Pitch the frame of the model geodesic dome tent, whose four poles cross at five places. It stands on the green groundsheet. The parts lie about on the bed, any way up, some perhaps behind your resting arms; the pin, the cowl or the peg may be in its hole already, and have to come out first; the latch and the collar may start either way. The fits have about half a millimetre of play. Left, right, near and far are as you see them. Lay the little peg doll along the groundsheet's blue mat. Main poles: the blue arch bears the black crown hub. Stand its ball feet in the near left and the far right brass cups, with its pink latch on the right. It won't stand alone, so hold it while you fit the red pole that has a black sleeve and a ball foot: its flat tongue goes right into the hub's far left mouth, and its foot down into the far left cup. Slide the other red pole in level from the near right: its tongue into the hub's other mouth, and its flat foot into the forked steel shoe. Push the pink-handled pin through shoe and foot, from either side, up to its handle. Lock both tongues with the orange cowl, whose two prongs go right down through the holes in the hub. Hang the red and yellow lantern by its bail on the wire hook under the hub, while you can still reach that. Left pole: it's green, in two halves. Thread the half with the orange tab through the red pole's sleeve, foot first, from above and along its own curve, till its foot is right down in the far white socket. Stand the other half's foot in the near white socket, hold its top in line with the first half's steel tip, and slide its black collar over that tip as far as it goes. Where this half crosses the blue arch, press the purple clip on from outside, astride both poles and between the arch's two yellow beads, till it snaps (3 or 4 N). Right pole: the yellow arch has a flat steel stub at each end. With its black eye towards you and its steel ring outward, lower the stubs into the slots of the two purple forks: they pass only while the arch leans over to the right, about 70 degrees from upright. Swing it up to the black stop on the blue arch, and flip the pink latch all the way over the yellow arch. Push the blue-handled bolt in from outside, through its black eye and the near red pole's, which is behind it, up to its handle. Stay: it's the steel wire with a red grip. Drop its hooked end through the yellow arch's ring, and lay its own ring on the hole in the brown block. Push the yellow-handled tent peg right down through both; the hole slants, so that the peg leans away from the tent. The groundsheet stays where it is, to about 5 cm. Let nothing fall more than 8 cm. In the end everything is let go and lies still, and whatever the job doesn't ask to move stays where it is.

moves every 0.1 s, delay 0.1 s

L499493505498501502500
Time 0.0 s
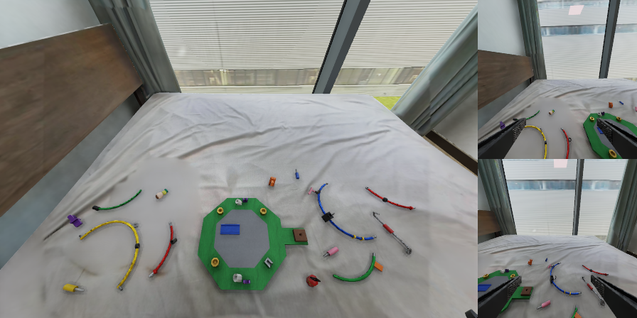C546 R594574247499529596600499501096 L428572243501526597600500499095

L498484510497501505500
L500477522492503508491
L500475532488504511491
L499479549483505513486
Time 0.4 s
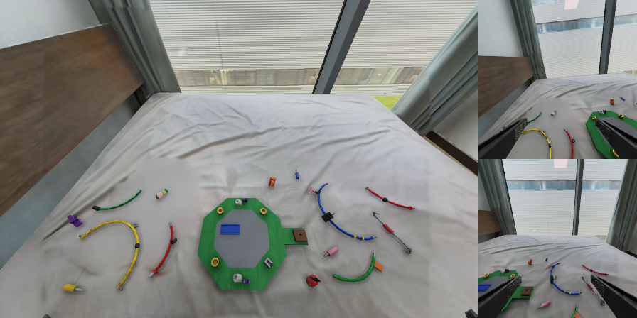C546 R594574247499529596600499501096 L427563249500533594599511496087

L499486560481507514490
L499500568480509513488
L481509573481500514492
L487522572481504511490
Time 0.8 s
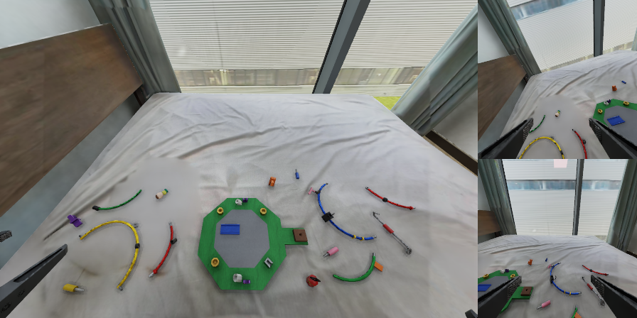C546 R594574247499529596600499501096 L427558269502549587595525483073

L490531570482506509493
L489541564483506508491
L488545560484506507493
L488552554485506506494
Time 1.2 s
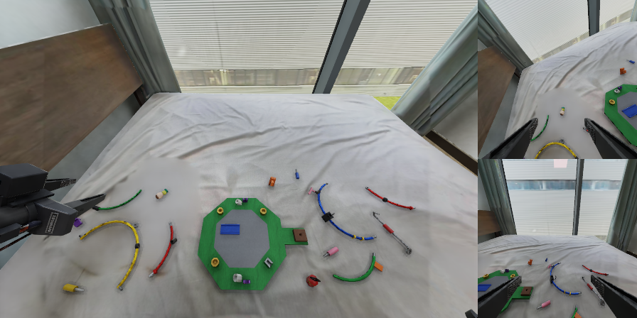C546 R594574247499529596600499501096 L423568297502567574588534467060

L487555550486506506500
L487561544486506505500
L487563541487506504500
L486568534488506504500
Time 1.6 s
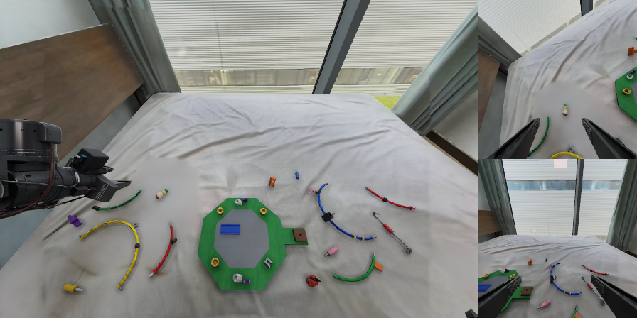C546 R594574247499529596600499501096 L418587315503578563582534454057

L486570530488506504500
L487573524488506503500
L487573521489506502500
L487575514490505502500
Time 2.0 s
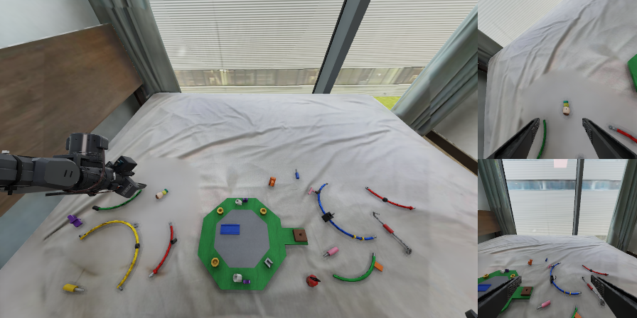C546 R594574247499529596600499501096 L414611325505585552575531442057

L488574510490505502500
L490567506492504501500
L492559505493503501500
L496542504496502501500
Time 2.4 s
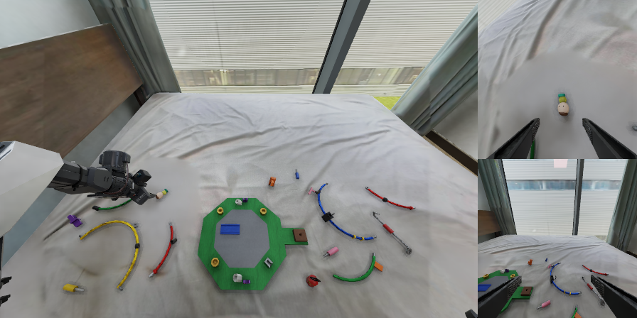C546 R594574247499529596600499501096 L411632329506590544571527435057

L500528505
L501515504
L501507505
L500502504
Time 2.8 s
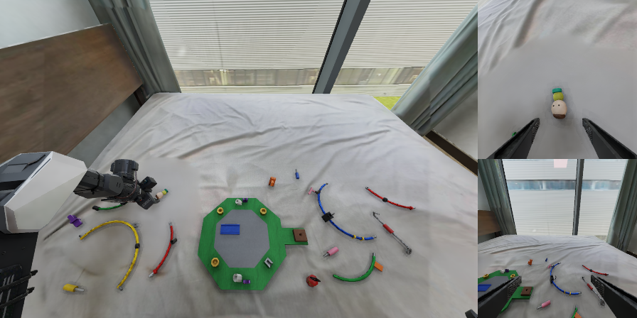C546 R594574247499529596600499501096 L410643329506591540571524434057

L500499504
L500499502
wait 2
L500499502
hold
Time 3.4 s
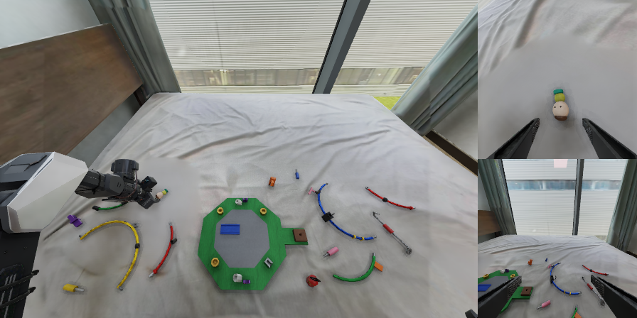C546 R594574247499529596600499501096 L410643330506591541571525434057

hold
L501505503499497501488
L502511505499492502488
L504516506499492502493
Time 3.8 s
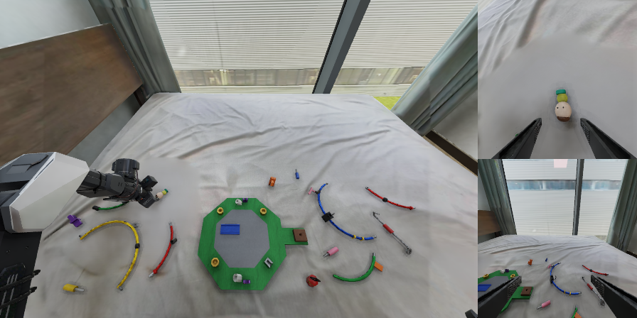C546 R594574247499529596600499501096 L409644332502591542574527438047

L505519505499494501500
L503517505
L501516504
L500511502499500500460
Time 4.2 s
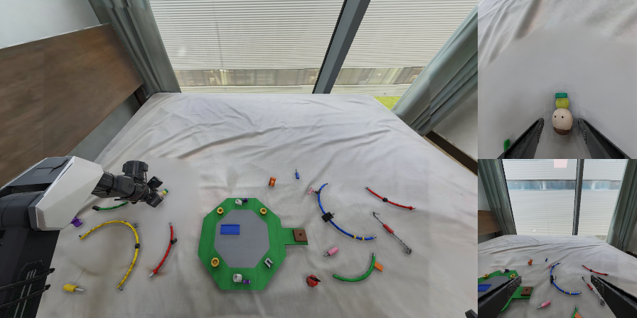C546 R594574247499529596600499501096 L411650333499591541577527442046

L500505501499500500460
L500501500499500500469
L500501500500500500473
L500501499500500500473
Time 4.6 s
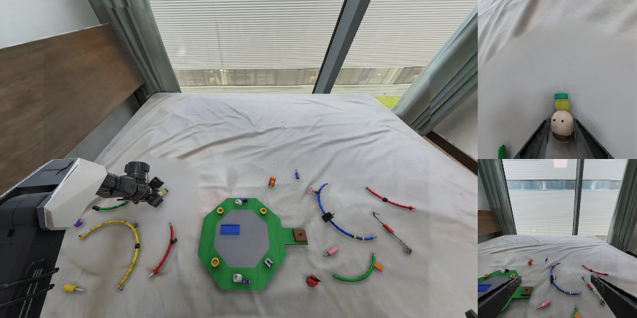C546 R594574247499529596600499501096 L411651334499591541576527442028

L500501499499500500473
L500493498
L500484498
L500478499
L499474502
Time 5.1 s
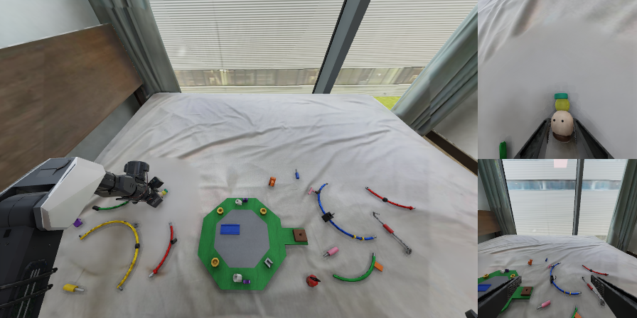C546 R594574247499529596600499501096 L411648333499592540577526441028

L498483502
L498492501
L499497500
hold
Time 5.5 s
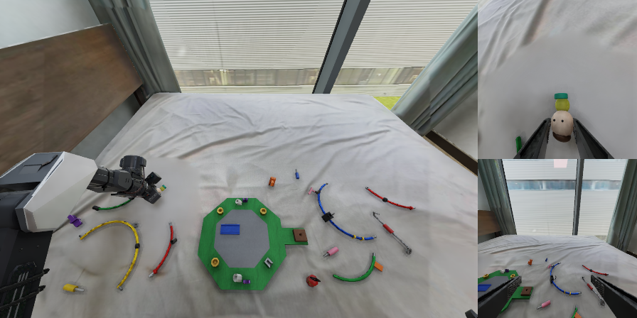C546 R594574247499529596600499501096 L411643334499591541576527442028

hold
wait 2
L509499498499503499490
L519497497498506498490
L533494495498510498490
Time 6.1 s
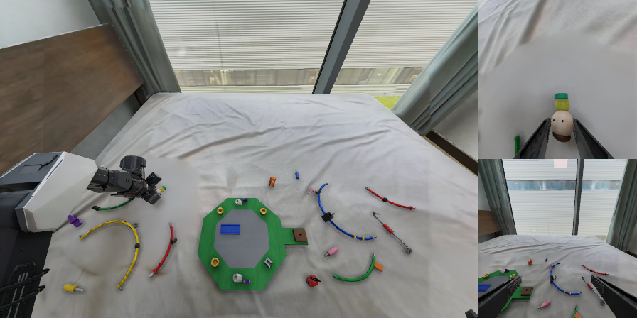C546 R594574247499529596600499501096 L412643333500592539576526440028

L545490494498513497490
L558489489496516495490
L564488487496519495490
L568488482496521495490
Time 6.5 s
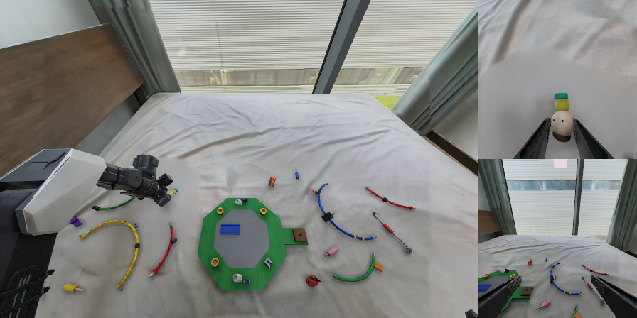C546 R594574247499529596600499501096 L431641329512594532563518424028

L569488479495521494490
L568488475495521494490
L566488473496521494490
L565487470496521494490
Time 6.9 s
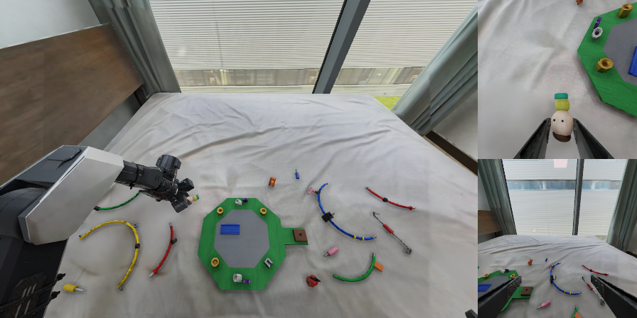C546 R594574247499529596600499501096 L453638321525594522543509410028

L563489466495522494490
L560490463496522494490
L558491461496521494490
L549496463496519495490
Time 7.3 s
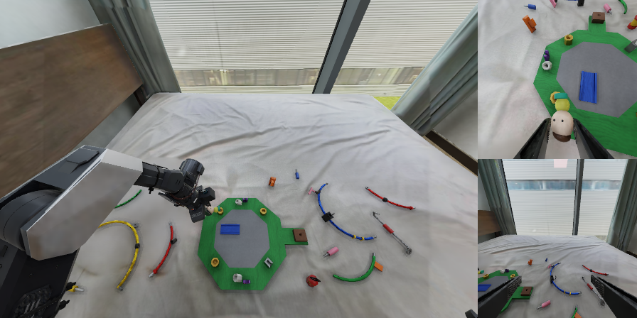C546 R594574247499529596600499501096 L478634306537593505513500401028

L542502467496517495490
L525513479498510497490
L512521490499504499490
L503522496
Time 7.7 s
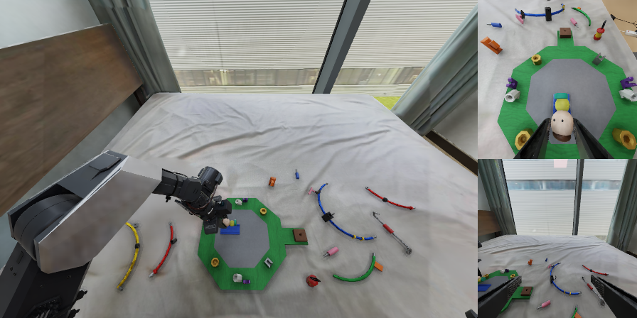C546 R594574247499529596600499501096 L489637297541591496498497400028

L500519499
L499513500
L499509501
L499504501
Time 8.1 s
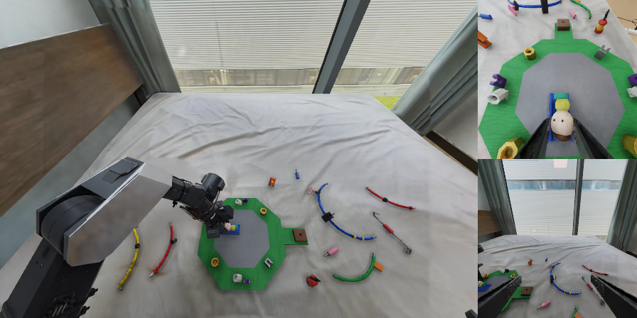C546 R594574247499529596600499501096 L489642297541591495498496400027

L500502502
hold
hold
L499503501
L499505501
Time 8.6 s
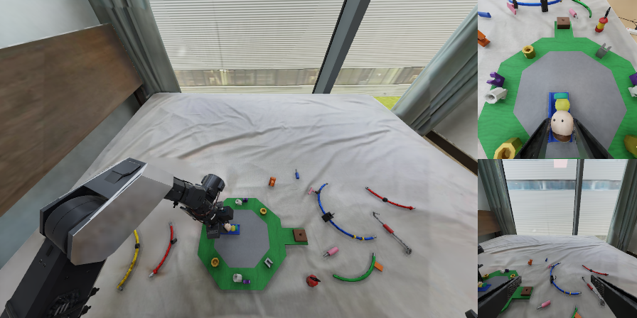C546 R594574247499529596600499501096 L489642297541591495498496400027

L499507502
L500508500
L500508501
L500508501
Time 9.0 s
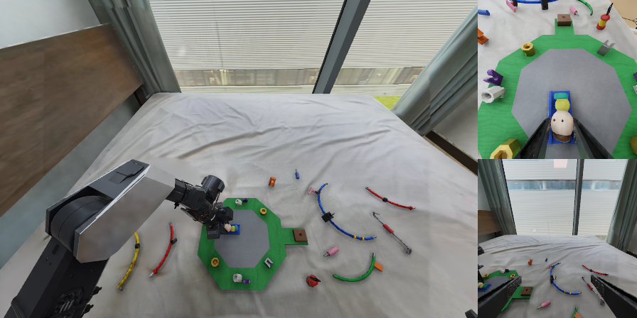C546 R594574247499529596600499501096 L489645297541591495498496400027

L500505501
L500502501
L500500500
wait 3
L500500501500500500514
L500500501500500500512
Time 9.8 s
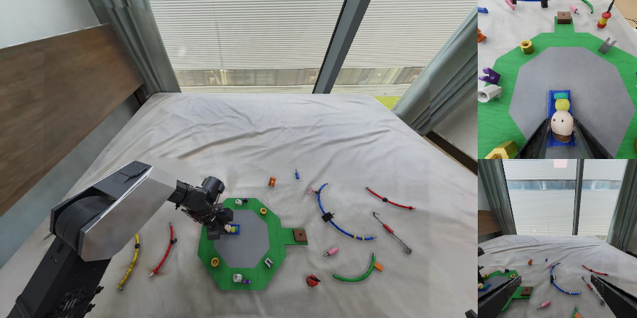C546 R594574247499529596600499501096 L489646297541591495498496400029

L500500501500500500510
hold
hold
hold
hold
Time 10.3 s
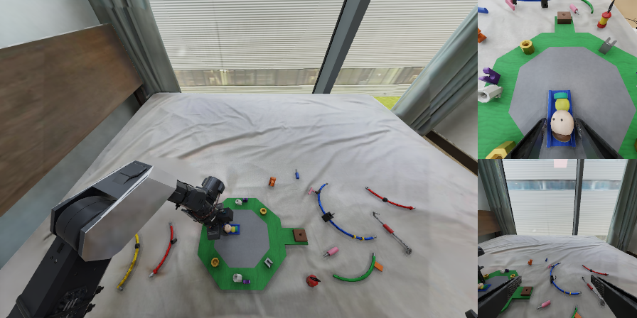C546 R594574247499529596600499501096 L489646297541591496498496400038

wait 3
R503494506497501500500 L496491500
R506488511493503500500 L493482501
R507484526486504499482 L490473502
R509484538480506497482 L488469503
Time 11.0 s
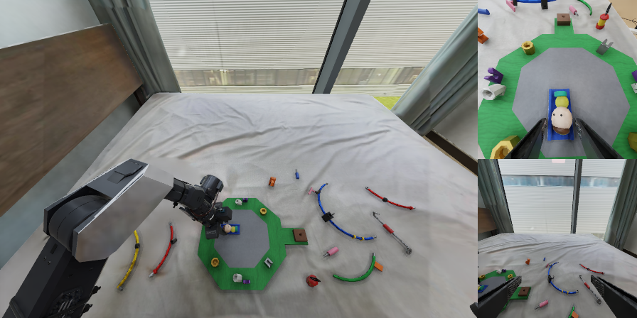C546 R597569251505536593600498496088 L487642297541591495497496400038

R505496554475505495476 L476472504503495498500
R502504564474505494485 L464475506505490496500
R498519570474506492481 L447478503507484495500
R493528575475505490488 L437479500509481494500
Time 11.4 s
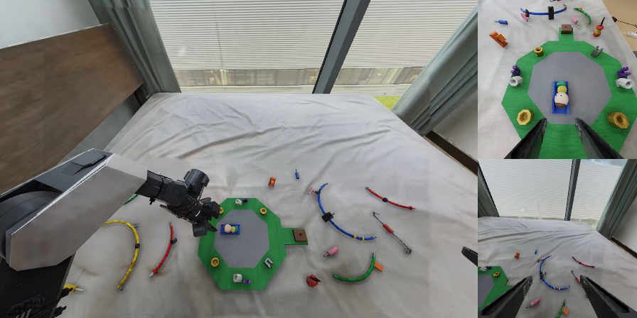C546 R599566267514555582599491489063 L478635297545590501505499400038

R485542573475503488483 L431477490510479494500
R481552571476502487488 L432475483512478494500
R477563564478501487488 L438472473512479495500
R475569557479501486494 L443470466512480496500
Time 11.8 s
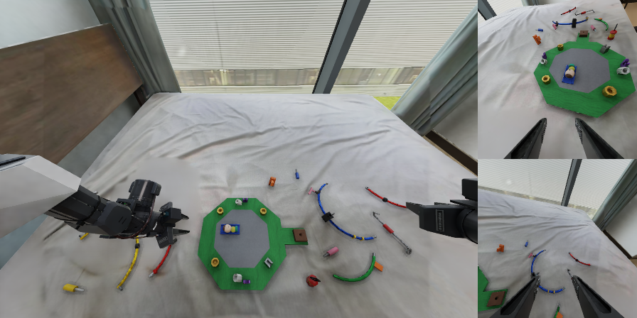C546 R596576291527570567596475487043 L454628293549583526531511405038

R473575547481500486500 L455470465512483498500
R472577538483498487500 L463472466511485499500
R473577527485497488500 L477478475508490499500
R476574520487498488500 L485485482504493500500
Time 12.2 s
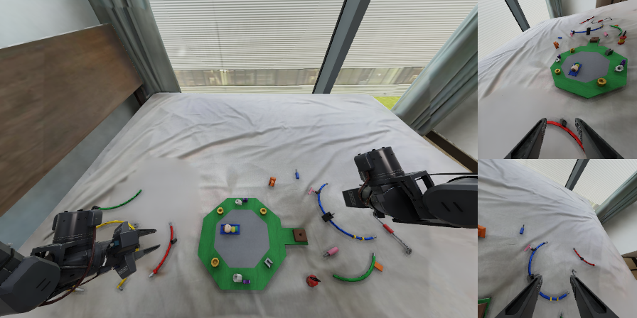C546 R587599308541575551590456493039 L439618280545576547549523416038

R478574513489498488500 L493490490503496500500
R479576508490497488500 L496493493502498499500
R484571502491497489500 L498497497
R488563500492497491500 L499498499
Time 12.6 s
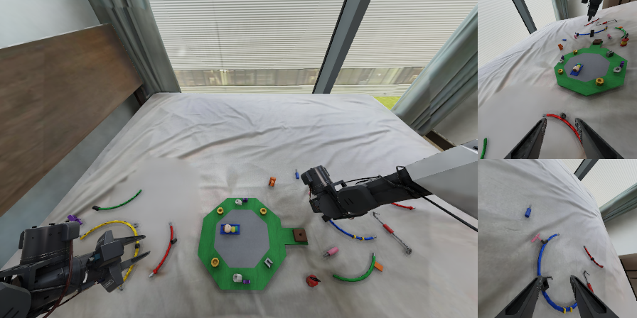C546 R579627314553573543580441502039 L436615276543574552554526419038

R499544501494498495500
R506529503497499498500
R508514504
R507507504
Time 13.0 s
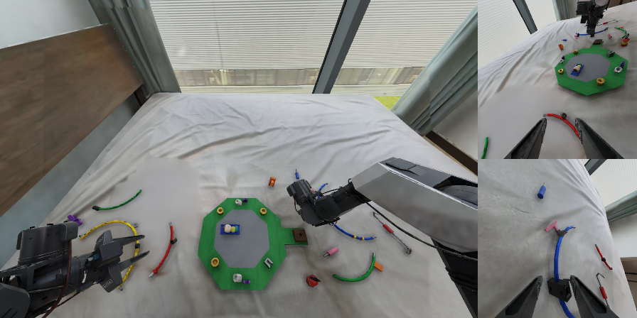C546 R579639314556573541577437507039 L436614277543574552554526420038

R503504502
R501503501
hold
hold
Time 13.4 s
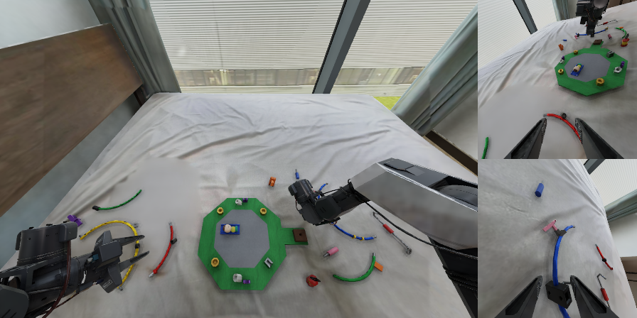C546 R580640315556572541577437506039 L436614276543574552554526420038

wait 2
R504506503500500500487
R507511506501500500487
R510514507500500500493
R510515506
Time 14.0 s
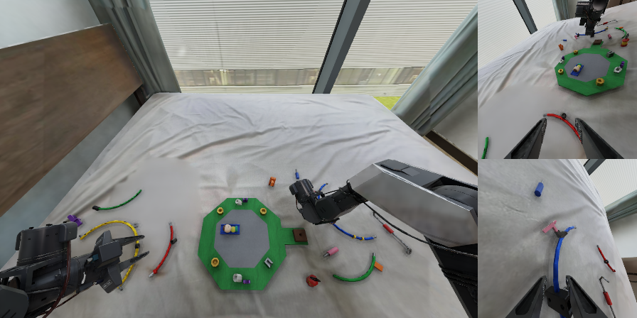C546 R582643317555572541578437506026 L436614276543574552554526420038

R509512506
R508510505
R505506502501500500474
R503503501501500500474
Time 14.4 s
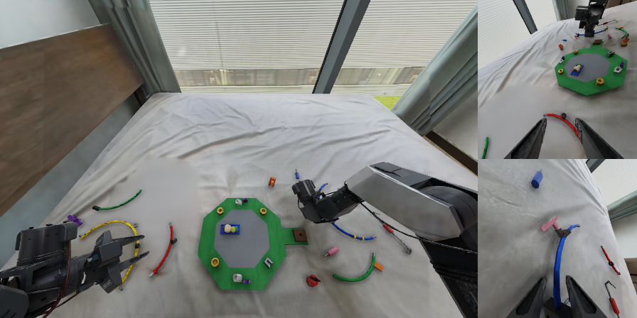C546 R585647320555572542578437506013 L436614276543574552554526420038

R501501499500500500487
R501501499499500500493
R501501499499500500493
R501501499500500500493
R500492498
R500484497
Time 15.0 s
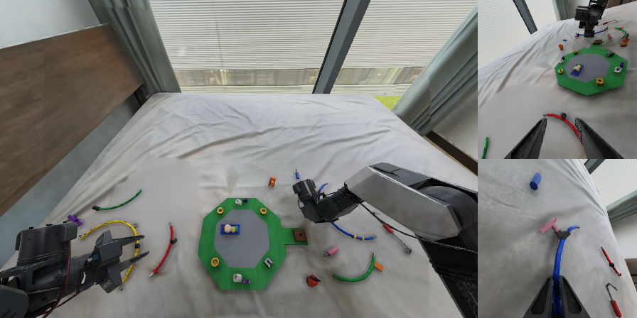C546 R585647320555572542578437506008 L436614276543574552554526420038

R499478498
R498474502
R498481504
R497489503
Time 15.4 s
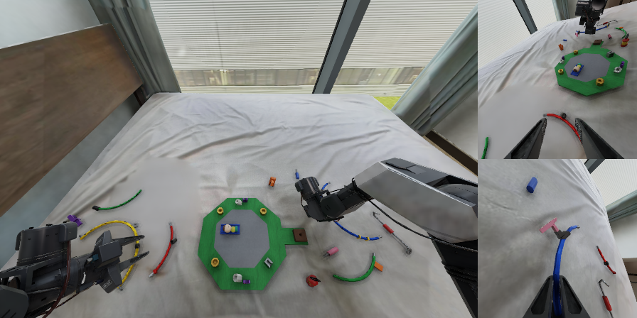C546 R585641319555573541578438506008 L436614276543574552554526420038

R497495501
R498496501
R498496501
R498496502
R498496502
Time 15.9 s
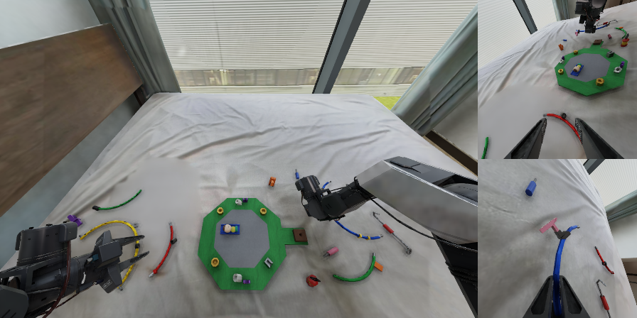C546 R585640319555573541578437506008 L436614276543574552554526420038

R499498500
hold
hold
hold
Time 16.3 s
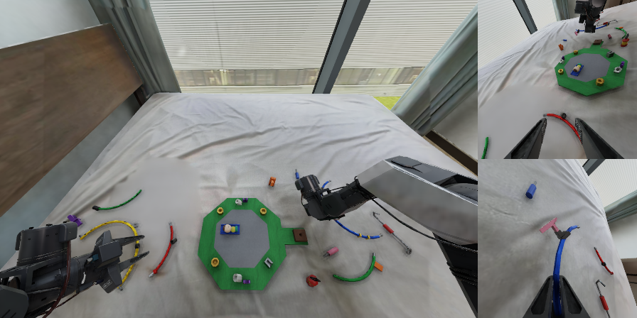C546 R585640319555572542578437506008 L436614276543574552554526420038

hold
R498492504503501502493 L500508500495497501500
R495484508506502504493 L501515501490495501500
R490470513511503507493 L503522501484493502500
R485460515515503510493 L504528501480490503500
R476449516520504516493 L507532499476487506500
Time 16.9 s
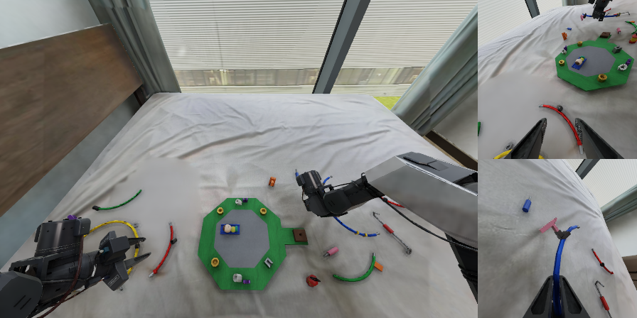C546 R582631323551571548583444495008 L435621276534584542564512424038

R470442516523506521493 L508536496472486508500
R463442512523505525493 L510532493473487513500
R458446508523504527493 L509529491473487517500
R455455500519504529493 L510522490477489521500
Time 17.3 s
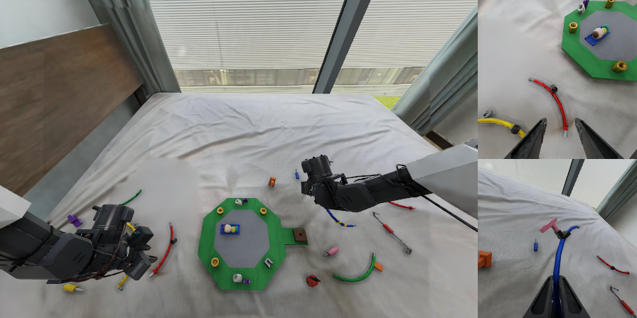C546 R568611327533567566594479474008 L435633273510599511581499441038

R452461496516503531493 L508517491480491525500
R450470491513503532493 L508514492486495525500
R448475488510502533493 L506513495490498523500
R447485482505501533493 L502517494493500513500
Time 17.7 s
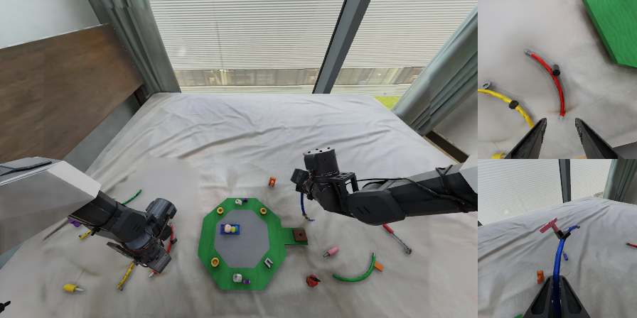C546 R550599324508563577590528468008 L435638270474596490586518452038

R447491479503501534493 L499521495497501505500
R448501474499501534493 L496516496
R448508470495501533493 L496510497
R451516466491501531493 L497505499
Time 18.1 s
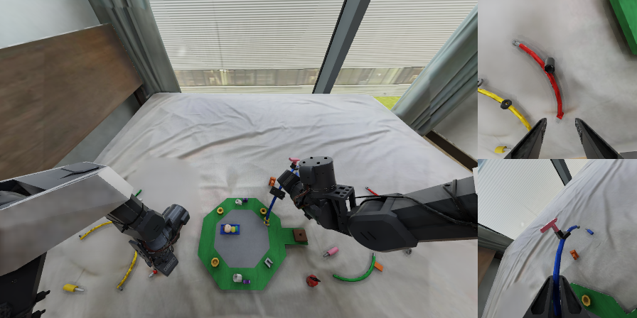C546 R530597315480560577563568463008 L436643269470595488584520450038

R453522463489501530493 L498502500
R463526464487501525493 L499501499
R470527467486501520493
R481521476490501513493
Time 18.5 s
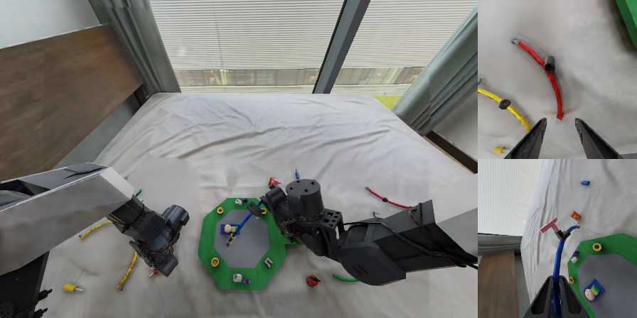C546 R516603304461561569535579450008 L435644269470595488585520450038

R488516483493500508493
R494510490496500504493
R496506494498500503493
R497504497
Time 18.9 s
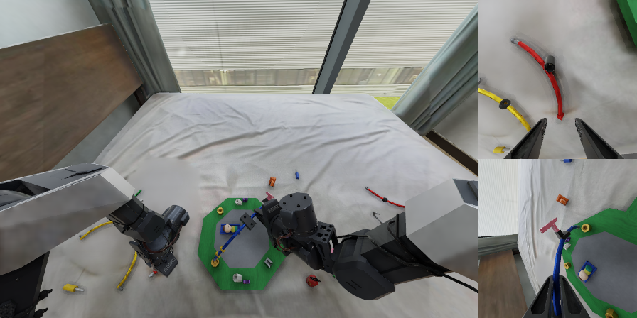C546 R512608298456562565526578443008 L435644269470595488584520450038

R498503499
R498502499
R499502499
R499502499
R499501500
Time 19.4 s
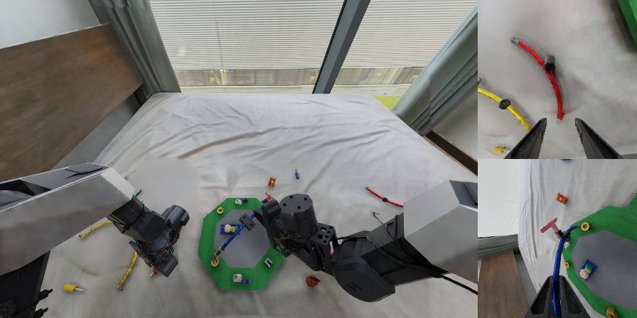C546 R512608298455562565525578443008 L435644269470595488584520450038

R499501500
hold
hold
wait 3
L498507500500500501487
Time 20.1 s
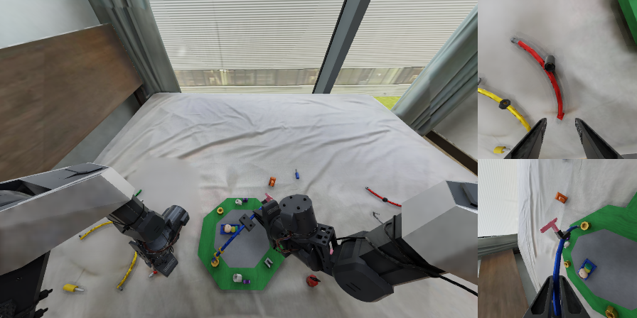C546 R512609297455562564525578443008 L435644269470595488584520450038

L496514500500500502487
L494518498499500502492
L494519496
L494517496
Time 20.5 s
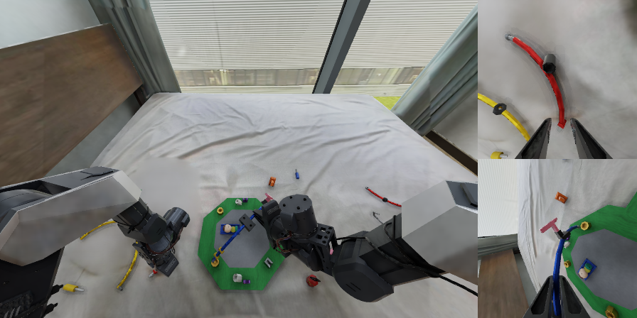C546 R512609297455562564525578443008 L434649269468594488584522450026

L495514496
L497508497499500500474
L499504498499500500474
L499503498499500500488
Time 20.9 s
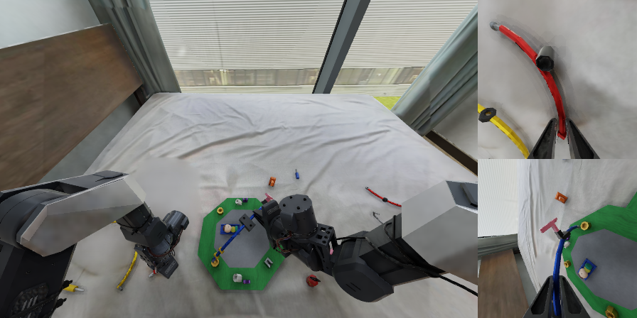C546 R512609297455562564525578443008 L432652269468594488584522450008

L499502499499500500492
L499502498499500500492
L500502498499500500492
L500493499
L501485499
L501479501
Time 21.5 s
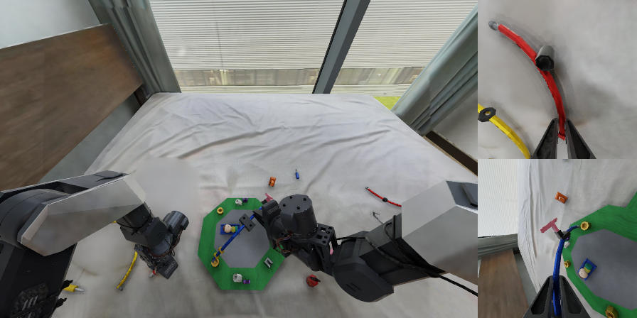C546 R512609297455562564525578442008 L432651267468594486584521449008

L503476504
L503483505503500499492
L503491504
L502496502
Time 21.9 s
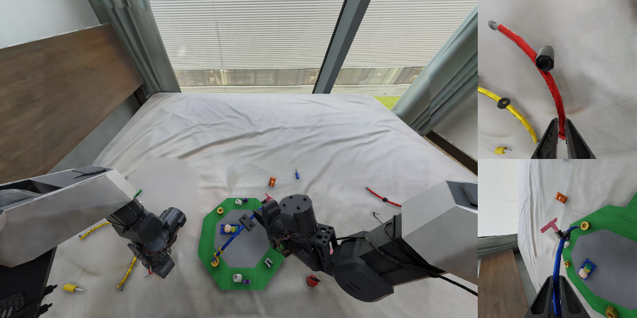C546 R512609297455562564525578442008 L432646268468594487584522450008

L502497501
L502497501
L502497501
L502498501
L502499501
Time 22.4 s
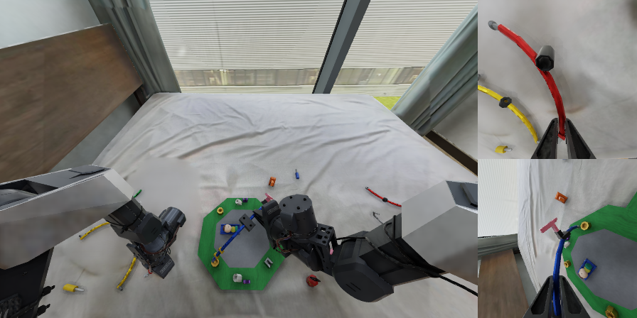C546 R512609297455562564525578442008 L432645268468594487584522450008

hold
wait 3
R502505501 L502498505503496498492
R504510503500501499493 L504496509506492496492
R504513502 L508492515510487493492
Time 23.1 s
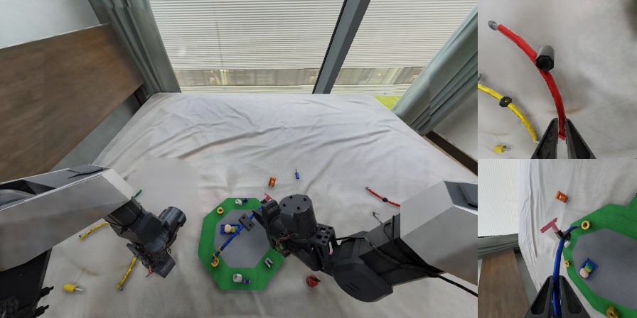C546 R512610298454561564524578443008 L433645269471595489587521455008

R503514500 L512490519512484490492
R502510500 L519487523514480486492
R501509500 L524486526516477483492
R501505500 L529484527515478480492
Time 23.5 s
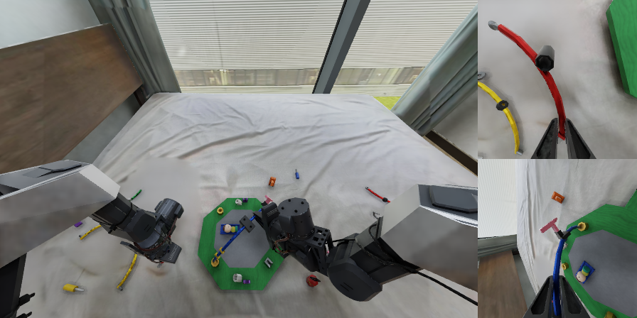C546 R512614298455562564525578442008 L442641278491600502598510485008

R501502500 L532482526514479477492
L534480527512480475492
L536479526511481474492
L536477526509482473492
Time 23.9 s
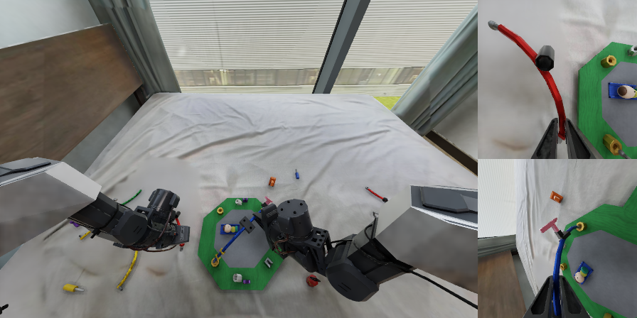C546 R512615298455562564525577442008 L454635287518597518597480512008

L536475524507483472492
L536473523505485471492
L535472521504488470492
L533470519502490468492
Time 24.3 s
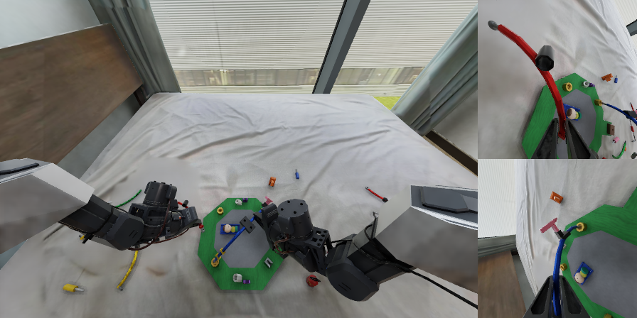C546 R512615298456562564525577442008 L469624297549580534575441531008

L531470517501492468492
L526471515499494468492
L522473513497496468492
L515479510496498473492
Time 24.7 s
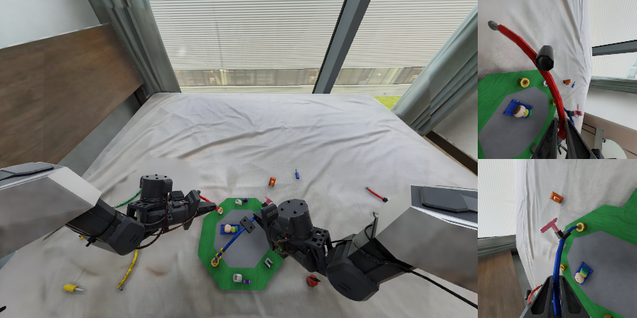C546 R512615298456562564525577442008 L482610304576549542535414538008

L510485508496500477492
L503493506497500484492
L499499505498500490492
L498502504498500495492
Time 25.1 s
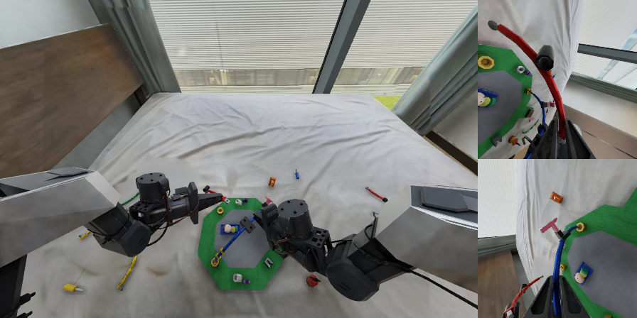C546 R512615298456562564525577442008 L486602307588526540507409542008

L498502503499500497492
L498501503
L498501502
L498501502
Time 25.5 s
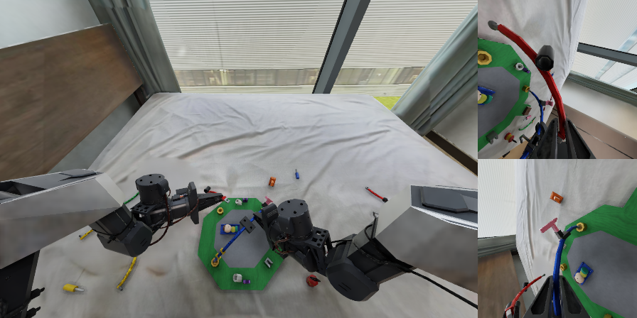C546 R512615298456562564525578442008 L486602307589523539504410544008

L498501502
L498501502
L498501501
hold
hold
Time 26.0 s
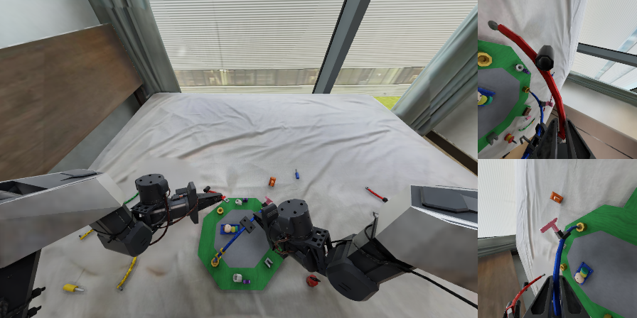C546 R512615298456562564525578442008 L486603308589523540504410543008

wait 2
R500501500
R499503499501499500493
R500506498
R501508498
R501508497
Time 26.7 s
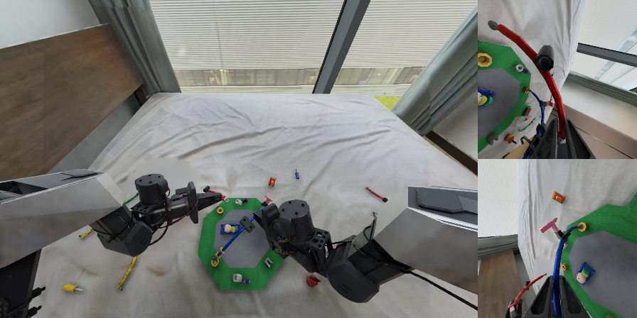C546 R512615298455561565525579443008 L486603308589523540504410543008

R500505497
R498504499
R497503501
R498503502
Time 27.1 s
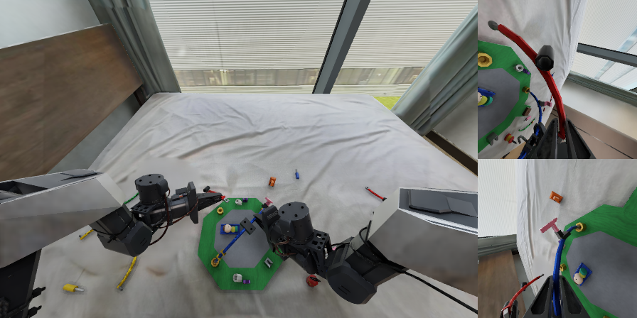C546 R513616297455562565526578443008 L486603308589523540504410543008

R500502502
R501503500
R502505498
R501504496
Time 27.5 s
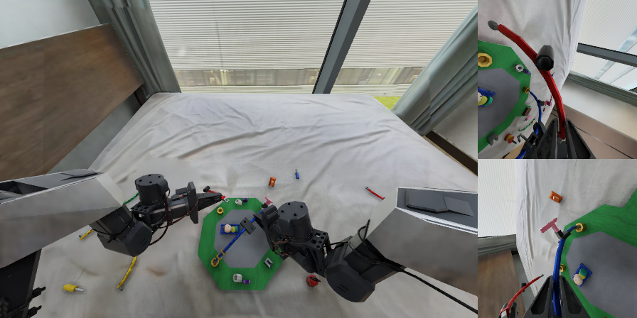C546 R513616298455561565525579443008 L486603308589523540504410543008

R499504496
R499505497
R500506498
R500504499
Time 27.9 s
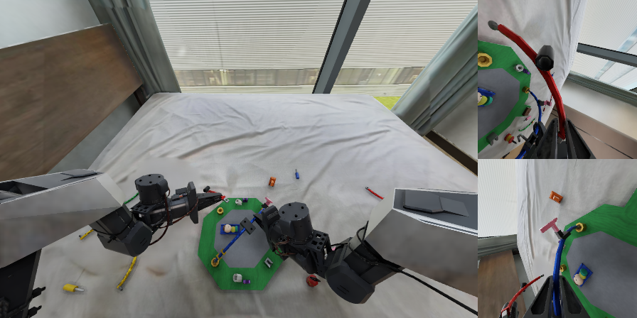C546 R513617298455561565525579444008 L486603308589523540504410543008

R499502500
R499502500
R499502499
R499502499
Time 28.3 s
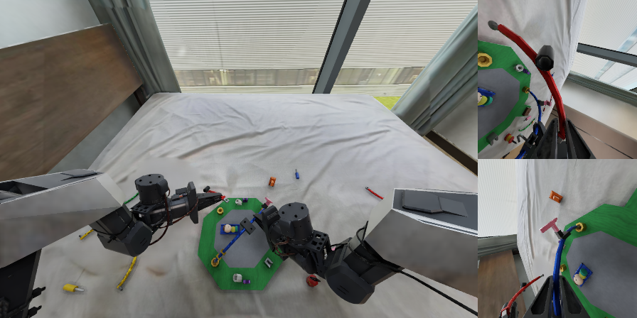C546 R513617298455561565525579444008 L486603308589523540504410543008

R500503499
R500503499
R500502499
R500502499
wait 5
R499497500
R499494500
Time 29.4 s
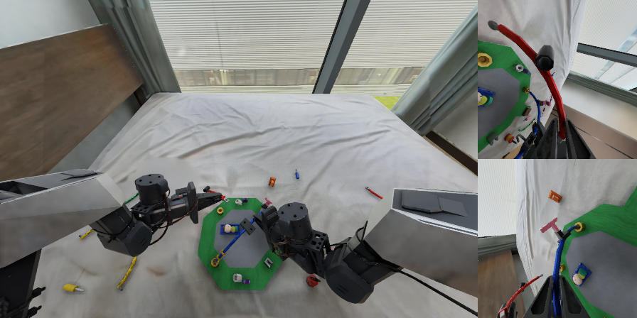C546 R512617297455562564525578443008 L486603308589523540504410543008

R500498499
R501502498
R501503499
R500502499
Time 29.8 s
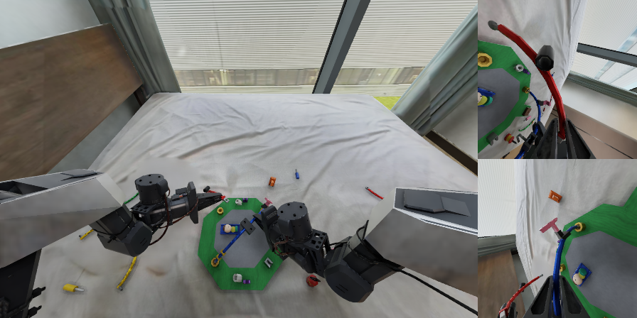C546 R512617297455562564526578443008 L486603308589523540504410543008

R500501498
R499500499
R498500501
R499501502
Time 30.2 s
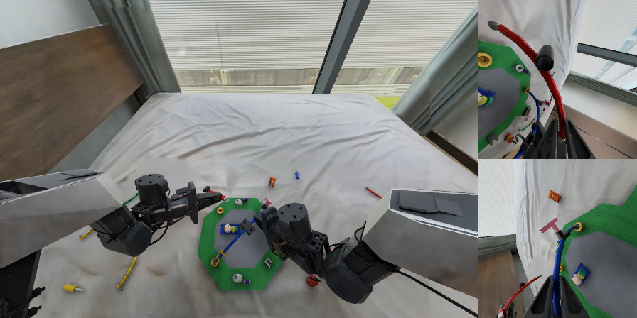C546 R512618297455562565525578443008 L486603308589523540504410543008

R501502502
R502502500
R503503499
R502504497
R500503497
R500503498
R500503499
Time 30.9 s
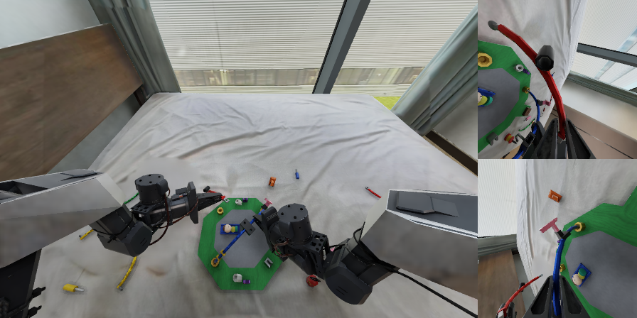C546 R512618297455561565525579444008 L486603308589523540504410543008

R500502500
R499500501
hold
hold
hold
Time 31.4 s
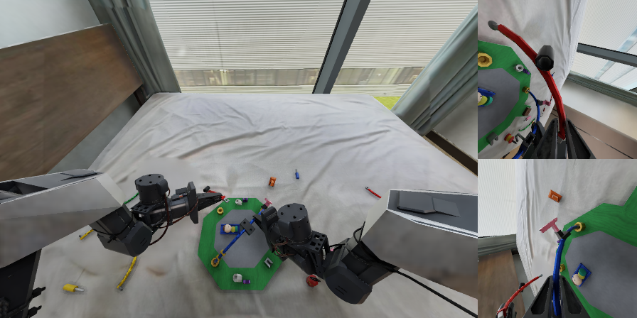C546 R512618297455561565525578443008 L486603308589523540504410543008

hold
L507502495499502500492
L514505490498504500492
L523509482496507500492
L529511476495509499492
L524515480496507499492
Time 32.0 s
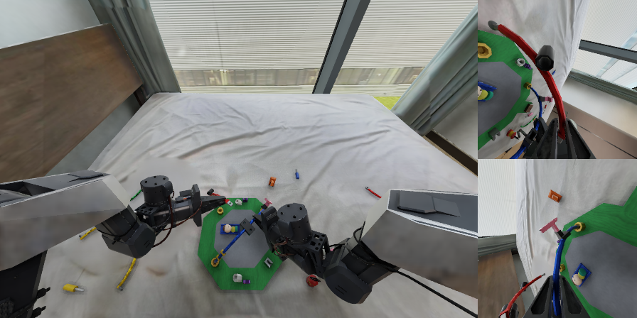C546 R512618297455561565525578443008 L490604305591523535505411545008

L517519486498505500492
L508520493498503500492
L504517496
L502511499
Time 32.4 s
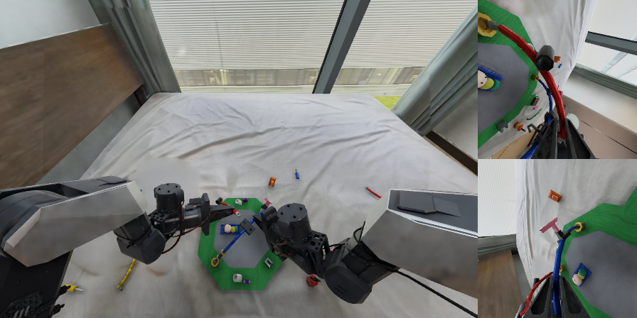C546 R512618297455561565525578443008 L495610300593524529508413548008

L501508500
L501504500
L501502500
hold
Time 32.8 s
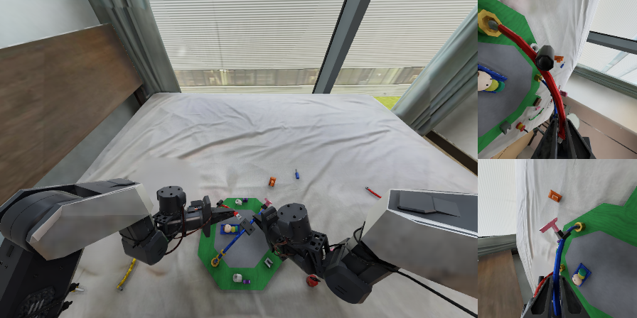C546 R512618297455561565525578443008 L496613300593524528508413548008

hold
L502499500
L502499500
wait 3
L501502499
L502504499501500500492
L501506498
L501507497
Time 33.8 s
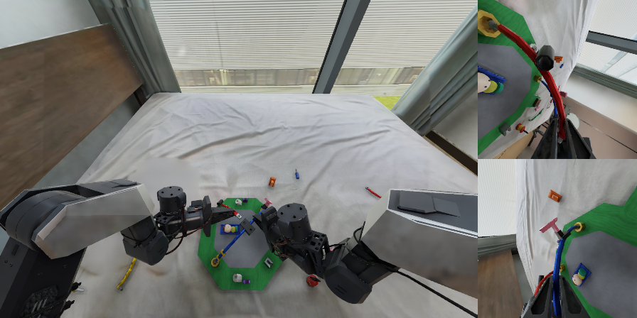C546 R512618297455561565525578443008 L496614300593523529507412547008

L501506497
L501505496
L499503498
L498503500
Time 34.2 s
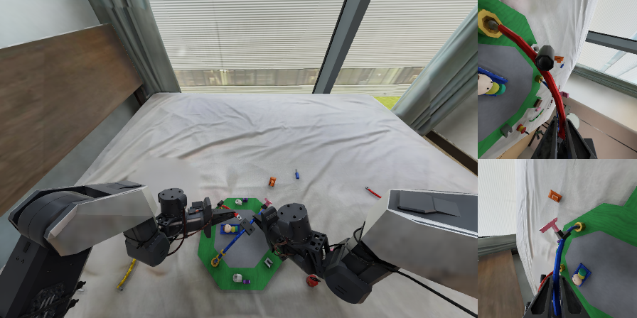C546 R512618297455561565525578443008 L496615300593523529507412547008

L499503502
L501503501499500501492
L502502500
L503502498
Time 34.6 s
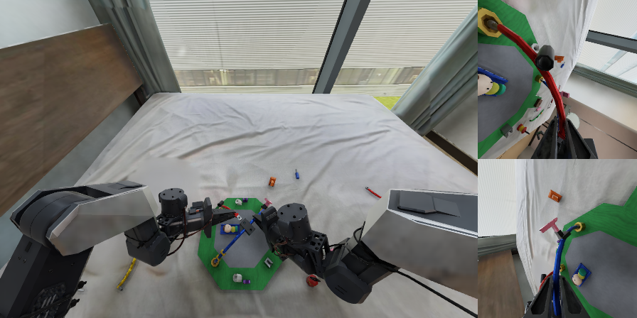C546 R512618297455561565525578443008 L496615300593523528508412547008

L501503498
L499504497
L498506497
L498507497
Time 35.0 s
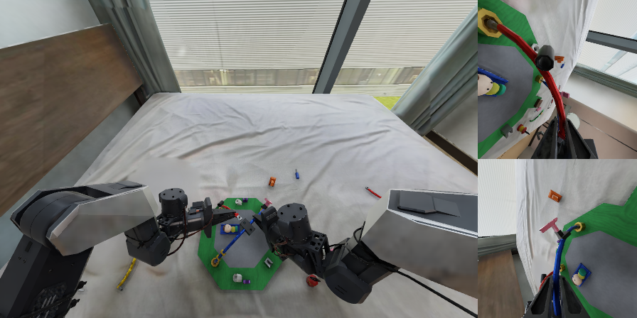C546 R512618297455561565525578443008 L496615300593523529508412547008

L499505499
L500500500
hold
hold
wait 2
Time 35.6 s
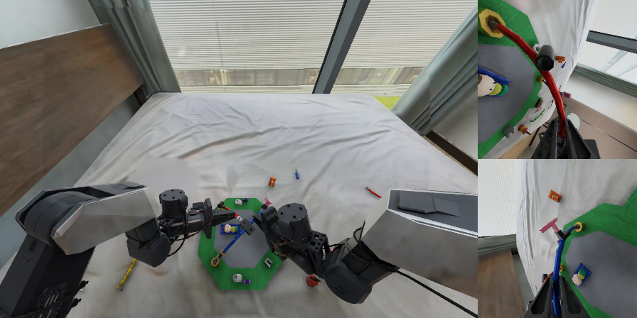C546 R512618297455561565525578443008 L496616300593523529508412547008

hold
hold
hold
R498500502498500498493 L499500501
R496499503496500496493 L498499503499501499492
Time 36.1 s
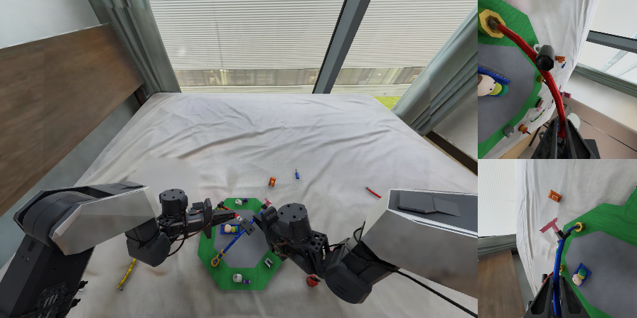C546 R512618298455562564526578443008 L496616300593524528508412547008

R497499502497500497493 L499499502
R498499502499500498493
R498498503499500498493
R499500502 L501500501
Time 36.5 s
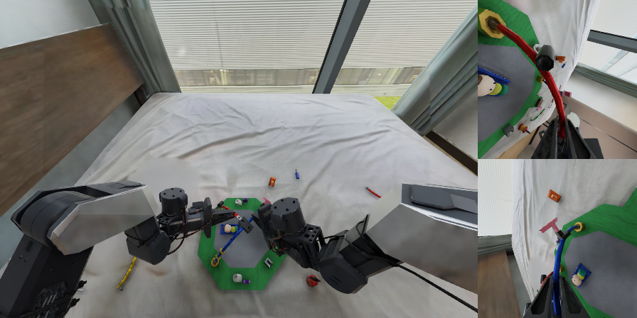C546 R511617299458566562529574440008 L496616300593524528508413548008

R499499502 L502500501
R499498502500500500493 L501500500
R499500501499500499493 L499499499
L498500499
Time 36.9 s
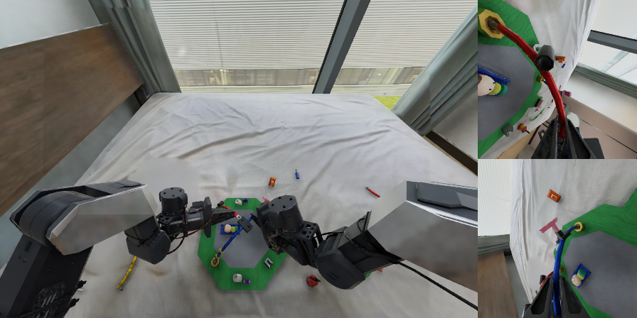C546 R511617299459567561530573439008 L496616300593524528508413549008

R499499501499500499493 L498502499
R499499502 L500503499
L501503500
R499498502500501499493 L502502500500500501492
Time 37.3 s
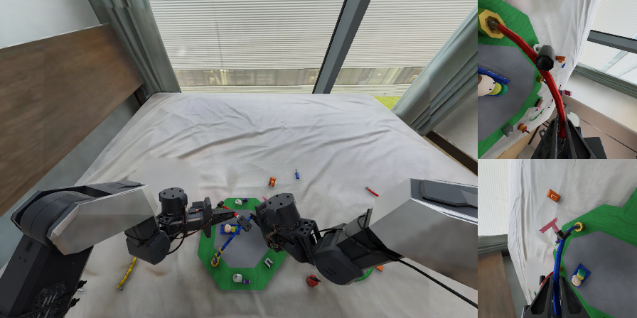C546 R510617299459569560531572438008 L496616300593523528508413548008

R499499502 L503501500
R497499503497500497493 L502500500
R495499505496500496493 L500500499
R496501505495500494493 L500500499502500501492
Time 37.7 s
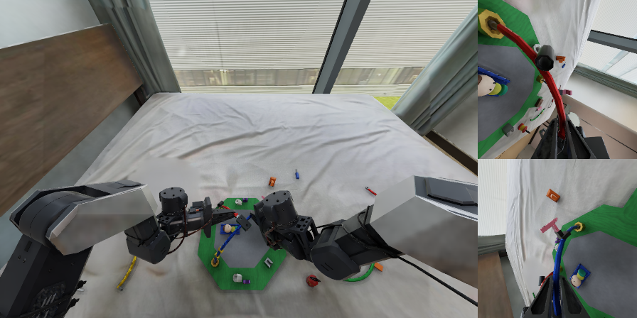C546 R509617300462572558533569436008 L496616300593524527508413548008

R494500506495500495493
R496500504497500497493
R498501501
R499501500501500502493
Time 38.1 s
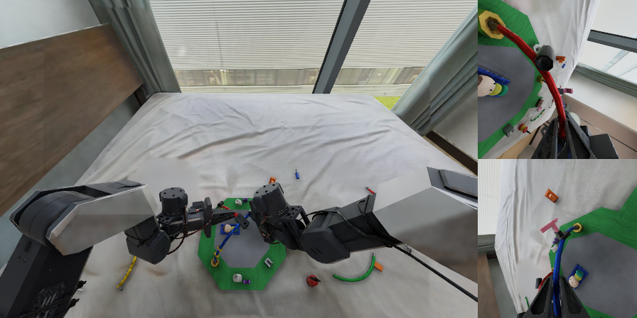C546 R509617301466577554537564433008 L496616300593524527508413548008

R500500499503500503493
R499499500503500503493
hold
hold
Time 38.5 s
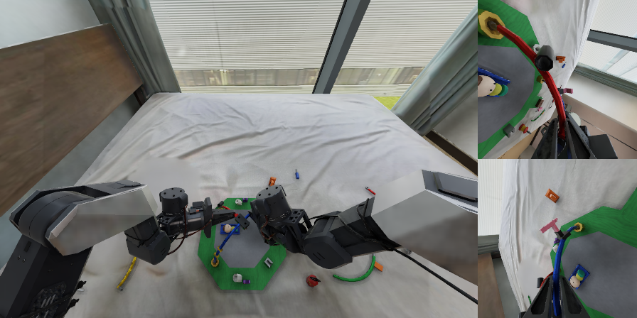C546 R509617301464575556535566434008 L496616300593524528509412547008

R498499501
R498499501
hold
R499499500500500500514
R499500500500500500513
R500500500500500500510
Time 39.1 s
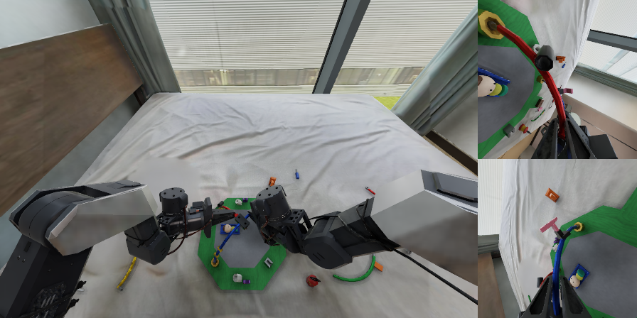C546 R509618300464575555536566434019 L496616300593524528509412547008

R501497501
R501496502
R500497502
R500498501
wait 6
R504493495
R507487490
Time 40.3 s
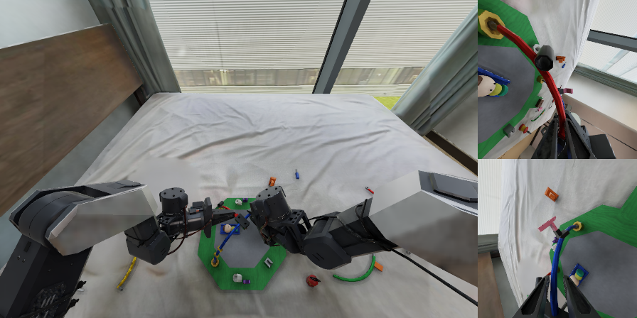C546 R509618300464575556536566434020 L496616300593524528509412547008

R510480486
R510476483
R520487499498503499500
R530498518498506499500
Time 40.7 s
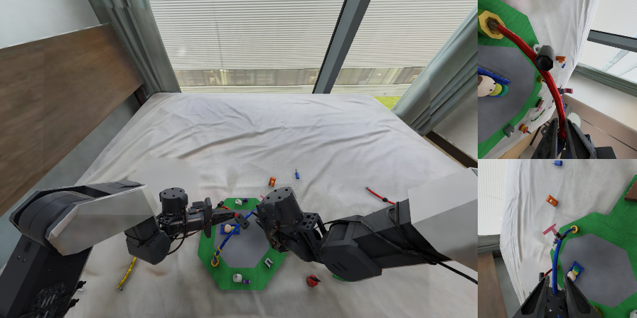C546 R514611296465575555536566434020 L496616300593524528509412547008

R545512534497509498500
R554521539496511497500
R559523541496512496505
R561525538496511496505
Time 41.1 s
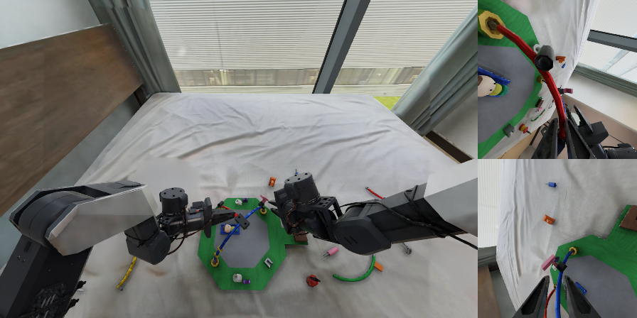C546 R531616309473578556529562427022 L496616300593524528509412547008

R564524534496511497500
R567523531495512497500
R569522527496512497500
R569520525497512498500
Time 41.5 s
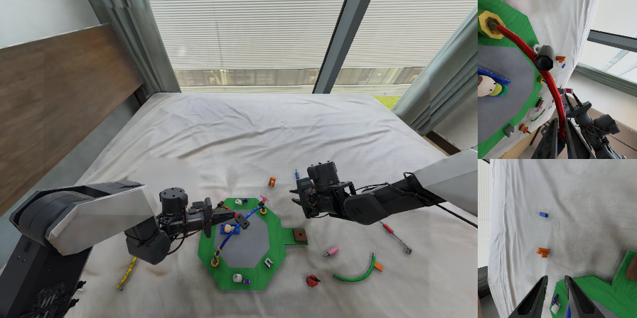C546 R554623321483582555520558421024 L496616300593524528509412547008

R571520519496512499505
R572518517496512499505
R574517512497512498500
R574516510497511499500
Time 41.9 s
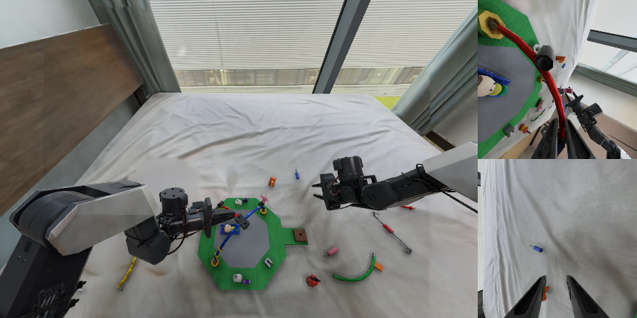C546 R580628329491584554509555417029 L496616300593524528509412547008

R575515505497511499500
R576513502498512499500
R576512496498512500500
R575512493498512500500
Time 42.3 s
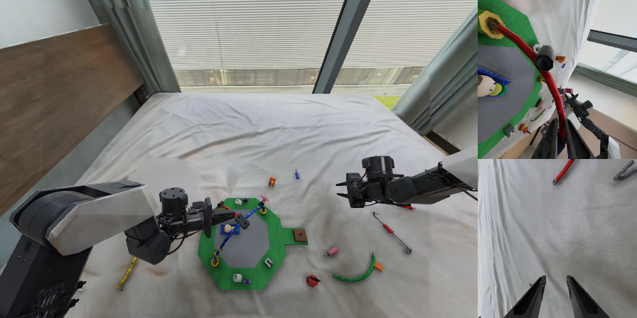C546 R606632331498584553498553415029 L496616300593524528509412547008

R576510489498512500500
R575509486499512500500
R574508482499512500500
R573508479499512500500
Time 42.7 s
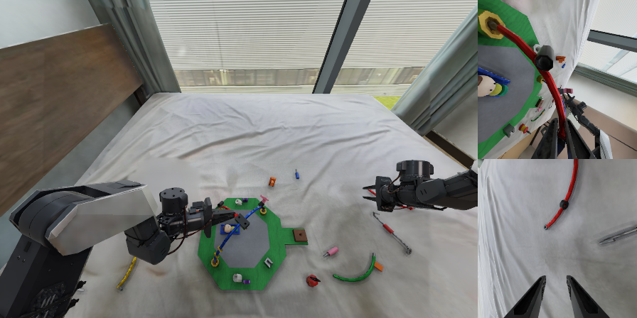C546 R633634327505585553486553416029 L496616300593524528509412547008

R571507475499512500500
R571506472500512500500
R562507473500510500500
R555508475500509500500
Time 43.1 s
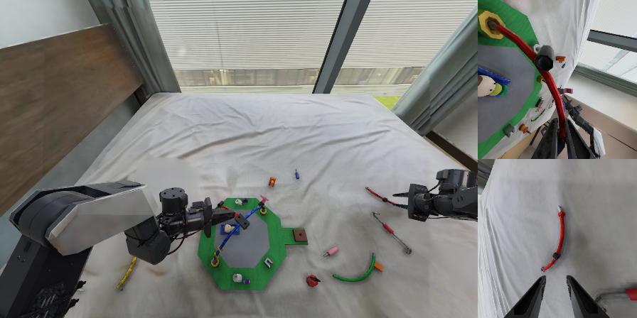C546 R659635319512584553475554420029 L496616300593524528509412547008

R533513487499506501500
R516517498499503501500
R504516503
R500513502
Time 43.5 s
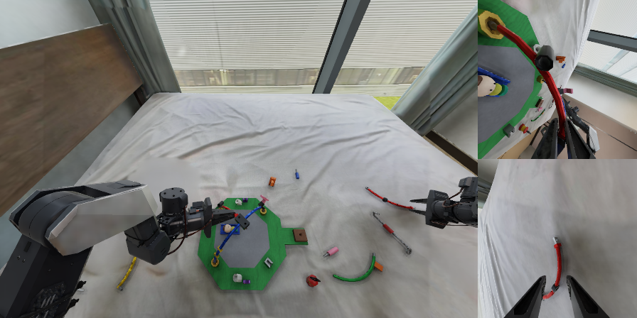C546 R668638317515584552471554421029 L496616300593524528509412547008

R499508501
R499505500
R499503500
R499503499
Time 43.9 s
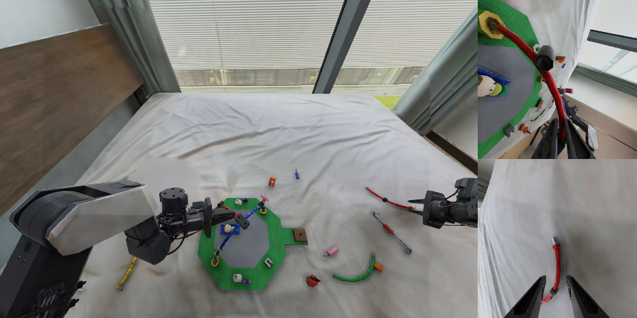C546 R668639317515584552471554421029 L496616300593524528509412547008

R499503499
R499503499
R499503499
R499502500
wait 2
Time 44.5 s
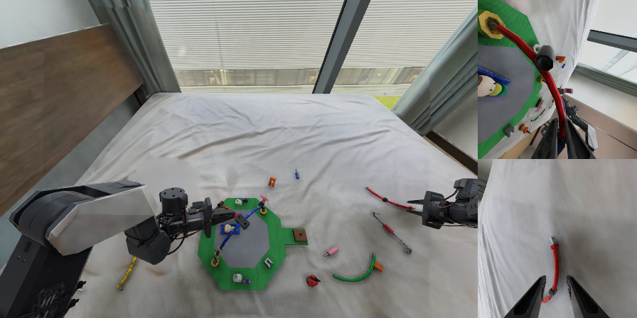C546 R668640317514584552471553421029 L496616300593524528509412547008

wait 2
R501506503500501499491
R501512507500501499491
R501518509499500500494
R502519510
R502517508
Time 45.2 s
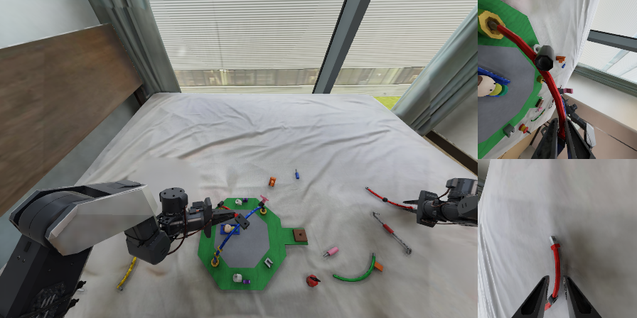C546 R669645321515584551470554421020 L496616300593524528509412547008

R501515506
R500509503500500500480
R500504501500500500480
R500502499500500500492
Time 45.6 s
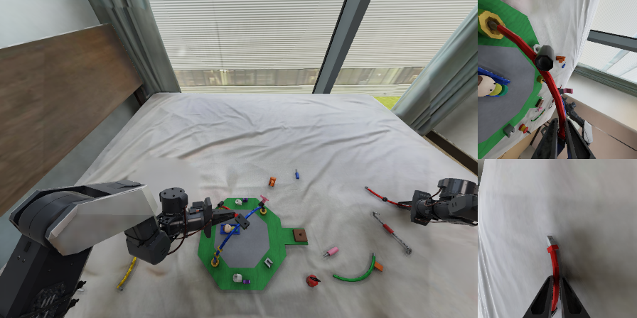C546 R669648323515584552471554421008 L496616300593524528509412547008

R500502499500500500493
R500502499500500500493
R500494498
R500485498
R501478499
R502473502
R503479503
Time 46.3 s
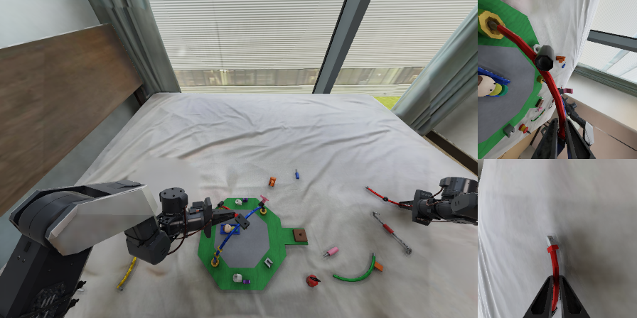C546 R668644322515585551470553420008 L496616300593524528509412547008

R503488501
R502495500
R502496500
R502496500
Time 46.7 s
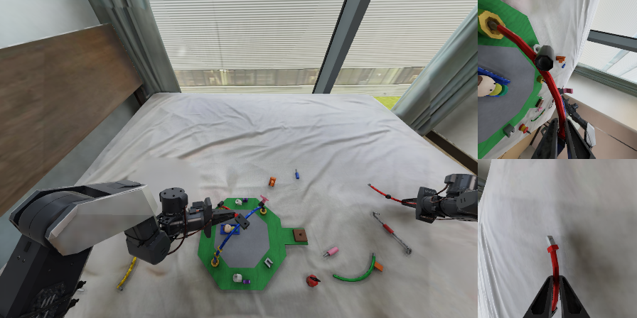C546 R669642322515585551470553421008 L496616300593524528509412547008

R502496500
R502496500
R501497501
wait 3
R492496505500497500493
R484493510500494499493
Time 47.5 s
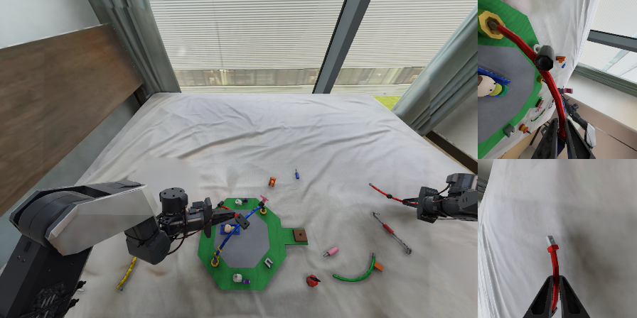C546 R669641322515584551471554421008 L496616300593524528509412547008

R470488517499490498493
R457486521499487497493
R442484523498484496493
R434483523496483496493
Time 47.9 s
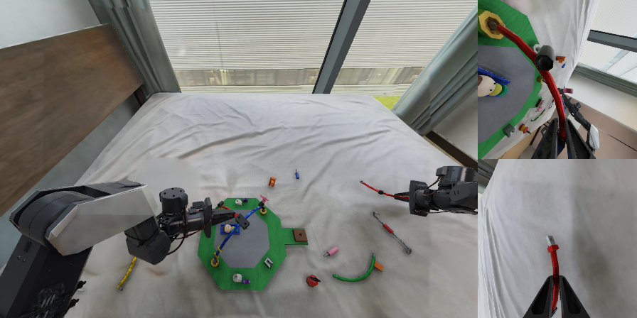C546 R658637327511585552484553417008 L496616300593524528509412547008

R427484520495482496493
R425484517495482496493
R423486509494483495493
R423488504493483495493
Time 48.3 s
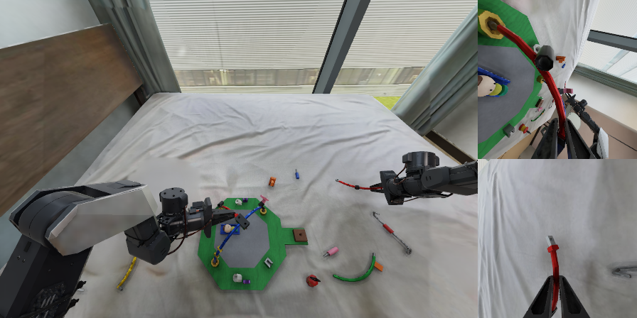C546 R632632333507588547506546412008 L496616300593524528509412547008

R423489497492482494493
R424489494492482493493
R424489487492481492493
R424489483492480491493
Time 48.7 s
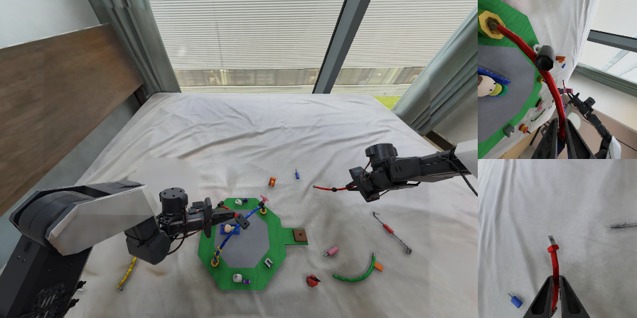C546 R606628331507592538531534411008 L496616300593524528509412547008

R426488477492479489493
R428488474493478488493
R430487468493476486493
R432487464494474484493
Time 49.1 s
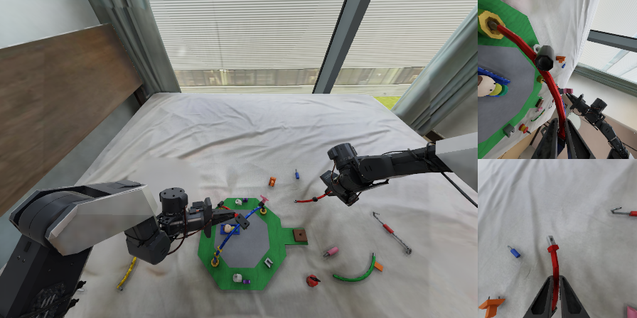C546 R581624322515594530558516420008 L496616300593524528509412547008

R433486461495472482493
R435486458496470481493
R439487457498469481493
R443489457500468480493
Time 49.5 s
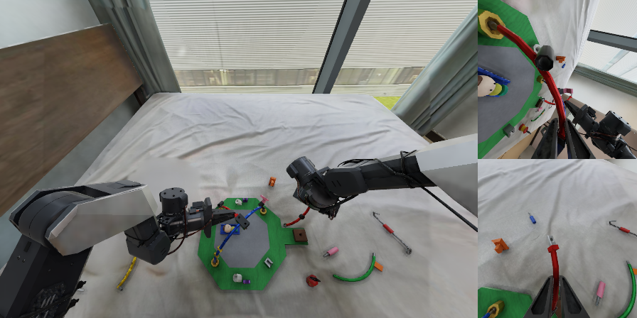C546 R556618305531589535586489451008 L496616300593524528509412547008

R447491458501467480493
R448493458502467480493
R451498457504468480493
R451501458505467480493
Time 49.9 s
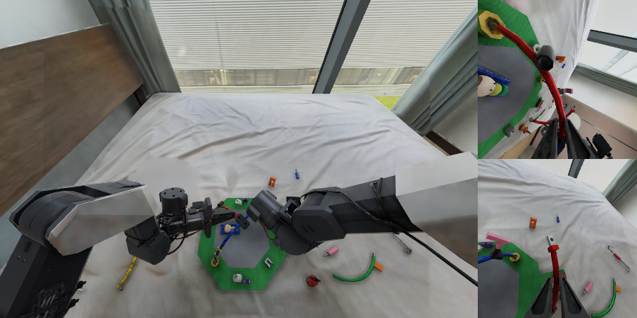C546 R538613291537576554593464488008 L496616300593524528509412547008

R454508458505468481493
R458513459505471482493
R465517469503477486493
R469518480502483489493
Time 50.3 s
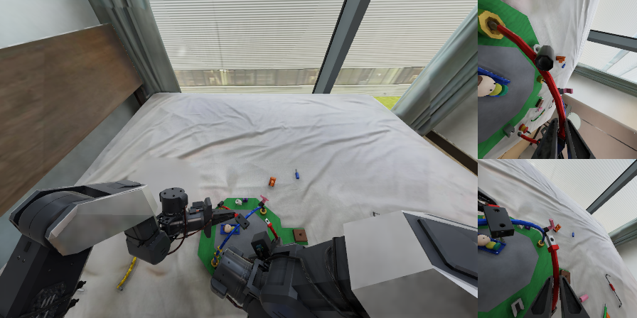C546 R522615278529564572580443519008 L496616300593524528509412547008

R480512495501492494493
R487508504500497497493
R492504506
R495502505
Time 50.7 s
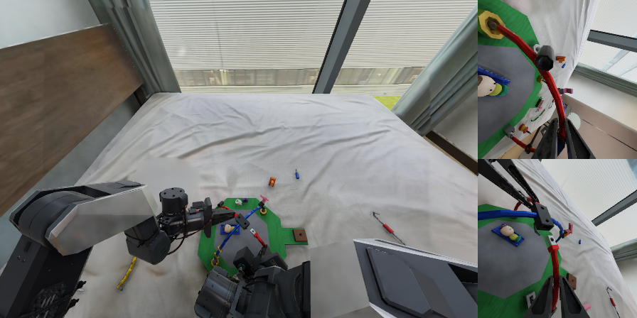C546 R517618277527561574574438525008 L496616300593524528509412547008

R498503502
R499503500
R499502500
R499502500
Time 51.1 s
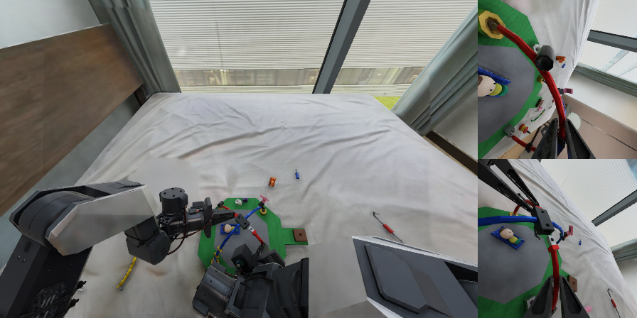C546 R517618278527561574574438524008 L496616300593524528509412547008

R500502500
R500502500
hold
hold
hold
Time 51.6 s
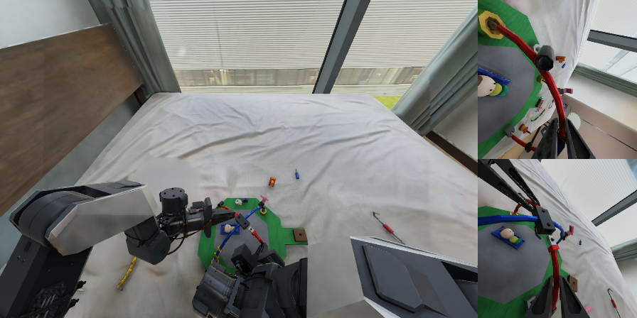C546 R517619278527561574574437525008 L496616300593524528509412547008

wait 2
R498498500501500501493
R497496500502499501493
R495497502
R495499504
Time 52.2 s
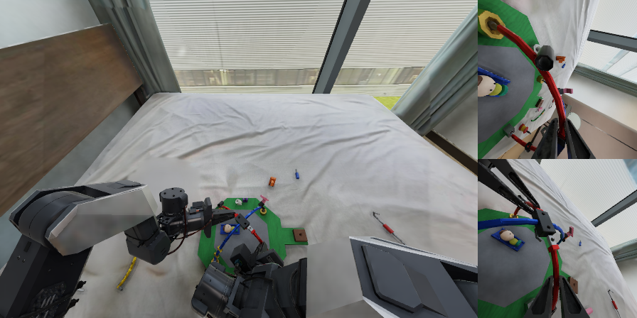C546 R516618279526560575574438524008 L496616300593524528509412547008

R496500504
R497500502
R498500502
R497499501
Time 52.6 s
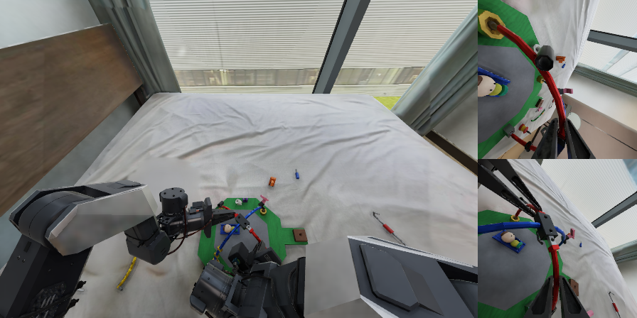C546 R514618280526560575574437524008 L496616300593524528509412547008

R498499500
R498498501
R499497502
R499498502
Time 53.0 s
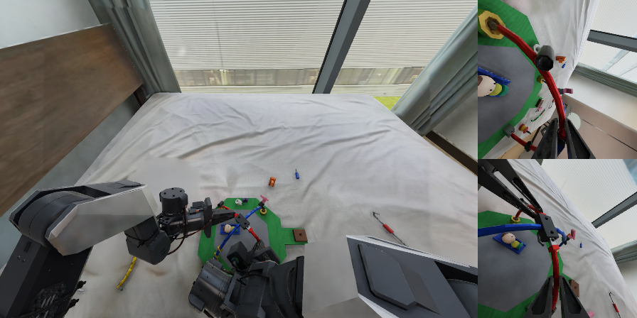C546 R514618280526560575574437524008 L496616300593524528509412547008

R499500502
R499501501
R498501501
R497500502
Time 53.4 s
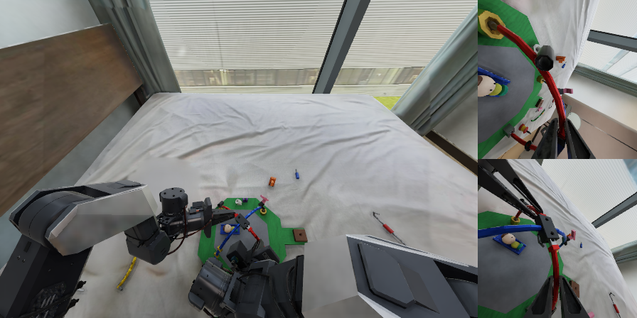C546 R514618280526560575574437525008 L496616300593524528509412547008

R496500504499500500493
R496499505
R496498505
R498499502
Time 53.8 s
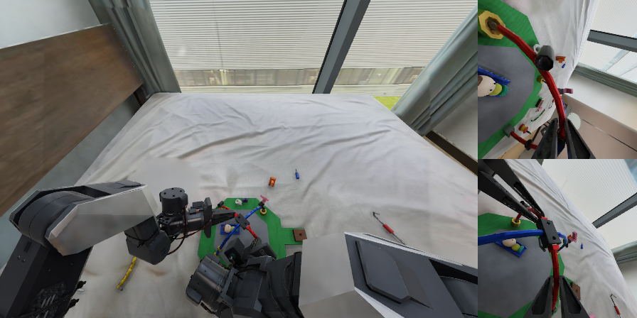C546 R512618282526561575574437525008 L496616300593524528509412547008

R499500500
hold
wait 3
R499500500500500501514 L500500500500500500514
R499500500500500501513 L500500500500500500513
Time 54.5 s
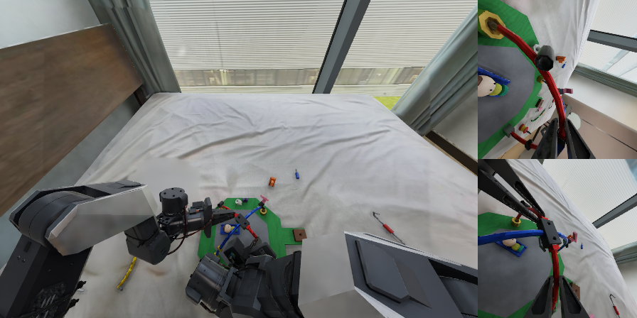C546 R512618282526561575574438525009 L496616300593524528509412547010

R500500500500500501510 L500500499499500500510
hold
hold
hold
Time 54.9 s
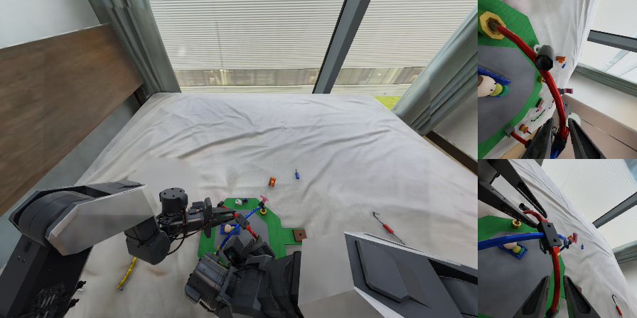C546 R512618282525561575575438525019 L496616300593524528509412547019

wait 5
R497493494 L491498498
R494487487 L482495496
R490482480 L474492495501499500500
R487479477 L469490496
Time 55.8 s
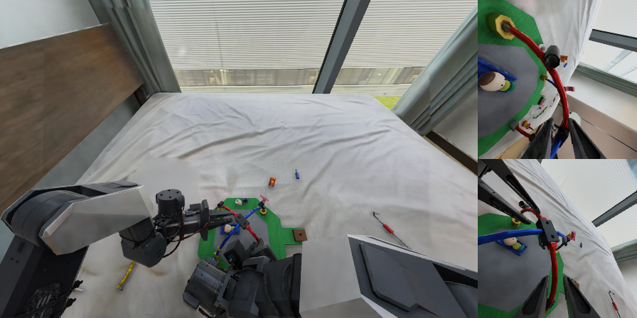C546 R512616279527561574575438524019 L493616297593525526509413549019

R505486493492496493500 L461492498510497507500
R522493511484494487500 L455494502517495514500
R544498528477494484507 L451493502521495519510
R554500535474493484507 L450493501525496523510
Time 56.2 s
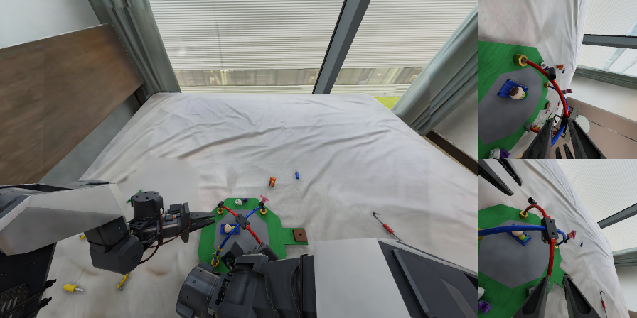C546 R515612277529569566564435541021 L478614296589532533520408533021

R561504533473492487509 L450493497524498526511
R563507529472491490505 L451494493523500528506
R564509522472489493507 L453494488521503529508
R564510518473488496505 L454495485519504530506
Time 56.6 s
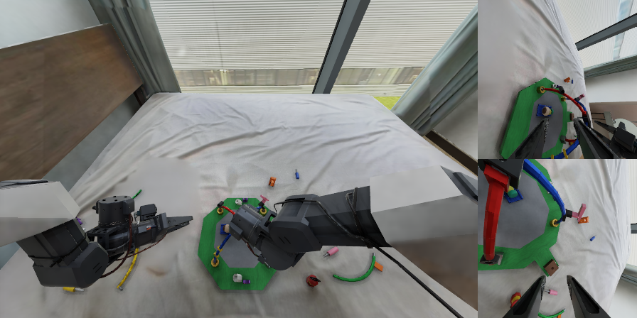C546 R539617289534587535537453580032 L458614292572552547560420497036

R563512511475486501508 L456496480517506530500
R561513507476485504505 L457496476515508531500
R558513501479484507507 L463497475511508528500
R555515499481484510505 L468496476509508524500
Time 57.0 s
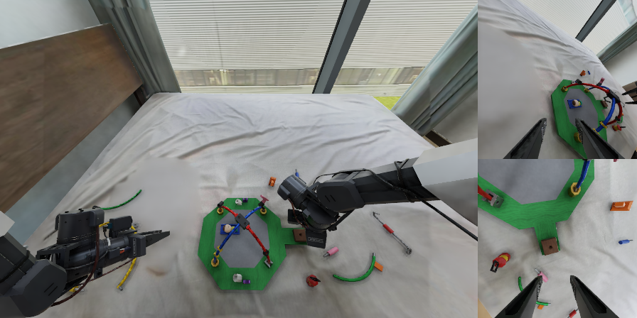C546 R561623291524597510512487598040 L443615283552568552585455473039

R552516494484483513500 L478496482506506517500
R549517492487482515500 L485497487503503511500
R545518488491481517500 L492498493502502506500
R541520486494482519500 L495498496501501503500
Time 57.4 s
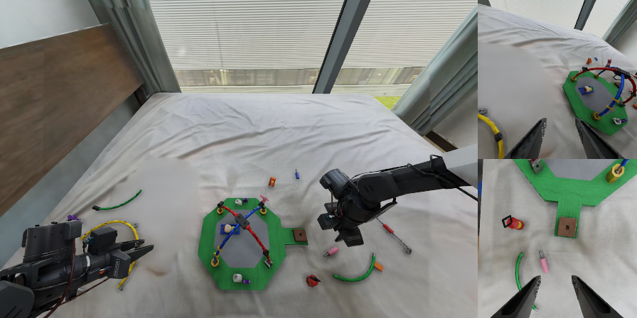C546 R577630288500600494479506598043 L437614277543574552589472465039

R534524485498484518500 L497499498
R527528486501487516500 L498499500
R514528488499494509500
R504524491498500502500
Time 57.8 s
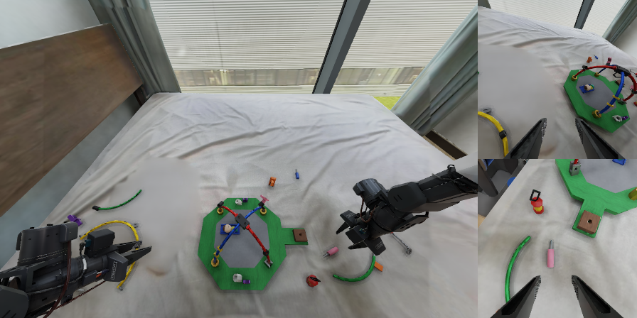C546 R587638283480598492459499591043 L436614276543574552590473464039

R497516496
R496510496
R498506498
R498503498
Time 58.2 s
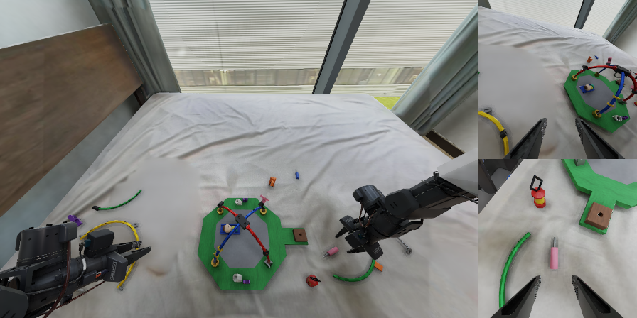C546 R586642283480598492459499591043 L436614276542574552590474464039

R499502498
R499502498
R499502498
R499502499
R498501499
hold
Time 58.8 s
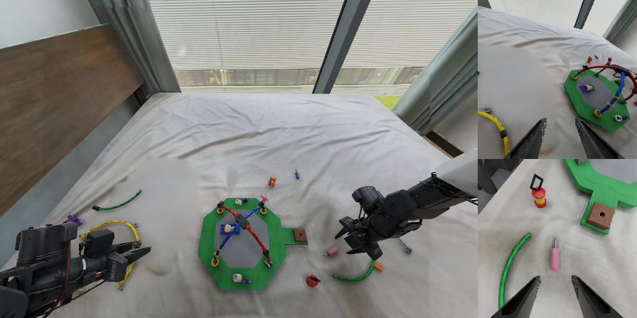C546 R586643282480598491459500591043 L436614276542574552590474465039

hold
hold
hold
R499507498499501500488
R497513497499501501488
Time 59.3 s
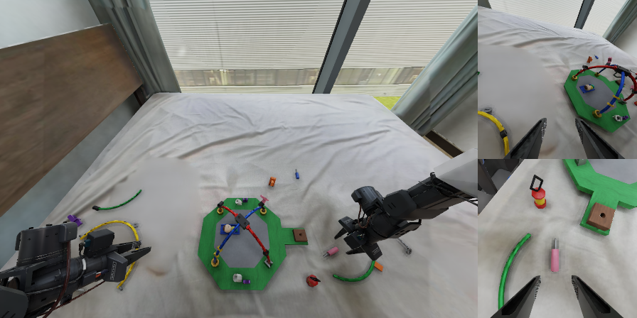C546 R586643283480598492459499591039 L436614276542574552590474465039

R496518495499501501493
R496518494
R496516495
R497514496
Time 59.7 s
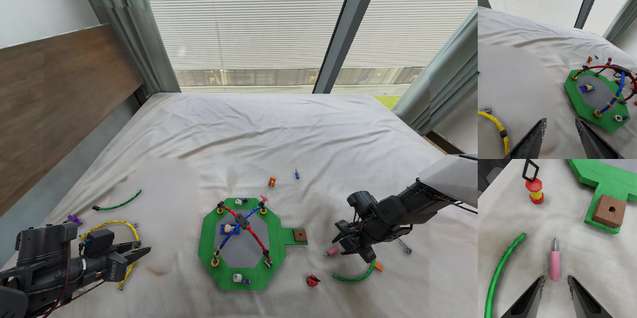C546 R585649282479597491460500592032 L436614276542574552590474465039

R498509497499500500468
R499504498499500500468
R500500500500500500482
R500500500500500500487
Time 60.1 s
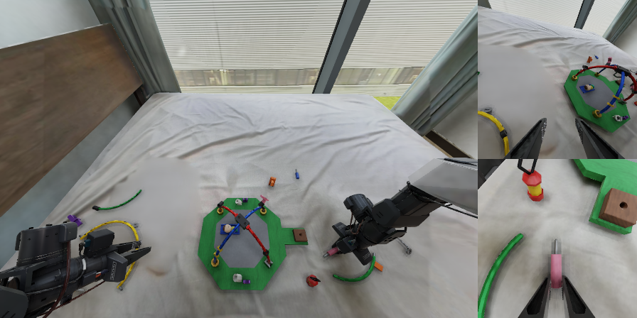C546 R584652281479597491460500592013 L436614276542574552590474465039

R500500500500500500487
R500500500500500500487
R500492500
R500484500
R500478501
R500476503
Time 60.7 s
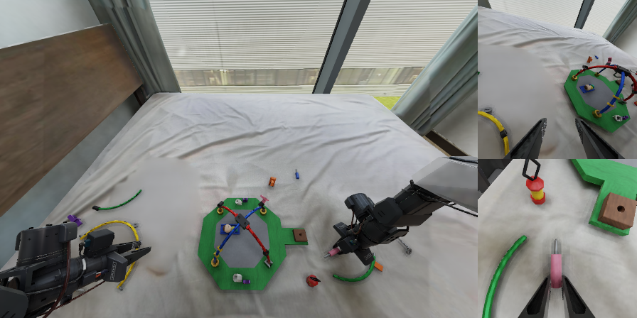C546 R584648280479597490460501592013 L436614276542574552590474465039

R500484502
R500493502
R500498500
hold
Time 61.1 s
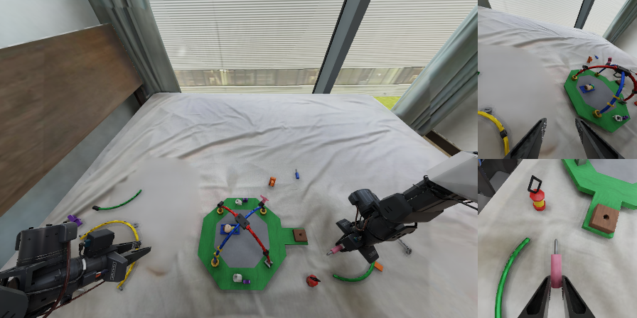C546 R584644281479597491460500592013 L436614276542574552590474465039

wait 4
R493498504500498500490
R486497507499496500490
R473495510499493500490
R464493512498491500490
R450491510498487500490
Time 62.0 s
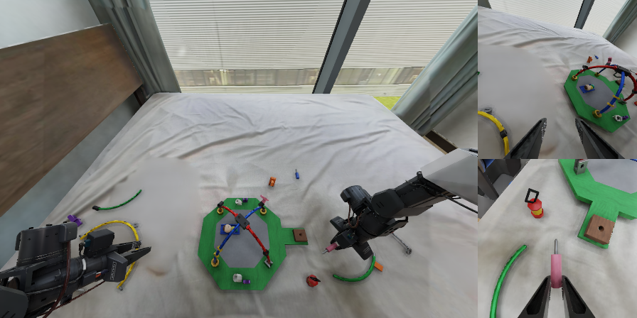C546 R577642283480597487455502589013 L436614276542574552590474465039

R442490509498486500490
R435490503498485501490
R434490500499485501490
R438493494499487501490
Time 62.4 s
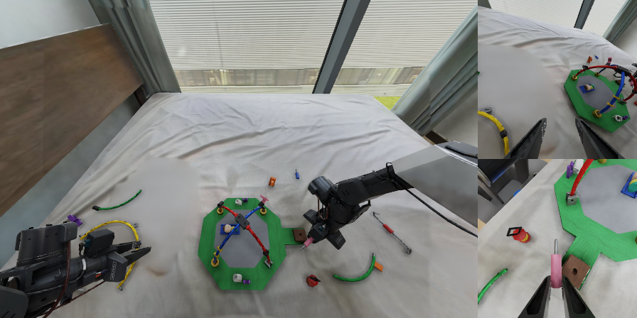C546 R556638285483597482441505581013 L436614276542574552590474465039

R442496491499488501490
R457507491499491500490
R469515493500494500490
R487519494499497500490
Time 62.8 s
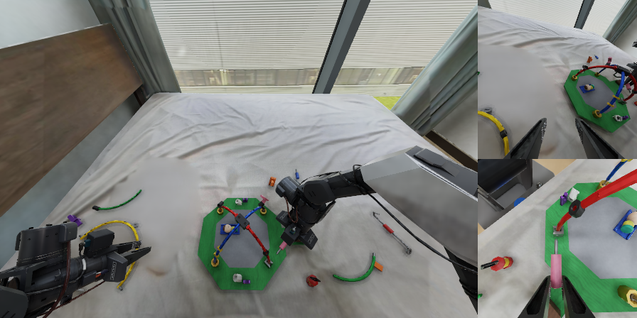C546 R536637282485597479430504571013 L436614276542574552590474465039

R497518497
R501513499
R502510500
R502506501
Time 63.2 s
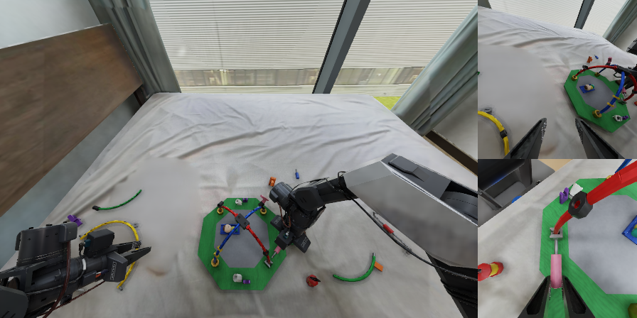C546 R535641282485597479429504571013 L436614276542574552590474465039

R502504500
R501503500
R501502500
R501502500
R501502500
R501502500
hold
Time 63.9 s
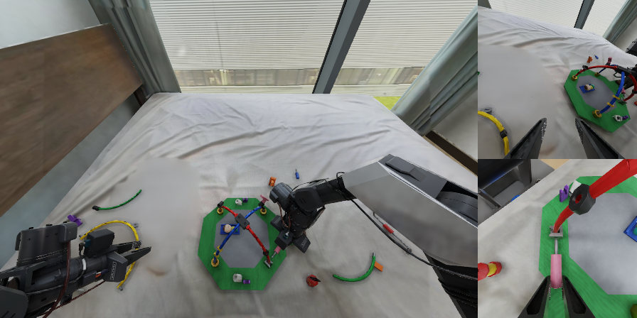C546 R535642282485597479429504571013 L436614276542574552590474465039

hold
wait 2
R500502499499500501490
R499504498498500502490
R500506498
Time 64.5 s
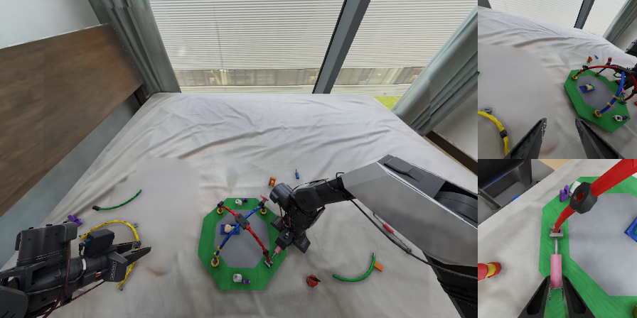C546 R535643282483596477429504571013 L436614276542574552590474465039

R501507499
R500507500
R500507500
R499504499
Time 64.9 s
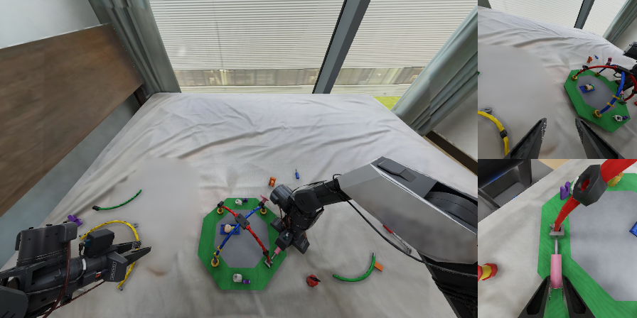C546 R535646281483596477429505571013 L436614276542574552590474465039

R498501498
R496499497
R495498496
R496497497
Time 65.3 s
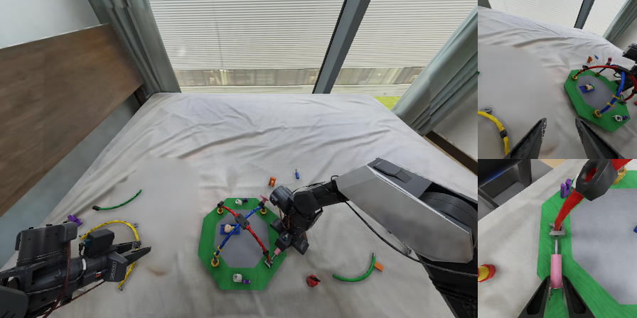C546 R534646281483596477429505571013 L436614276542574552590474465039

R497496498
R497498500
R496500500
R497501499
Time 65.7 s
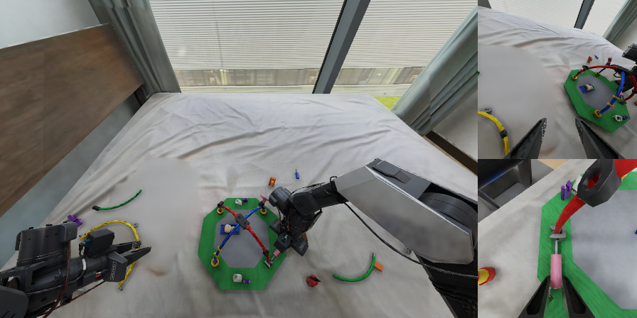C546 R534646280483596476429505571013 L436614276542574552590474465039

R498501497
R498499496
R498497497
R497496497
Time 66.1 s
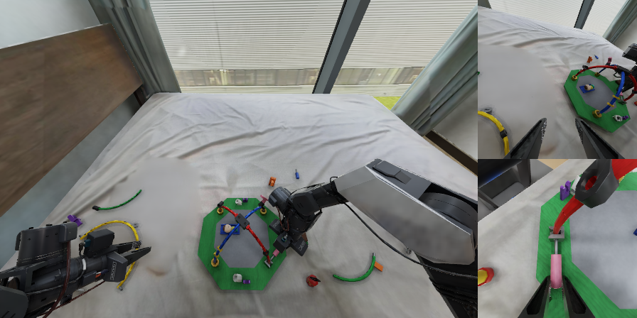C546 R534646280483596477429504571013 L436614276542574552590474465039

R497496498
R495498497
R494500495
R494500495
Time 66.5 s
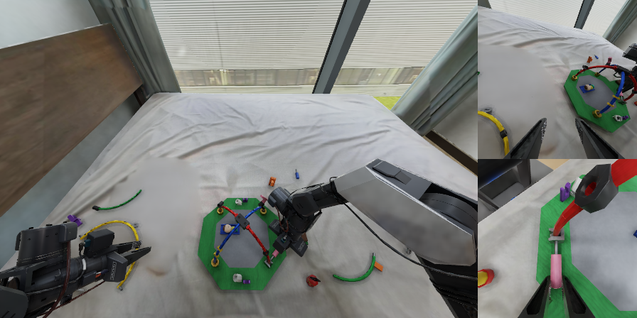C546 R533646280483596477430505571013 L436614276542574552590474465039

R493499494
R494499494
R495499495
R495499495
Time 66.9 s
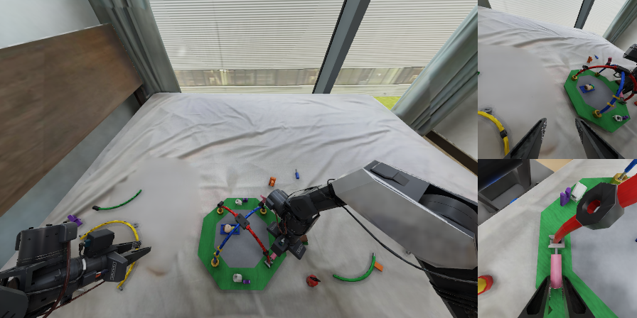C546 R531646278483596477429504571013 L436614276542574552590474465039

R494498494
R495498495
R497498499
R500499501
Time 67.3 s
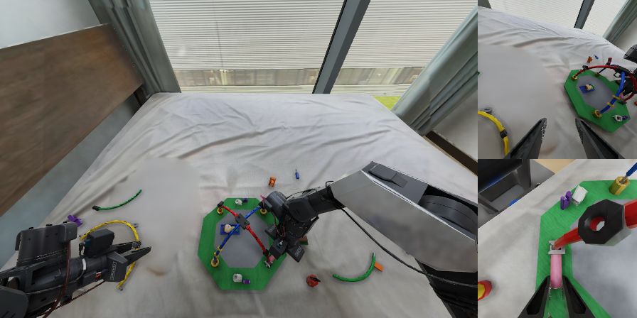C546 R530646277483596477429504571013 L436614276542574552590474465039

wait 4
R500499500501500499514
R500499500501500499511
R500499500500500500509
hold
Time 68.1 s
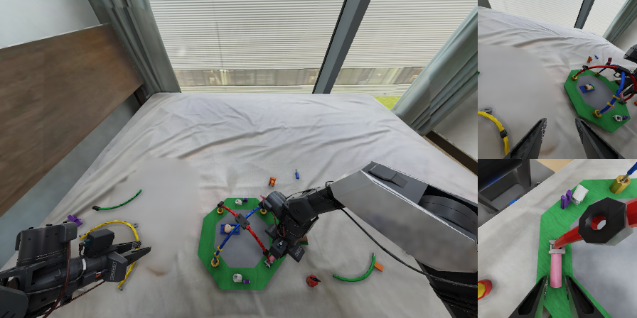C546 R530646277483596477429505571023 L436614276542574552590474465039

hold
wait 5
R501492502
R503483504
R504473508
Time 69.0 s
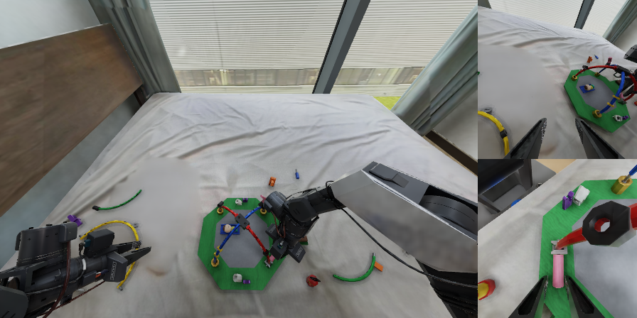C546 R531644276485596476429506570024 L436614276542574552590474465039

R504468512
R509473528510497500500
R514479543517493499500
R521487557523490496509
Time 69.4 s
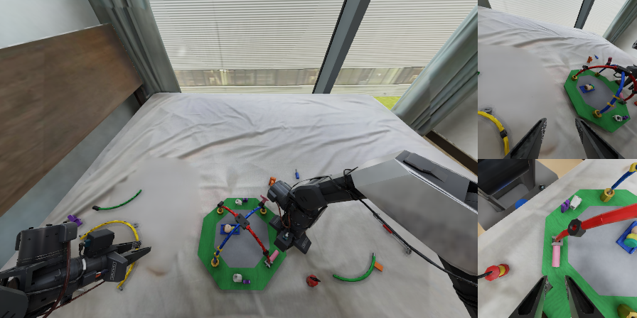C546 R534635282486597482426502567024 L436614276542574552590474465039

R525492566527489494509
R525497569529489492510
R522500569529489491506
R509502569528489493500
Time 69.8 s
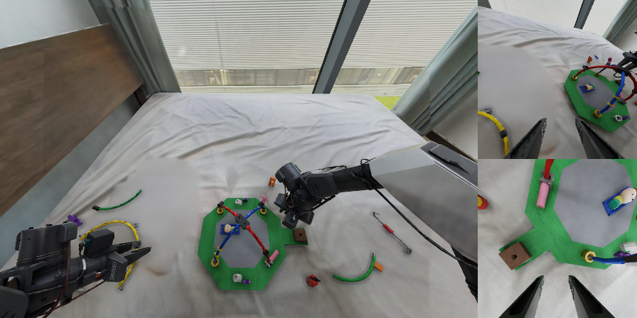C546 R543632312496597524413485547037 L436614276542574552590474465039

R500505568528489494500
R487512557523491497500
R480517546517493500500
R485520528509496500500
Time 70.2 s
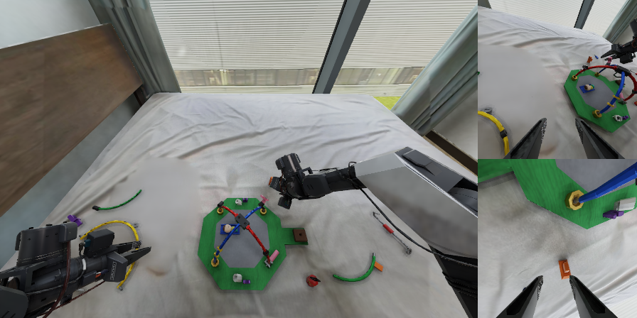C546 R539633336494584554407475528037 L436614276542574552590474465039

R494522514
R499517506
R501511504
R502506502
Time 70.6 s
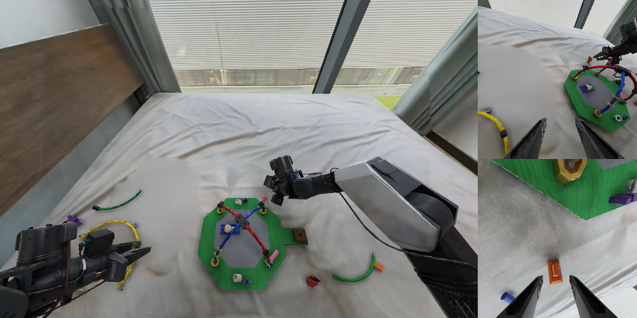C546 R536638340494582557407474527037 L436614276542574552590474465039

R502503501
hold
hold
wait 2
R500506504501499500489
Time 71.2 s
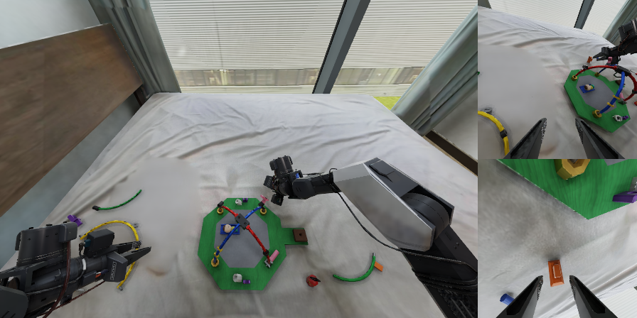C546 R537639340494582557407475527037 L436614276542574552590474465039

R499511509502498500489
R500516510501499500493
R500518509
R500516508
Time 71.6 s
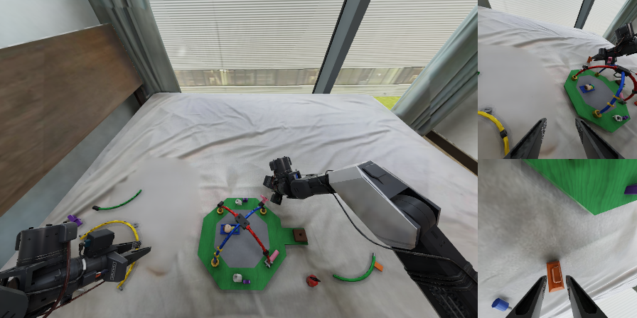C546 R537642344493581558407474525027 L436614276542574552590474465039

R500515506
R500509503500499500474
R500505501500499500474
R500501500500500500487
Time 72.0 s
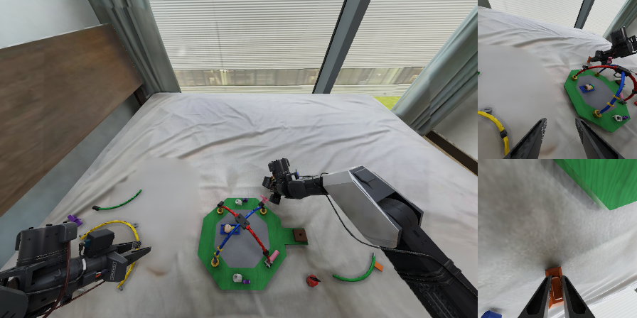C546 R536646346493581558406474524010 L436614276542574552590474465039

R500502499500500500491
R500502499500500500491
R500501499500500500491
R500493499
R499484499
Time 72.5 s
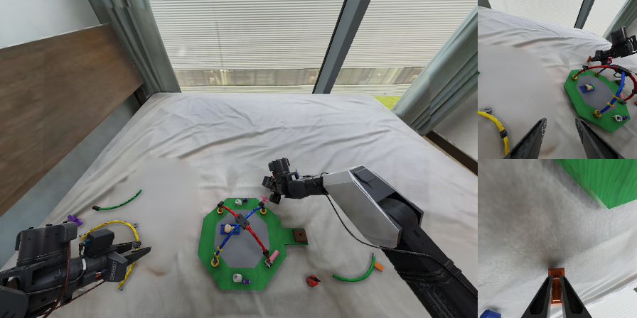C546 R536646346493581558406474524010 L436614276542574552590474465039

R499479499
R498473502
R498479502
R497488501
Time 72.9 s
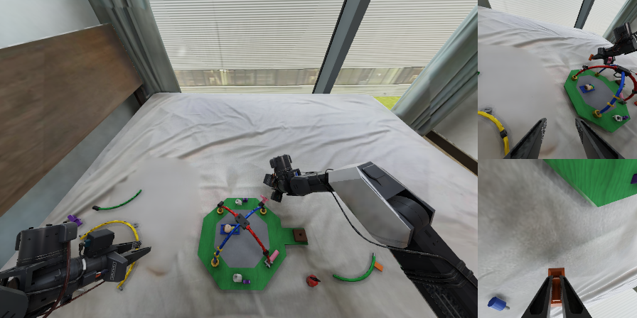C546 R537640346493581558406474524010 L436614276542574552590474465039

R497496499
R498497499
R498497499
R498498499
R498497500
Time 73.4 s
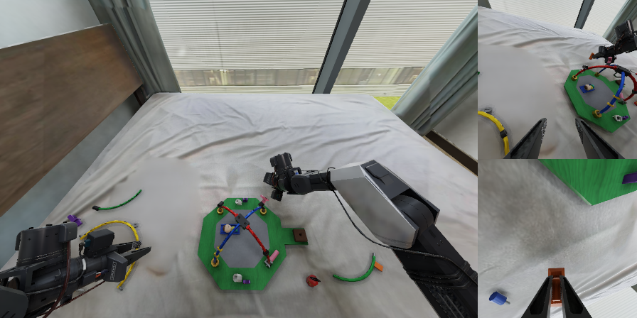C546 R537640346493581558406474524010 L436614276542574552590474465039

R499497500
R499498501
hold
hold
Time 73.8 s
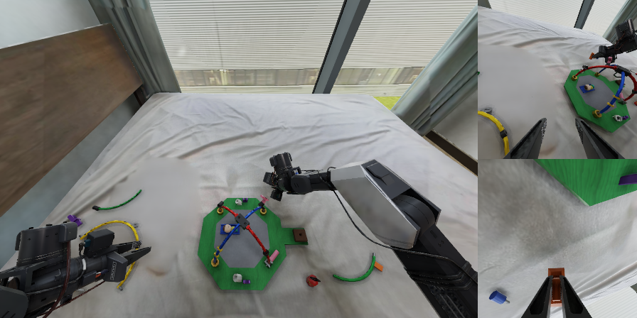C546 R536639346493581558406474524010 L436614276542574552590474465039

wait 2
R507498494497504499491
R513496489495507498491
R520489481493512497491
R525485474492517497491
R528482463491521496491
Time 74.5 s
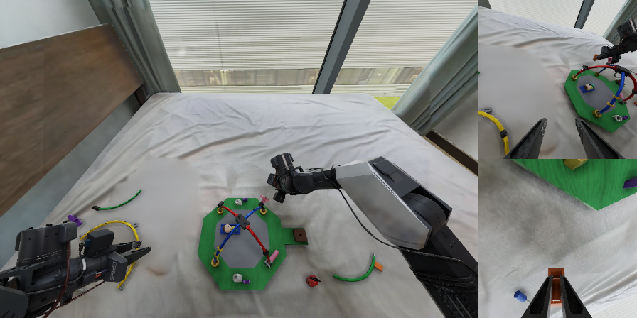C546 R544638338506587550412481543010 L436614276542574552590474465039

R530480455491524494491
R526485451492522492491
R520491451494520492491
R511506462496513493491
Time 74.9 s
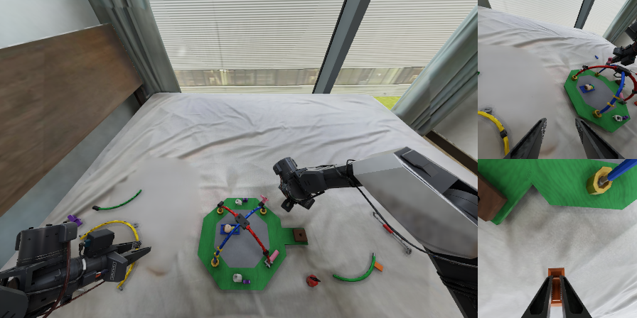C546 R555634322526589536428493569010 L436614276542574552590474465039

R505517473497507495491
R502519487498503498491
R501519494
R501513499
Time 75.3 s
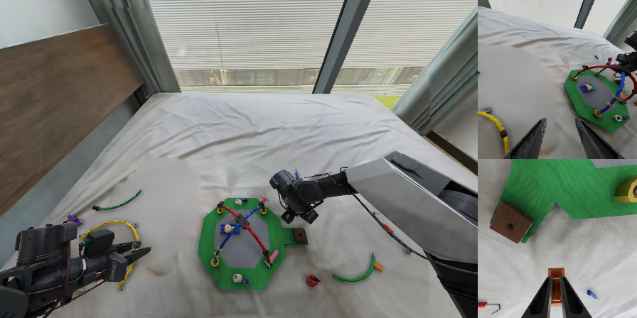C546 R557639313535589530436499576010 L436614276542574552590474465039

R501509499
R501506499
R501503500
R501502500
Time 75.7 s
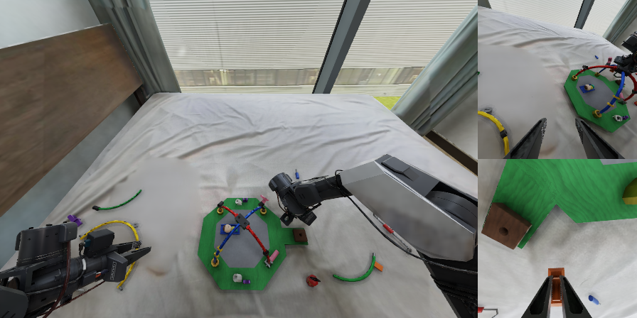C546 R557640313535589530435499576010 L436614276542574552590474465039

R501502500
R501502500
R501502500
hold
R501504500
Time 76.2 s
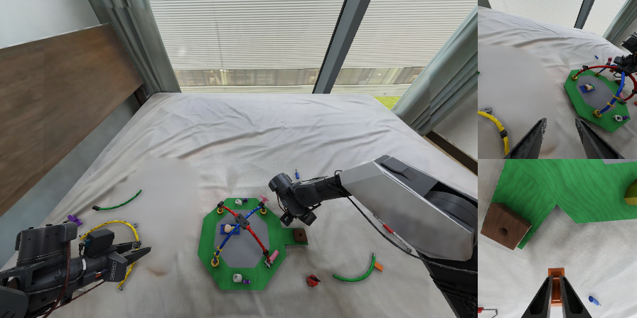C546 R557641313535589530435500576010 L436614276542574552590474465039

R501506500
R501506500
R501507500
R500507500
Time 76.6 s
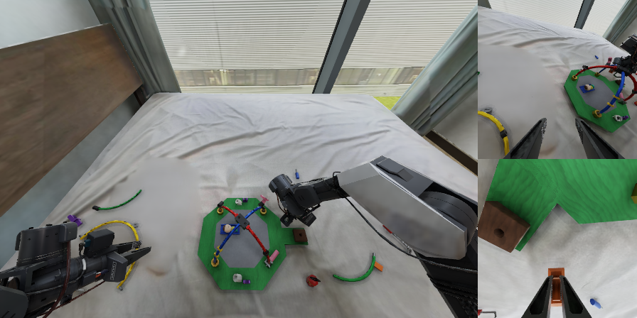C546 R557643313535589530435500576010 L436614276542574552590474465039

R500506500
R500507500
R500507500
R500506500
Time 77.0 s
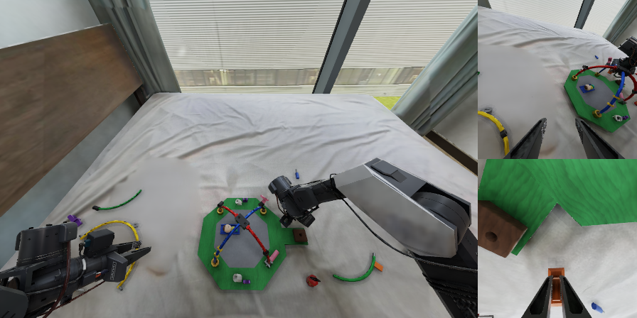C546 R557645313535589530435500576010 L436614276542574552590474465039

R500506500
R500507501
R500506500
R500504500
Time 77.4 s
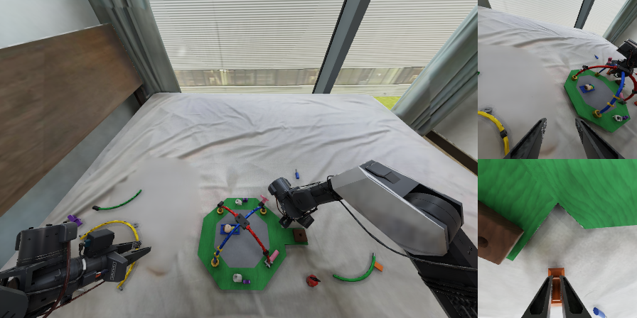C546 R557647313535589530435500576010 L436614276542574552590474465039

R500503500
R500503500
R500503499
R500503499
R500500500
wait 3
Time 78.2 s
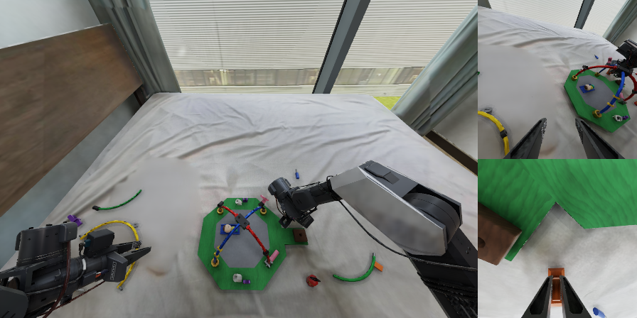C546 R557647313535589530435499576010 L436614276542574552590474465039

hold
R500500500500500500514
R500500500500500500514
R500500500500500500511
R500497501
R500497502
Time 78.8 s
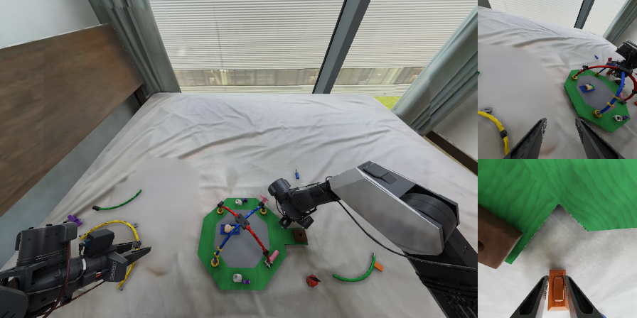C546 R557648312535589529435500576022 L436614276542574552590474465039

R499497502
R499498502
R499498501
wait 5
R498493498
R495486495
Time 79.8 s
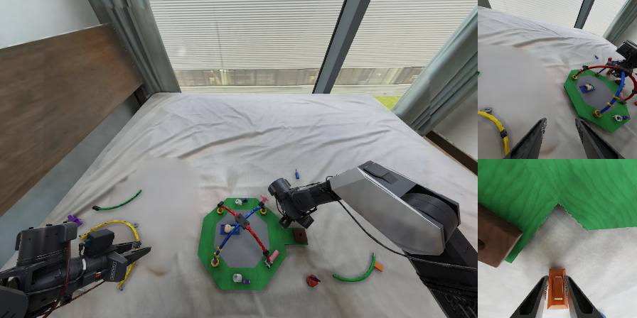C546 R557647312535589529435501576022 L436614276542574552590474465039

R491479494
R489476493
R490475494501498501516
R492474495500498501516
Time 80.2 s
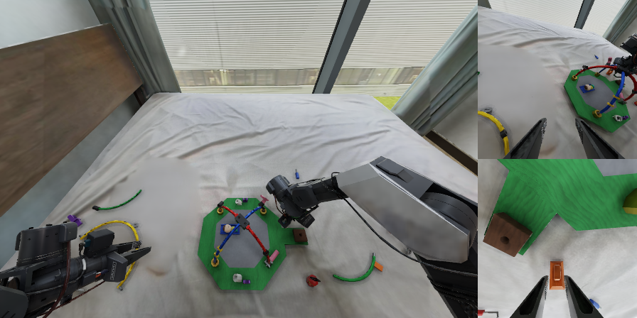C546 R555640311534589530435500576025 L436614276542574552590474465039

R498489498500499501509
R502504503
R504510503
R505511500
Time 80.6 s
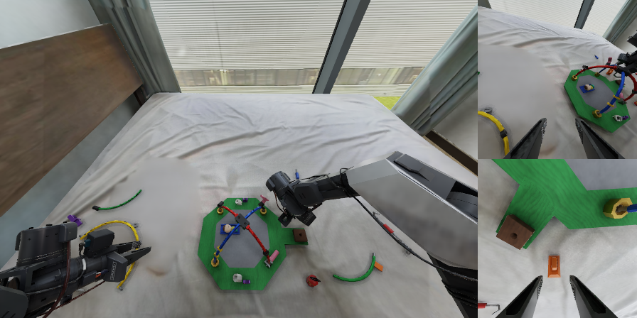C546 R554636311533589531434498575038 L436614276542574552590474465039

R503507499
R502505499
R501503499
R501503499
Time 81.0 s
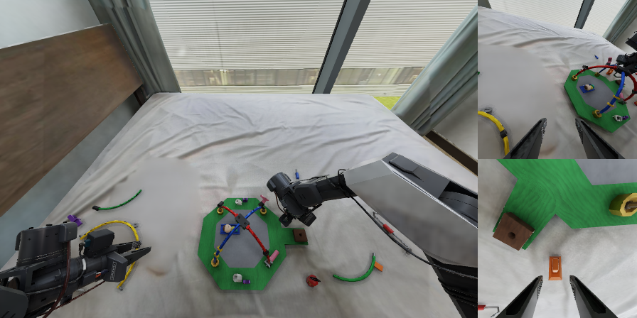C546 R554637311533589531434498575038 L436614276542574552590474465039

R501503499
R501503499
R501503499
R500502499
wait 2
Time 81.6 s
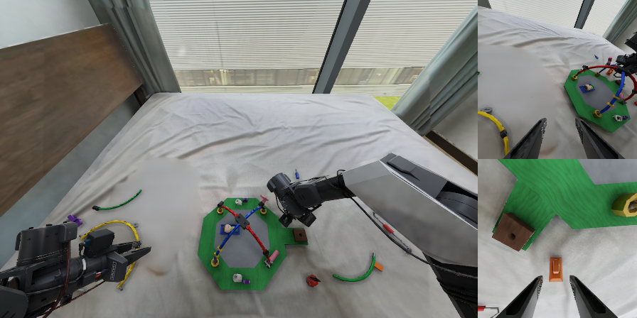C546 R554638311533589530434499575038 L436614276542574552590474465039

hold
R501507502502501497489
R502513504504502494489
R503519504503501493493
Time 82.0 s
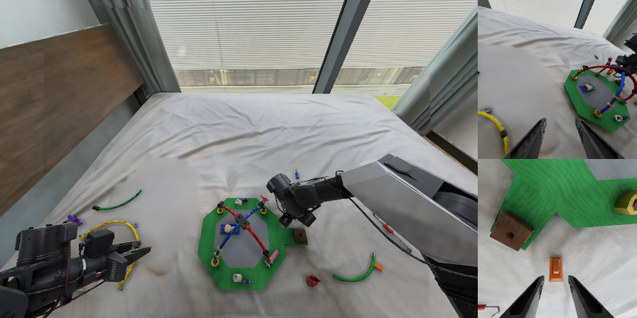C546 R555639311536588532435499576031 L436614276542574552590474465039

R504520504502501494500
R504517504
R504514504
R503507504500500500473
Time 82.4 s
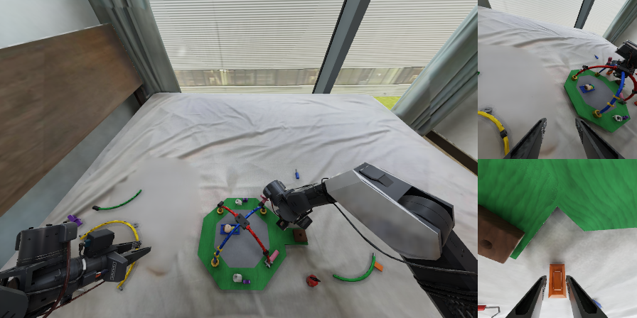C546 R557647312542585533436502577027 L436614276542574552590474465039

R502502503500500501473
R500499502501500501487
R500499501501500500491
R500498501500500500491
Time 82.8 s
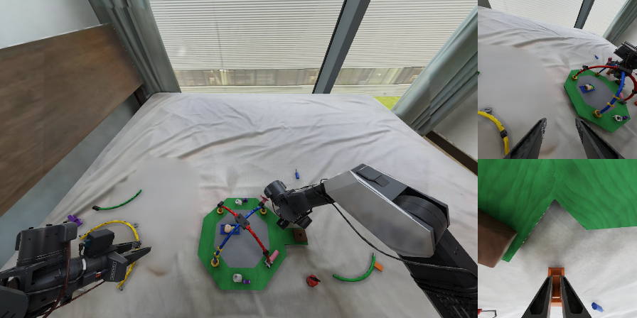C546 R557647313541585534436501577010 L436614276542574552590474465039

R500498501500500500491
R500490501
R500483499
R498477501
R497475502
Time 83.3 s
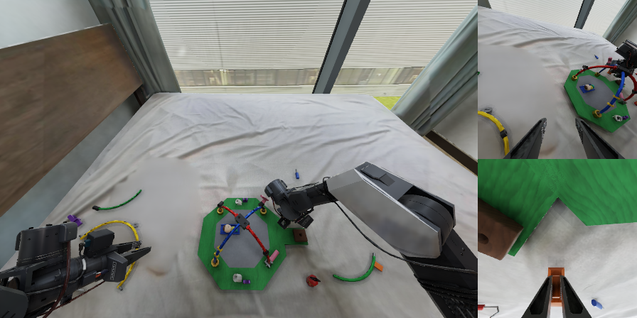C546 R558644313542585533436502577010 L436614276542574552590474465039

R497483502
R497491502
R498497501
R498498500
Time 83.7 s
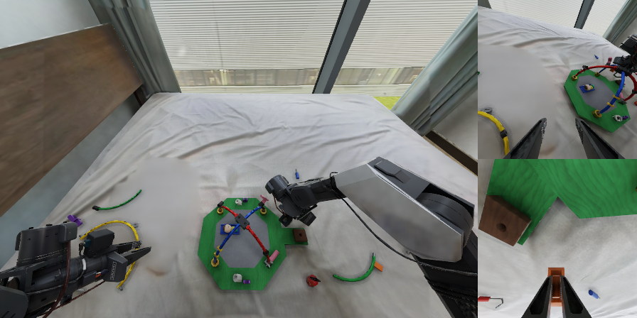C546 R558640313542585533436502577010 L436614276542574552590474465039

R498498500
R498499500
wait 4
R495494500502503503491
R491488500504506507491
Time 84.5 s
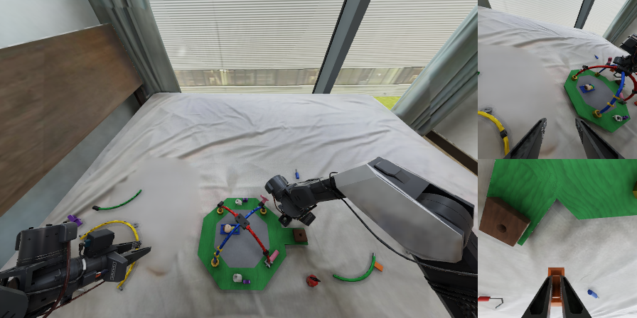C546 R557640313542585533437501577010 L436614276542574552590474465039

R482478501507510512491
R477471500509514516491
R470465498510517520491
R465460497511520523491
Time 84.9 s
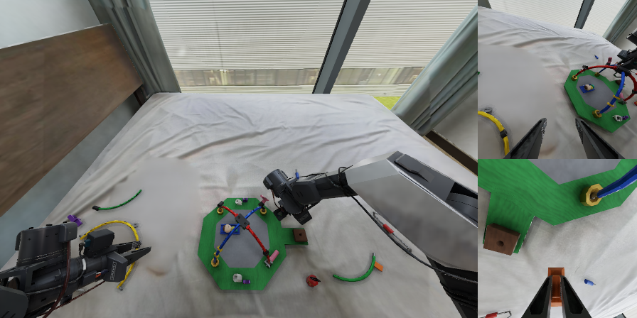C546 R549630313530588536458479588010 L436614276542574552590474465039

R463459494509521524491
R462460492508521525491
R461462490506521526491
R461463488505521526491
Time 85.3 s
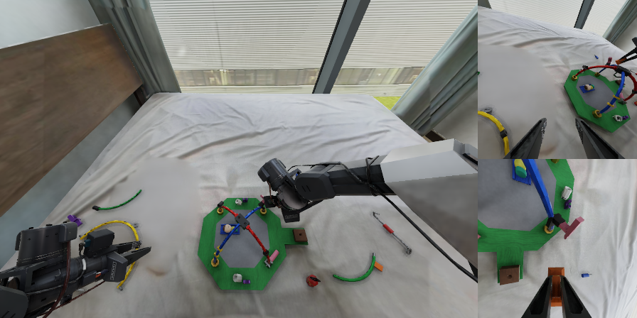C546 R534616309510592539500461592010 L436614276542574552590474465039

R460465487503521526491
R458467485501520527491
R457470483499519528491
R457472481498519528491
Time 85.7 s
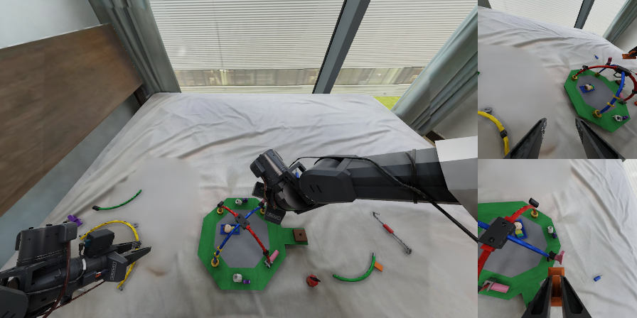C546 R518604304488591540543469585010 L436614276542574552590474465039

R457477480496518527491
R458483477493515525491
R466498480494510519491
R474509484495506514491
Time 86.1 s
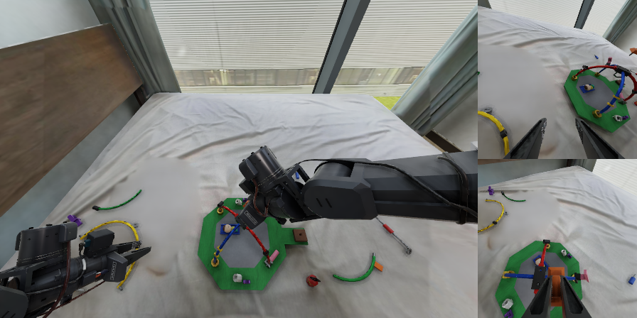C546 R503596297466585539569495572010 L436614276542574552590474465039

R488517490497502506491
R497519496
R501517498
R501513499
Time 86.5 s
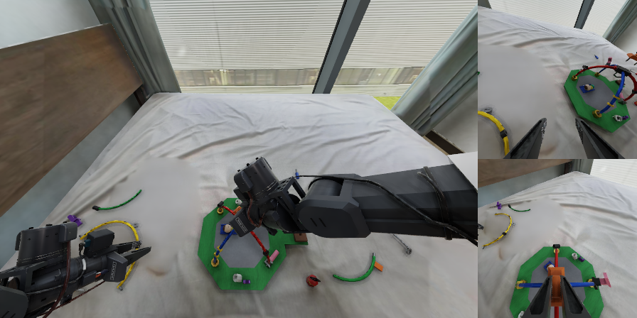C546 R499600294461584538571501570010 L436614276542574552590474465039

R501508500
R501505501
R501504501
R501504500
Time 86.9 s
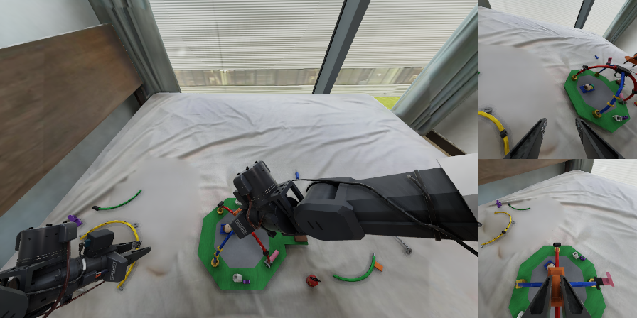C546 R499602294461584538571501571010 L436614276542574552590474465039

R502505500
R501504500
R501504500
R500502500
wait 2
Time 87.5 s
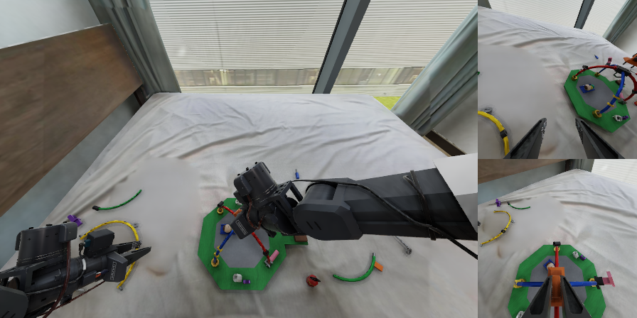C546 R500603294462584538571501571010 L436614276542574552590474465039

hold
R501502500500501499491
R501503500
R500505500
R500505500
R501506499
R501506499
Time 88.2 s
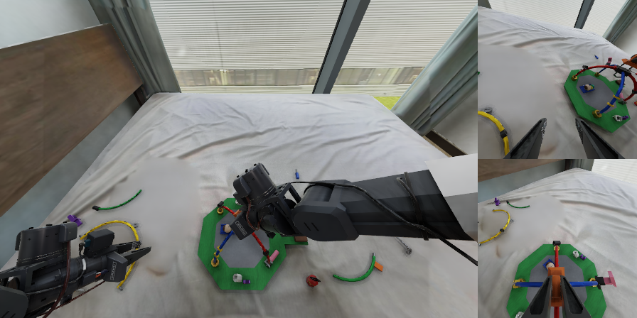C546 R500604294462585538571500571010 L436614276542574552590474465039

R501504499
R500503498
R499501500
R498500501
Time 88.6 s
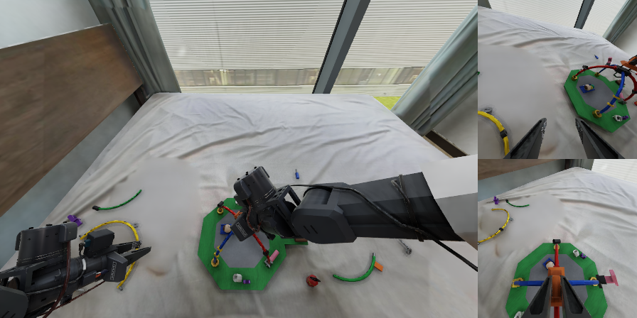C546 R500606294462585538571500570010 L436614276542574552590474465039

R499501502
R500501502
R502501500
R502501499
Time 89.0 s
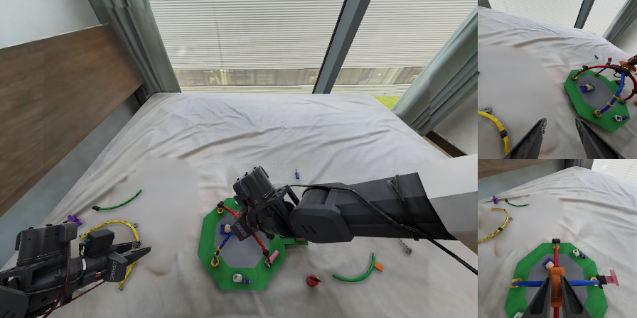C546 R500606294463585538571500570010 L436614276542574552590474465039

R501501498
R499501498
R499503499
R499505501
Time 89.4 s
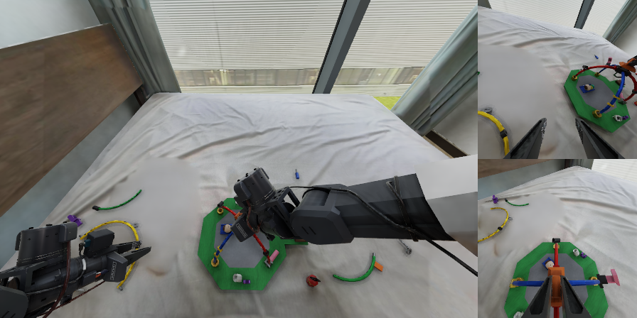C546 R500607294463585538571500570010 L436614276542574552590474465039

R500505500
R501506499
R502507498
R502506498
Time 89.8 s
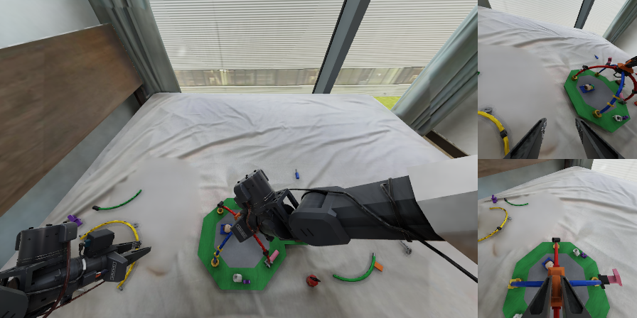C546 R500609294462584538571500570010 L436614276542574552590474465039

R501502499
R500501500
hold
R501502499
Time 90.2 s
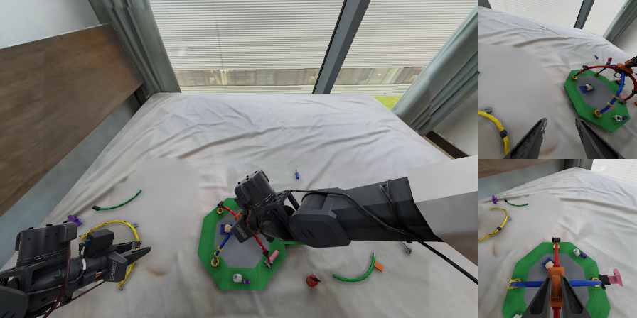C546 R500609294462584538571500570010 L436614276542574552590474465039

R501502499
R501502499
R501502499
R501502499
R501502499
R500502499
hold
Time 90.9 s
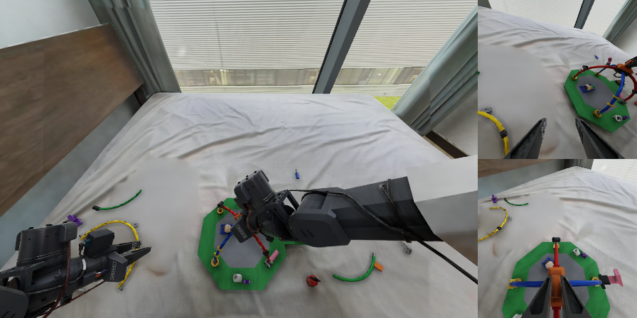C546 R500609294462584538571500570010 L436614276542574552590474465039

hold
R500501499500500499514
R500501500500500499511
R499500500500499500508
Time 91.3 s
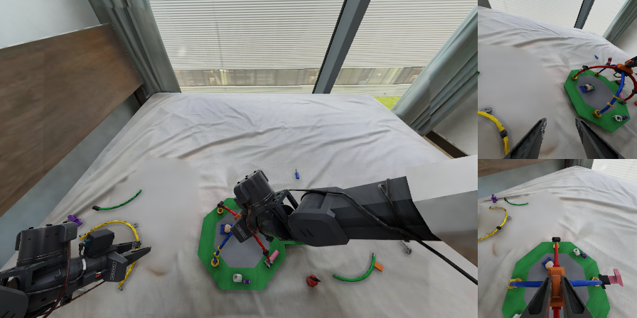C546 R500610293463585537571500570020 L436614276542574552590474465039

R499497501
R500496501
R500497501
R500498501
R500498501
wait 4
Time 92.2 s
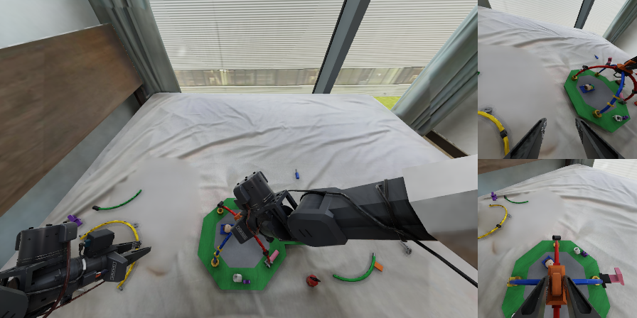C546 R500610293463585537571500571020 L436614276542574552590474465039

hold
R503492496
R506484492
R509475489
R511472487
R521493490497492494500
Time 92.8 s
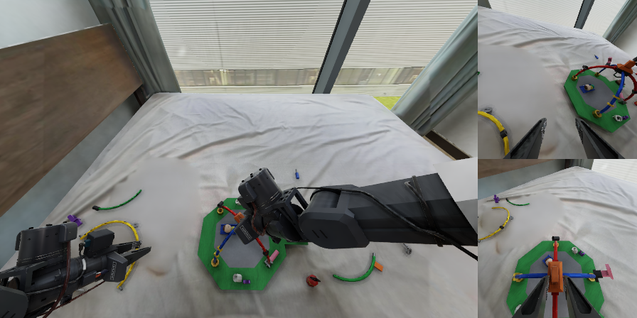C546 R503602291463585537571500571020 L436614276542574552590474465039

R532515493495484489500
R545538495490478486510
R552550494487475485510
R556553492485475488512
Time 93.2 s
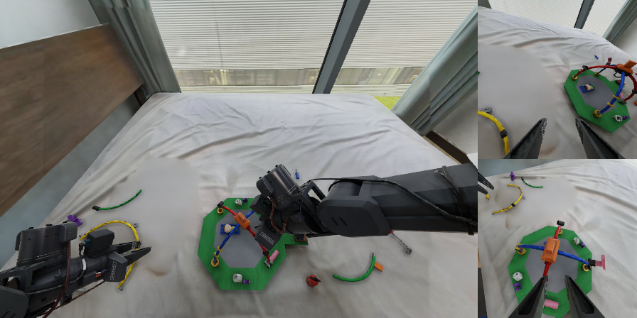C546 R514609288466592522548497588026 L436614276542574552590474465039

R558553488483475491507
R559548483482475496511
R559544480481476501508
R557538476482479508509
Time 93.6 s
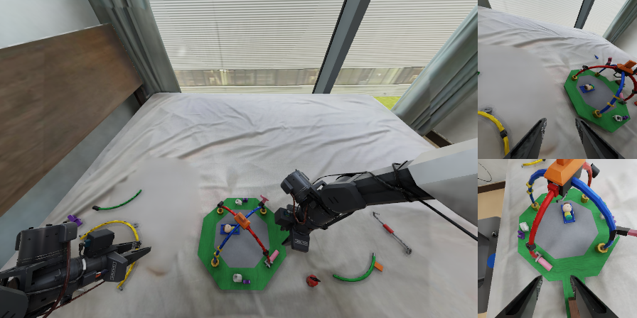C546 R537628282470594486502516599042 L436614276542574552590474465039

R554534474483481513506
R550526472486485518506
R545522472487489522500
R539516474492494525500
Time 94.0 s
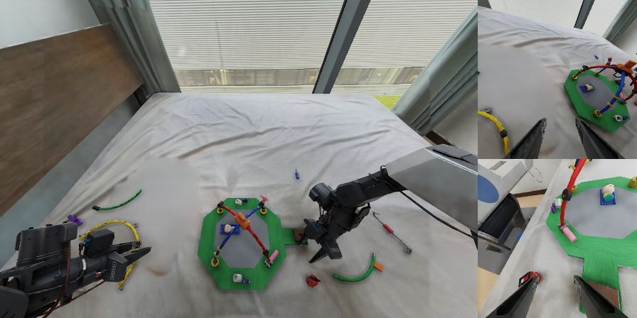C546 R552636274456582463471526592049 L436614276542574552590474465039

R534513476496498528500
R525510478500501526500
R518510480501504523500
R503511484500503513500
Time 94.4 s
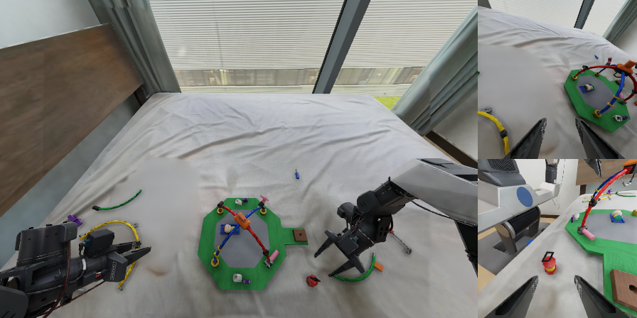C546 R564640266428557461456506590050 L436614276542574552590474465039

R493514486497503504500
R490509490
R492505492
R496503495
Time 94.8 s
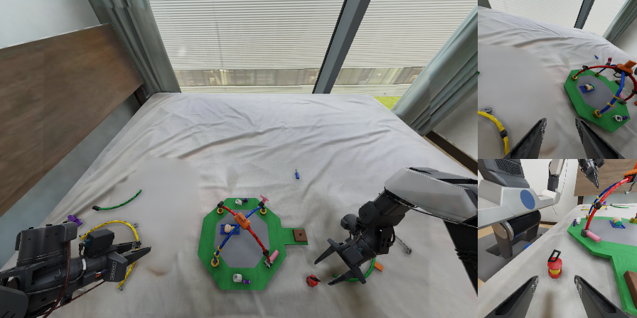C546 R562643263425554462459506591050 L436614276542574552590474465039

R498502496
R499501497
R499501497
R499501497
R499501497
R499501498
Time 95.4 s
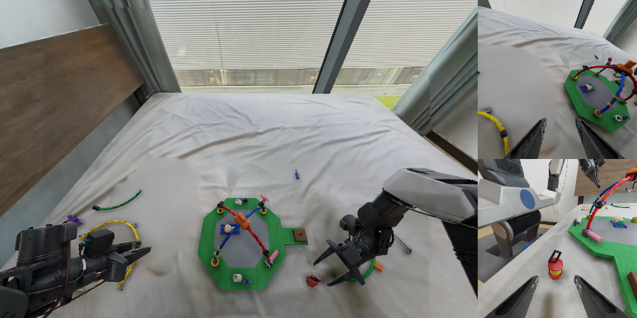C546 R562643263425554462459507591050 L436614276542574552590474465039

hold
hold
hold
hold
R495503497500499500488
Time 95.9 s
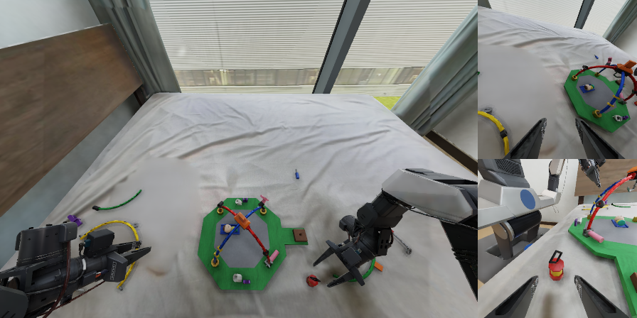C546 R562643262425553461459507591050 L436614276542574552590474465039

R490507495500499501488
R486509492500498501493
R486509491
R488507492
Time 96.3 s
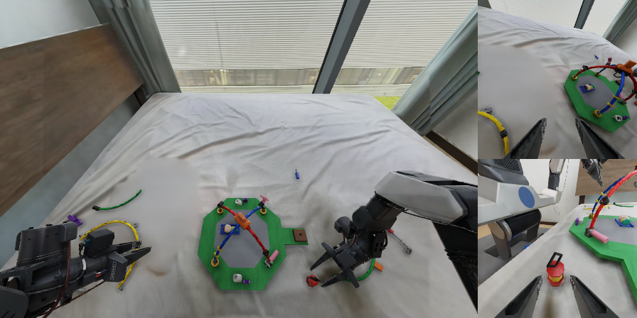C546 R558646261425553461458507590039 L436614276542574552590474465039

R490506493
R494504496499500501461
R497501498499500501461
R500501500500500500475
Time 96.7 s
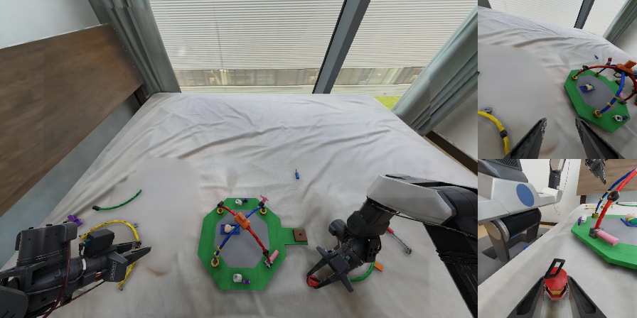C546 R554648259425552460457508590026 L436614276542574552590474465039

R500500500500500500475
R500500500500500500475
R500492500
R500484500
R500478501
R500477503
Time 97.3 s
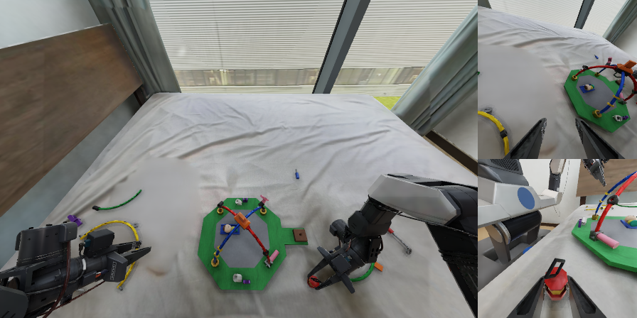C546 R555644258425552460457508590026 L436614276542574552590474465039

R500485502
R500493502
R500497501
hold
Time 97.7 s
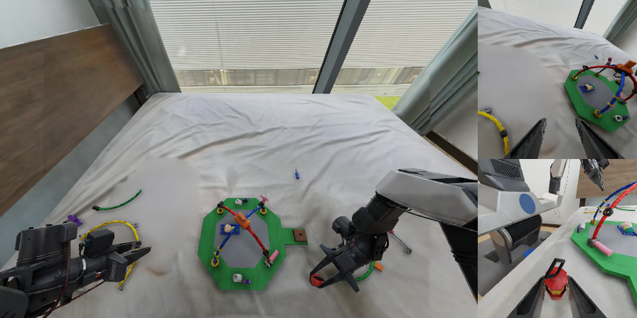C546 R555641259425552460457508590026 L436614276542574552590474465039

hold
hold
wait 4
R497495495497499496490
R495490491493498492490
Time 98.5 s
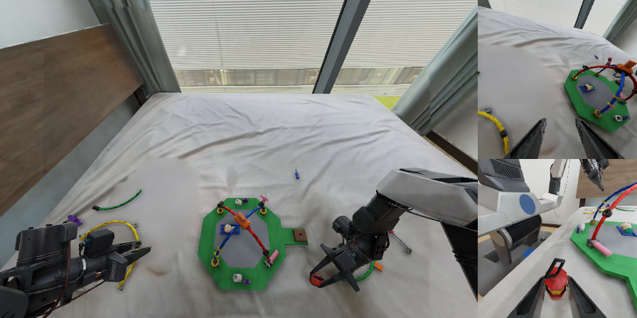C546 R555640258426553459458511590026 L436614276542574552590474465039

R490484486490496487490
R489481483488495482490
R488480480488495475490
R489482479488497470490
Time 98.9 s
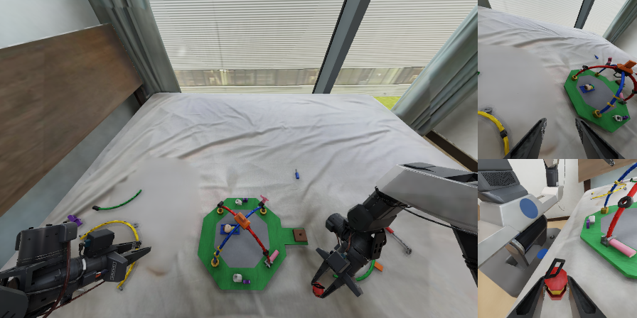C546 R552635251444563446463540584026 L436614276542574552590474465039

R489485482493499469490
R491489485497500468490
R492493491503502468490
R493496495506504468490
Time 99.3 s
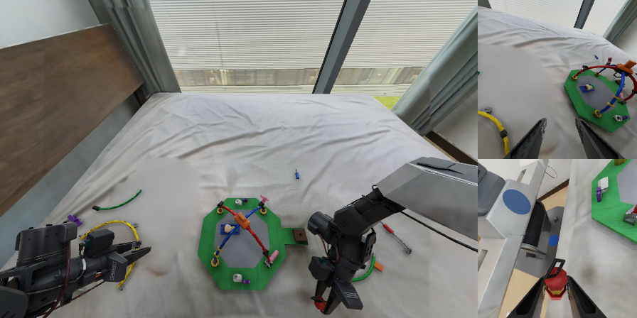C546 R551631244478578441493559581026 L436614276542574552590474465039

R490499501512508471490
R488501505515510473490
R485502509519512477490
R482503512522513479490
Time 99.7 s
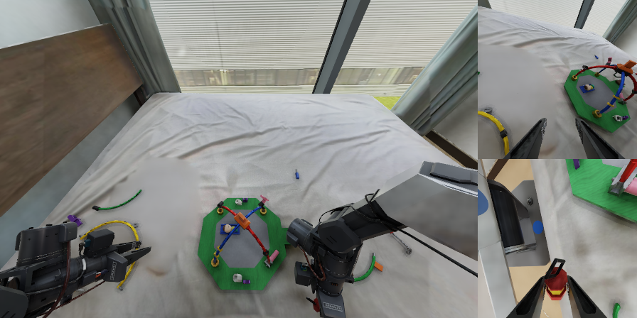C546 R549632246507591460530537588026 L436614276542574552590474465039

R479503513525515484490
R475504514526516488490
R473503514527518493490
R470503515528518496490
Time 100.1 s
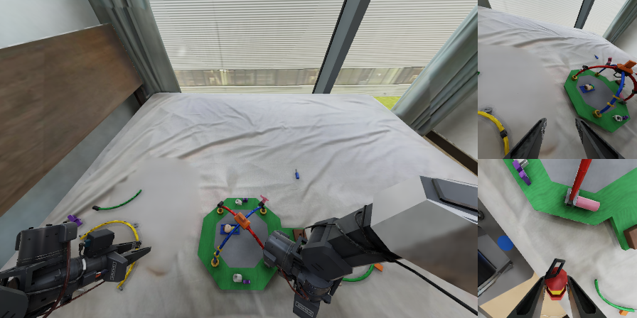C546 R541632253520598493558494581026 L436614276542574552590474465039

R468501513528519500490
R465501512527519504490
R465499510526519508490
R464498509526520510490
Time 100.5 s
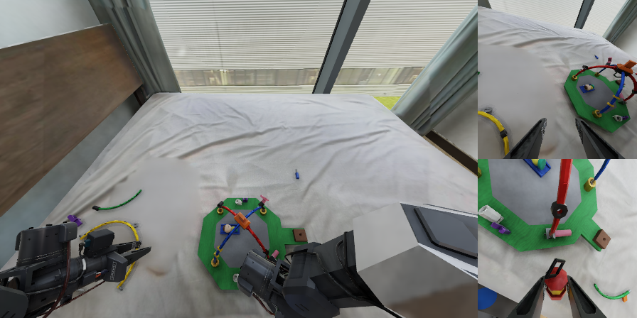C546 R531631259520595522578471556026 L436614276542574552590474465039

R465497506525520513490
R464497504524519516490
R467497502523518518490
R468496501522518519490
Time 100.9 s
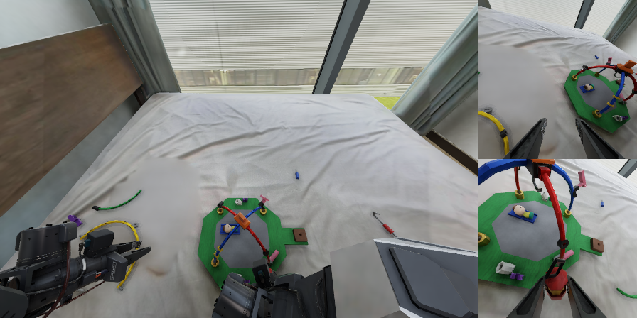C546 R516628263511583554597478513026 L436614276542574552590474465039

R471496499520518520490
R472497499519517522490
R478499503515514519490
R485501506511512516490
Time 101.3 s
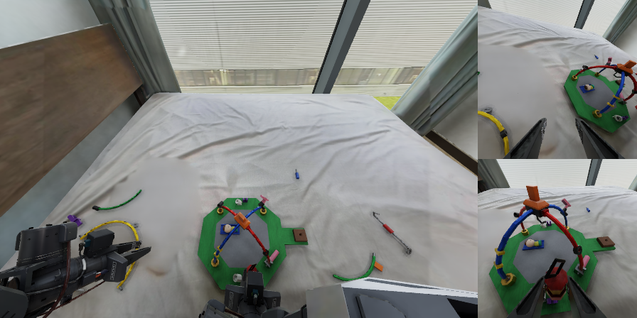C546 R507626264505570571599505488026 L436614276542574552590474465039

R494503517506507508490
R500505527
R505505534
R505504535
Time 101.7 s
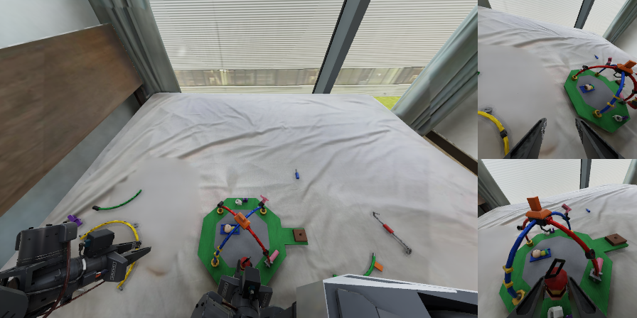C546 R504626270503565576597516482026 L436614276542574552590474465039

R504504534
R503504534
R504504529
R504504524
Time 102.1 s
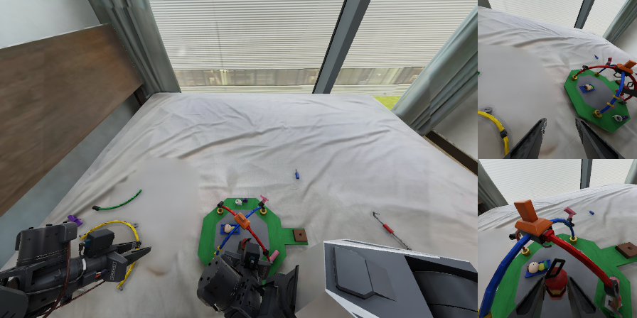C546 R505627284504565576597516481026 L436614276542574552590474465039

R502504515
R501503510
R500503505
R501502503
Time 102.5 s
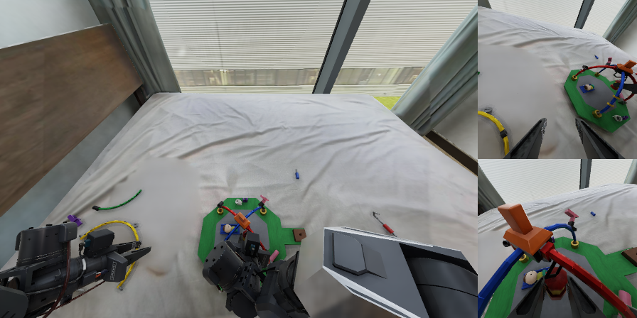C546 R505627287504565576597516480026 L436614276542574552590474465039

R501502502
R500502502
R500502502
R501502502
R501502502
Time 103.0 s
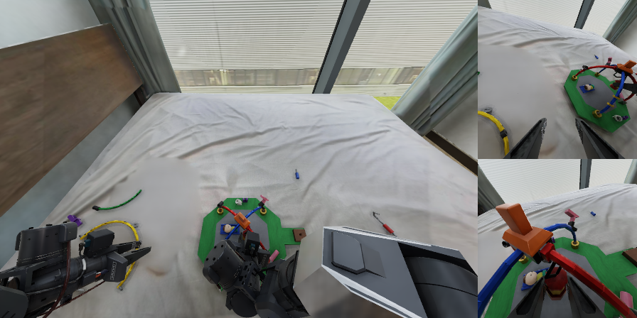C546 R505628287504565576597516480026 L436614276542574552590474465039

hold
hold
hold
hold
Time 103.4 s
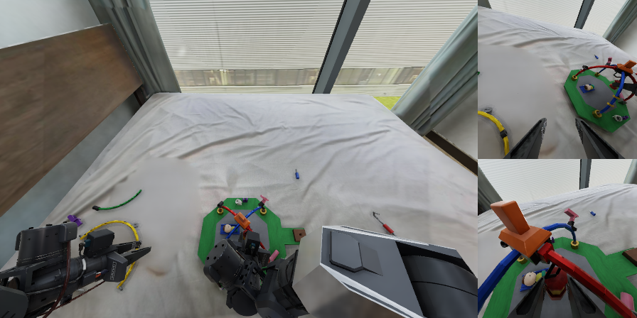C546 R506628288505565576597516480026 L436614276542574552590474465039

hold
R499498501
R499496502501500499490
R498497503
R497499504
R496501504
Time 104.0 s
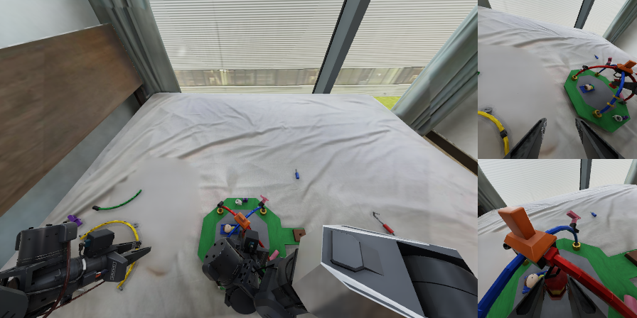C546 R504627289504564576597517480026 L436614276542574552590474465039

R496504504
R497504503
R497505502
R497505503
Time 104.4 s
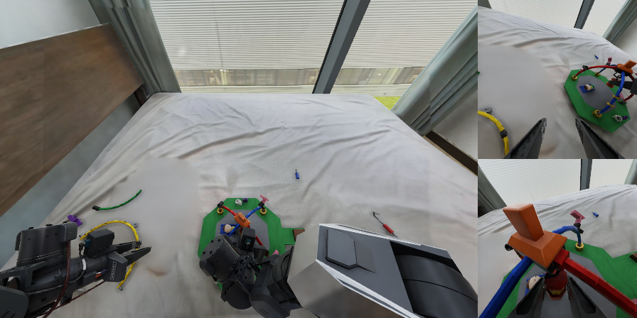C546 R503628291505564577597517480026 L436614276542574552590474465039

R498504503
R500505502
R500505500
R500505499
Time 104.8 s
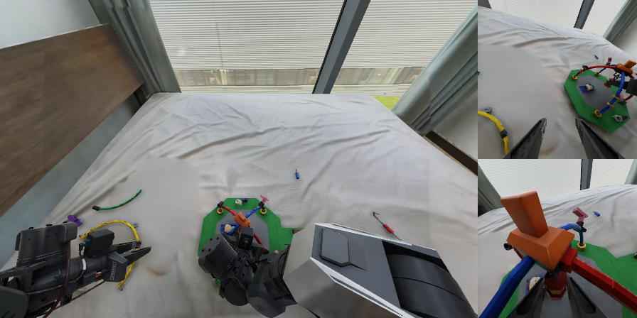C546 R502629291505564577597516480026 L436614276542574552590474465039

R500505499
R500503500
hold
hold
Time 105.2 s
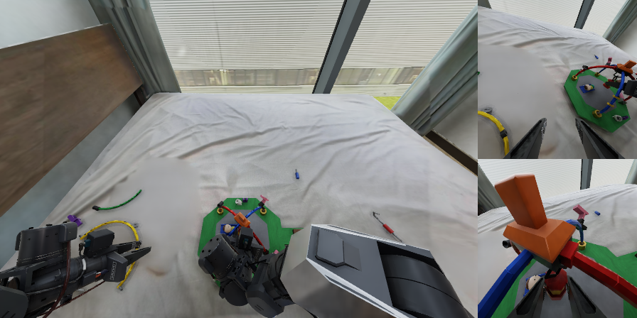C546 R502630291505564577597516480026 L436614276542574552590474465039

hold
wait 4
R501501500500500501516
R501501500500500501516
R501500500500500500514
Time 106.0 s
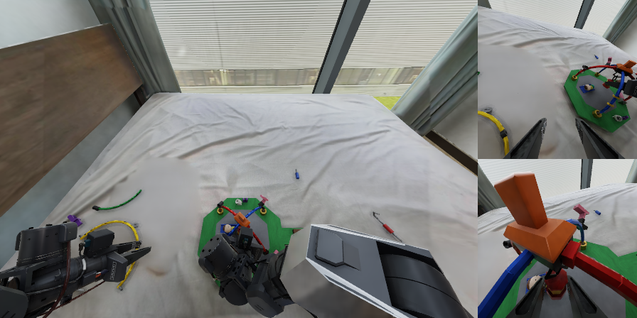C546 R502631291505564576597517480032 L436614276542574552590474465039

R498498500
R498498500
R498498500
R498498500
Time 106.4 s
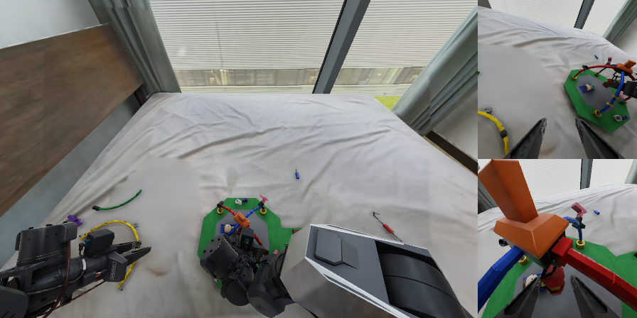C546 R503631291505564576597516480040 L436614276542574552590474465039

R498498500
R498498500
R498498500
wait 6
R500498491
R500496482
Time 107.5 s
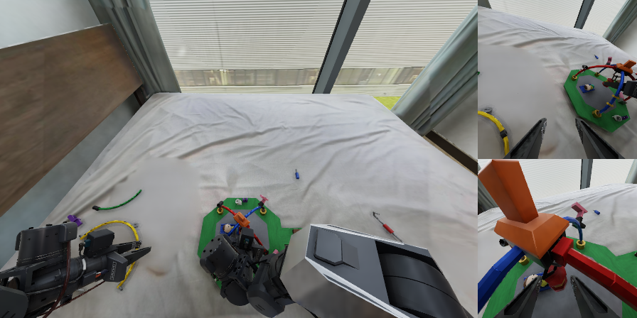C546 R502631291505564576597516480040 L436614276542574552590474465039

R499495473
R499495469
R500496468
R500496468
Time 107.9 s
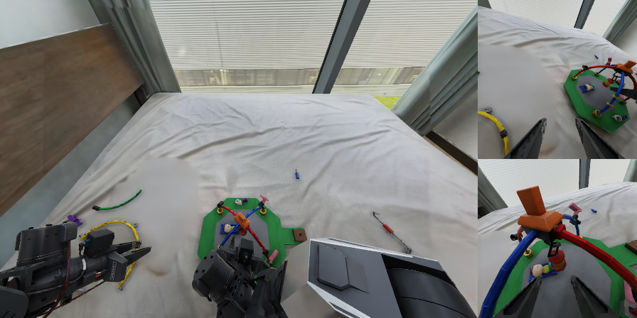C546 R501629281504564577596519479041 L436614276542574552590474465039

R503483471498493494500
R506469473496488490500
R521462485493484483500
R534462495491481478500
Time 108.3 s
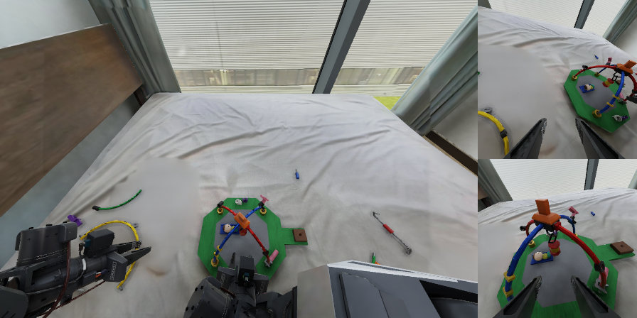C546 R503621271502568573600503494041 L436614276542574552590474465039

R549475504488482476500
R555485508487483475500
R560496508486484474500
R561502506484484475500
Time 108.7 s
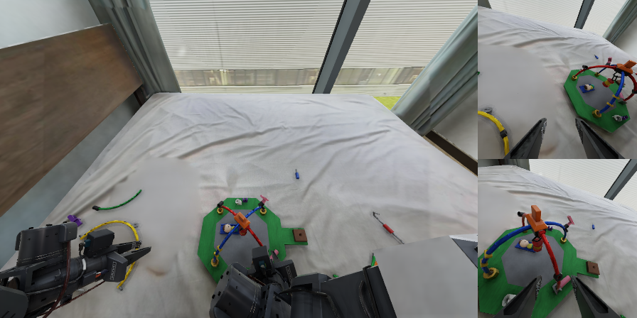C546 R518615272507577563594474521041 L436614276542574552590474465039

R563509503482484476500
R563512501481485477500
R564515496479485479500
R563518492477484481500
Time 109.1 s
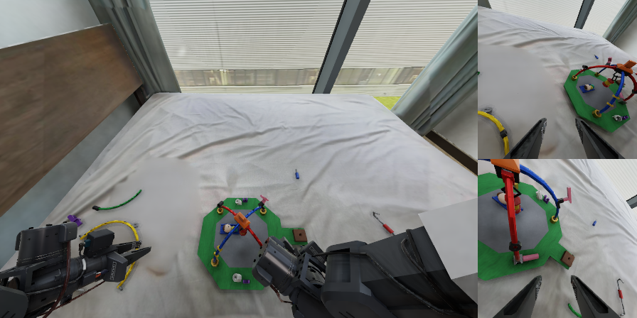C546 R540619273519587546572456554041 L436614276542574552590474465039

R562520488476484483500
R560522486475484485500
R556526482474484489500
R554529479473484492500
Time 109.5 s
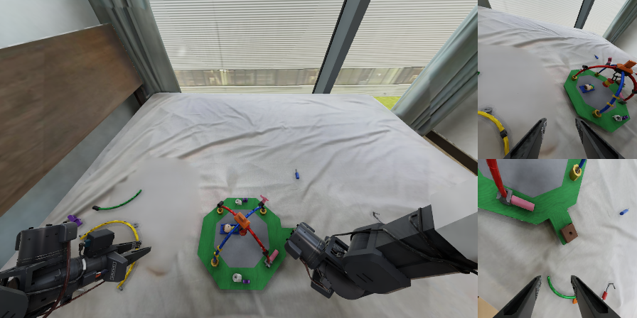C546 R562628268529594519540470587041 L436614276542574552590474465039

R547531479476486495500
R541532479479489496500
R528527485487495497500
R518521490494500497500
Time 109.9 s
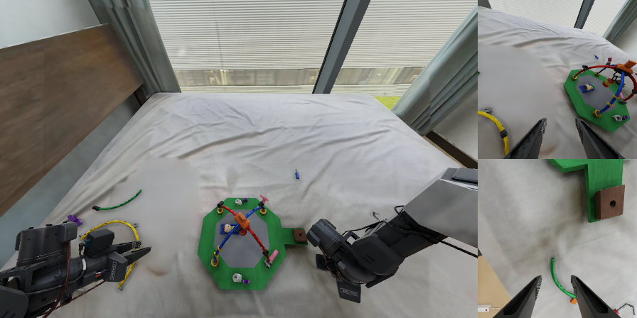C546 R574638264530595502522491597041 L436614276542574552590474465039

R510513493497500498500
R508509493497500498500
R506504494
R505502494
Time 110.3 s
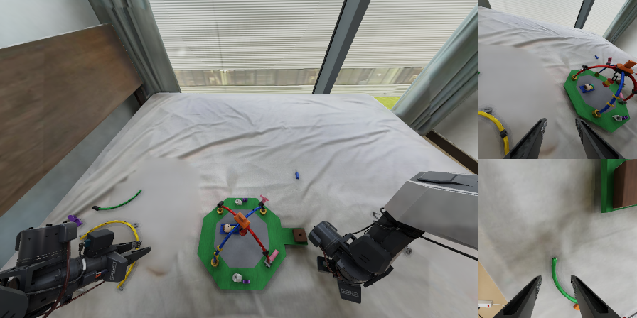C546 R577643263531595499522493597041 L436614276542574552590474465039

R504500495
R504500495
R504500495
R504500495
R503501496
R502501497
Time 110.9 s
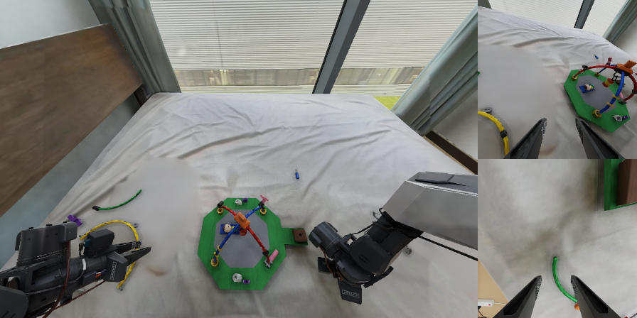C546 R578643262531595499522494597041 L436614276542574552590474465039

R501500498
hold
hold
hold
R503507500501500500485
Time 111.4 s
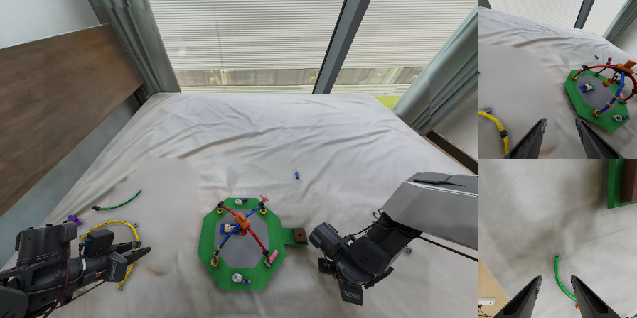C546 R578643262532595498522495597041 L436614276542574552590474465039

R506513499502500500485
R509518497501501499491
R509520496
R507518498
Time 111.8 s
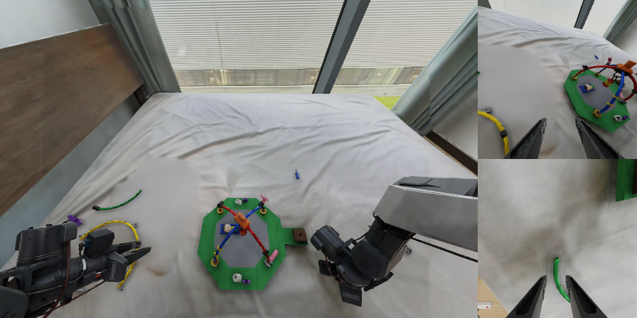C546 R580649262532595500523492597026 L436614276542574552590474465039

R506515497
R504509498499500500474
R502504499499500500474
R501502501500500500487
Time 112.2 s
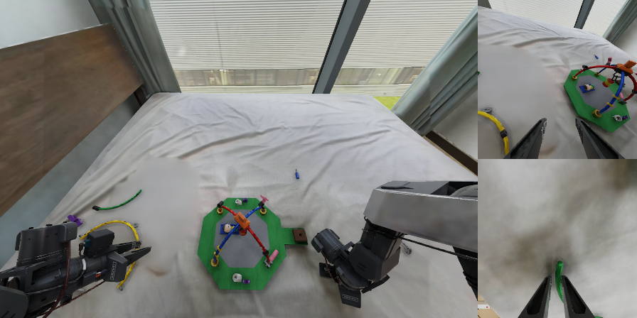C546 R582652260532595498522494597008 L436614276542574552590474465039

R501502501501500500493
R500502501501500500493
R500502502501500500493
R500494502
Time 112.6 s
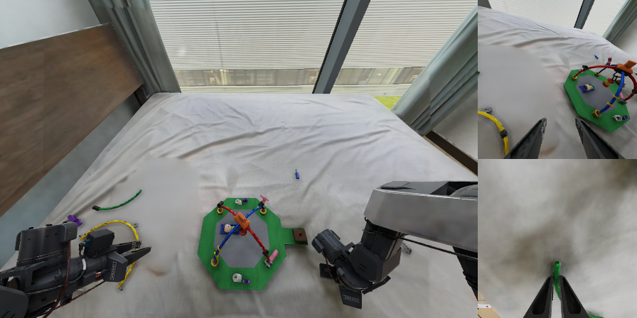C546 R582652260532595498522494597008 L436614276542574552590474465039

R499486501
R499480501
R498477504
R498485504
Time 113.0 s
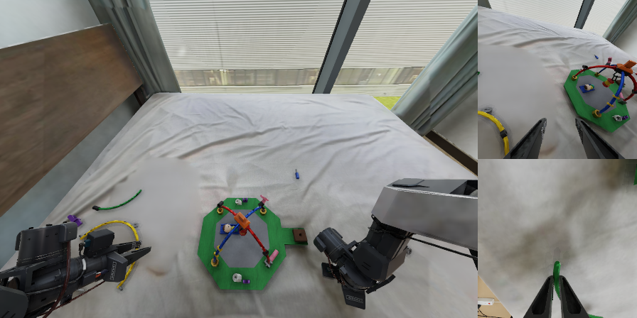C546 R582648260533594498523495597008 L436614276542574552590474465039

R498493504
R498497502
R499498500
R499498500
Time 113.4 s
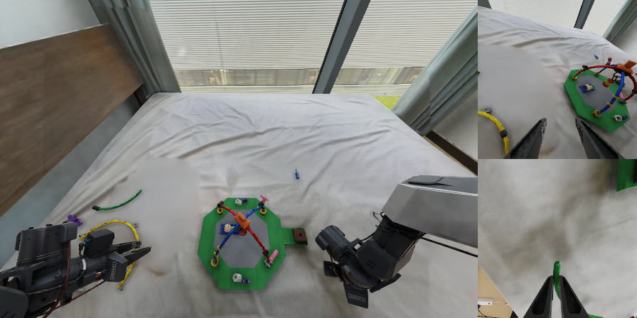C546 R582646261532595499523494597008 L436614276542574552590474465039

R499499501
hold
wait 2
R495493505502504502493 L506498506502501499500
R491486510504507504493 L512495513504503499500
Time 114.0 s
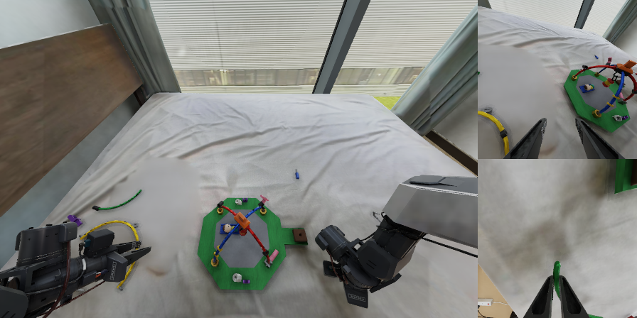C546 R582645261532595499523493597008 L436614276542574552590474465039

R482478521508512509493 L522491519506506497495
R476473528511516512493 L530488522507508496495
R469467537513519516493 L541482524508510494490
R463463542514522519493 L549478526509511492493
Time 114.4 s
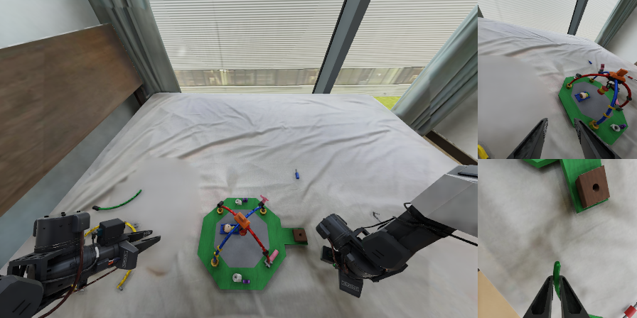C546 R575637267521598503543488589008 L444610283549568555586473457033

R461461546514523520493 L555474524510512491493
R461460546513522521493 L557472520509512491500
R461460545511520521493 L557473515508511491500
R461459543509519522493 L557473512508510490500
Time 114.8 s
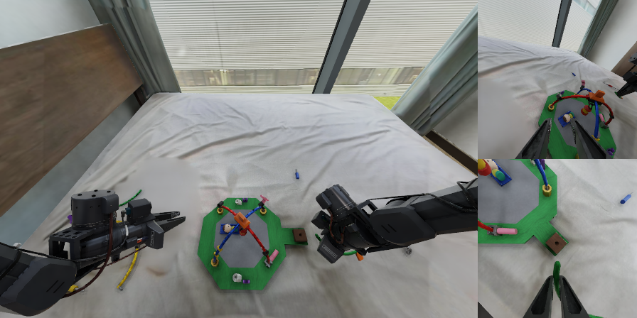C546 R558621286493598518576493565008 L465599294565554554575470441025

R460458541508518522493 L551479508506509492500
R461458540507517522493 L545485507504508493500
R460458537505515523493 L531495506502505496500
R460458536504514523493 L521503505
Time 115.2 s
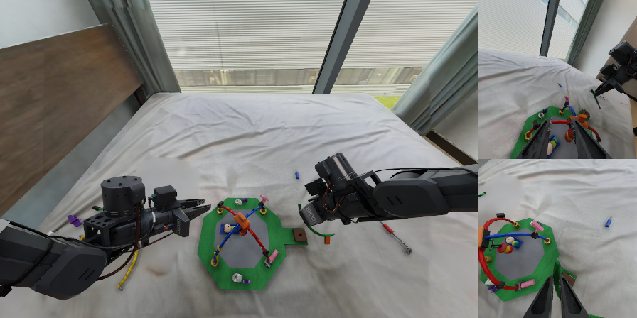C546 R542605301469590530589516543008 L481592297574543551566468432025

R458457534503513524493 L512506504
R457456533502512525493 L509504503
R456458529500510525493 L505502502
R454459527499508525493 L503501500
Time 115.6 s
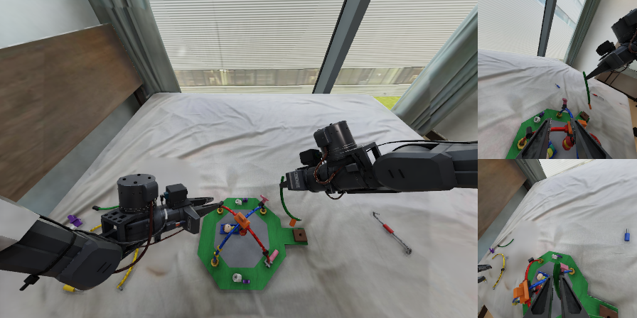C546 R528589312449577539586543528008 L484594298574544551566468432025

R451462523498506525493
R449464520497505525493
R451474514495503522493
R454482509495501519493
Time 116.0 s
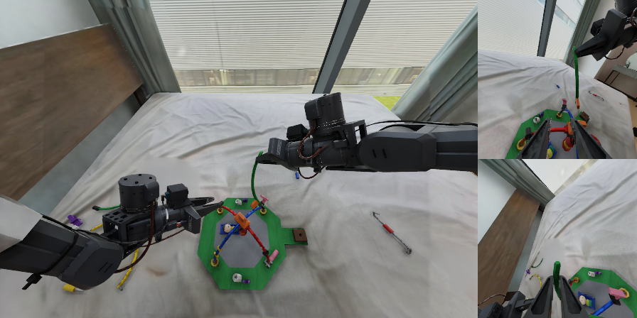C546 R507571321428555542565574515008 L484594298574544551566468432025

R465493504496499512493
R475500501497499507493
R485502500498499504493
R490501500
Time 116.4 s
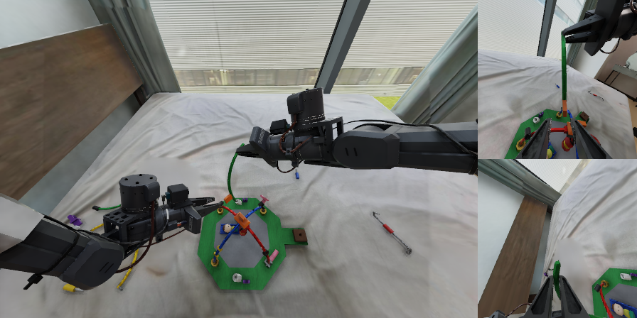C546 R497569322421547540555582511008 L484594298574544551566468432025

R495501500
R498501500
R499502500
R499502501
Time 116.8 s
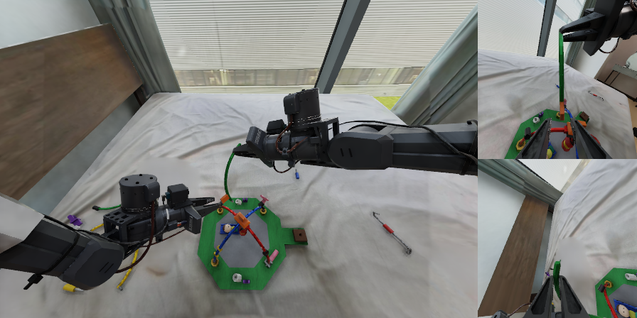C546 R496569322421547539555583512008 L485594298574544551566468432025

R499502501
hold
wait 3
L503501503
L507503505
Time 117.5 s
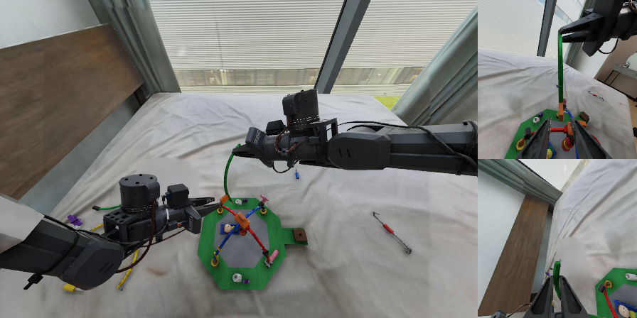C546 R496569322421547539555583512008 L485594299574544551566468432025

L509505506
L509505504500500499500
L508504504
L505503502
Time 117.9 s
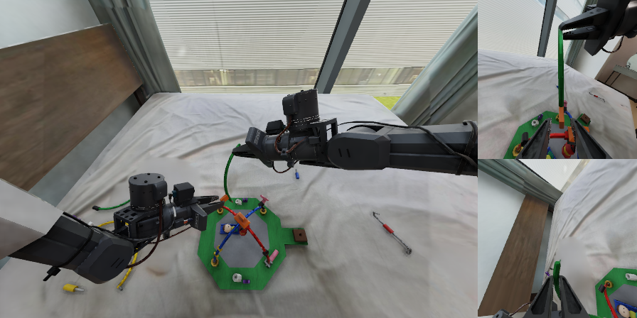C546 R496569322421547539555583512008 L488596301574543551566467432025

L504503503
L505503504
L506503505
L505502503
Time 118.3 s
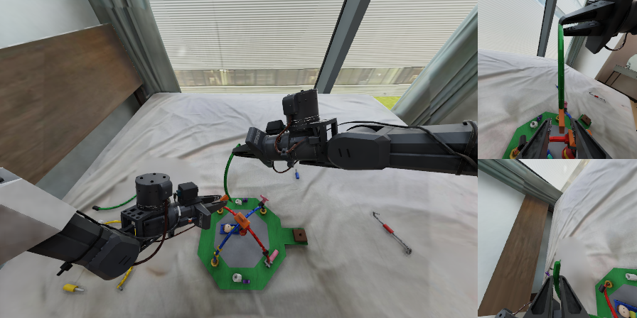C546 R496569322421547539555583512008 L489596302574543551566467432025

L502501501500500500474
L501501500500500500474
L500500500500500500488
L501500500500501500494
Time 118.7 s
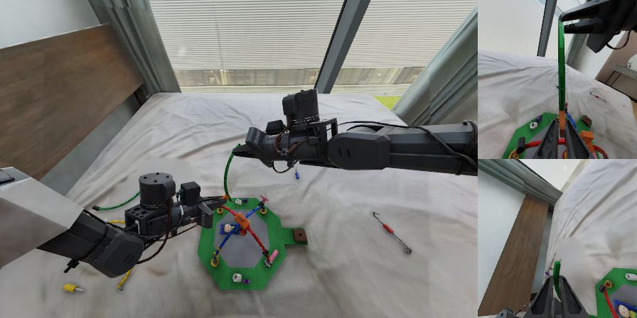C546 R496569322421547539555583512008 L490597302574543551566467432007

L500500500500500500494
L500499501500500500494
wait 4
R500500499499500501514
R500501499499500501511
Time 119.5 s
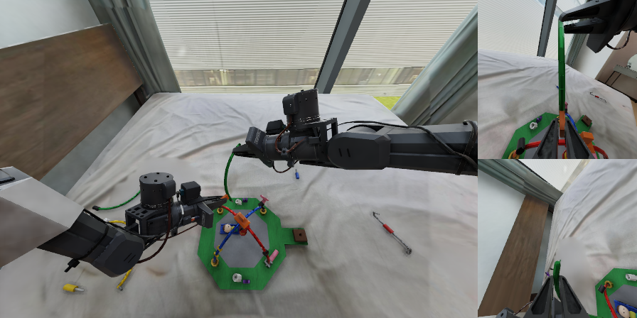C546 R496569322421547539554583512008 L490597302574543551566467432007

R500500500500500500508
hold
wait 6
R508496496
R516492493
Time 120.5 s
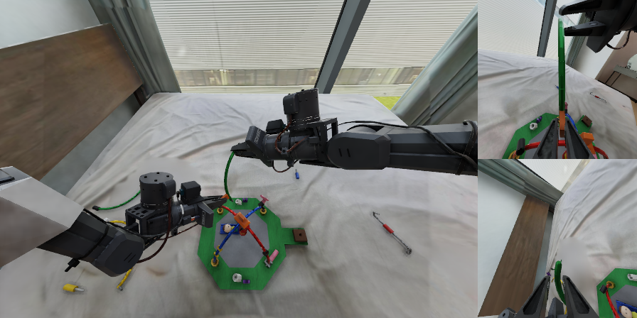C546 R496569322420546539554583511018 L490597303574543551566467432007

R523486490
R528481490
R534498493505501496500
R539517496507501493500
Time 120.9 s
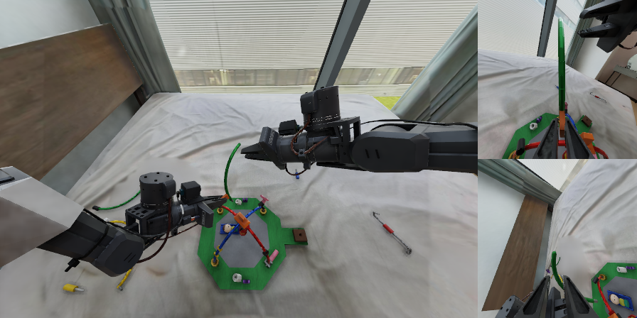C546 R505566318421547539556582514018 L490597303574543551566467432007

R546537495507501490509
R550548494507500487509
R552551489506500486511 L495503495496498500494
R553548486506501487506 L490505490491497500494
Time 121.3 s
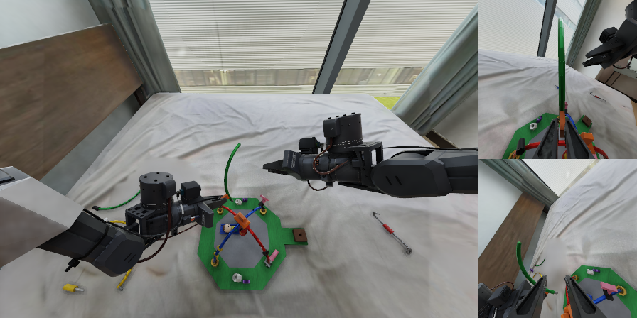C546 R520581316428554543566571522027 L490597302574543551566467433007

R553545479506500487508 L485510480485495499494
R554544474506500486505 L483511476482493499494
R553539469505499486507 L481518466476492499494
R553536464504499486500 L480521460472491498494
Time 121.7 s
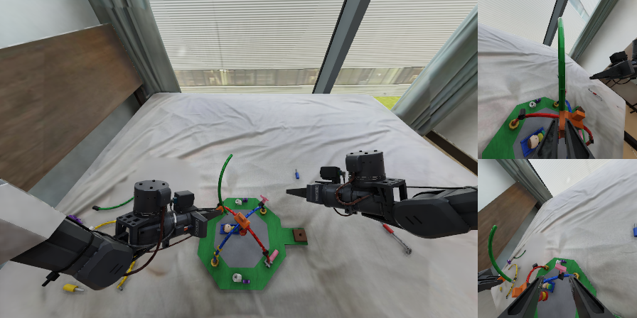C546 R540599307438562548578555530036 L485602294572553545569451447007

R552530459504499486500 L481525453470490499494
R551527455504499486500 L482527451469489500494
R543519456503499487500 L488530453472491502494
R537514458501499489500 L493531458476493504494
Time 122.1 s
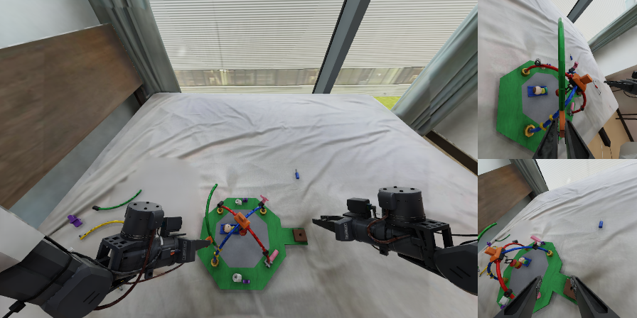C546 R561612289450571550586535537040 L478613274567569528574434487007

R525507469501499493500 L502529475485496503494
R517503479501500495500 L510526489492499502494
R509501489501500497500 L511520498496500501494
R506500494 L510515500
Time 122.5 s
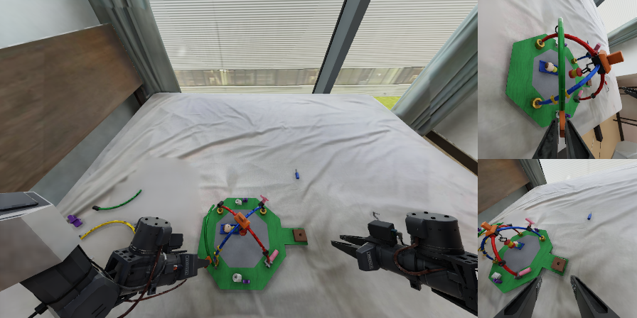C546 R568614280455574550588527539040 L480623267564574519576435500007

R503499497 L508509503
R502499499 L506506502
L503503502
L502501501
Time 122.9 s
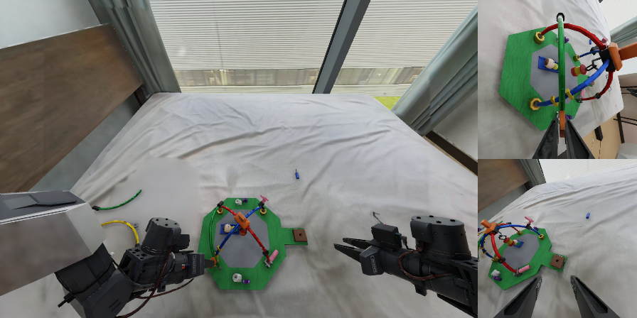C546 R569614279456574550588527539040 L482625268564575519576435500007

hold
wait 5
L498501502
L497502504501500501494
L497503505500500501494
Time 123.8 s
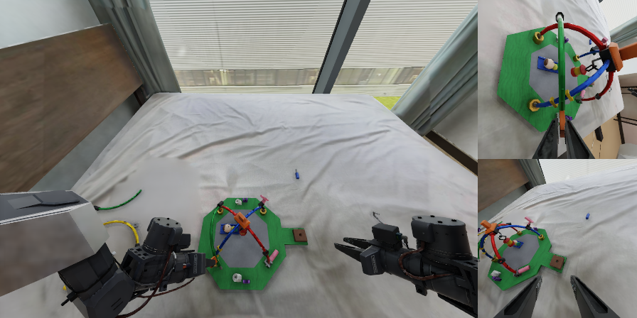C546 R569614279456574551588526539040 L482625269564574519576435500007

L499502504
L499502503499501500494
L498502501
L497500502
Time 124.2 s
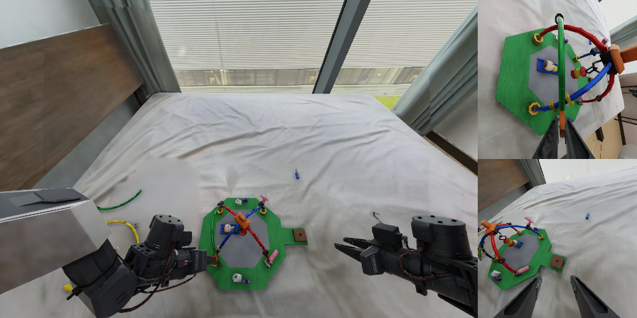C546 R569614279456574551588526539040 L482626270564575519576435499007

L496498503499501500494
L498496504
L499496502
L500498501499501500494
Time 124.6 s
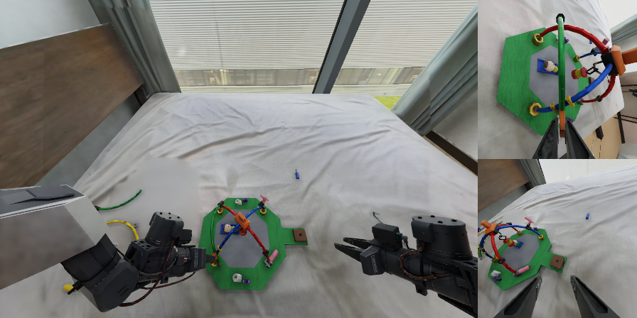C546 R569614279456574551588526539040 L482625271564575517576435499007

L500499500
L499500500499501500494
L497501500
L497499502497502500494
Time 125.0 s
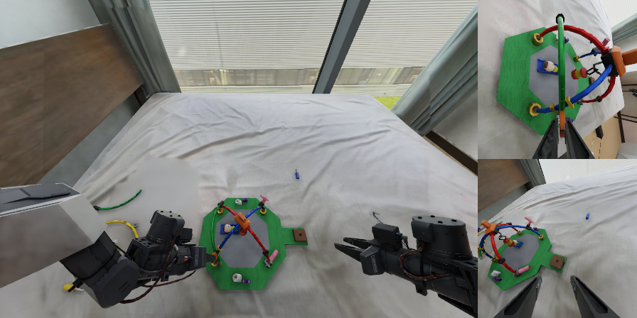C546 R569614279456574551588526539040 L482625271564575516576436499007

L496498504496503500494
L496496504496503500494
L497496504497502500494
L497496504496502500494
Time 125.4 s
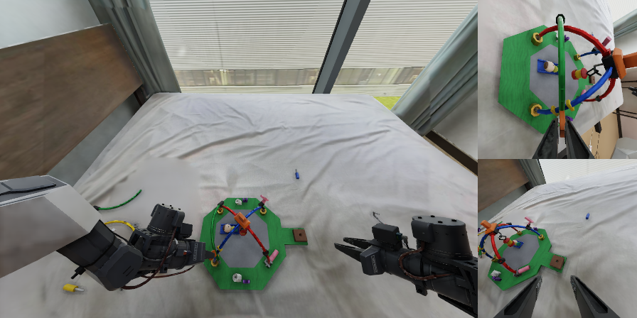C546 R569614279456574551588526539040 L481624272564576510577436499007

L497496505496503499494
L496497505496503499494
L496498506496504500494
L496498507495504500494
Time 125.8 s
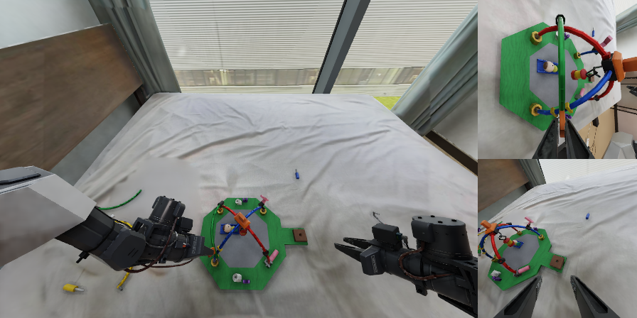C546 R569614279456574551588526539040 L480623274565576504576435499007

L497499506496503500494
L497499505496503500494
L497499505495503500494
L497499506496503500494
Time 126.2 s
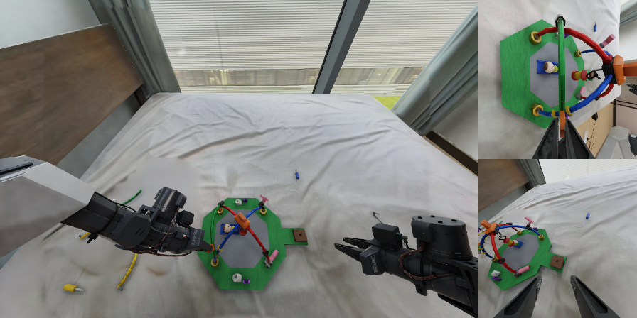C546 R569614279456574551588526539040 L479622276564577495577436499007

L497499506496503500494
L497499506495503499494
L497499506495503499494
L497500506496503500494
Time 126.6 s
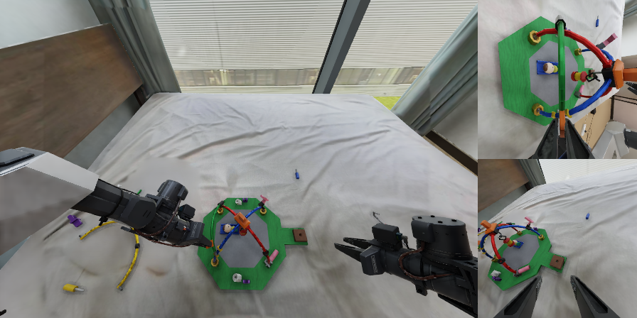C546 R569614279456574551588526539040 L479621279564576488576435499007

L497499506495503500494
L498499505496503500494
L498500506496503500494
L497500506495503499494
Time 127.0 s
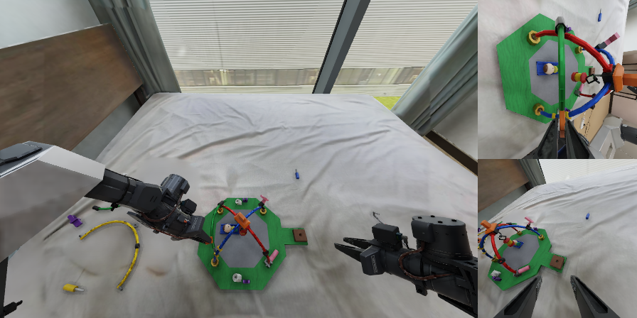C546 R569614279456574551588526539040 L478620281563576481577436499007

L498500506495503499494
L498501507495503500494
L498501507495504500494
L498501506496503499494
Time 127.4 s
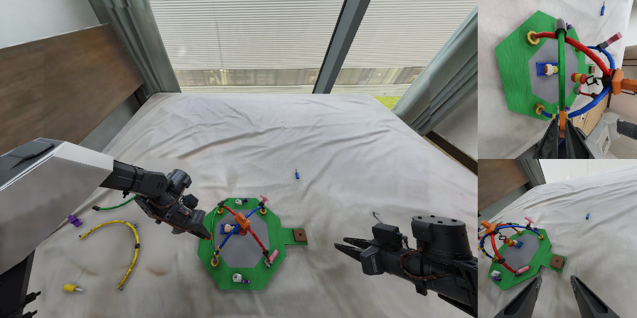C546 R569614279456574551588526539040 L477620283562574473577436499007

L498501506496503499494
L498500506495503500494
L499501506495503500494
L499502506496503500494
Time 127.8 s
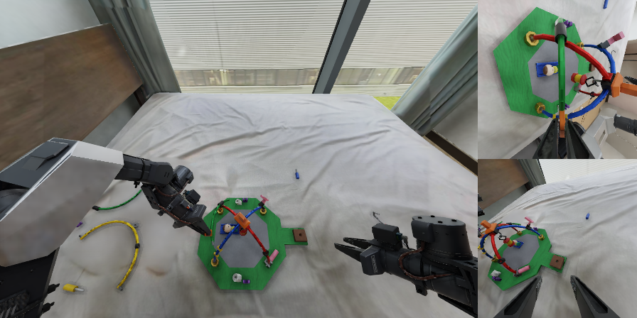C546 R569614279456574551588526539040 L477619286560572467577436499007

L498502506495503499494
L498502506495503499494
L499502507495503500494
L499502507495503500494
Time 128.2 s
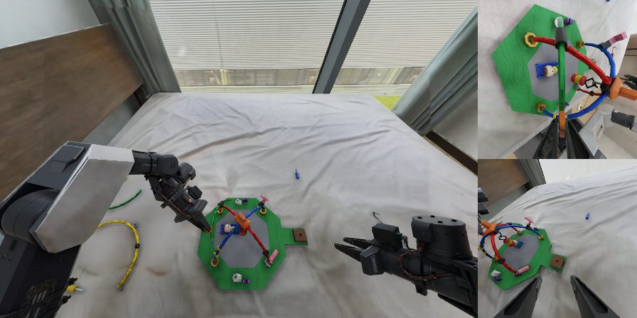C546 R569614279456574551588526539040 L477619288559570461576436499007

L499503506496503500494
L498504506496503500494
L498503506495504500494
L498504506496503500494
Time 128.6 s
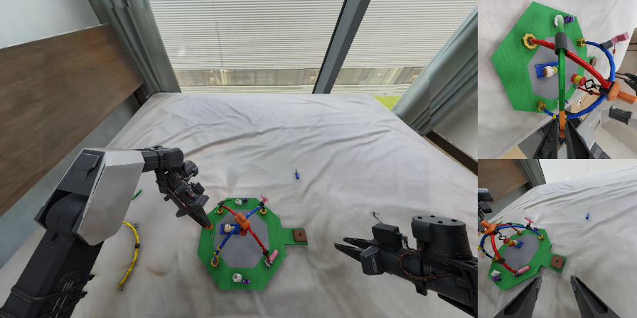C546 R569614279456574551588526539040 L477618290556568454577436499007

L499506504
L499505501
L498502499
L498501499
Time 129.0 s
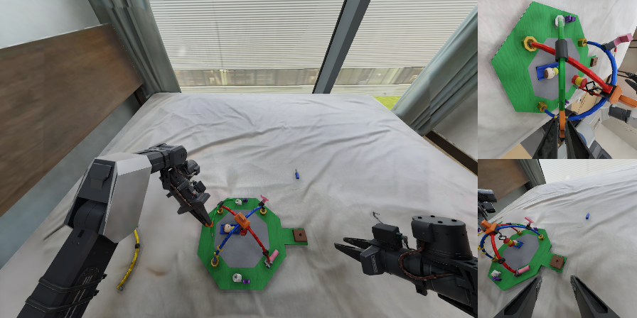C546 R569614279456574551588526539040 L477619292556568452577436499007

L498501499
hold
hold
hold
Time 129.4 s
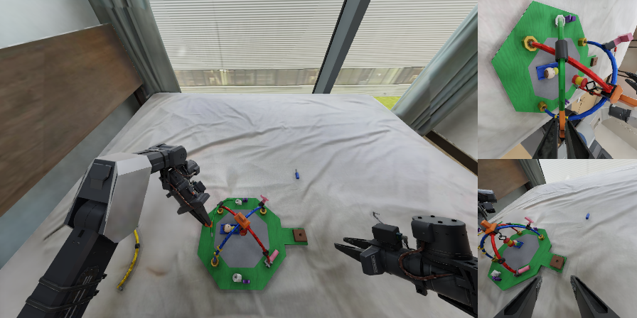C546 R569614279456574551588526539040 L476619291556567451577436499007

hold
hold
L500500500499500500514
hold
hold
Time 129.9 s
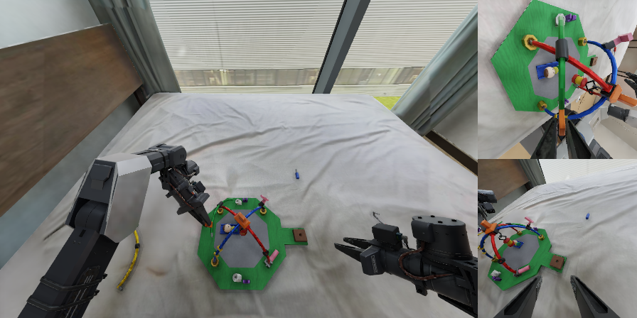C546 R569614279456574551588526539040 L476620291556566450576436500018

L500500501501500500490
L500499501501500500489
L500499500501500500494
L500498501
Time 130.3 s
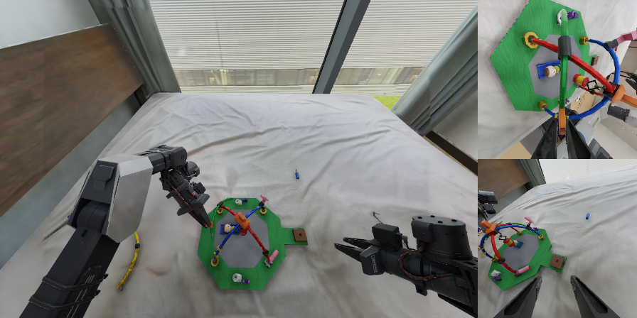C546 R569614279456574551588526539040 L476620291556566450577436500008

hold
hold
L501499501504497500500
L502498502507493499500
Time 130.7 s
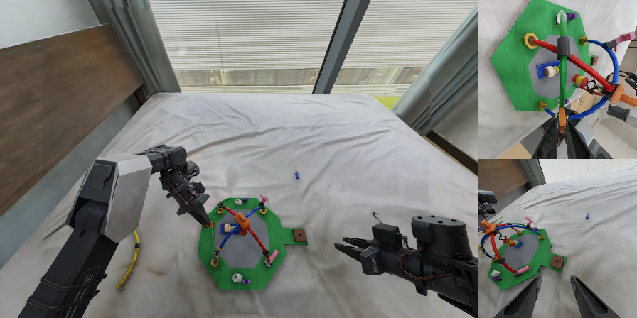C546 R569614279456574551588526539040 L476621291557567453576436499007

L501494500512489499500
L499492501517487500500
L499490499521486500500
L500489499522485500500
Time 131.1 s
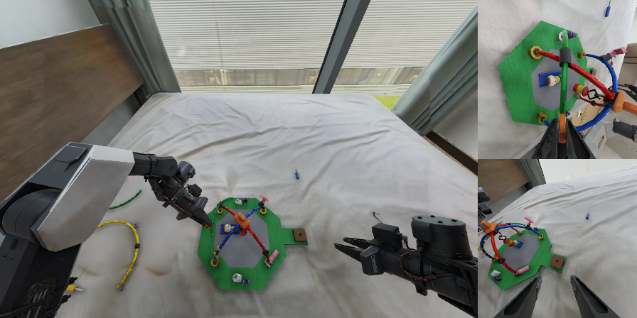C546 R569614279456574551588526539040 L477622292563574477576435501008

L500489498521486500500
L500490498519486499500
L501492497515489499500
L502494496511493499500
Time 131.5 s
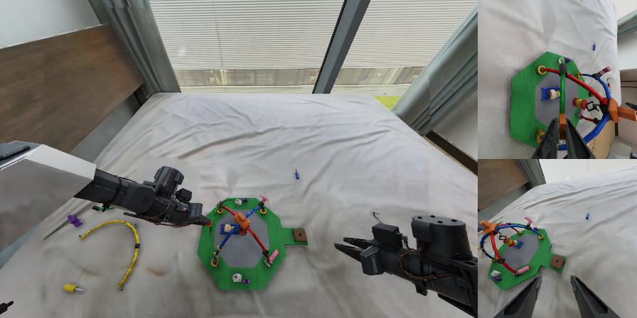C546 R569614279456574551588526539040 L476620293564576510577436500007

L502497496506497499492
L502499496502500500492
L502500498500500500494
L502500498499500500494
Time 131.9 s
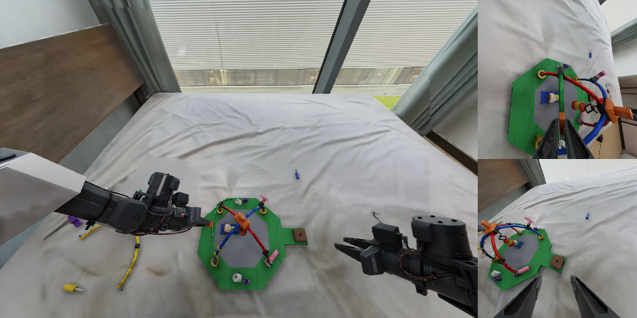C546 R569614279456574551588526539040 L476619293564576516577436499006

L502499498500500500494
L502499498
L502500498
hold
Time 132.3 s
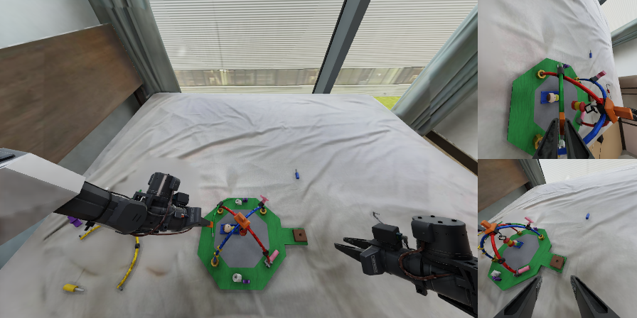C546 R569614279456574551588526539040 L476619292563576516577436499006

hold
hold
L498500501497502499494
L497499503494503498494
L496498506494503498494
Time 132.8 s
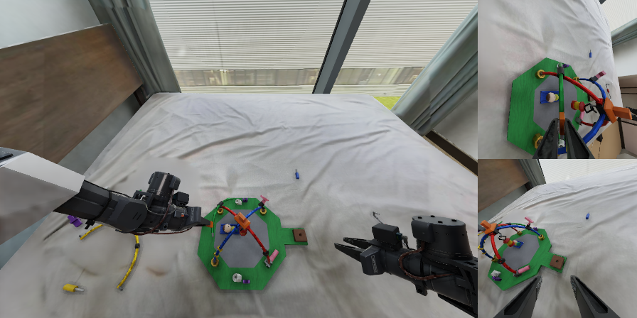C546 R569614279456574551588526539040 L476618293565575513576435500007

L497501508495503499494
L498502509496503500494
L498503507497502500494
L498502507497503500494
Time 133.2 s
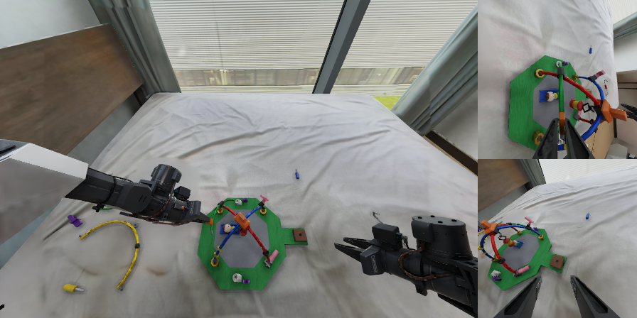C546 R569614279456574551588526539040 L476618295565575506576435500007

L499502508496503500494
L499503508496502499494
L499503507496503499494
L499503507496503500494
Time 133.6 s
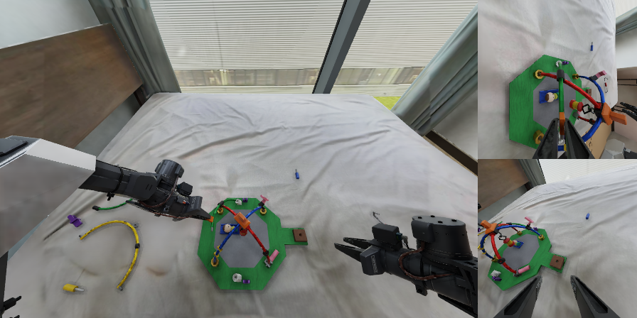C546 R569614279456574551588526539040 L476618297566575500575434500007

L499503508497502500494
L500504508497503500494
L500503508496503500494
L500504507496502500494
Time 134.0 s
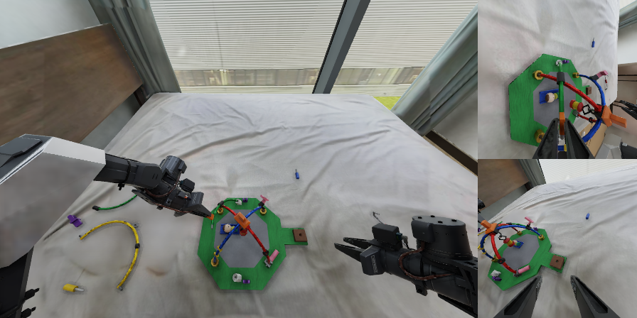C546 R569614279456574551588526539040 L476618299565576492576435500007

L499503504
L499503501
L498503501499501500494
L497503503
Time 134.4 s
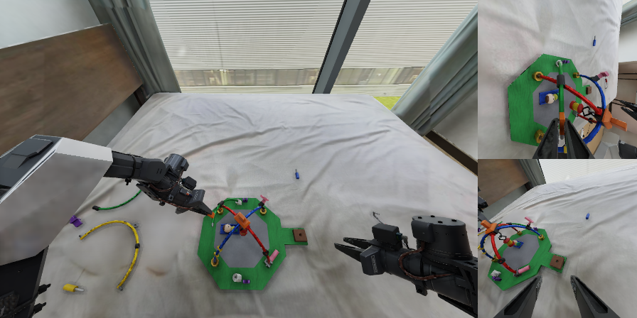C546 R569614279456574551588526539040 L476618300565575490576435500007

L499503504498501500494
L500502504
L501502502499501499494
L502501500
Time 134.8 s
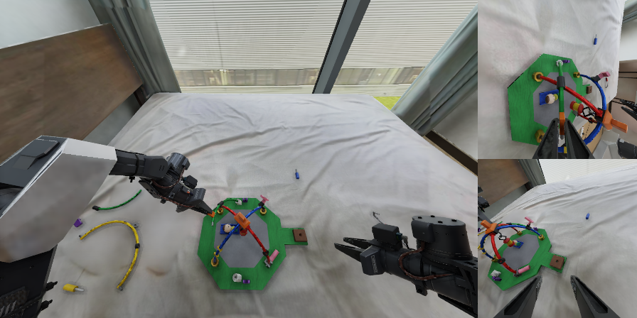C546 R569614279456574551588526539040 L476619301565575488576435500007

L500501500499501499494
L499502500
L499503503498502500494
L499503506496503500494
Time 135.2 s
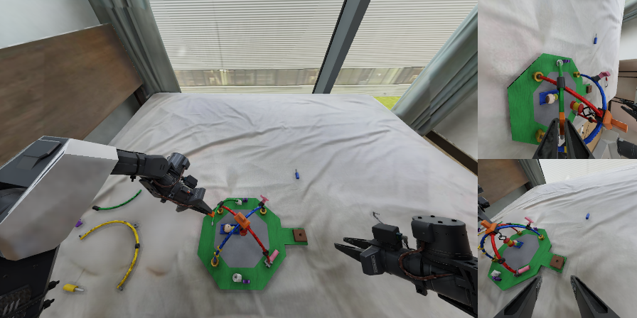C546 R569614279456574551588526539040 L476619301565575486576435500007

L500504506496502500494
L500504503
L499503501499501500494
L498502501
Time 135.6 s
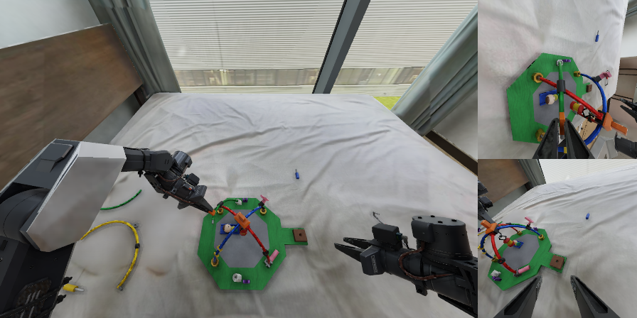C546 R569614279456574551588526539040 L477619303564574483576435501006

L498503502499501500494
L499503502
L500503502498501500494
L501503500
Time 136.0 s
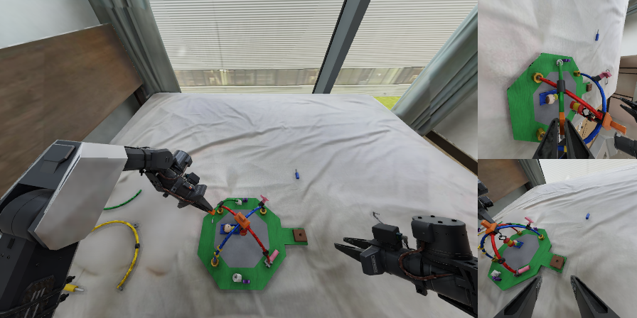C546 R569614279456574551588526539040 L477619303564574481576435501007

L502503499
L501503498499501499494
L500503498
L500504499
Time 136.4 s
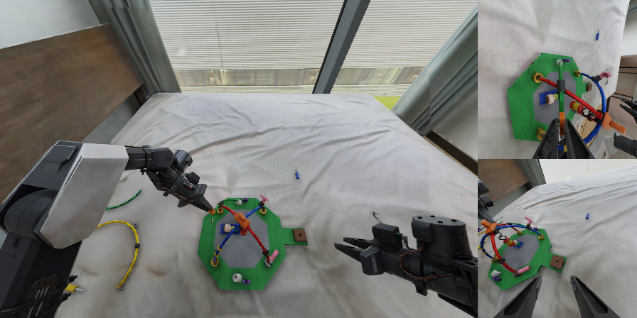C546 R569614279456574551588526539040 L476619303564574481576435500007

L501504499
L501503499
L501503499
L501503499
L501503499
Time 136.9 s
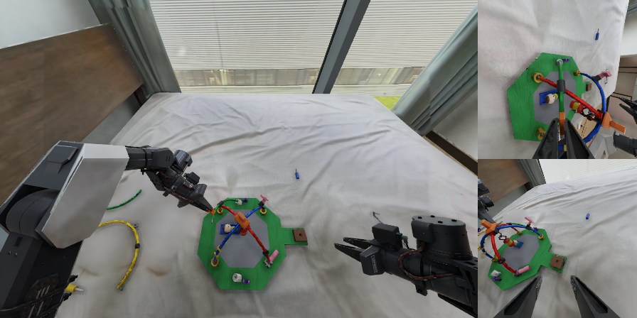C546 R569614279456574551588526539040 L476619303565574480575434500007

L501503499
L501503499
L501503499499501500514
L501503498499501500512
L500502499499500501509
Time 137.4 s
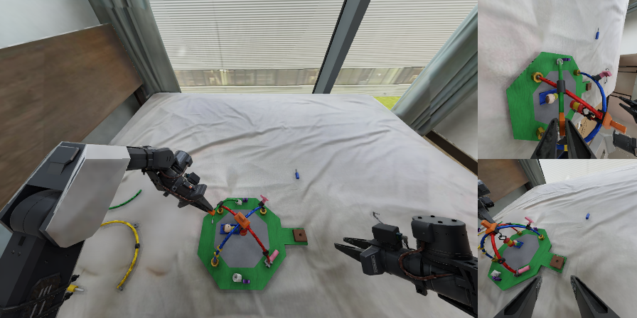C546 R569614279456574551588526539040 L477620303565573479575434501013

L499498501
L499497502
L499497502
L499497501
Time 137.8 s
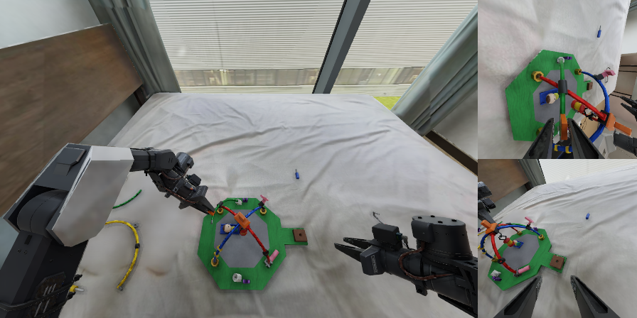C546 R569614279456574551588526539040 L477621303565573478575434501017

hold
hold
hold
hold
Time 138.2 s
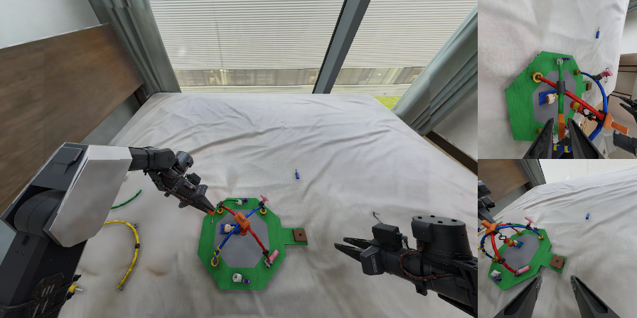C546 R569614279456574551588526539040 L477620303565573479575434500017

hold
L494493502
L488486505
L483480509
L479478510
L472493517505494504500
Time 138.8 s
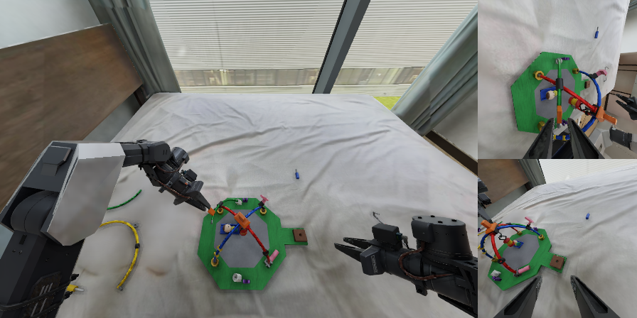C546 R569614279456574551588526539040 L472614304564574477576435501017

L465510525507490509500
L456524530508485514506
L451531533509482516506
L446532531510480516507
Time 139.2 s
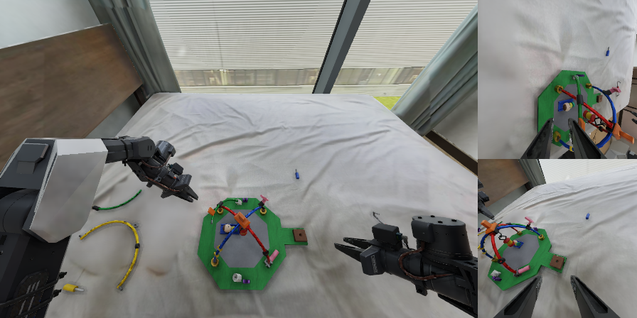C546 R569614279456574551588526539040 L457621315552585496585448509022

L444531530510479515500
L440528526510477515506
L438526524511476514500
L434523518511475514506
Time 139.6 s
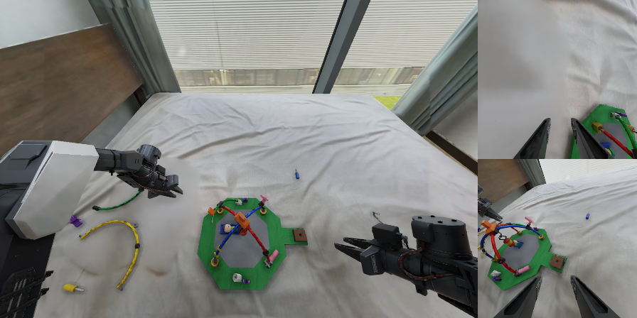C546 R569614279456574551588526539040 L435633326530593522589465530029

L432520514511474513500
L431517507512473512505
L429515502512472512500
L429512493512472511500
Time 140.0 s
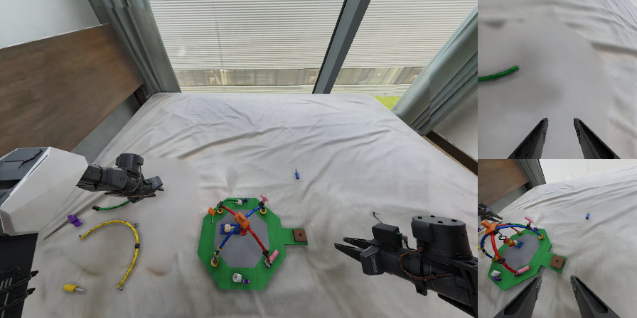C546 R569614279456574551588526539040 L409639331500590544578473557035

L428509490513472511500
L429507480513471510500
L431505475513471510500
L434503467513472510500
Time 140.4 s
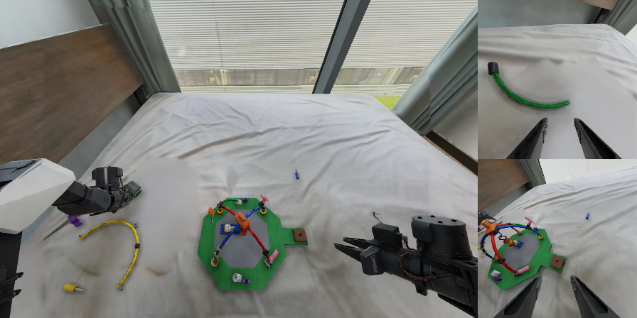C546 R569614279456574551588526539040 L385640328471579554558470576036

L437501463513473509500
L446504462511477508500
L453506466509480507500
L469512481504489503500
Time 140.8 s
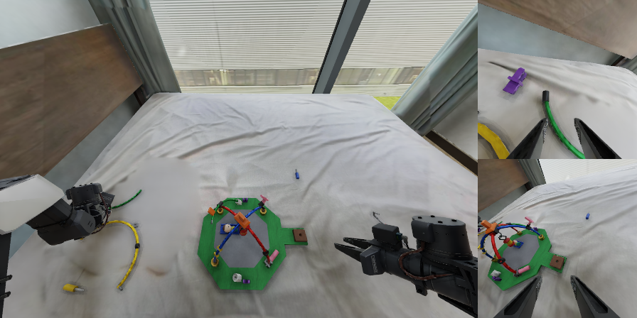C546 R569614279456574551588526539040 L361639314440561551531459586036

L481515496500496500500
L490511503
L494507503
L497505500
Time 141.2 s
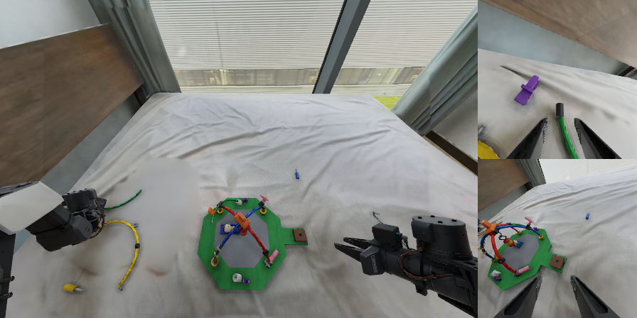C546 R569614279456574551588526539040 L355642314438561549528459587036

L498503499
L499502499
hold
hold
hold
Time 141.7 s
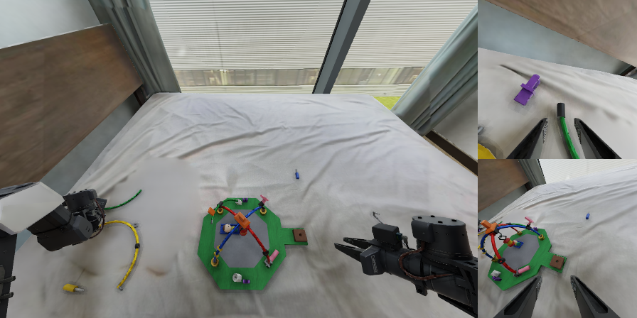C546 R569614279456574551588526539040 L355643314438561549528459587036

hold
hold
hold
L495504505501501500490
L491509509501502500490
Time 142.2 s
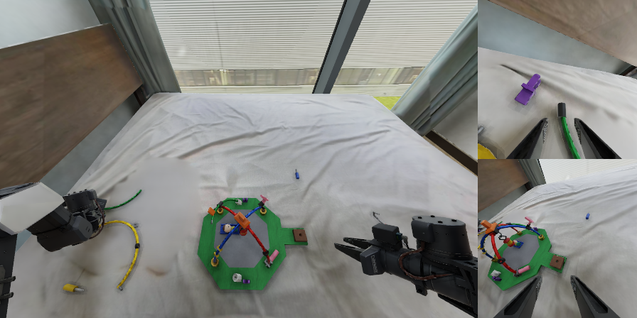C546 R569614279456574551588526539040 L355643315438561550529458586032

L487513509500501500494
L487516507499501499500
L489515506
L490513505
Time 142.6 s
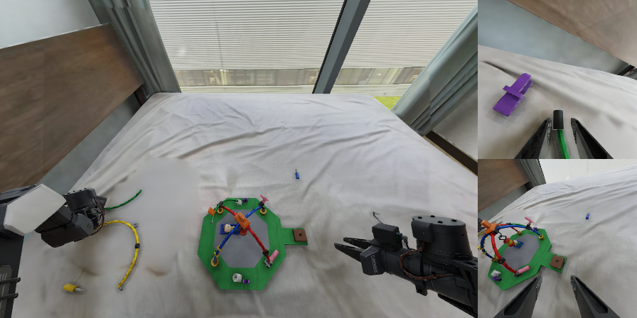C546 R569614279456574551588526539040 L350647319439560552530457585026

L495508502499500500473
L499508498498500500473
L501506497498500500485
L502506496498500499485
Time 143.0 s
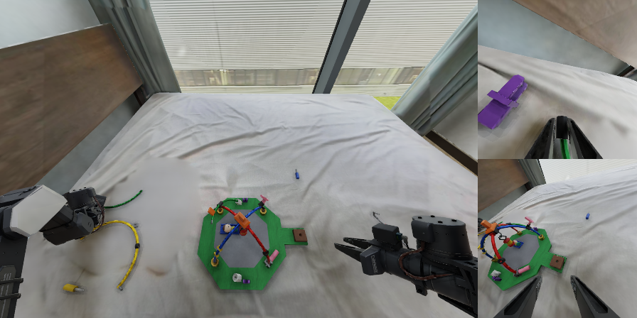C546 R569614279456574551588526539040 L348648320439559552530456585015

L502506496498500499485
L502497496
L502489496
L501481497
L500475501
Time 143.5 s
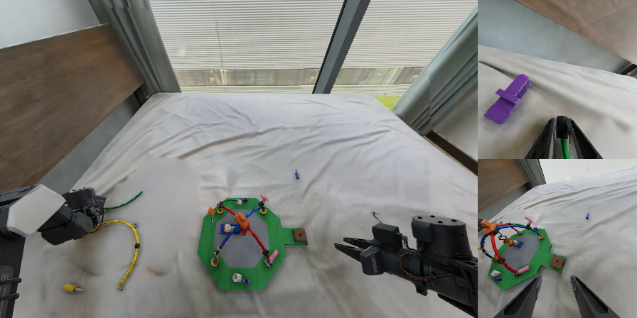C546 R569614279456574551588526539040 L349647318440563550529459586015

L498477505
L499485505503501501490
L499493503
L499495501
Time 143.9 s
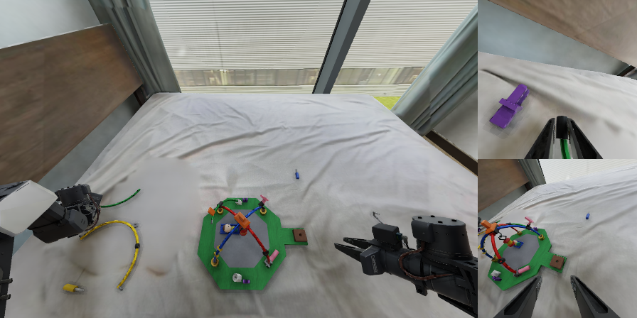C546 R569614279456574551588526539040 L349643319440562551529458586015

L499495502
L500495502
L500496501
L500497501
L500497502
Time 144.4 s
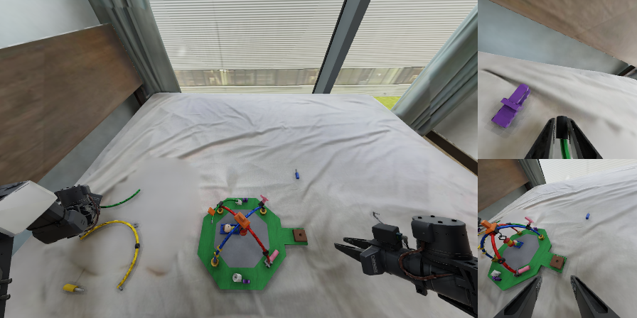C546 R569614279456574551588526539040 L349643318440562551529458586015

L500498501
hold
hold
hold
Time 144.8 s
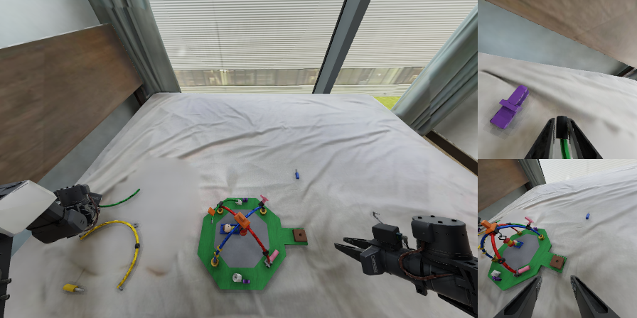C546 R569614279456574551588526539040 L349642319440561551530457585015

hold
L509496500498500501490
L518491499496500501490
L532484499494501501490
L545479501492503501490
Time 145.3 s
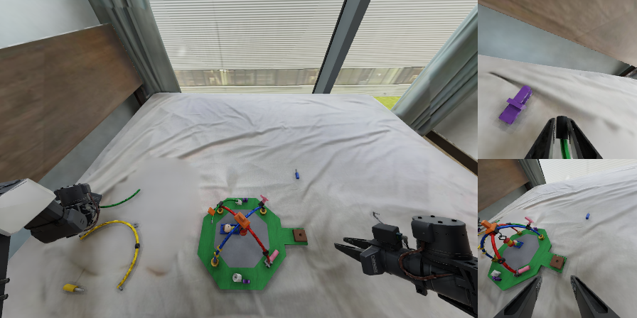C546 R569614279456574551588526539040 L352640317438562548529461587015

L557473500489506502490
L565469499488508503490
L570468497487511504490
L571468496486513504490
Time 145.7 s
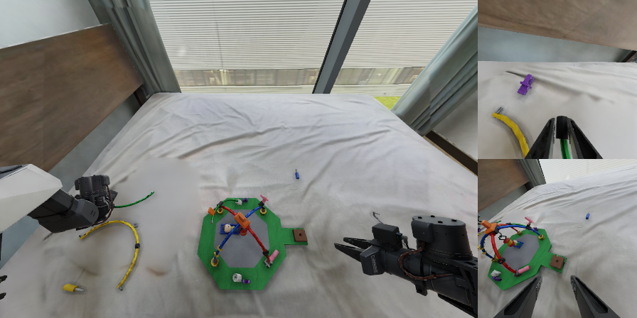C546 R569614279456574551588526539040 L374631314439568540537480591015

L570469493486514505490
L570468490487516507490
L570469487487518508490
L569469484486520508490
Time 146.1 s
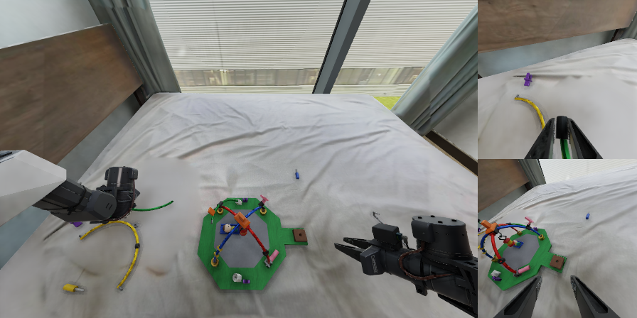C546 R569614279456574551588526539040 L396622310439571536552501585015

L568469483486522509490
L567468482487524510490
L568469481489526510490
L569471479490527511490
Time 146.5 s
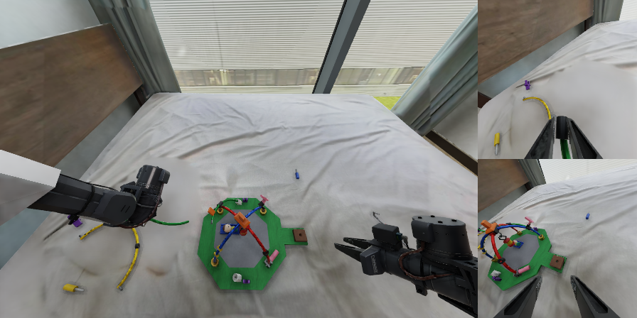C546 R569614279456574551588526539040 L422609302440569540574528561015

L570476478492529511490
L572481479493531511490
L573494479496529509490
L573505479498527506490
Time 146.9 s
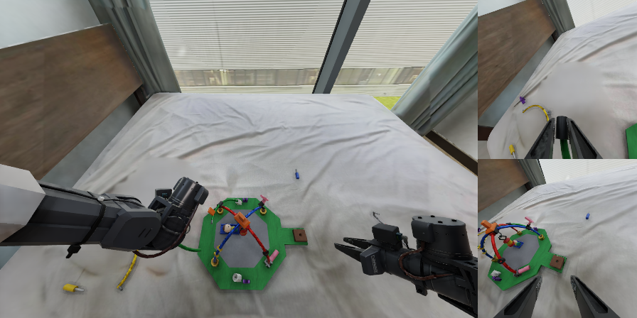C546 R569614279456574551588526539040 L447601295447564555585545528015

L565522480500520502490
L555533482501514499490
L539535487500508499490
L528531491500504500490
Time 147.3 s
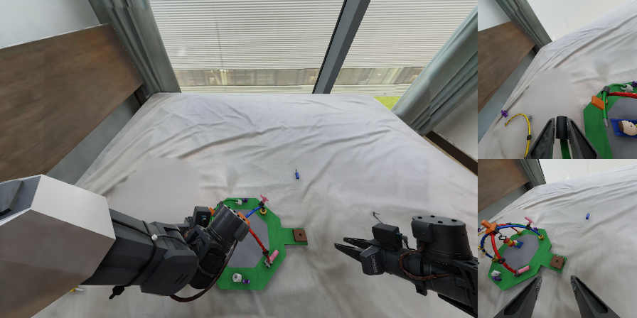C546 R569614279456574551588526539040 L466608291459564565589544512015

L518523496
L514517498
L510511499
L508507499
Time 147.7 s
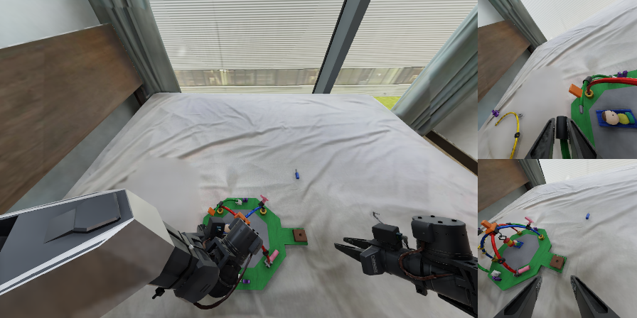C546 R569614279456574551588526539040 L473617290460564566589545510015

L504504499
L502502498
L502501499
L502500499
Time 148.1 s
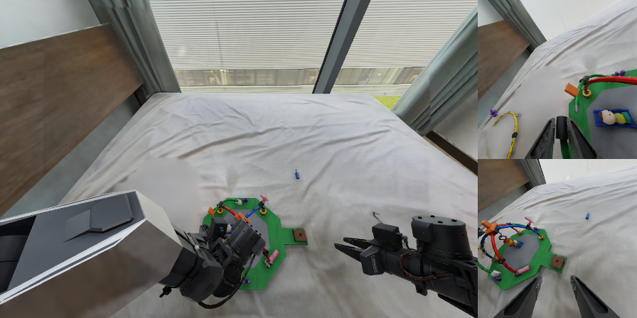C546 R569614279456574551588526539040 L474617290461564566589544510015

hold
L502500499
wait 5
L500500500501500500490
L500501499502500501490
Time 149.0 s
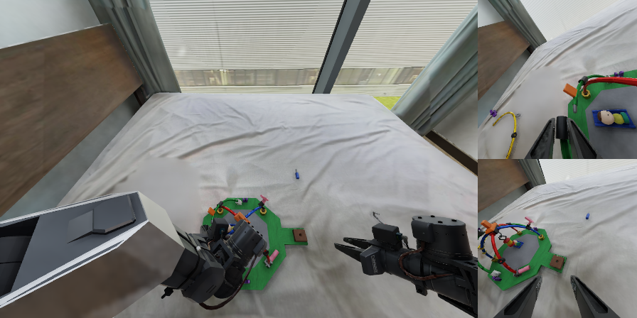C546 R569614279456574551588526539040 L474617290460563567589545511015

L501502499
L502503499
L502502499
L502501499
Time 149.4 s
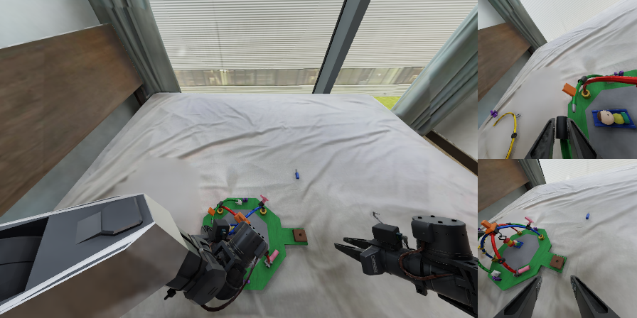C546 R569614279456574551588526539040 L475618289460562567589545511015

L500501500
L499502502
L499502502
L500502502
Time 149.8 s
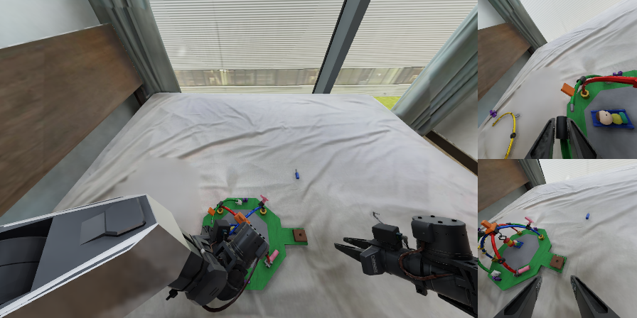C546 R569614279456574551588526539040 L475618289460562568589545511015

L501501500
L502500499
L502501499
L501502499
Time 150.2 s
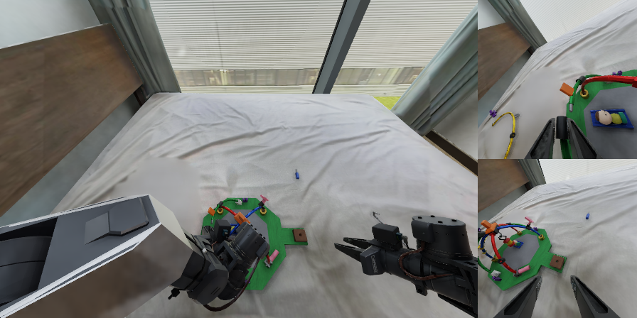C546 R569614279456574551588526539040 L476619289460562567589545511015

L502503500
L503504502501500500490
L505505501
L505505500
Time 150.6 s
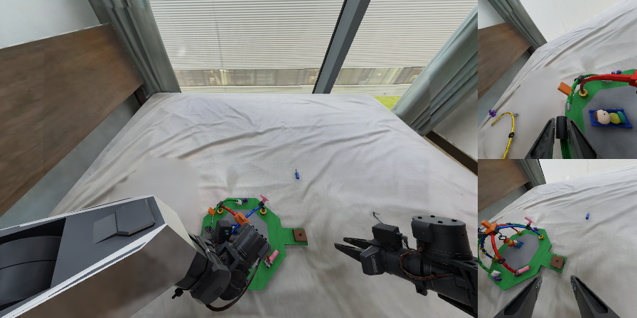C546 R569614279456574551588526539040 L476619289460561568588545511015

L503504500
L501503499
L501502499
L501502500
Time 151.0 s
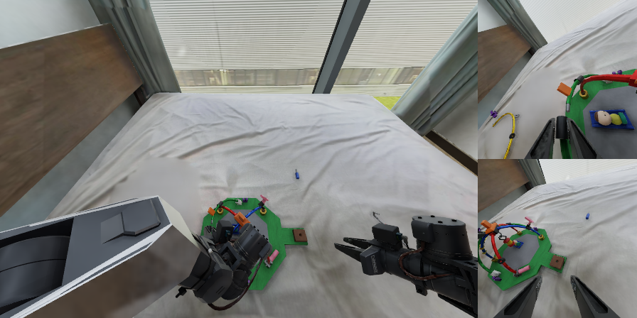C546 R569614279456574551588526539040 L476620290459561568588546512015

L502502500
L501502500
L501502500
L501502500
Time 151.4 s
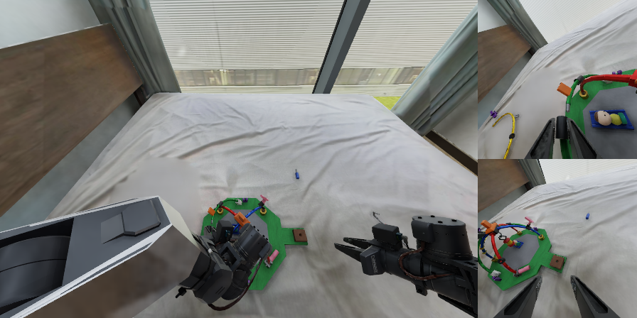C546 R569614279456574551588526539040 L476620290459561568588546512015

L501502500
L501502499
L502503501499501499490
L504505503499502499490
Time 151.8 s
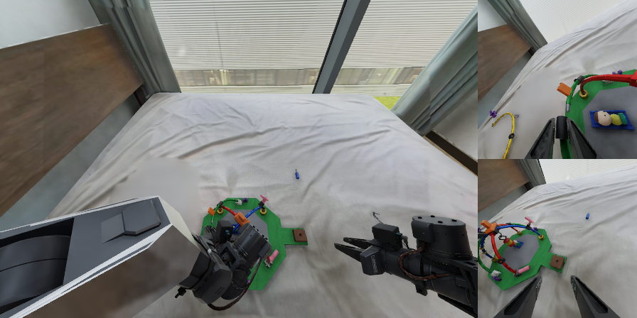C546 R569614279456574551588526539040 L476620290459561568588546512015

L504507504499503499490
L503506503
L500503500
L499499499
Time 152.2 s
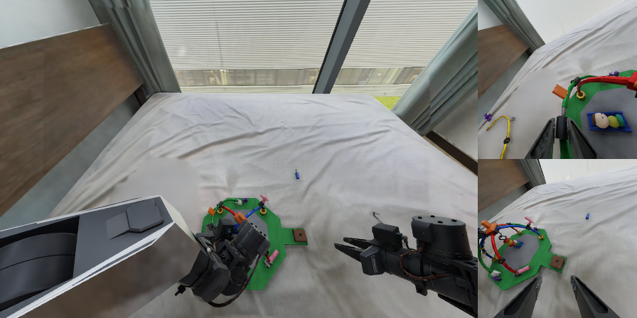C546 R569614279456574551588526539040 L477621292462561569589545509015

L500498501
L500498503
L500498502
L499498501
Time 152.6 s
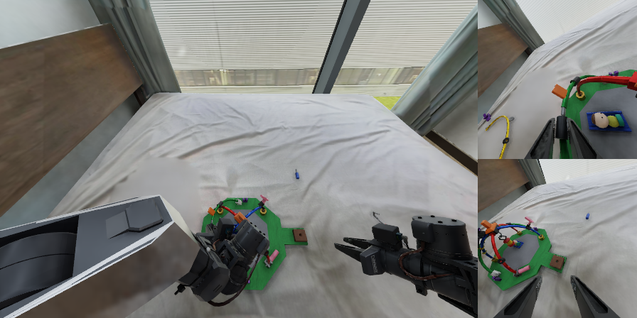C546 R569614279456574551588526539040 L477621292462562569589545508015

L499498501
L499498501
L499498501
L499498501
L499498501
hold
L499498500501500500490
L499497499501501500490
L499497500
L499498501
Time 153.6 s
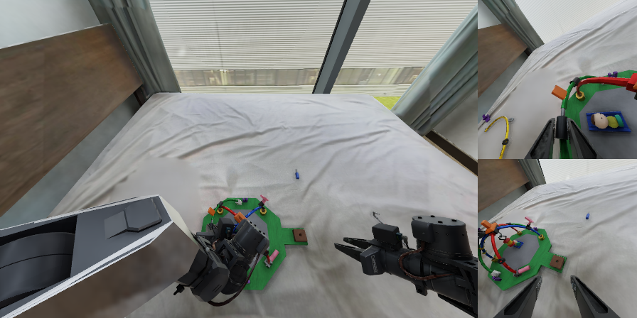C546 R569614279456574551588526539040 L477621292463562569589545508015

L499498501
L499498502
L499498502
L499498502
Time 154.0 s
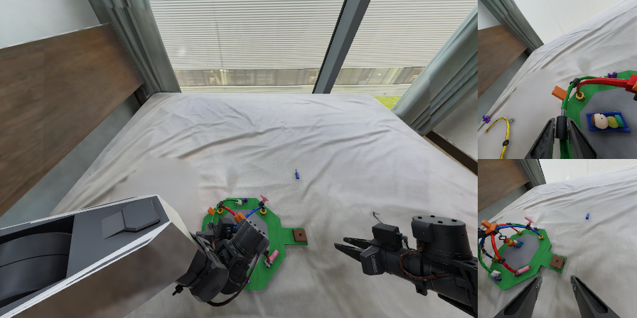C546 R569614279456574551588526539040 L478620292463562569589545507015

L500498502
L500498503
L500499503
L500500503
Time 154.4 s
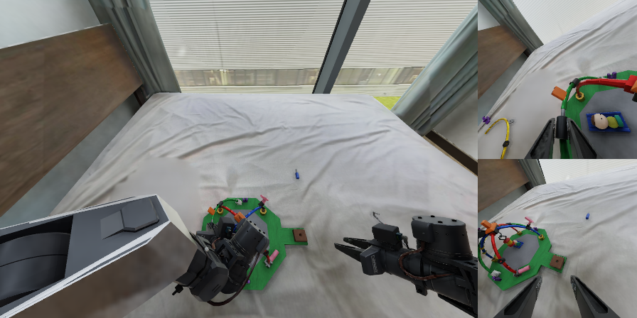C546 R569614279456574551588526539040 L478620292463562569589545507015

L500501504
L500503505
L501503506
L501503508
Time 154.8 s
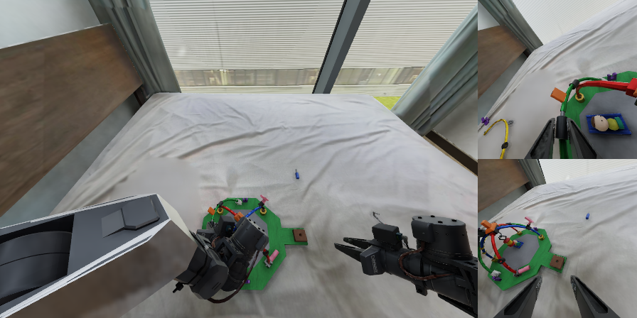C546 R569614279456574551588526539040 L478621294464562569589545507015

L500502507
L500502504
L500502502
L500502502
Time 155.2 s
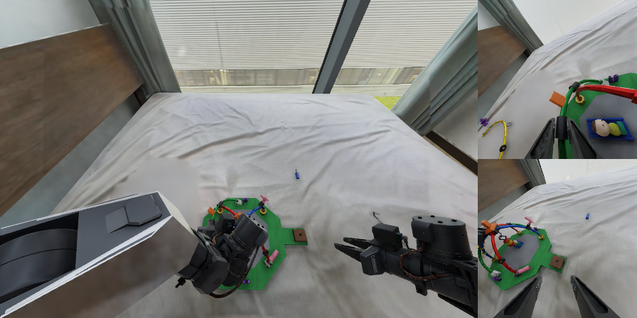C546 R569614279456574551588526539040 L478621295463562569589545507015

L500501502
L500501502
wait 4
L500501500501500499514
L500501500500500499510
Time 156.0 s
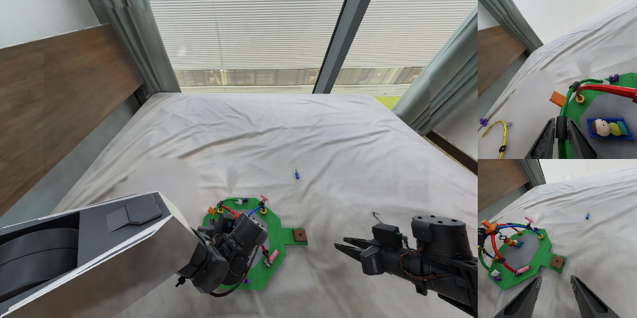C546 R569614279456574551588526539040 L478621296464562570589544507017

L500501499500500500507
L499501498
L499501498
L499501498
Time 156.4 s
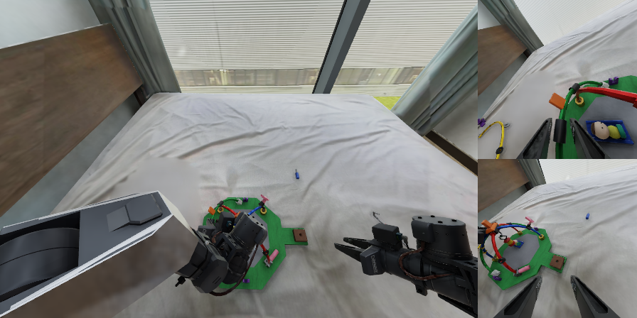C546 R569614279456574551588526539040 L478621296464561570590543508024

L499501498
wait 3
L503494492
L507487486
L512479481
L515473481
L492477491498497498500
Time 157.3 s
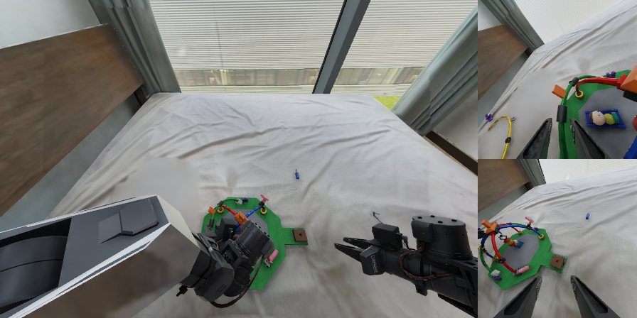C546 R569614279456574551588526539040 L479618290462562568589545508024

L468482501494493497500
L443491509492487496508
L430499511491484496508
L425508507490483496508
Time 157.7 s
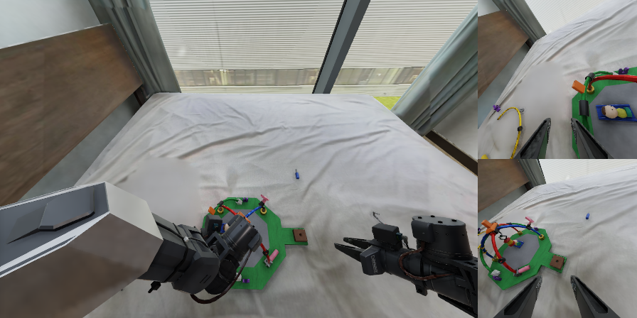C546 R569614279456574551588526539040 L464616288458572556590543512031

L425513504491483495500
L426518500492482494500
L426522497493481494500
L428527494495481493500
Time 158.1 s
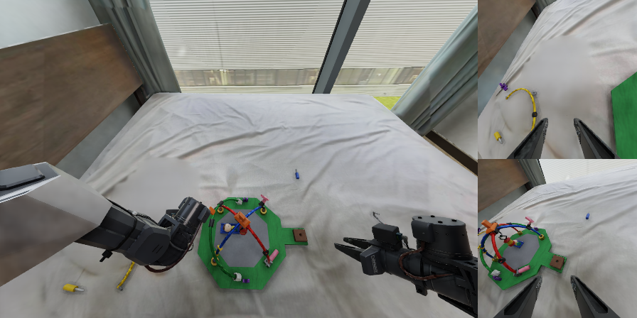C546 R569614279456574551588526539040 L442623288455581538589538523035

L429531491497481493500
L437532491498483495500
L445532491498485497500
L464525497499491499500
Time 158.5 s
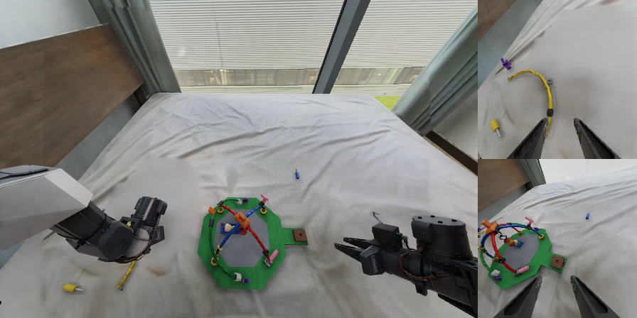C546 R569614279456574551588526539040 L417636286458587525585529543035

L478520500500495500500
L490512503
L495507502
L497502502
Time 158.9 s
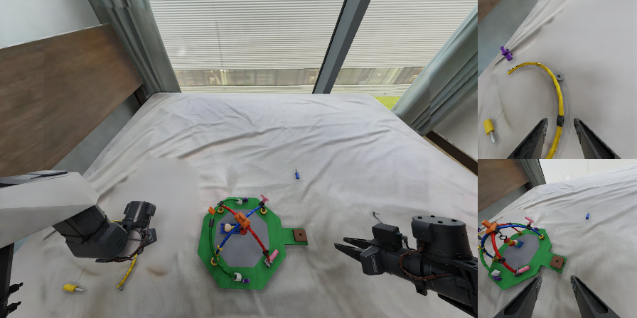C546 R569614279456574551588526539040 L411642285457587522584530546035

L498500503
L499498503
L499498503
L499498503
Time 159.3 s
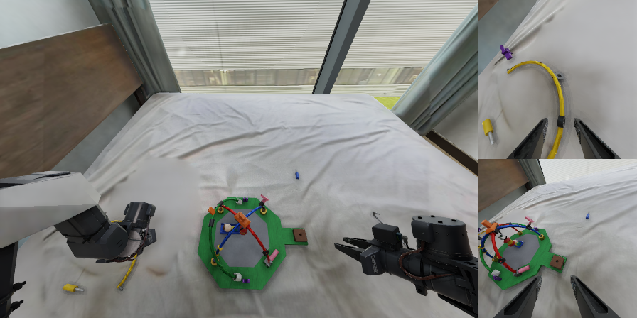C546 R569614279456574551588526539040 L411643285457587522584530546035

L499498503
L499498503
L500498503
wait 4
L498506502500500500490
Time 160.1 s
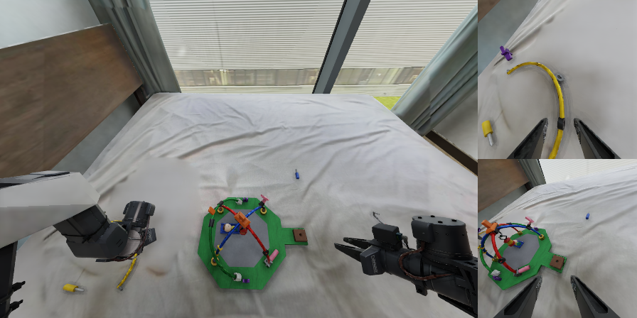C546 R569614279456574551588526539040 L410642285457587522584530546035

L495511505500500500490
L492516504499500500494
L492518502
L493516501
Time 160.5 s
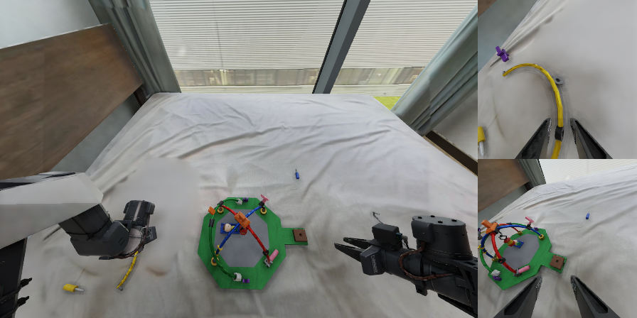C546 R569614279456574551588526539040 L409646288457587523584529546026

L493514501
L495509499499500500474
L498505499499499500474
L499502499499500500488
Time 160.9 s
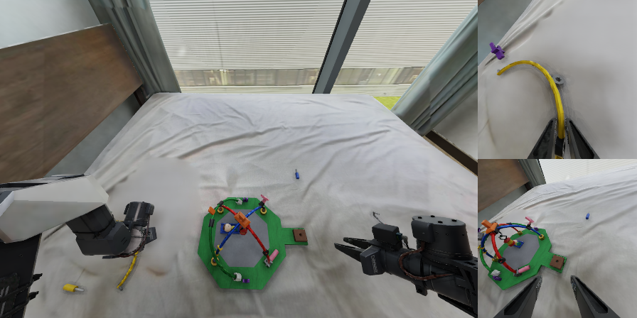C546 R569614279456574551588526539040 L407649289457587523584529546010

L500502499500500500492
L500502498500500500492
L500502498499500500492
L500494497
L500486496
L500479498
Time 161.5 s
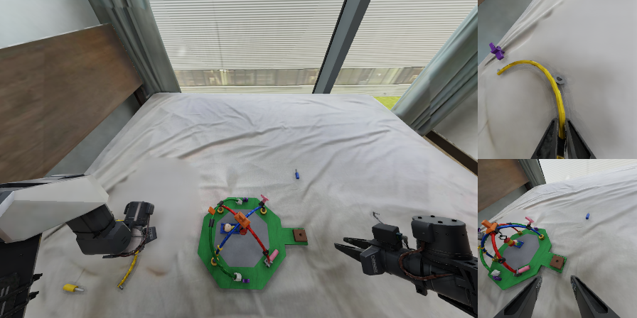C546 R569614279456574551588526539040 L407649288457588522584530546008

L500475502
L500482503
L500491502
L500497501
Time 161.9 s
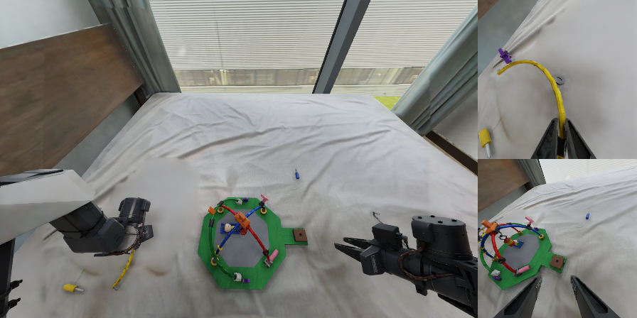C546 R569614279456574551588526539040 L407642288457587523584529546008

hold
hold
L500498500
hold
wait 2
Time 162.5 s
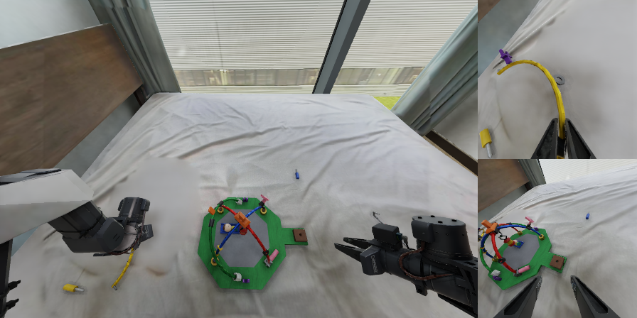C546 R569614279456574551588526539040 L407642288457587523584529546008

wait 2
R495499507500500502500 L506497508501503500492
R491497514500501505500 L512494515502507500492
R483492525501503509500 L522489527504512500492
R478489530501503512500 L529486535506516500492
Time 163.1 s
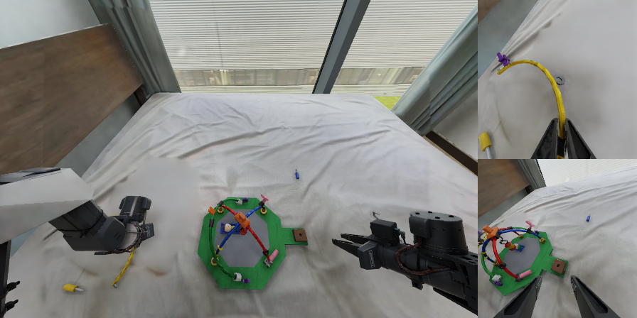C546 R567612283453571552588530537040 L409641291458587525586529541008

R470483537502503516491 L539481541508520499492
R467479542501504518491 L546479543508522499492
R462474543501502520491 L553475544509523500492
R460471542500501520500 L556474542509524500492
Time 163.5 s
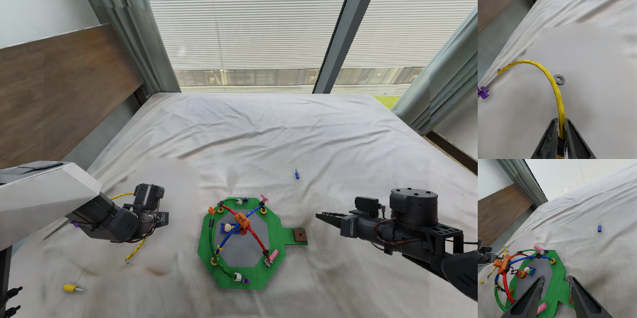C546 R554603300440556557579553531030 L425633307468584544595528516008

R459469538499500520500 L559473536509524500492
R457466535499499521500 L560471533509523500492
R457466531498498520500 L562470528510522500492
R456466529497497519500 L563469526510522500492
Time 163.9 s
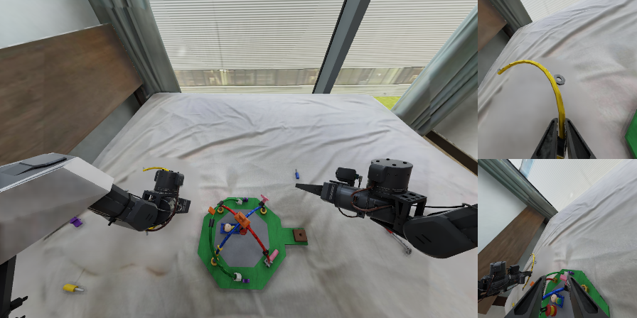C546 R539589314426538556560575529028 L446624319483578560595529488008

R460472523497497516500 L565468521510522500492
R463477519498497513500 L565467518510521500492
R473492513498498507500 L565466512510520500492
R481501509 L566465509511520500492
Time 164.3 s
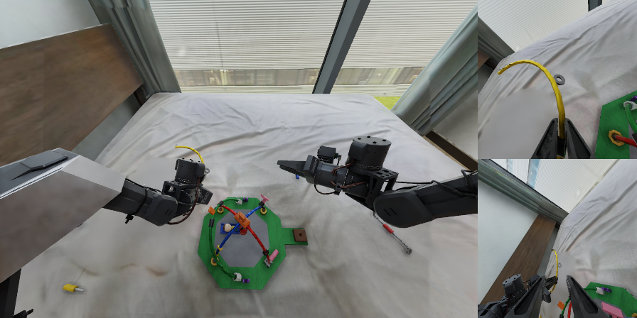C546 R527579322420526554545585528028 L466614326498571570588534467008

R489506505 L567466504511520500492
R492504503 L566465501511519500492
R495503502 L565466496510518500492
R497502500 L564466493510518500492
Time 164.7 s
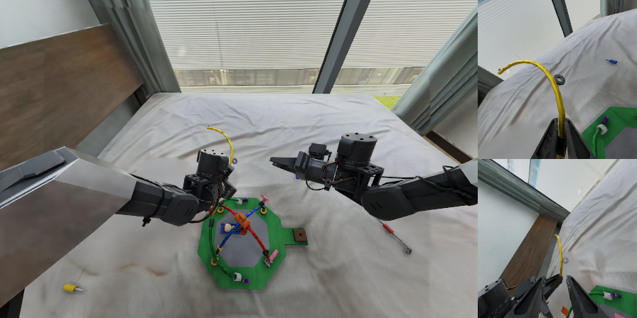C546 R523580324419525553544585528028 L489602328516562577577541451008

R498503499 L556469490509515500492
R498502499 L548473489508512499492
R498502499 L534481491506509499492
R499502500 L524486494504506499492
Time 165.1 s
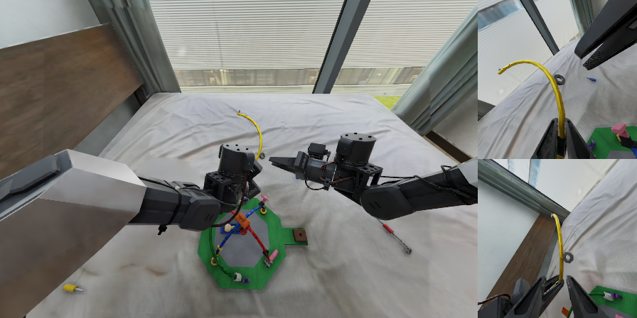C546 R523580324419525553544585528028 L510590324532553579565548441008

R499502500 L514491497503503499492
L510493498
L506496500
L504497501
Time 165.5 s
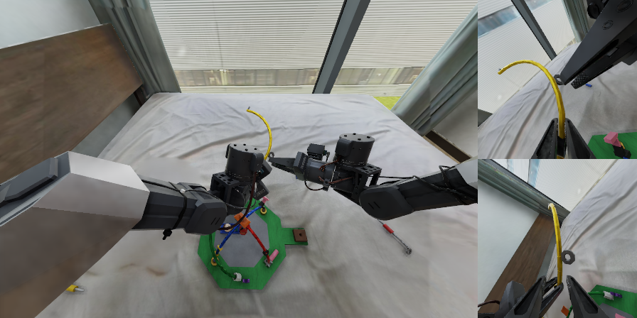C546 R522580324419525553544585527028 L513588323534552579564549440008

L502498501
L502498501
L502498501
L502498501
hold
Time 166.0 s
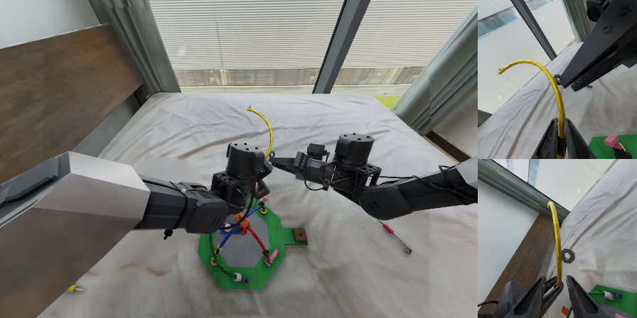C546 R522580324419525552544585527028 L513588323534551579564549441008

hold
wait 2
R497503503
R493505505500501501500
R491507506
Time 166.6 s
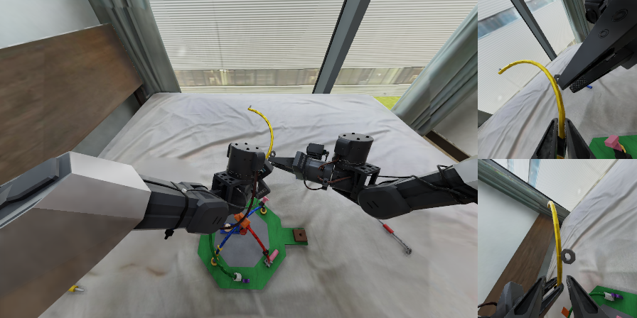C546 R522580325419525553544586527028 L514588323534551579564549441008

R491507504
R493504504
R496502503
R496501503
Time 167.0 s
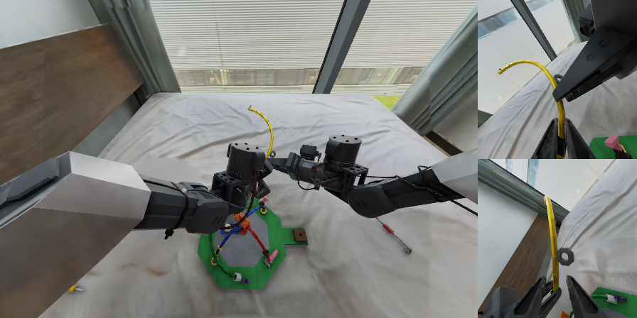C546 R519583326419525553544586526028 L514588323534551579564549441008

R495501504
R493501504
R495502503
R497502501500500500472
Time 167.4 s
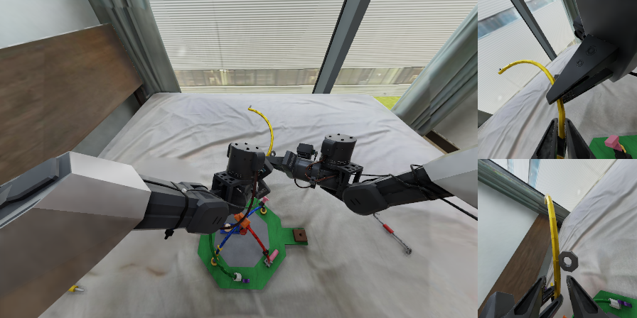C546 R517583328419525553544586527028 L514588323534551579564549441008

R500501500500500500472
R500500500500500500486
R500500500500500500492
R500499500500500500492
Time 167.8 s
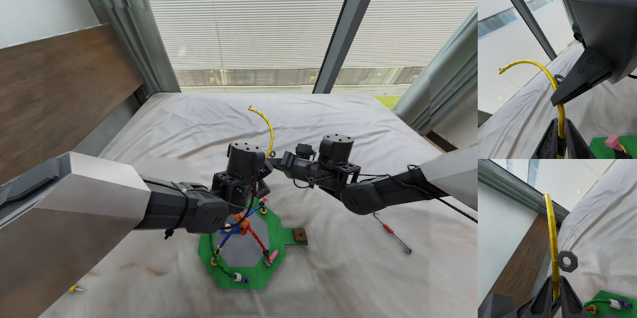C546 R517583328419525553544586526008 L514588323534551579564549441008

R500499500500500500492
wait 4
L500500500500500500514
L500500500500500500511
L500501499500500500508
L500502499
L499502499
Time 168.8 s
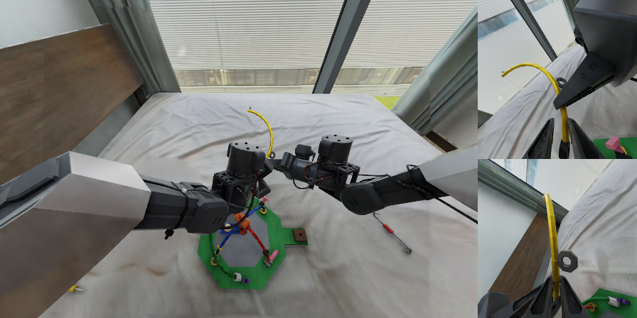C546 R517584328419526553544586525008 L514587324534550579564549441018

hold
hold
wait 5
L496495494
L493490487
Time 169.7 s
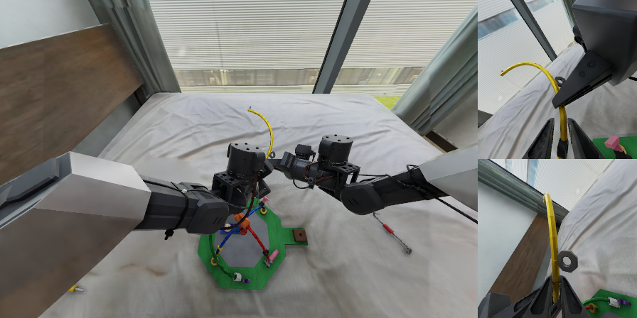C546 R517584328419526553544586526009 L513588323534551579564549441018

L491484482
L491480479
L480491485499500499500
L470502491497500499500
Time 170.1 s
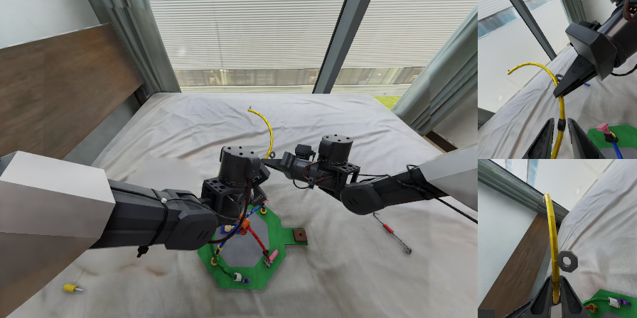C546 R517584328419526553544586526009 L509584315534552578563550440018

L456517497494499500506
L445525502492498501506
L438529501491497501508
L436529499491496500505
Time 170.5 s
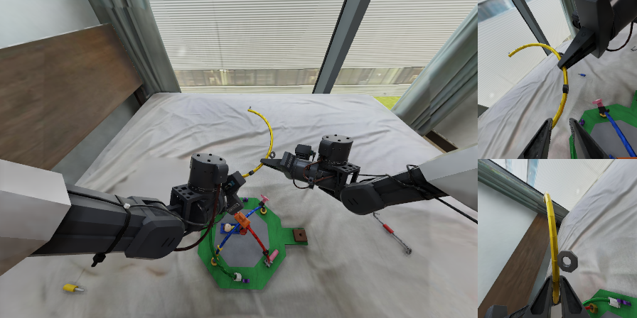C546 R517584328419526553544586526009 L492593313535560572562543434025

L435529493491496499507
L435528490491495499505
R499491494500498503492 L436526484490494498507
R498482488500496506492 L437523480490494497505
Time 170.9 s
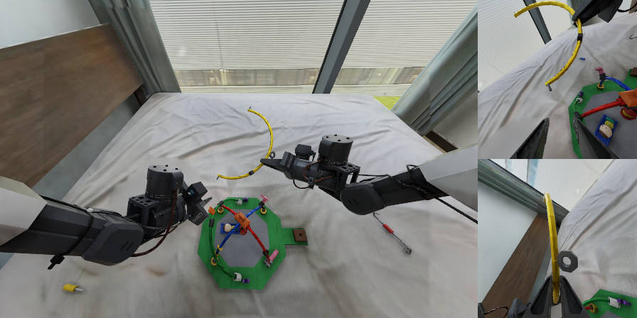C546 R516584328419525553544586526009 L473603308535567565564533431033

R506473476496492510492 L439520473489493495506
R513471466492490512492 L440519469489492494500
R532487461483490508492 L445515463490491493500
R545504457475490504492 L448512459490490492500
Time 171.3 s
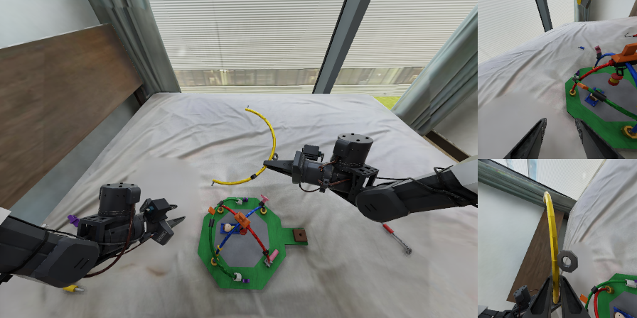C546 R518576316410518539528594521009 L452611296538573556571516431039

R552525461469494500492 L458507459492490491500
R552536466469497498492 L465504463494490492500
R544548468471499496492 L476502473495492494500
R538556469473499494492 L484500482497494496500
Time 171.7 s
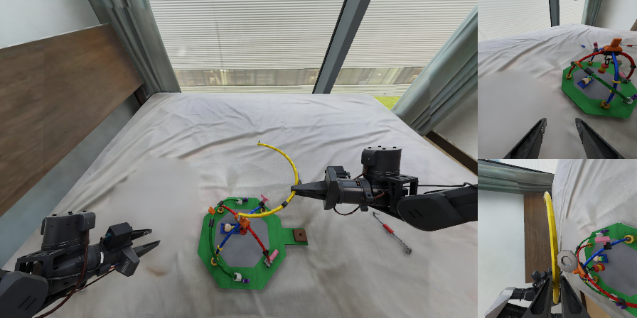C546 R537588299406530518527595482009 L438614279542575552579498439039

R518563472482495491492 L491499491499497498500
R503569475490492489492 L494499494
R484564478501488489492 L497499498
R472558480508485490492
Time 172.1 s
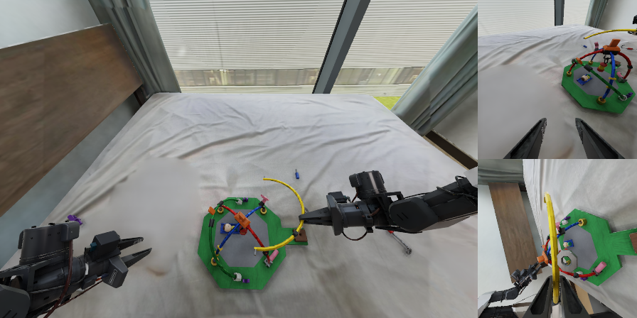C546 R541612290411546506543587476009 L436614276542574552580496441039

R471546484509486494492
R476537487507490496492
R488527492503495498492
R496521494
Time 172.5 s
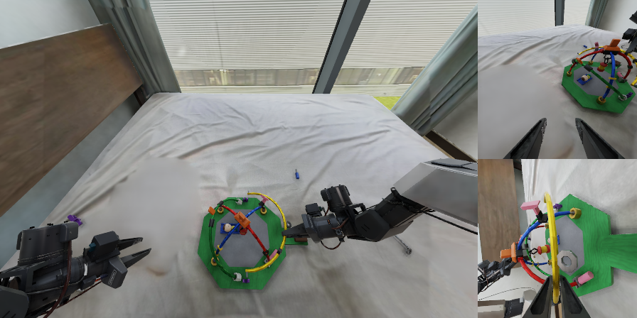C546 R532626286414552499552585493009 L436614276542574552581496441039

R501514497
R501510499
R501505499
R501502500
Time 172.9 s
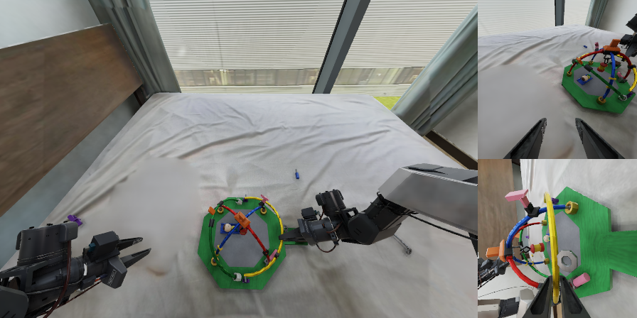C546 R531629285414551498551585493009 L436614276542574552581496441039

R502501500
hold
R502501499
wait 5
R501503497498499500492
R501504495495498500492
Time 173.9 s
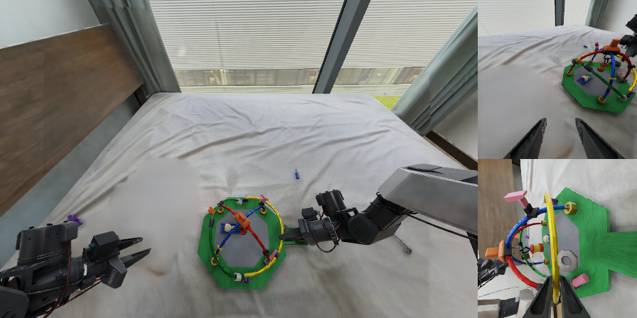C546 R532629285414551498551586493009 L436614276542574552581496441039

R501504497496499500492
R501502501
R502501502499500500492
R499502502
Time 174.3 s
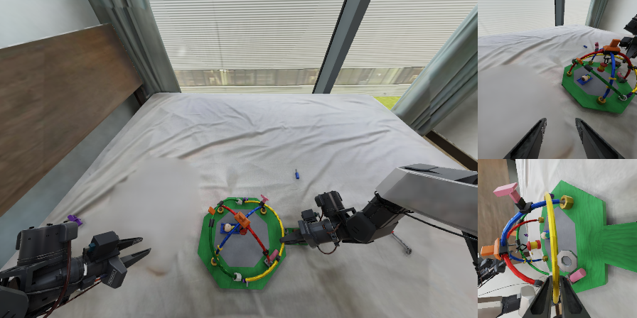C546 R532631284414551494551585490009 L436614276542574552581496441039

R496502501498500500492
R499503500
R503503500
R502504500498500499492
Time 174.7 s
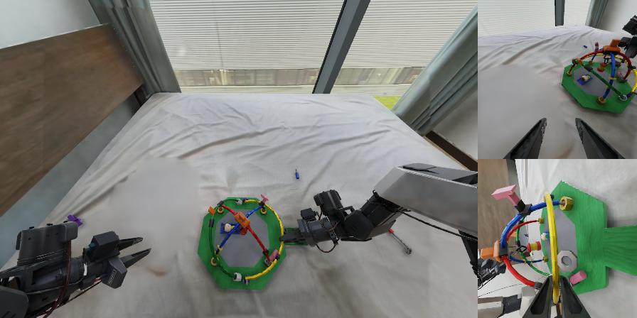C546 R532631284414551493551585489009 L436614276542574552581496441039

R498503501
R498503502
R500504502
R501504504
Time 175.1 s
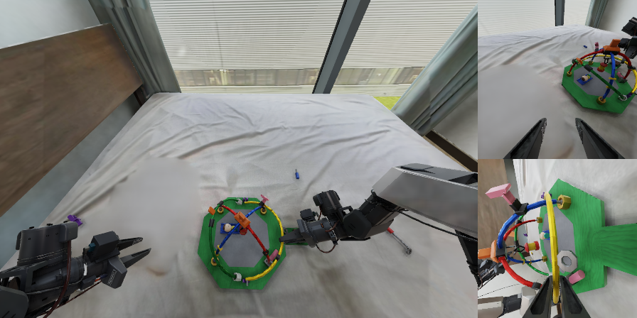C546 R532632284414551493551585488009 L436614276542574552581496441039

R500504505501501500492
R501503503
R503504500501500499492
R500503499
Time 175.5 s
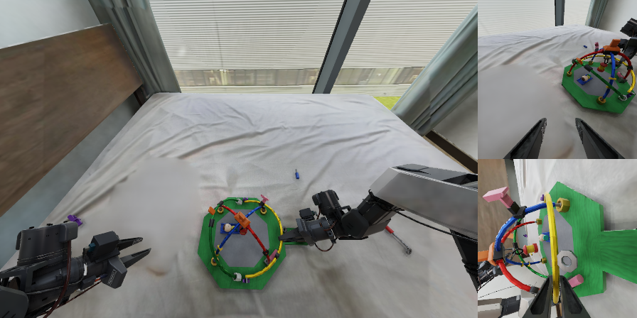C546 R532633286414551494551585489009 L436614276542574552581496441039

R497503499501500499492
R500504498502500500492
R504504498
R502504498502500499492
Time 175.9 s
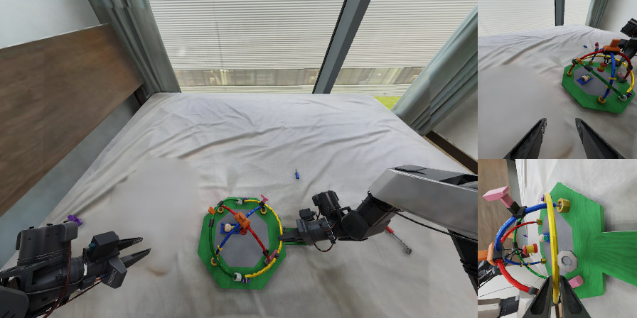C546 R532634286414550495551586491009 L436614276542574552581496441039

R499505497
R500506497502501498492
R503507497
R502506498
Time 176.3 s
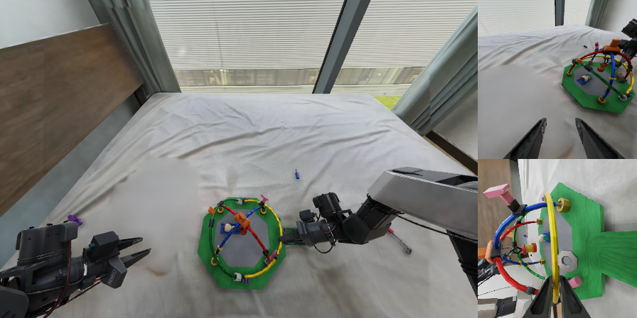C546 R532635285414551496551586493009 L436614276542574552581496441039

R500505499
R500504500
R500502500
hold
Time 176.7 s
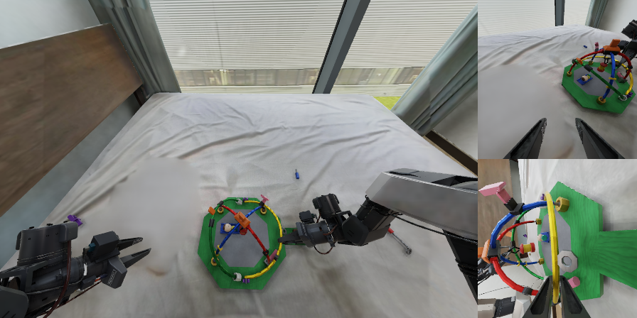C546 R532635285414551496551586493009 L436614276542574552581496441039

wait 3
R498498501500500495492
R496494501501499492492
R495489501500499489492
R493486500500499489492
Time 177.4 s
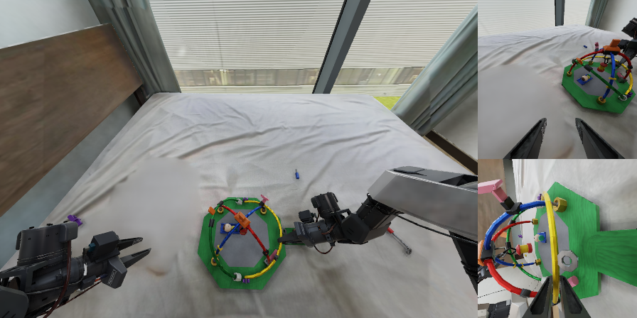C546 R532635285420559496559580493009 L436614276542574552581496441039

R492484501501499489492
R492483501501499489492
R491484501501499489492
R491485500501499489492
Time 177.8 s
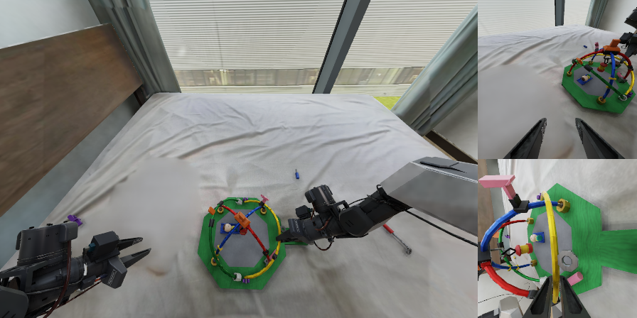C546 R530630285431572496572569493009 L436614276542574552581496441039

R490486500501499489492
R490486500501499489492
R489486500500499489492
R489487501500499489492
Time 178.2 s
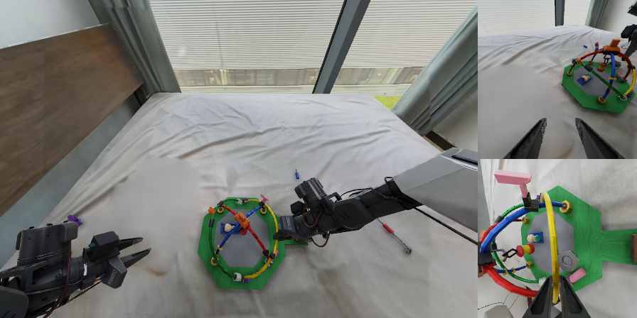C546 R527626285444583495583556492009 L436614276542574552581496441039

R489489500500499490492
R489490500500499491492
R492493500501499495492
R494496500
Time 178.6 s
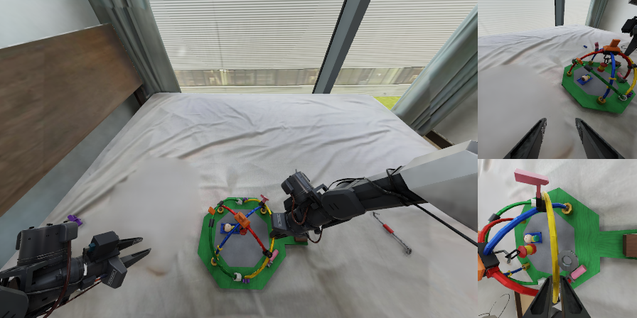C546 R524624285455589495589545493009 L436614276542574552581496441039

R497498499
R498498499
R498498499
R497498499
R498498499
R498499499
R498499500
R498499500
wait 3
R498498500499500498492
R497498501499500495492
R497499502500500496492
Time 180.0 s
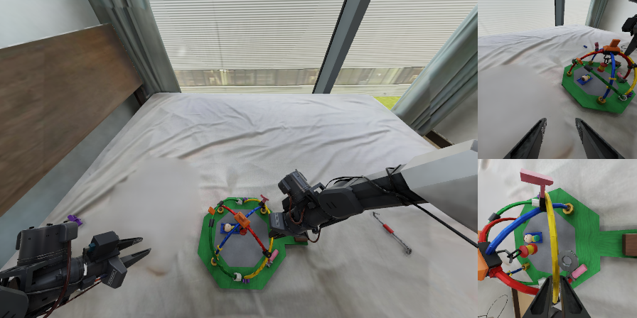C546 R523623285458591495591541492009 L436614276542574552581496441039

R498500501
hold
hold
L504500507499500498500
L509500514498501498500
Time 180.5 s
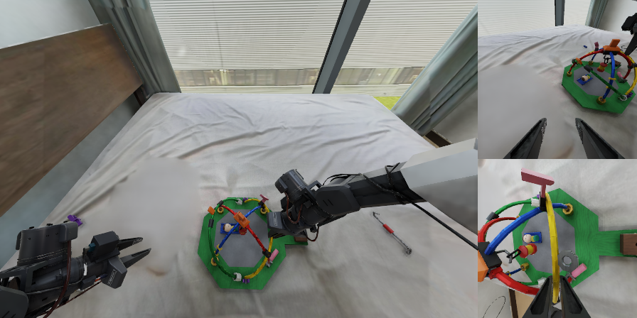C546 R523623285460591495591540493009 L436614277542574552581496441039

L518498526499504497490
L526498534499505496490
L537497541498506496483
L546497543498508495488
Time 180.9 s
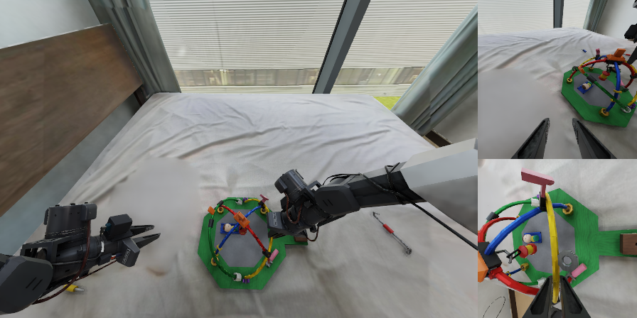C546 R523623285460591495591540493009 L442613287546573550579491439028

L555496541498509495484
L558499537497508496489
L564500531497509496486
L566502527497508496491
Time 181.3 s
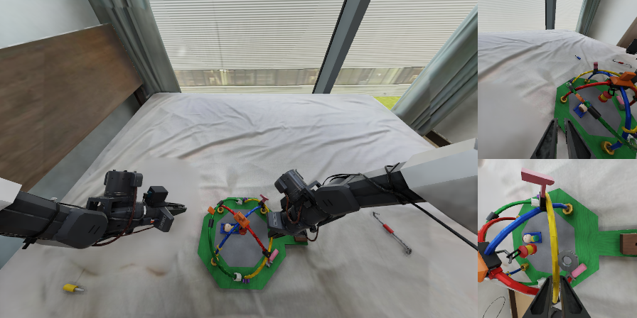C546 R523623285460591495591540493009 L463610305556571543572484432000

L569504519496508496500
L571505514496508497500
L572506507496508497500
L573506503497508497500
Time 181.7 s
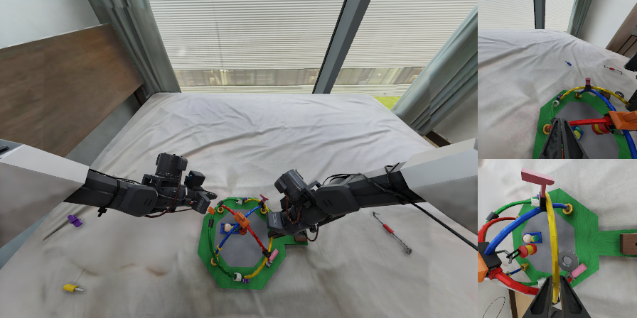C546 R523623285460591495591540493009 L487610313562570535566478428000

L567508498497507498500
L561509495497507499500
L546513496498505500500
L535516498499503500500
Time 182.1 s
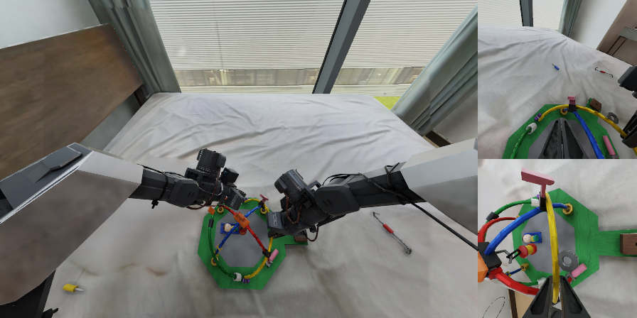C546 R523623285460591495591540493009 L507611314566569530560475424000

L522517499
L515516500
L509511500
L507508500
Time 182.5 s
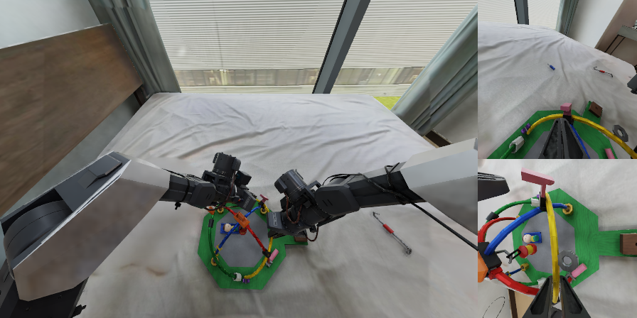C546 R523623285460591495591540493009 L514617314566570528559475423000

L505504500
L504502499
L503501498
L503501498
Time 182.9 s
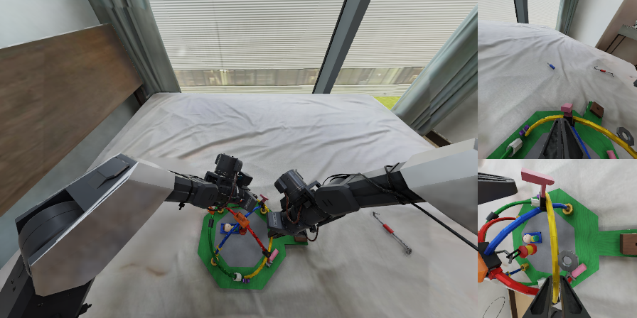C546 R523623285460591495591540493009 L515617314566570528559475423000

L503501499
L502501499
L502500499
hold
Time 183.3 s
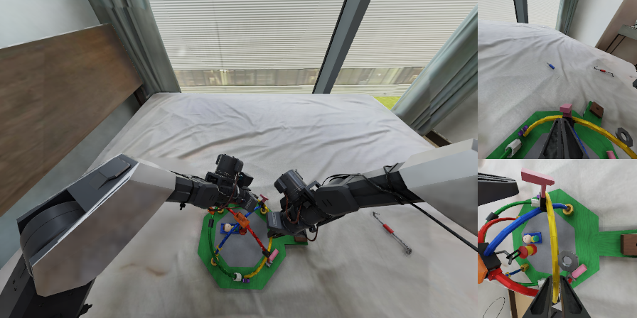C546 R523623285460591495591540493009 L516618314566570528559475423000

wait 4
L504503500
L508505500
L511506501
L512505502
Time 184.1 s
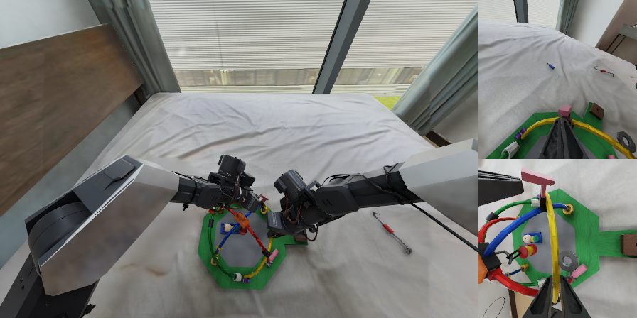C546 R523623285460591495591540493009 L518619315566570528559475423000

L513504503
L514503503
L513505501
L513506501
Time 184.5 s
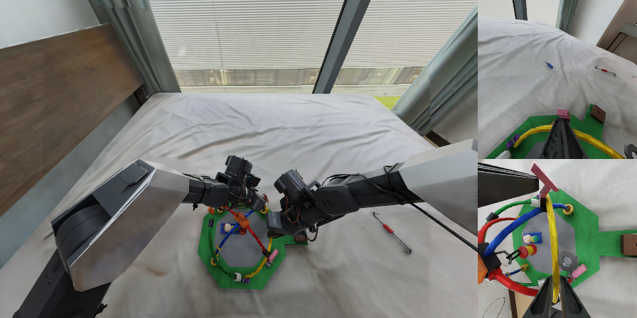C546 R523623285460591495591540493009 L522621315565571527559474424000

L512506500
L512506500
L508505499
L506503498
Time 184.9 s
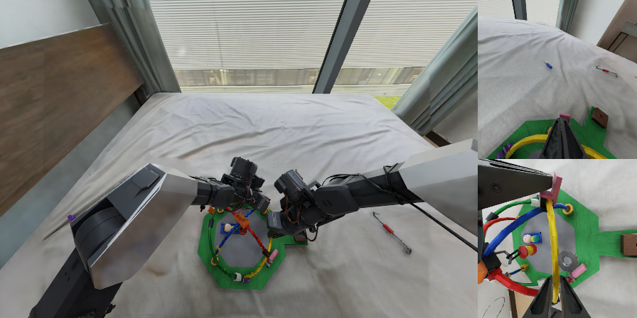C546 R523623285460591495591540493009 L524622316565571528560475424000

L499498497
L493492497
L489486498
L487480502
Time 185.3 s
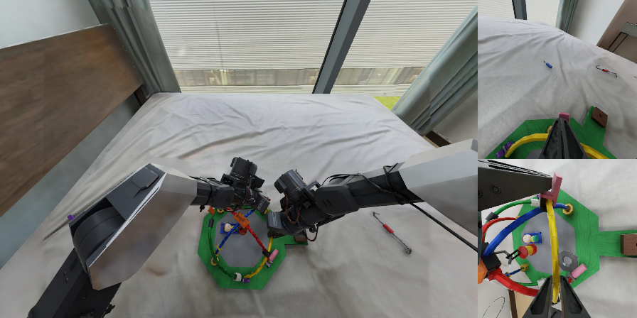C546 R523623285460591495591540493009 L524621315565571527559474424000

L491484503
L494492503
L497498501
L498500500
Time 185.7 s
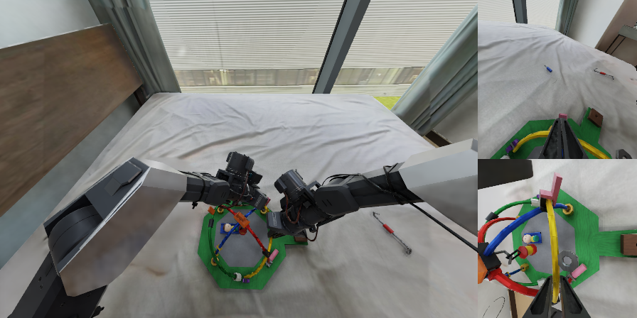C546 R523623285460591495591540493009 L522617315566570528559475424000

L498500501
L498500501
L498500501
hold
hold
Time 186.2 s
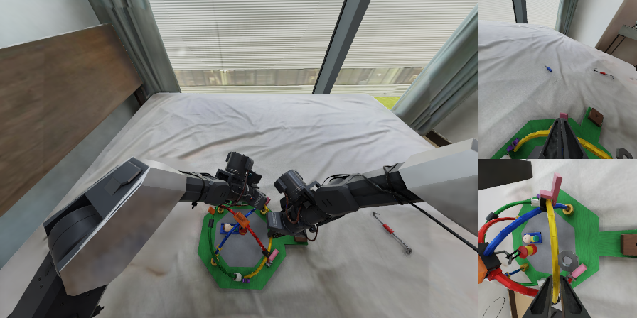C546 R523623285460591495591540493009 L522617316566570528559475423000

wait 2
R500500500500500500514
R500500500500500500511
R500500501500500500508
R503501503
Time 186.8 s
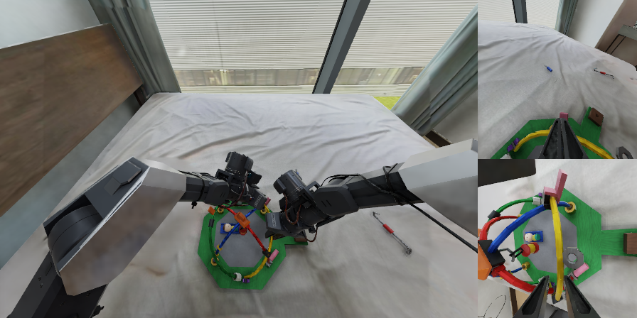C546 R522623284459591494591541493019 L522617316566570528559475423000

R503501503
R503501503
R503501502
R502501501
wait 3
R504492502 L495494498
R508483503 L489488496501500499500
R511474503 L475482499501498499514
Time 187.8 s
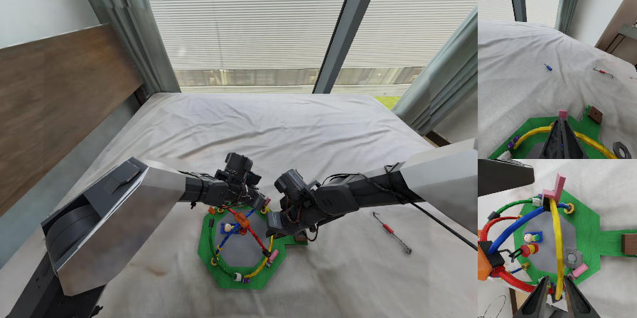C546 R524621285460591494591540493019 L520617314566571526559474423000

R511470504 L463480502501496499505
R513478518507501500500 L447483505501493499507
R515487533513502499500 L437488506501491499505
R519504547517503497511 L431493503500489500513
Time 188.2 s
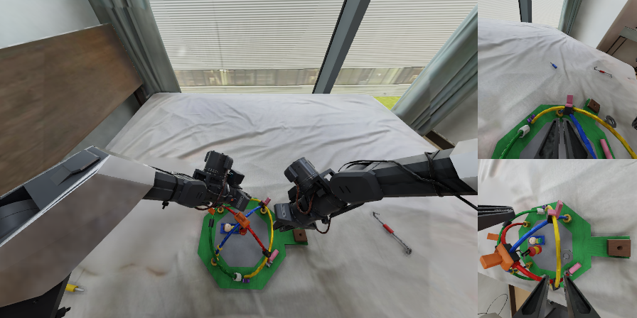C546 R529613291460592502592540496019 L503613313565570529563472427009

R521516554519504495511 L430495500500489501509
R526525556519505493511 L431497494500489501513
R528531552517504492506 L432498491501488501509
R533533549517505491510 L433499484501488501513
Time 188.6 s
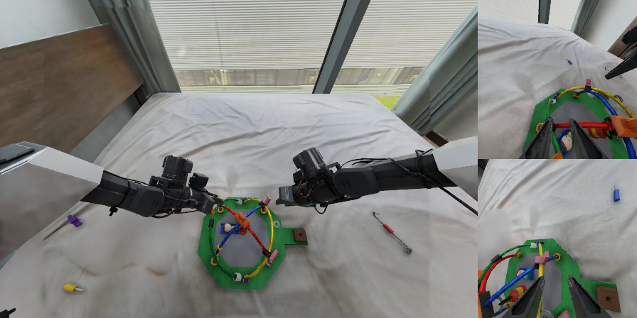C546 R536617311466590527594535503032 L480614310560571535571472436023

R536534547517506489507 L435499479500488501509
R540533545516506488506 L438499473500488501510
R542534542515506488500 L440499469501488502506
R547532539515508487500 L445499462500487502500
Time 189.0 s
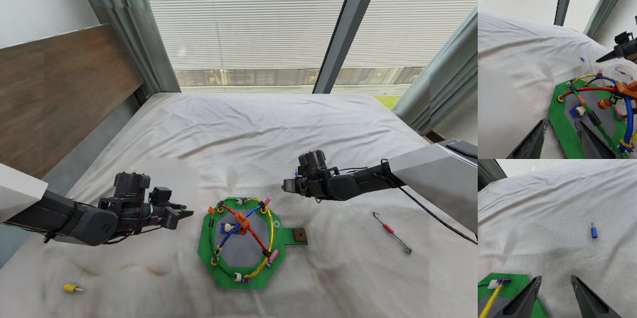C546 R551628334483581556598518504042 L454615298553573544581472448039

R549530537514508487500 L449498458500487502500
R543527531511507489500 L460497459501489502500
R538524528509506490500 L468496462501490502500
R522522519504504494500 L480496472500493501500
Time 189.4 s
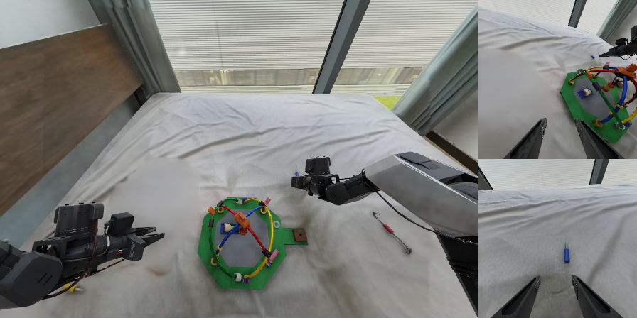C546 R567636348502570571600501496043 L439615282545574550588473460039

R509520512 L487496482500495501500
R502514506 L493497492502497501500
R500510503 L496498495
R499506501 L498499498
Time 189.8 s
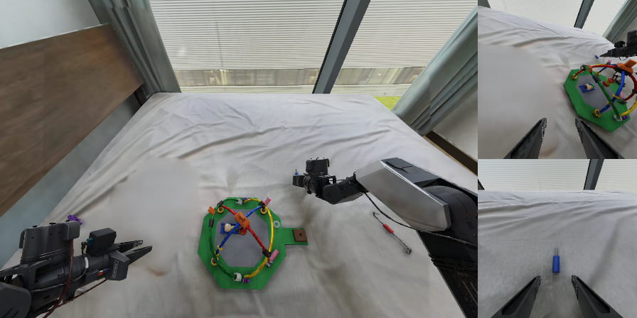C546 R570641353504569572600500494043 L436614276542574552590474464039

R500504499
R500503498 L499499501
R500503498 L500499501
R500503498
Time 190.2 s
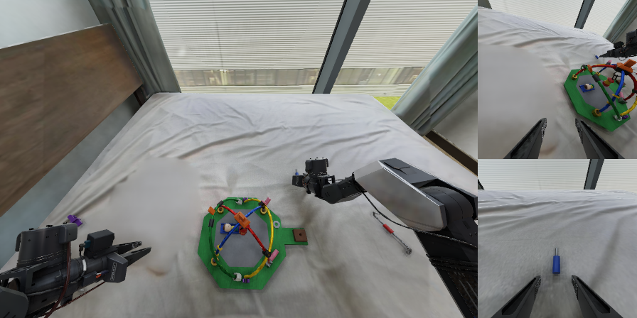C546 R570641353504569572600500494043 L436614276542574552590474465039

R500503498
R500502499
hold
hold
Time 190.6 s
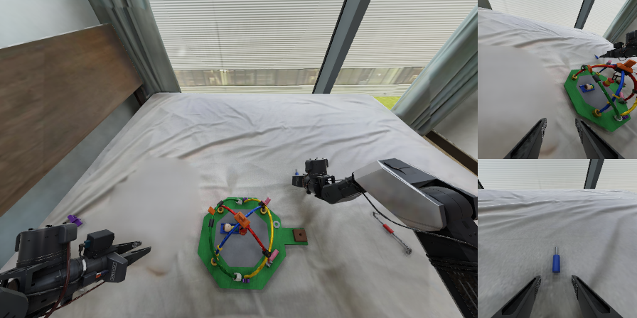C546 R570642353504570572600500494043 L436614276542574553590474465039

hold
hold
R500505505500501500489
R501510511499502501489
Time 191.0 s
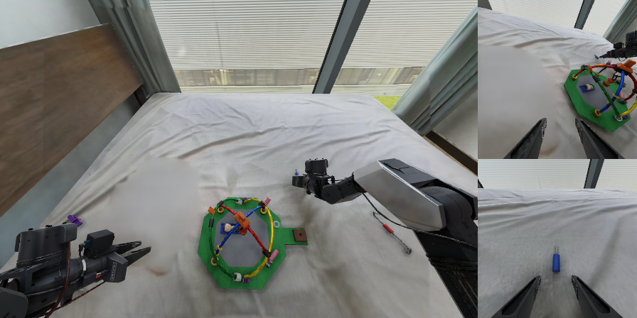C546 R570642353504570572600500494041 L436614276542574553590474464039

R501514513499502501493
R502515513499502500500
R502514511
R501512509
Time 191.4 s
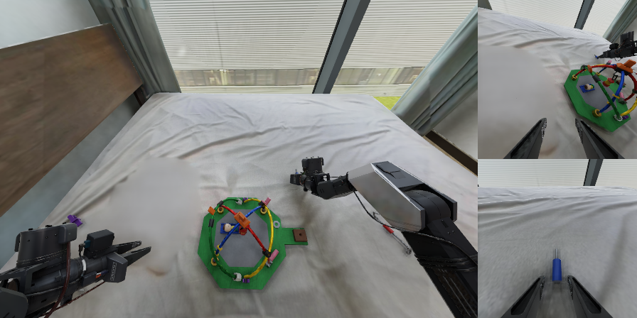C546 R570646358505571571600500492032 L436614276542574553590474464039

R501508505500500500468
R501504502500500500468
R501501500500500500482
R501500500500500500487
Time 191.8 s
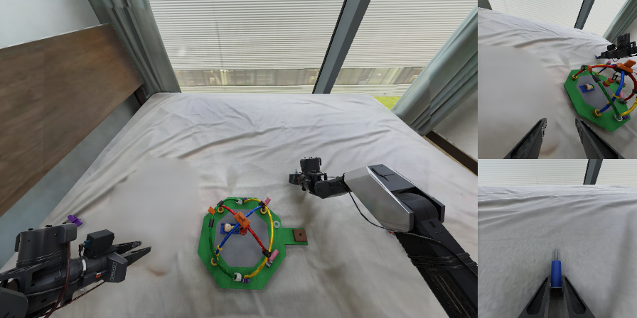C546 R570648360506571571600500492013 L436614276542574553590474464039

R500500500500500500487
R500500501500500500487
R500492500
R500484499
R500478500
R499473503
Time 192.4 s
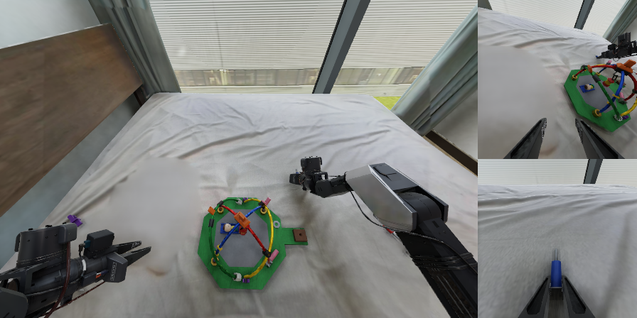C546 R571646359506571570600500492013 L436614276542574553590474464039

R498480503
R498489501
R498496500
R498498500
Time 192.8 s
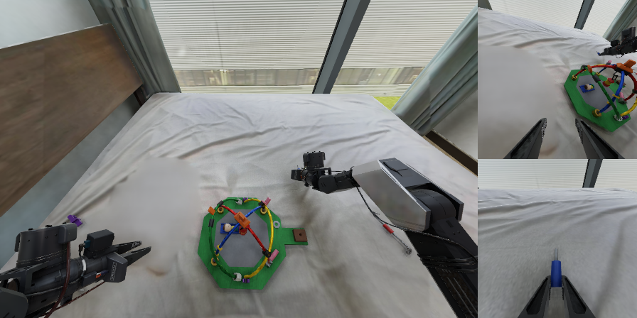C546 R571641360506571570600500492014 L436614276542574553590474464039

R498498500
R498498500
R499497501
R499498501
R499498501
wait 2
R492495496499499501490
R485491493
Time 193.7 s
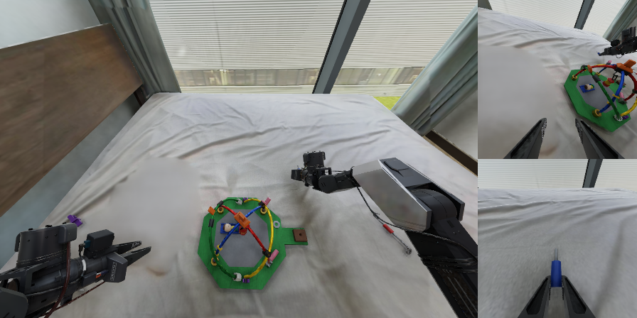C546 R570641359506571570600500492014 L436614276542574553590474464039

R474481487497496502490
R466476482496494502490
R459467475496493503490
R454463469495492505490
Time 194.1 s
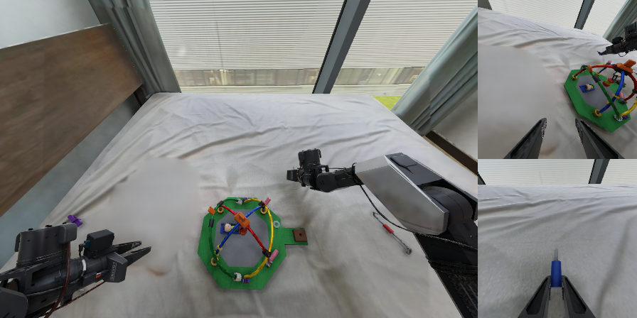C546 R561635353501575567600501497014 L436614276542574553590474464039

R454461462493491505490
R456461459493491505490
R460463454493491505490
R463465450493490505490
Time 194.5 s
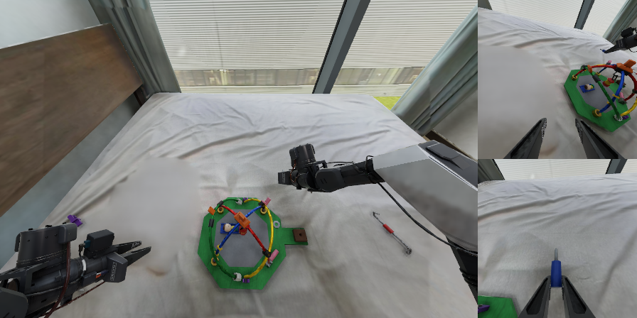C546 R545623338490581558599507507014 L436614276542574553590474464039

R468469445492489504490
R472471442491489503490
R478476438490488503490
R481479437490487503490
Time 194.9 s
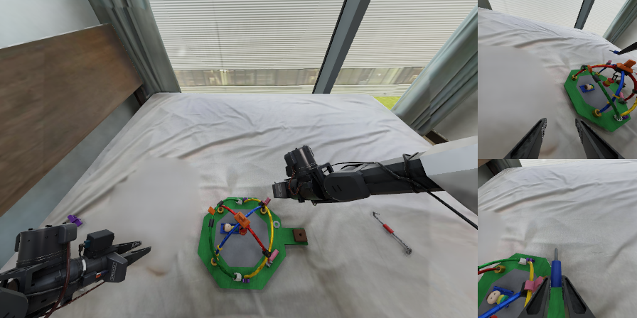C546 R532612313477588542596515522014 L436614276542574553590474464039

R488485435489487501490
R491488433489486500490
R497495432488485499490
R501499431488484499490
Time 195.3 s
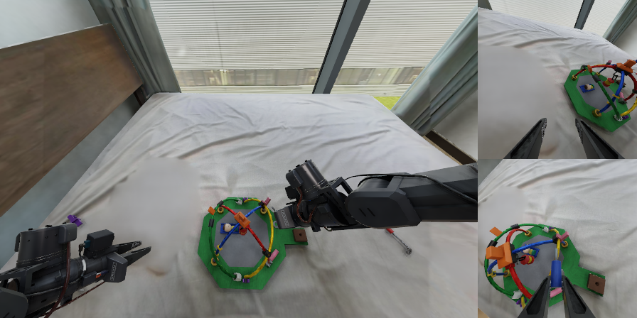C546 R529609290472592525592519535014 L436614276542574553590474464039

R505505436489484497490
R507509440490483496490
R503515459492486497490
R499519475494490498490
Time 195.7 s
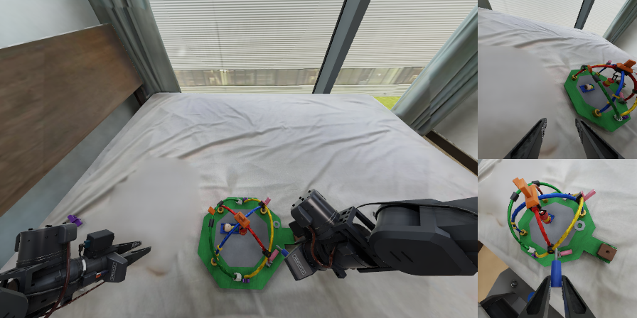C546 R531612265472596503582522553014 L436614276542574553590474464039

R495516494497495498490
R492513504
R493509506
R496507505
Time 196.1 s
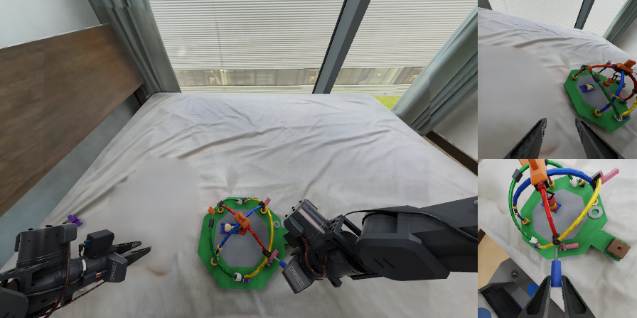C546 R529616264473596500580522556014 L436614276542574553590474464039

R499505502
R499503501
R500502501
R500502501
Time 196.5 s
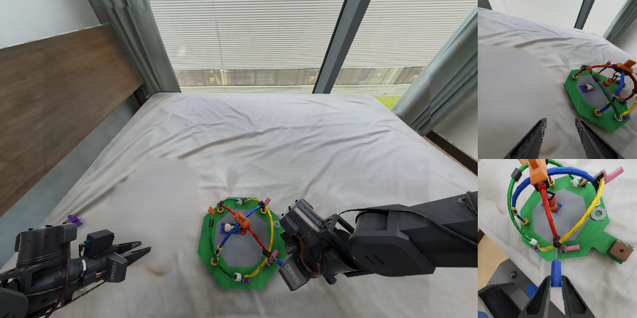C546 R529617264474596500580522556014 L436614276542574553590474464039

R500502501
R500502501
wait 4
R500502500
R501505499498500498490
R501505499
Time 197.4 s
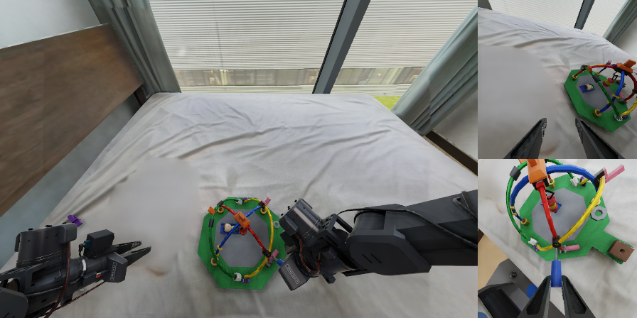C546 R529618265474597499580522556014 L436614276542574553590474464039

R499505501
R498503503
R497503503
R498503502
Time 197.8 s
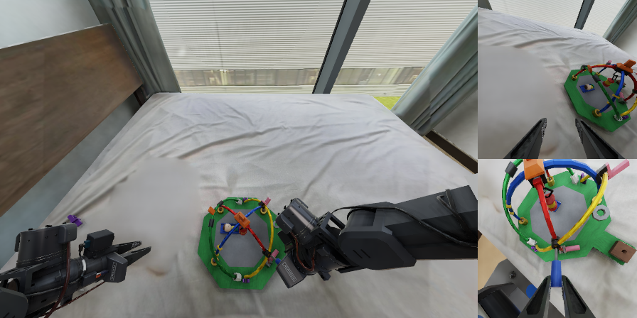C546 R528619265475597498580521556014 L436614276542574553590474464039

R499503500500500500490
R499501500
R498500500
R499500500
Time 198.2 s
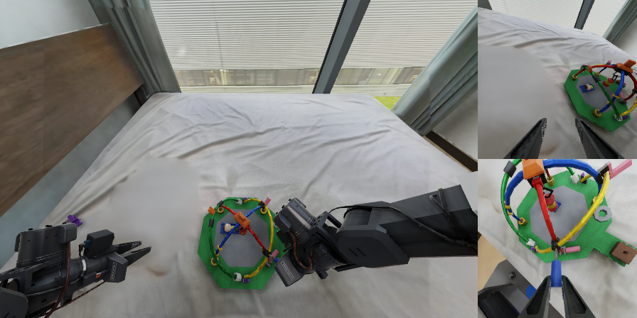C546 R527619266475597498580521556014 L436614276542574553590474464039

R500500501
R501501501
R500502501
R499502500
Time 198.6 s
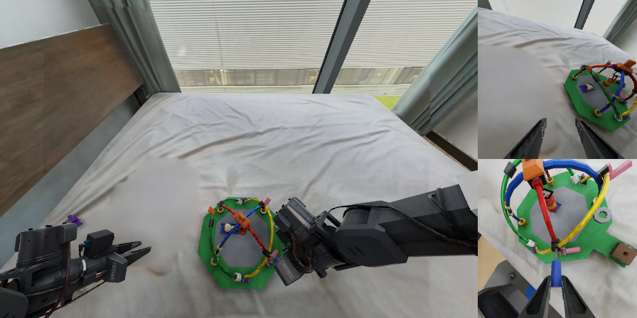C546 R527620266475597498580521556014 L436614276542574553590474464039

R498502498
R497502501
R496503504
R497503504
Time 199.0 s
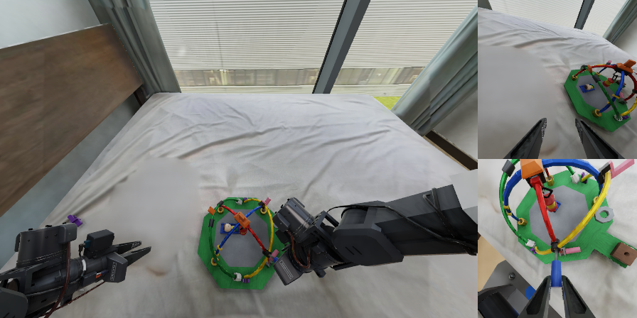C546 R527620267475597498580522556014 L436614276542574553590474464039

R496504504
R496504505
R497504504
R496503504
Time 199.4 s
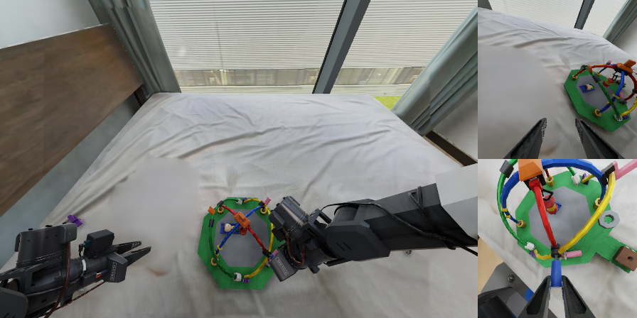C546 R525622268475597498580522556014 L436614276542574553590474464039

R496502505
R496502505
R498500502
R501499499
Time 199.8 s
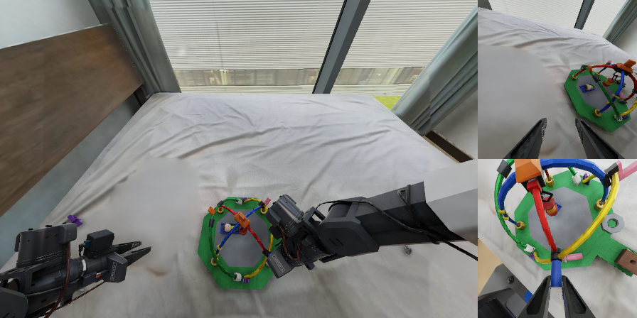C546 R524623269476597498580521556014 L436614276542574553590474464039

R501498499
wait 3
R500499500501500501514
R500499501501500501511
R500499500500500500508
hold
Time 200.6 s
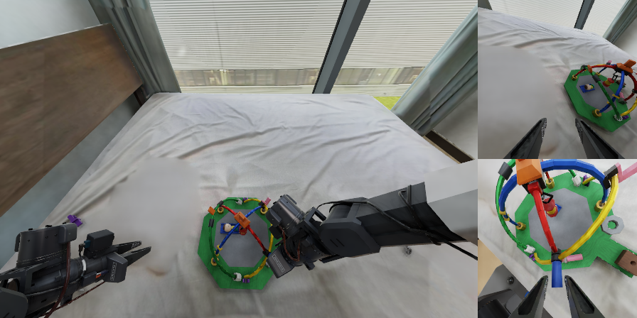C546 R524622269475597499580522556024 L436614276542574553590474464039

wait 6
R502491501
R504482501
R505472503
R505467505
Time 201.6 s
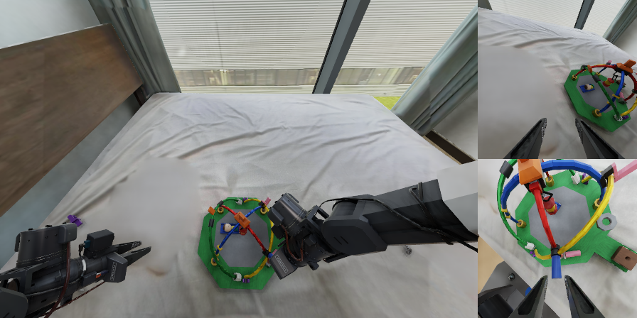C546 R526618268477597497580521556024 L436614276542574553590474464039

R516482518502501503500
R526498531502502503500
R544515540501505501506
R552524541501506501506
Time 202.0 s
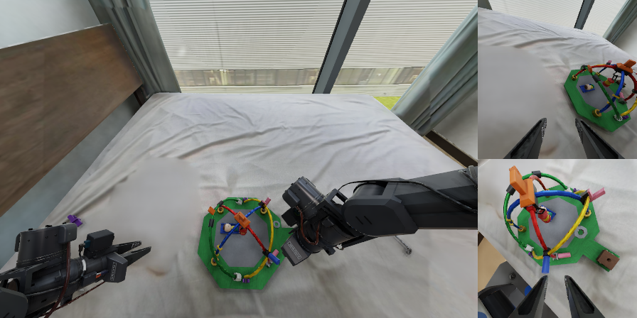C546 R534614277473596498579523557026 L436614276542574553590474464039

R559527540501507501507
R563527536501506501500
R566525532503506501505
R568523528504507501500
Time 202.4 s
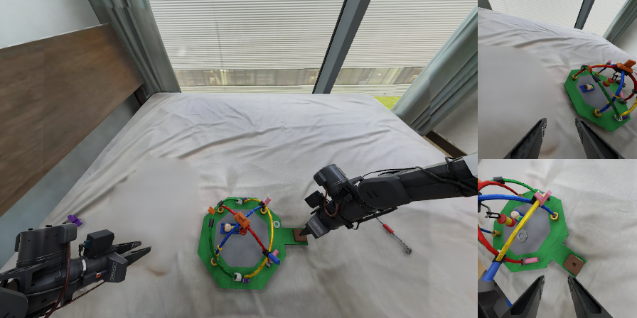C546 R556623292469595504580524555033 L436614276542574553590474464039

R571521522504507501506
R572520519505507500500
R575518512506507500505
R575517508506506500500
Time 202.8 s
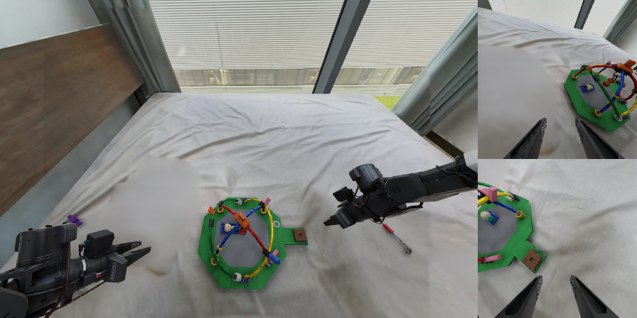C546 R578629300467594512582522553039 L436614276542574553590474464039

R577515502507507498500
R576513499508507498500
R575510492508506498500
R576509488508506497500
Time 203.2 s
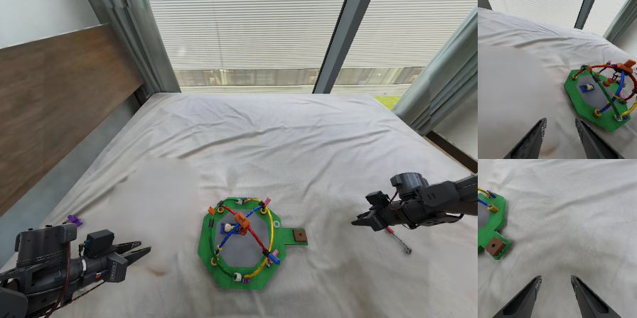C546 R608634301469592526585514551041 L436614276542574553590474464039

R575508483508506495500
R573507479509506495500
R564507478508506495500
R557509478507506495500
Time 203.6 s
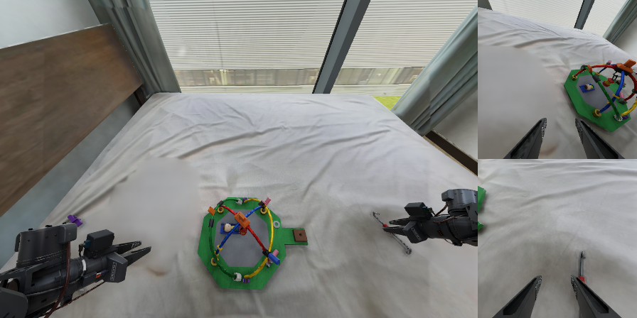C546 R635636296477589539588502548041 L436614276542574553590474464039

R533512489504504497500
R513516498501503499500
R501514503
R498510503
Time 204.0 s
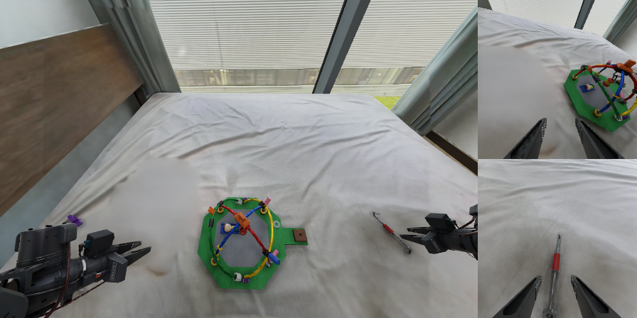C546 R643640293480588543589498545041 L436614276542574553590474464039

R499505501
R500502501
hold
hold
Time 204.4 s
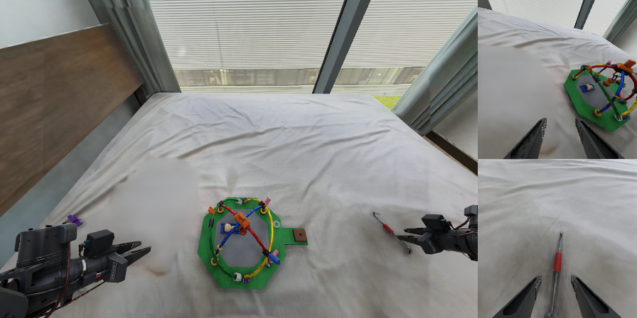C546 R643641293480588543589498545041 L436614276542574553590474464039

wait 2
R498507504499503499489
R496514506498507499489
R493518508498506499493
R493519507498504500500
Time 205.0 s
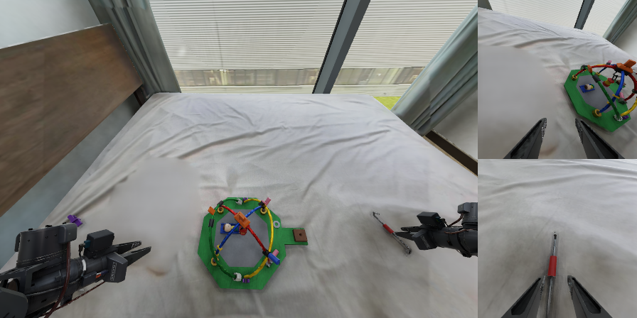C546 R643644297486589544592496538031 L436614276542574553590474464039

R494516506
R495514505
R498508503499500500470
R499504501500500500470
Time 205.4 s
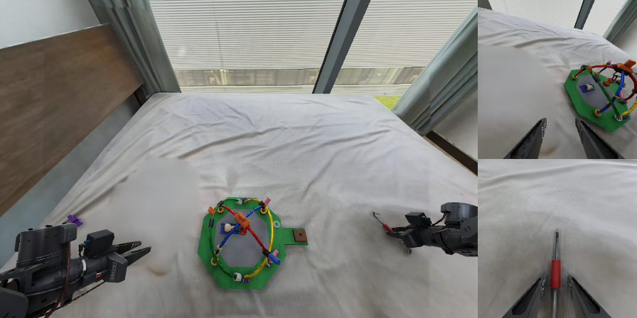C546 R641650298486590542593497537017 L436614276542574553590474464039

R499501500500500500483
R499500500500500500488
R499500499500500500488
R499500499500500500488
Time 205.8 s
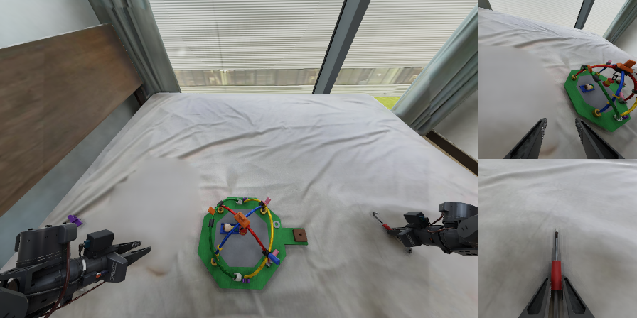C546 R641650298486589543593497537013 L436614276542574553590474464039

R500492499
R500484498
R500478499
R502475502
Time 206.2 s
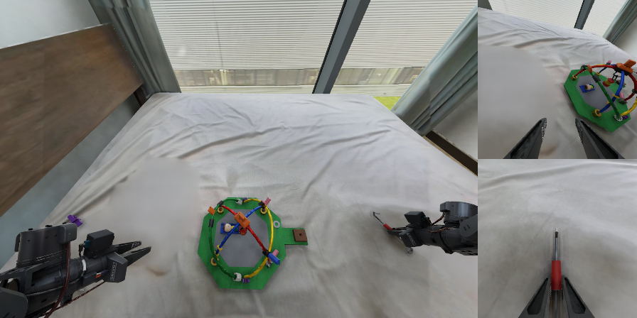C546 R641646298486590542593497537013 L436614276542574553590474464039

R502483501
R502491501
R501496499
R501498499
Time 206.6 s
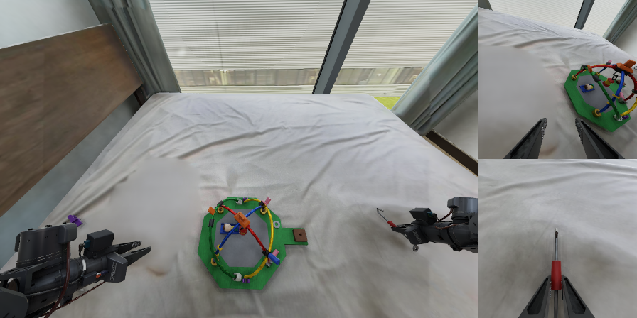C546 R641643299487589543593497537013 L436614276542574553590474464039

R501498499
R501498499
R501498499
hold
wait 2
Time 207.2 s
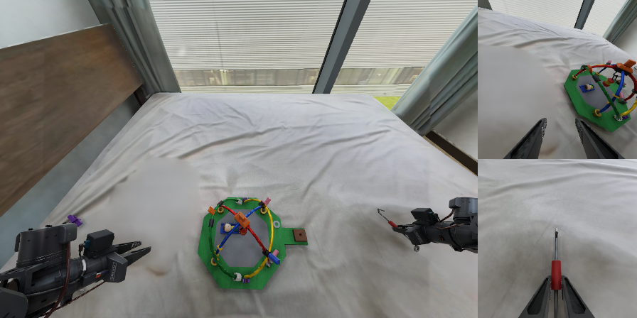C546 R641642298487589543593496537013 L436614276542574553590474464039

hold
R493497507500498502490 L506499507499500497500
R486495514501495502490 L513498513499501495500
R475490524502491503490 L523493524500502492500
R464486531503489504490 L531491529499503490500
R453481535504487505490 L543485534500505487496
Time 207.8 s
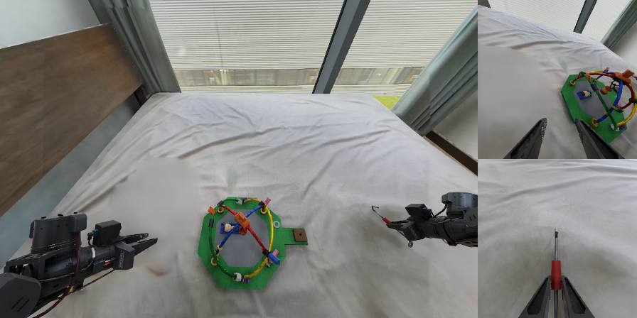C546 R633640304478588541590501544013 L442611284548570553587466465039

R445478537504485506490 L551481536500506485500
R439475535504484507490 L557476533499506485495
R437473532505483507490 L559474529498506486500
R436471526504484507490 L561471524498506486500
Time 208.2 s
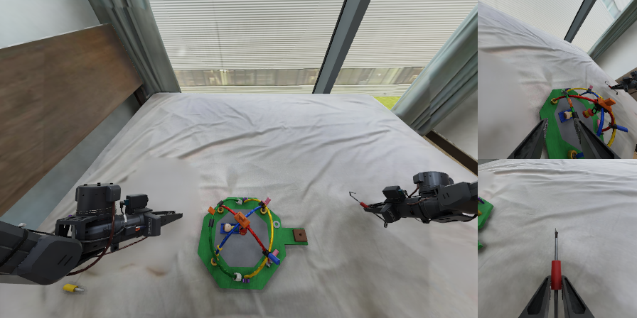C546 R612631316462584539579507561013 L461603298564559549577448462033

R436470523504484507490 L562470521498506485500
R435467519504484507490 L563469515497506485500
R435466515504484507490 L563470512496506486500
R434464510504485507490 L564469508494506486500
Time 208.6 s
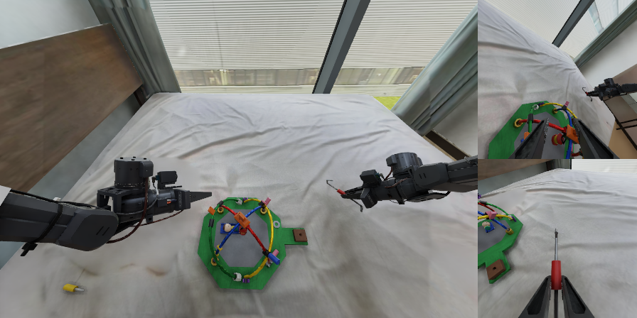C546 R588620322447578533564512576013 L483590306577547543562432462033

R434463506504485507490 L564468506493506486500
R435461500503485507490 L564469502493505486500
R436460497503485508490 L564471500492505487500
R438459493503485508490 L558480497492505489500
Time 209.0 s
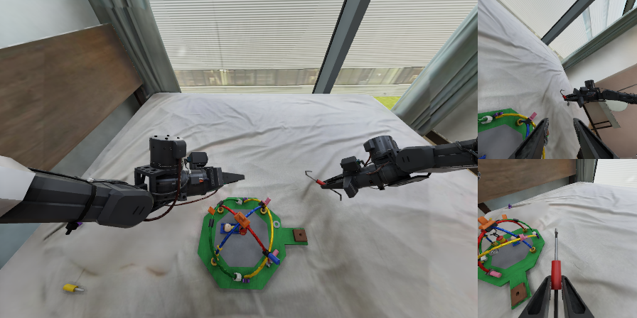C546 R565606322434571523547515587013 L506577308587534535546417467033

R439458489503485508490 L552486498493504491500
R442456484503485508490 L538498499495502495500
R444455481503485508490 L526505500497502499500
R451459481502487507490 L515507501
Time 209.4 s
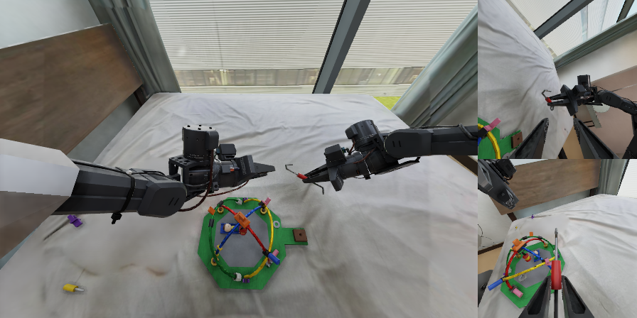C546 R546593317425564513531517594013 L520573309591529530537412471033

R458464481502488506490 L510504501
R471474485502491505490 L506503500
R480482490501494503490 L503502499
R489490494501497502490 L502502500
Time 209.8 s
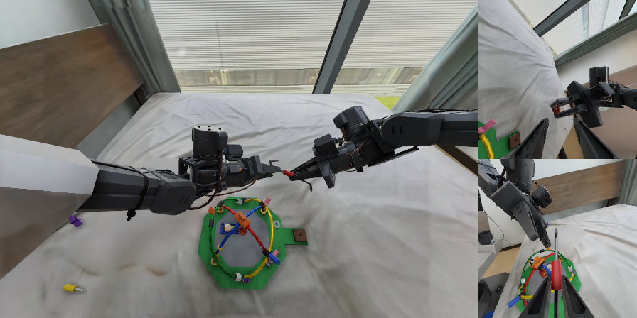C546 R532581310419558503516518597013 L523574309591529529538412471033

R492493497
R495496498
R497498499 L501502499
hold
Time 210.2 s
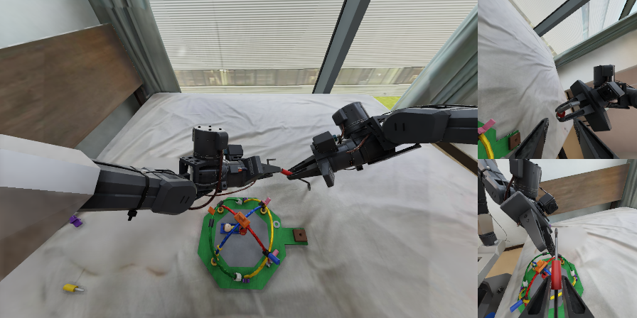C546 R530578309418557502514517598013 L523574309591529529538412471033

hold
hold
R498499500
hold
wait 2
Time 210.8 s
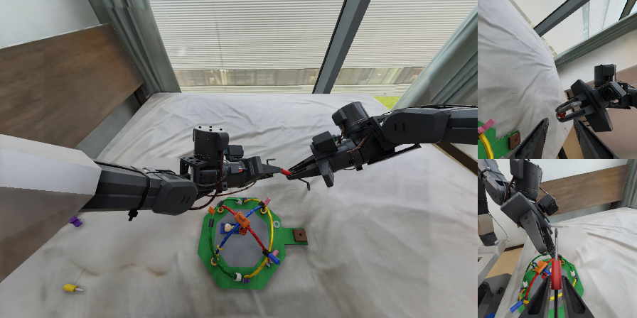C546 R530578309418557502514517598013 L523574309591529529538412472033

hold
R506496504500502500490 L502502492496501499500
R513491507500504500490 L503505484491502498500
R521479510501508501490 L503509470486507498500
R525469512503510502490 L501511460482510498500
R513457499502506504490 L494489475499512496500
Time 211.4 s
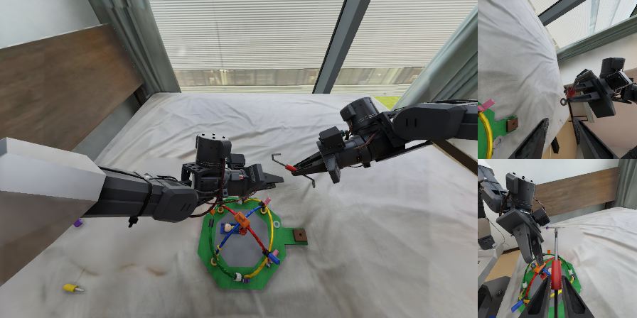C546 R535572312418556508522517596013 L524579299593531517534407487033

R500452486499503506490 L488468493517514492500
R489473474491499504490 L491453511524508490500
R485496467484496501490 L495452522523501489500
R490511475484497498490 L504468515515500492500
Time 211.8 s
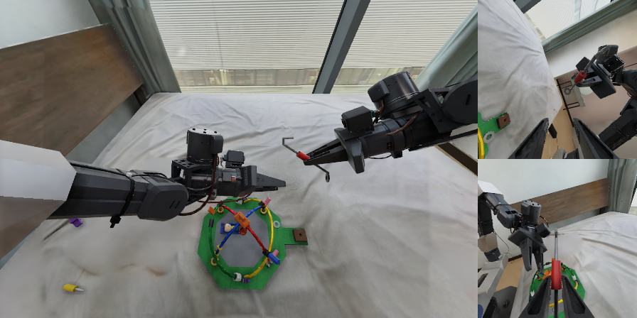C546 R535561305415553506523525594013 L523568297598520509522409464033

R496514486489499497490 L509488508507500497500
R500511494494500498490 L509497503
R500507496495500499490 L508500502
R500505497497500499490 L504500500
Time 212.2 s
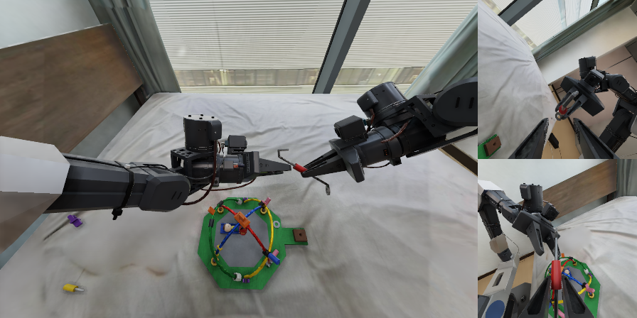C546 R533564300416555498522536591013 L525561301598514511518413455033

R500504499
R500503500
R500502500
R500502500
hold
R500502500
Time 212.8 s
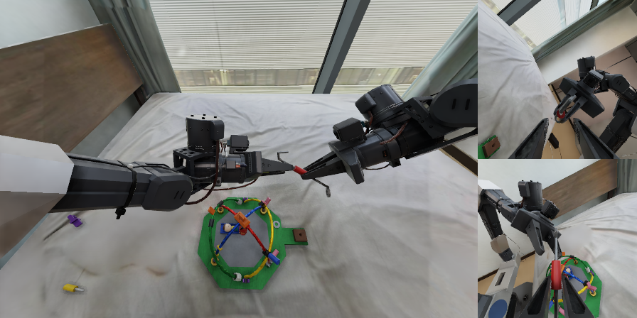C546 R533565300417555497522538590013 L526561301598514511517413454033

hold
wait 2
L505501500501501498494
L510503500500501497494
L512505500
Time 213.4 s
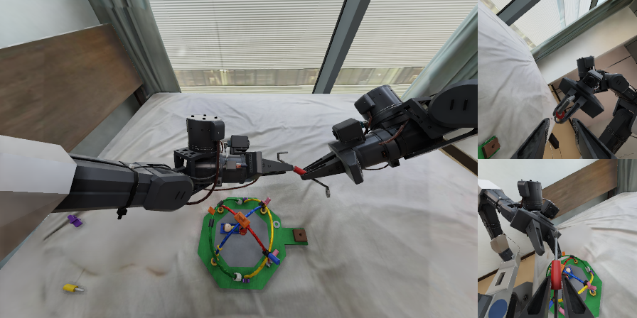C546 R533565300417555497522538590013 L527562301599513511517413454030

L511504500
L510501501
L506500501
L506501500
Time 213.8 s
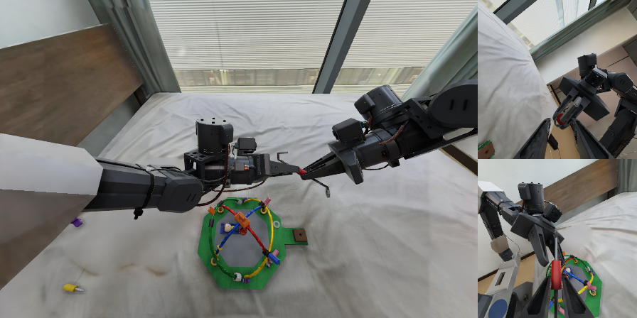C546 R533565300417555497522538590013 L531563301599512510515413454028

L507501501
L508501501
L506501500
L503501500499500500472
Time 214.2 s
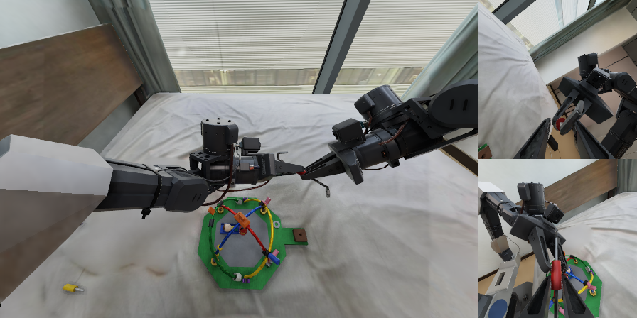C546 R533565300417555497522538590013 L533563302599512510515413453028

L502500500500500500472
L501499500500500499486
L501498500500501499486
L500499500500501499486
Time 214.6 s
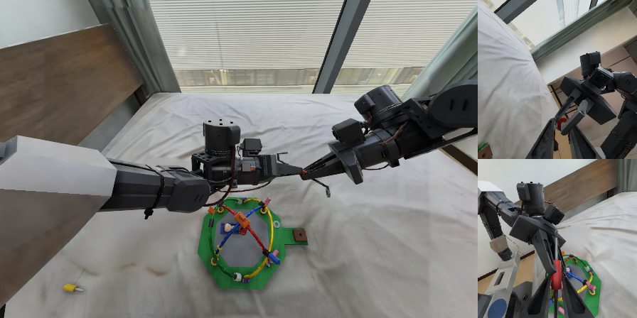C546 R533565300417556498523538590013 L533564302599513510516413454014

hold
hold
hold
hold
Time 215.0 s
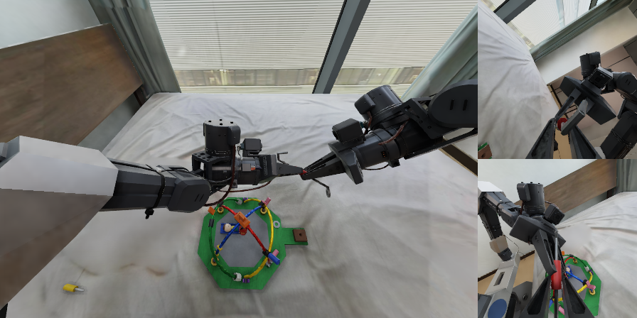C546 R533565300417556498523538590013 L533564302599512510515412454014

R500499500500500500514
R500499500500500500511
R500500499500500500508 L501499500500499500488
L500500500500499501488
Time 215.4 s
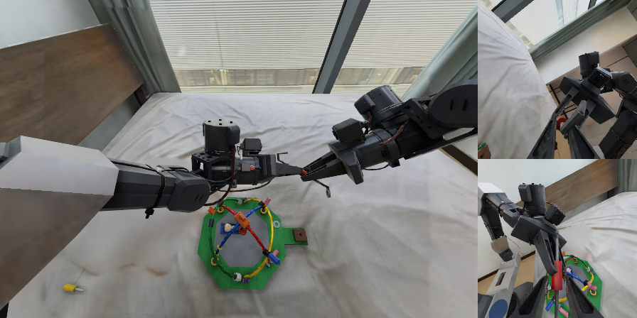C546 R533565300417555497522538590023 L533563302599511509514412454012

L500500500500500501488
hold
hold
hold
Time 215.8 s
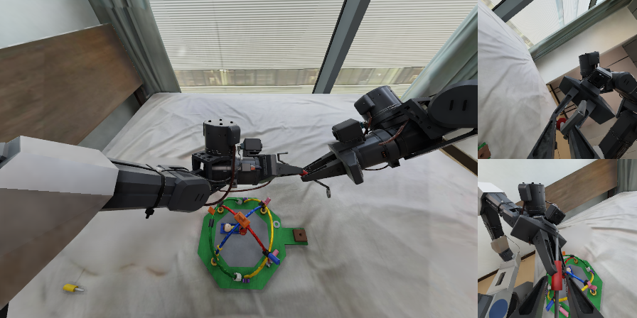C546 R533565300417555497522538590023 L533564301599512509515412454012

hold
hold
hold
R505496501
R510492502
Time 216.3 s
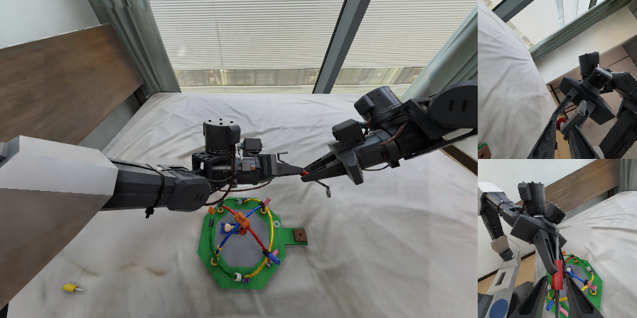C546 R533565299417556496522539589023 L533564302599512509515412454012

R516489504
R519488504
R518490504
R515492503
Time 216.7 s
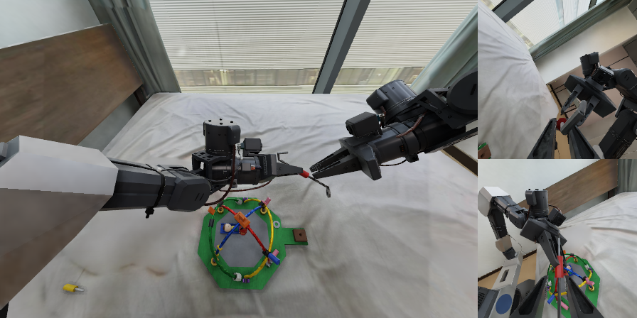C546 R539561299417556496522538590023 L533564302599512509515412454012

R509496503
R504499502
R501500502 L500502503496497500490
L499504506491495501490
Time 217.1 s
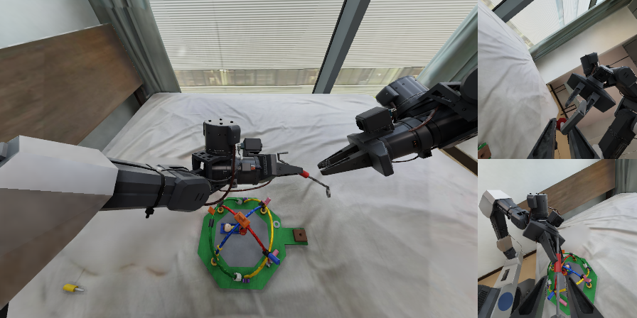C546 R541559300417556497522538590023 L533564302599513511516412456012

L497509509484491502490
L495511513480488503490
R503501503504498499500 L493514516476485503490
R505503505508497498500 L490517518473482502490
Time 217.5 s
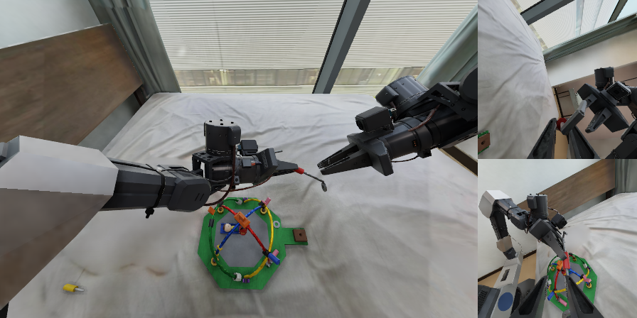C546 R541559300417556497521536591023 L532568307595520523524404485012

R501509509513495496500 L488517519472480501490
R497514511517492494500 L487518519472480500490
R490518513521489492505 L486517518473479499490
R485522515524488491505 L484516519474477498490
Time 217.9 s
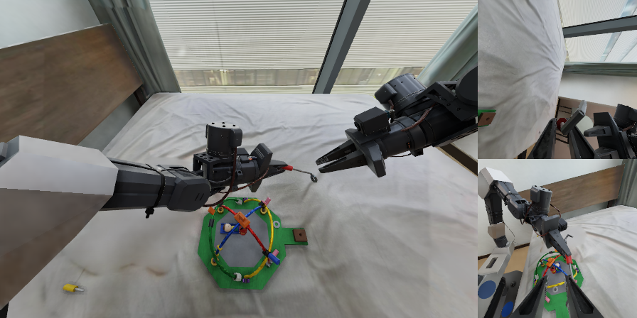C546 R542564305422563504514511598024 L527574314586532539521407531012

R480522516527487491500 L482516518475476497490
R478521516527486490500 L481516517476475496490
R476518516527486490500 L480516515478475495490
R474517517527487491500 L479515514479475494490
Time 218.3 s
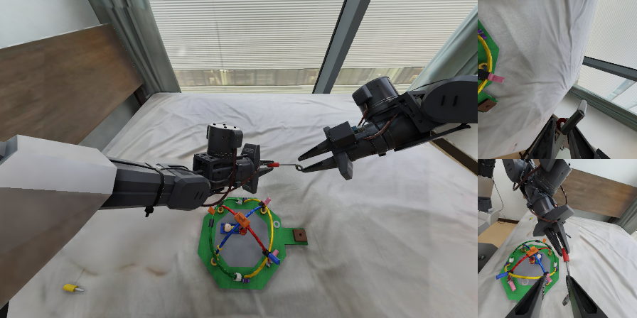C546 R535572313430570517494471595027 L521580321572544554497424565012

R472516516527488491500 L480514512482477494490
R471514515527489490500 L482513510485479495490
R471513513523490491500 L486509507489485497490
R471512512519492493500 L490507504493490498490
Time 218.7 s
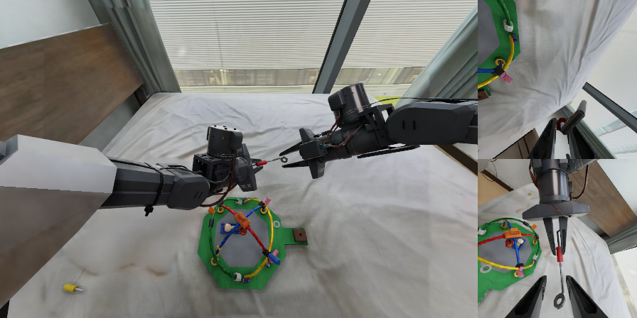C546 R526577321436569534475439575027 L514585324559552562472441576012

R478512509511496497500 L494503504497494498490
R483511505503498499500 L495502503498496499490
R490509503 L496503502
R493505503 L497502502
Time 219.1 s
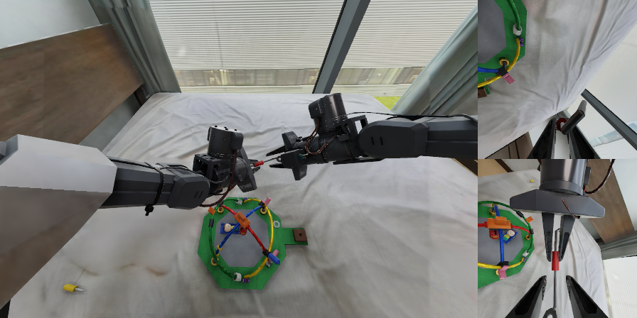C546 R520581323437568538470434569027 L513585325556553564467444576012

R496502501 L498502502
R497500500 L498501502
R498500500 L498501502
L498501501
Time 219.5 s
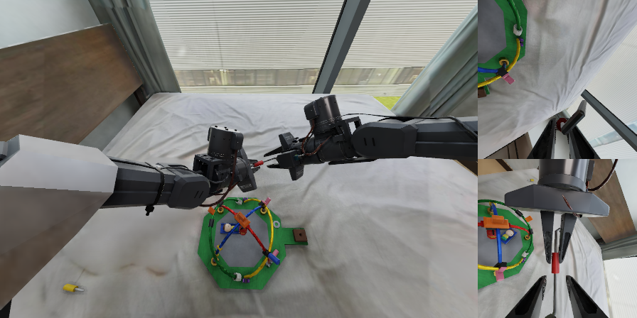C546 R519582324437568538470434569027 L513585325556553564467444576012

hold
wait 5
R496503501
R492506502499502501500
R490508502
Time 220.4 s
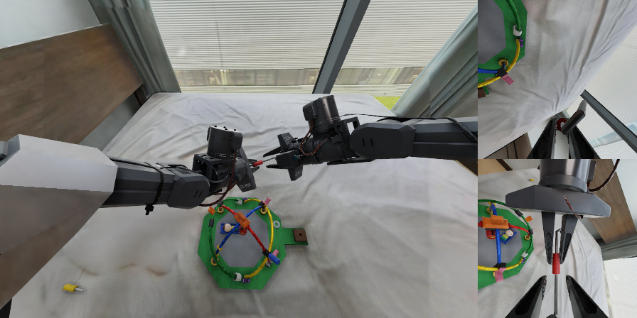C546 R518582324438568538470434569027 L512585325555553564466444576013

R491508502
R493506503
R496503502
R497504502
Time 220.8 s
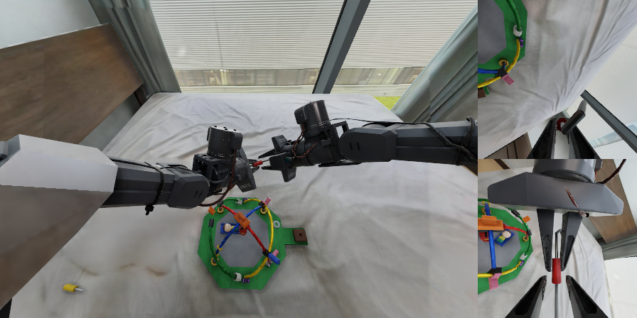C546 R515585325438568538471434569027 L512585325555553564466444576013

R496504503
R495505504
R496505503
R498503501500500500473
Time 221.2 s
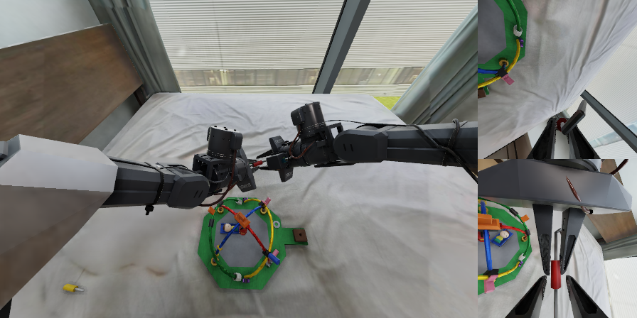C546 R513586326437568538471434569027 L512586325555553564466444576013

R499500500500500500473
R500499500500500500486
R499499500500500501488
R499499500500500501488
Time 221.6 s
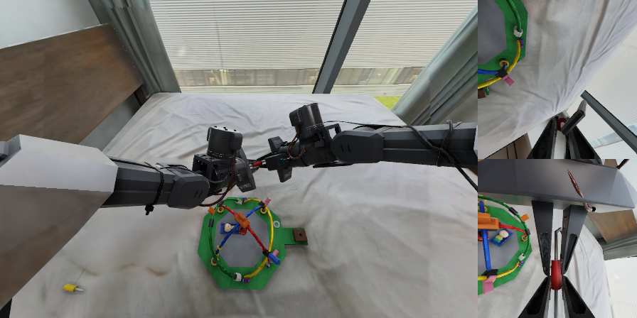C546 R513587326438568538471434569013 L512586325555554564466444576013

R500499500500500500488
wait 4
L500499500500500500514
L500500500500500500511
L500500500500501500508
hold
hold
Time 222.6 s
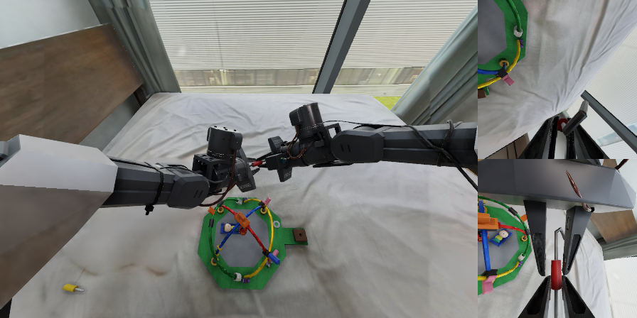C546 R513587326438568539471434569013 L512586325555553564466444576023

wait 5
L495494494
L490487488501500499500
L485481483
L483477481
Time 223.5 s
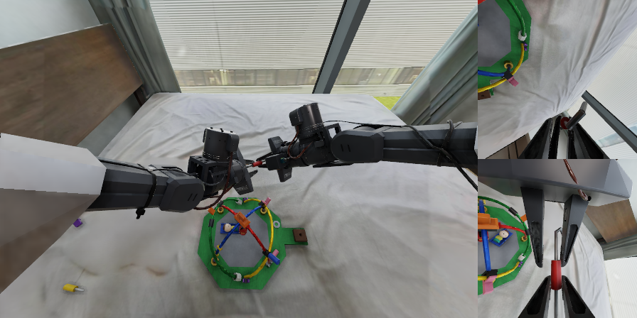C546 R513587326438568538471434569013 L510585322555554563467445577023

L471481479506504507500
L460486479510509514500
L448498482513513520506
L441507486515516524506
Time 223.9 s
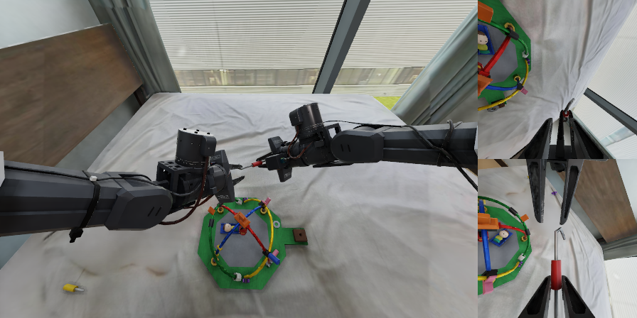C546 R513587326438568538471434569013 L496581313554557562489431572025

R503508497497499499490 L438518487514517526507
R506516494494497499490 L439522487513517527500
R511527488489495498490 L440527484513518526505
R517536486486494497490 L442528482512519525500
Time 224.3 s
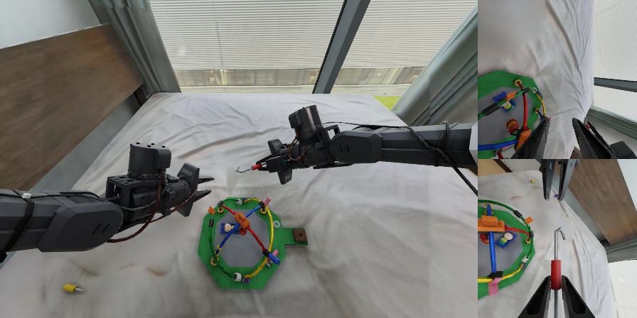C546 R514591323436571530467439572013 L475590307550564559537423552032

R523543478481493499490 L442531479511519525506
R527547473477493500490 L444530477511520524505
R532545467472494502490 L447531472511521523500
R533543462468495504490 L450531470511521522500
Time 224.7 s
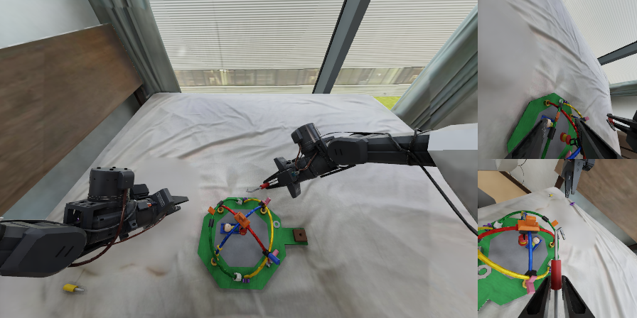C546 R521604313434575505459458581013 L458600299547569555571434523038

R533534464468499507490 L455529466510521521500
R531527467468502509490 L458527464510521521500
R529520471469505510490 L466523465510519518500
R527516476469507511490 L472519467509516515500
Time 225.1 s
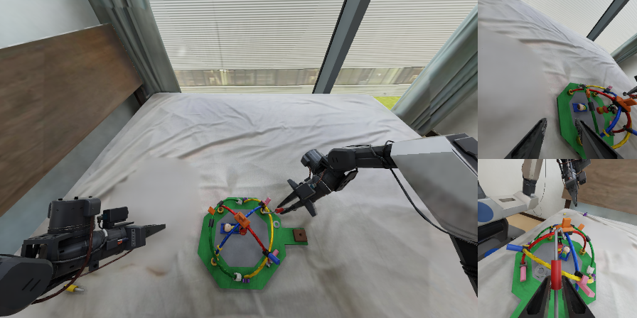C546 R533615297424557470460495591013 L441610284544573553590461479038

R522515483473509510490 L482514475505511510500
R519516489476510508490 L488509483502506506500
R513520493484507505490 L494504491502504504500
R508525497491505503490 L497503494501502502500
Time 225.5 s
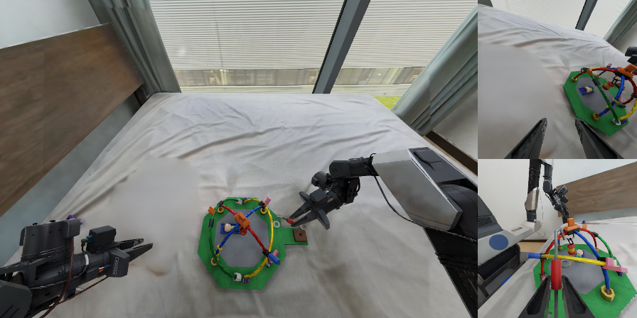C546 R540619292415537463469520593013 L436614277543574552590473466038

R504522499497502501490 L499502497
R502518500 L500502497
R501512501 L500501498
R501508501
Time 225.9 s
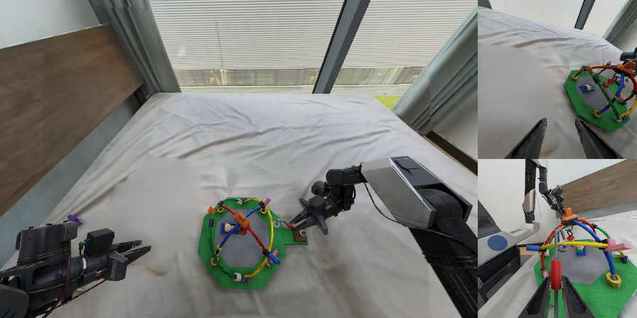C546 R540625291414535463470523593013 L436614277543574552590473465038

R501504501
R502503501
R502502501
R501501501
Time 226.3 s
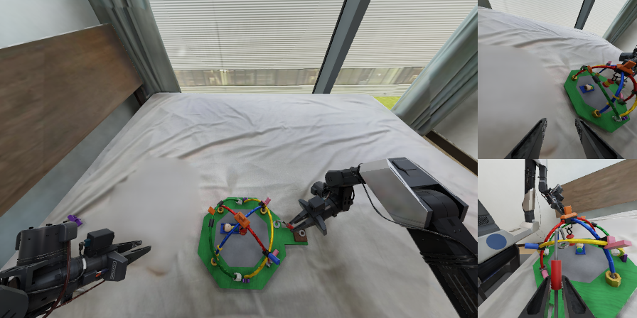C546 R540627291414535464470523593013 L436614276543574552590473465038

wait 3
R502502500499500499490
R502503499498499498490
R502504499
R501505499
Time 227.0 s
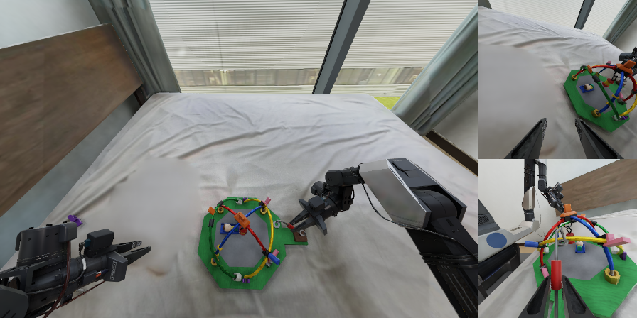C546 R541628292414536463470524592013 L436614276543574552590473465038

R500504498
R500502497
R499502498
R498502501
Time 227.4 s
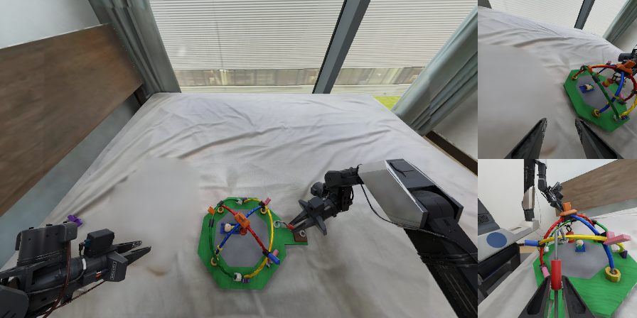C546 R541628291414536463470524592013 L436614276543574552590473465038

R499502501
R501503500
R502503498
R502504497
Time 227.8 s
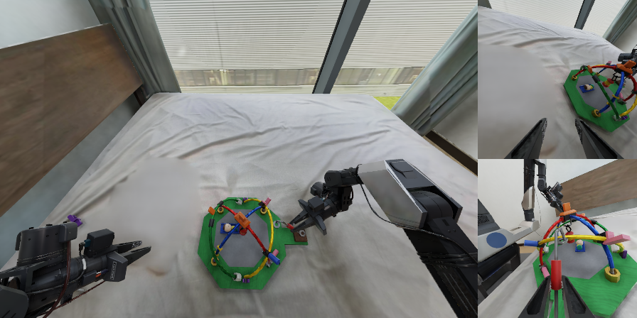C546 R541628292414535463470524592013 L436614276543574552590473465038

R501504497
R499504498
R500506499
R500509499
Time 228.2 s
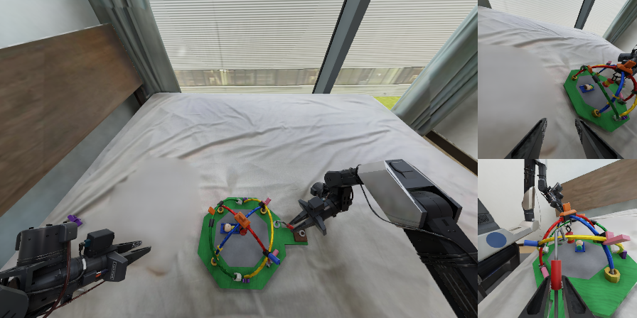C546 R541628292414535463470523593013 L436614276543574552590473465038

R500511499
R500513498
R501514498
R502514499
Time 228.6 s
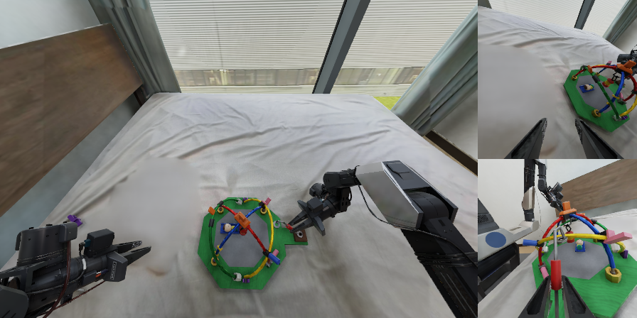C546 R540630291414534463470523592013 L436614276543574552590473465038

R503512499
R503510498
R503509497
R503509497
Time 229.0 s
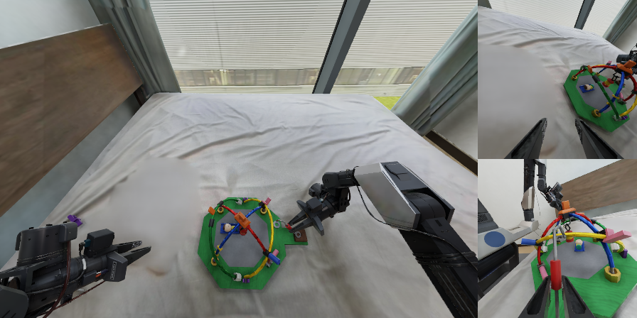C546 R540630292414534463470523592013 L436614276543574552590473465038

R503509498
R503509498
R503509497
R503509497
R503509498
R503509499
R503506498500500496490
R503504497500500495490
R503500497500499494490
R502498497499499494490
R501496497499500494490
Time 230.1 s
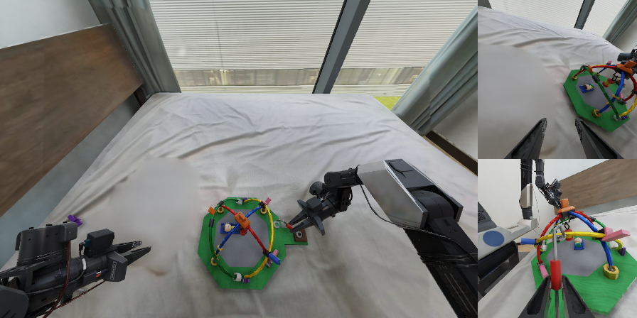C546 R541630292415539464472525593013 L436614276543574552590473465038

R500495497499500495490
R500499498
R499503499
R499505498
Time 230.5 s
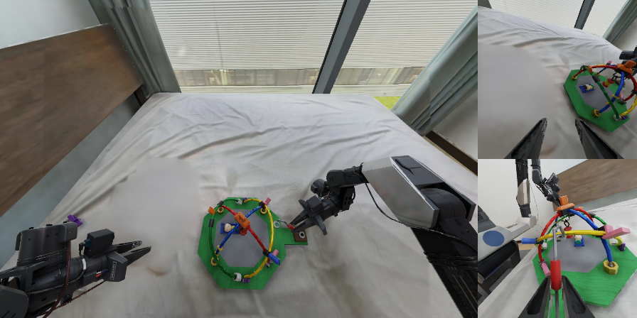C546 R541629292417542464474527593013 L436614276543574552590473465038

R499506498
R499506497
R499506496
R499507497
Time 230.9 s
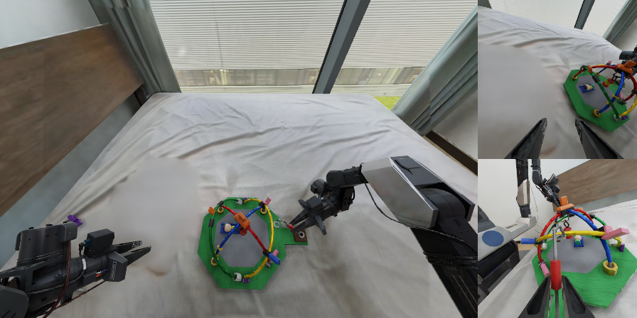C546 R541629292416542464474526593013 L436614276543574552590473465038

R498507498
R500507499
R502507499
R503508497
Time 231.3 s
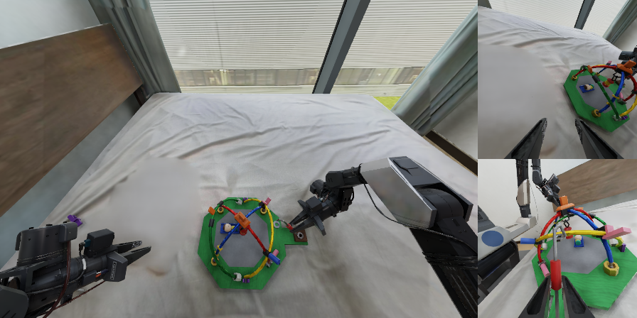C546 R541630292416541464473527593013 L436614276543574552590473465038

R503508496
R502508495
R500507496
R501510497
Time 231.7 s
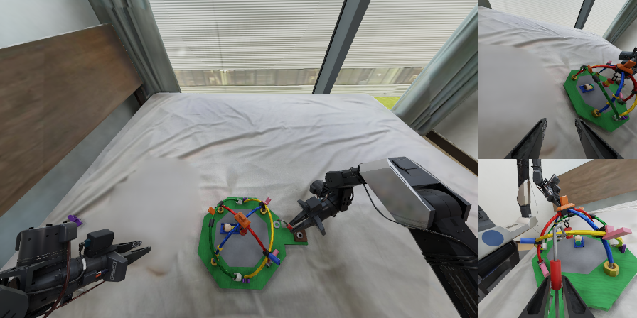C546 R540630292416541464473526593013 L436614276543574552590473465038

R502512498
R502513499
R502512497
R502510497
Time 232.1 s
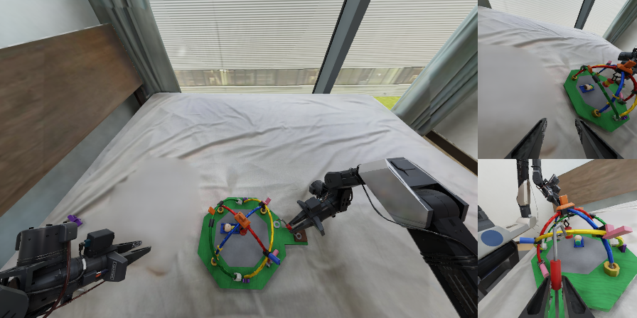C546 R540631292416541464473526593013 L436614276543574552590473465038

R502508496
R502508496
R502508496
R502508496
R502508496
R502508497
R502508496
R502508496
R502505496
R502502497501498498490
R502500497501497498490
R501497497501497499490
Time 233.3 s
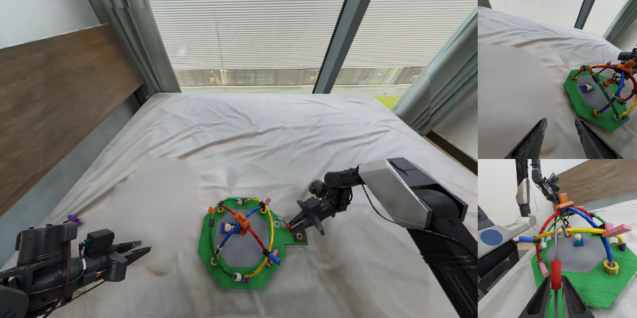C546 R540631292417542463472526593013 L436614276543574552590473465038

R500495498501498499490
R500493498
R500498499
R499502499
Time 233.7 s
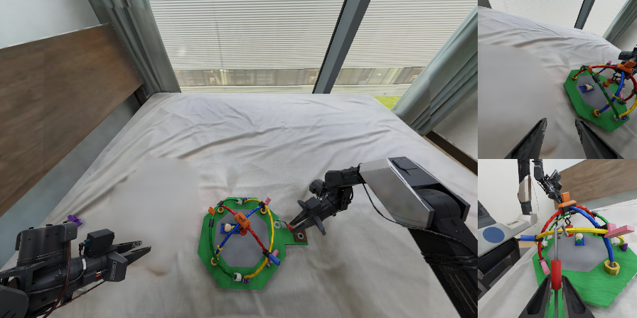C546 R541630292418544463471525592013 L436614276543574552590473465038

R499505499
R500505499
R500504496
R500503494
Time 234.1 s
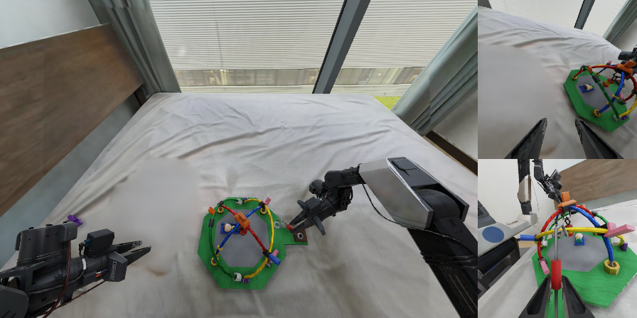C546 R541631292418543463471525593013 L436614276543574552590473465038

R498503497
R497504498
R500504500
R501505499
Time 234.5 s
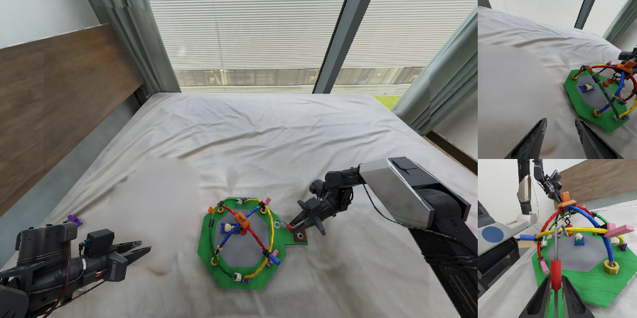C546 R541631292418543463472525593013 L436614276543574552590473465038

R503506498
R503506496
R501506495
R499505496
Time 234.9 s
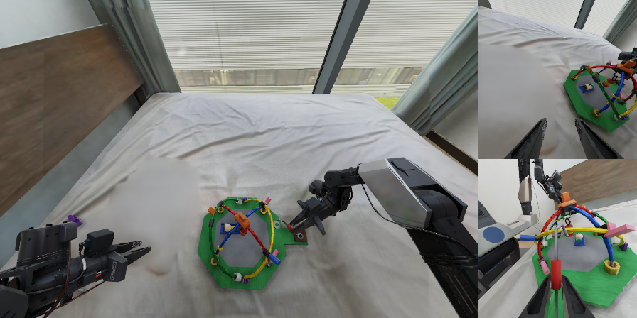C546 R541631292418543463471525592013 L436614276543574552590473465038

R499507497
R500509498
R500509498
R500508497
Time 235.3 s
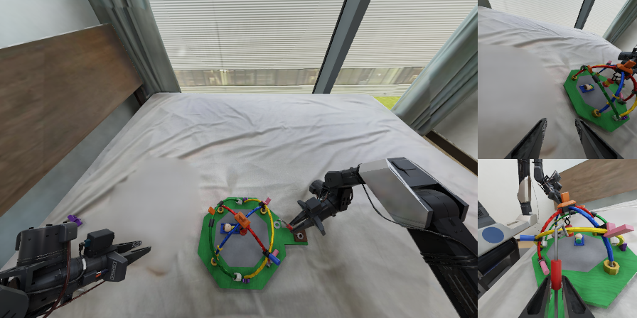C546 R541631292417543463472525593013 L436614276543574552590473465038

R500508497
R500508496
R501508496
R501508497
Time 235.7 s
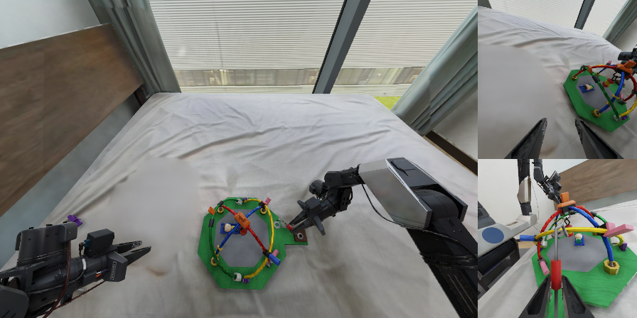C546 R541631292417543463472525593013 L436614276543574552590473465038

R500508497
R500508497
R500508497
R501508497
R501505497500498498490
R500502497501497497490
R500499497501497497490
R500496498502497497490
R499493499502498498490
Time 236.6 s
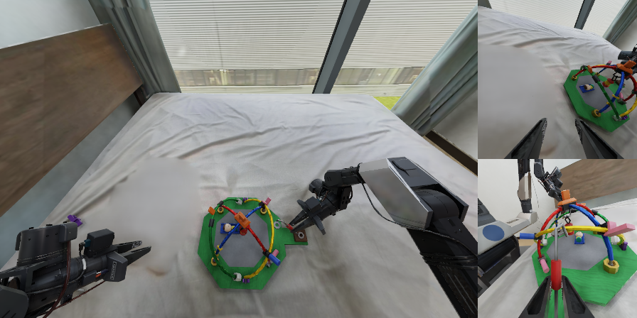C546 R541631292419545462471524592013 L436614276543574552590473465038

R498493499501498498490
R497497498
R497502498
R498505497
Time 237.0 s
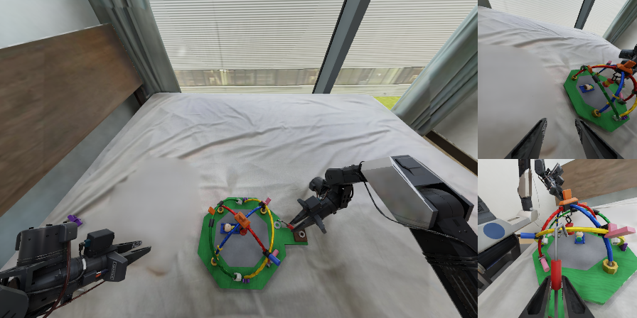C546 R542631292421548462470523592013 L436614276543574552590473465038

R498506497
R498505495
R498503493
R497502495
R496502497
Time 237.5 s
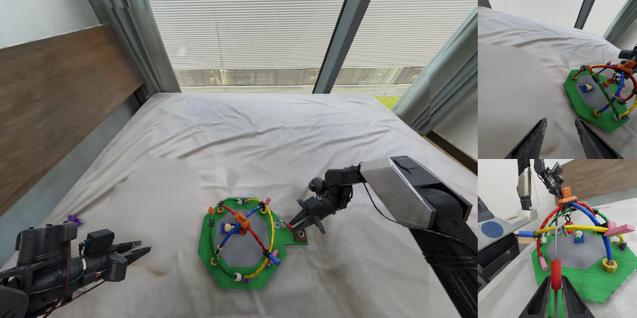C546 R541632292420548463470522593013 L436614276543574552590473465038

R498503499
R500504499
R501504497
R503504495
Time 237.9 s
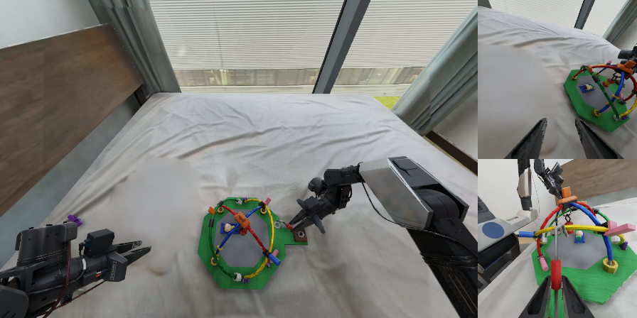C546 R541632292421547462469524592013 L436614276543574552590473465038

R500504494
R497504493
R498505495
R499507496
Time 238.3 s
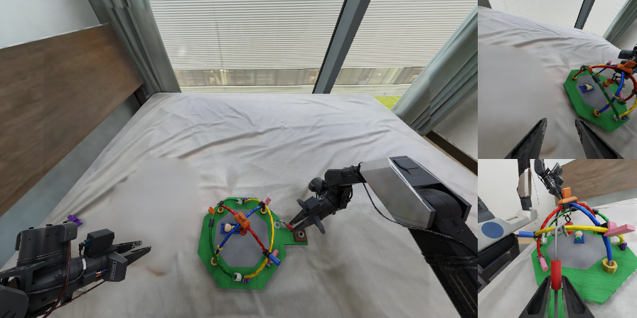C546 R541632292420547463470522593013 L436614276543574552590473465038

R499506497
R499506497
R499506496
R499506496
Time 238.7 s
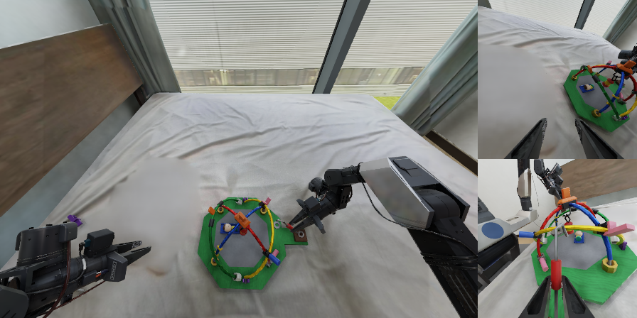C546 R541632292420547462470523593013 L436614276543574552590473465038

R499506496
R499506496
R499505496
R499505496
R499505496
R499505496
R499502496499498499490
R499499496499497499490
R499497495498497499490
R498494495498497500490
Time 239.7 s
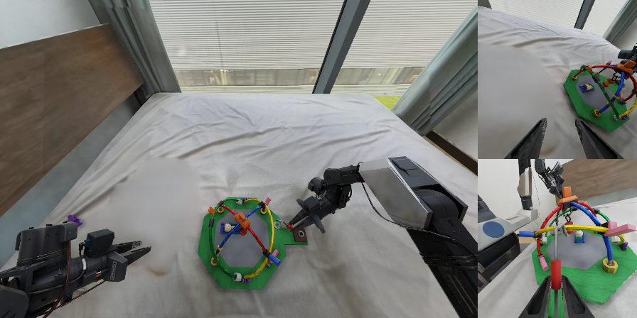C546 R541632292421548461469523592013 L436614276543574552590473465038

R498494495498497500490
R498498496
R497503497
R498505496
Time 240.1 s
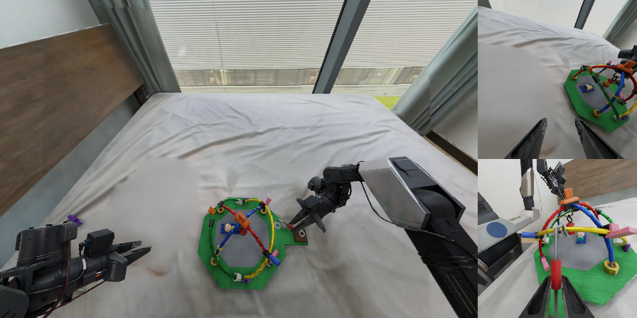C546 R541631292422548459467524591013 L436614276543574552590473465038

R498505496
R499503494
R499502492
R497502493
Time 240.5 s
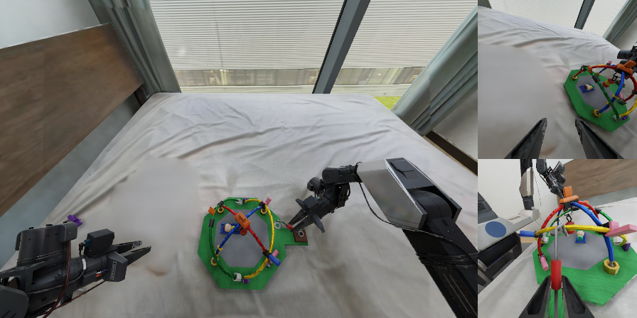C546 R541632292422547460467523592013 L436614276543574552590473465038

R496503496
R498504498
R501504499
R503504498
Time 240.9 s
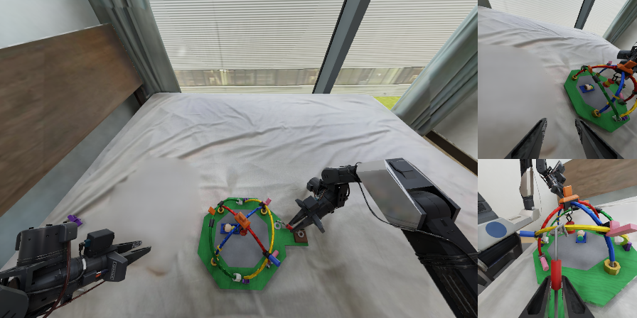C546 R541632292422547459467525591013 L436614276543574552590473465038

R504504496
R500504494
R498504492
R499506494
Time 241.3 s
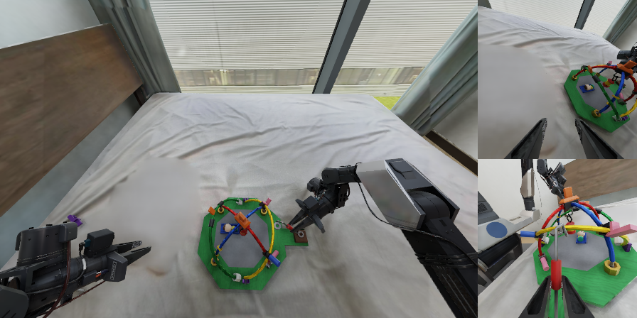C546 R541632292422547459467524591013 L436614276543574552590473465038

R500506496
R499506496
R499505496
R499505495
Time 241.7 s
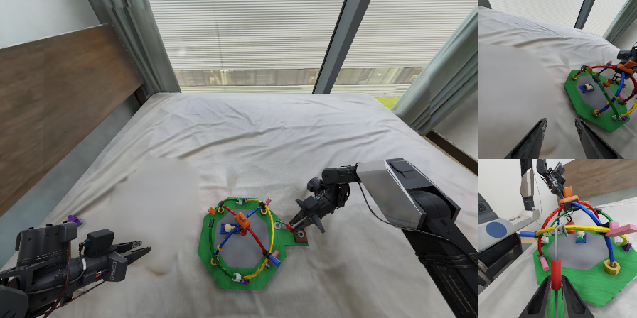C546 R541632292422547459467524591013 L436614276543574552590473465038

R500505496
R500505496
R500505495
R499505495
R499505496
R500505496
R500505495
R500505495498499499514
R500505496499499499511
R499504496499500499508
R498498500
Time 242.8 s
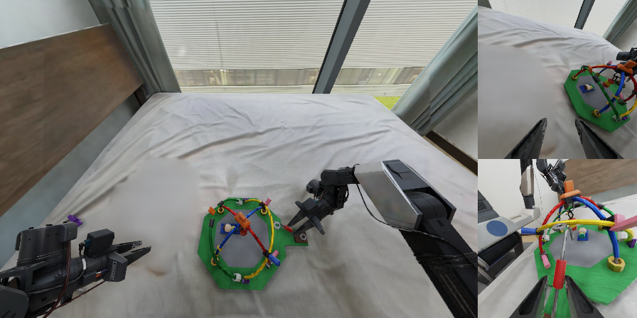C546 R541635290423547458466526590023 L436614276543574552590473465038

R499496501
R500496503
R500497502
hold
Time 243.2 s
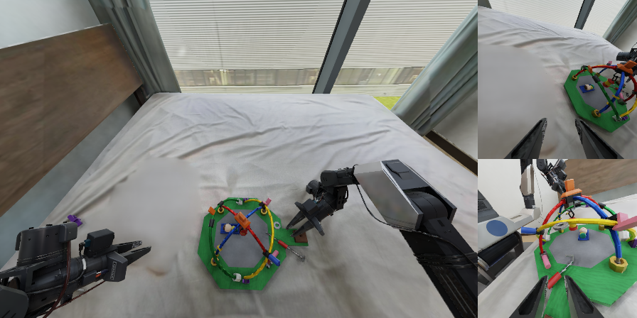C546 R541634290423548458466526591023 L436614276543574552590473465038

hold
hold
hold
hold
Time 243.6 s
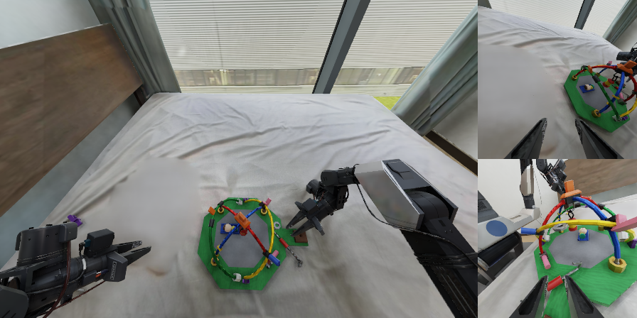C546 R541634291423548458467526591023 L436614276543574552590473465038

hold
R508496504
R515491509
R523489513
R526489514
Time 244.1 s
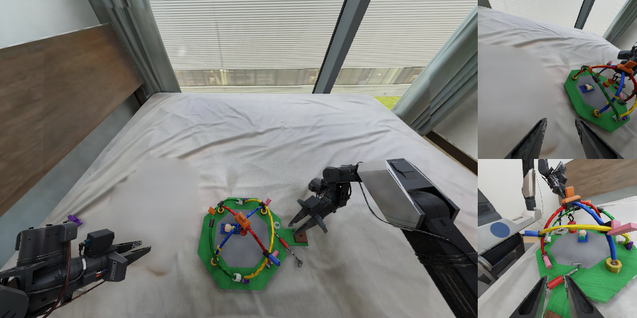C546 R545629293423547458466525591023 L436614276543574552590473465038

R512500502499500488500
R497510492499499477500
R483510486502501475509
R478508488506505476509
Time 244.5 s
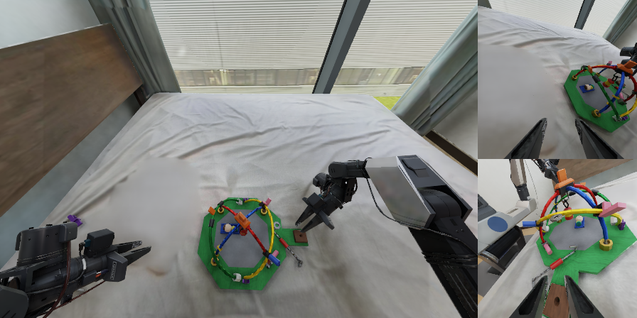C546 R547634292437566459477535591026 L436614276543574552590473465038

R481508488508510479509
R483508489510514482505
R486506489511517485507
R488504488511519488505
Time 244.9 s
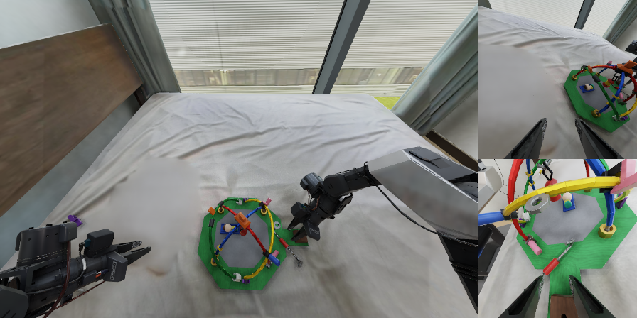C546 R542640290452586480508526596037 L436614276543574552590473465038

R491500487512521493505
R494498486512522496500
R499495484511523498500
R500493483511523500500
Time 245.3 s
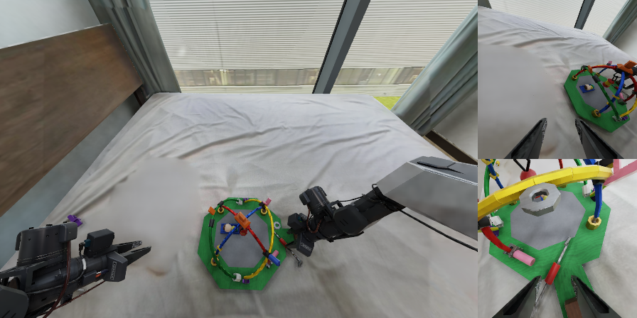C546 R540640287458590507539511592041 L436614276543574552590473465038

R504490482511522503500
R506488481510521505500
R509491482509520505500
R510494483508519505500
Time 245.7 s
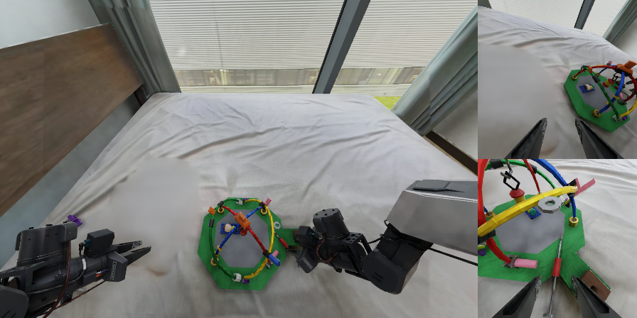C546 R543635282461583539570500571041 L436614276543574552590473465038

R503506491504510503500
R496517497500502500500
R495515504
R496511503
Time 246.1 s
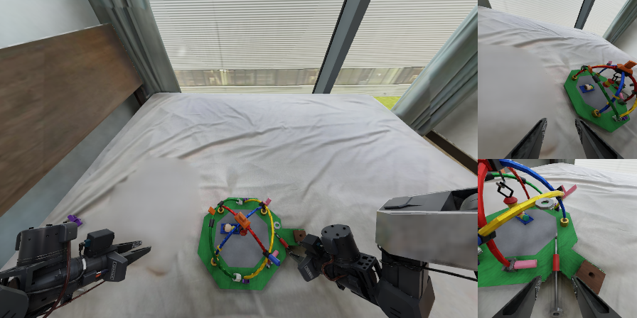C546 R543637280462581546577500564041 L436614276543574552590473465038

R498506501
R499503500
hold
R500502500
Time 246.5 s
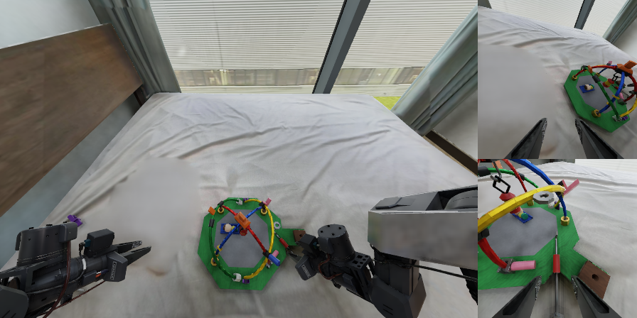C546 R543639281462581545577500564041 L436614276543574552590473465038

hold
hold
hold
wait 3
R498506503499499502489
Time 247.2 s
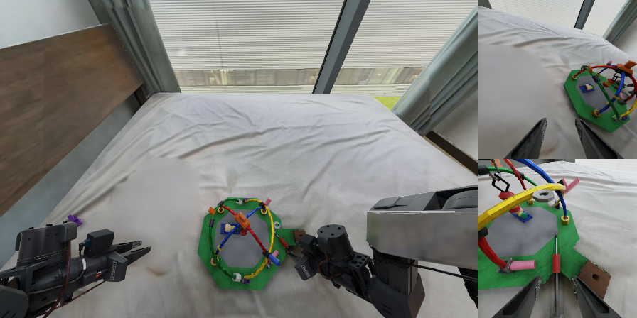C546 R543639280463581545577500564041 L436614276543574552590473465038

R496512506499498504489
R497517508498499504493
R498519508
R497516506
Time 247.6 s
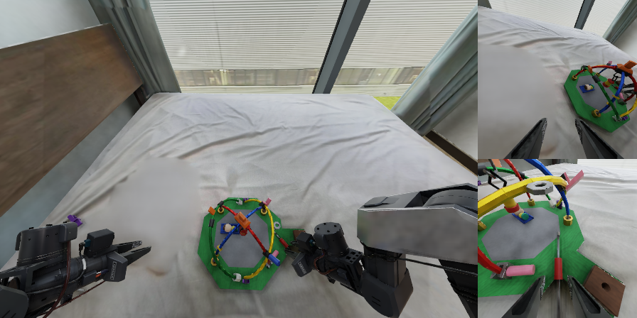C546 R540643284458579544576504565031 L436614276543574552590473465038

R497514504
R499509501499499500469
R500505499499499500469
R502502499499500500483
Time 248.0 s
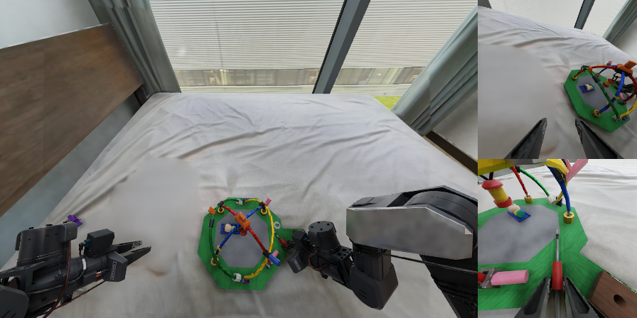C546 R539647285457579544575505566015 L436614276543574552590473465038

R502501500499500500488
R501501500499500500488
R501501500499500499488
R501493499
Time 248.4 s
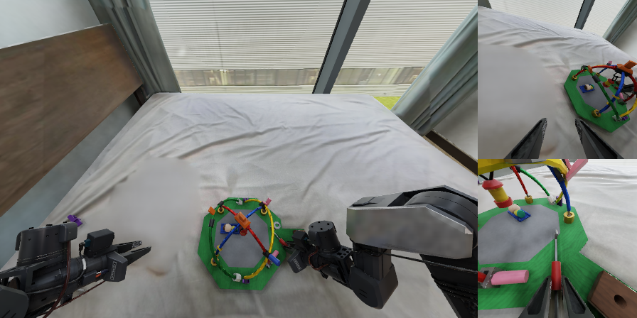C546 R539647285457579543575505566013 L436614276543574552590473465038

R501485498
R500479499
R498475502
R498482502
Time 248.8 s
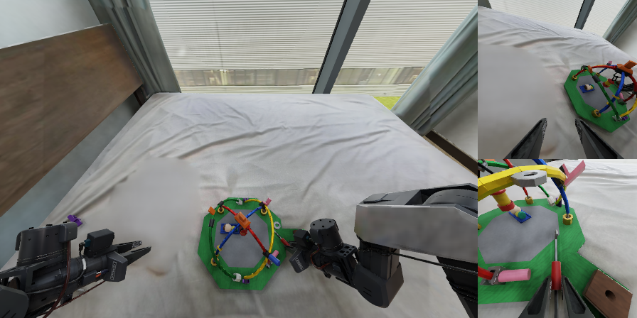C546 R540642284458580542575505566013 L436614276543574552590473465038

R498489502
R499496500
R499497500
R499497500
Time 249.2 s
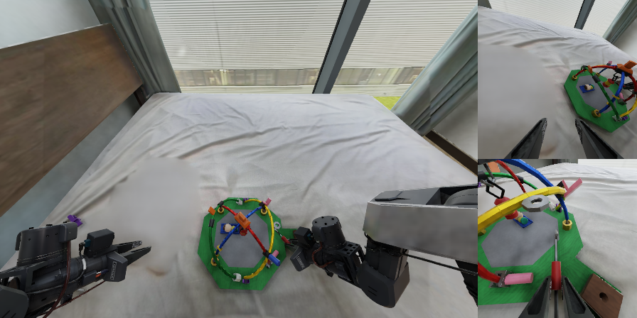C546 R539640285458580543575505566013 L436614276543574552590473465038

R499497500
R499498500
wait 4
R504494508503503499490 L506496507500503499500
R508489516506505498490 L512492513500507498500
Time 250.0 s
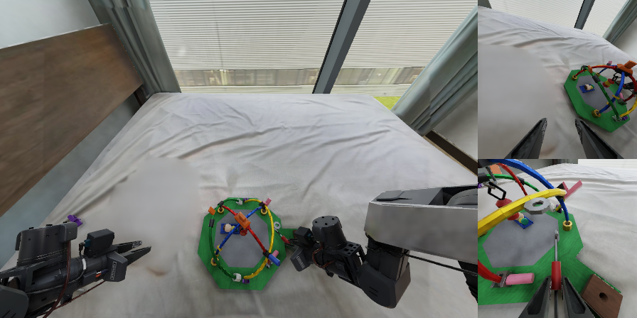C546 R540639285459580544576504565013 L436614276543575551590472465038

R513479527510506495490 L521481522501512497496
R517472535513507492490 L528473526501514495500
R518459542517506489490 L534458527502516494493
R517449546521504486490 L537450524502518493495
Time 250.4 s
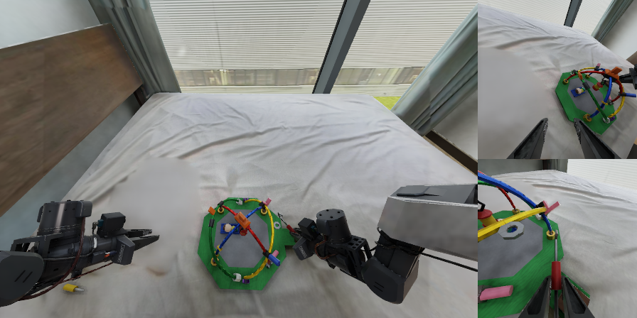C546 R545632294470577556580488559013 L443608283553573543582467454034

R501444541522495483490 L538441518503518493500
R486445535521487480490 L537440511503516494500
R462457522518478483490 L535446504502514494500
R447469512515473486490 L533454500502512495500
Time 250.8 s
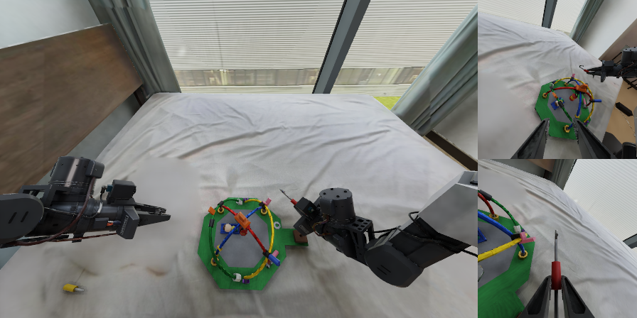C546 R543611310480563575561448560013 L458586289569567528565460436031

R437481500512469489490 L525478500501508497500
R432487494510468491490 L519496501501504499500
R431491488510469494490 L513504501
R430492485510469497490 L509504500
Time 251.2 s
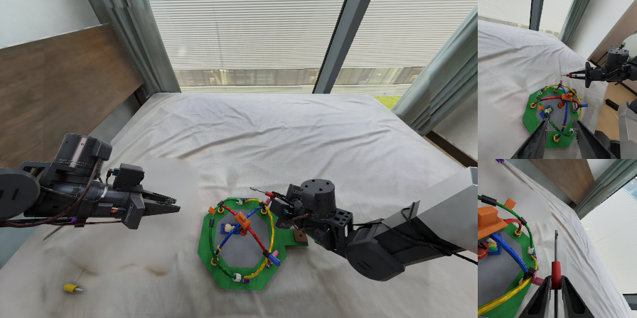C546 R518604308455555571523431568013 L465581289572565524560459431031

R431491481511470500490 L505502499
R433488480512471502490 L503502499
R436484477512472505490 L502501500
R438480477512473508490
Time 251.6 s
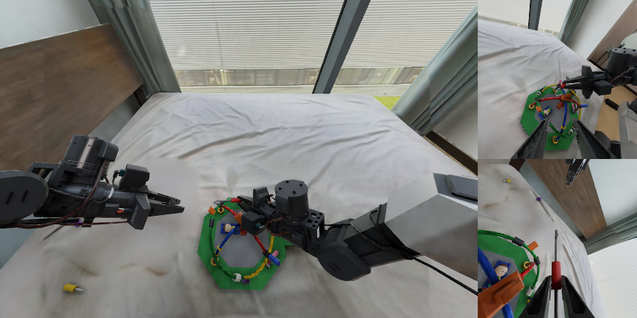C546 R495599301431545557499421562013 L466581289572565524560459431031

R448477480511477510490
R457476483510481510490
R472481489508487508490
R482486494505492506490
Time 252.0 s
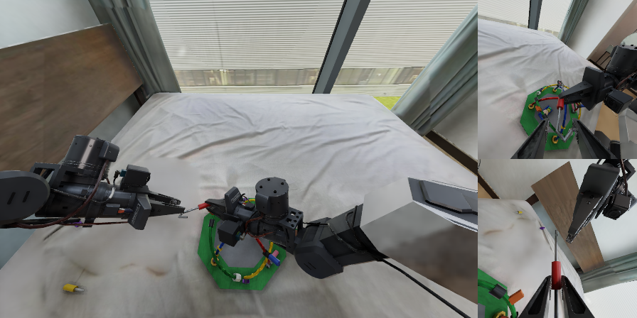C546 R476589293411528537493413548013 L466581289572565524560459431031

R490493498503496504490
R494496500502498502490
R497499500
R498500500
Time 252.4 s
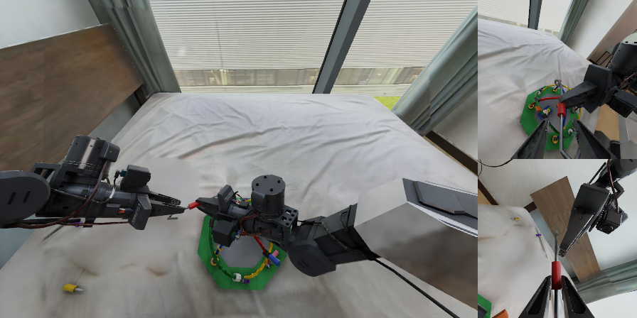C546 R473586292408522533495411545013 L466582289572565524560459431031

hold
hold
hold
hold
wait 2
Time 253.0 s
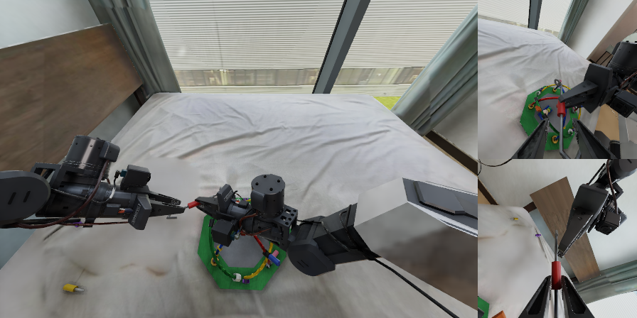C546 R472585292408521533495410544013 L466582289572565524560459431031

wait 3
L504502501500501499500
L508505503501502498500
L510507503
L508508501
L507507500
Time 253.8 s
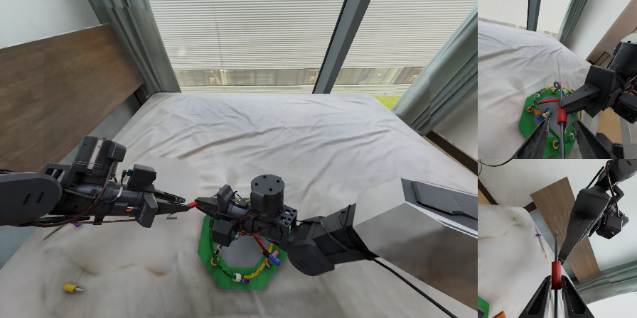C546 R472585292408521533495410544013 L469583291574563524558459429031

L504505500
L504505500
L505505501
L506506500
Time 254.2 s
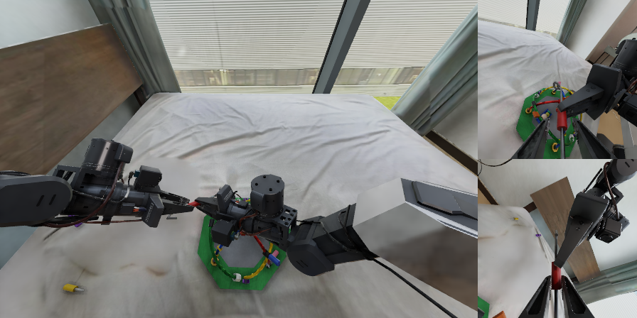C546 R472585292408521533495410544013 L471584292574563524558459429031

L505505499
L503504499499501499469
L501502499500500499469
L500501500500500500483
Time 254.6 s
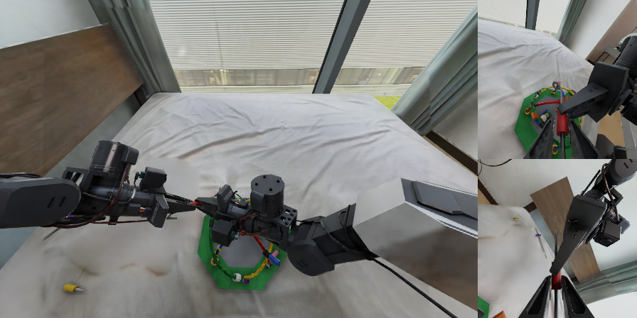C546 R472586292408522533495410544013 L472586292574563523558459430012

L500500499500500500488
L500499499500500500488
L500499499500501500488
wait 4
R500500500500500500514
R500500500500500500511
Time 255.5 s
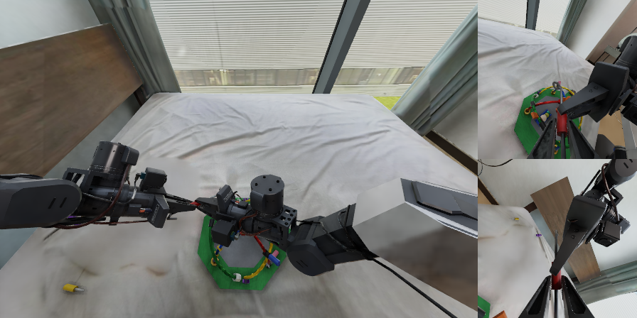C546 R472586292408522533495411544014 L472586292574563523558459430012

R500500500500500500509
hold
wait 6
R510499498
R519497495
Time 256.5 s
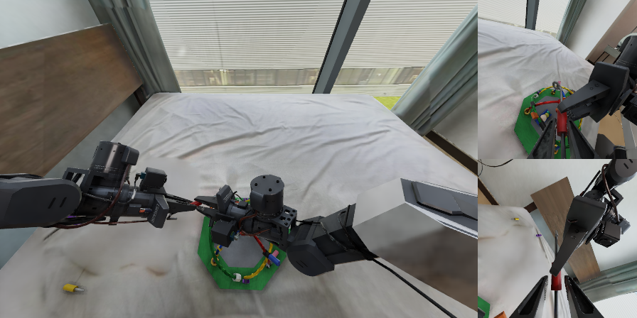C546 R472586292408521533495410544023 L472586292574563523558459429012

R527495493
R531491493
R539500499491500497500
R546510505482499493500
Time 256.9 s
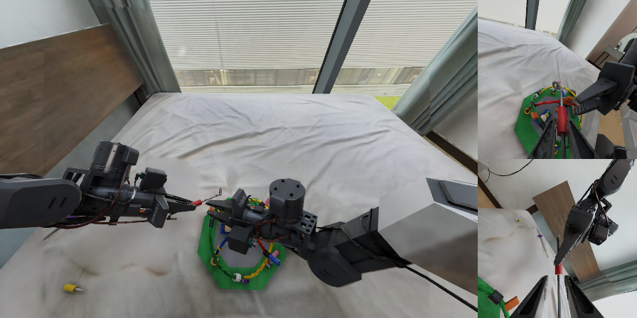C546 R481585288408523531494412547023 L472586292574563523558459429012

R558513513473501491505
R564510514468502491505
R566503510467505492505 L503501502504503502490
R565496507466507494500 L507502503507506505490
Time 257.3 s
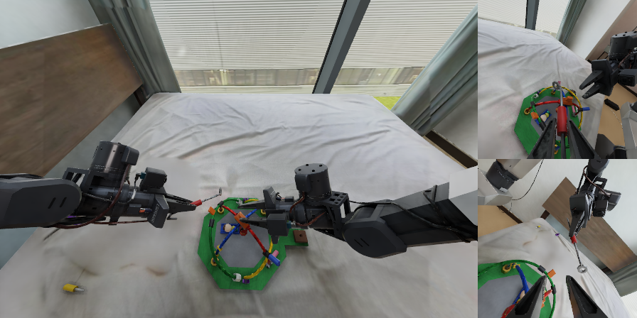C546 R502592289411544514482440578028 L472586292574563523557460428012

R560488498466508497500 L513506503512511509490
R557484495467510498500 L519508502516515511490
R545483491471510500500 L525509501518520513490
R535483492475510501500 L528509501521523515490
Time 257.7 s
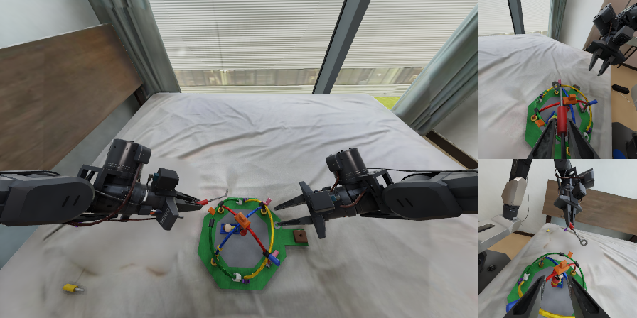C546 R526588285414551497490490599029 L478588294568569524545488411012

R515493493485506500500 L531508500522524515490
R500502497494503499500 L532508497521524515490
R494505497 L533507496521524515490
R494504497498500500500 L534506495521525515490
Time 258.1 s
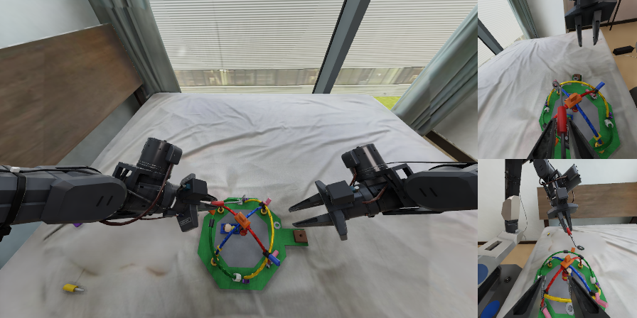C546 R529586284413550495496503600029 L488591295559576527511525404012

R497505497 L534504494521525515490
R498504498 L534503493521525515490
R499503498 L535501491521526515490
R500502499 L536500490521526515490
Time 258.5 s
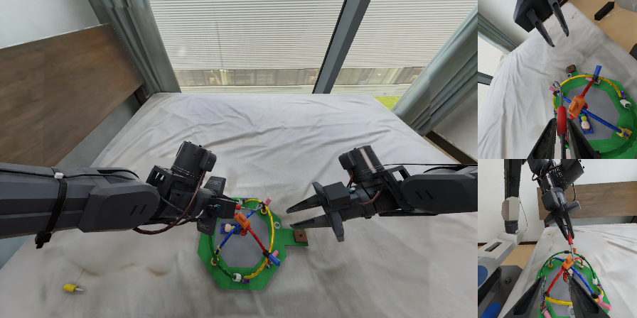C546 R528586284413550495496504600029 L497592294552580531475549416012

R500502499 L535499488520525515490
L535498487520525516490
L535496485520525516490
L536495483520525516490
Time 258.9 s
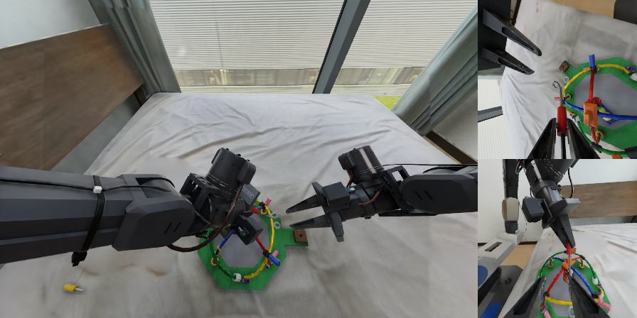C546 R528587284414550495496505600029 L509591292545580539438560450012

L532496481518522514490
L528496482516519512490
L520497486511514509490
L515496490507509506490
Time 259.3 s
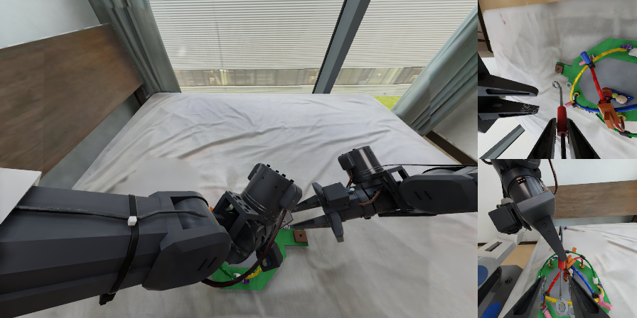C546 R528587284414550494496505600029 L520589286542578546415552488012

L508498494504505504490
L505499496502503502490
L502501498
hold
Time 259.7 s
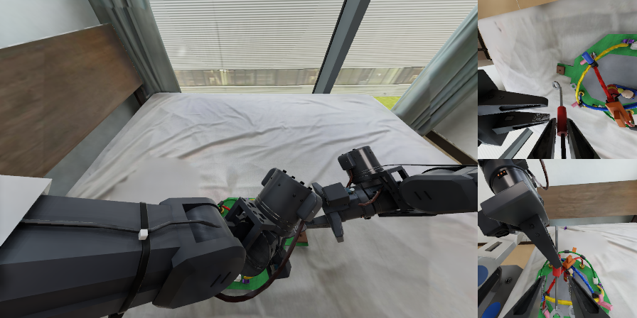C546 R528587284414550494496505600029 L523588285542578547414550494012

hold
hold
R496501500
R491502501500499499500
R489504500
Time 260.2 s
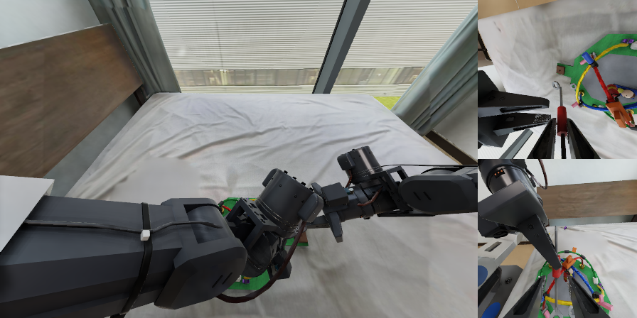C546 R527587283414551494496505600029 L523588285542578547413550494013

R491505499
R493504499
R496502500499500500500
R495503499
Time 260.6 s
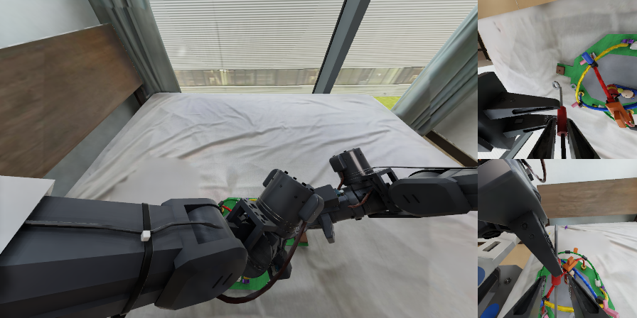C546 R524589283414551493496505600029 L523588285541578547413550494013

R494503500
R493503500
R495502500
R498501500500500500470
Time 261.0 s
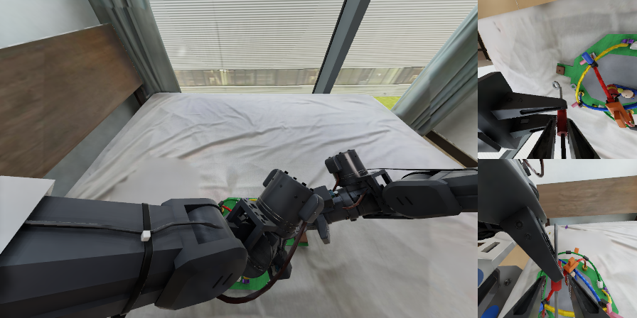C546 R522590283414551493496506600029 L523588285541578547413550494013

R500500500500500500470
R500500501500500500484
R500500500500500500488
R500500501500500500488
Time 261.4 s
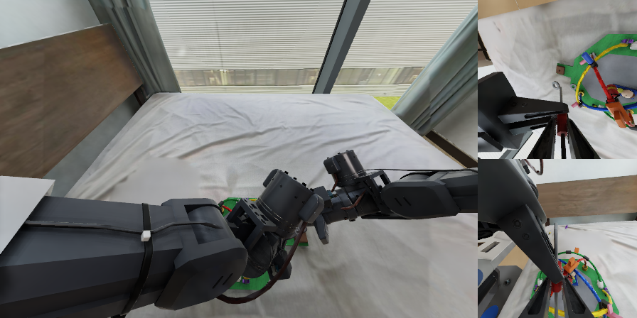C546 R522590283414551493496506600013 L523588284541578547413549494013

R500499500500500501488
hold
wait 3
L500500500500500500514
L500500500500500500511
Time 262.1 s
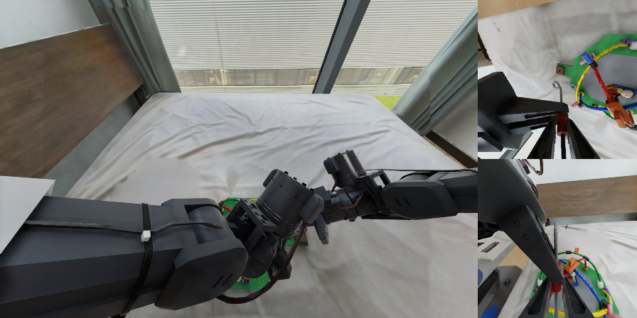C546 R522590283414551493496506600013 L523588284541578547413549494014

L500500500500500500509
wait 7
L496493496
L492486491
L489479487
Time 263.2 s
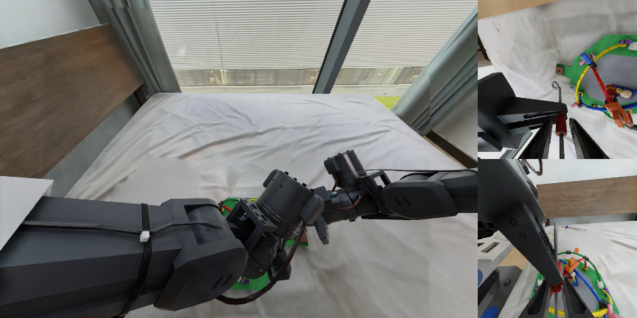C546 R522590283414551493496506600013 L522587283541578547413549495022

L487475486
L488471479497503494500
L491468473494506488500
L480478482488500482506
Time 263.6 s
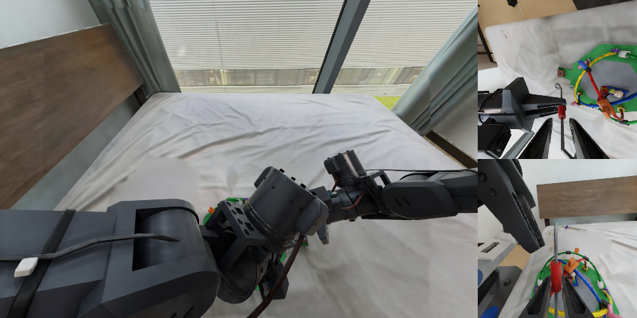C546 R522590283414551493496506600013 L519579277546578544415553496022

L470489495482493478506
R504508504501500499490 L456508512480484480507
R508515507502501498490 L449519523480478484505
R516527511501503496490 L443530527480474488505
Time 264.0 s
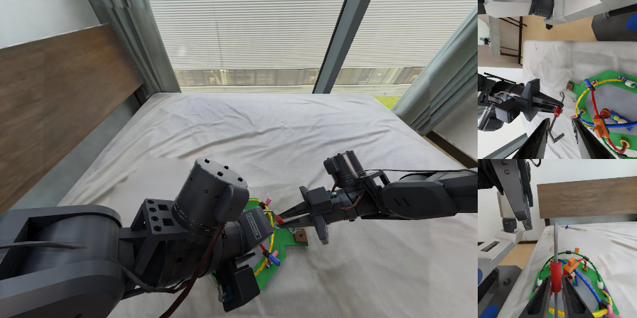C546 R522591284414551493495505600013 L510577274565570530435571472030

R523536513501503495490 L441534528480472489500
R531546515501504493490 L438537524481472491505
R536553515500505493490 L436537521482471492500
R535552511499505494490 L434536515482471493500
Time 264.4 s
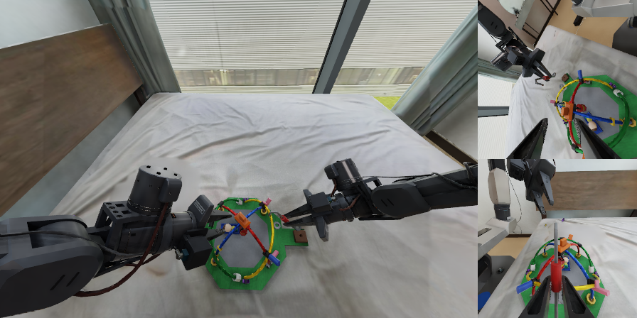C546 R532606289418557499499500600013 L487591283565568534469565431037

R532550508499504494490 L433535511483471493500
R521541504499503496490 L432534505483469493500
R511534501498502498490 L431534500483469493500
R505525499 L432531492484469493500
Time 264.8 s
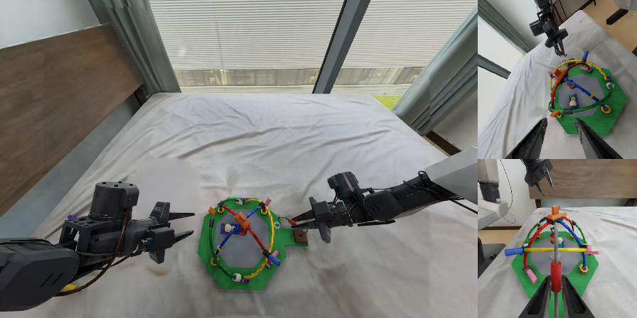C546 R540622292421561502502500600013 L464602285559568543507549413037

R503520498 L433530488485468494500
R503513499 L442525483487471495500
R502510500 L450522480488475496500
R502505500 L466516482492483497500
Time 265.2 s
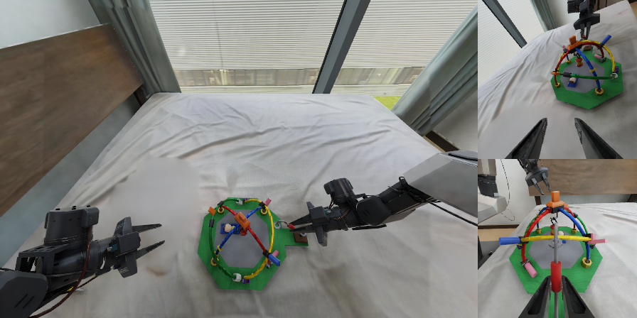C546 R540627292421561501502501600013 L445610281549571551540533415037

R502503500 L477512486494488499500
R502501501 L487507491496493499500
R502501501 L492504494497496500500
R502501501 L496502496
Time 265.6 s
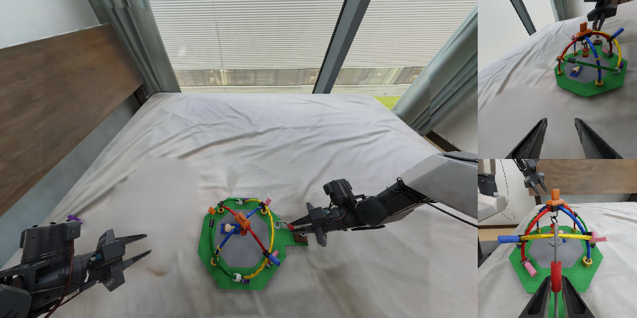C546 R540627291421561501502501600013 L437614277543574552552527419037

R502501500 L498501497
R502501500 L499501498
L499501498
L499501498
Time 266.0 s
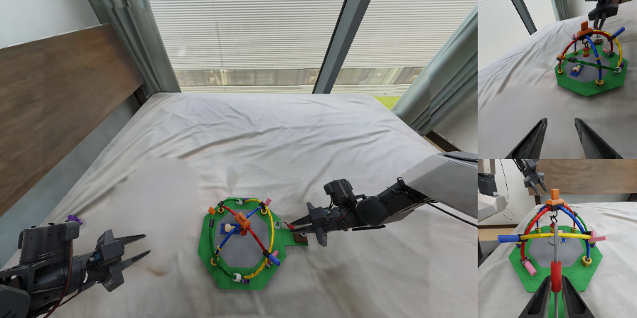C546 R541627292421562501503501600013 L437614277543574553553527419037

L499501497
L499501498
hold
hold
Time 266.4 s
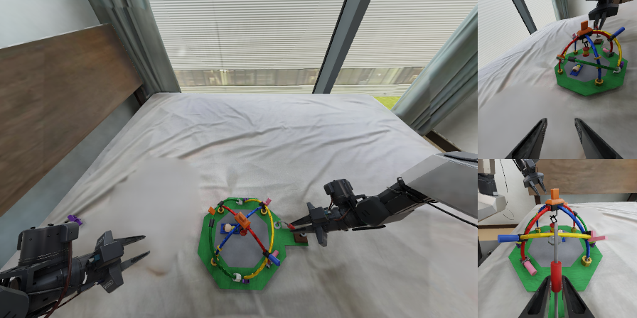C546 R541628292421562501503501600013 L436614276542574552553526420037

hold
R499501500
R498501500499498500490
R498501500
R498502501
R499503501
R499504500
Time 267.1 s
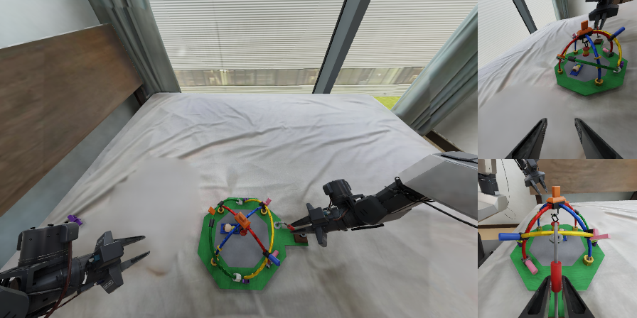C546 R541629291422562499501502600013 L436614276542574552553526420037

R499506501
R499507501
R499508501
R499507501
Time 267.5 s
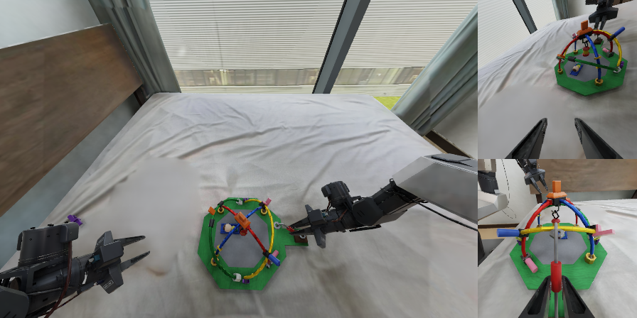C546 R541631291422562499501503600013 L436614276542574552553526420037

R500506501
R500505502
R499503502
R499502501
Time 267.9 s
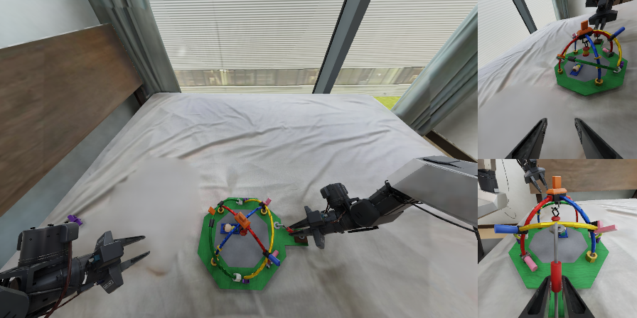C546 R541633291421561499501503600013 L436614276542574552553526420037

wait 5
R500500500
hold
hold
hold
R500500500500500500514
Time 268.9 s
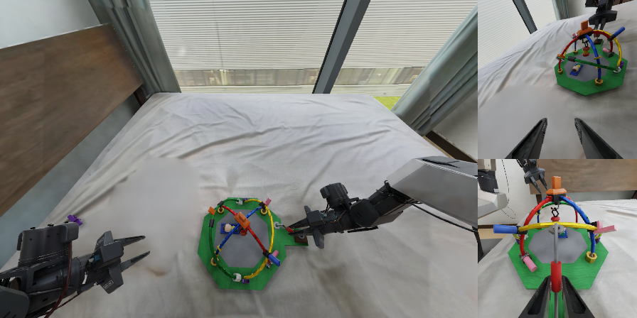C546 R540633291421561499501503600013 L436614276542574552553526420037

R500500500500500500511
R500500500500500500509
hold
hold
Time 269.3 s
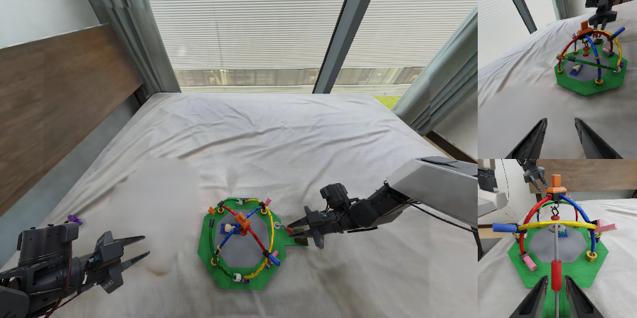C546 R541633291421562499501503600023 L436614276542574552553526420037

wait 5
R506494500 L493504501501500505500
R512489500 L485509502501500510500
R518484502 L474516501500502516500
R521482503 L466521500499503521500
R525483500502505497500 L456524497497503526500
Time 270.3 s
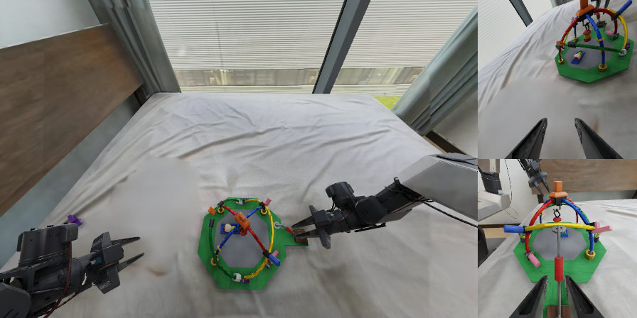C546 R545630290421562498500503600023 L429618276530580552546536419037

R529485496503508493500 L451527492494505529500
R528487488505513488512 L448526486491506530505
R524488485508518485512 L447525482488507530505
R521483481510520487512 L448522477485508528500
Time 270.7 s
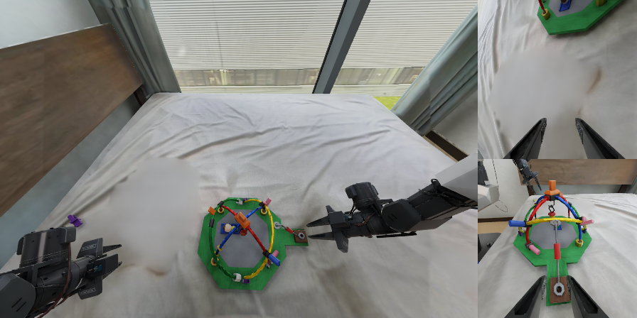C546 R557626288433573516518495598034 L407629270494591540517541410041

R520479480511520490506 L449519475483508527500
R519476482511518493500 L451517472481508525500
R518475482510517495500 L453516471479508523500
R513480487507513497500 L459517473480507518500
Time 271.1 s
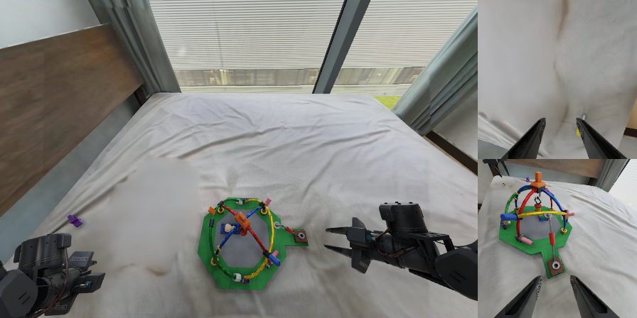C546 R565618282451576543543479588039 L388635259464591519492517402041

R508485490505508499500 L464518476482505514500
R504490495503504499500 L477518486490502507500
R503493497503503499500 L487518495497500501500
R501496498 L493513500
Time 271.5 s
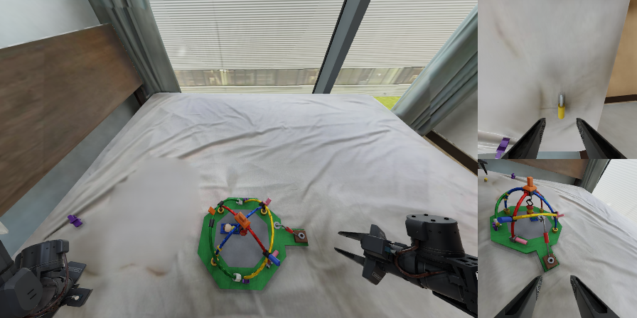C546 R568614279456574550550473582039 L378641253453588507486501401041

R499499498 L495509501
L498504502
L499501502
L499500502
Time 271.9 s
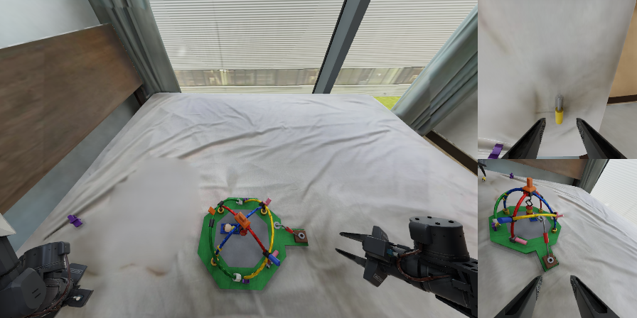C546 R568614279456574551550473582039 L377643253454588506487500401041

L499500502
L499500502
hold
hold
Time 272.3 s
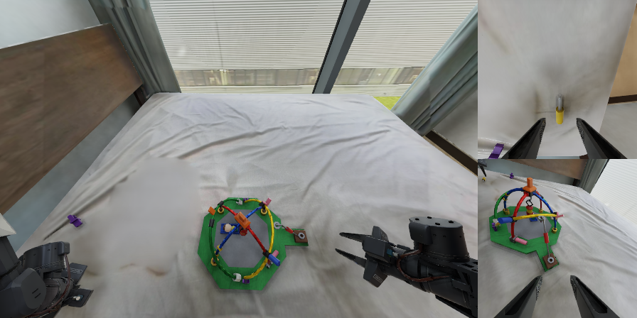C546 R568614279456574551550473582039 L377643253454588507486500401041

L496506502500501501489
L492512502500501501489
L491517500499500501494
L491519499
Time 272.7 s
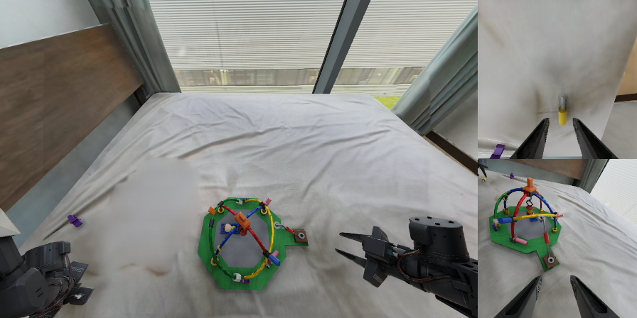C546 R568614279456574551550473582039 L375646254453588508485501401032

L493517499
L493515498
L497509498500500500468
L499504498500500500468
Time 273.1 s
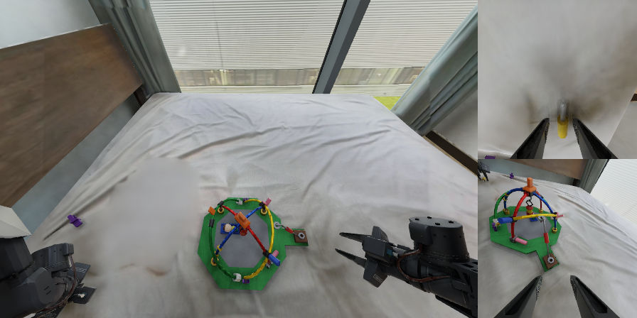C546 R568614279456574551550473582039 L372651255452587508485501401017

L501502498499500499482
L501501497499500499487
L501501498499500499487
L501501498499500499487
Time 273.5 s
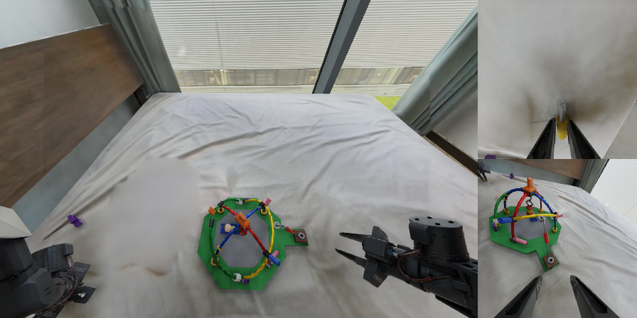C546 R568614279456574551550473582039 L372651255452587509485501401013

L502493497
L502485497
L501479499
L498476503
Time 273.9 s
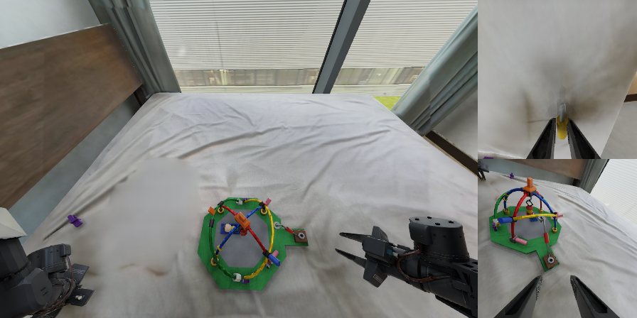C546 R568614279456574551550473582039 L373648253453588507485499401013

L498483503
L498491503
L500496502
L500498500
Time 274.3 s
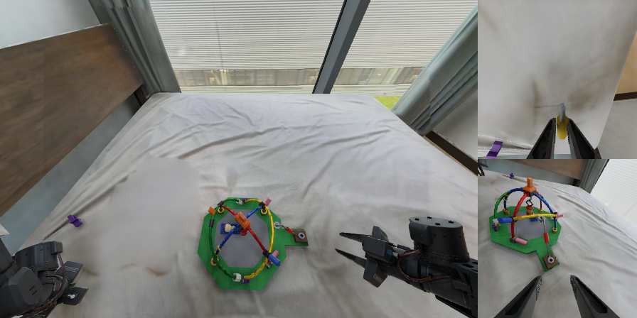C546 R568614279456574551550473582039 L372644254453588508485501401013

hold
R497495507502499501500 L503498511504498499490
R493491513504499502500 L505497523509497499490
R487481523507499504500 L509495540516496497490
R481473528510498505500 L515494551520495495490
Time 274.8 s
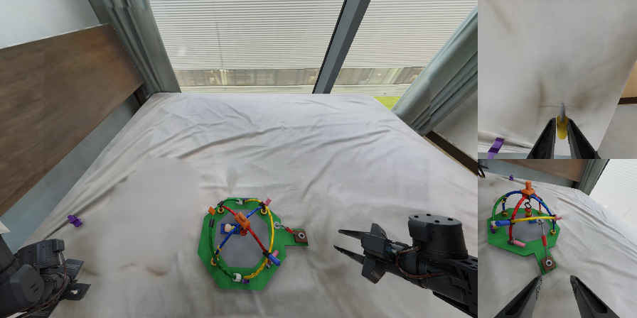C546 R566611283455571553551472581039 L374644260455588513492511401013

R476462533513497506500 L522490561523495492490
R472455534514497507500 L529488568525495489490
R471447533515497509493 L535485569525495486490
R470444529515497510493 L539483567524495485490
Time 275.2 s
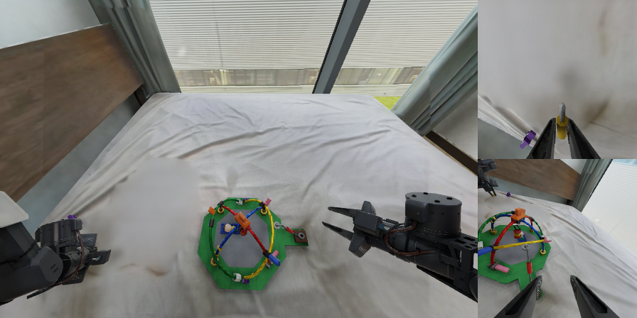C546 R557599294448559562551464578038 L381641280463586534505539408013

R471441524514497510494 L543481562522495483490
R472439521514497510500 L547479560521496481490
R474436517513497510500 L551477555519497480490
R474436514513497510500 L554475553518498479490
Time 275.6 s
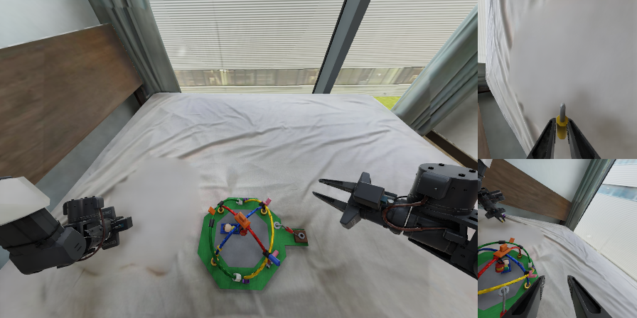C546 R545574304438538569554458572031 L399634306481579559530562427013

R475435511513497511500 L557473548516499477490
R477436508511497511500 L559471545515500476490
R480445506509497509500 L560468540513500476490
R482451506508497508500 L562467536512500475490
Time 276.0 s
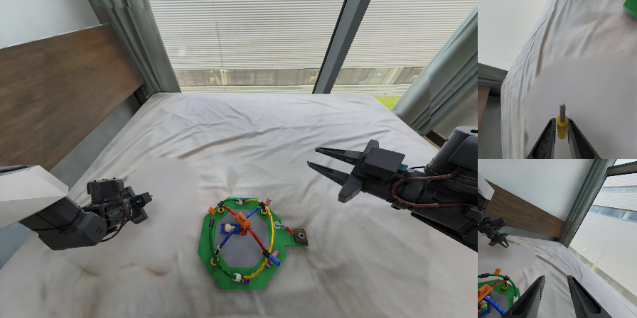C546 R537551307432519571558455568031 L419624323503568573554560441013

R485473507504498505500 L564464532510502475490
R487490509 L565463528509503474490
R491500507 L566459524507503473490
R493504506 L566459519506504473490
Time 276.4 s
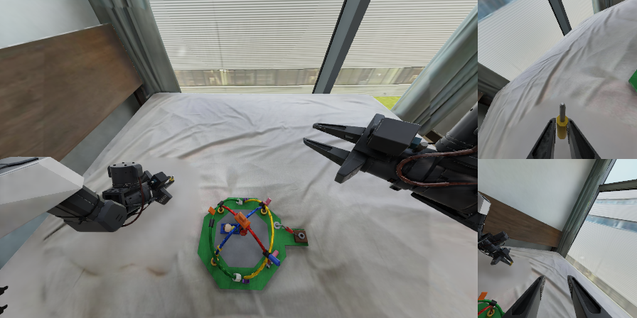C546 R532544310430512570559455567031 L442612334526555579574542447013

R496502503 L567456515505506473490
R498501502 L566457510503506473490
L565454505501507473490
L565452501501508473490
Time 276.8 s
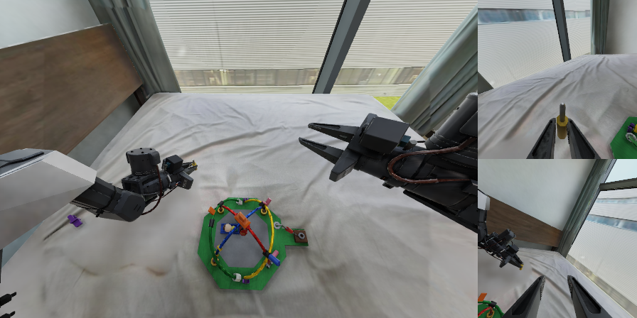C546 R531544311430512570559455567031 L463599338546541579582516444013

L564450497499509474490
L563450493498510474490
L561448489497511474490
L559449485496512475490
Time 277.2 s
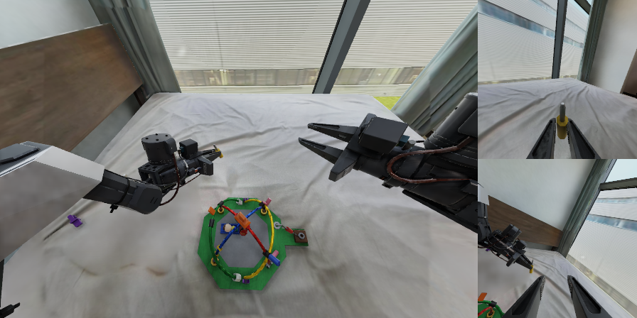C546 R531544311430513570559456567031 L489580336568521570573479435013

L557447480495513476490
L555445477494514476490
L552444473493515476490
L549444471493516477490
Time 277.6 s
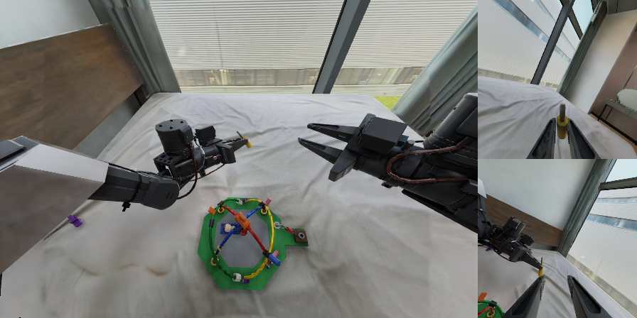C546 R531544311430513570559456567031 L509562329583503556550450429013

L541449470493515481490
L535454471494514483490
L524465478496510488490
L516475484498507492490
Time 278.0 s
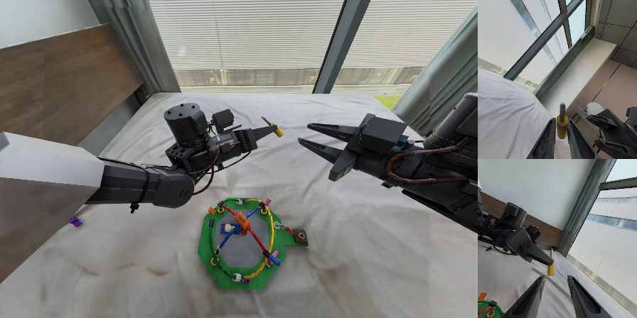C546 R531544311430513570559456567031 L521547321590490542526435428013

L509484490499504495490
L506488494500503497490
L503492496
L502494498
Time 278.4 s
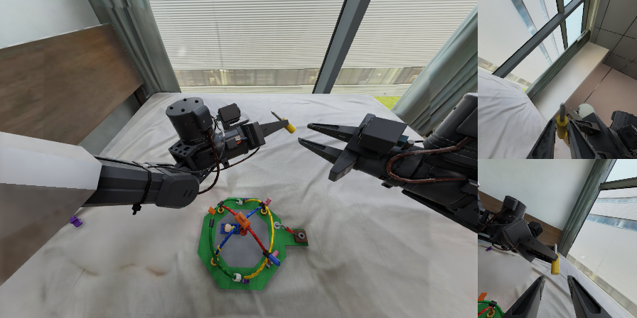C546 R531544311430513570559456567031 L524542318591485538519433428013

L502496498
L502496498
L502496498
L501496498
L501497499
L500498499
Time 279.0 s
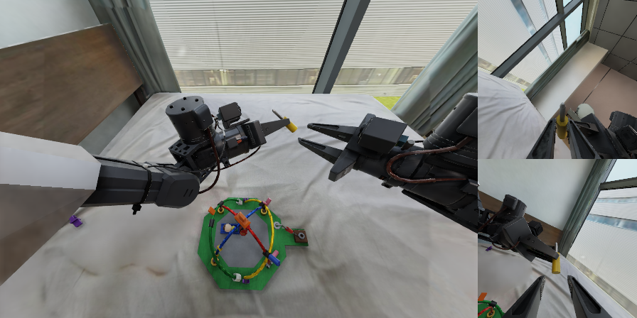C546 R531544311430513570559456567031 L524542317591485537518433428013

hold
hold
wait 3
R496499503
R492499507501501500500
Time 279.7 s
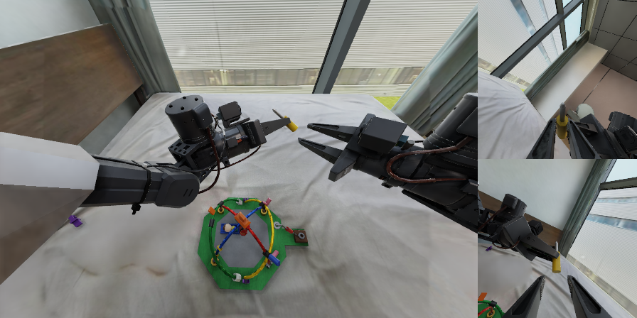C546 R531544311430513570559456567031 L524542317591484537518433428013

R490500508
R490502507
R492501506
R495500503
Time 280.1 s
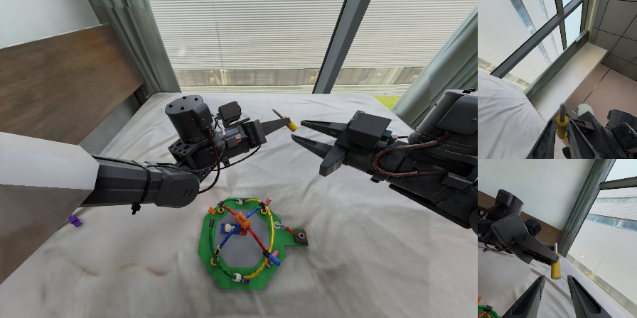C546 R528544314431512571560455566031 L524541317591484537518433428013

R495500503
R495500504
R494501505
R495502504
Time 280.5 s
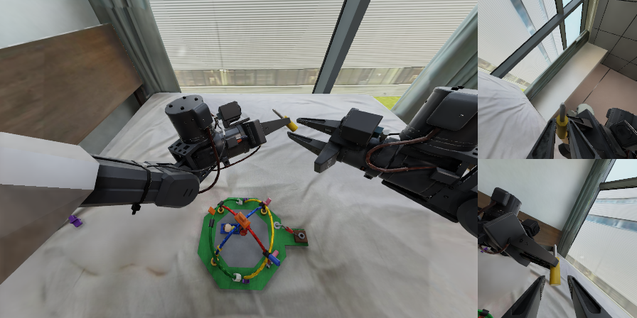C546 R526544315431512571560455566031 L524541317591484537518433428013

R496501502500500500469
R498500500500500500469
R499500500500500500482
R500499500500500500487
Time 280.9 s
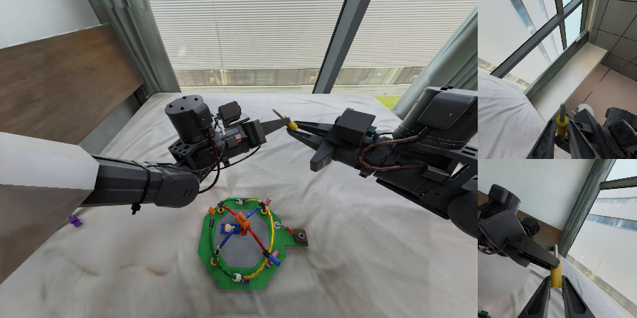C546 R525544316430512571560456567014 L524541317591484537518433428013

R500499500500500500487
R500499500500500500487
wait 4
L501500500500500500514
L501500500500500500511
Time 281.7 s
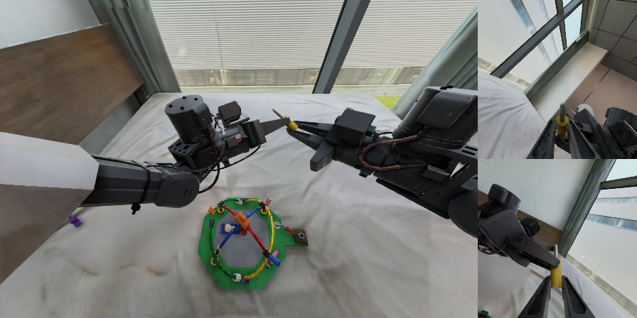C546 R525544316431512571560455567014 L524541317591484537518433428015

L500499500500500500508
hold
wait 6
L491503498
L482505496499499500500
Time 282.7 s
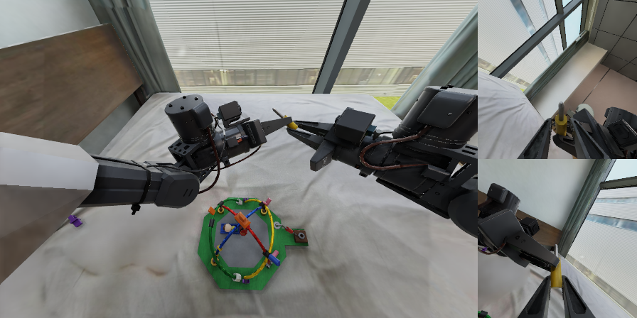C546 R525544316431512571560455566014 L524541316592484537517433428023

L474506493
L470504492
L466514497501496505500
L463525503501493509500
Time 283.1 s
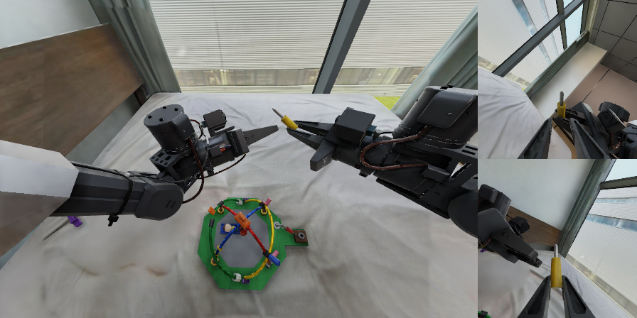C546 R525544316431512571560455566014 L516544313592486537518432429023

L456539508499491513500
L452547509498490515500
R500510501499501496490 L447550507497488517507
R501520503498502493490 L446552504496488518507
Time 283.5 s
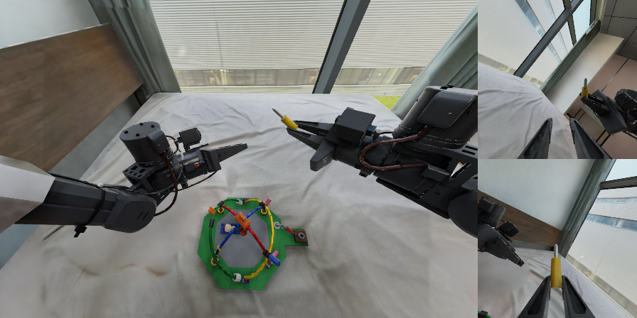C546 R526545317431513571560454566014 L498562315587504549540438432026

R503537504495503487490 L445549499496489517508
R504550505492504482490 L445548496495490517500
R508563501490504476490 L444548490494490518505
R511570498489504472490 L444546486494491518500
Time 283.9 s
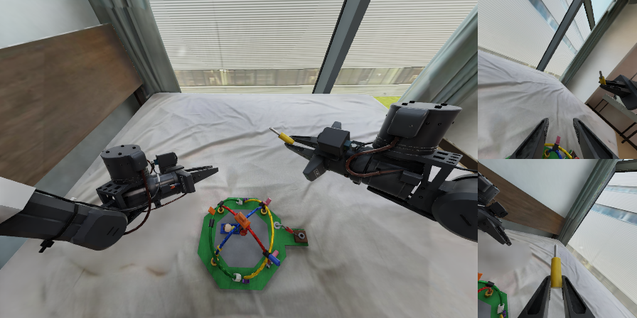C546 R528559318439531573553447566014 L481578313579524557560446440033

R516572492489502470490 L444544480493492517505
R518572488488500468490 L445542476493492516500
R524568483487498467490 L446540469492492516500
R526567478486496466490 L448539465491493516500
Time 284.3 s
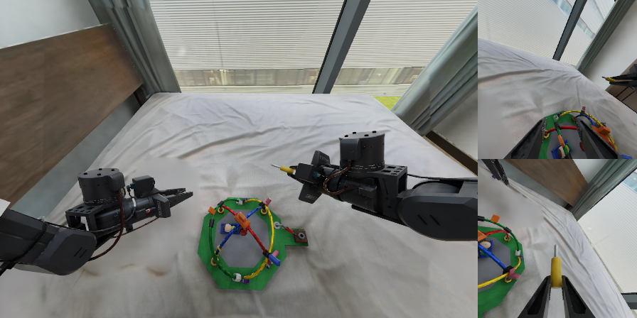C546 R537589314466567566525438575014 L459597303563548561577460451038

R529560475486494466490 L451534459490494515500
R530556472486492467490 L453532455489494515500
R532548471486491468490 L461526456490495512500
R533543470485490468490 L468520459491495510500
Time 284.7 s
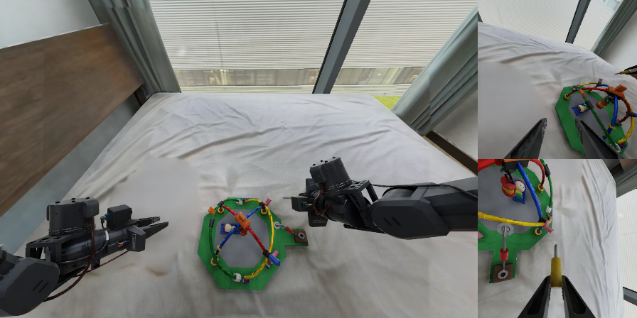C546 R550610305498585552490448585014 L442610286549567556587470460038

R532538470484488469490 L478513470493496507500
R530534471485488471490 L486508478495497504500
R521530478488490478490 L492504488498499502500
R512528483490492484490 L494504492
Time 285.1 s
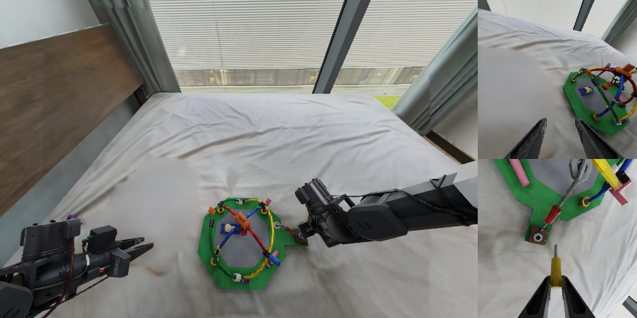C546 R561622295526589538461474588014 L437614277543573553590474464038

R503523491495496492490 L496502496
R496520496498499498490 L498502497
R495513500
R497509500
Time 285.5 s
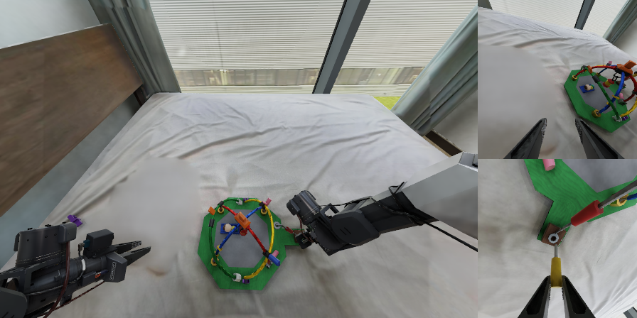C546 R562629292531589534456482588014 L436614276542574553590474465038

R499504500
R499502500
hold
hold
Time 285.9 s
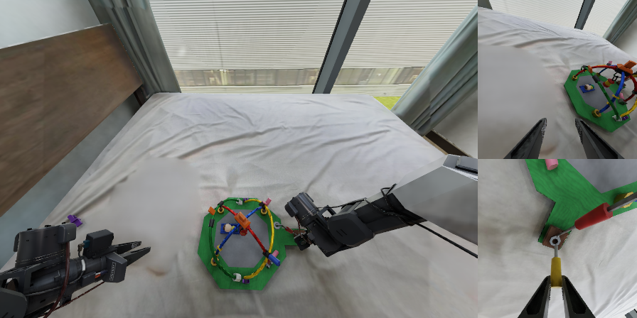C546 R562630292531589534456482588014 L436614276542574552590474465038

hold
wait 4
R500501499
R501503497500500499490
R500505498
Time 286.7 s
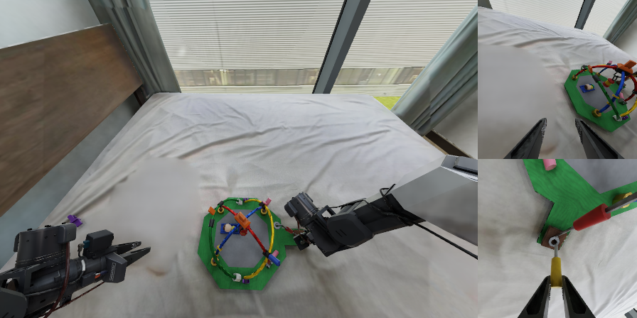C546 R561630292531588535456481588014 L436614276542574552590474465038

R498506498
R498506499
R497506499
R499505498
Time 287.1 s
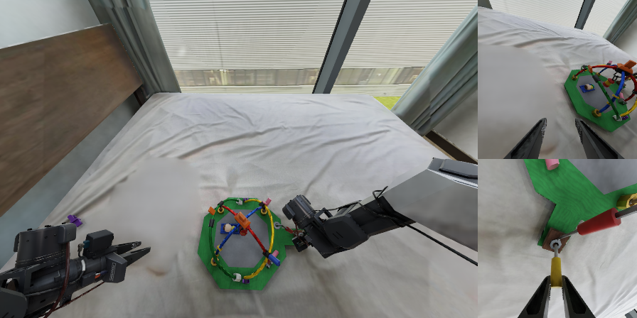C546 R561633291532589534456482588014 L436614276542574552590474465038

R500503497
R499501499
R498500501
R499501502
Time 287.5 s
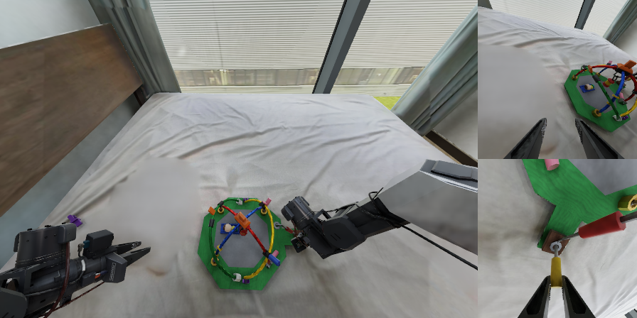C546 R560633291531588535456481588014 L436614276542574552590474465038

R500502503
R502502501
R503503498
R502502497
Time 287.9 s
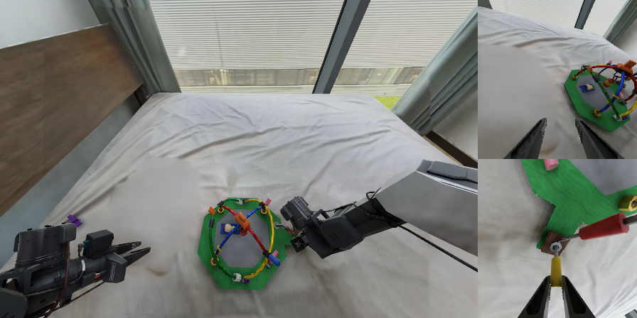C546 R560634292531588535456481588014 L436614276542574552590474465038

R499501497
R498503500
R497505501
R497506501
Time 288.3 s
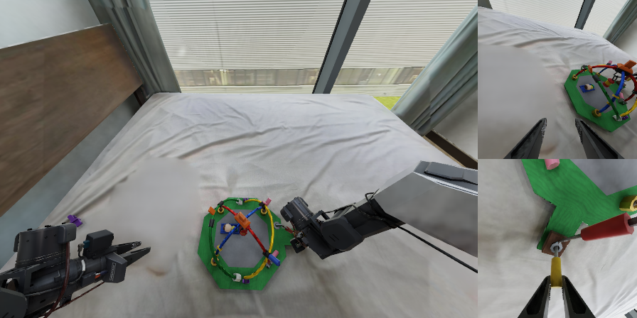C546 R560635291532588535456481588014 L436614276542574552590474465038

R497507500
R497508500
R497506500
R497506499
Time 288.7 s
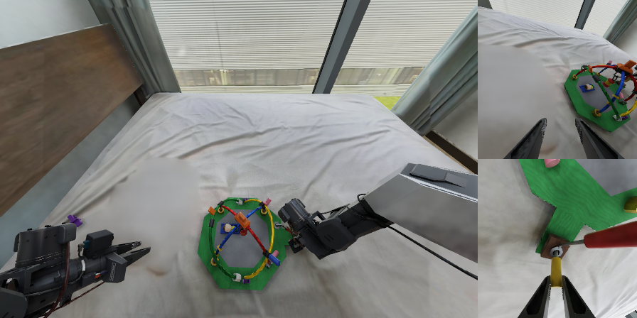C546 R559637291532588534456482588014 L436614276542574552590474465038

R497506497
R497505497
R498502499
R500499500
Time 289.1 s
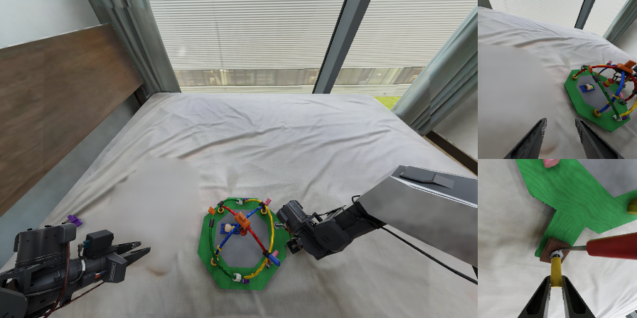C546 R559638291532588535456481588014 L436614276542574552590474465038

hold
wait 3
R500500500500500501514
R499500500500500500511
R500500500500500500508
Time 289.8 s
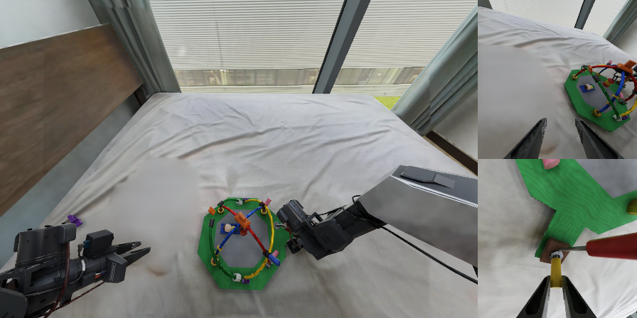C546 R558638291531589534456481588024 L436614276542574552590474465038

hold
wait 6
R497492498 L493503507498496501500
R494485495 L486506513497492502500
R491477492 L472511522497486503500
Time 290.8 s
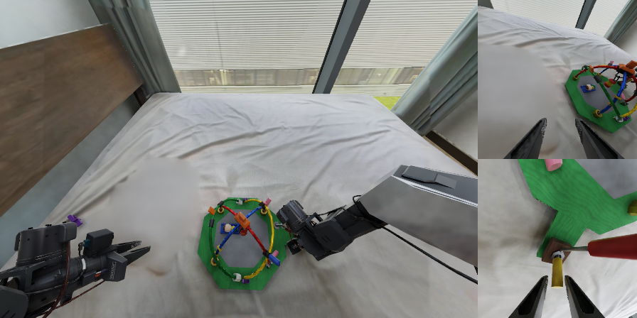C546 R558637290532589533456483588024 L434615277540575553591474467038

R488473493 L463515526496483504500
R494480493501505507500 L449520529495478505506
R499488493501510513500 L441521530495474506506
R509496494501515519507 L435522527495472506505
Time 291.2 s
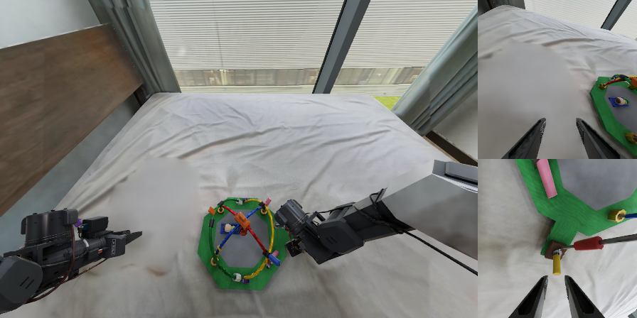C546 R555630286526591532463479591024 L416621289518580558598480498044

R514501495502519523507 L434521524496472505500
R519499497503521525509 L431521518497472505500
R520498497503521526505 L430520514497472505500
R520492498504520527507 L428520508498472505500
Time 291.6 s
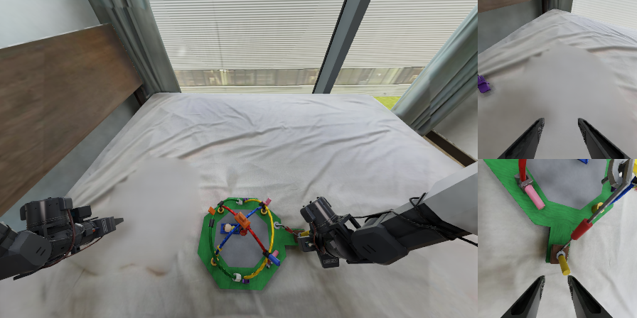C546 R558631284503595530493471595033 L393627297493582557594486531045

R520488497505520527505 L428519505499472505500
R520480495506519526500 L428520499499472505500
R520475493507517526500 L429519496499473505500
R518472493508514524500 L437520494500477505500
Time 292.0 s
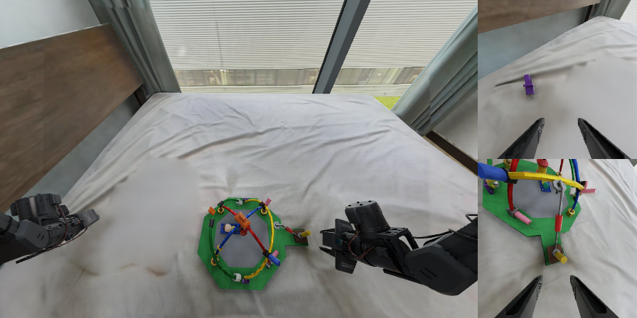C546 R563624282470587539532470590039 L363633299464581547573493568045

R516472491507511520500 L444520495501481504500
R512478492505507513500 L464520498500489502500
R509483495504505508500 L479519501499495501500
R505489497502504505500 L491514502
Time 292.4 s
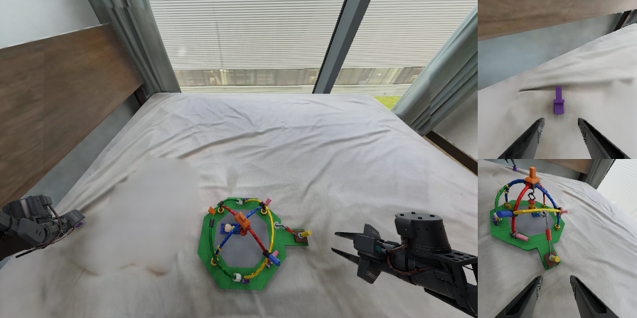C546 R567616280458577548546473584039 L348639298454578542562495578045

R503493498501502504500 L495509502
R501496499 L498504501
R502499500
hold
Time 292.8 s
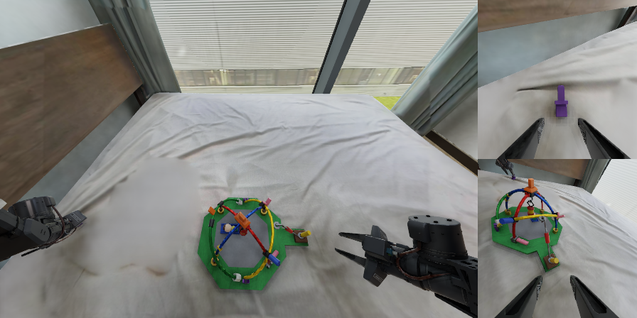C546 R568614279455574550549474583039 L346642299454579541561495579045

hold
hold
hold
hold
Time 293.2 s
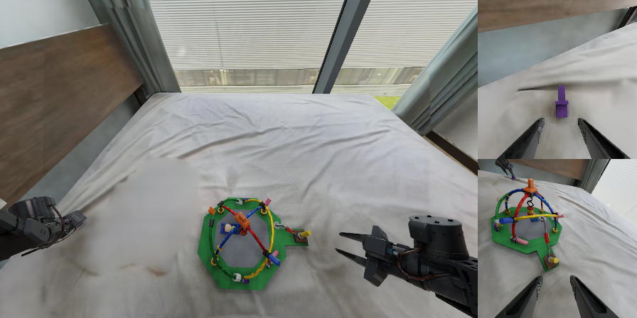C546 R568614279455574550550474583039 L346642299453579540561496579045

hold
L497506503500500499491
L494511506500500499491
L493516507500501499495
L494518506
L495517505
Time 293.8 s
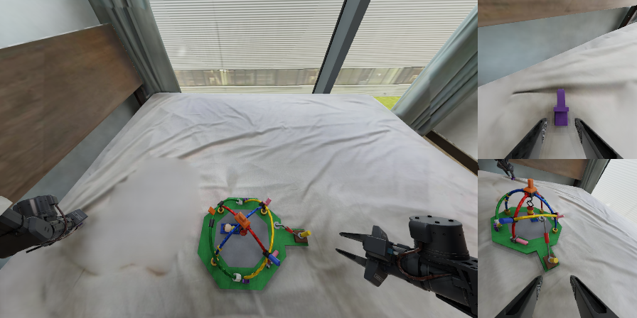C546 R568614279455574550550474583039 L343646302453578541561495579037

L495515504
L497509502500500500462
L500505500500500500462
L501501500500500500477
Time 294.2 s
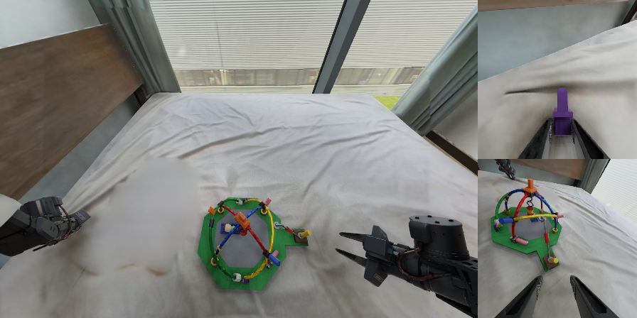C546 R568614279455574550550474583039 L342649303453579540561495579019

L501501500500500499481
L501501500500501499481
L501500500500501500481
L501492500
L501484500
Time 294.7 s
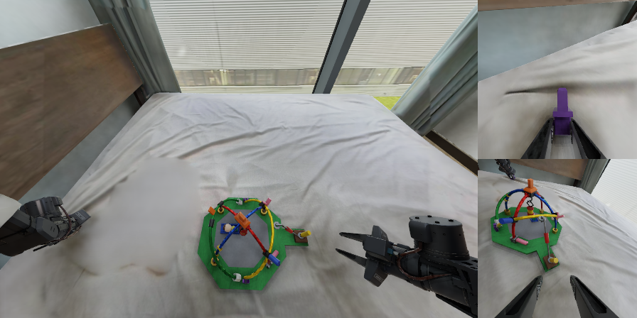C546 R568614279455574550550474583039 L342649303454579540561495579019

L500478500
L498474502
L498482501
L499490500
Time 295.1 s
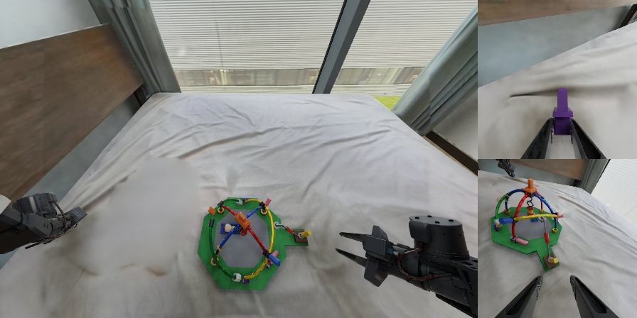C546 R568614279455574550550474583039 L342643303454579541561495579019

L499497499
hold
hold
hold
hold
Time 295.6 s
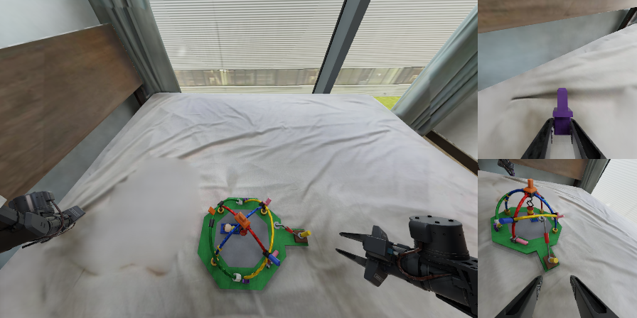C546 R568614279455574550550474583039 L342642303454579541561495579019

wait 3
L510499503498501500490
L520499506496502500490
L535499510492504500490
L548500514490506499490
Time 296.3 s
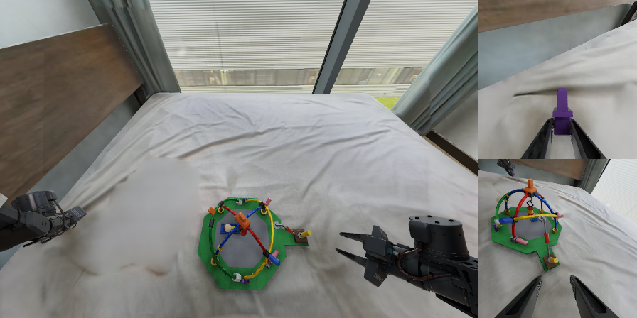C546 R568614279455574550550474583039 L347642303454581536561500579019

L561499513488509498490
L569498511486510498490
L574498506484511499490
L575497503484512500490
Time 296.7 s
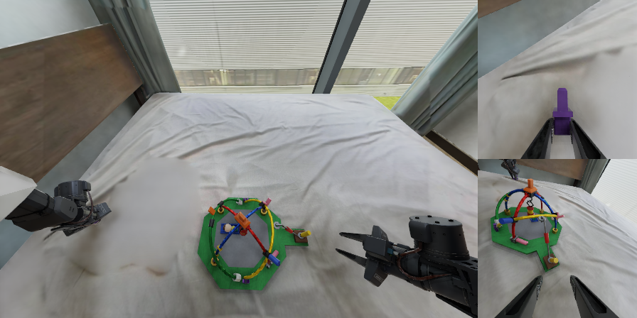C546 R568614279455574550550474583039 L367643304459588524568513572019

L574495496484513501490
L574494491484514502490
L572491485483516504490
L572491480482518504490
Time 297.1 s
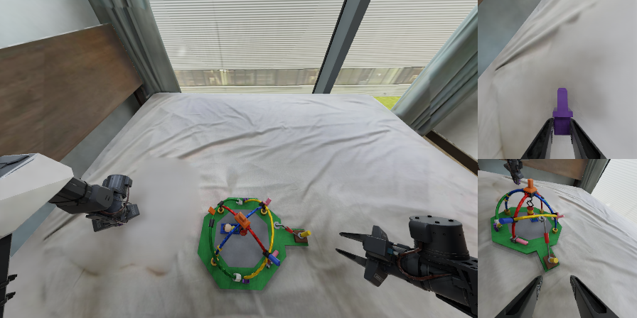C546 R568614279455574550550474583039 L396642299458591506579533552019

L569488476482520506490
L567485473482521508490
L564481469482524510490
L562479468482528511490
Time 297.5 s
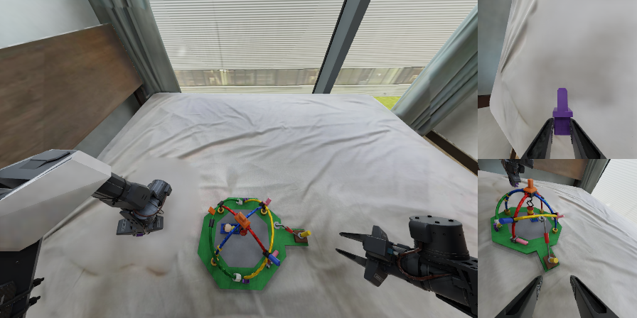C546 R568614279455574550550474583039 L419636287448585493583553518019

L557477470484530512490
L552477471486532513490
L547478474489533514490
L545479476490533514490
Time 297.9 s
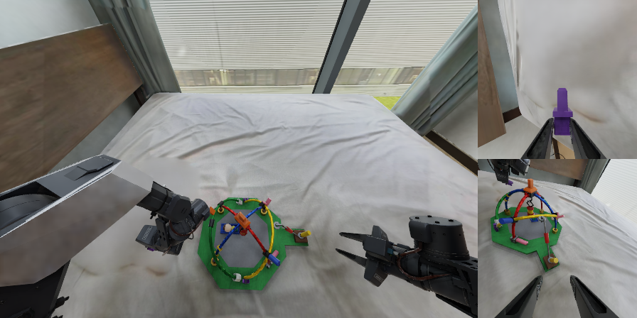C546 R568614279455574550550474583039 L434627277433574499573565479019

L543480479492534514490
L542481481493535514490
L543484484496535514490
L544487485497535513490
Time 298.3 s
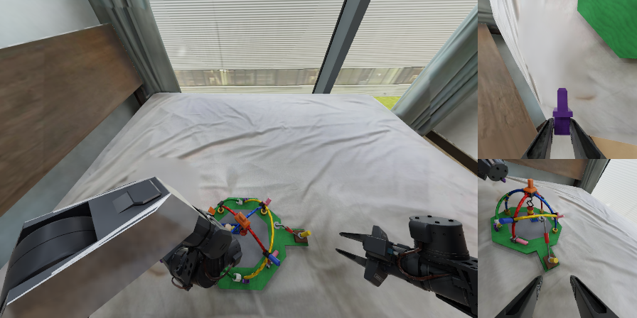C546 R568614279455574550550474583039 L450618269424558528536574443019

L546492486498535512490
L546495487499534511490
L541502491499526509490
L536508495500519506490
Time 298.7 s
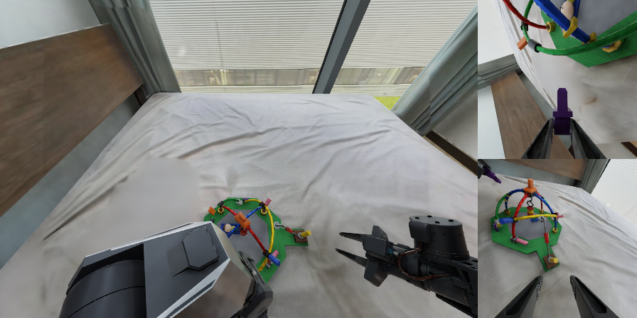C546 R568614279455574550550474583039 L466615266434548557498575434019

L524511502500510503490
L514511505500504501490
L508508506
L505505505
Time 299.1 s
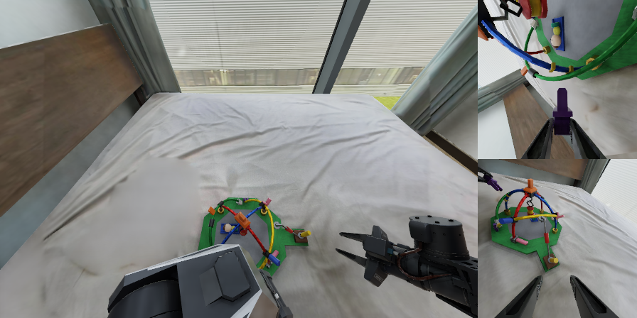C546 R568614279455574550550474583039 L472618267438547563490574434019

L503503503
L503502501
L502501501
L502501501
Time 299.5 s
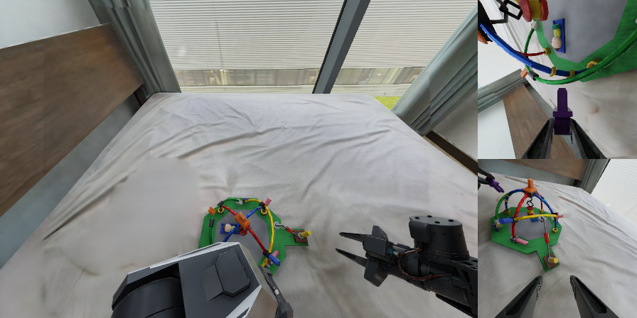C546 R568614279455574550550474583039 L473619267438547563490575434019

L502501501
hold
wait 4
L498502502500499500490
L496503503499498499490
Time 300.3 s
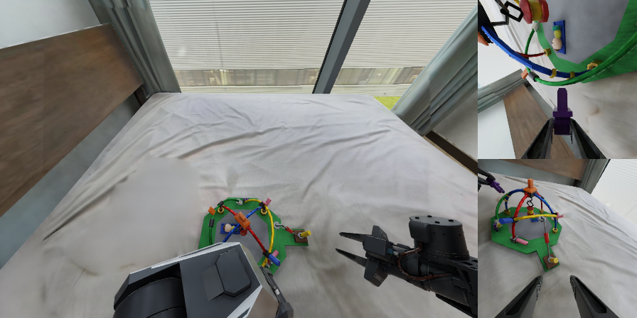C546 R568614279455574550550474583039 L473619268438547563490575435019

L494504504498498499490
L494503504
L497502504
L501503503
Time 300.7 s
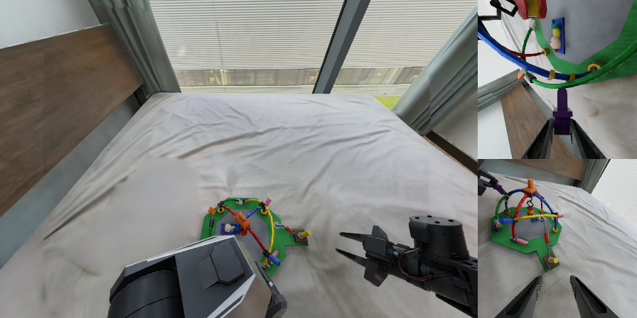C546 R568614279455574550550474583039 L472621269438548562492574434019

L501503502
L502503502
L502504503
L504502500
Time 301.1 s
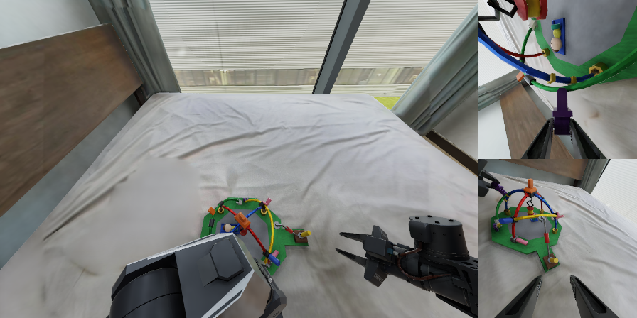C546 R568614279455574550550474583039 L473622270438548561492574433019

L505500497
L505500497
L506499497
L508499496
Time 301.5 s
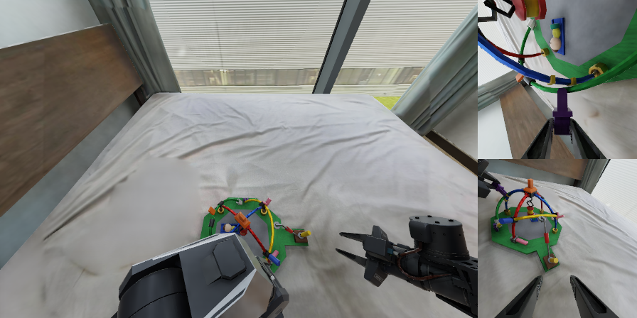C546 R568614279455574550550474583039 L473621270436548561492574433019

L508501498
L506503500
L506505499
L506506499
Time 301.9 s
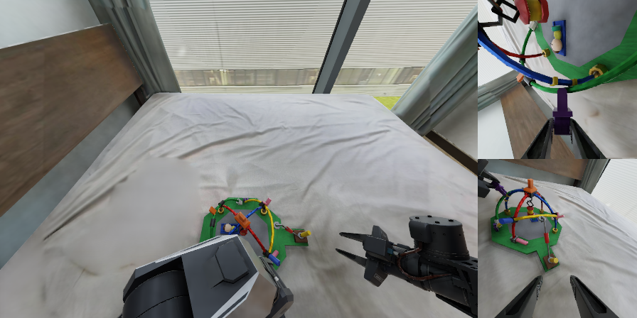C546 R568614279455574550550474583039 L474621270436548560491573433019

L505506500
L505506502
L506505502
L507504501
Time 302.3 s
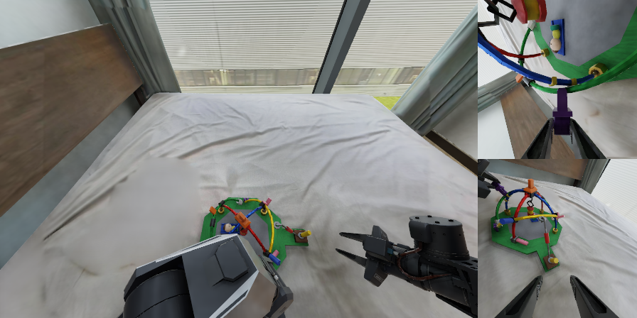C546 R568614279455574550550474583039 L474621271436548560491573432019

L507504500
L507504498
L508506500
L509508502
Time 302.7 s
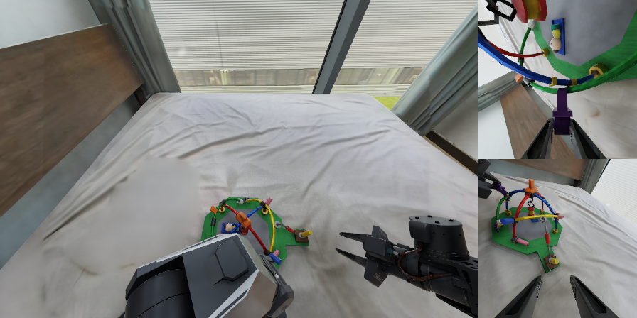C546 R568614279455574550550474583039 L474621271436548560491573432019

L500500500500500500490
L500500500
hold
hold
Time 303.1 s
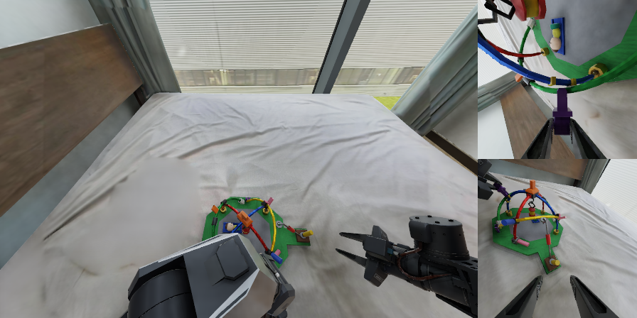C546 R568614279455574550550474583039 L475621271436548560491573432019

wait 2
L499499498500501498490
L497497496500502497490
L497495494501503496490
L498495496501502497490
L501497500
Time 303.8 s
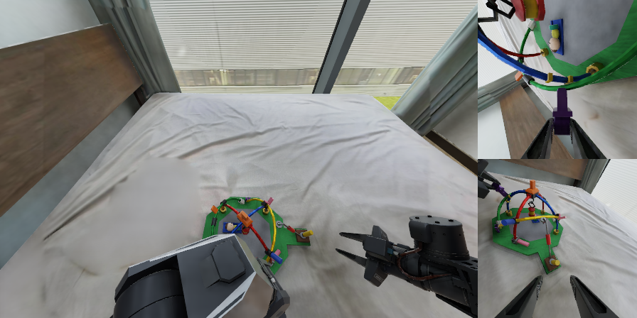C546 R568614279455574550550474583039 L474621270439549562492574433019

L503501503
L502502502
L502502503
L502503504
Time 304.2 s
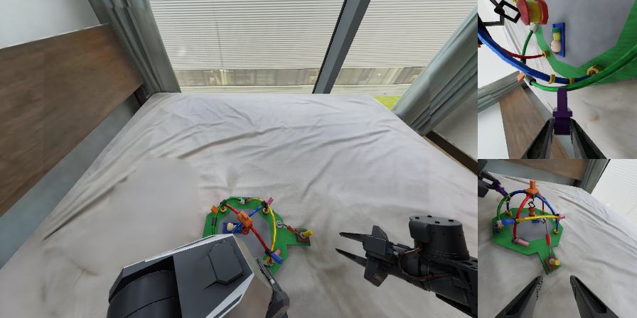C546 R568614279455574550550474583039 L475621270440550562492574433019

L504501501500500501490
L505500499
L506500498
L506500498
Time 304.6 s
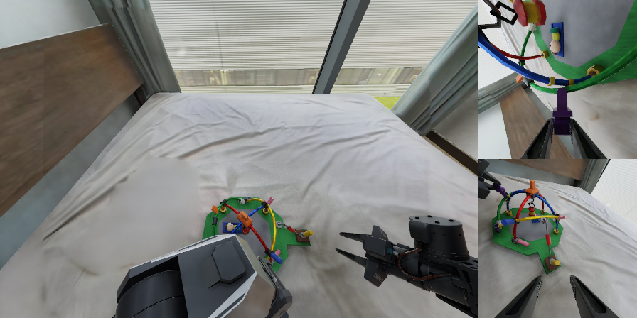C546 R568614279455574550550474583039 L476621271438549562491573433019

L506501499
L506503501
L506505501
L506506500
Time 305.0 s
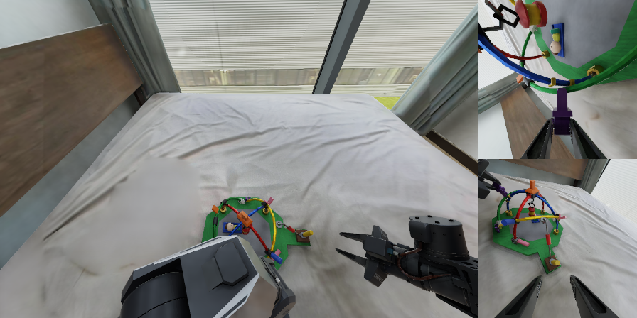C546 R568614279455574550550474583039 L476621271438549562490573432019

L504506501
L503505503
L504504503
L505503503501499497490
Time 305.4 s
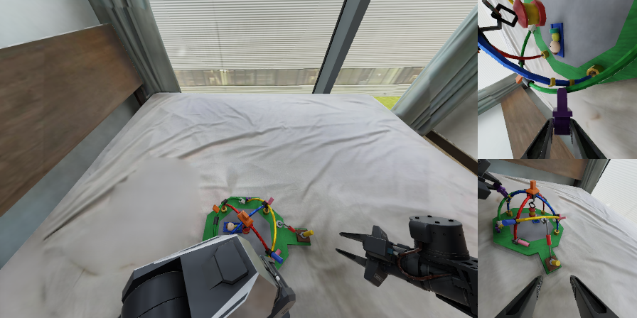C546 R568614279455574550550474583039 L476621271438549561490573432019

L507503501
L508504499
L506505500
L503505502
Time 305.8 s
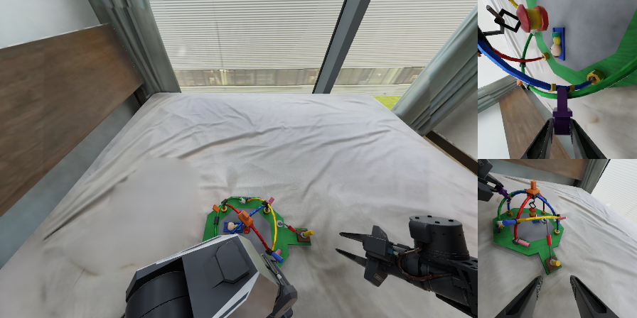C546 R568614279455574550550474583039 L478622272439550561493574433019

L502505504
L503506504
L505506504
L504505503
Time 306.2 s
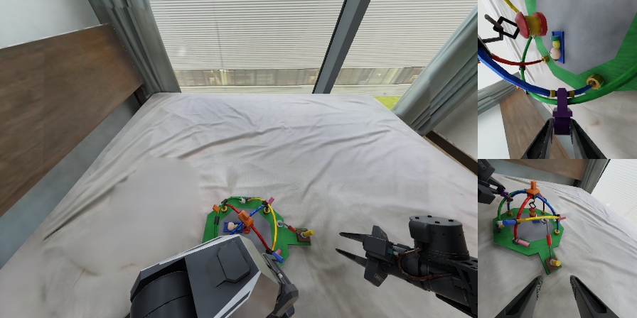C546 R568614279455574550550474583039 L480624273439550562492574433020

L503503501502502502490
L503501499504504503490
L502502500501501500490
L500502501498498498490
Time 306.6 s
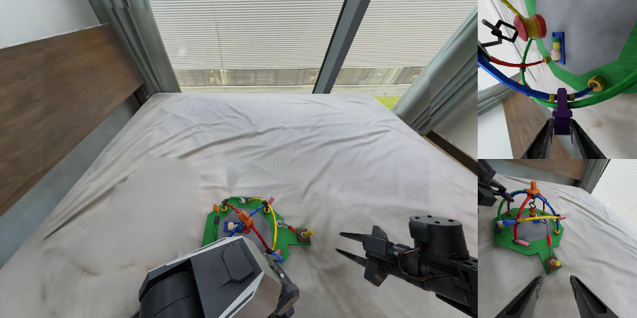C546 R568614279455574550550474583039 L480624274439547564489575434020

L500502501496496495490
L501501501496495494490
L502501500500498497490
L502501499503503502490
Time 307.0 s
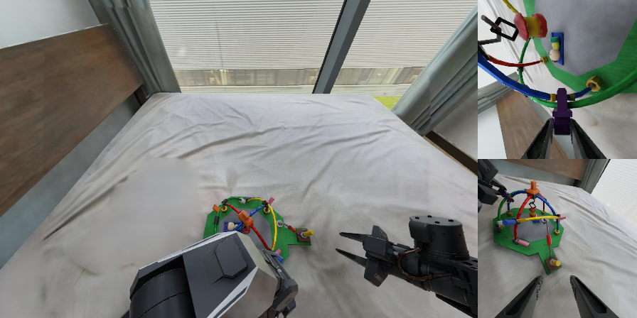C546 R568614279455574550550474583039 L480624274439552560494572431019

L502502498503503502490
L501502499
L502502499
L502502499
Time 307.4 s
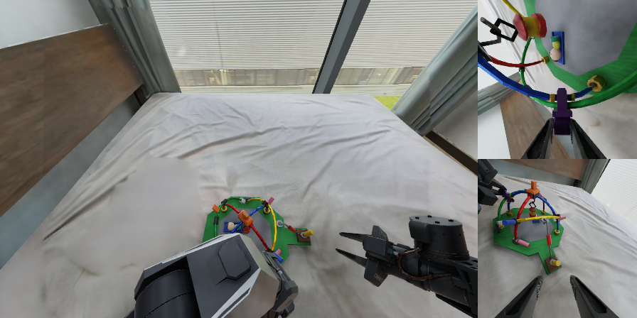C546 R568614279455574550550474583039 L480624274439549562491573433019

L501502499
L501502499
L502502499
L502502499
L501502499500500500514
L501502499500500500511
L501502499500500500508
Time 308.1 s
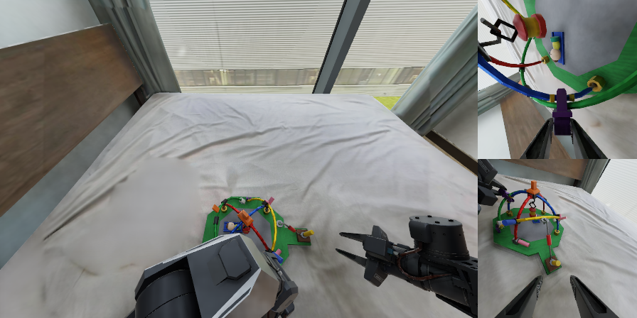C546 R568614279455574550550474583039 L480625274439549562491574433029

hold
L500498500
L500498500
hold
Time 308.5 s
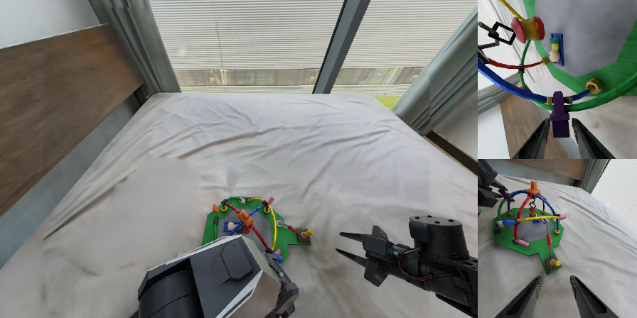C546 R568614279455574550550474583039 L481625274439549562492574433029

hold
hold
hold
L505496495
L510492489
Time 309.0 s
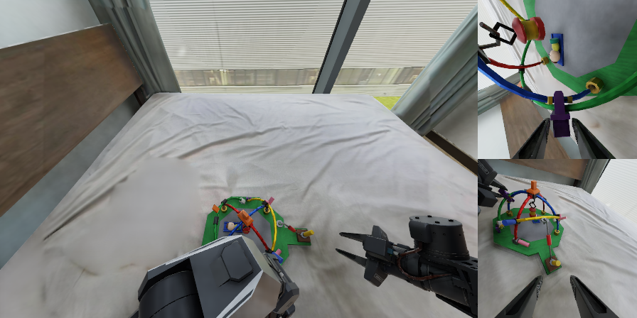C546 R568614279455574550550474583039 L481624273439549562492574434029

L516490483
L518489481
L503488486495494498500
L487488492492486496500
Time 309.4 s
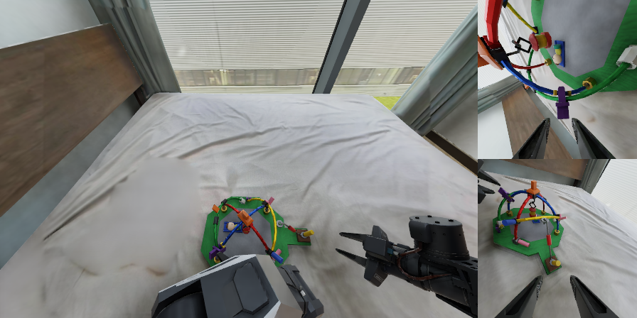C546 R568614279455574550550474583039 L485620268438550561494574433029

L467492502490477492500
L454498508489471489500
L449505510489469486505
L451508509490469484505
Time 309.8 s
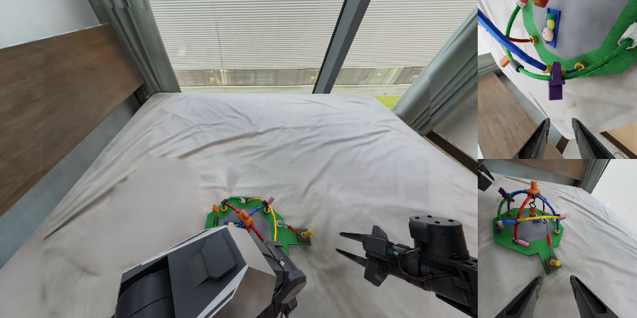C546 R568614279455574550550474583039 L472620265431568526528558424031

L454510506492470481500
L457511506494470479500
L461510506497472477500
L464510508499473476500
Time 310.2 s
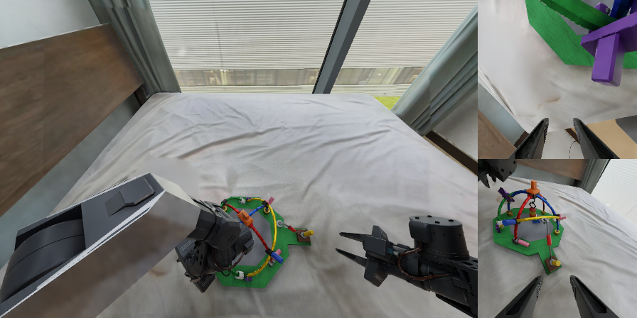C546 R568614279455574550550474583039 L458627266451587493569535437033

L466508510503475474505
L467507512507476473505
L467501514511479473500
L467497516514481474500
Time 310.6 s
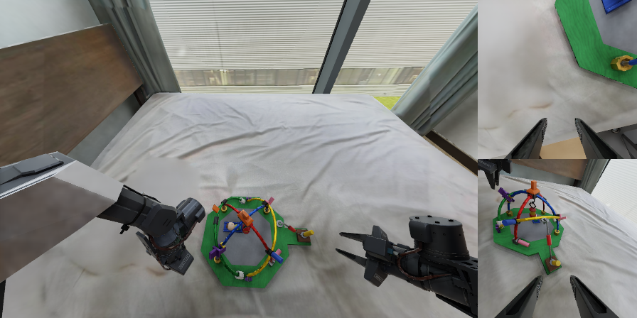C546 R568614279455574550550474583039 L449631269491599489592504462038

L467490517519485475500
L466486516522487476500
L465478512526490479500
L464473510528492483500
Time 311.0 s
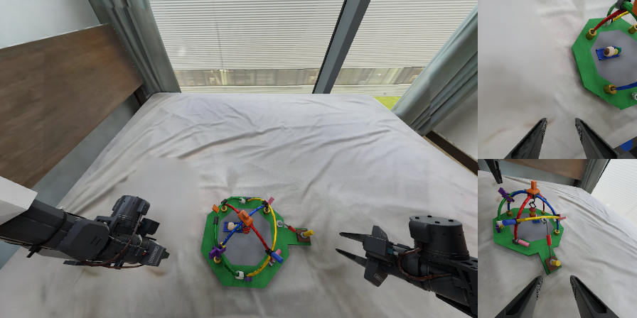C546 R568614279455574550550474583039 L442628275525596514594480473038

L470470503526495487500
L474472500523498491500
L482479497516499495500
L487486497511499498500
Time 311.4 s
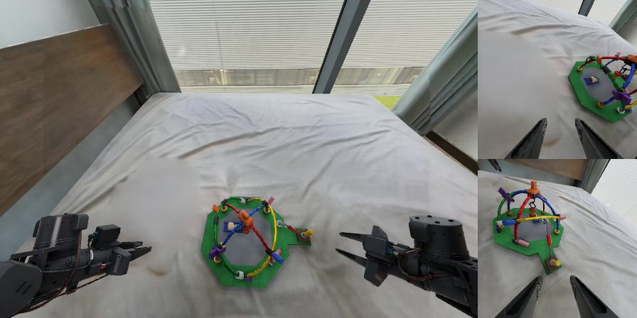C546 R568614279455574550550474583039 L433616277542578547590472466038

L493492498507500499500
L495496498504499500500
L497498499
L498499499
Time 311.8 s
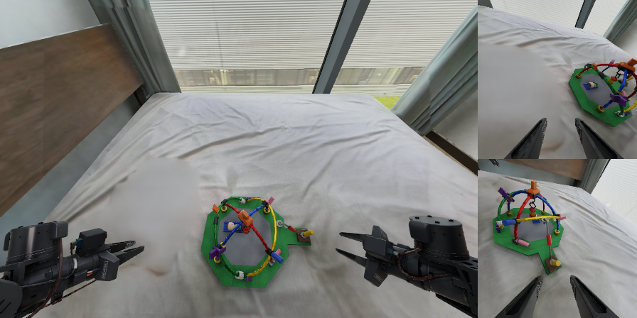C546 R568614279455574550550474583039 L431614276542574552590474465038

hold
hold
hold
hold
hold
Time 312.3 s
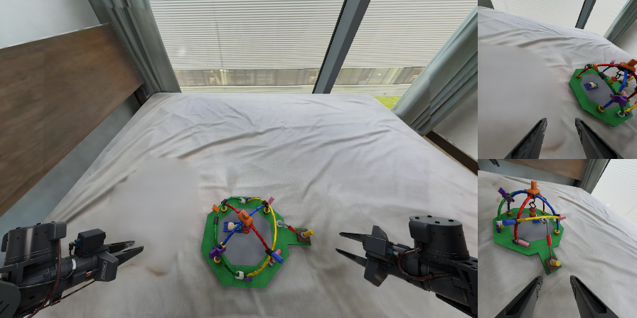C546 R568614279455574550550474583039 L431614276542574552590474465038

hold
hold
hold
hold
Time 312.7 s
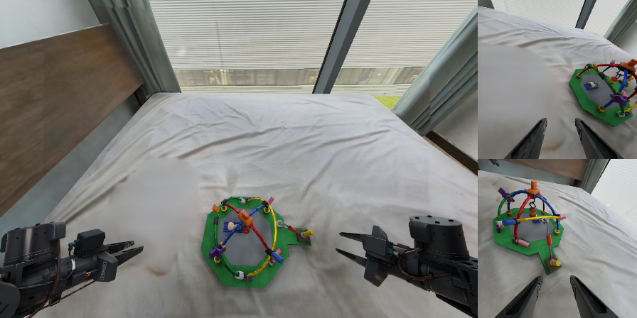C546 R568614279455574550550474583039 L431614276542574552590474465038

hold
hold
hold
hold
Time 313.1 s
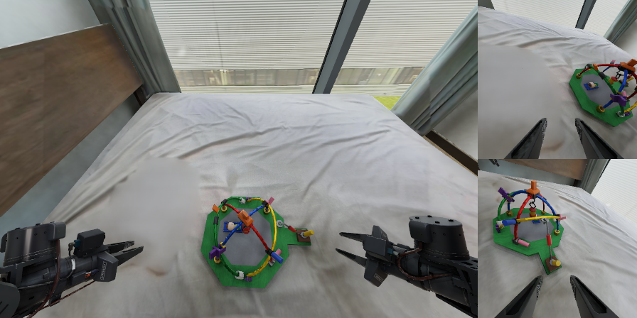C546 R568614279455574550550474583039 L431614276542574552590474465038

done
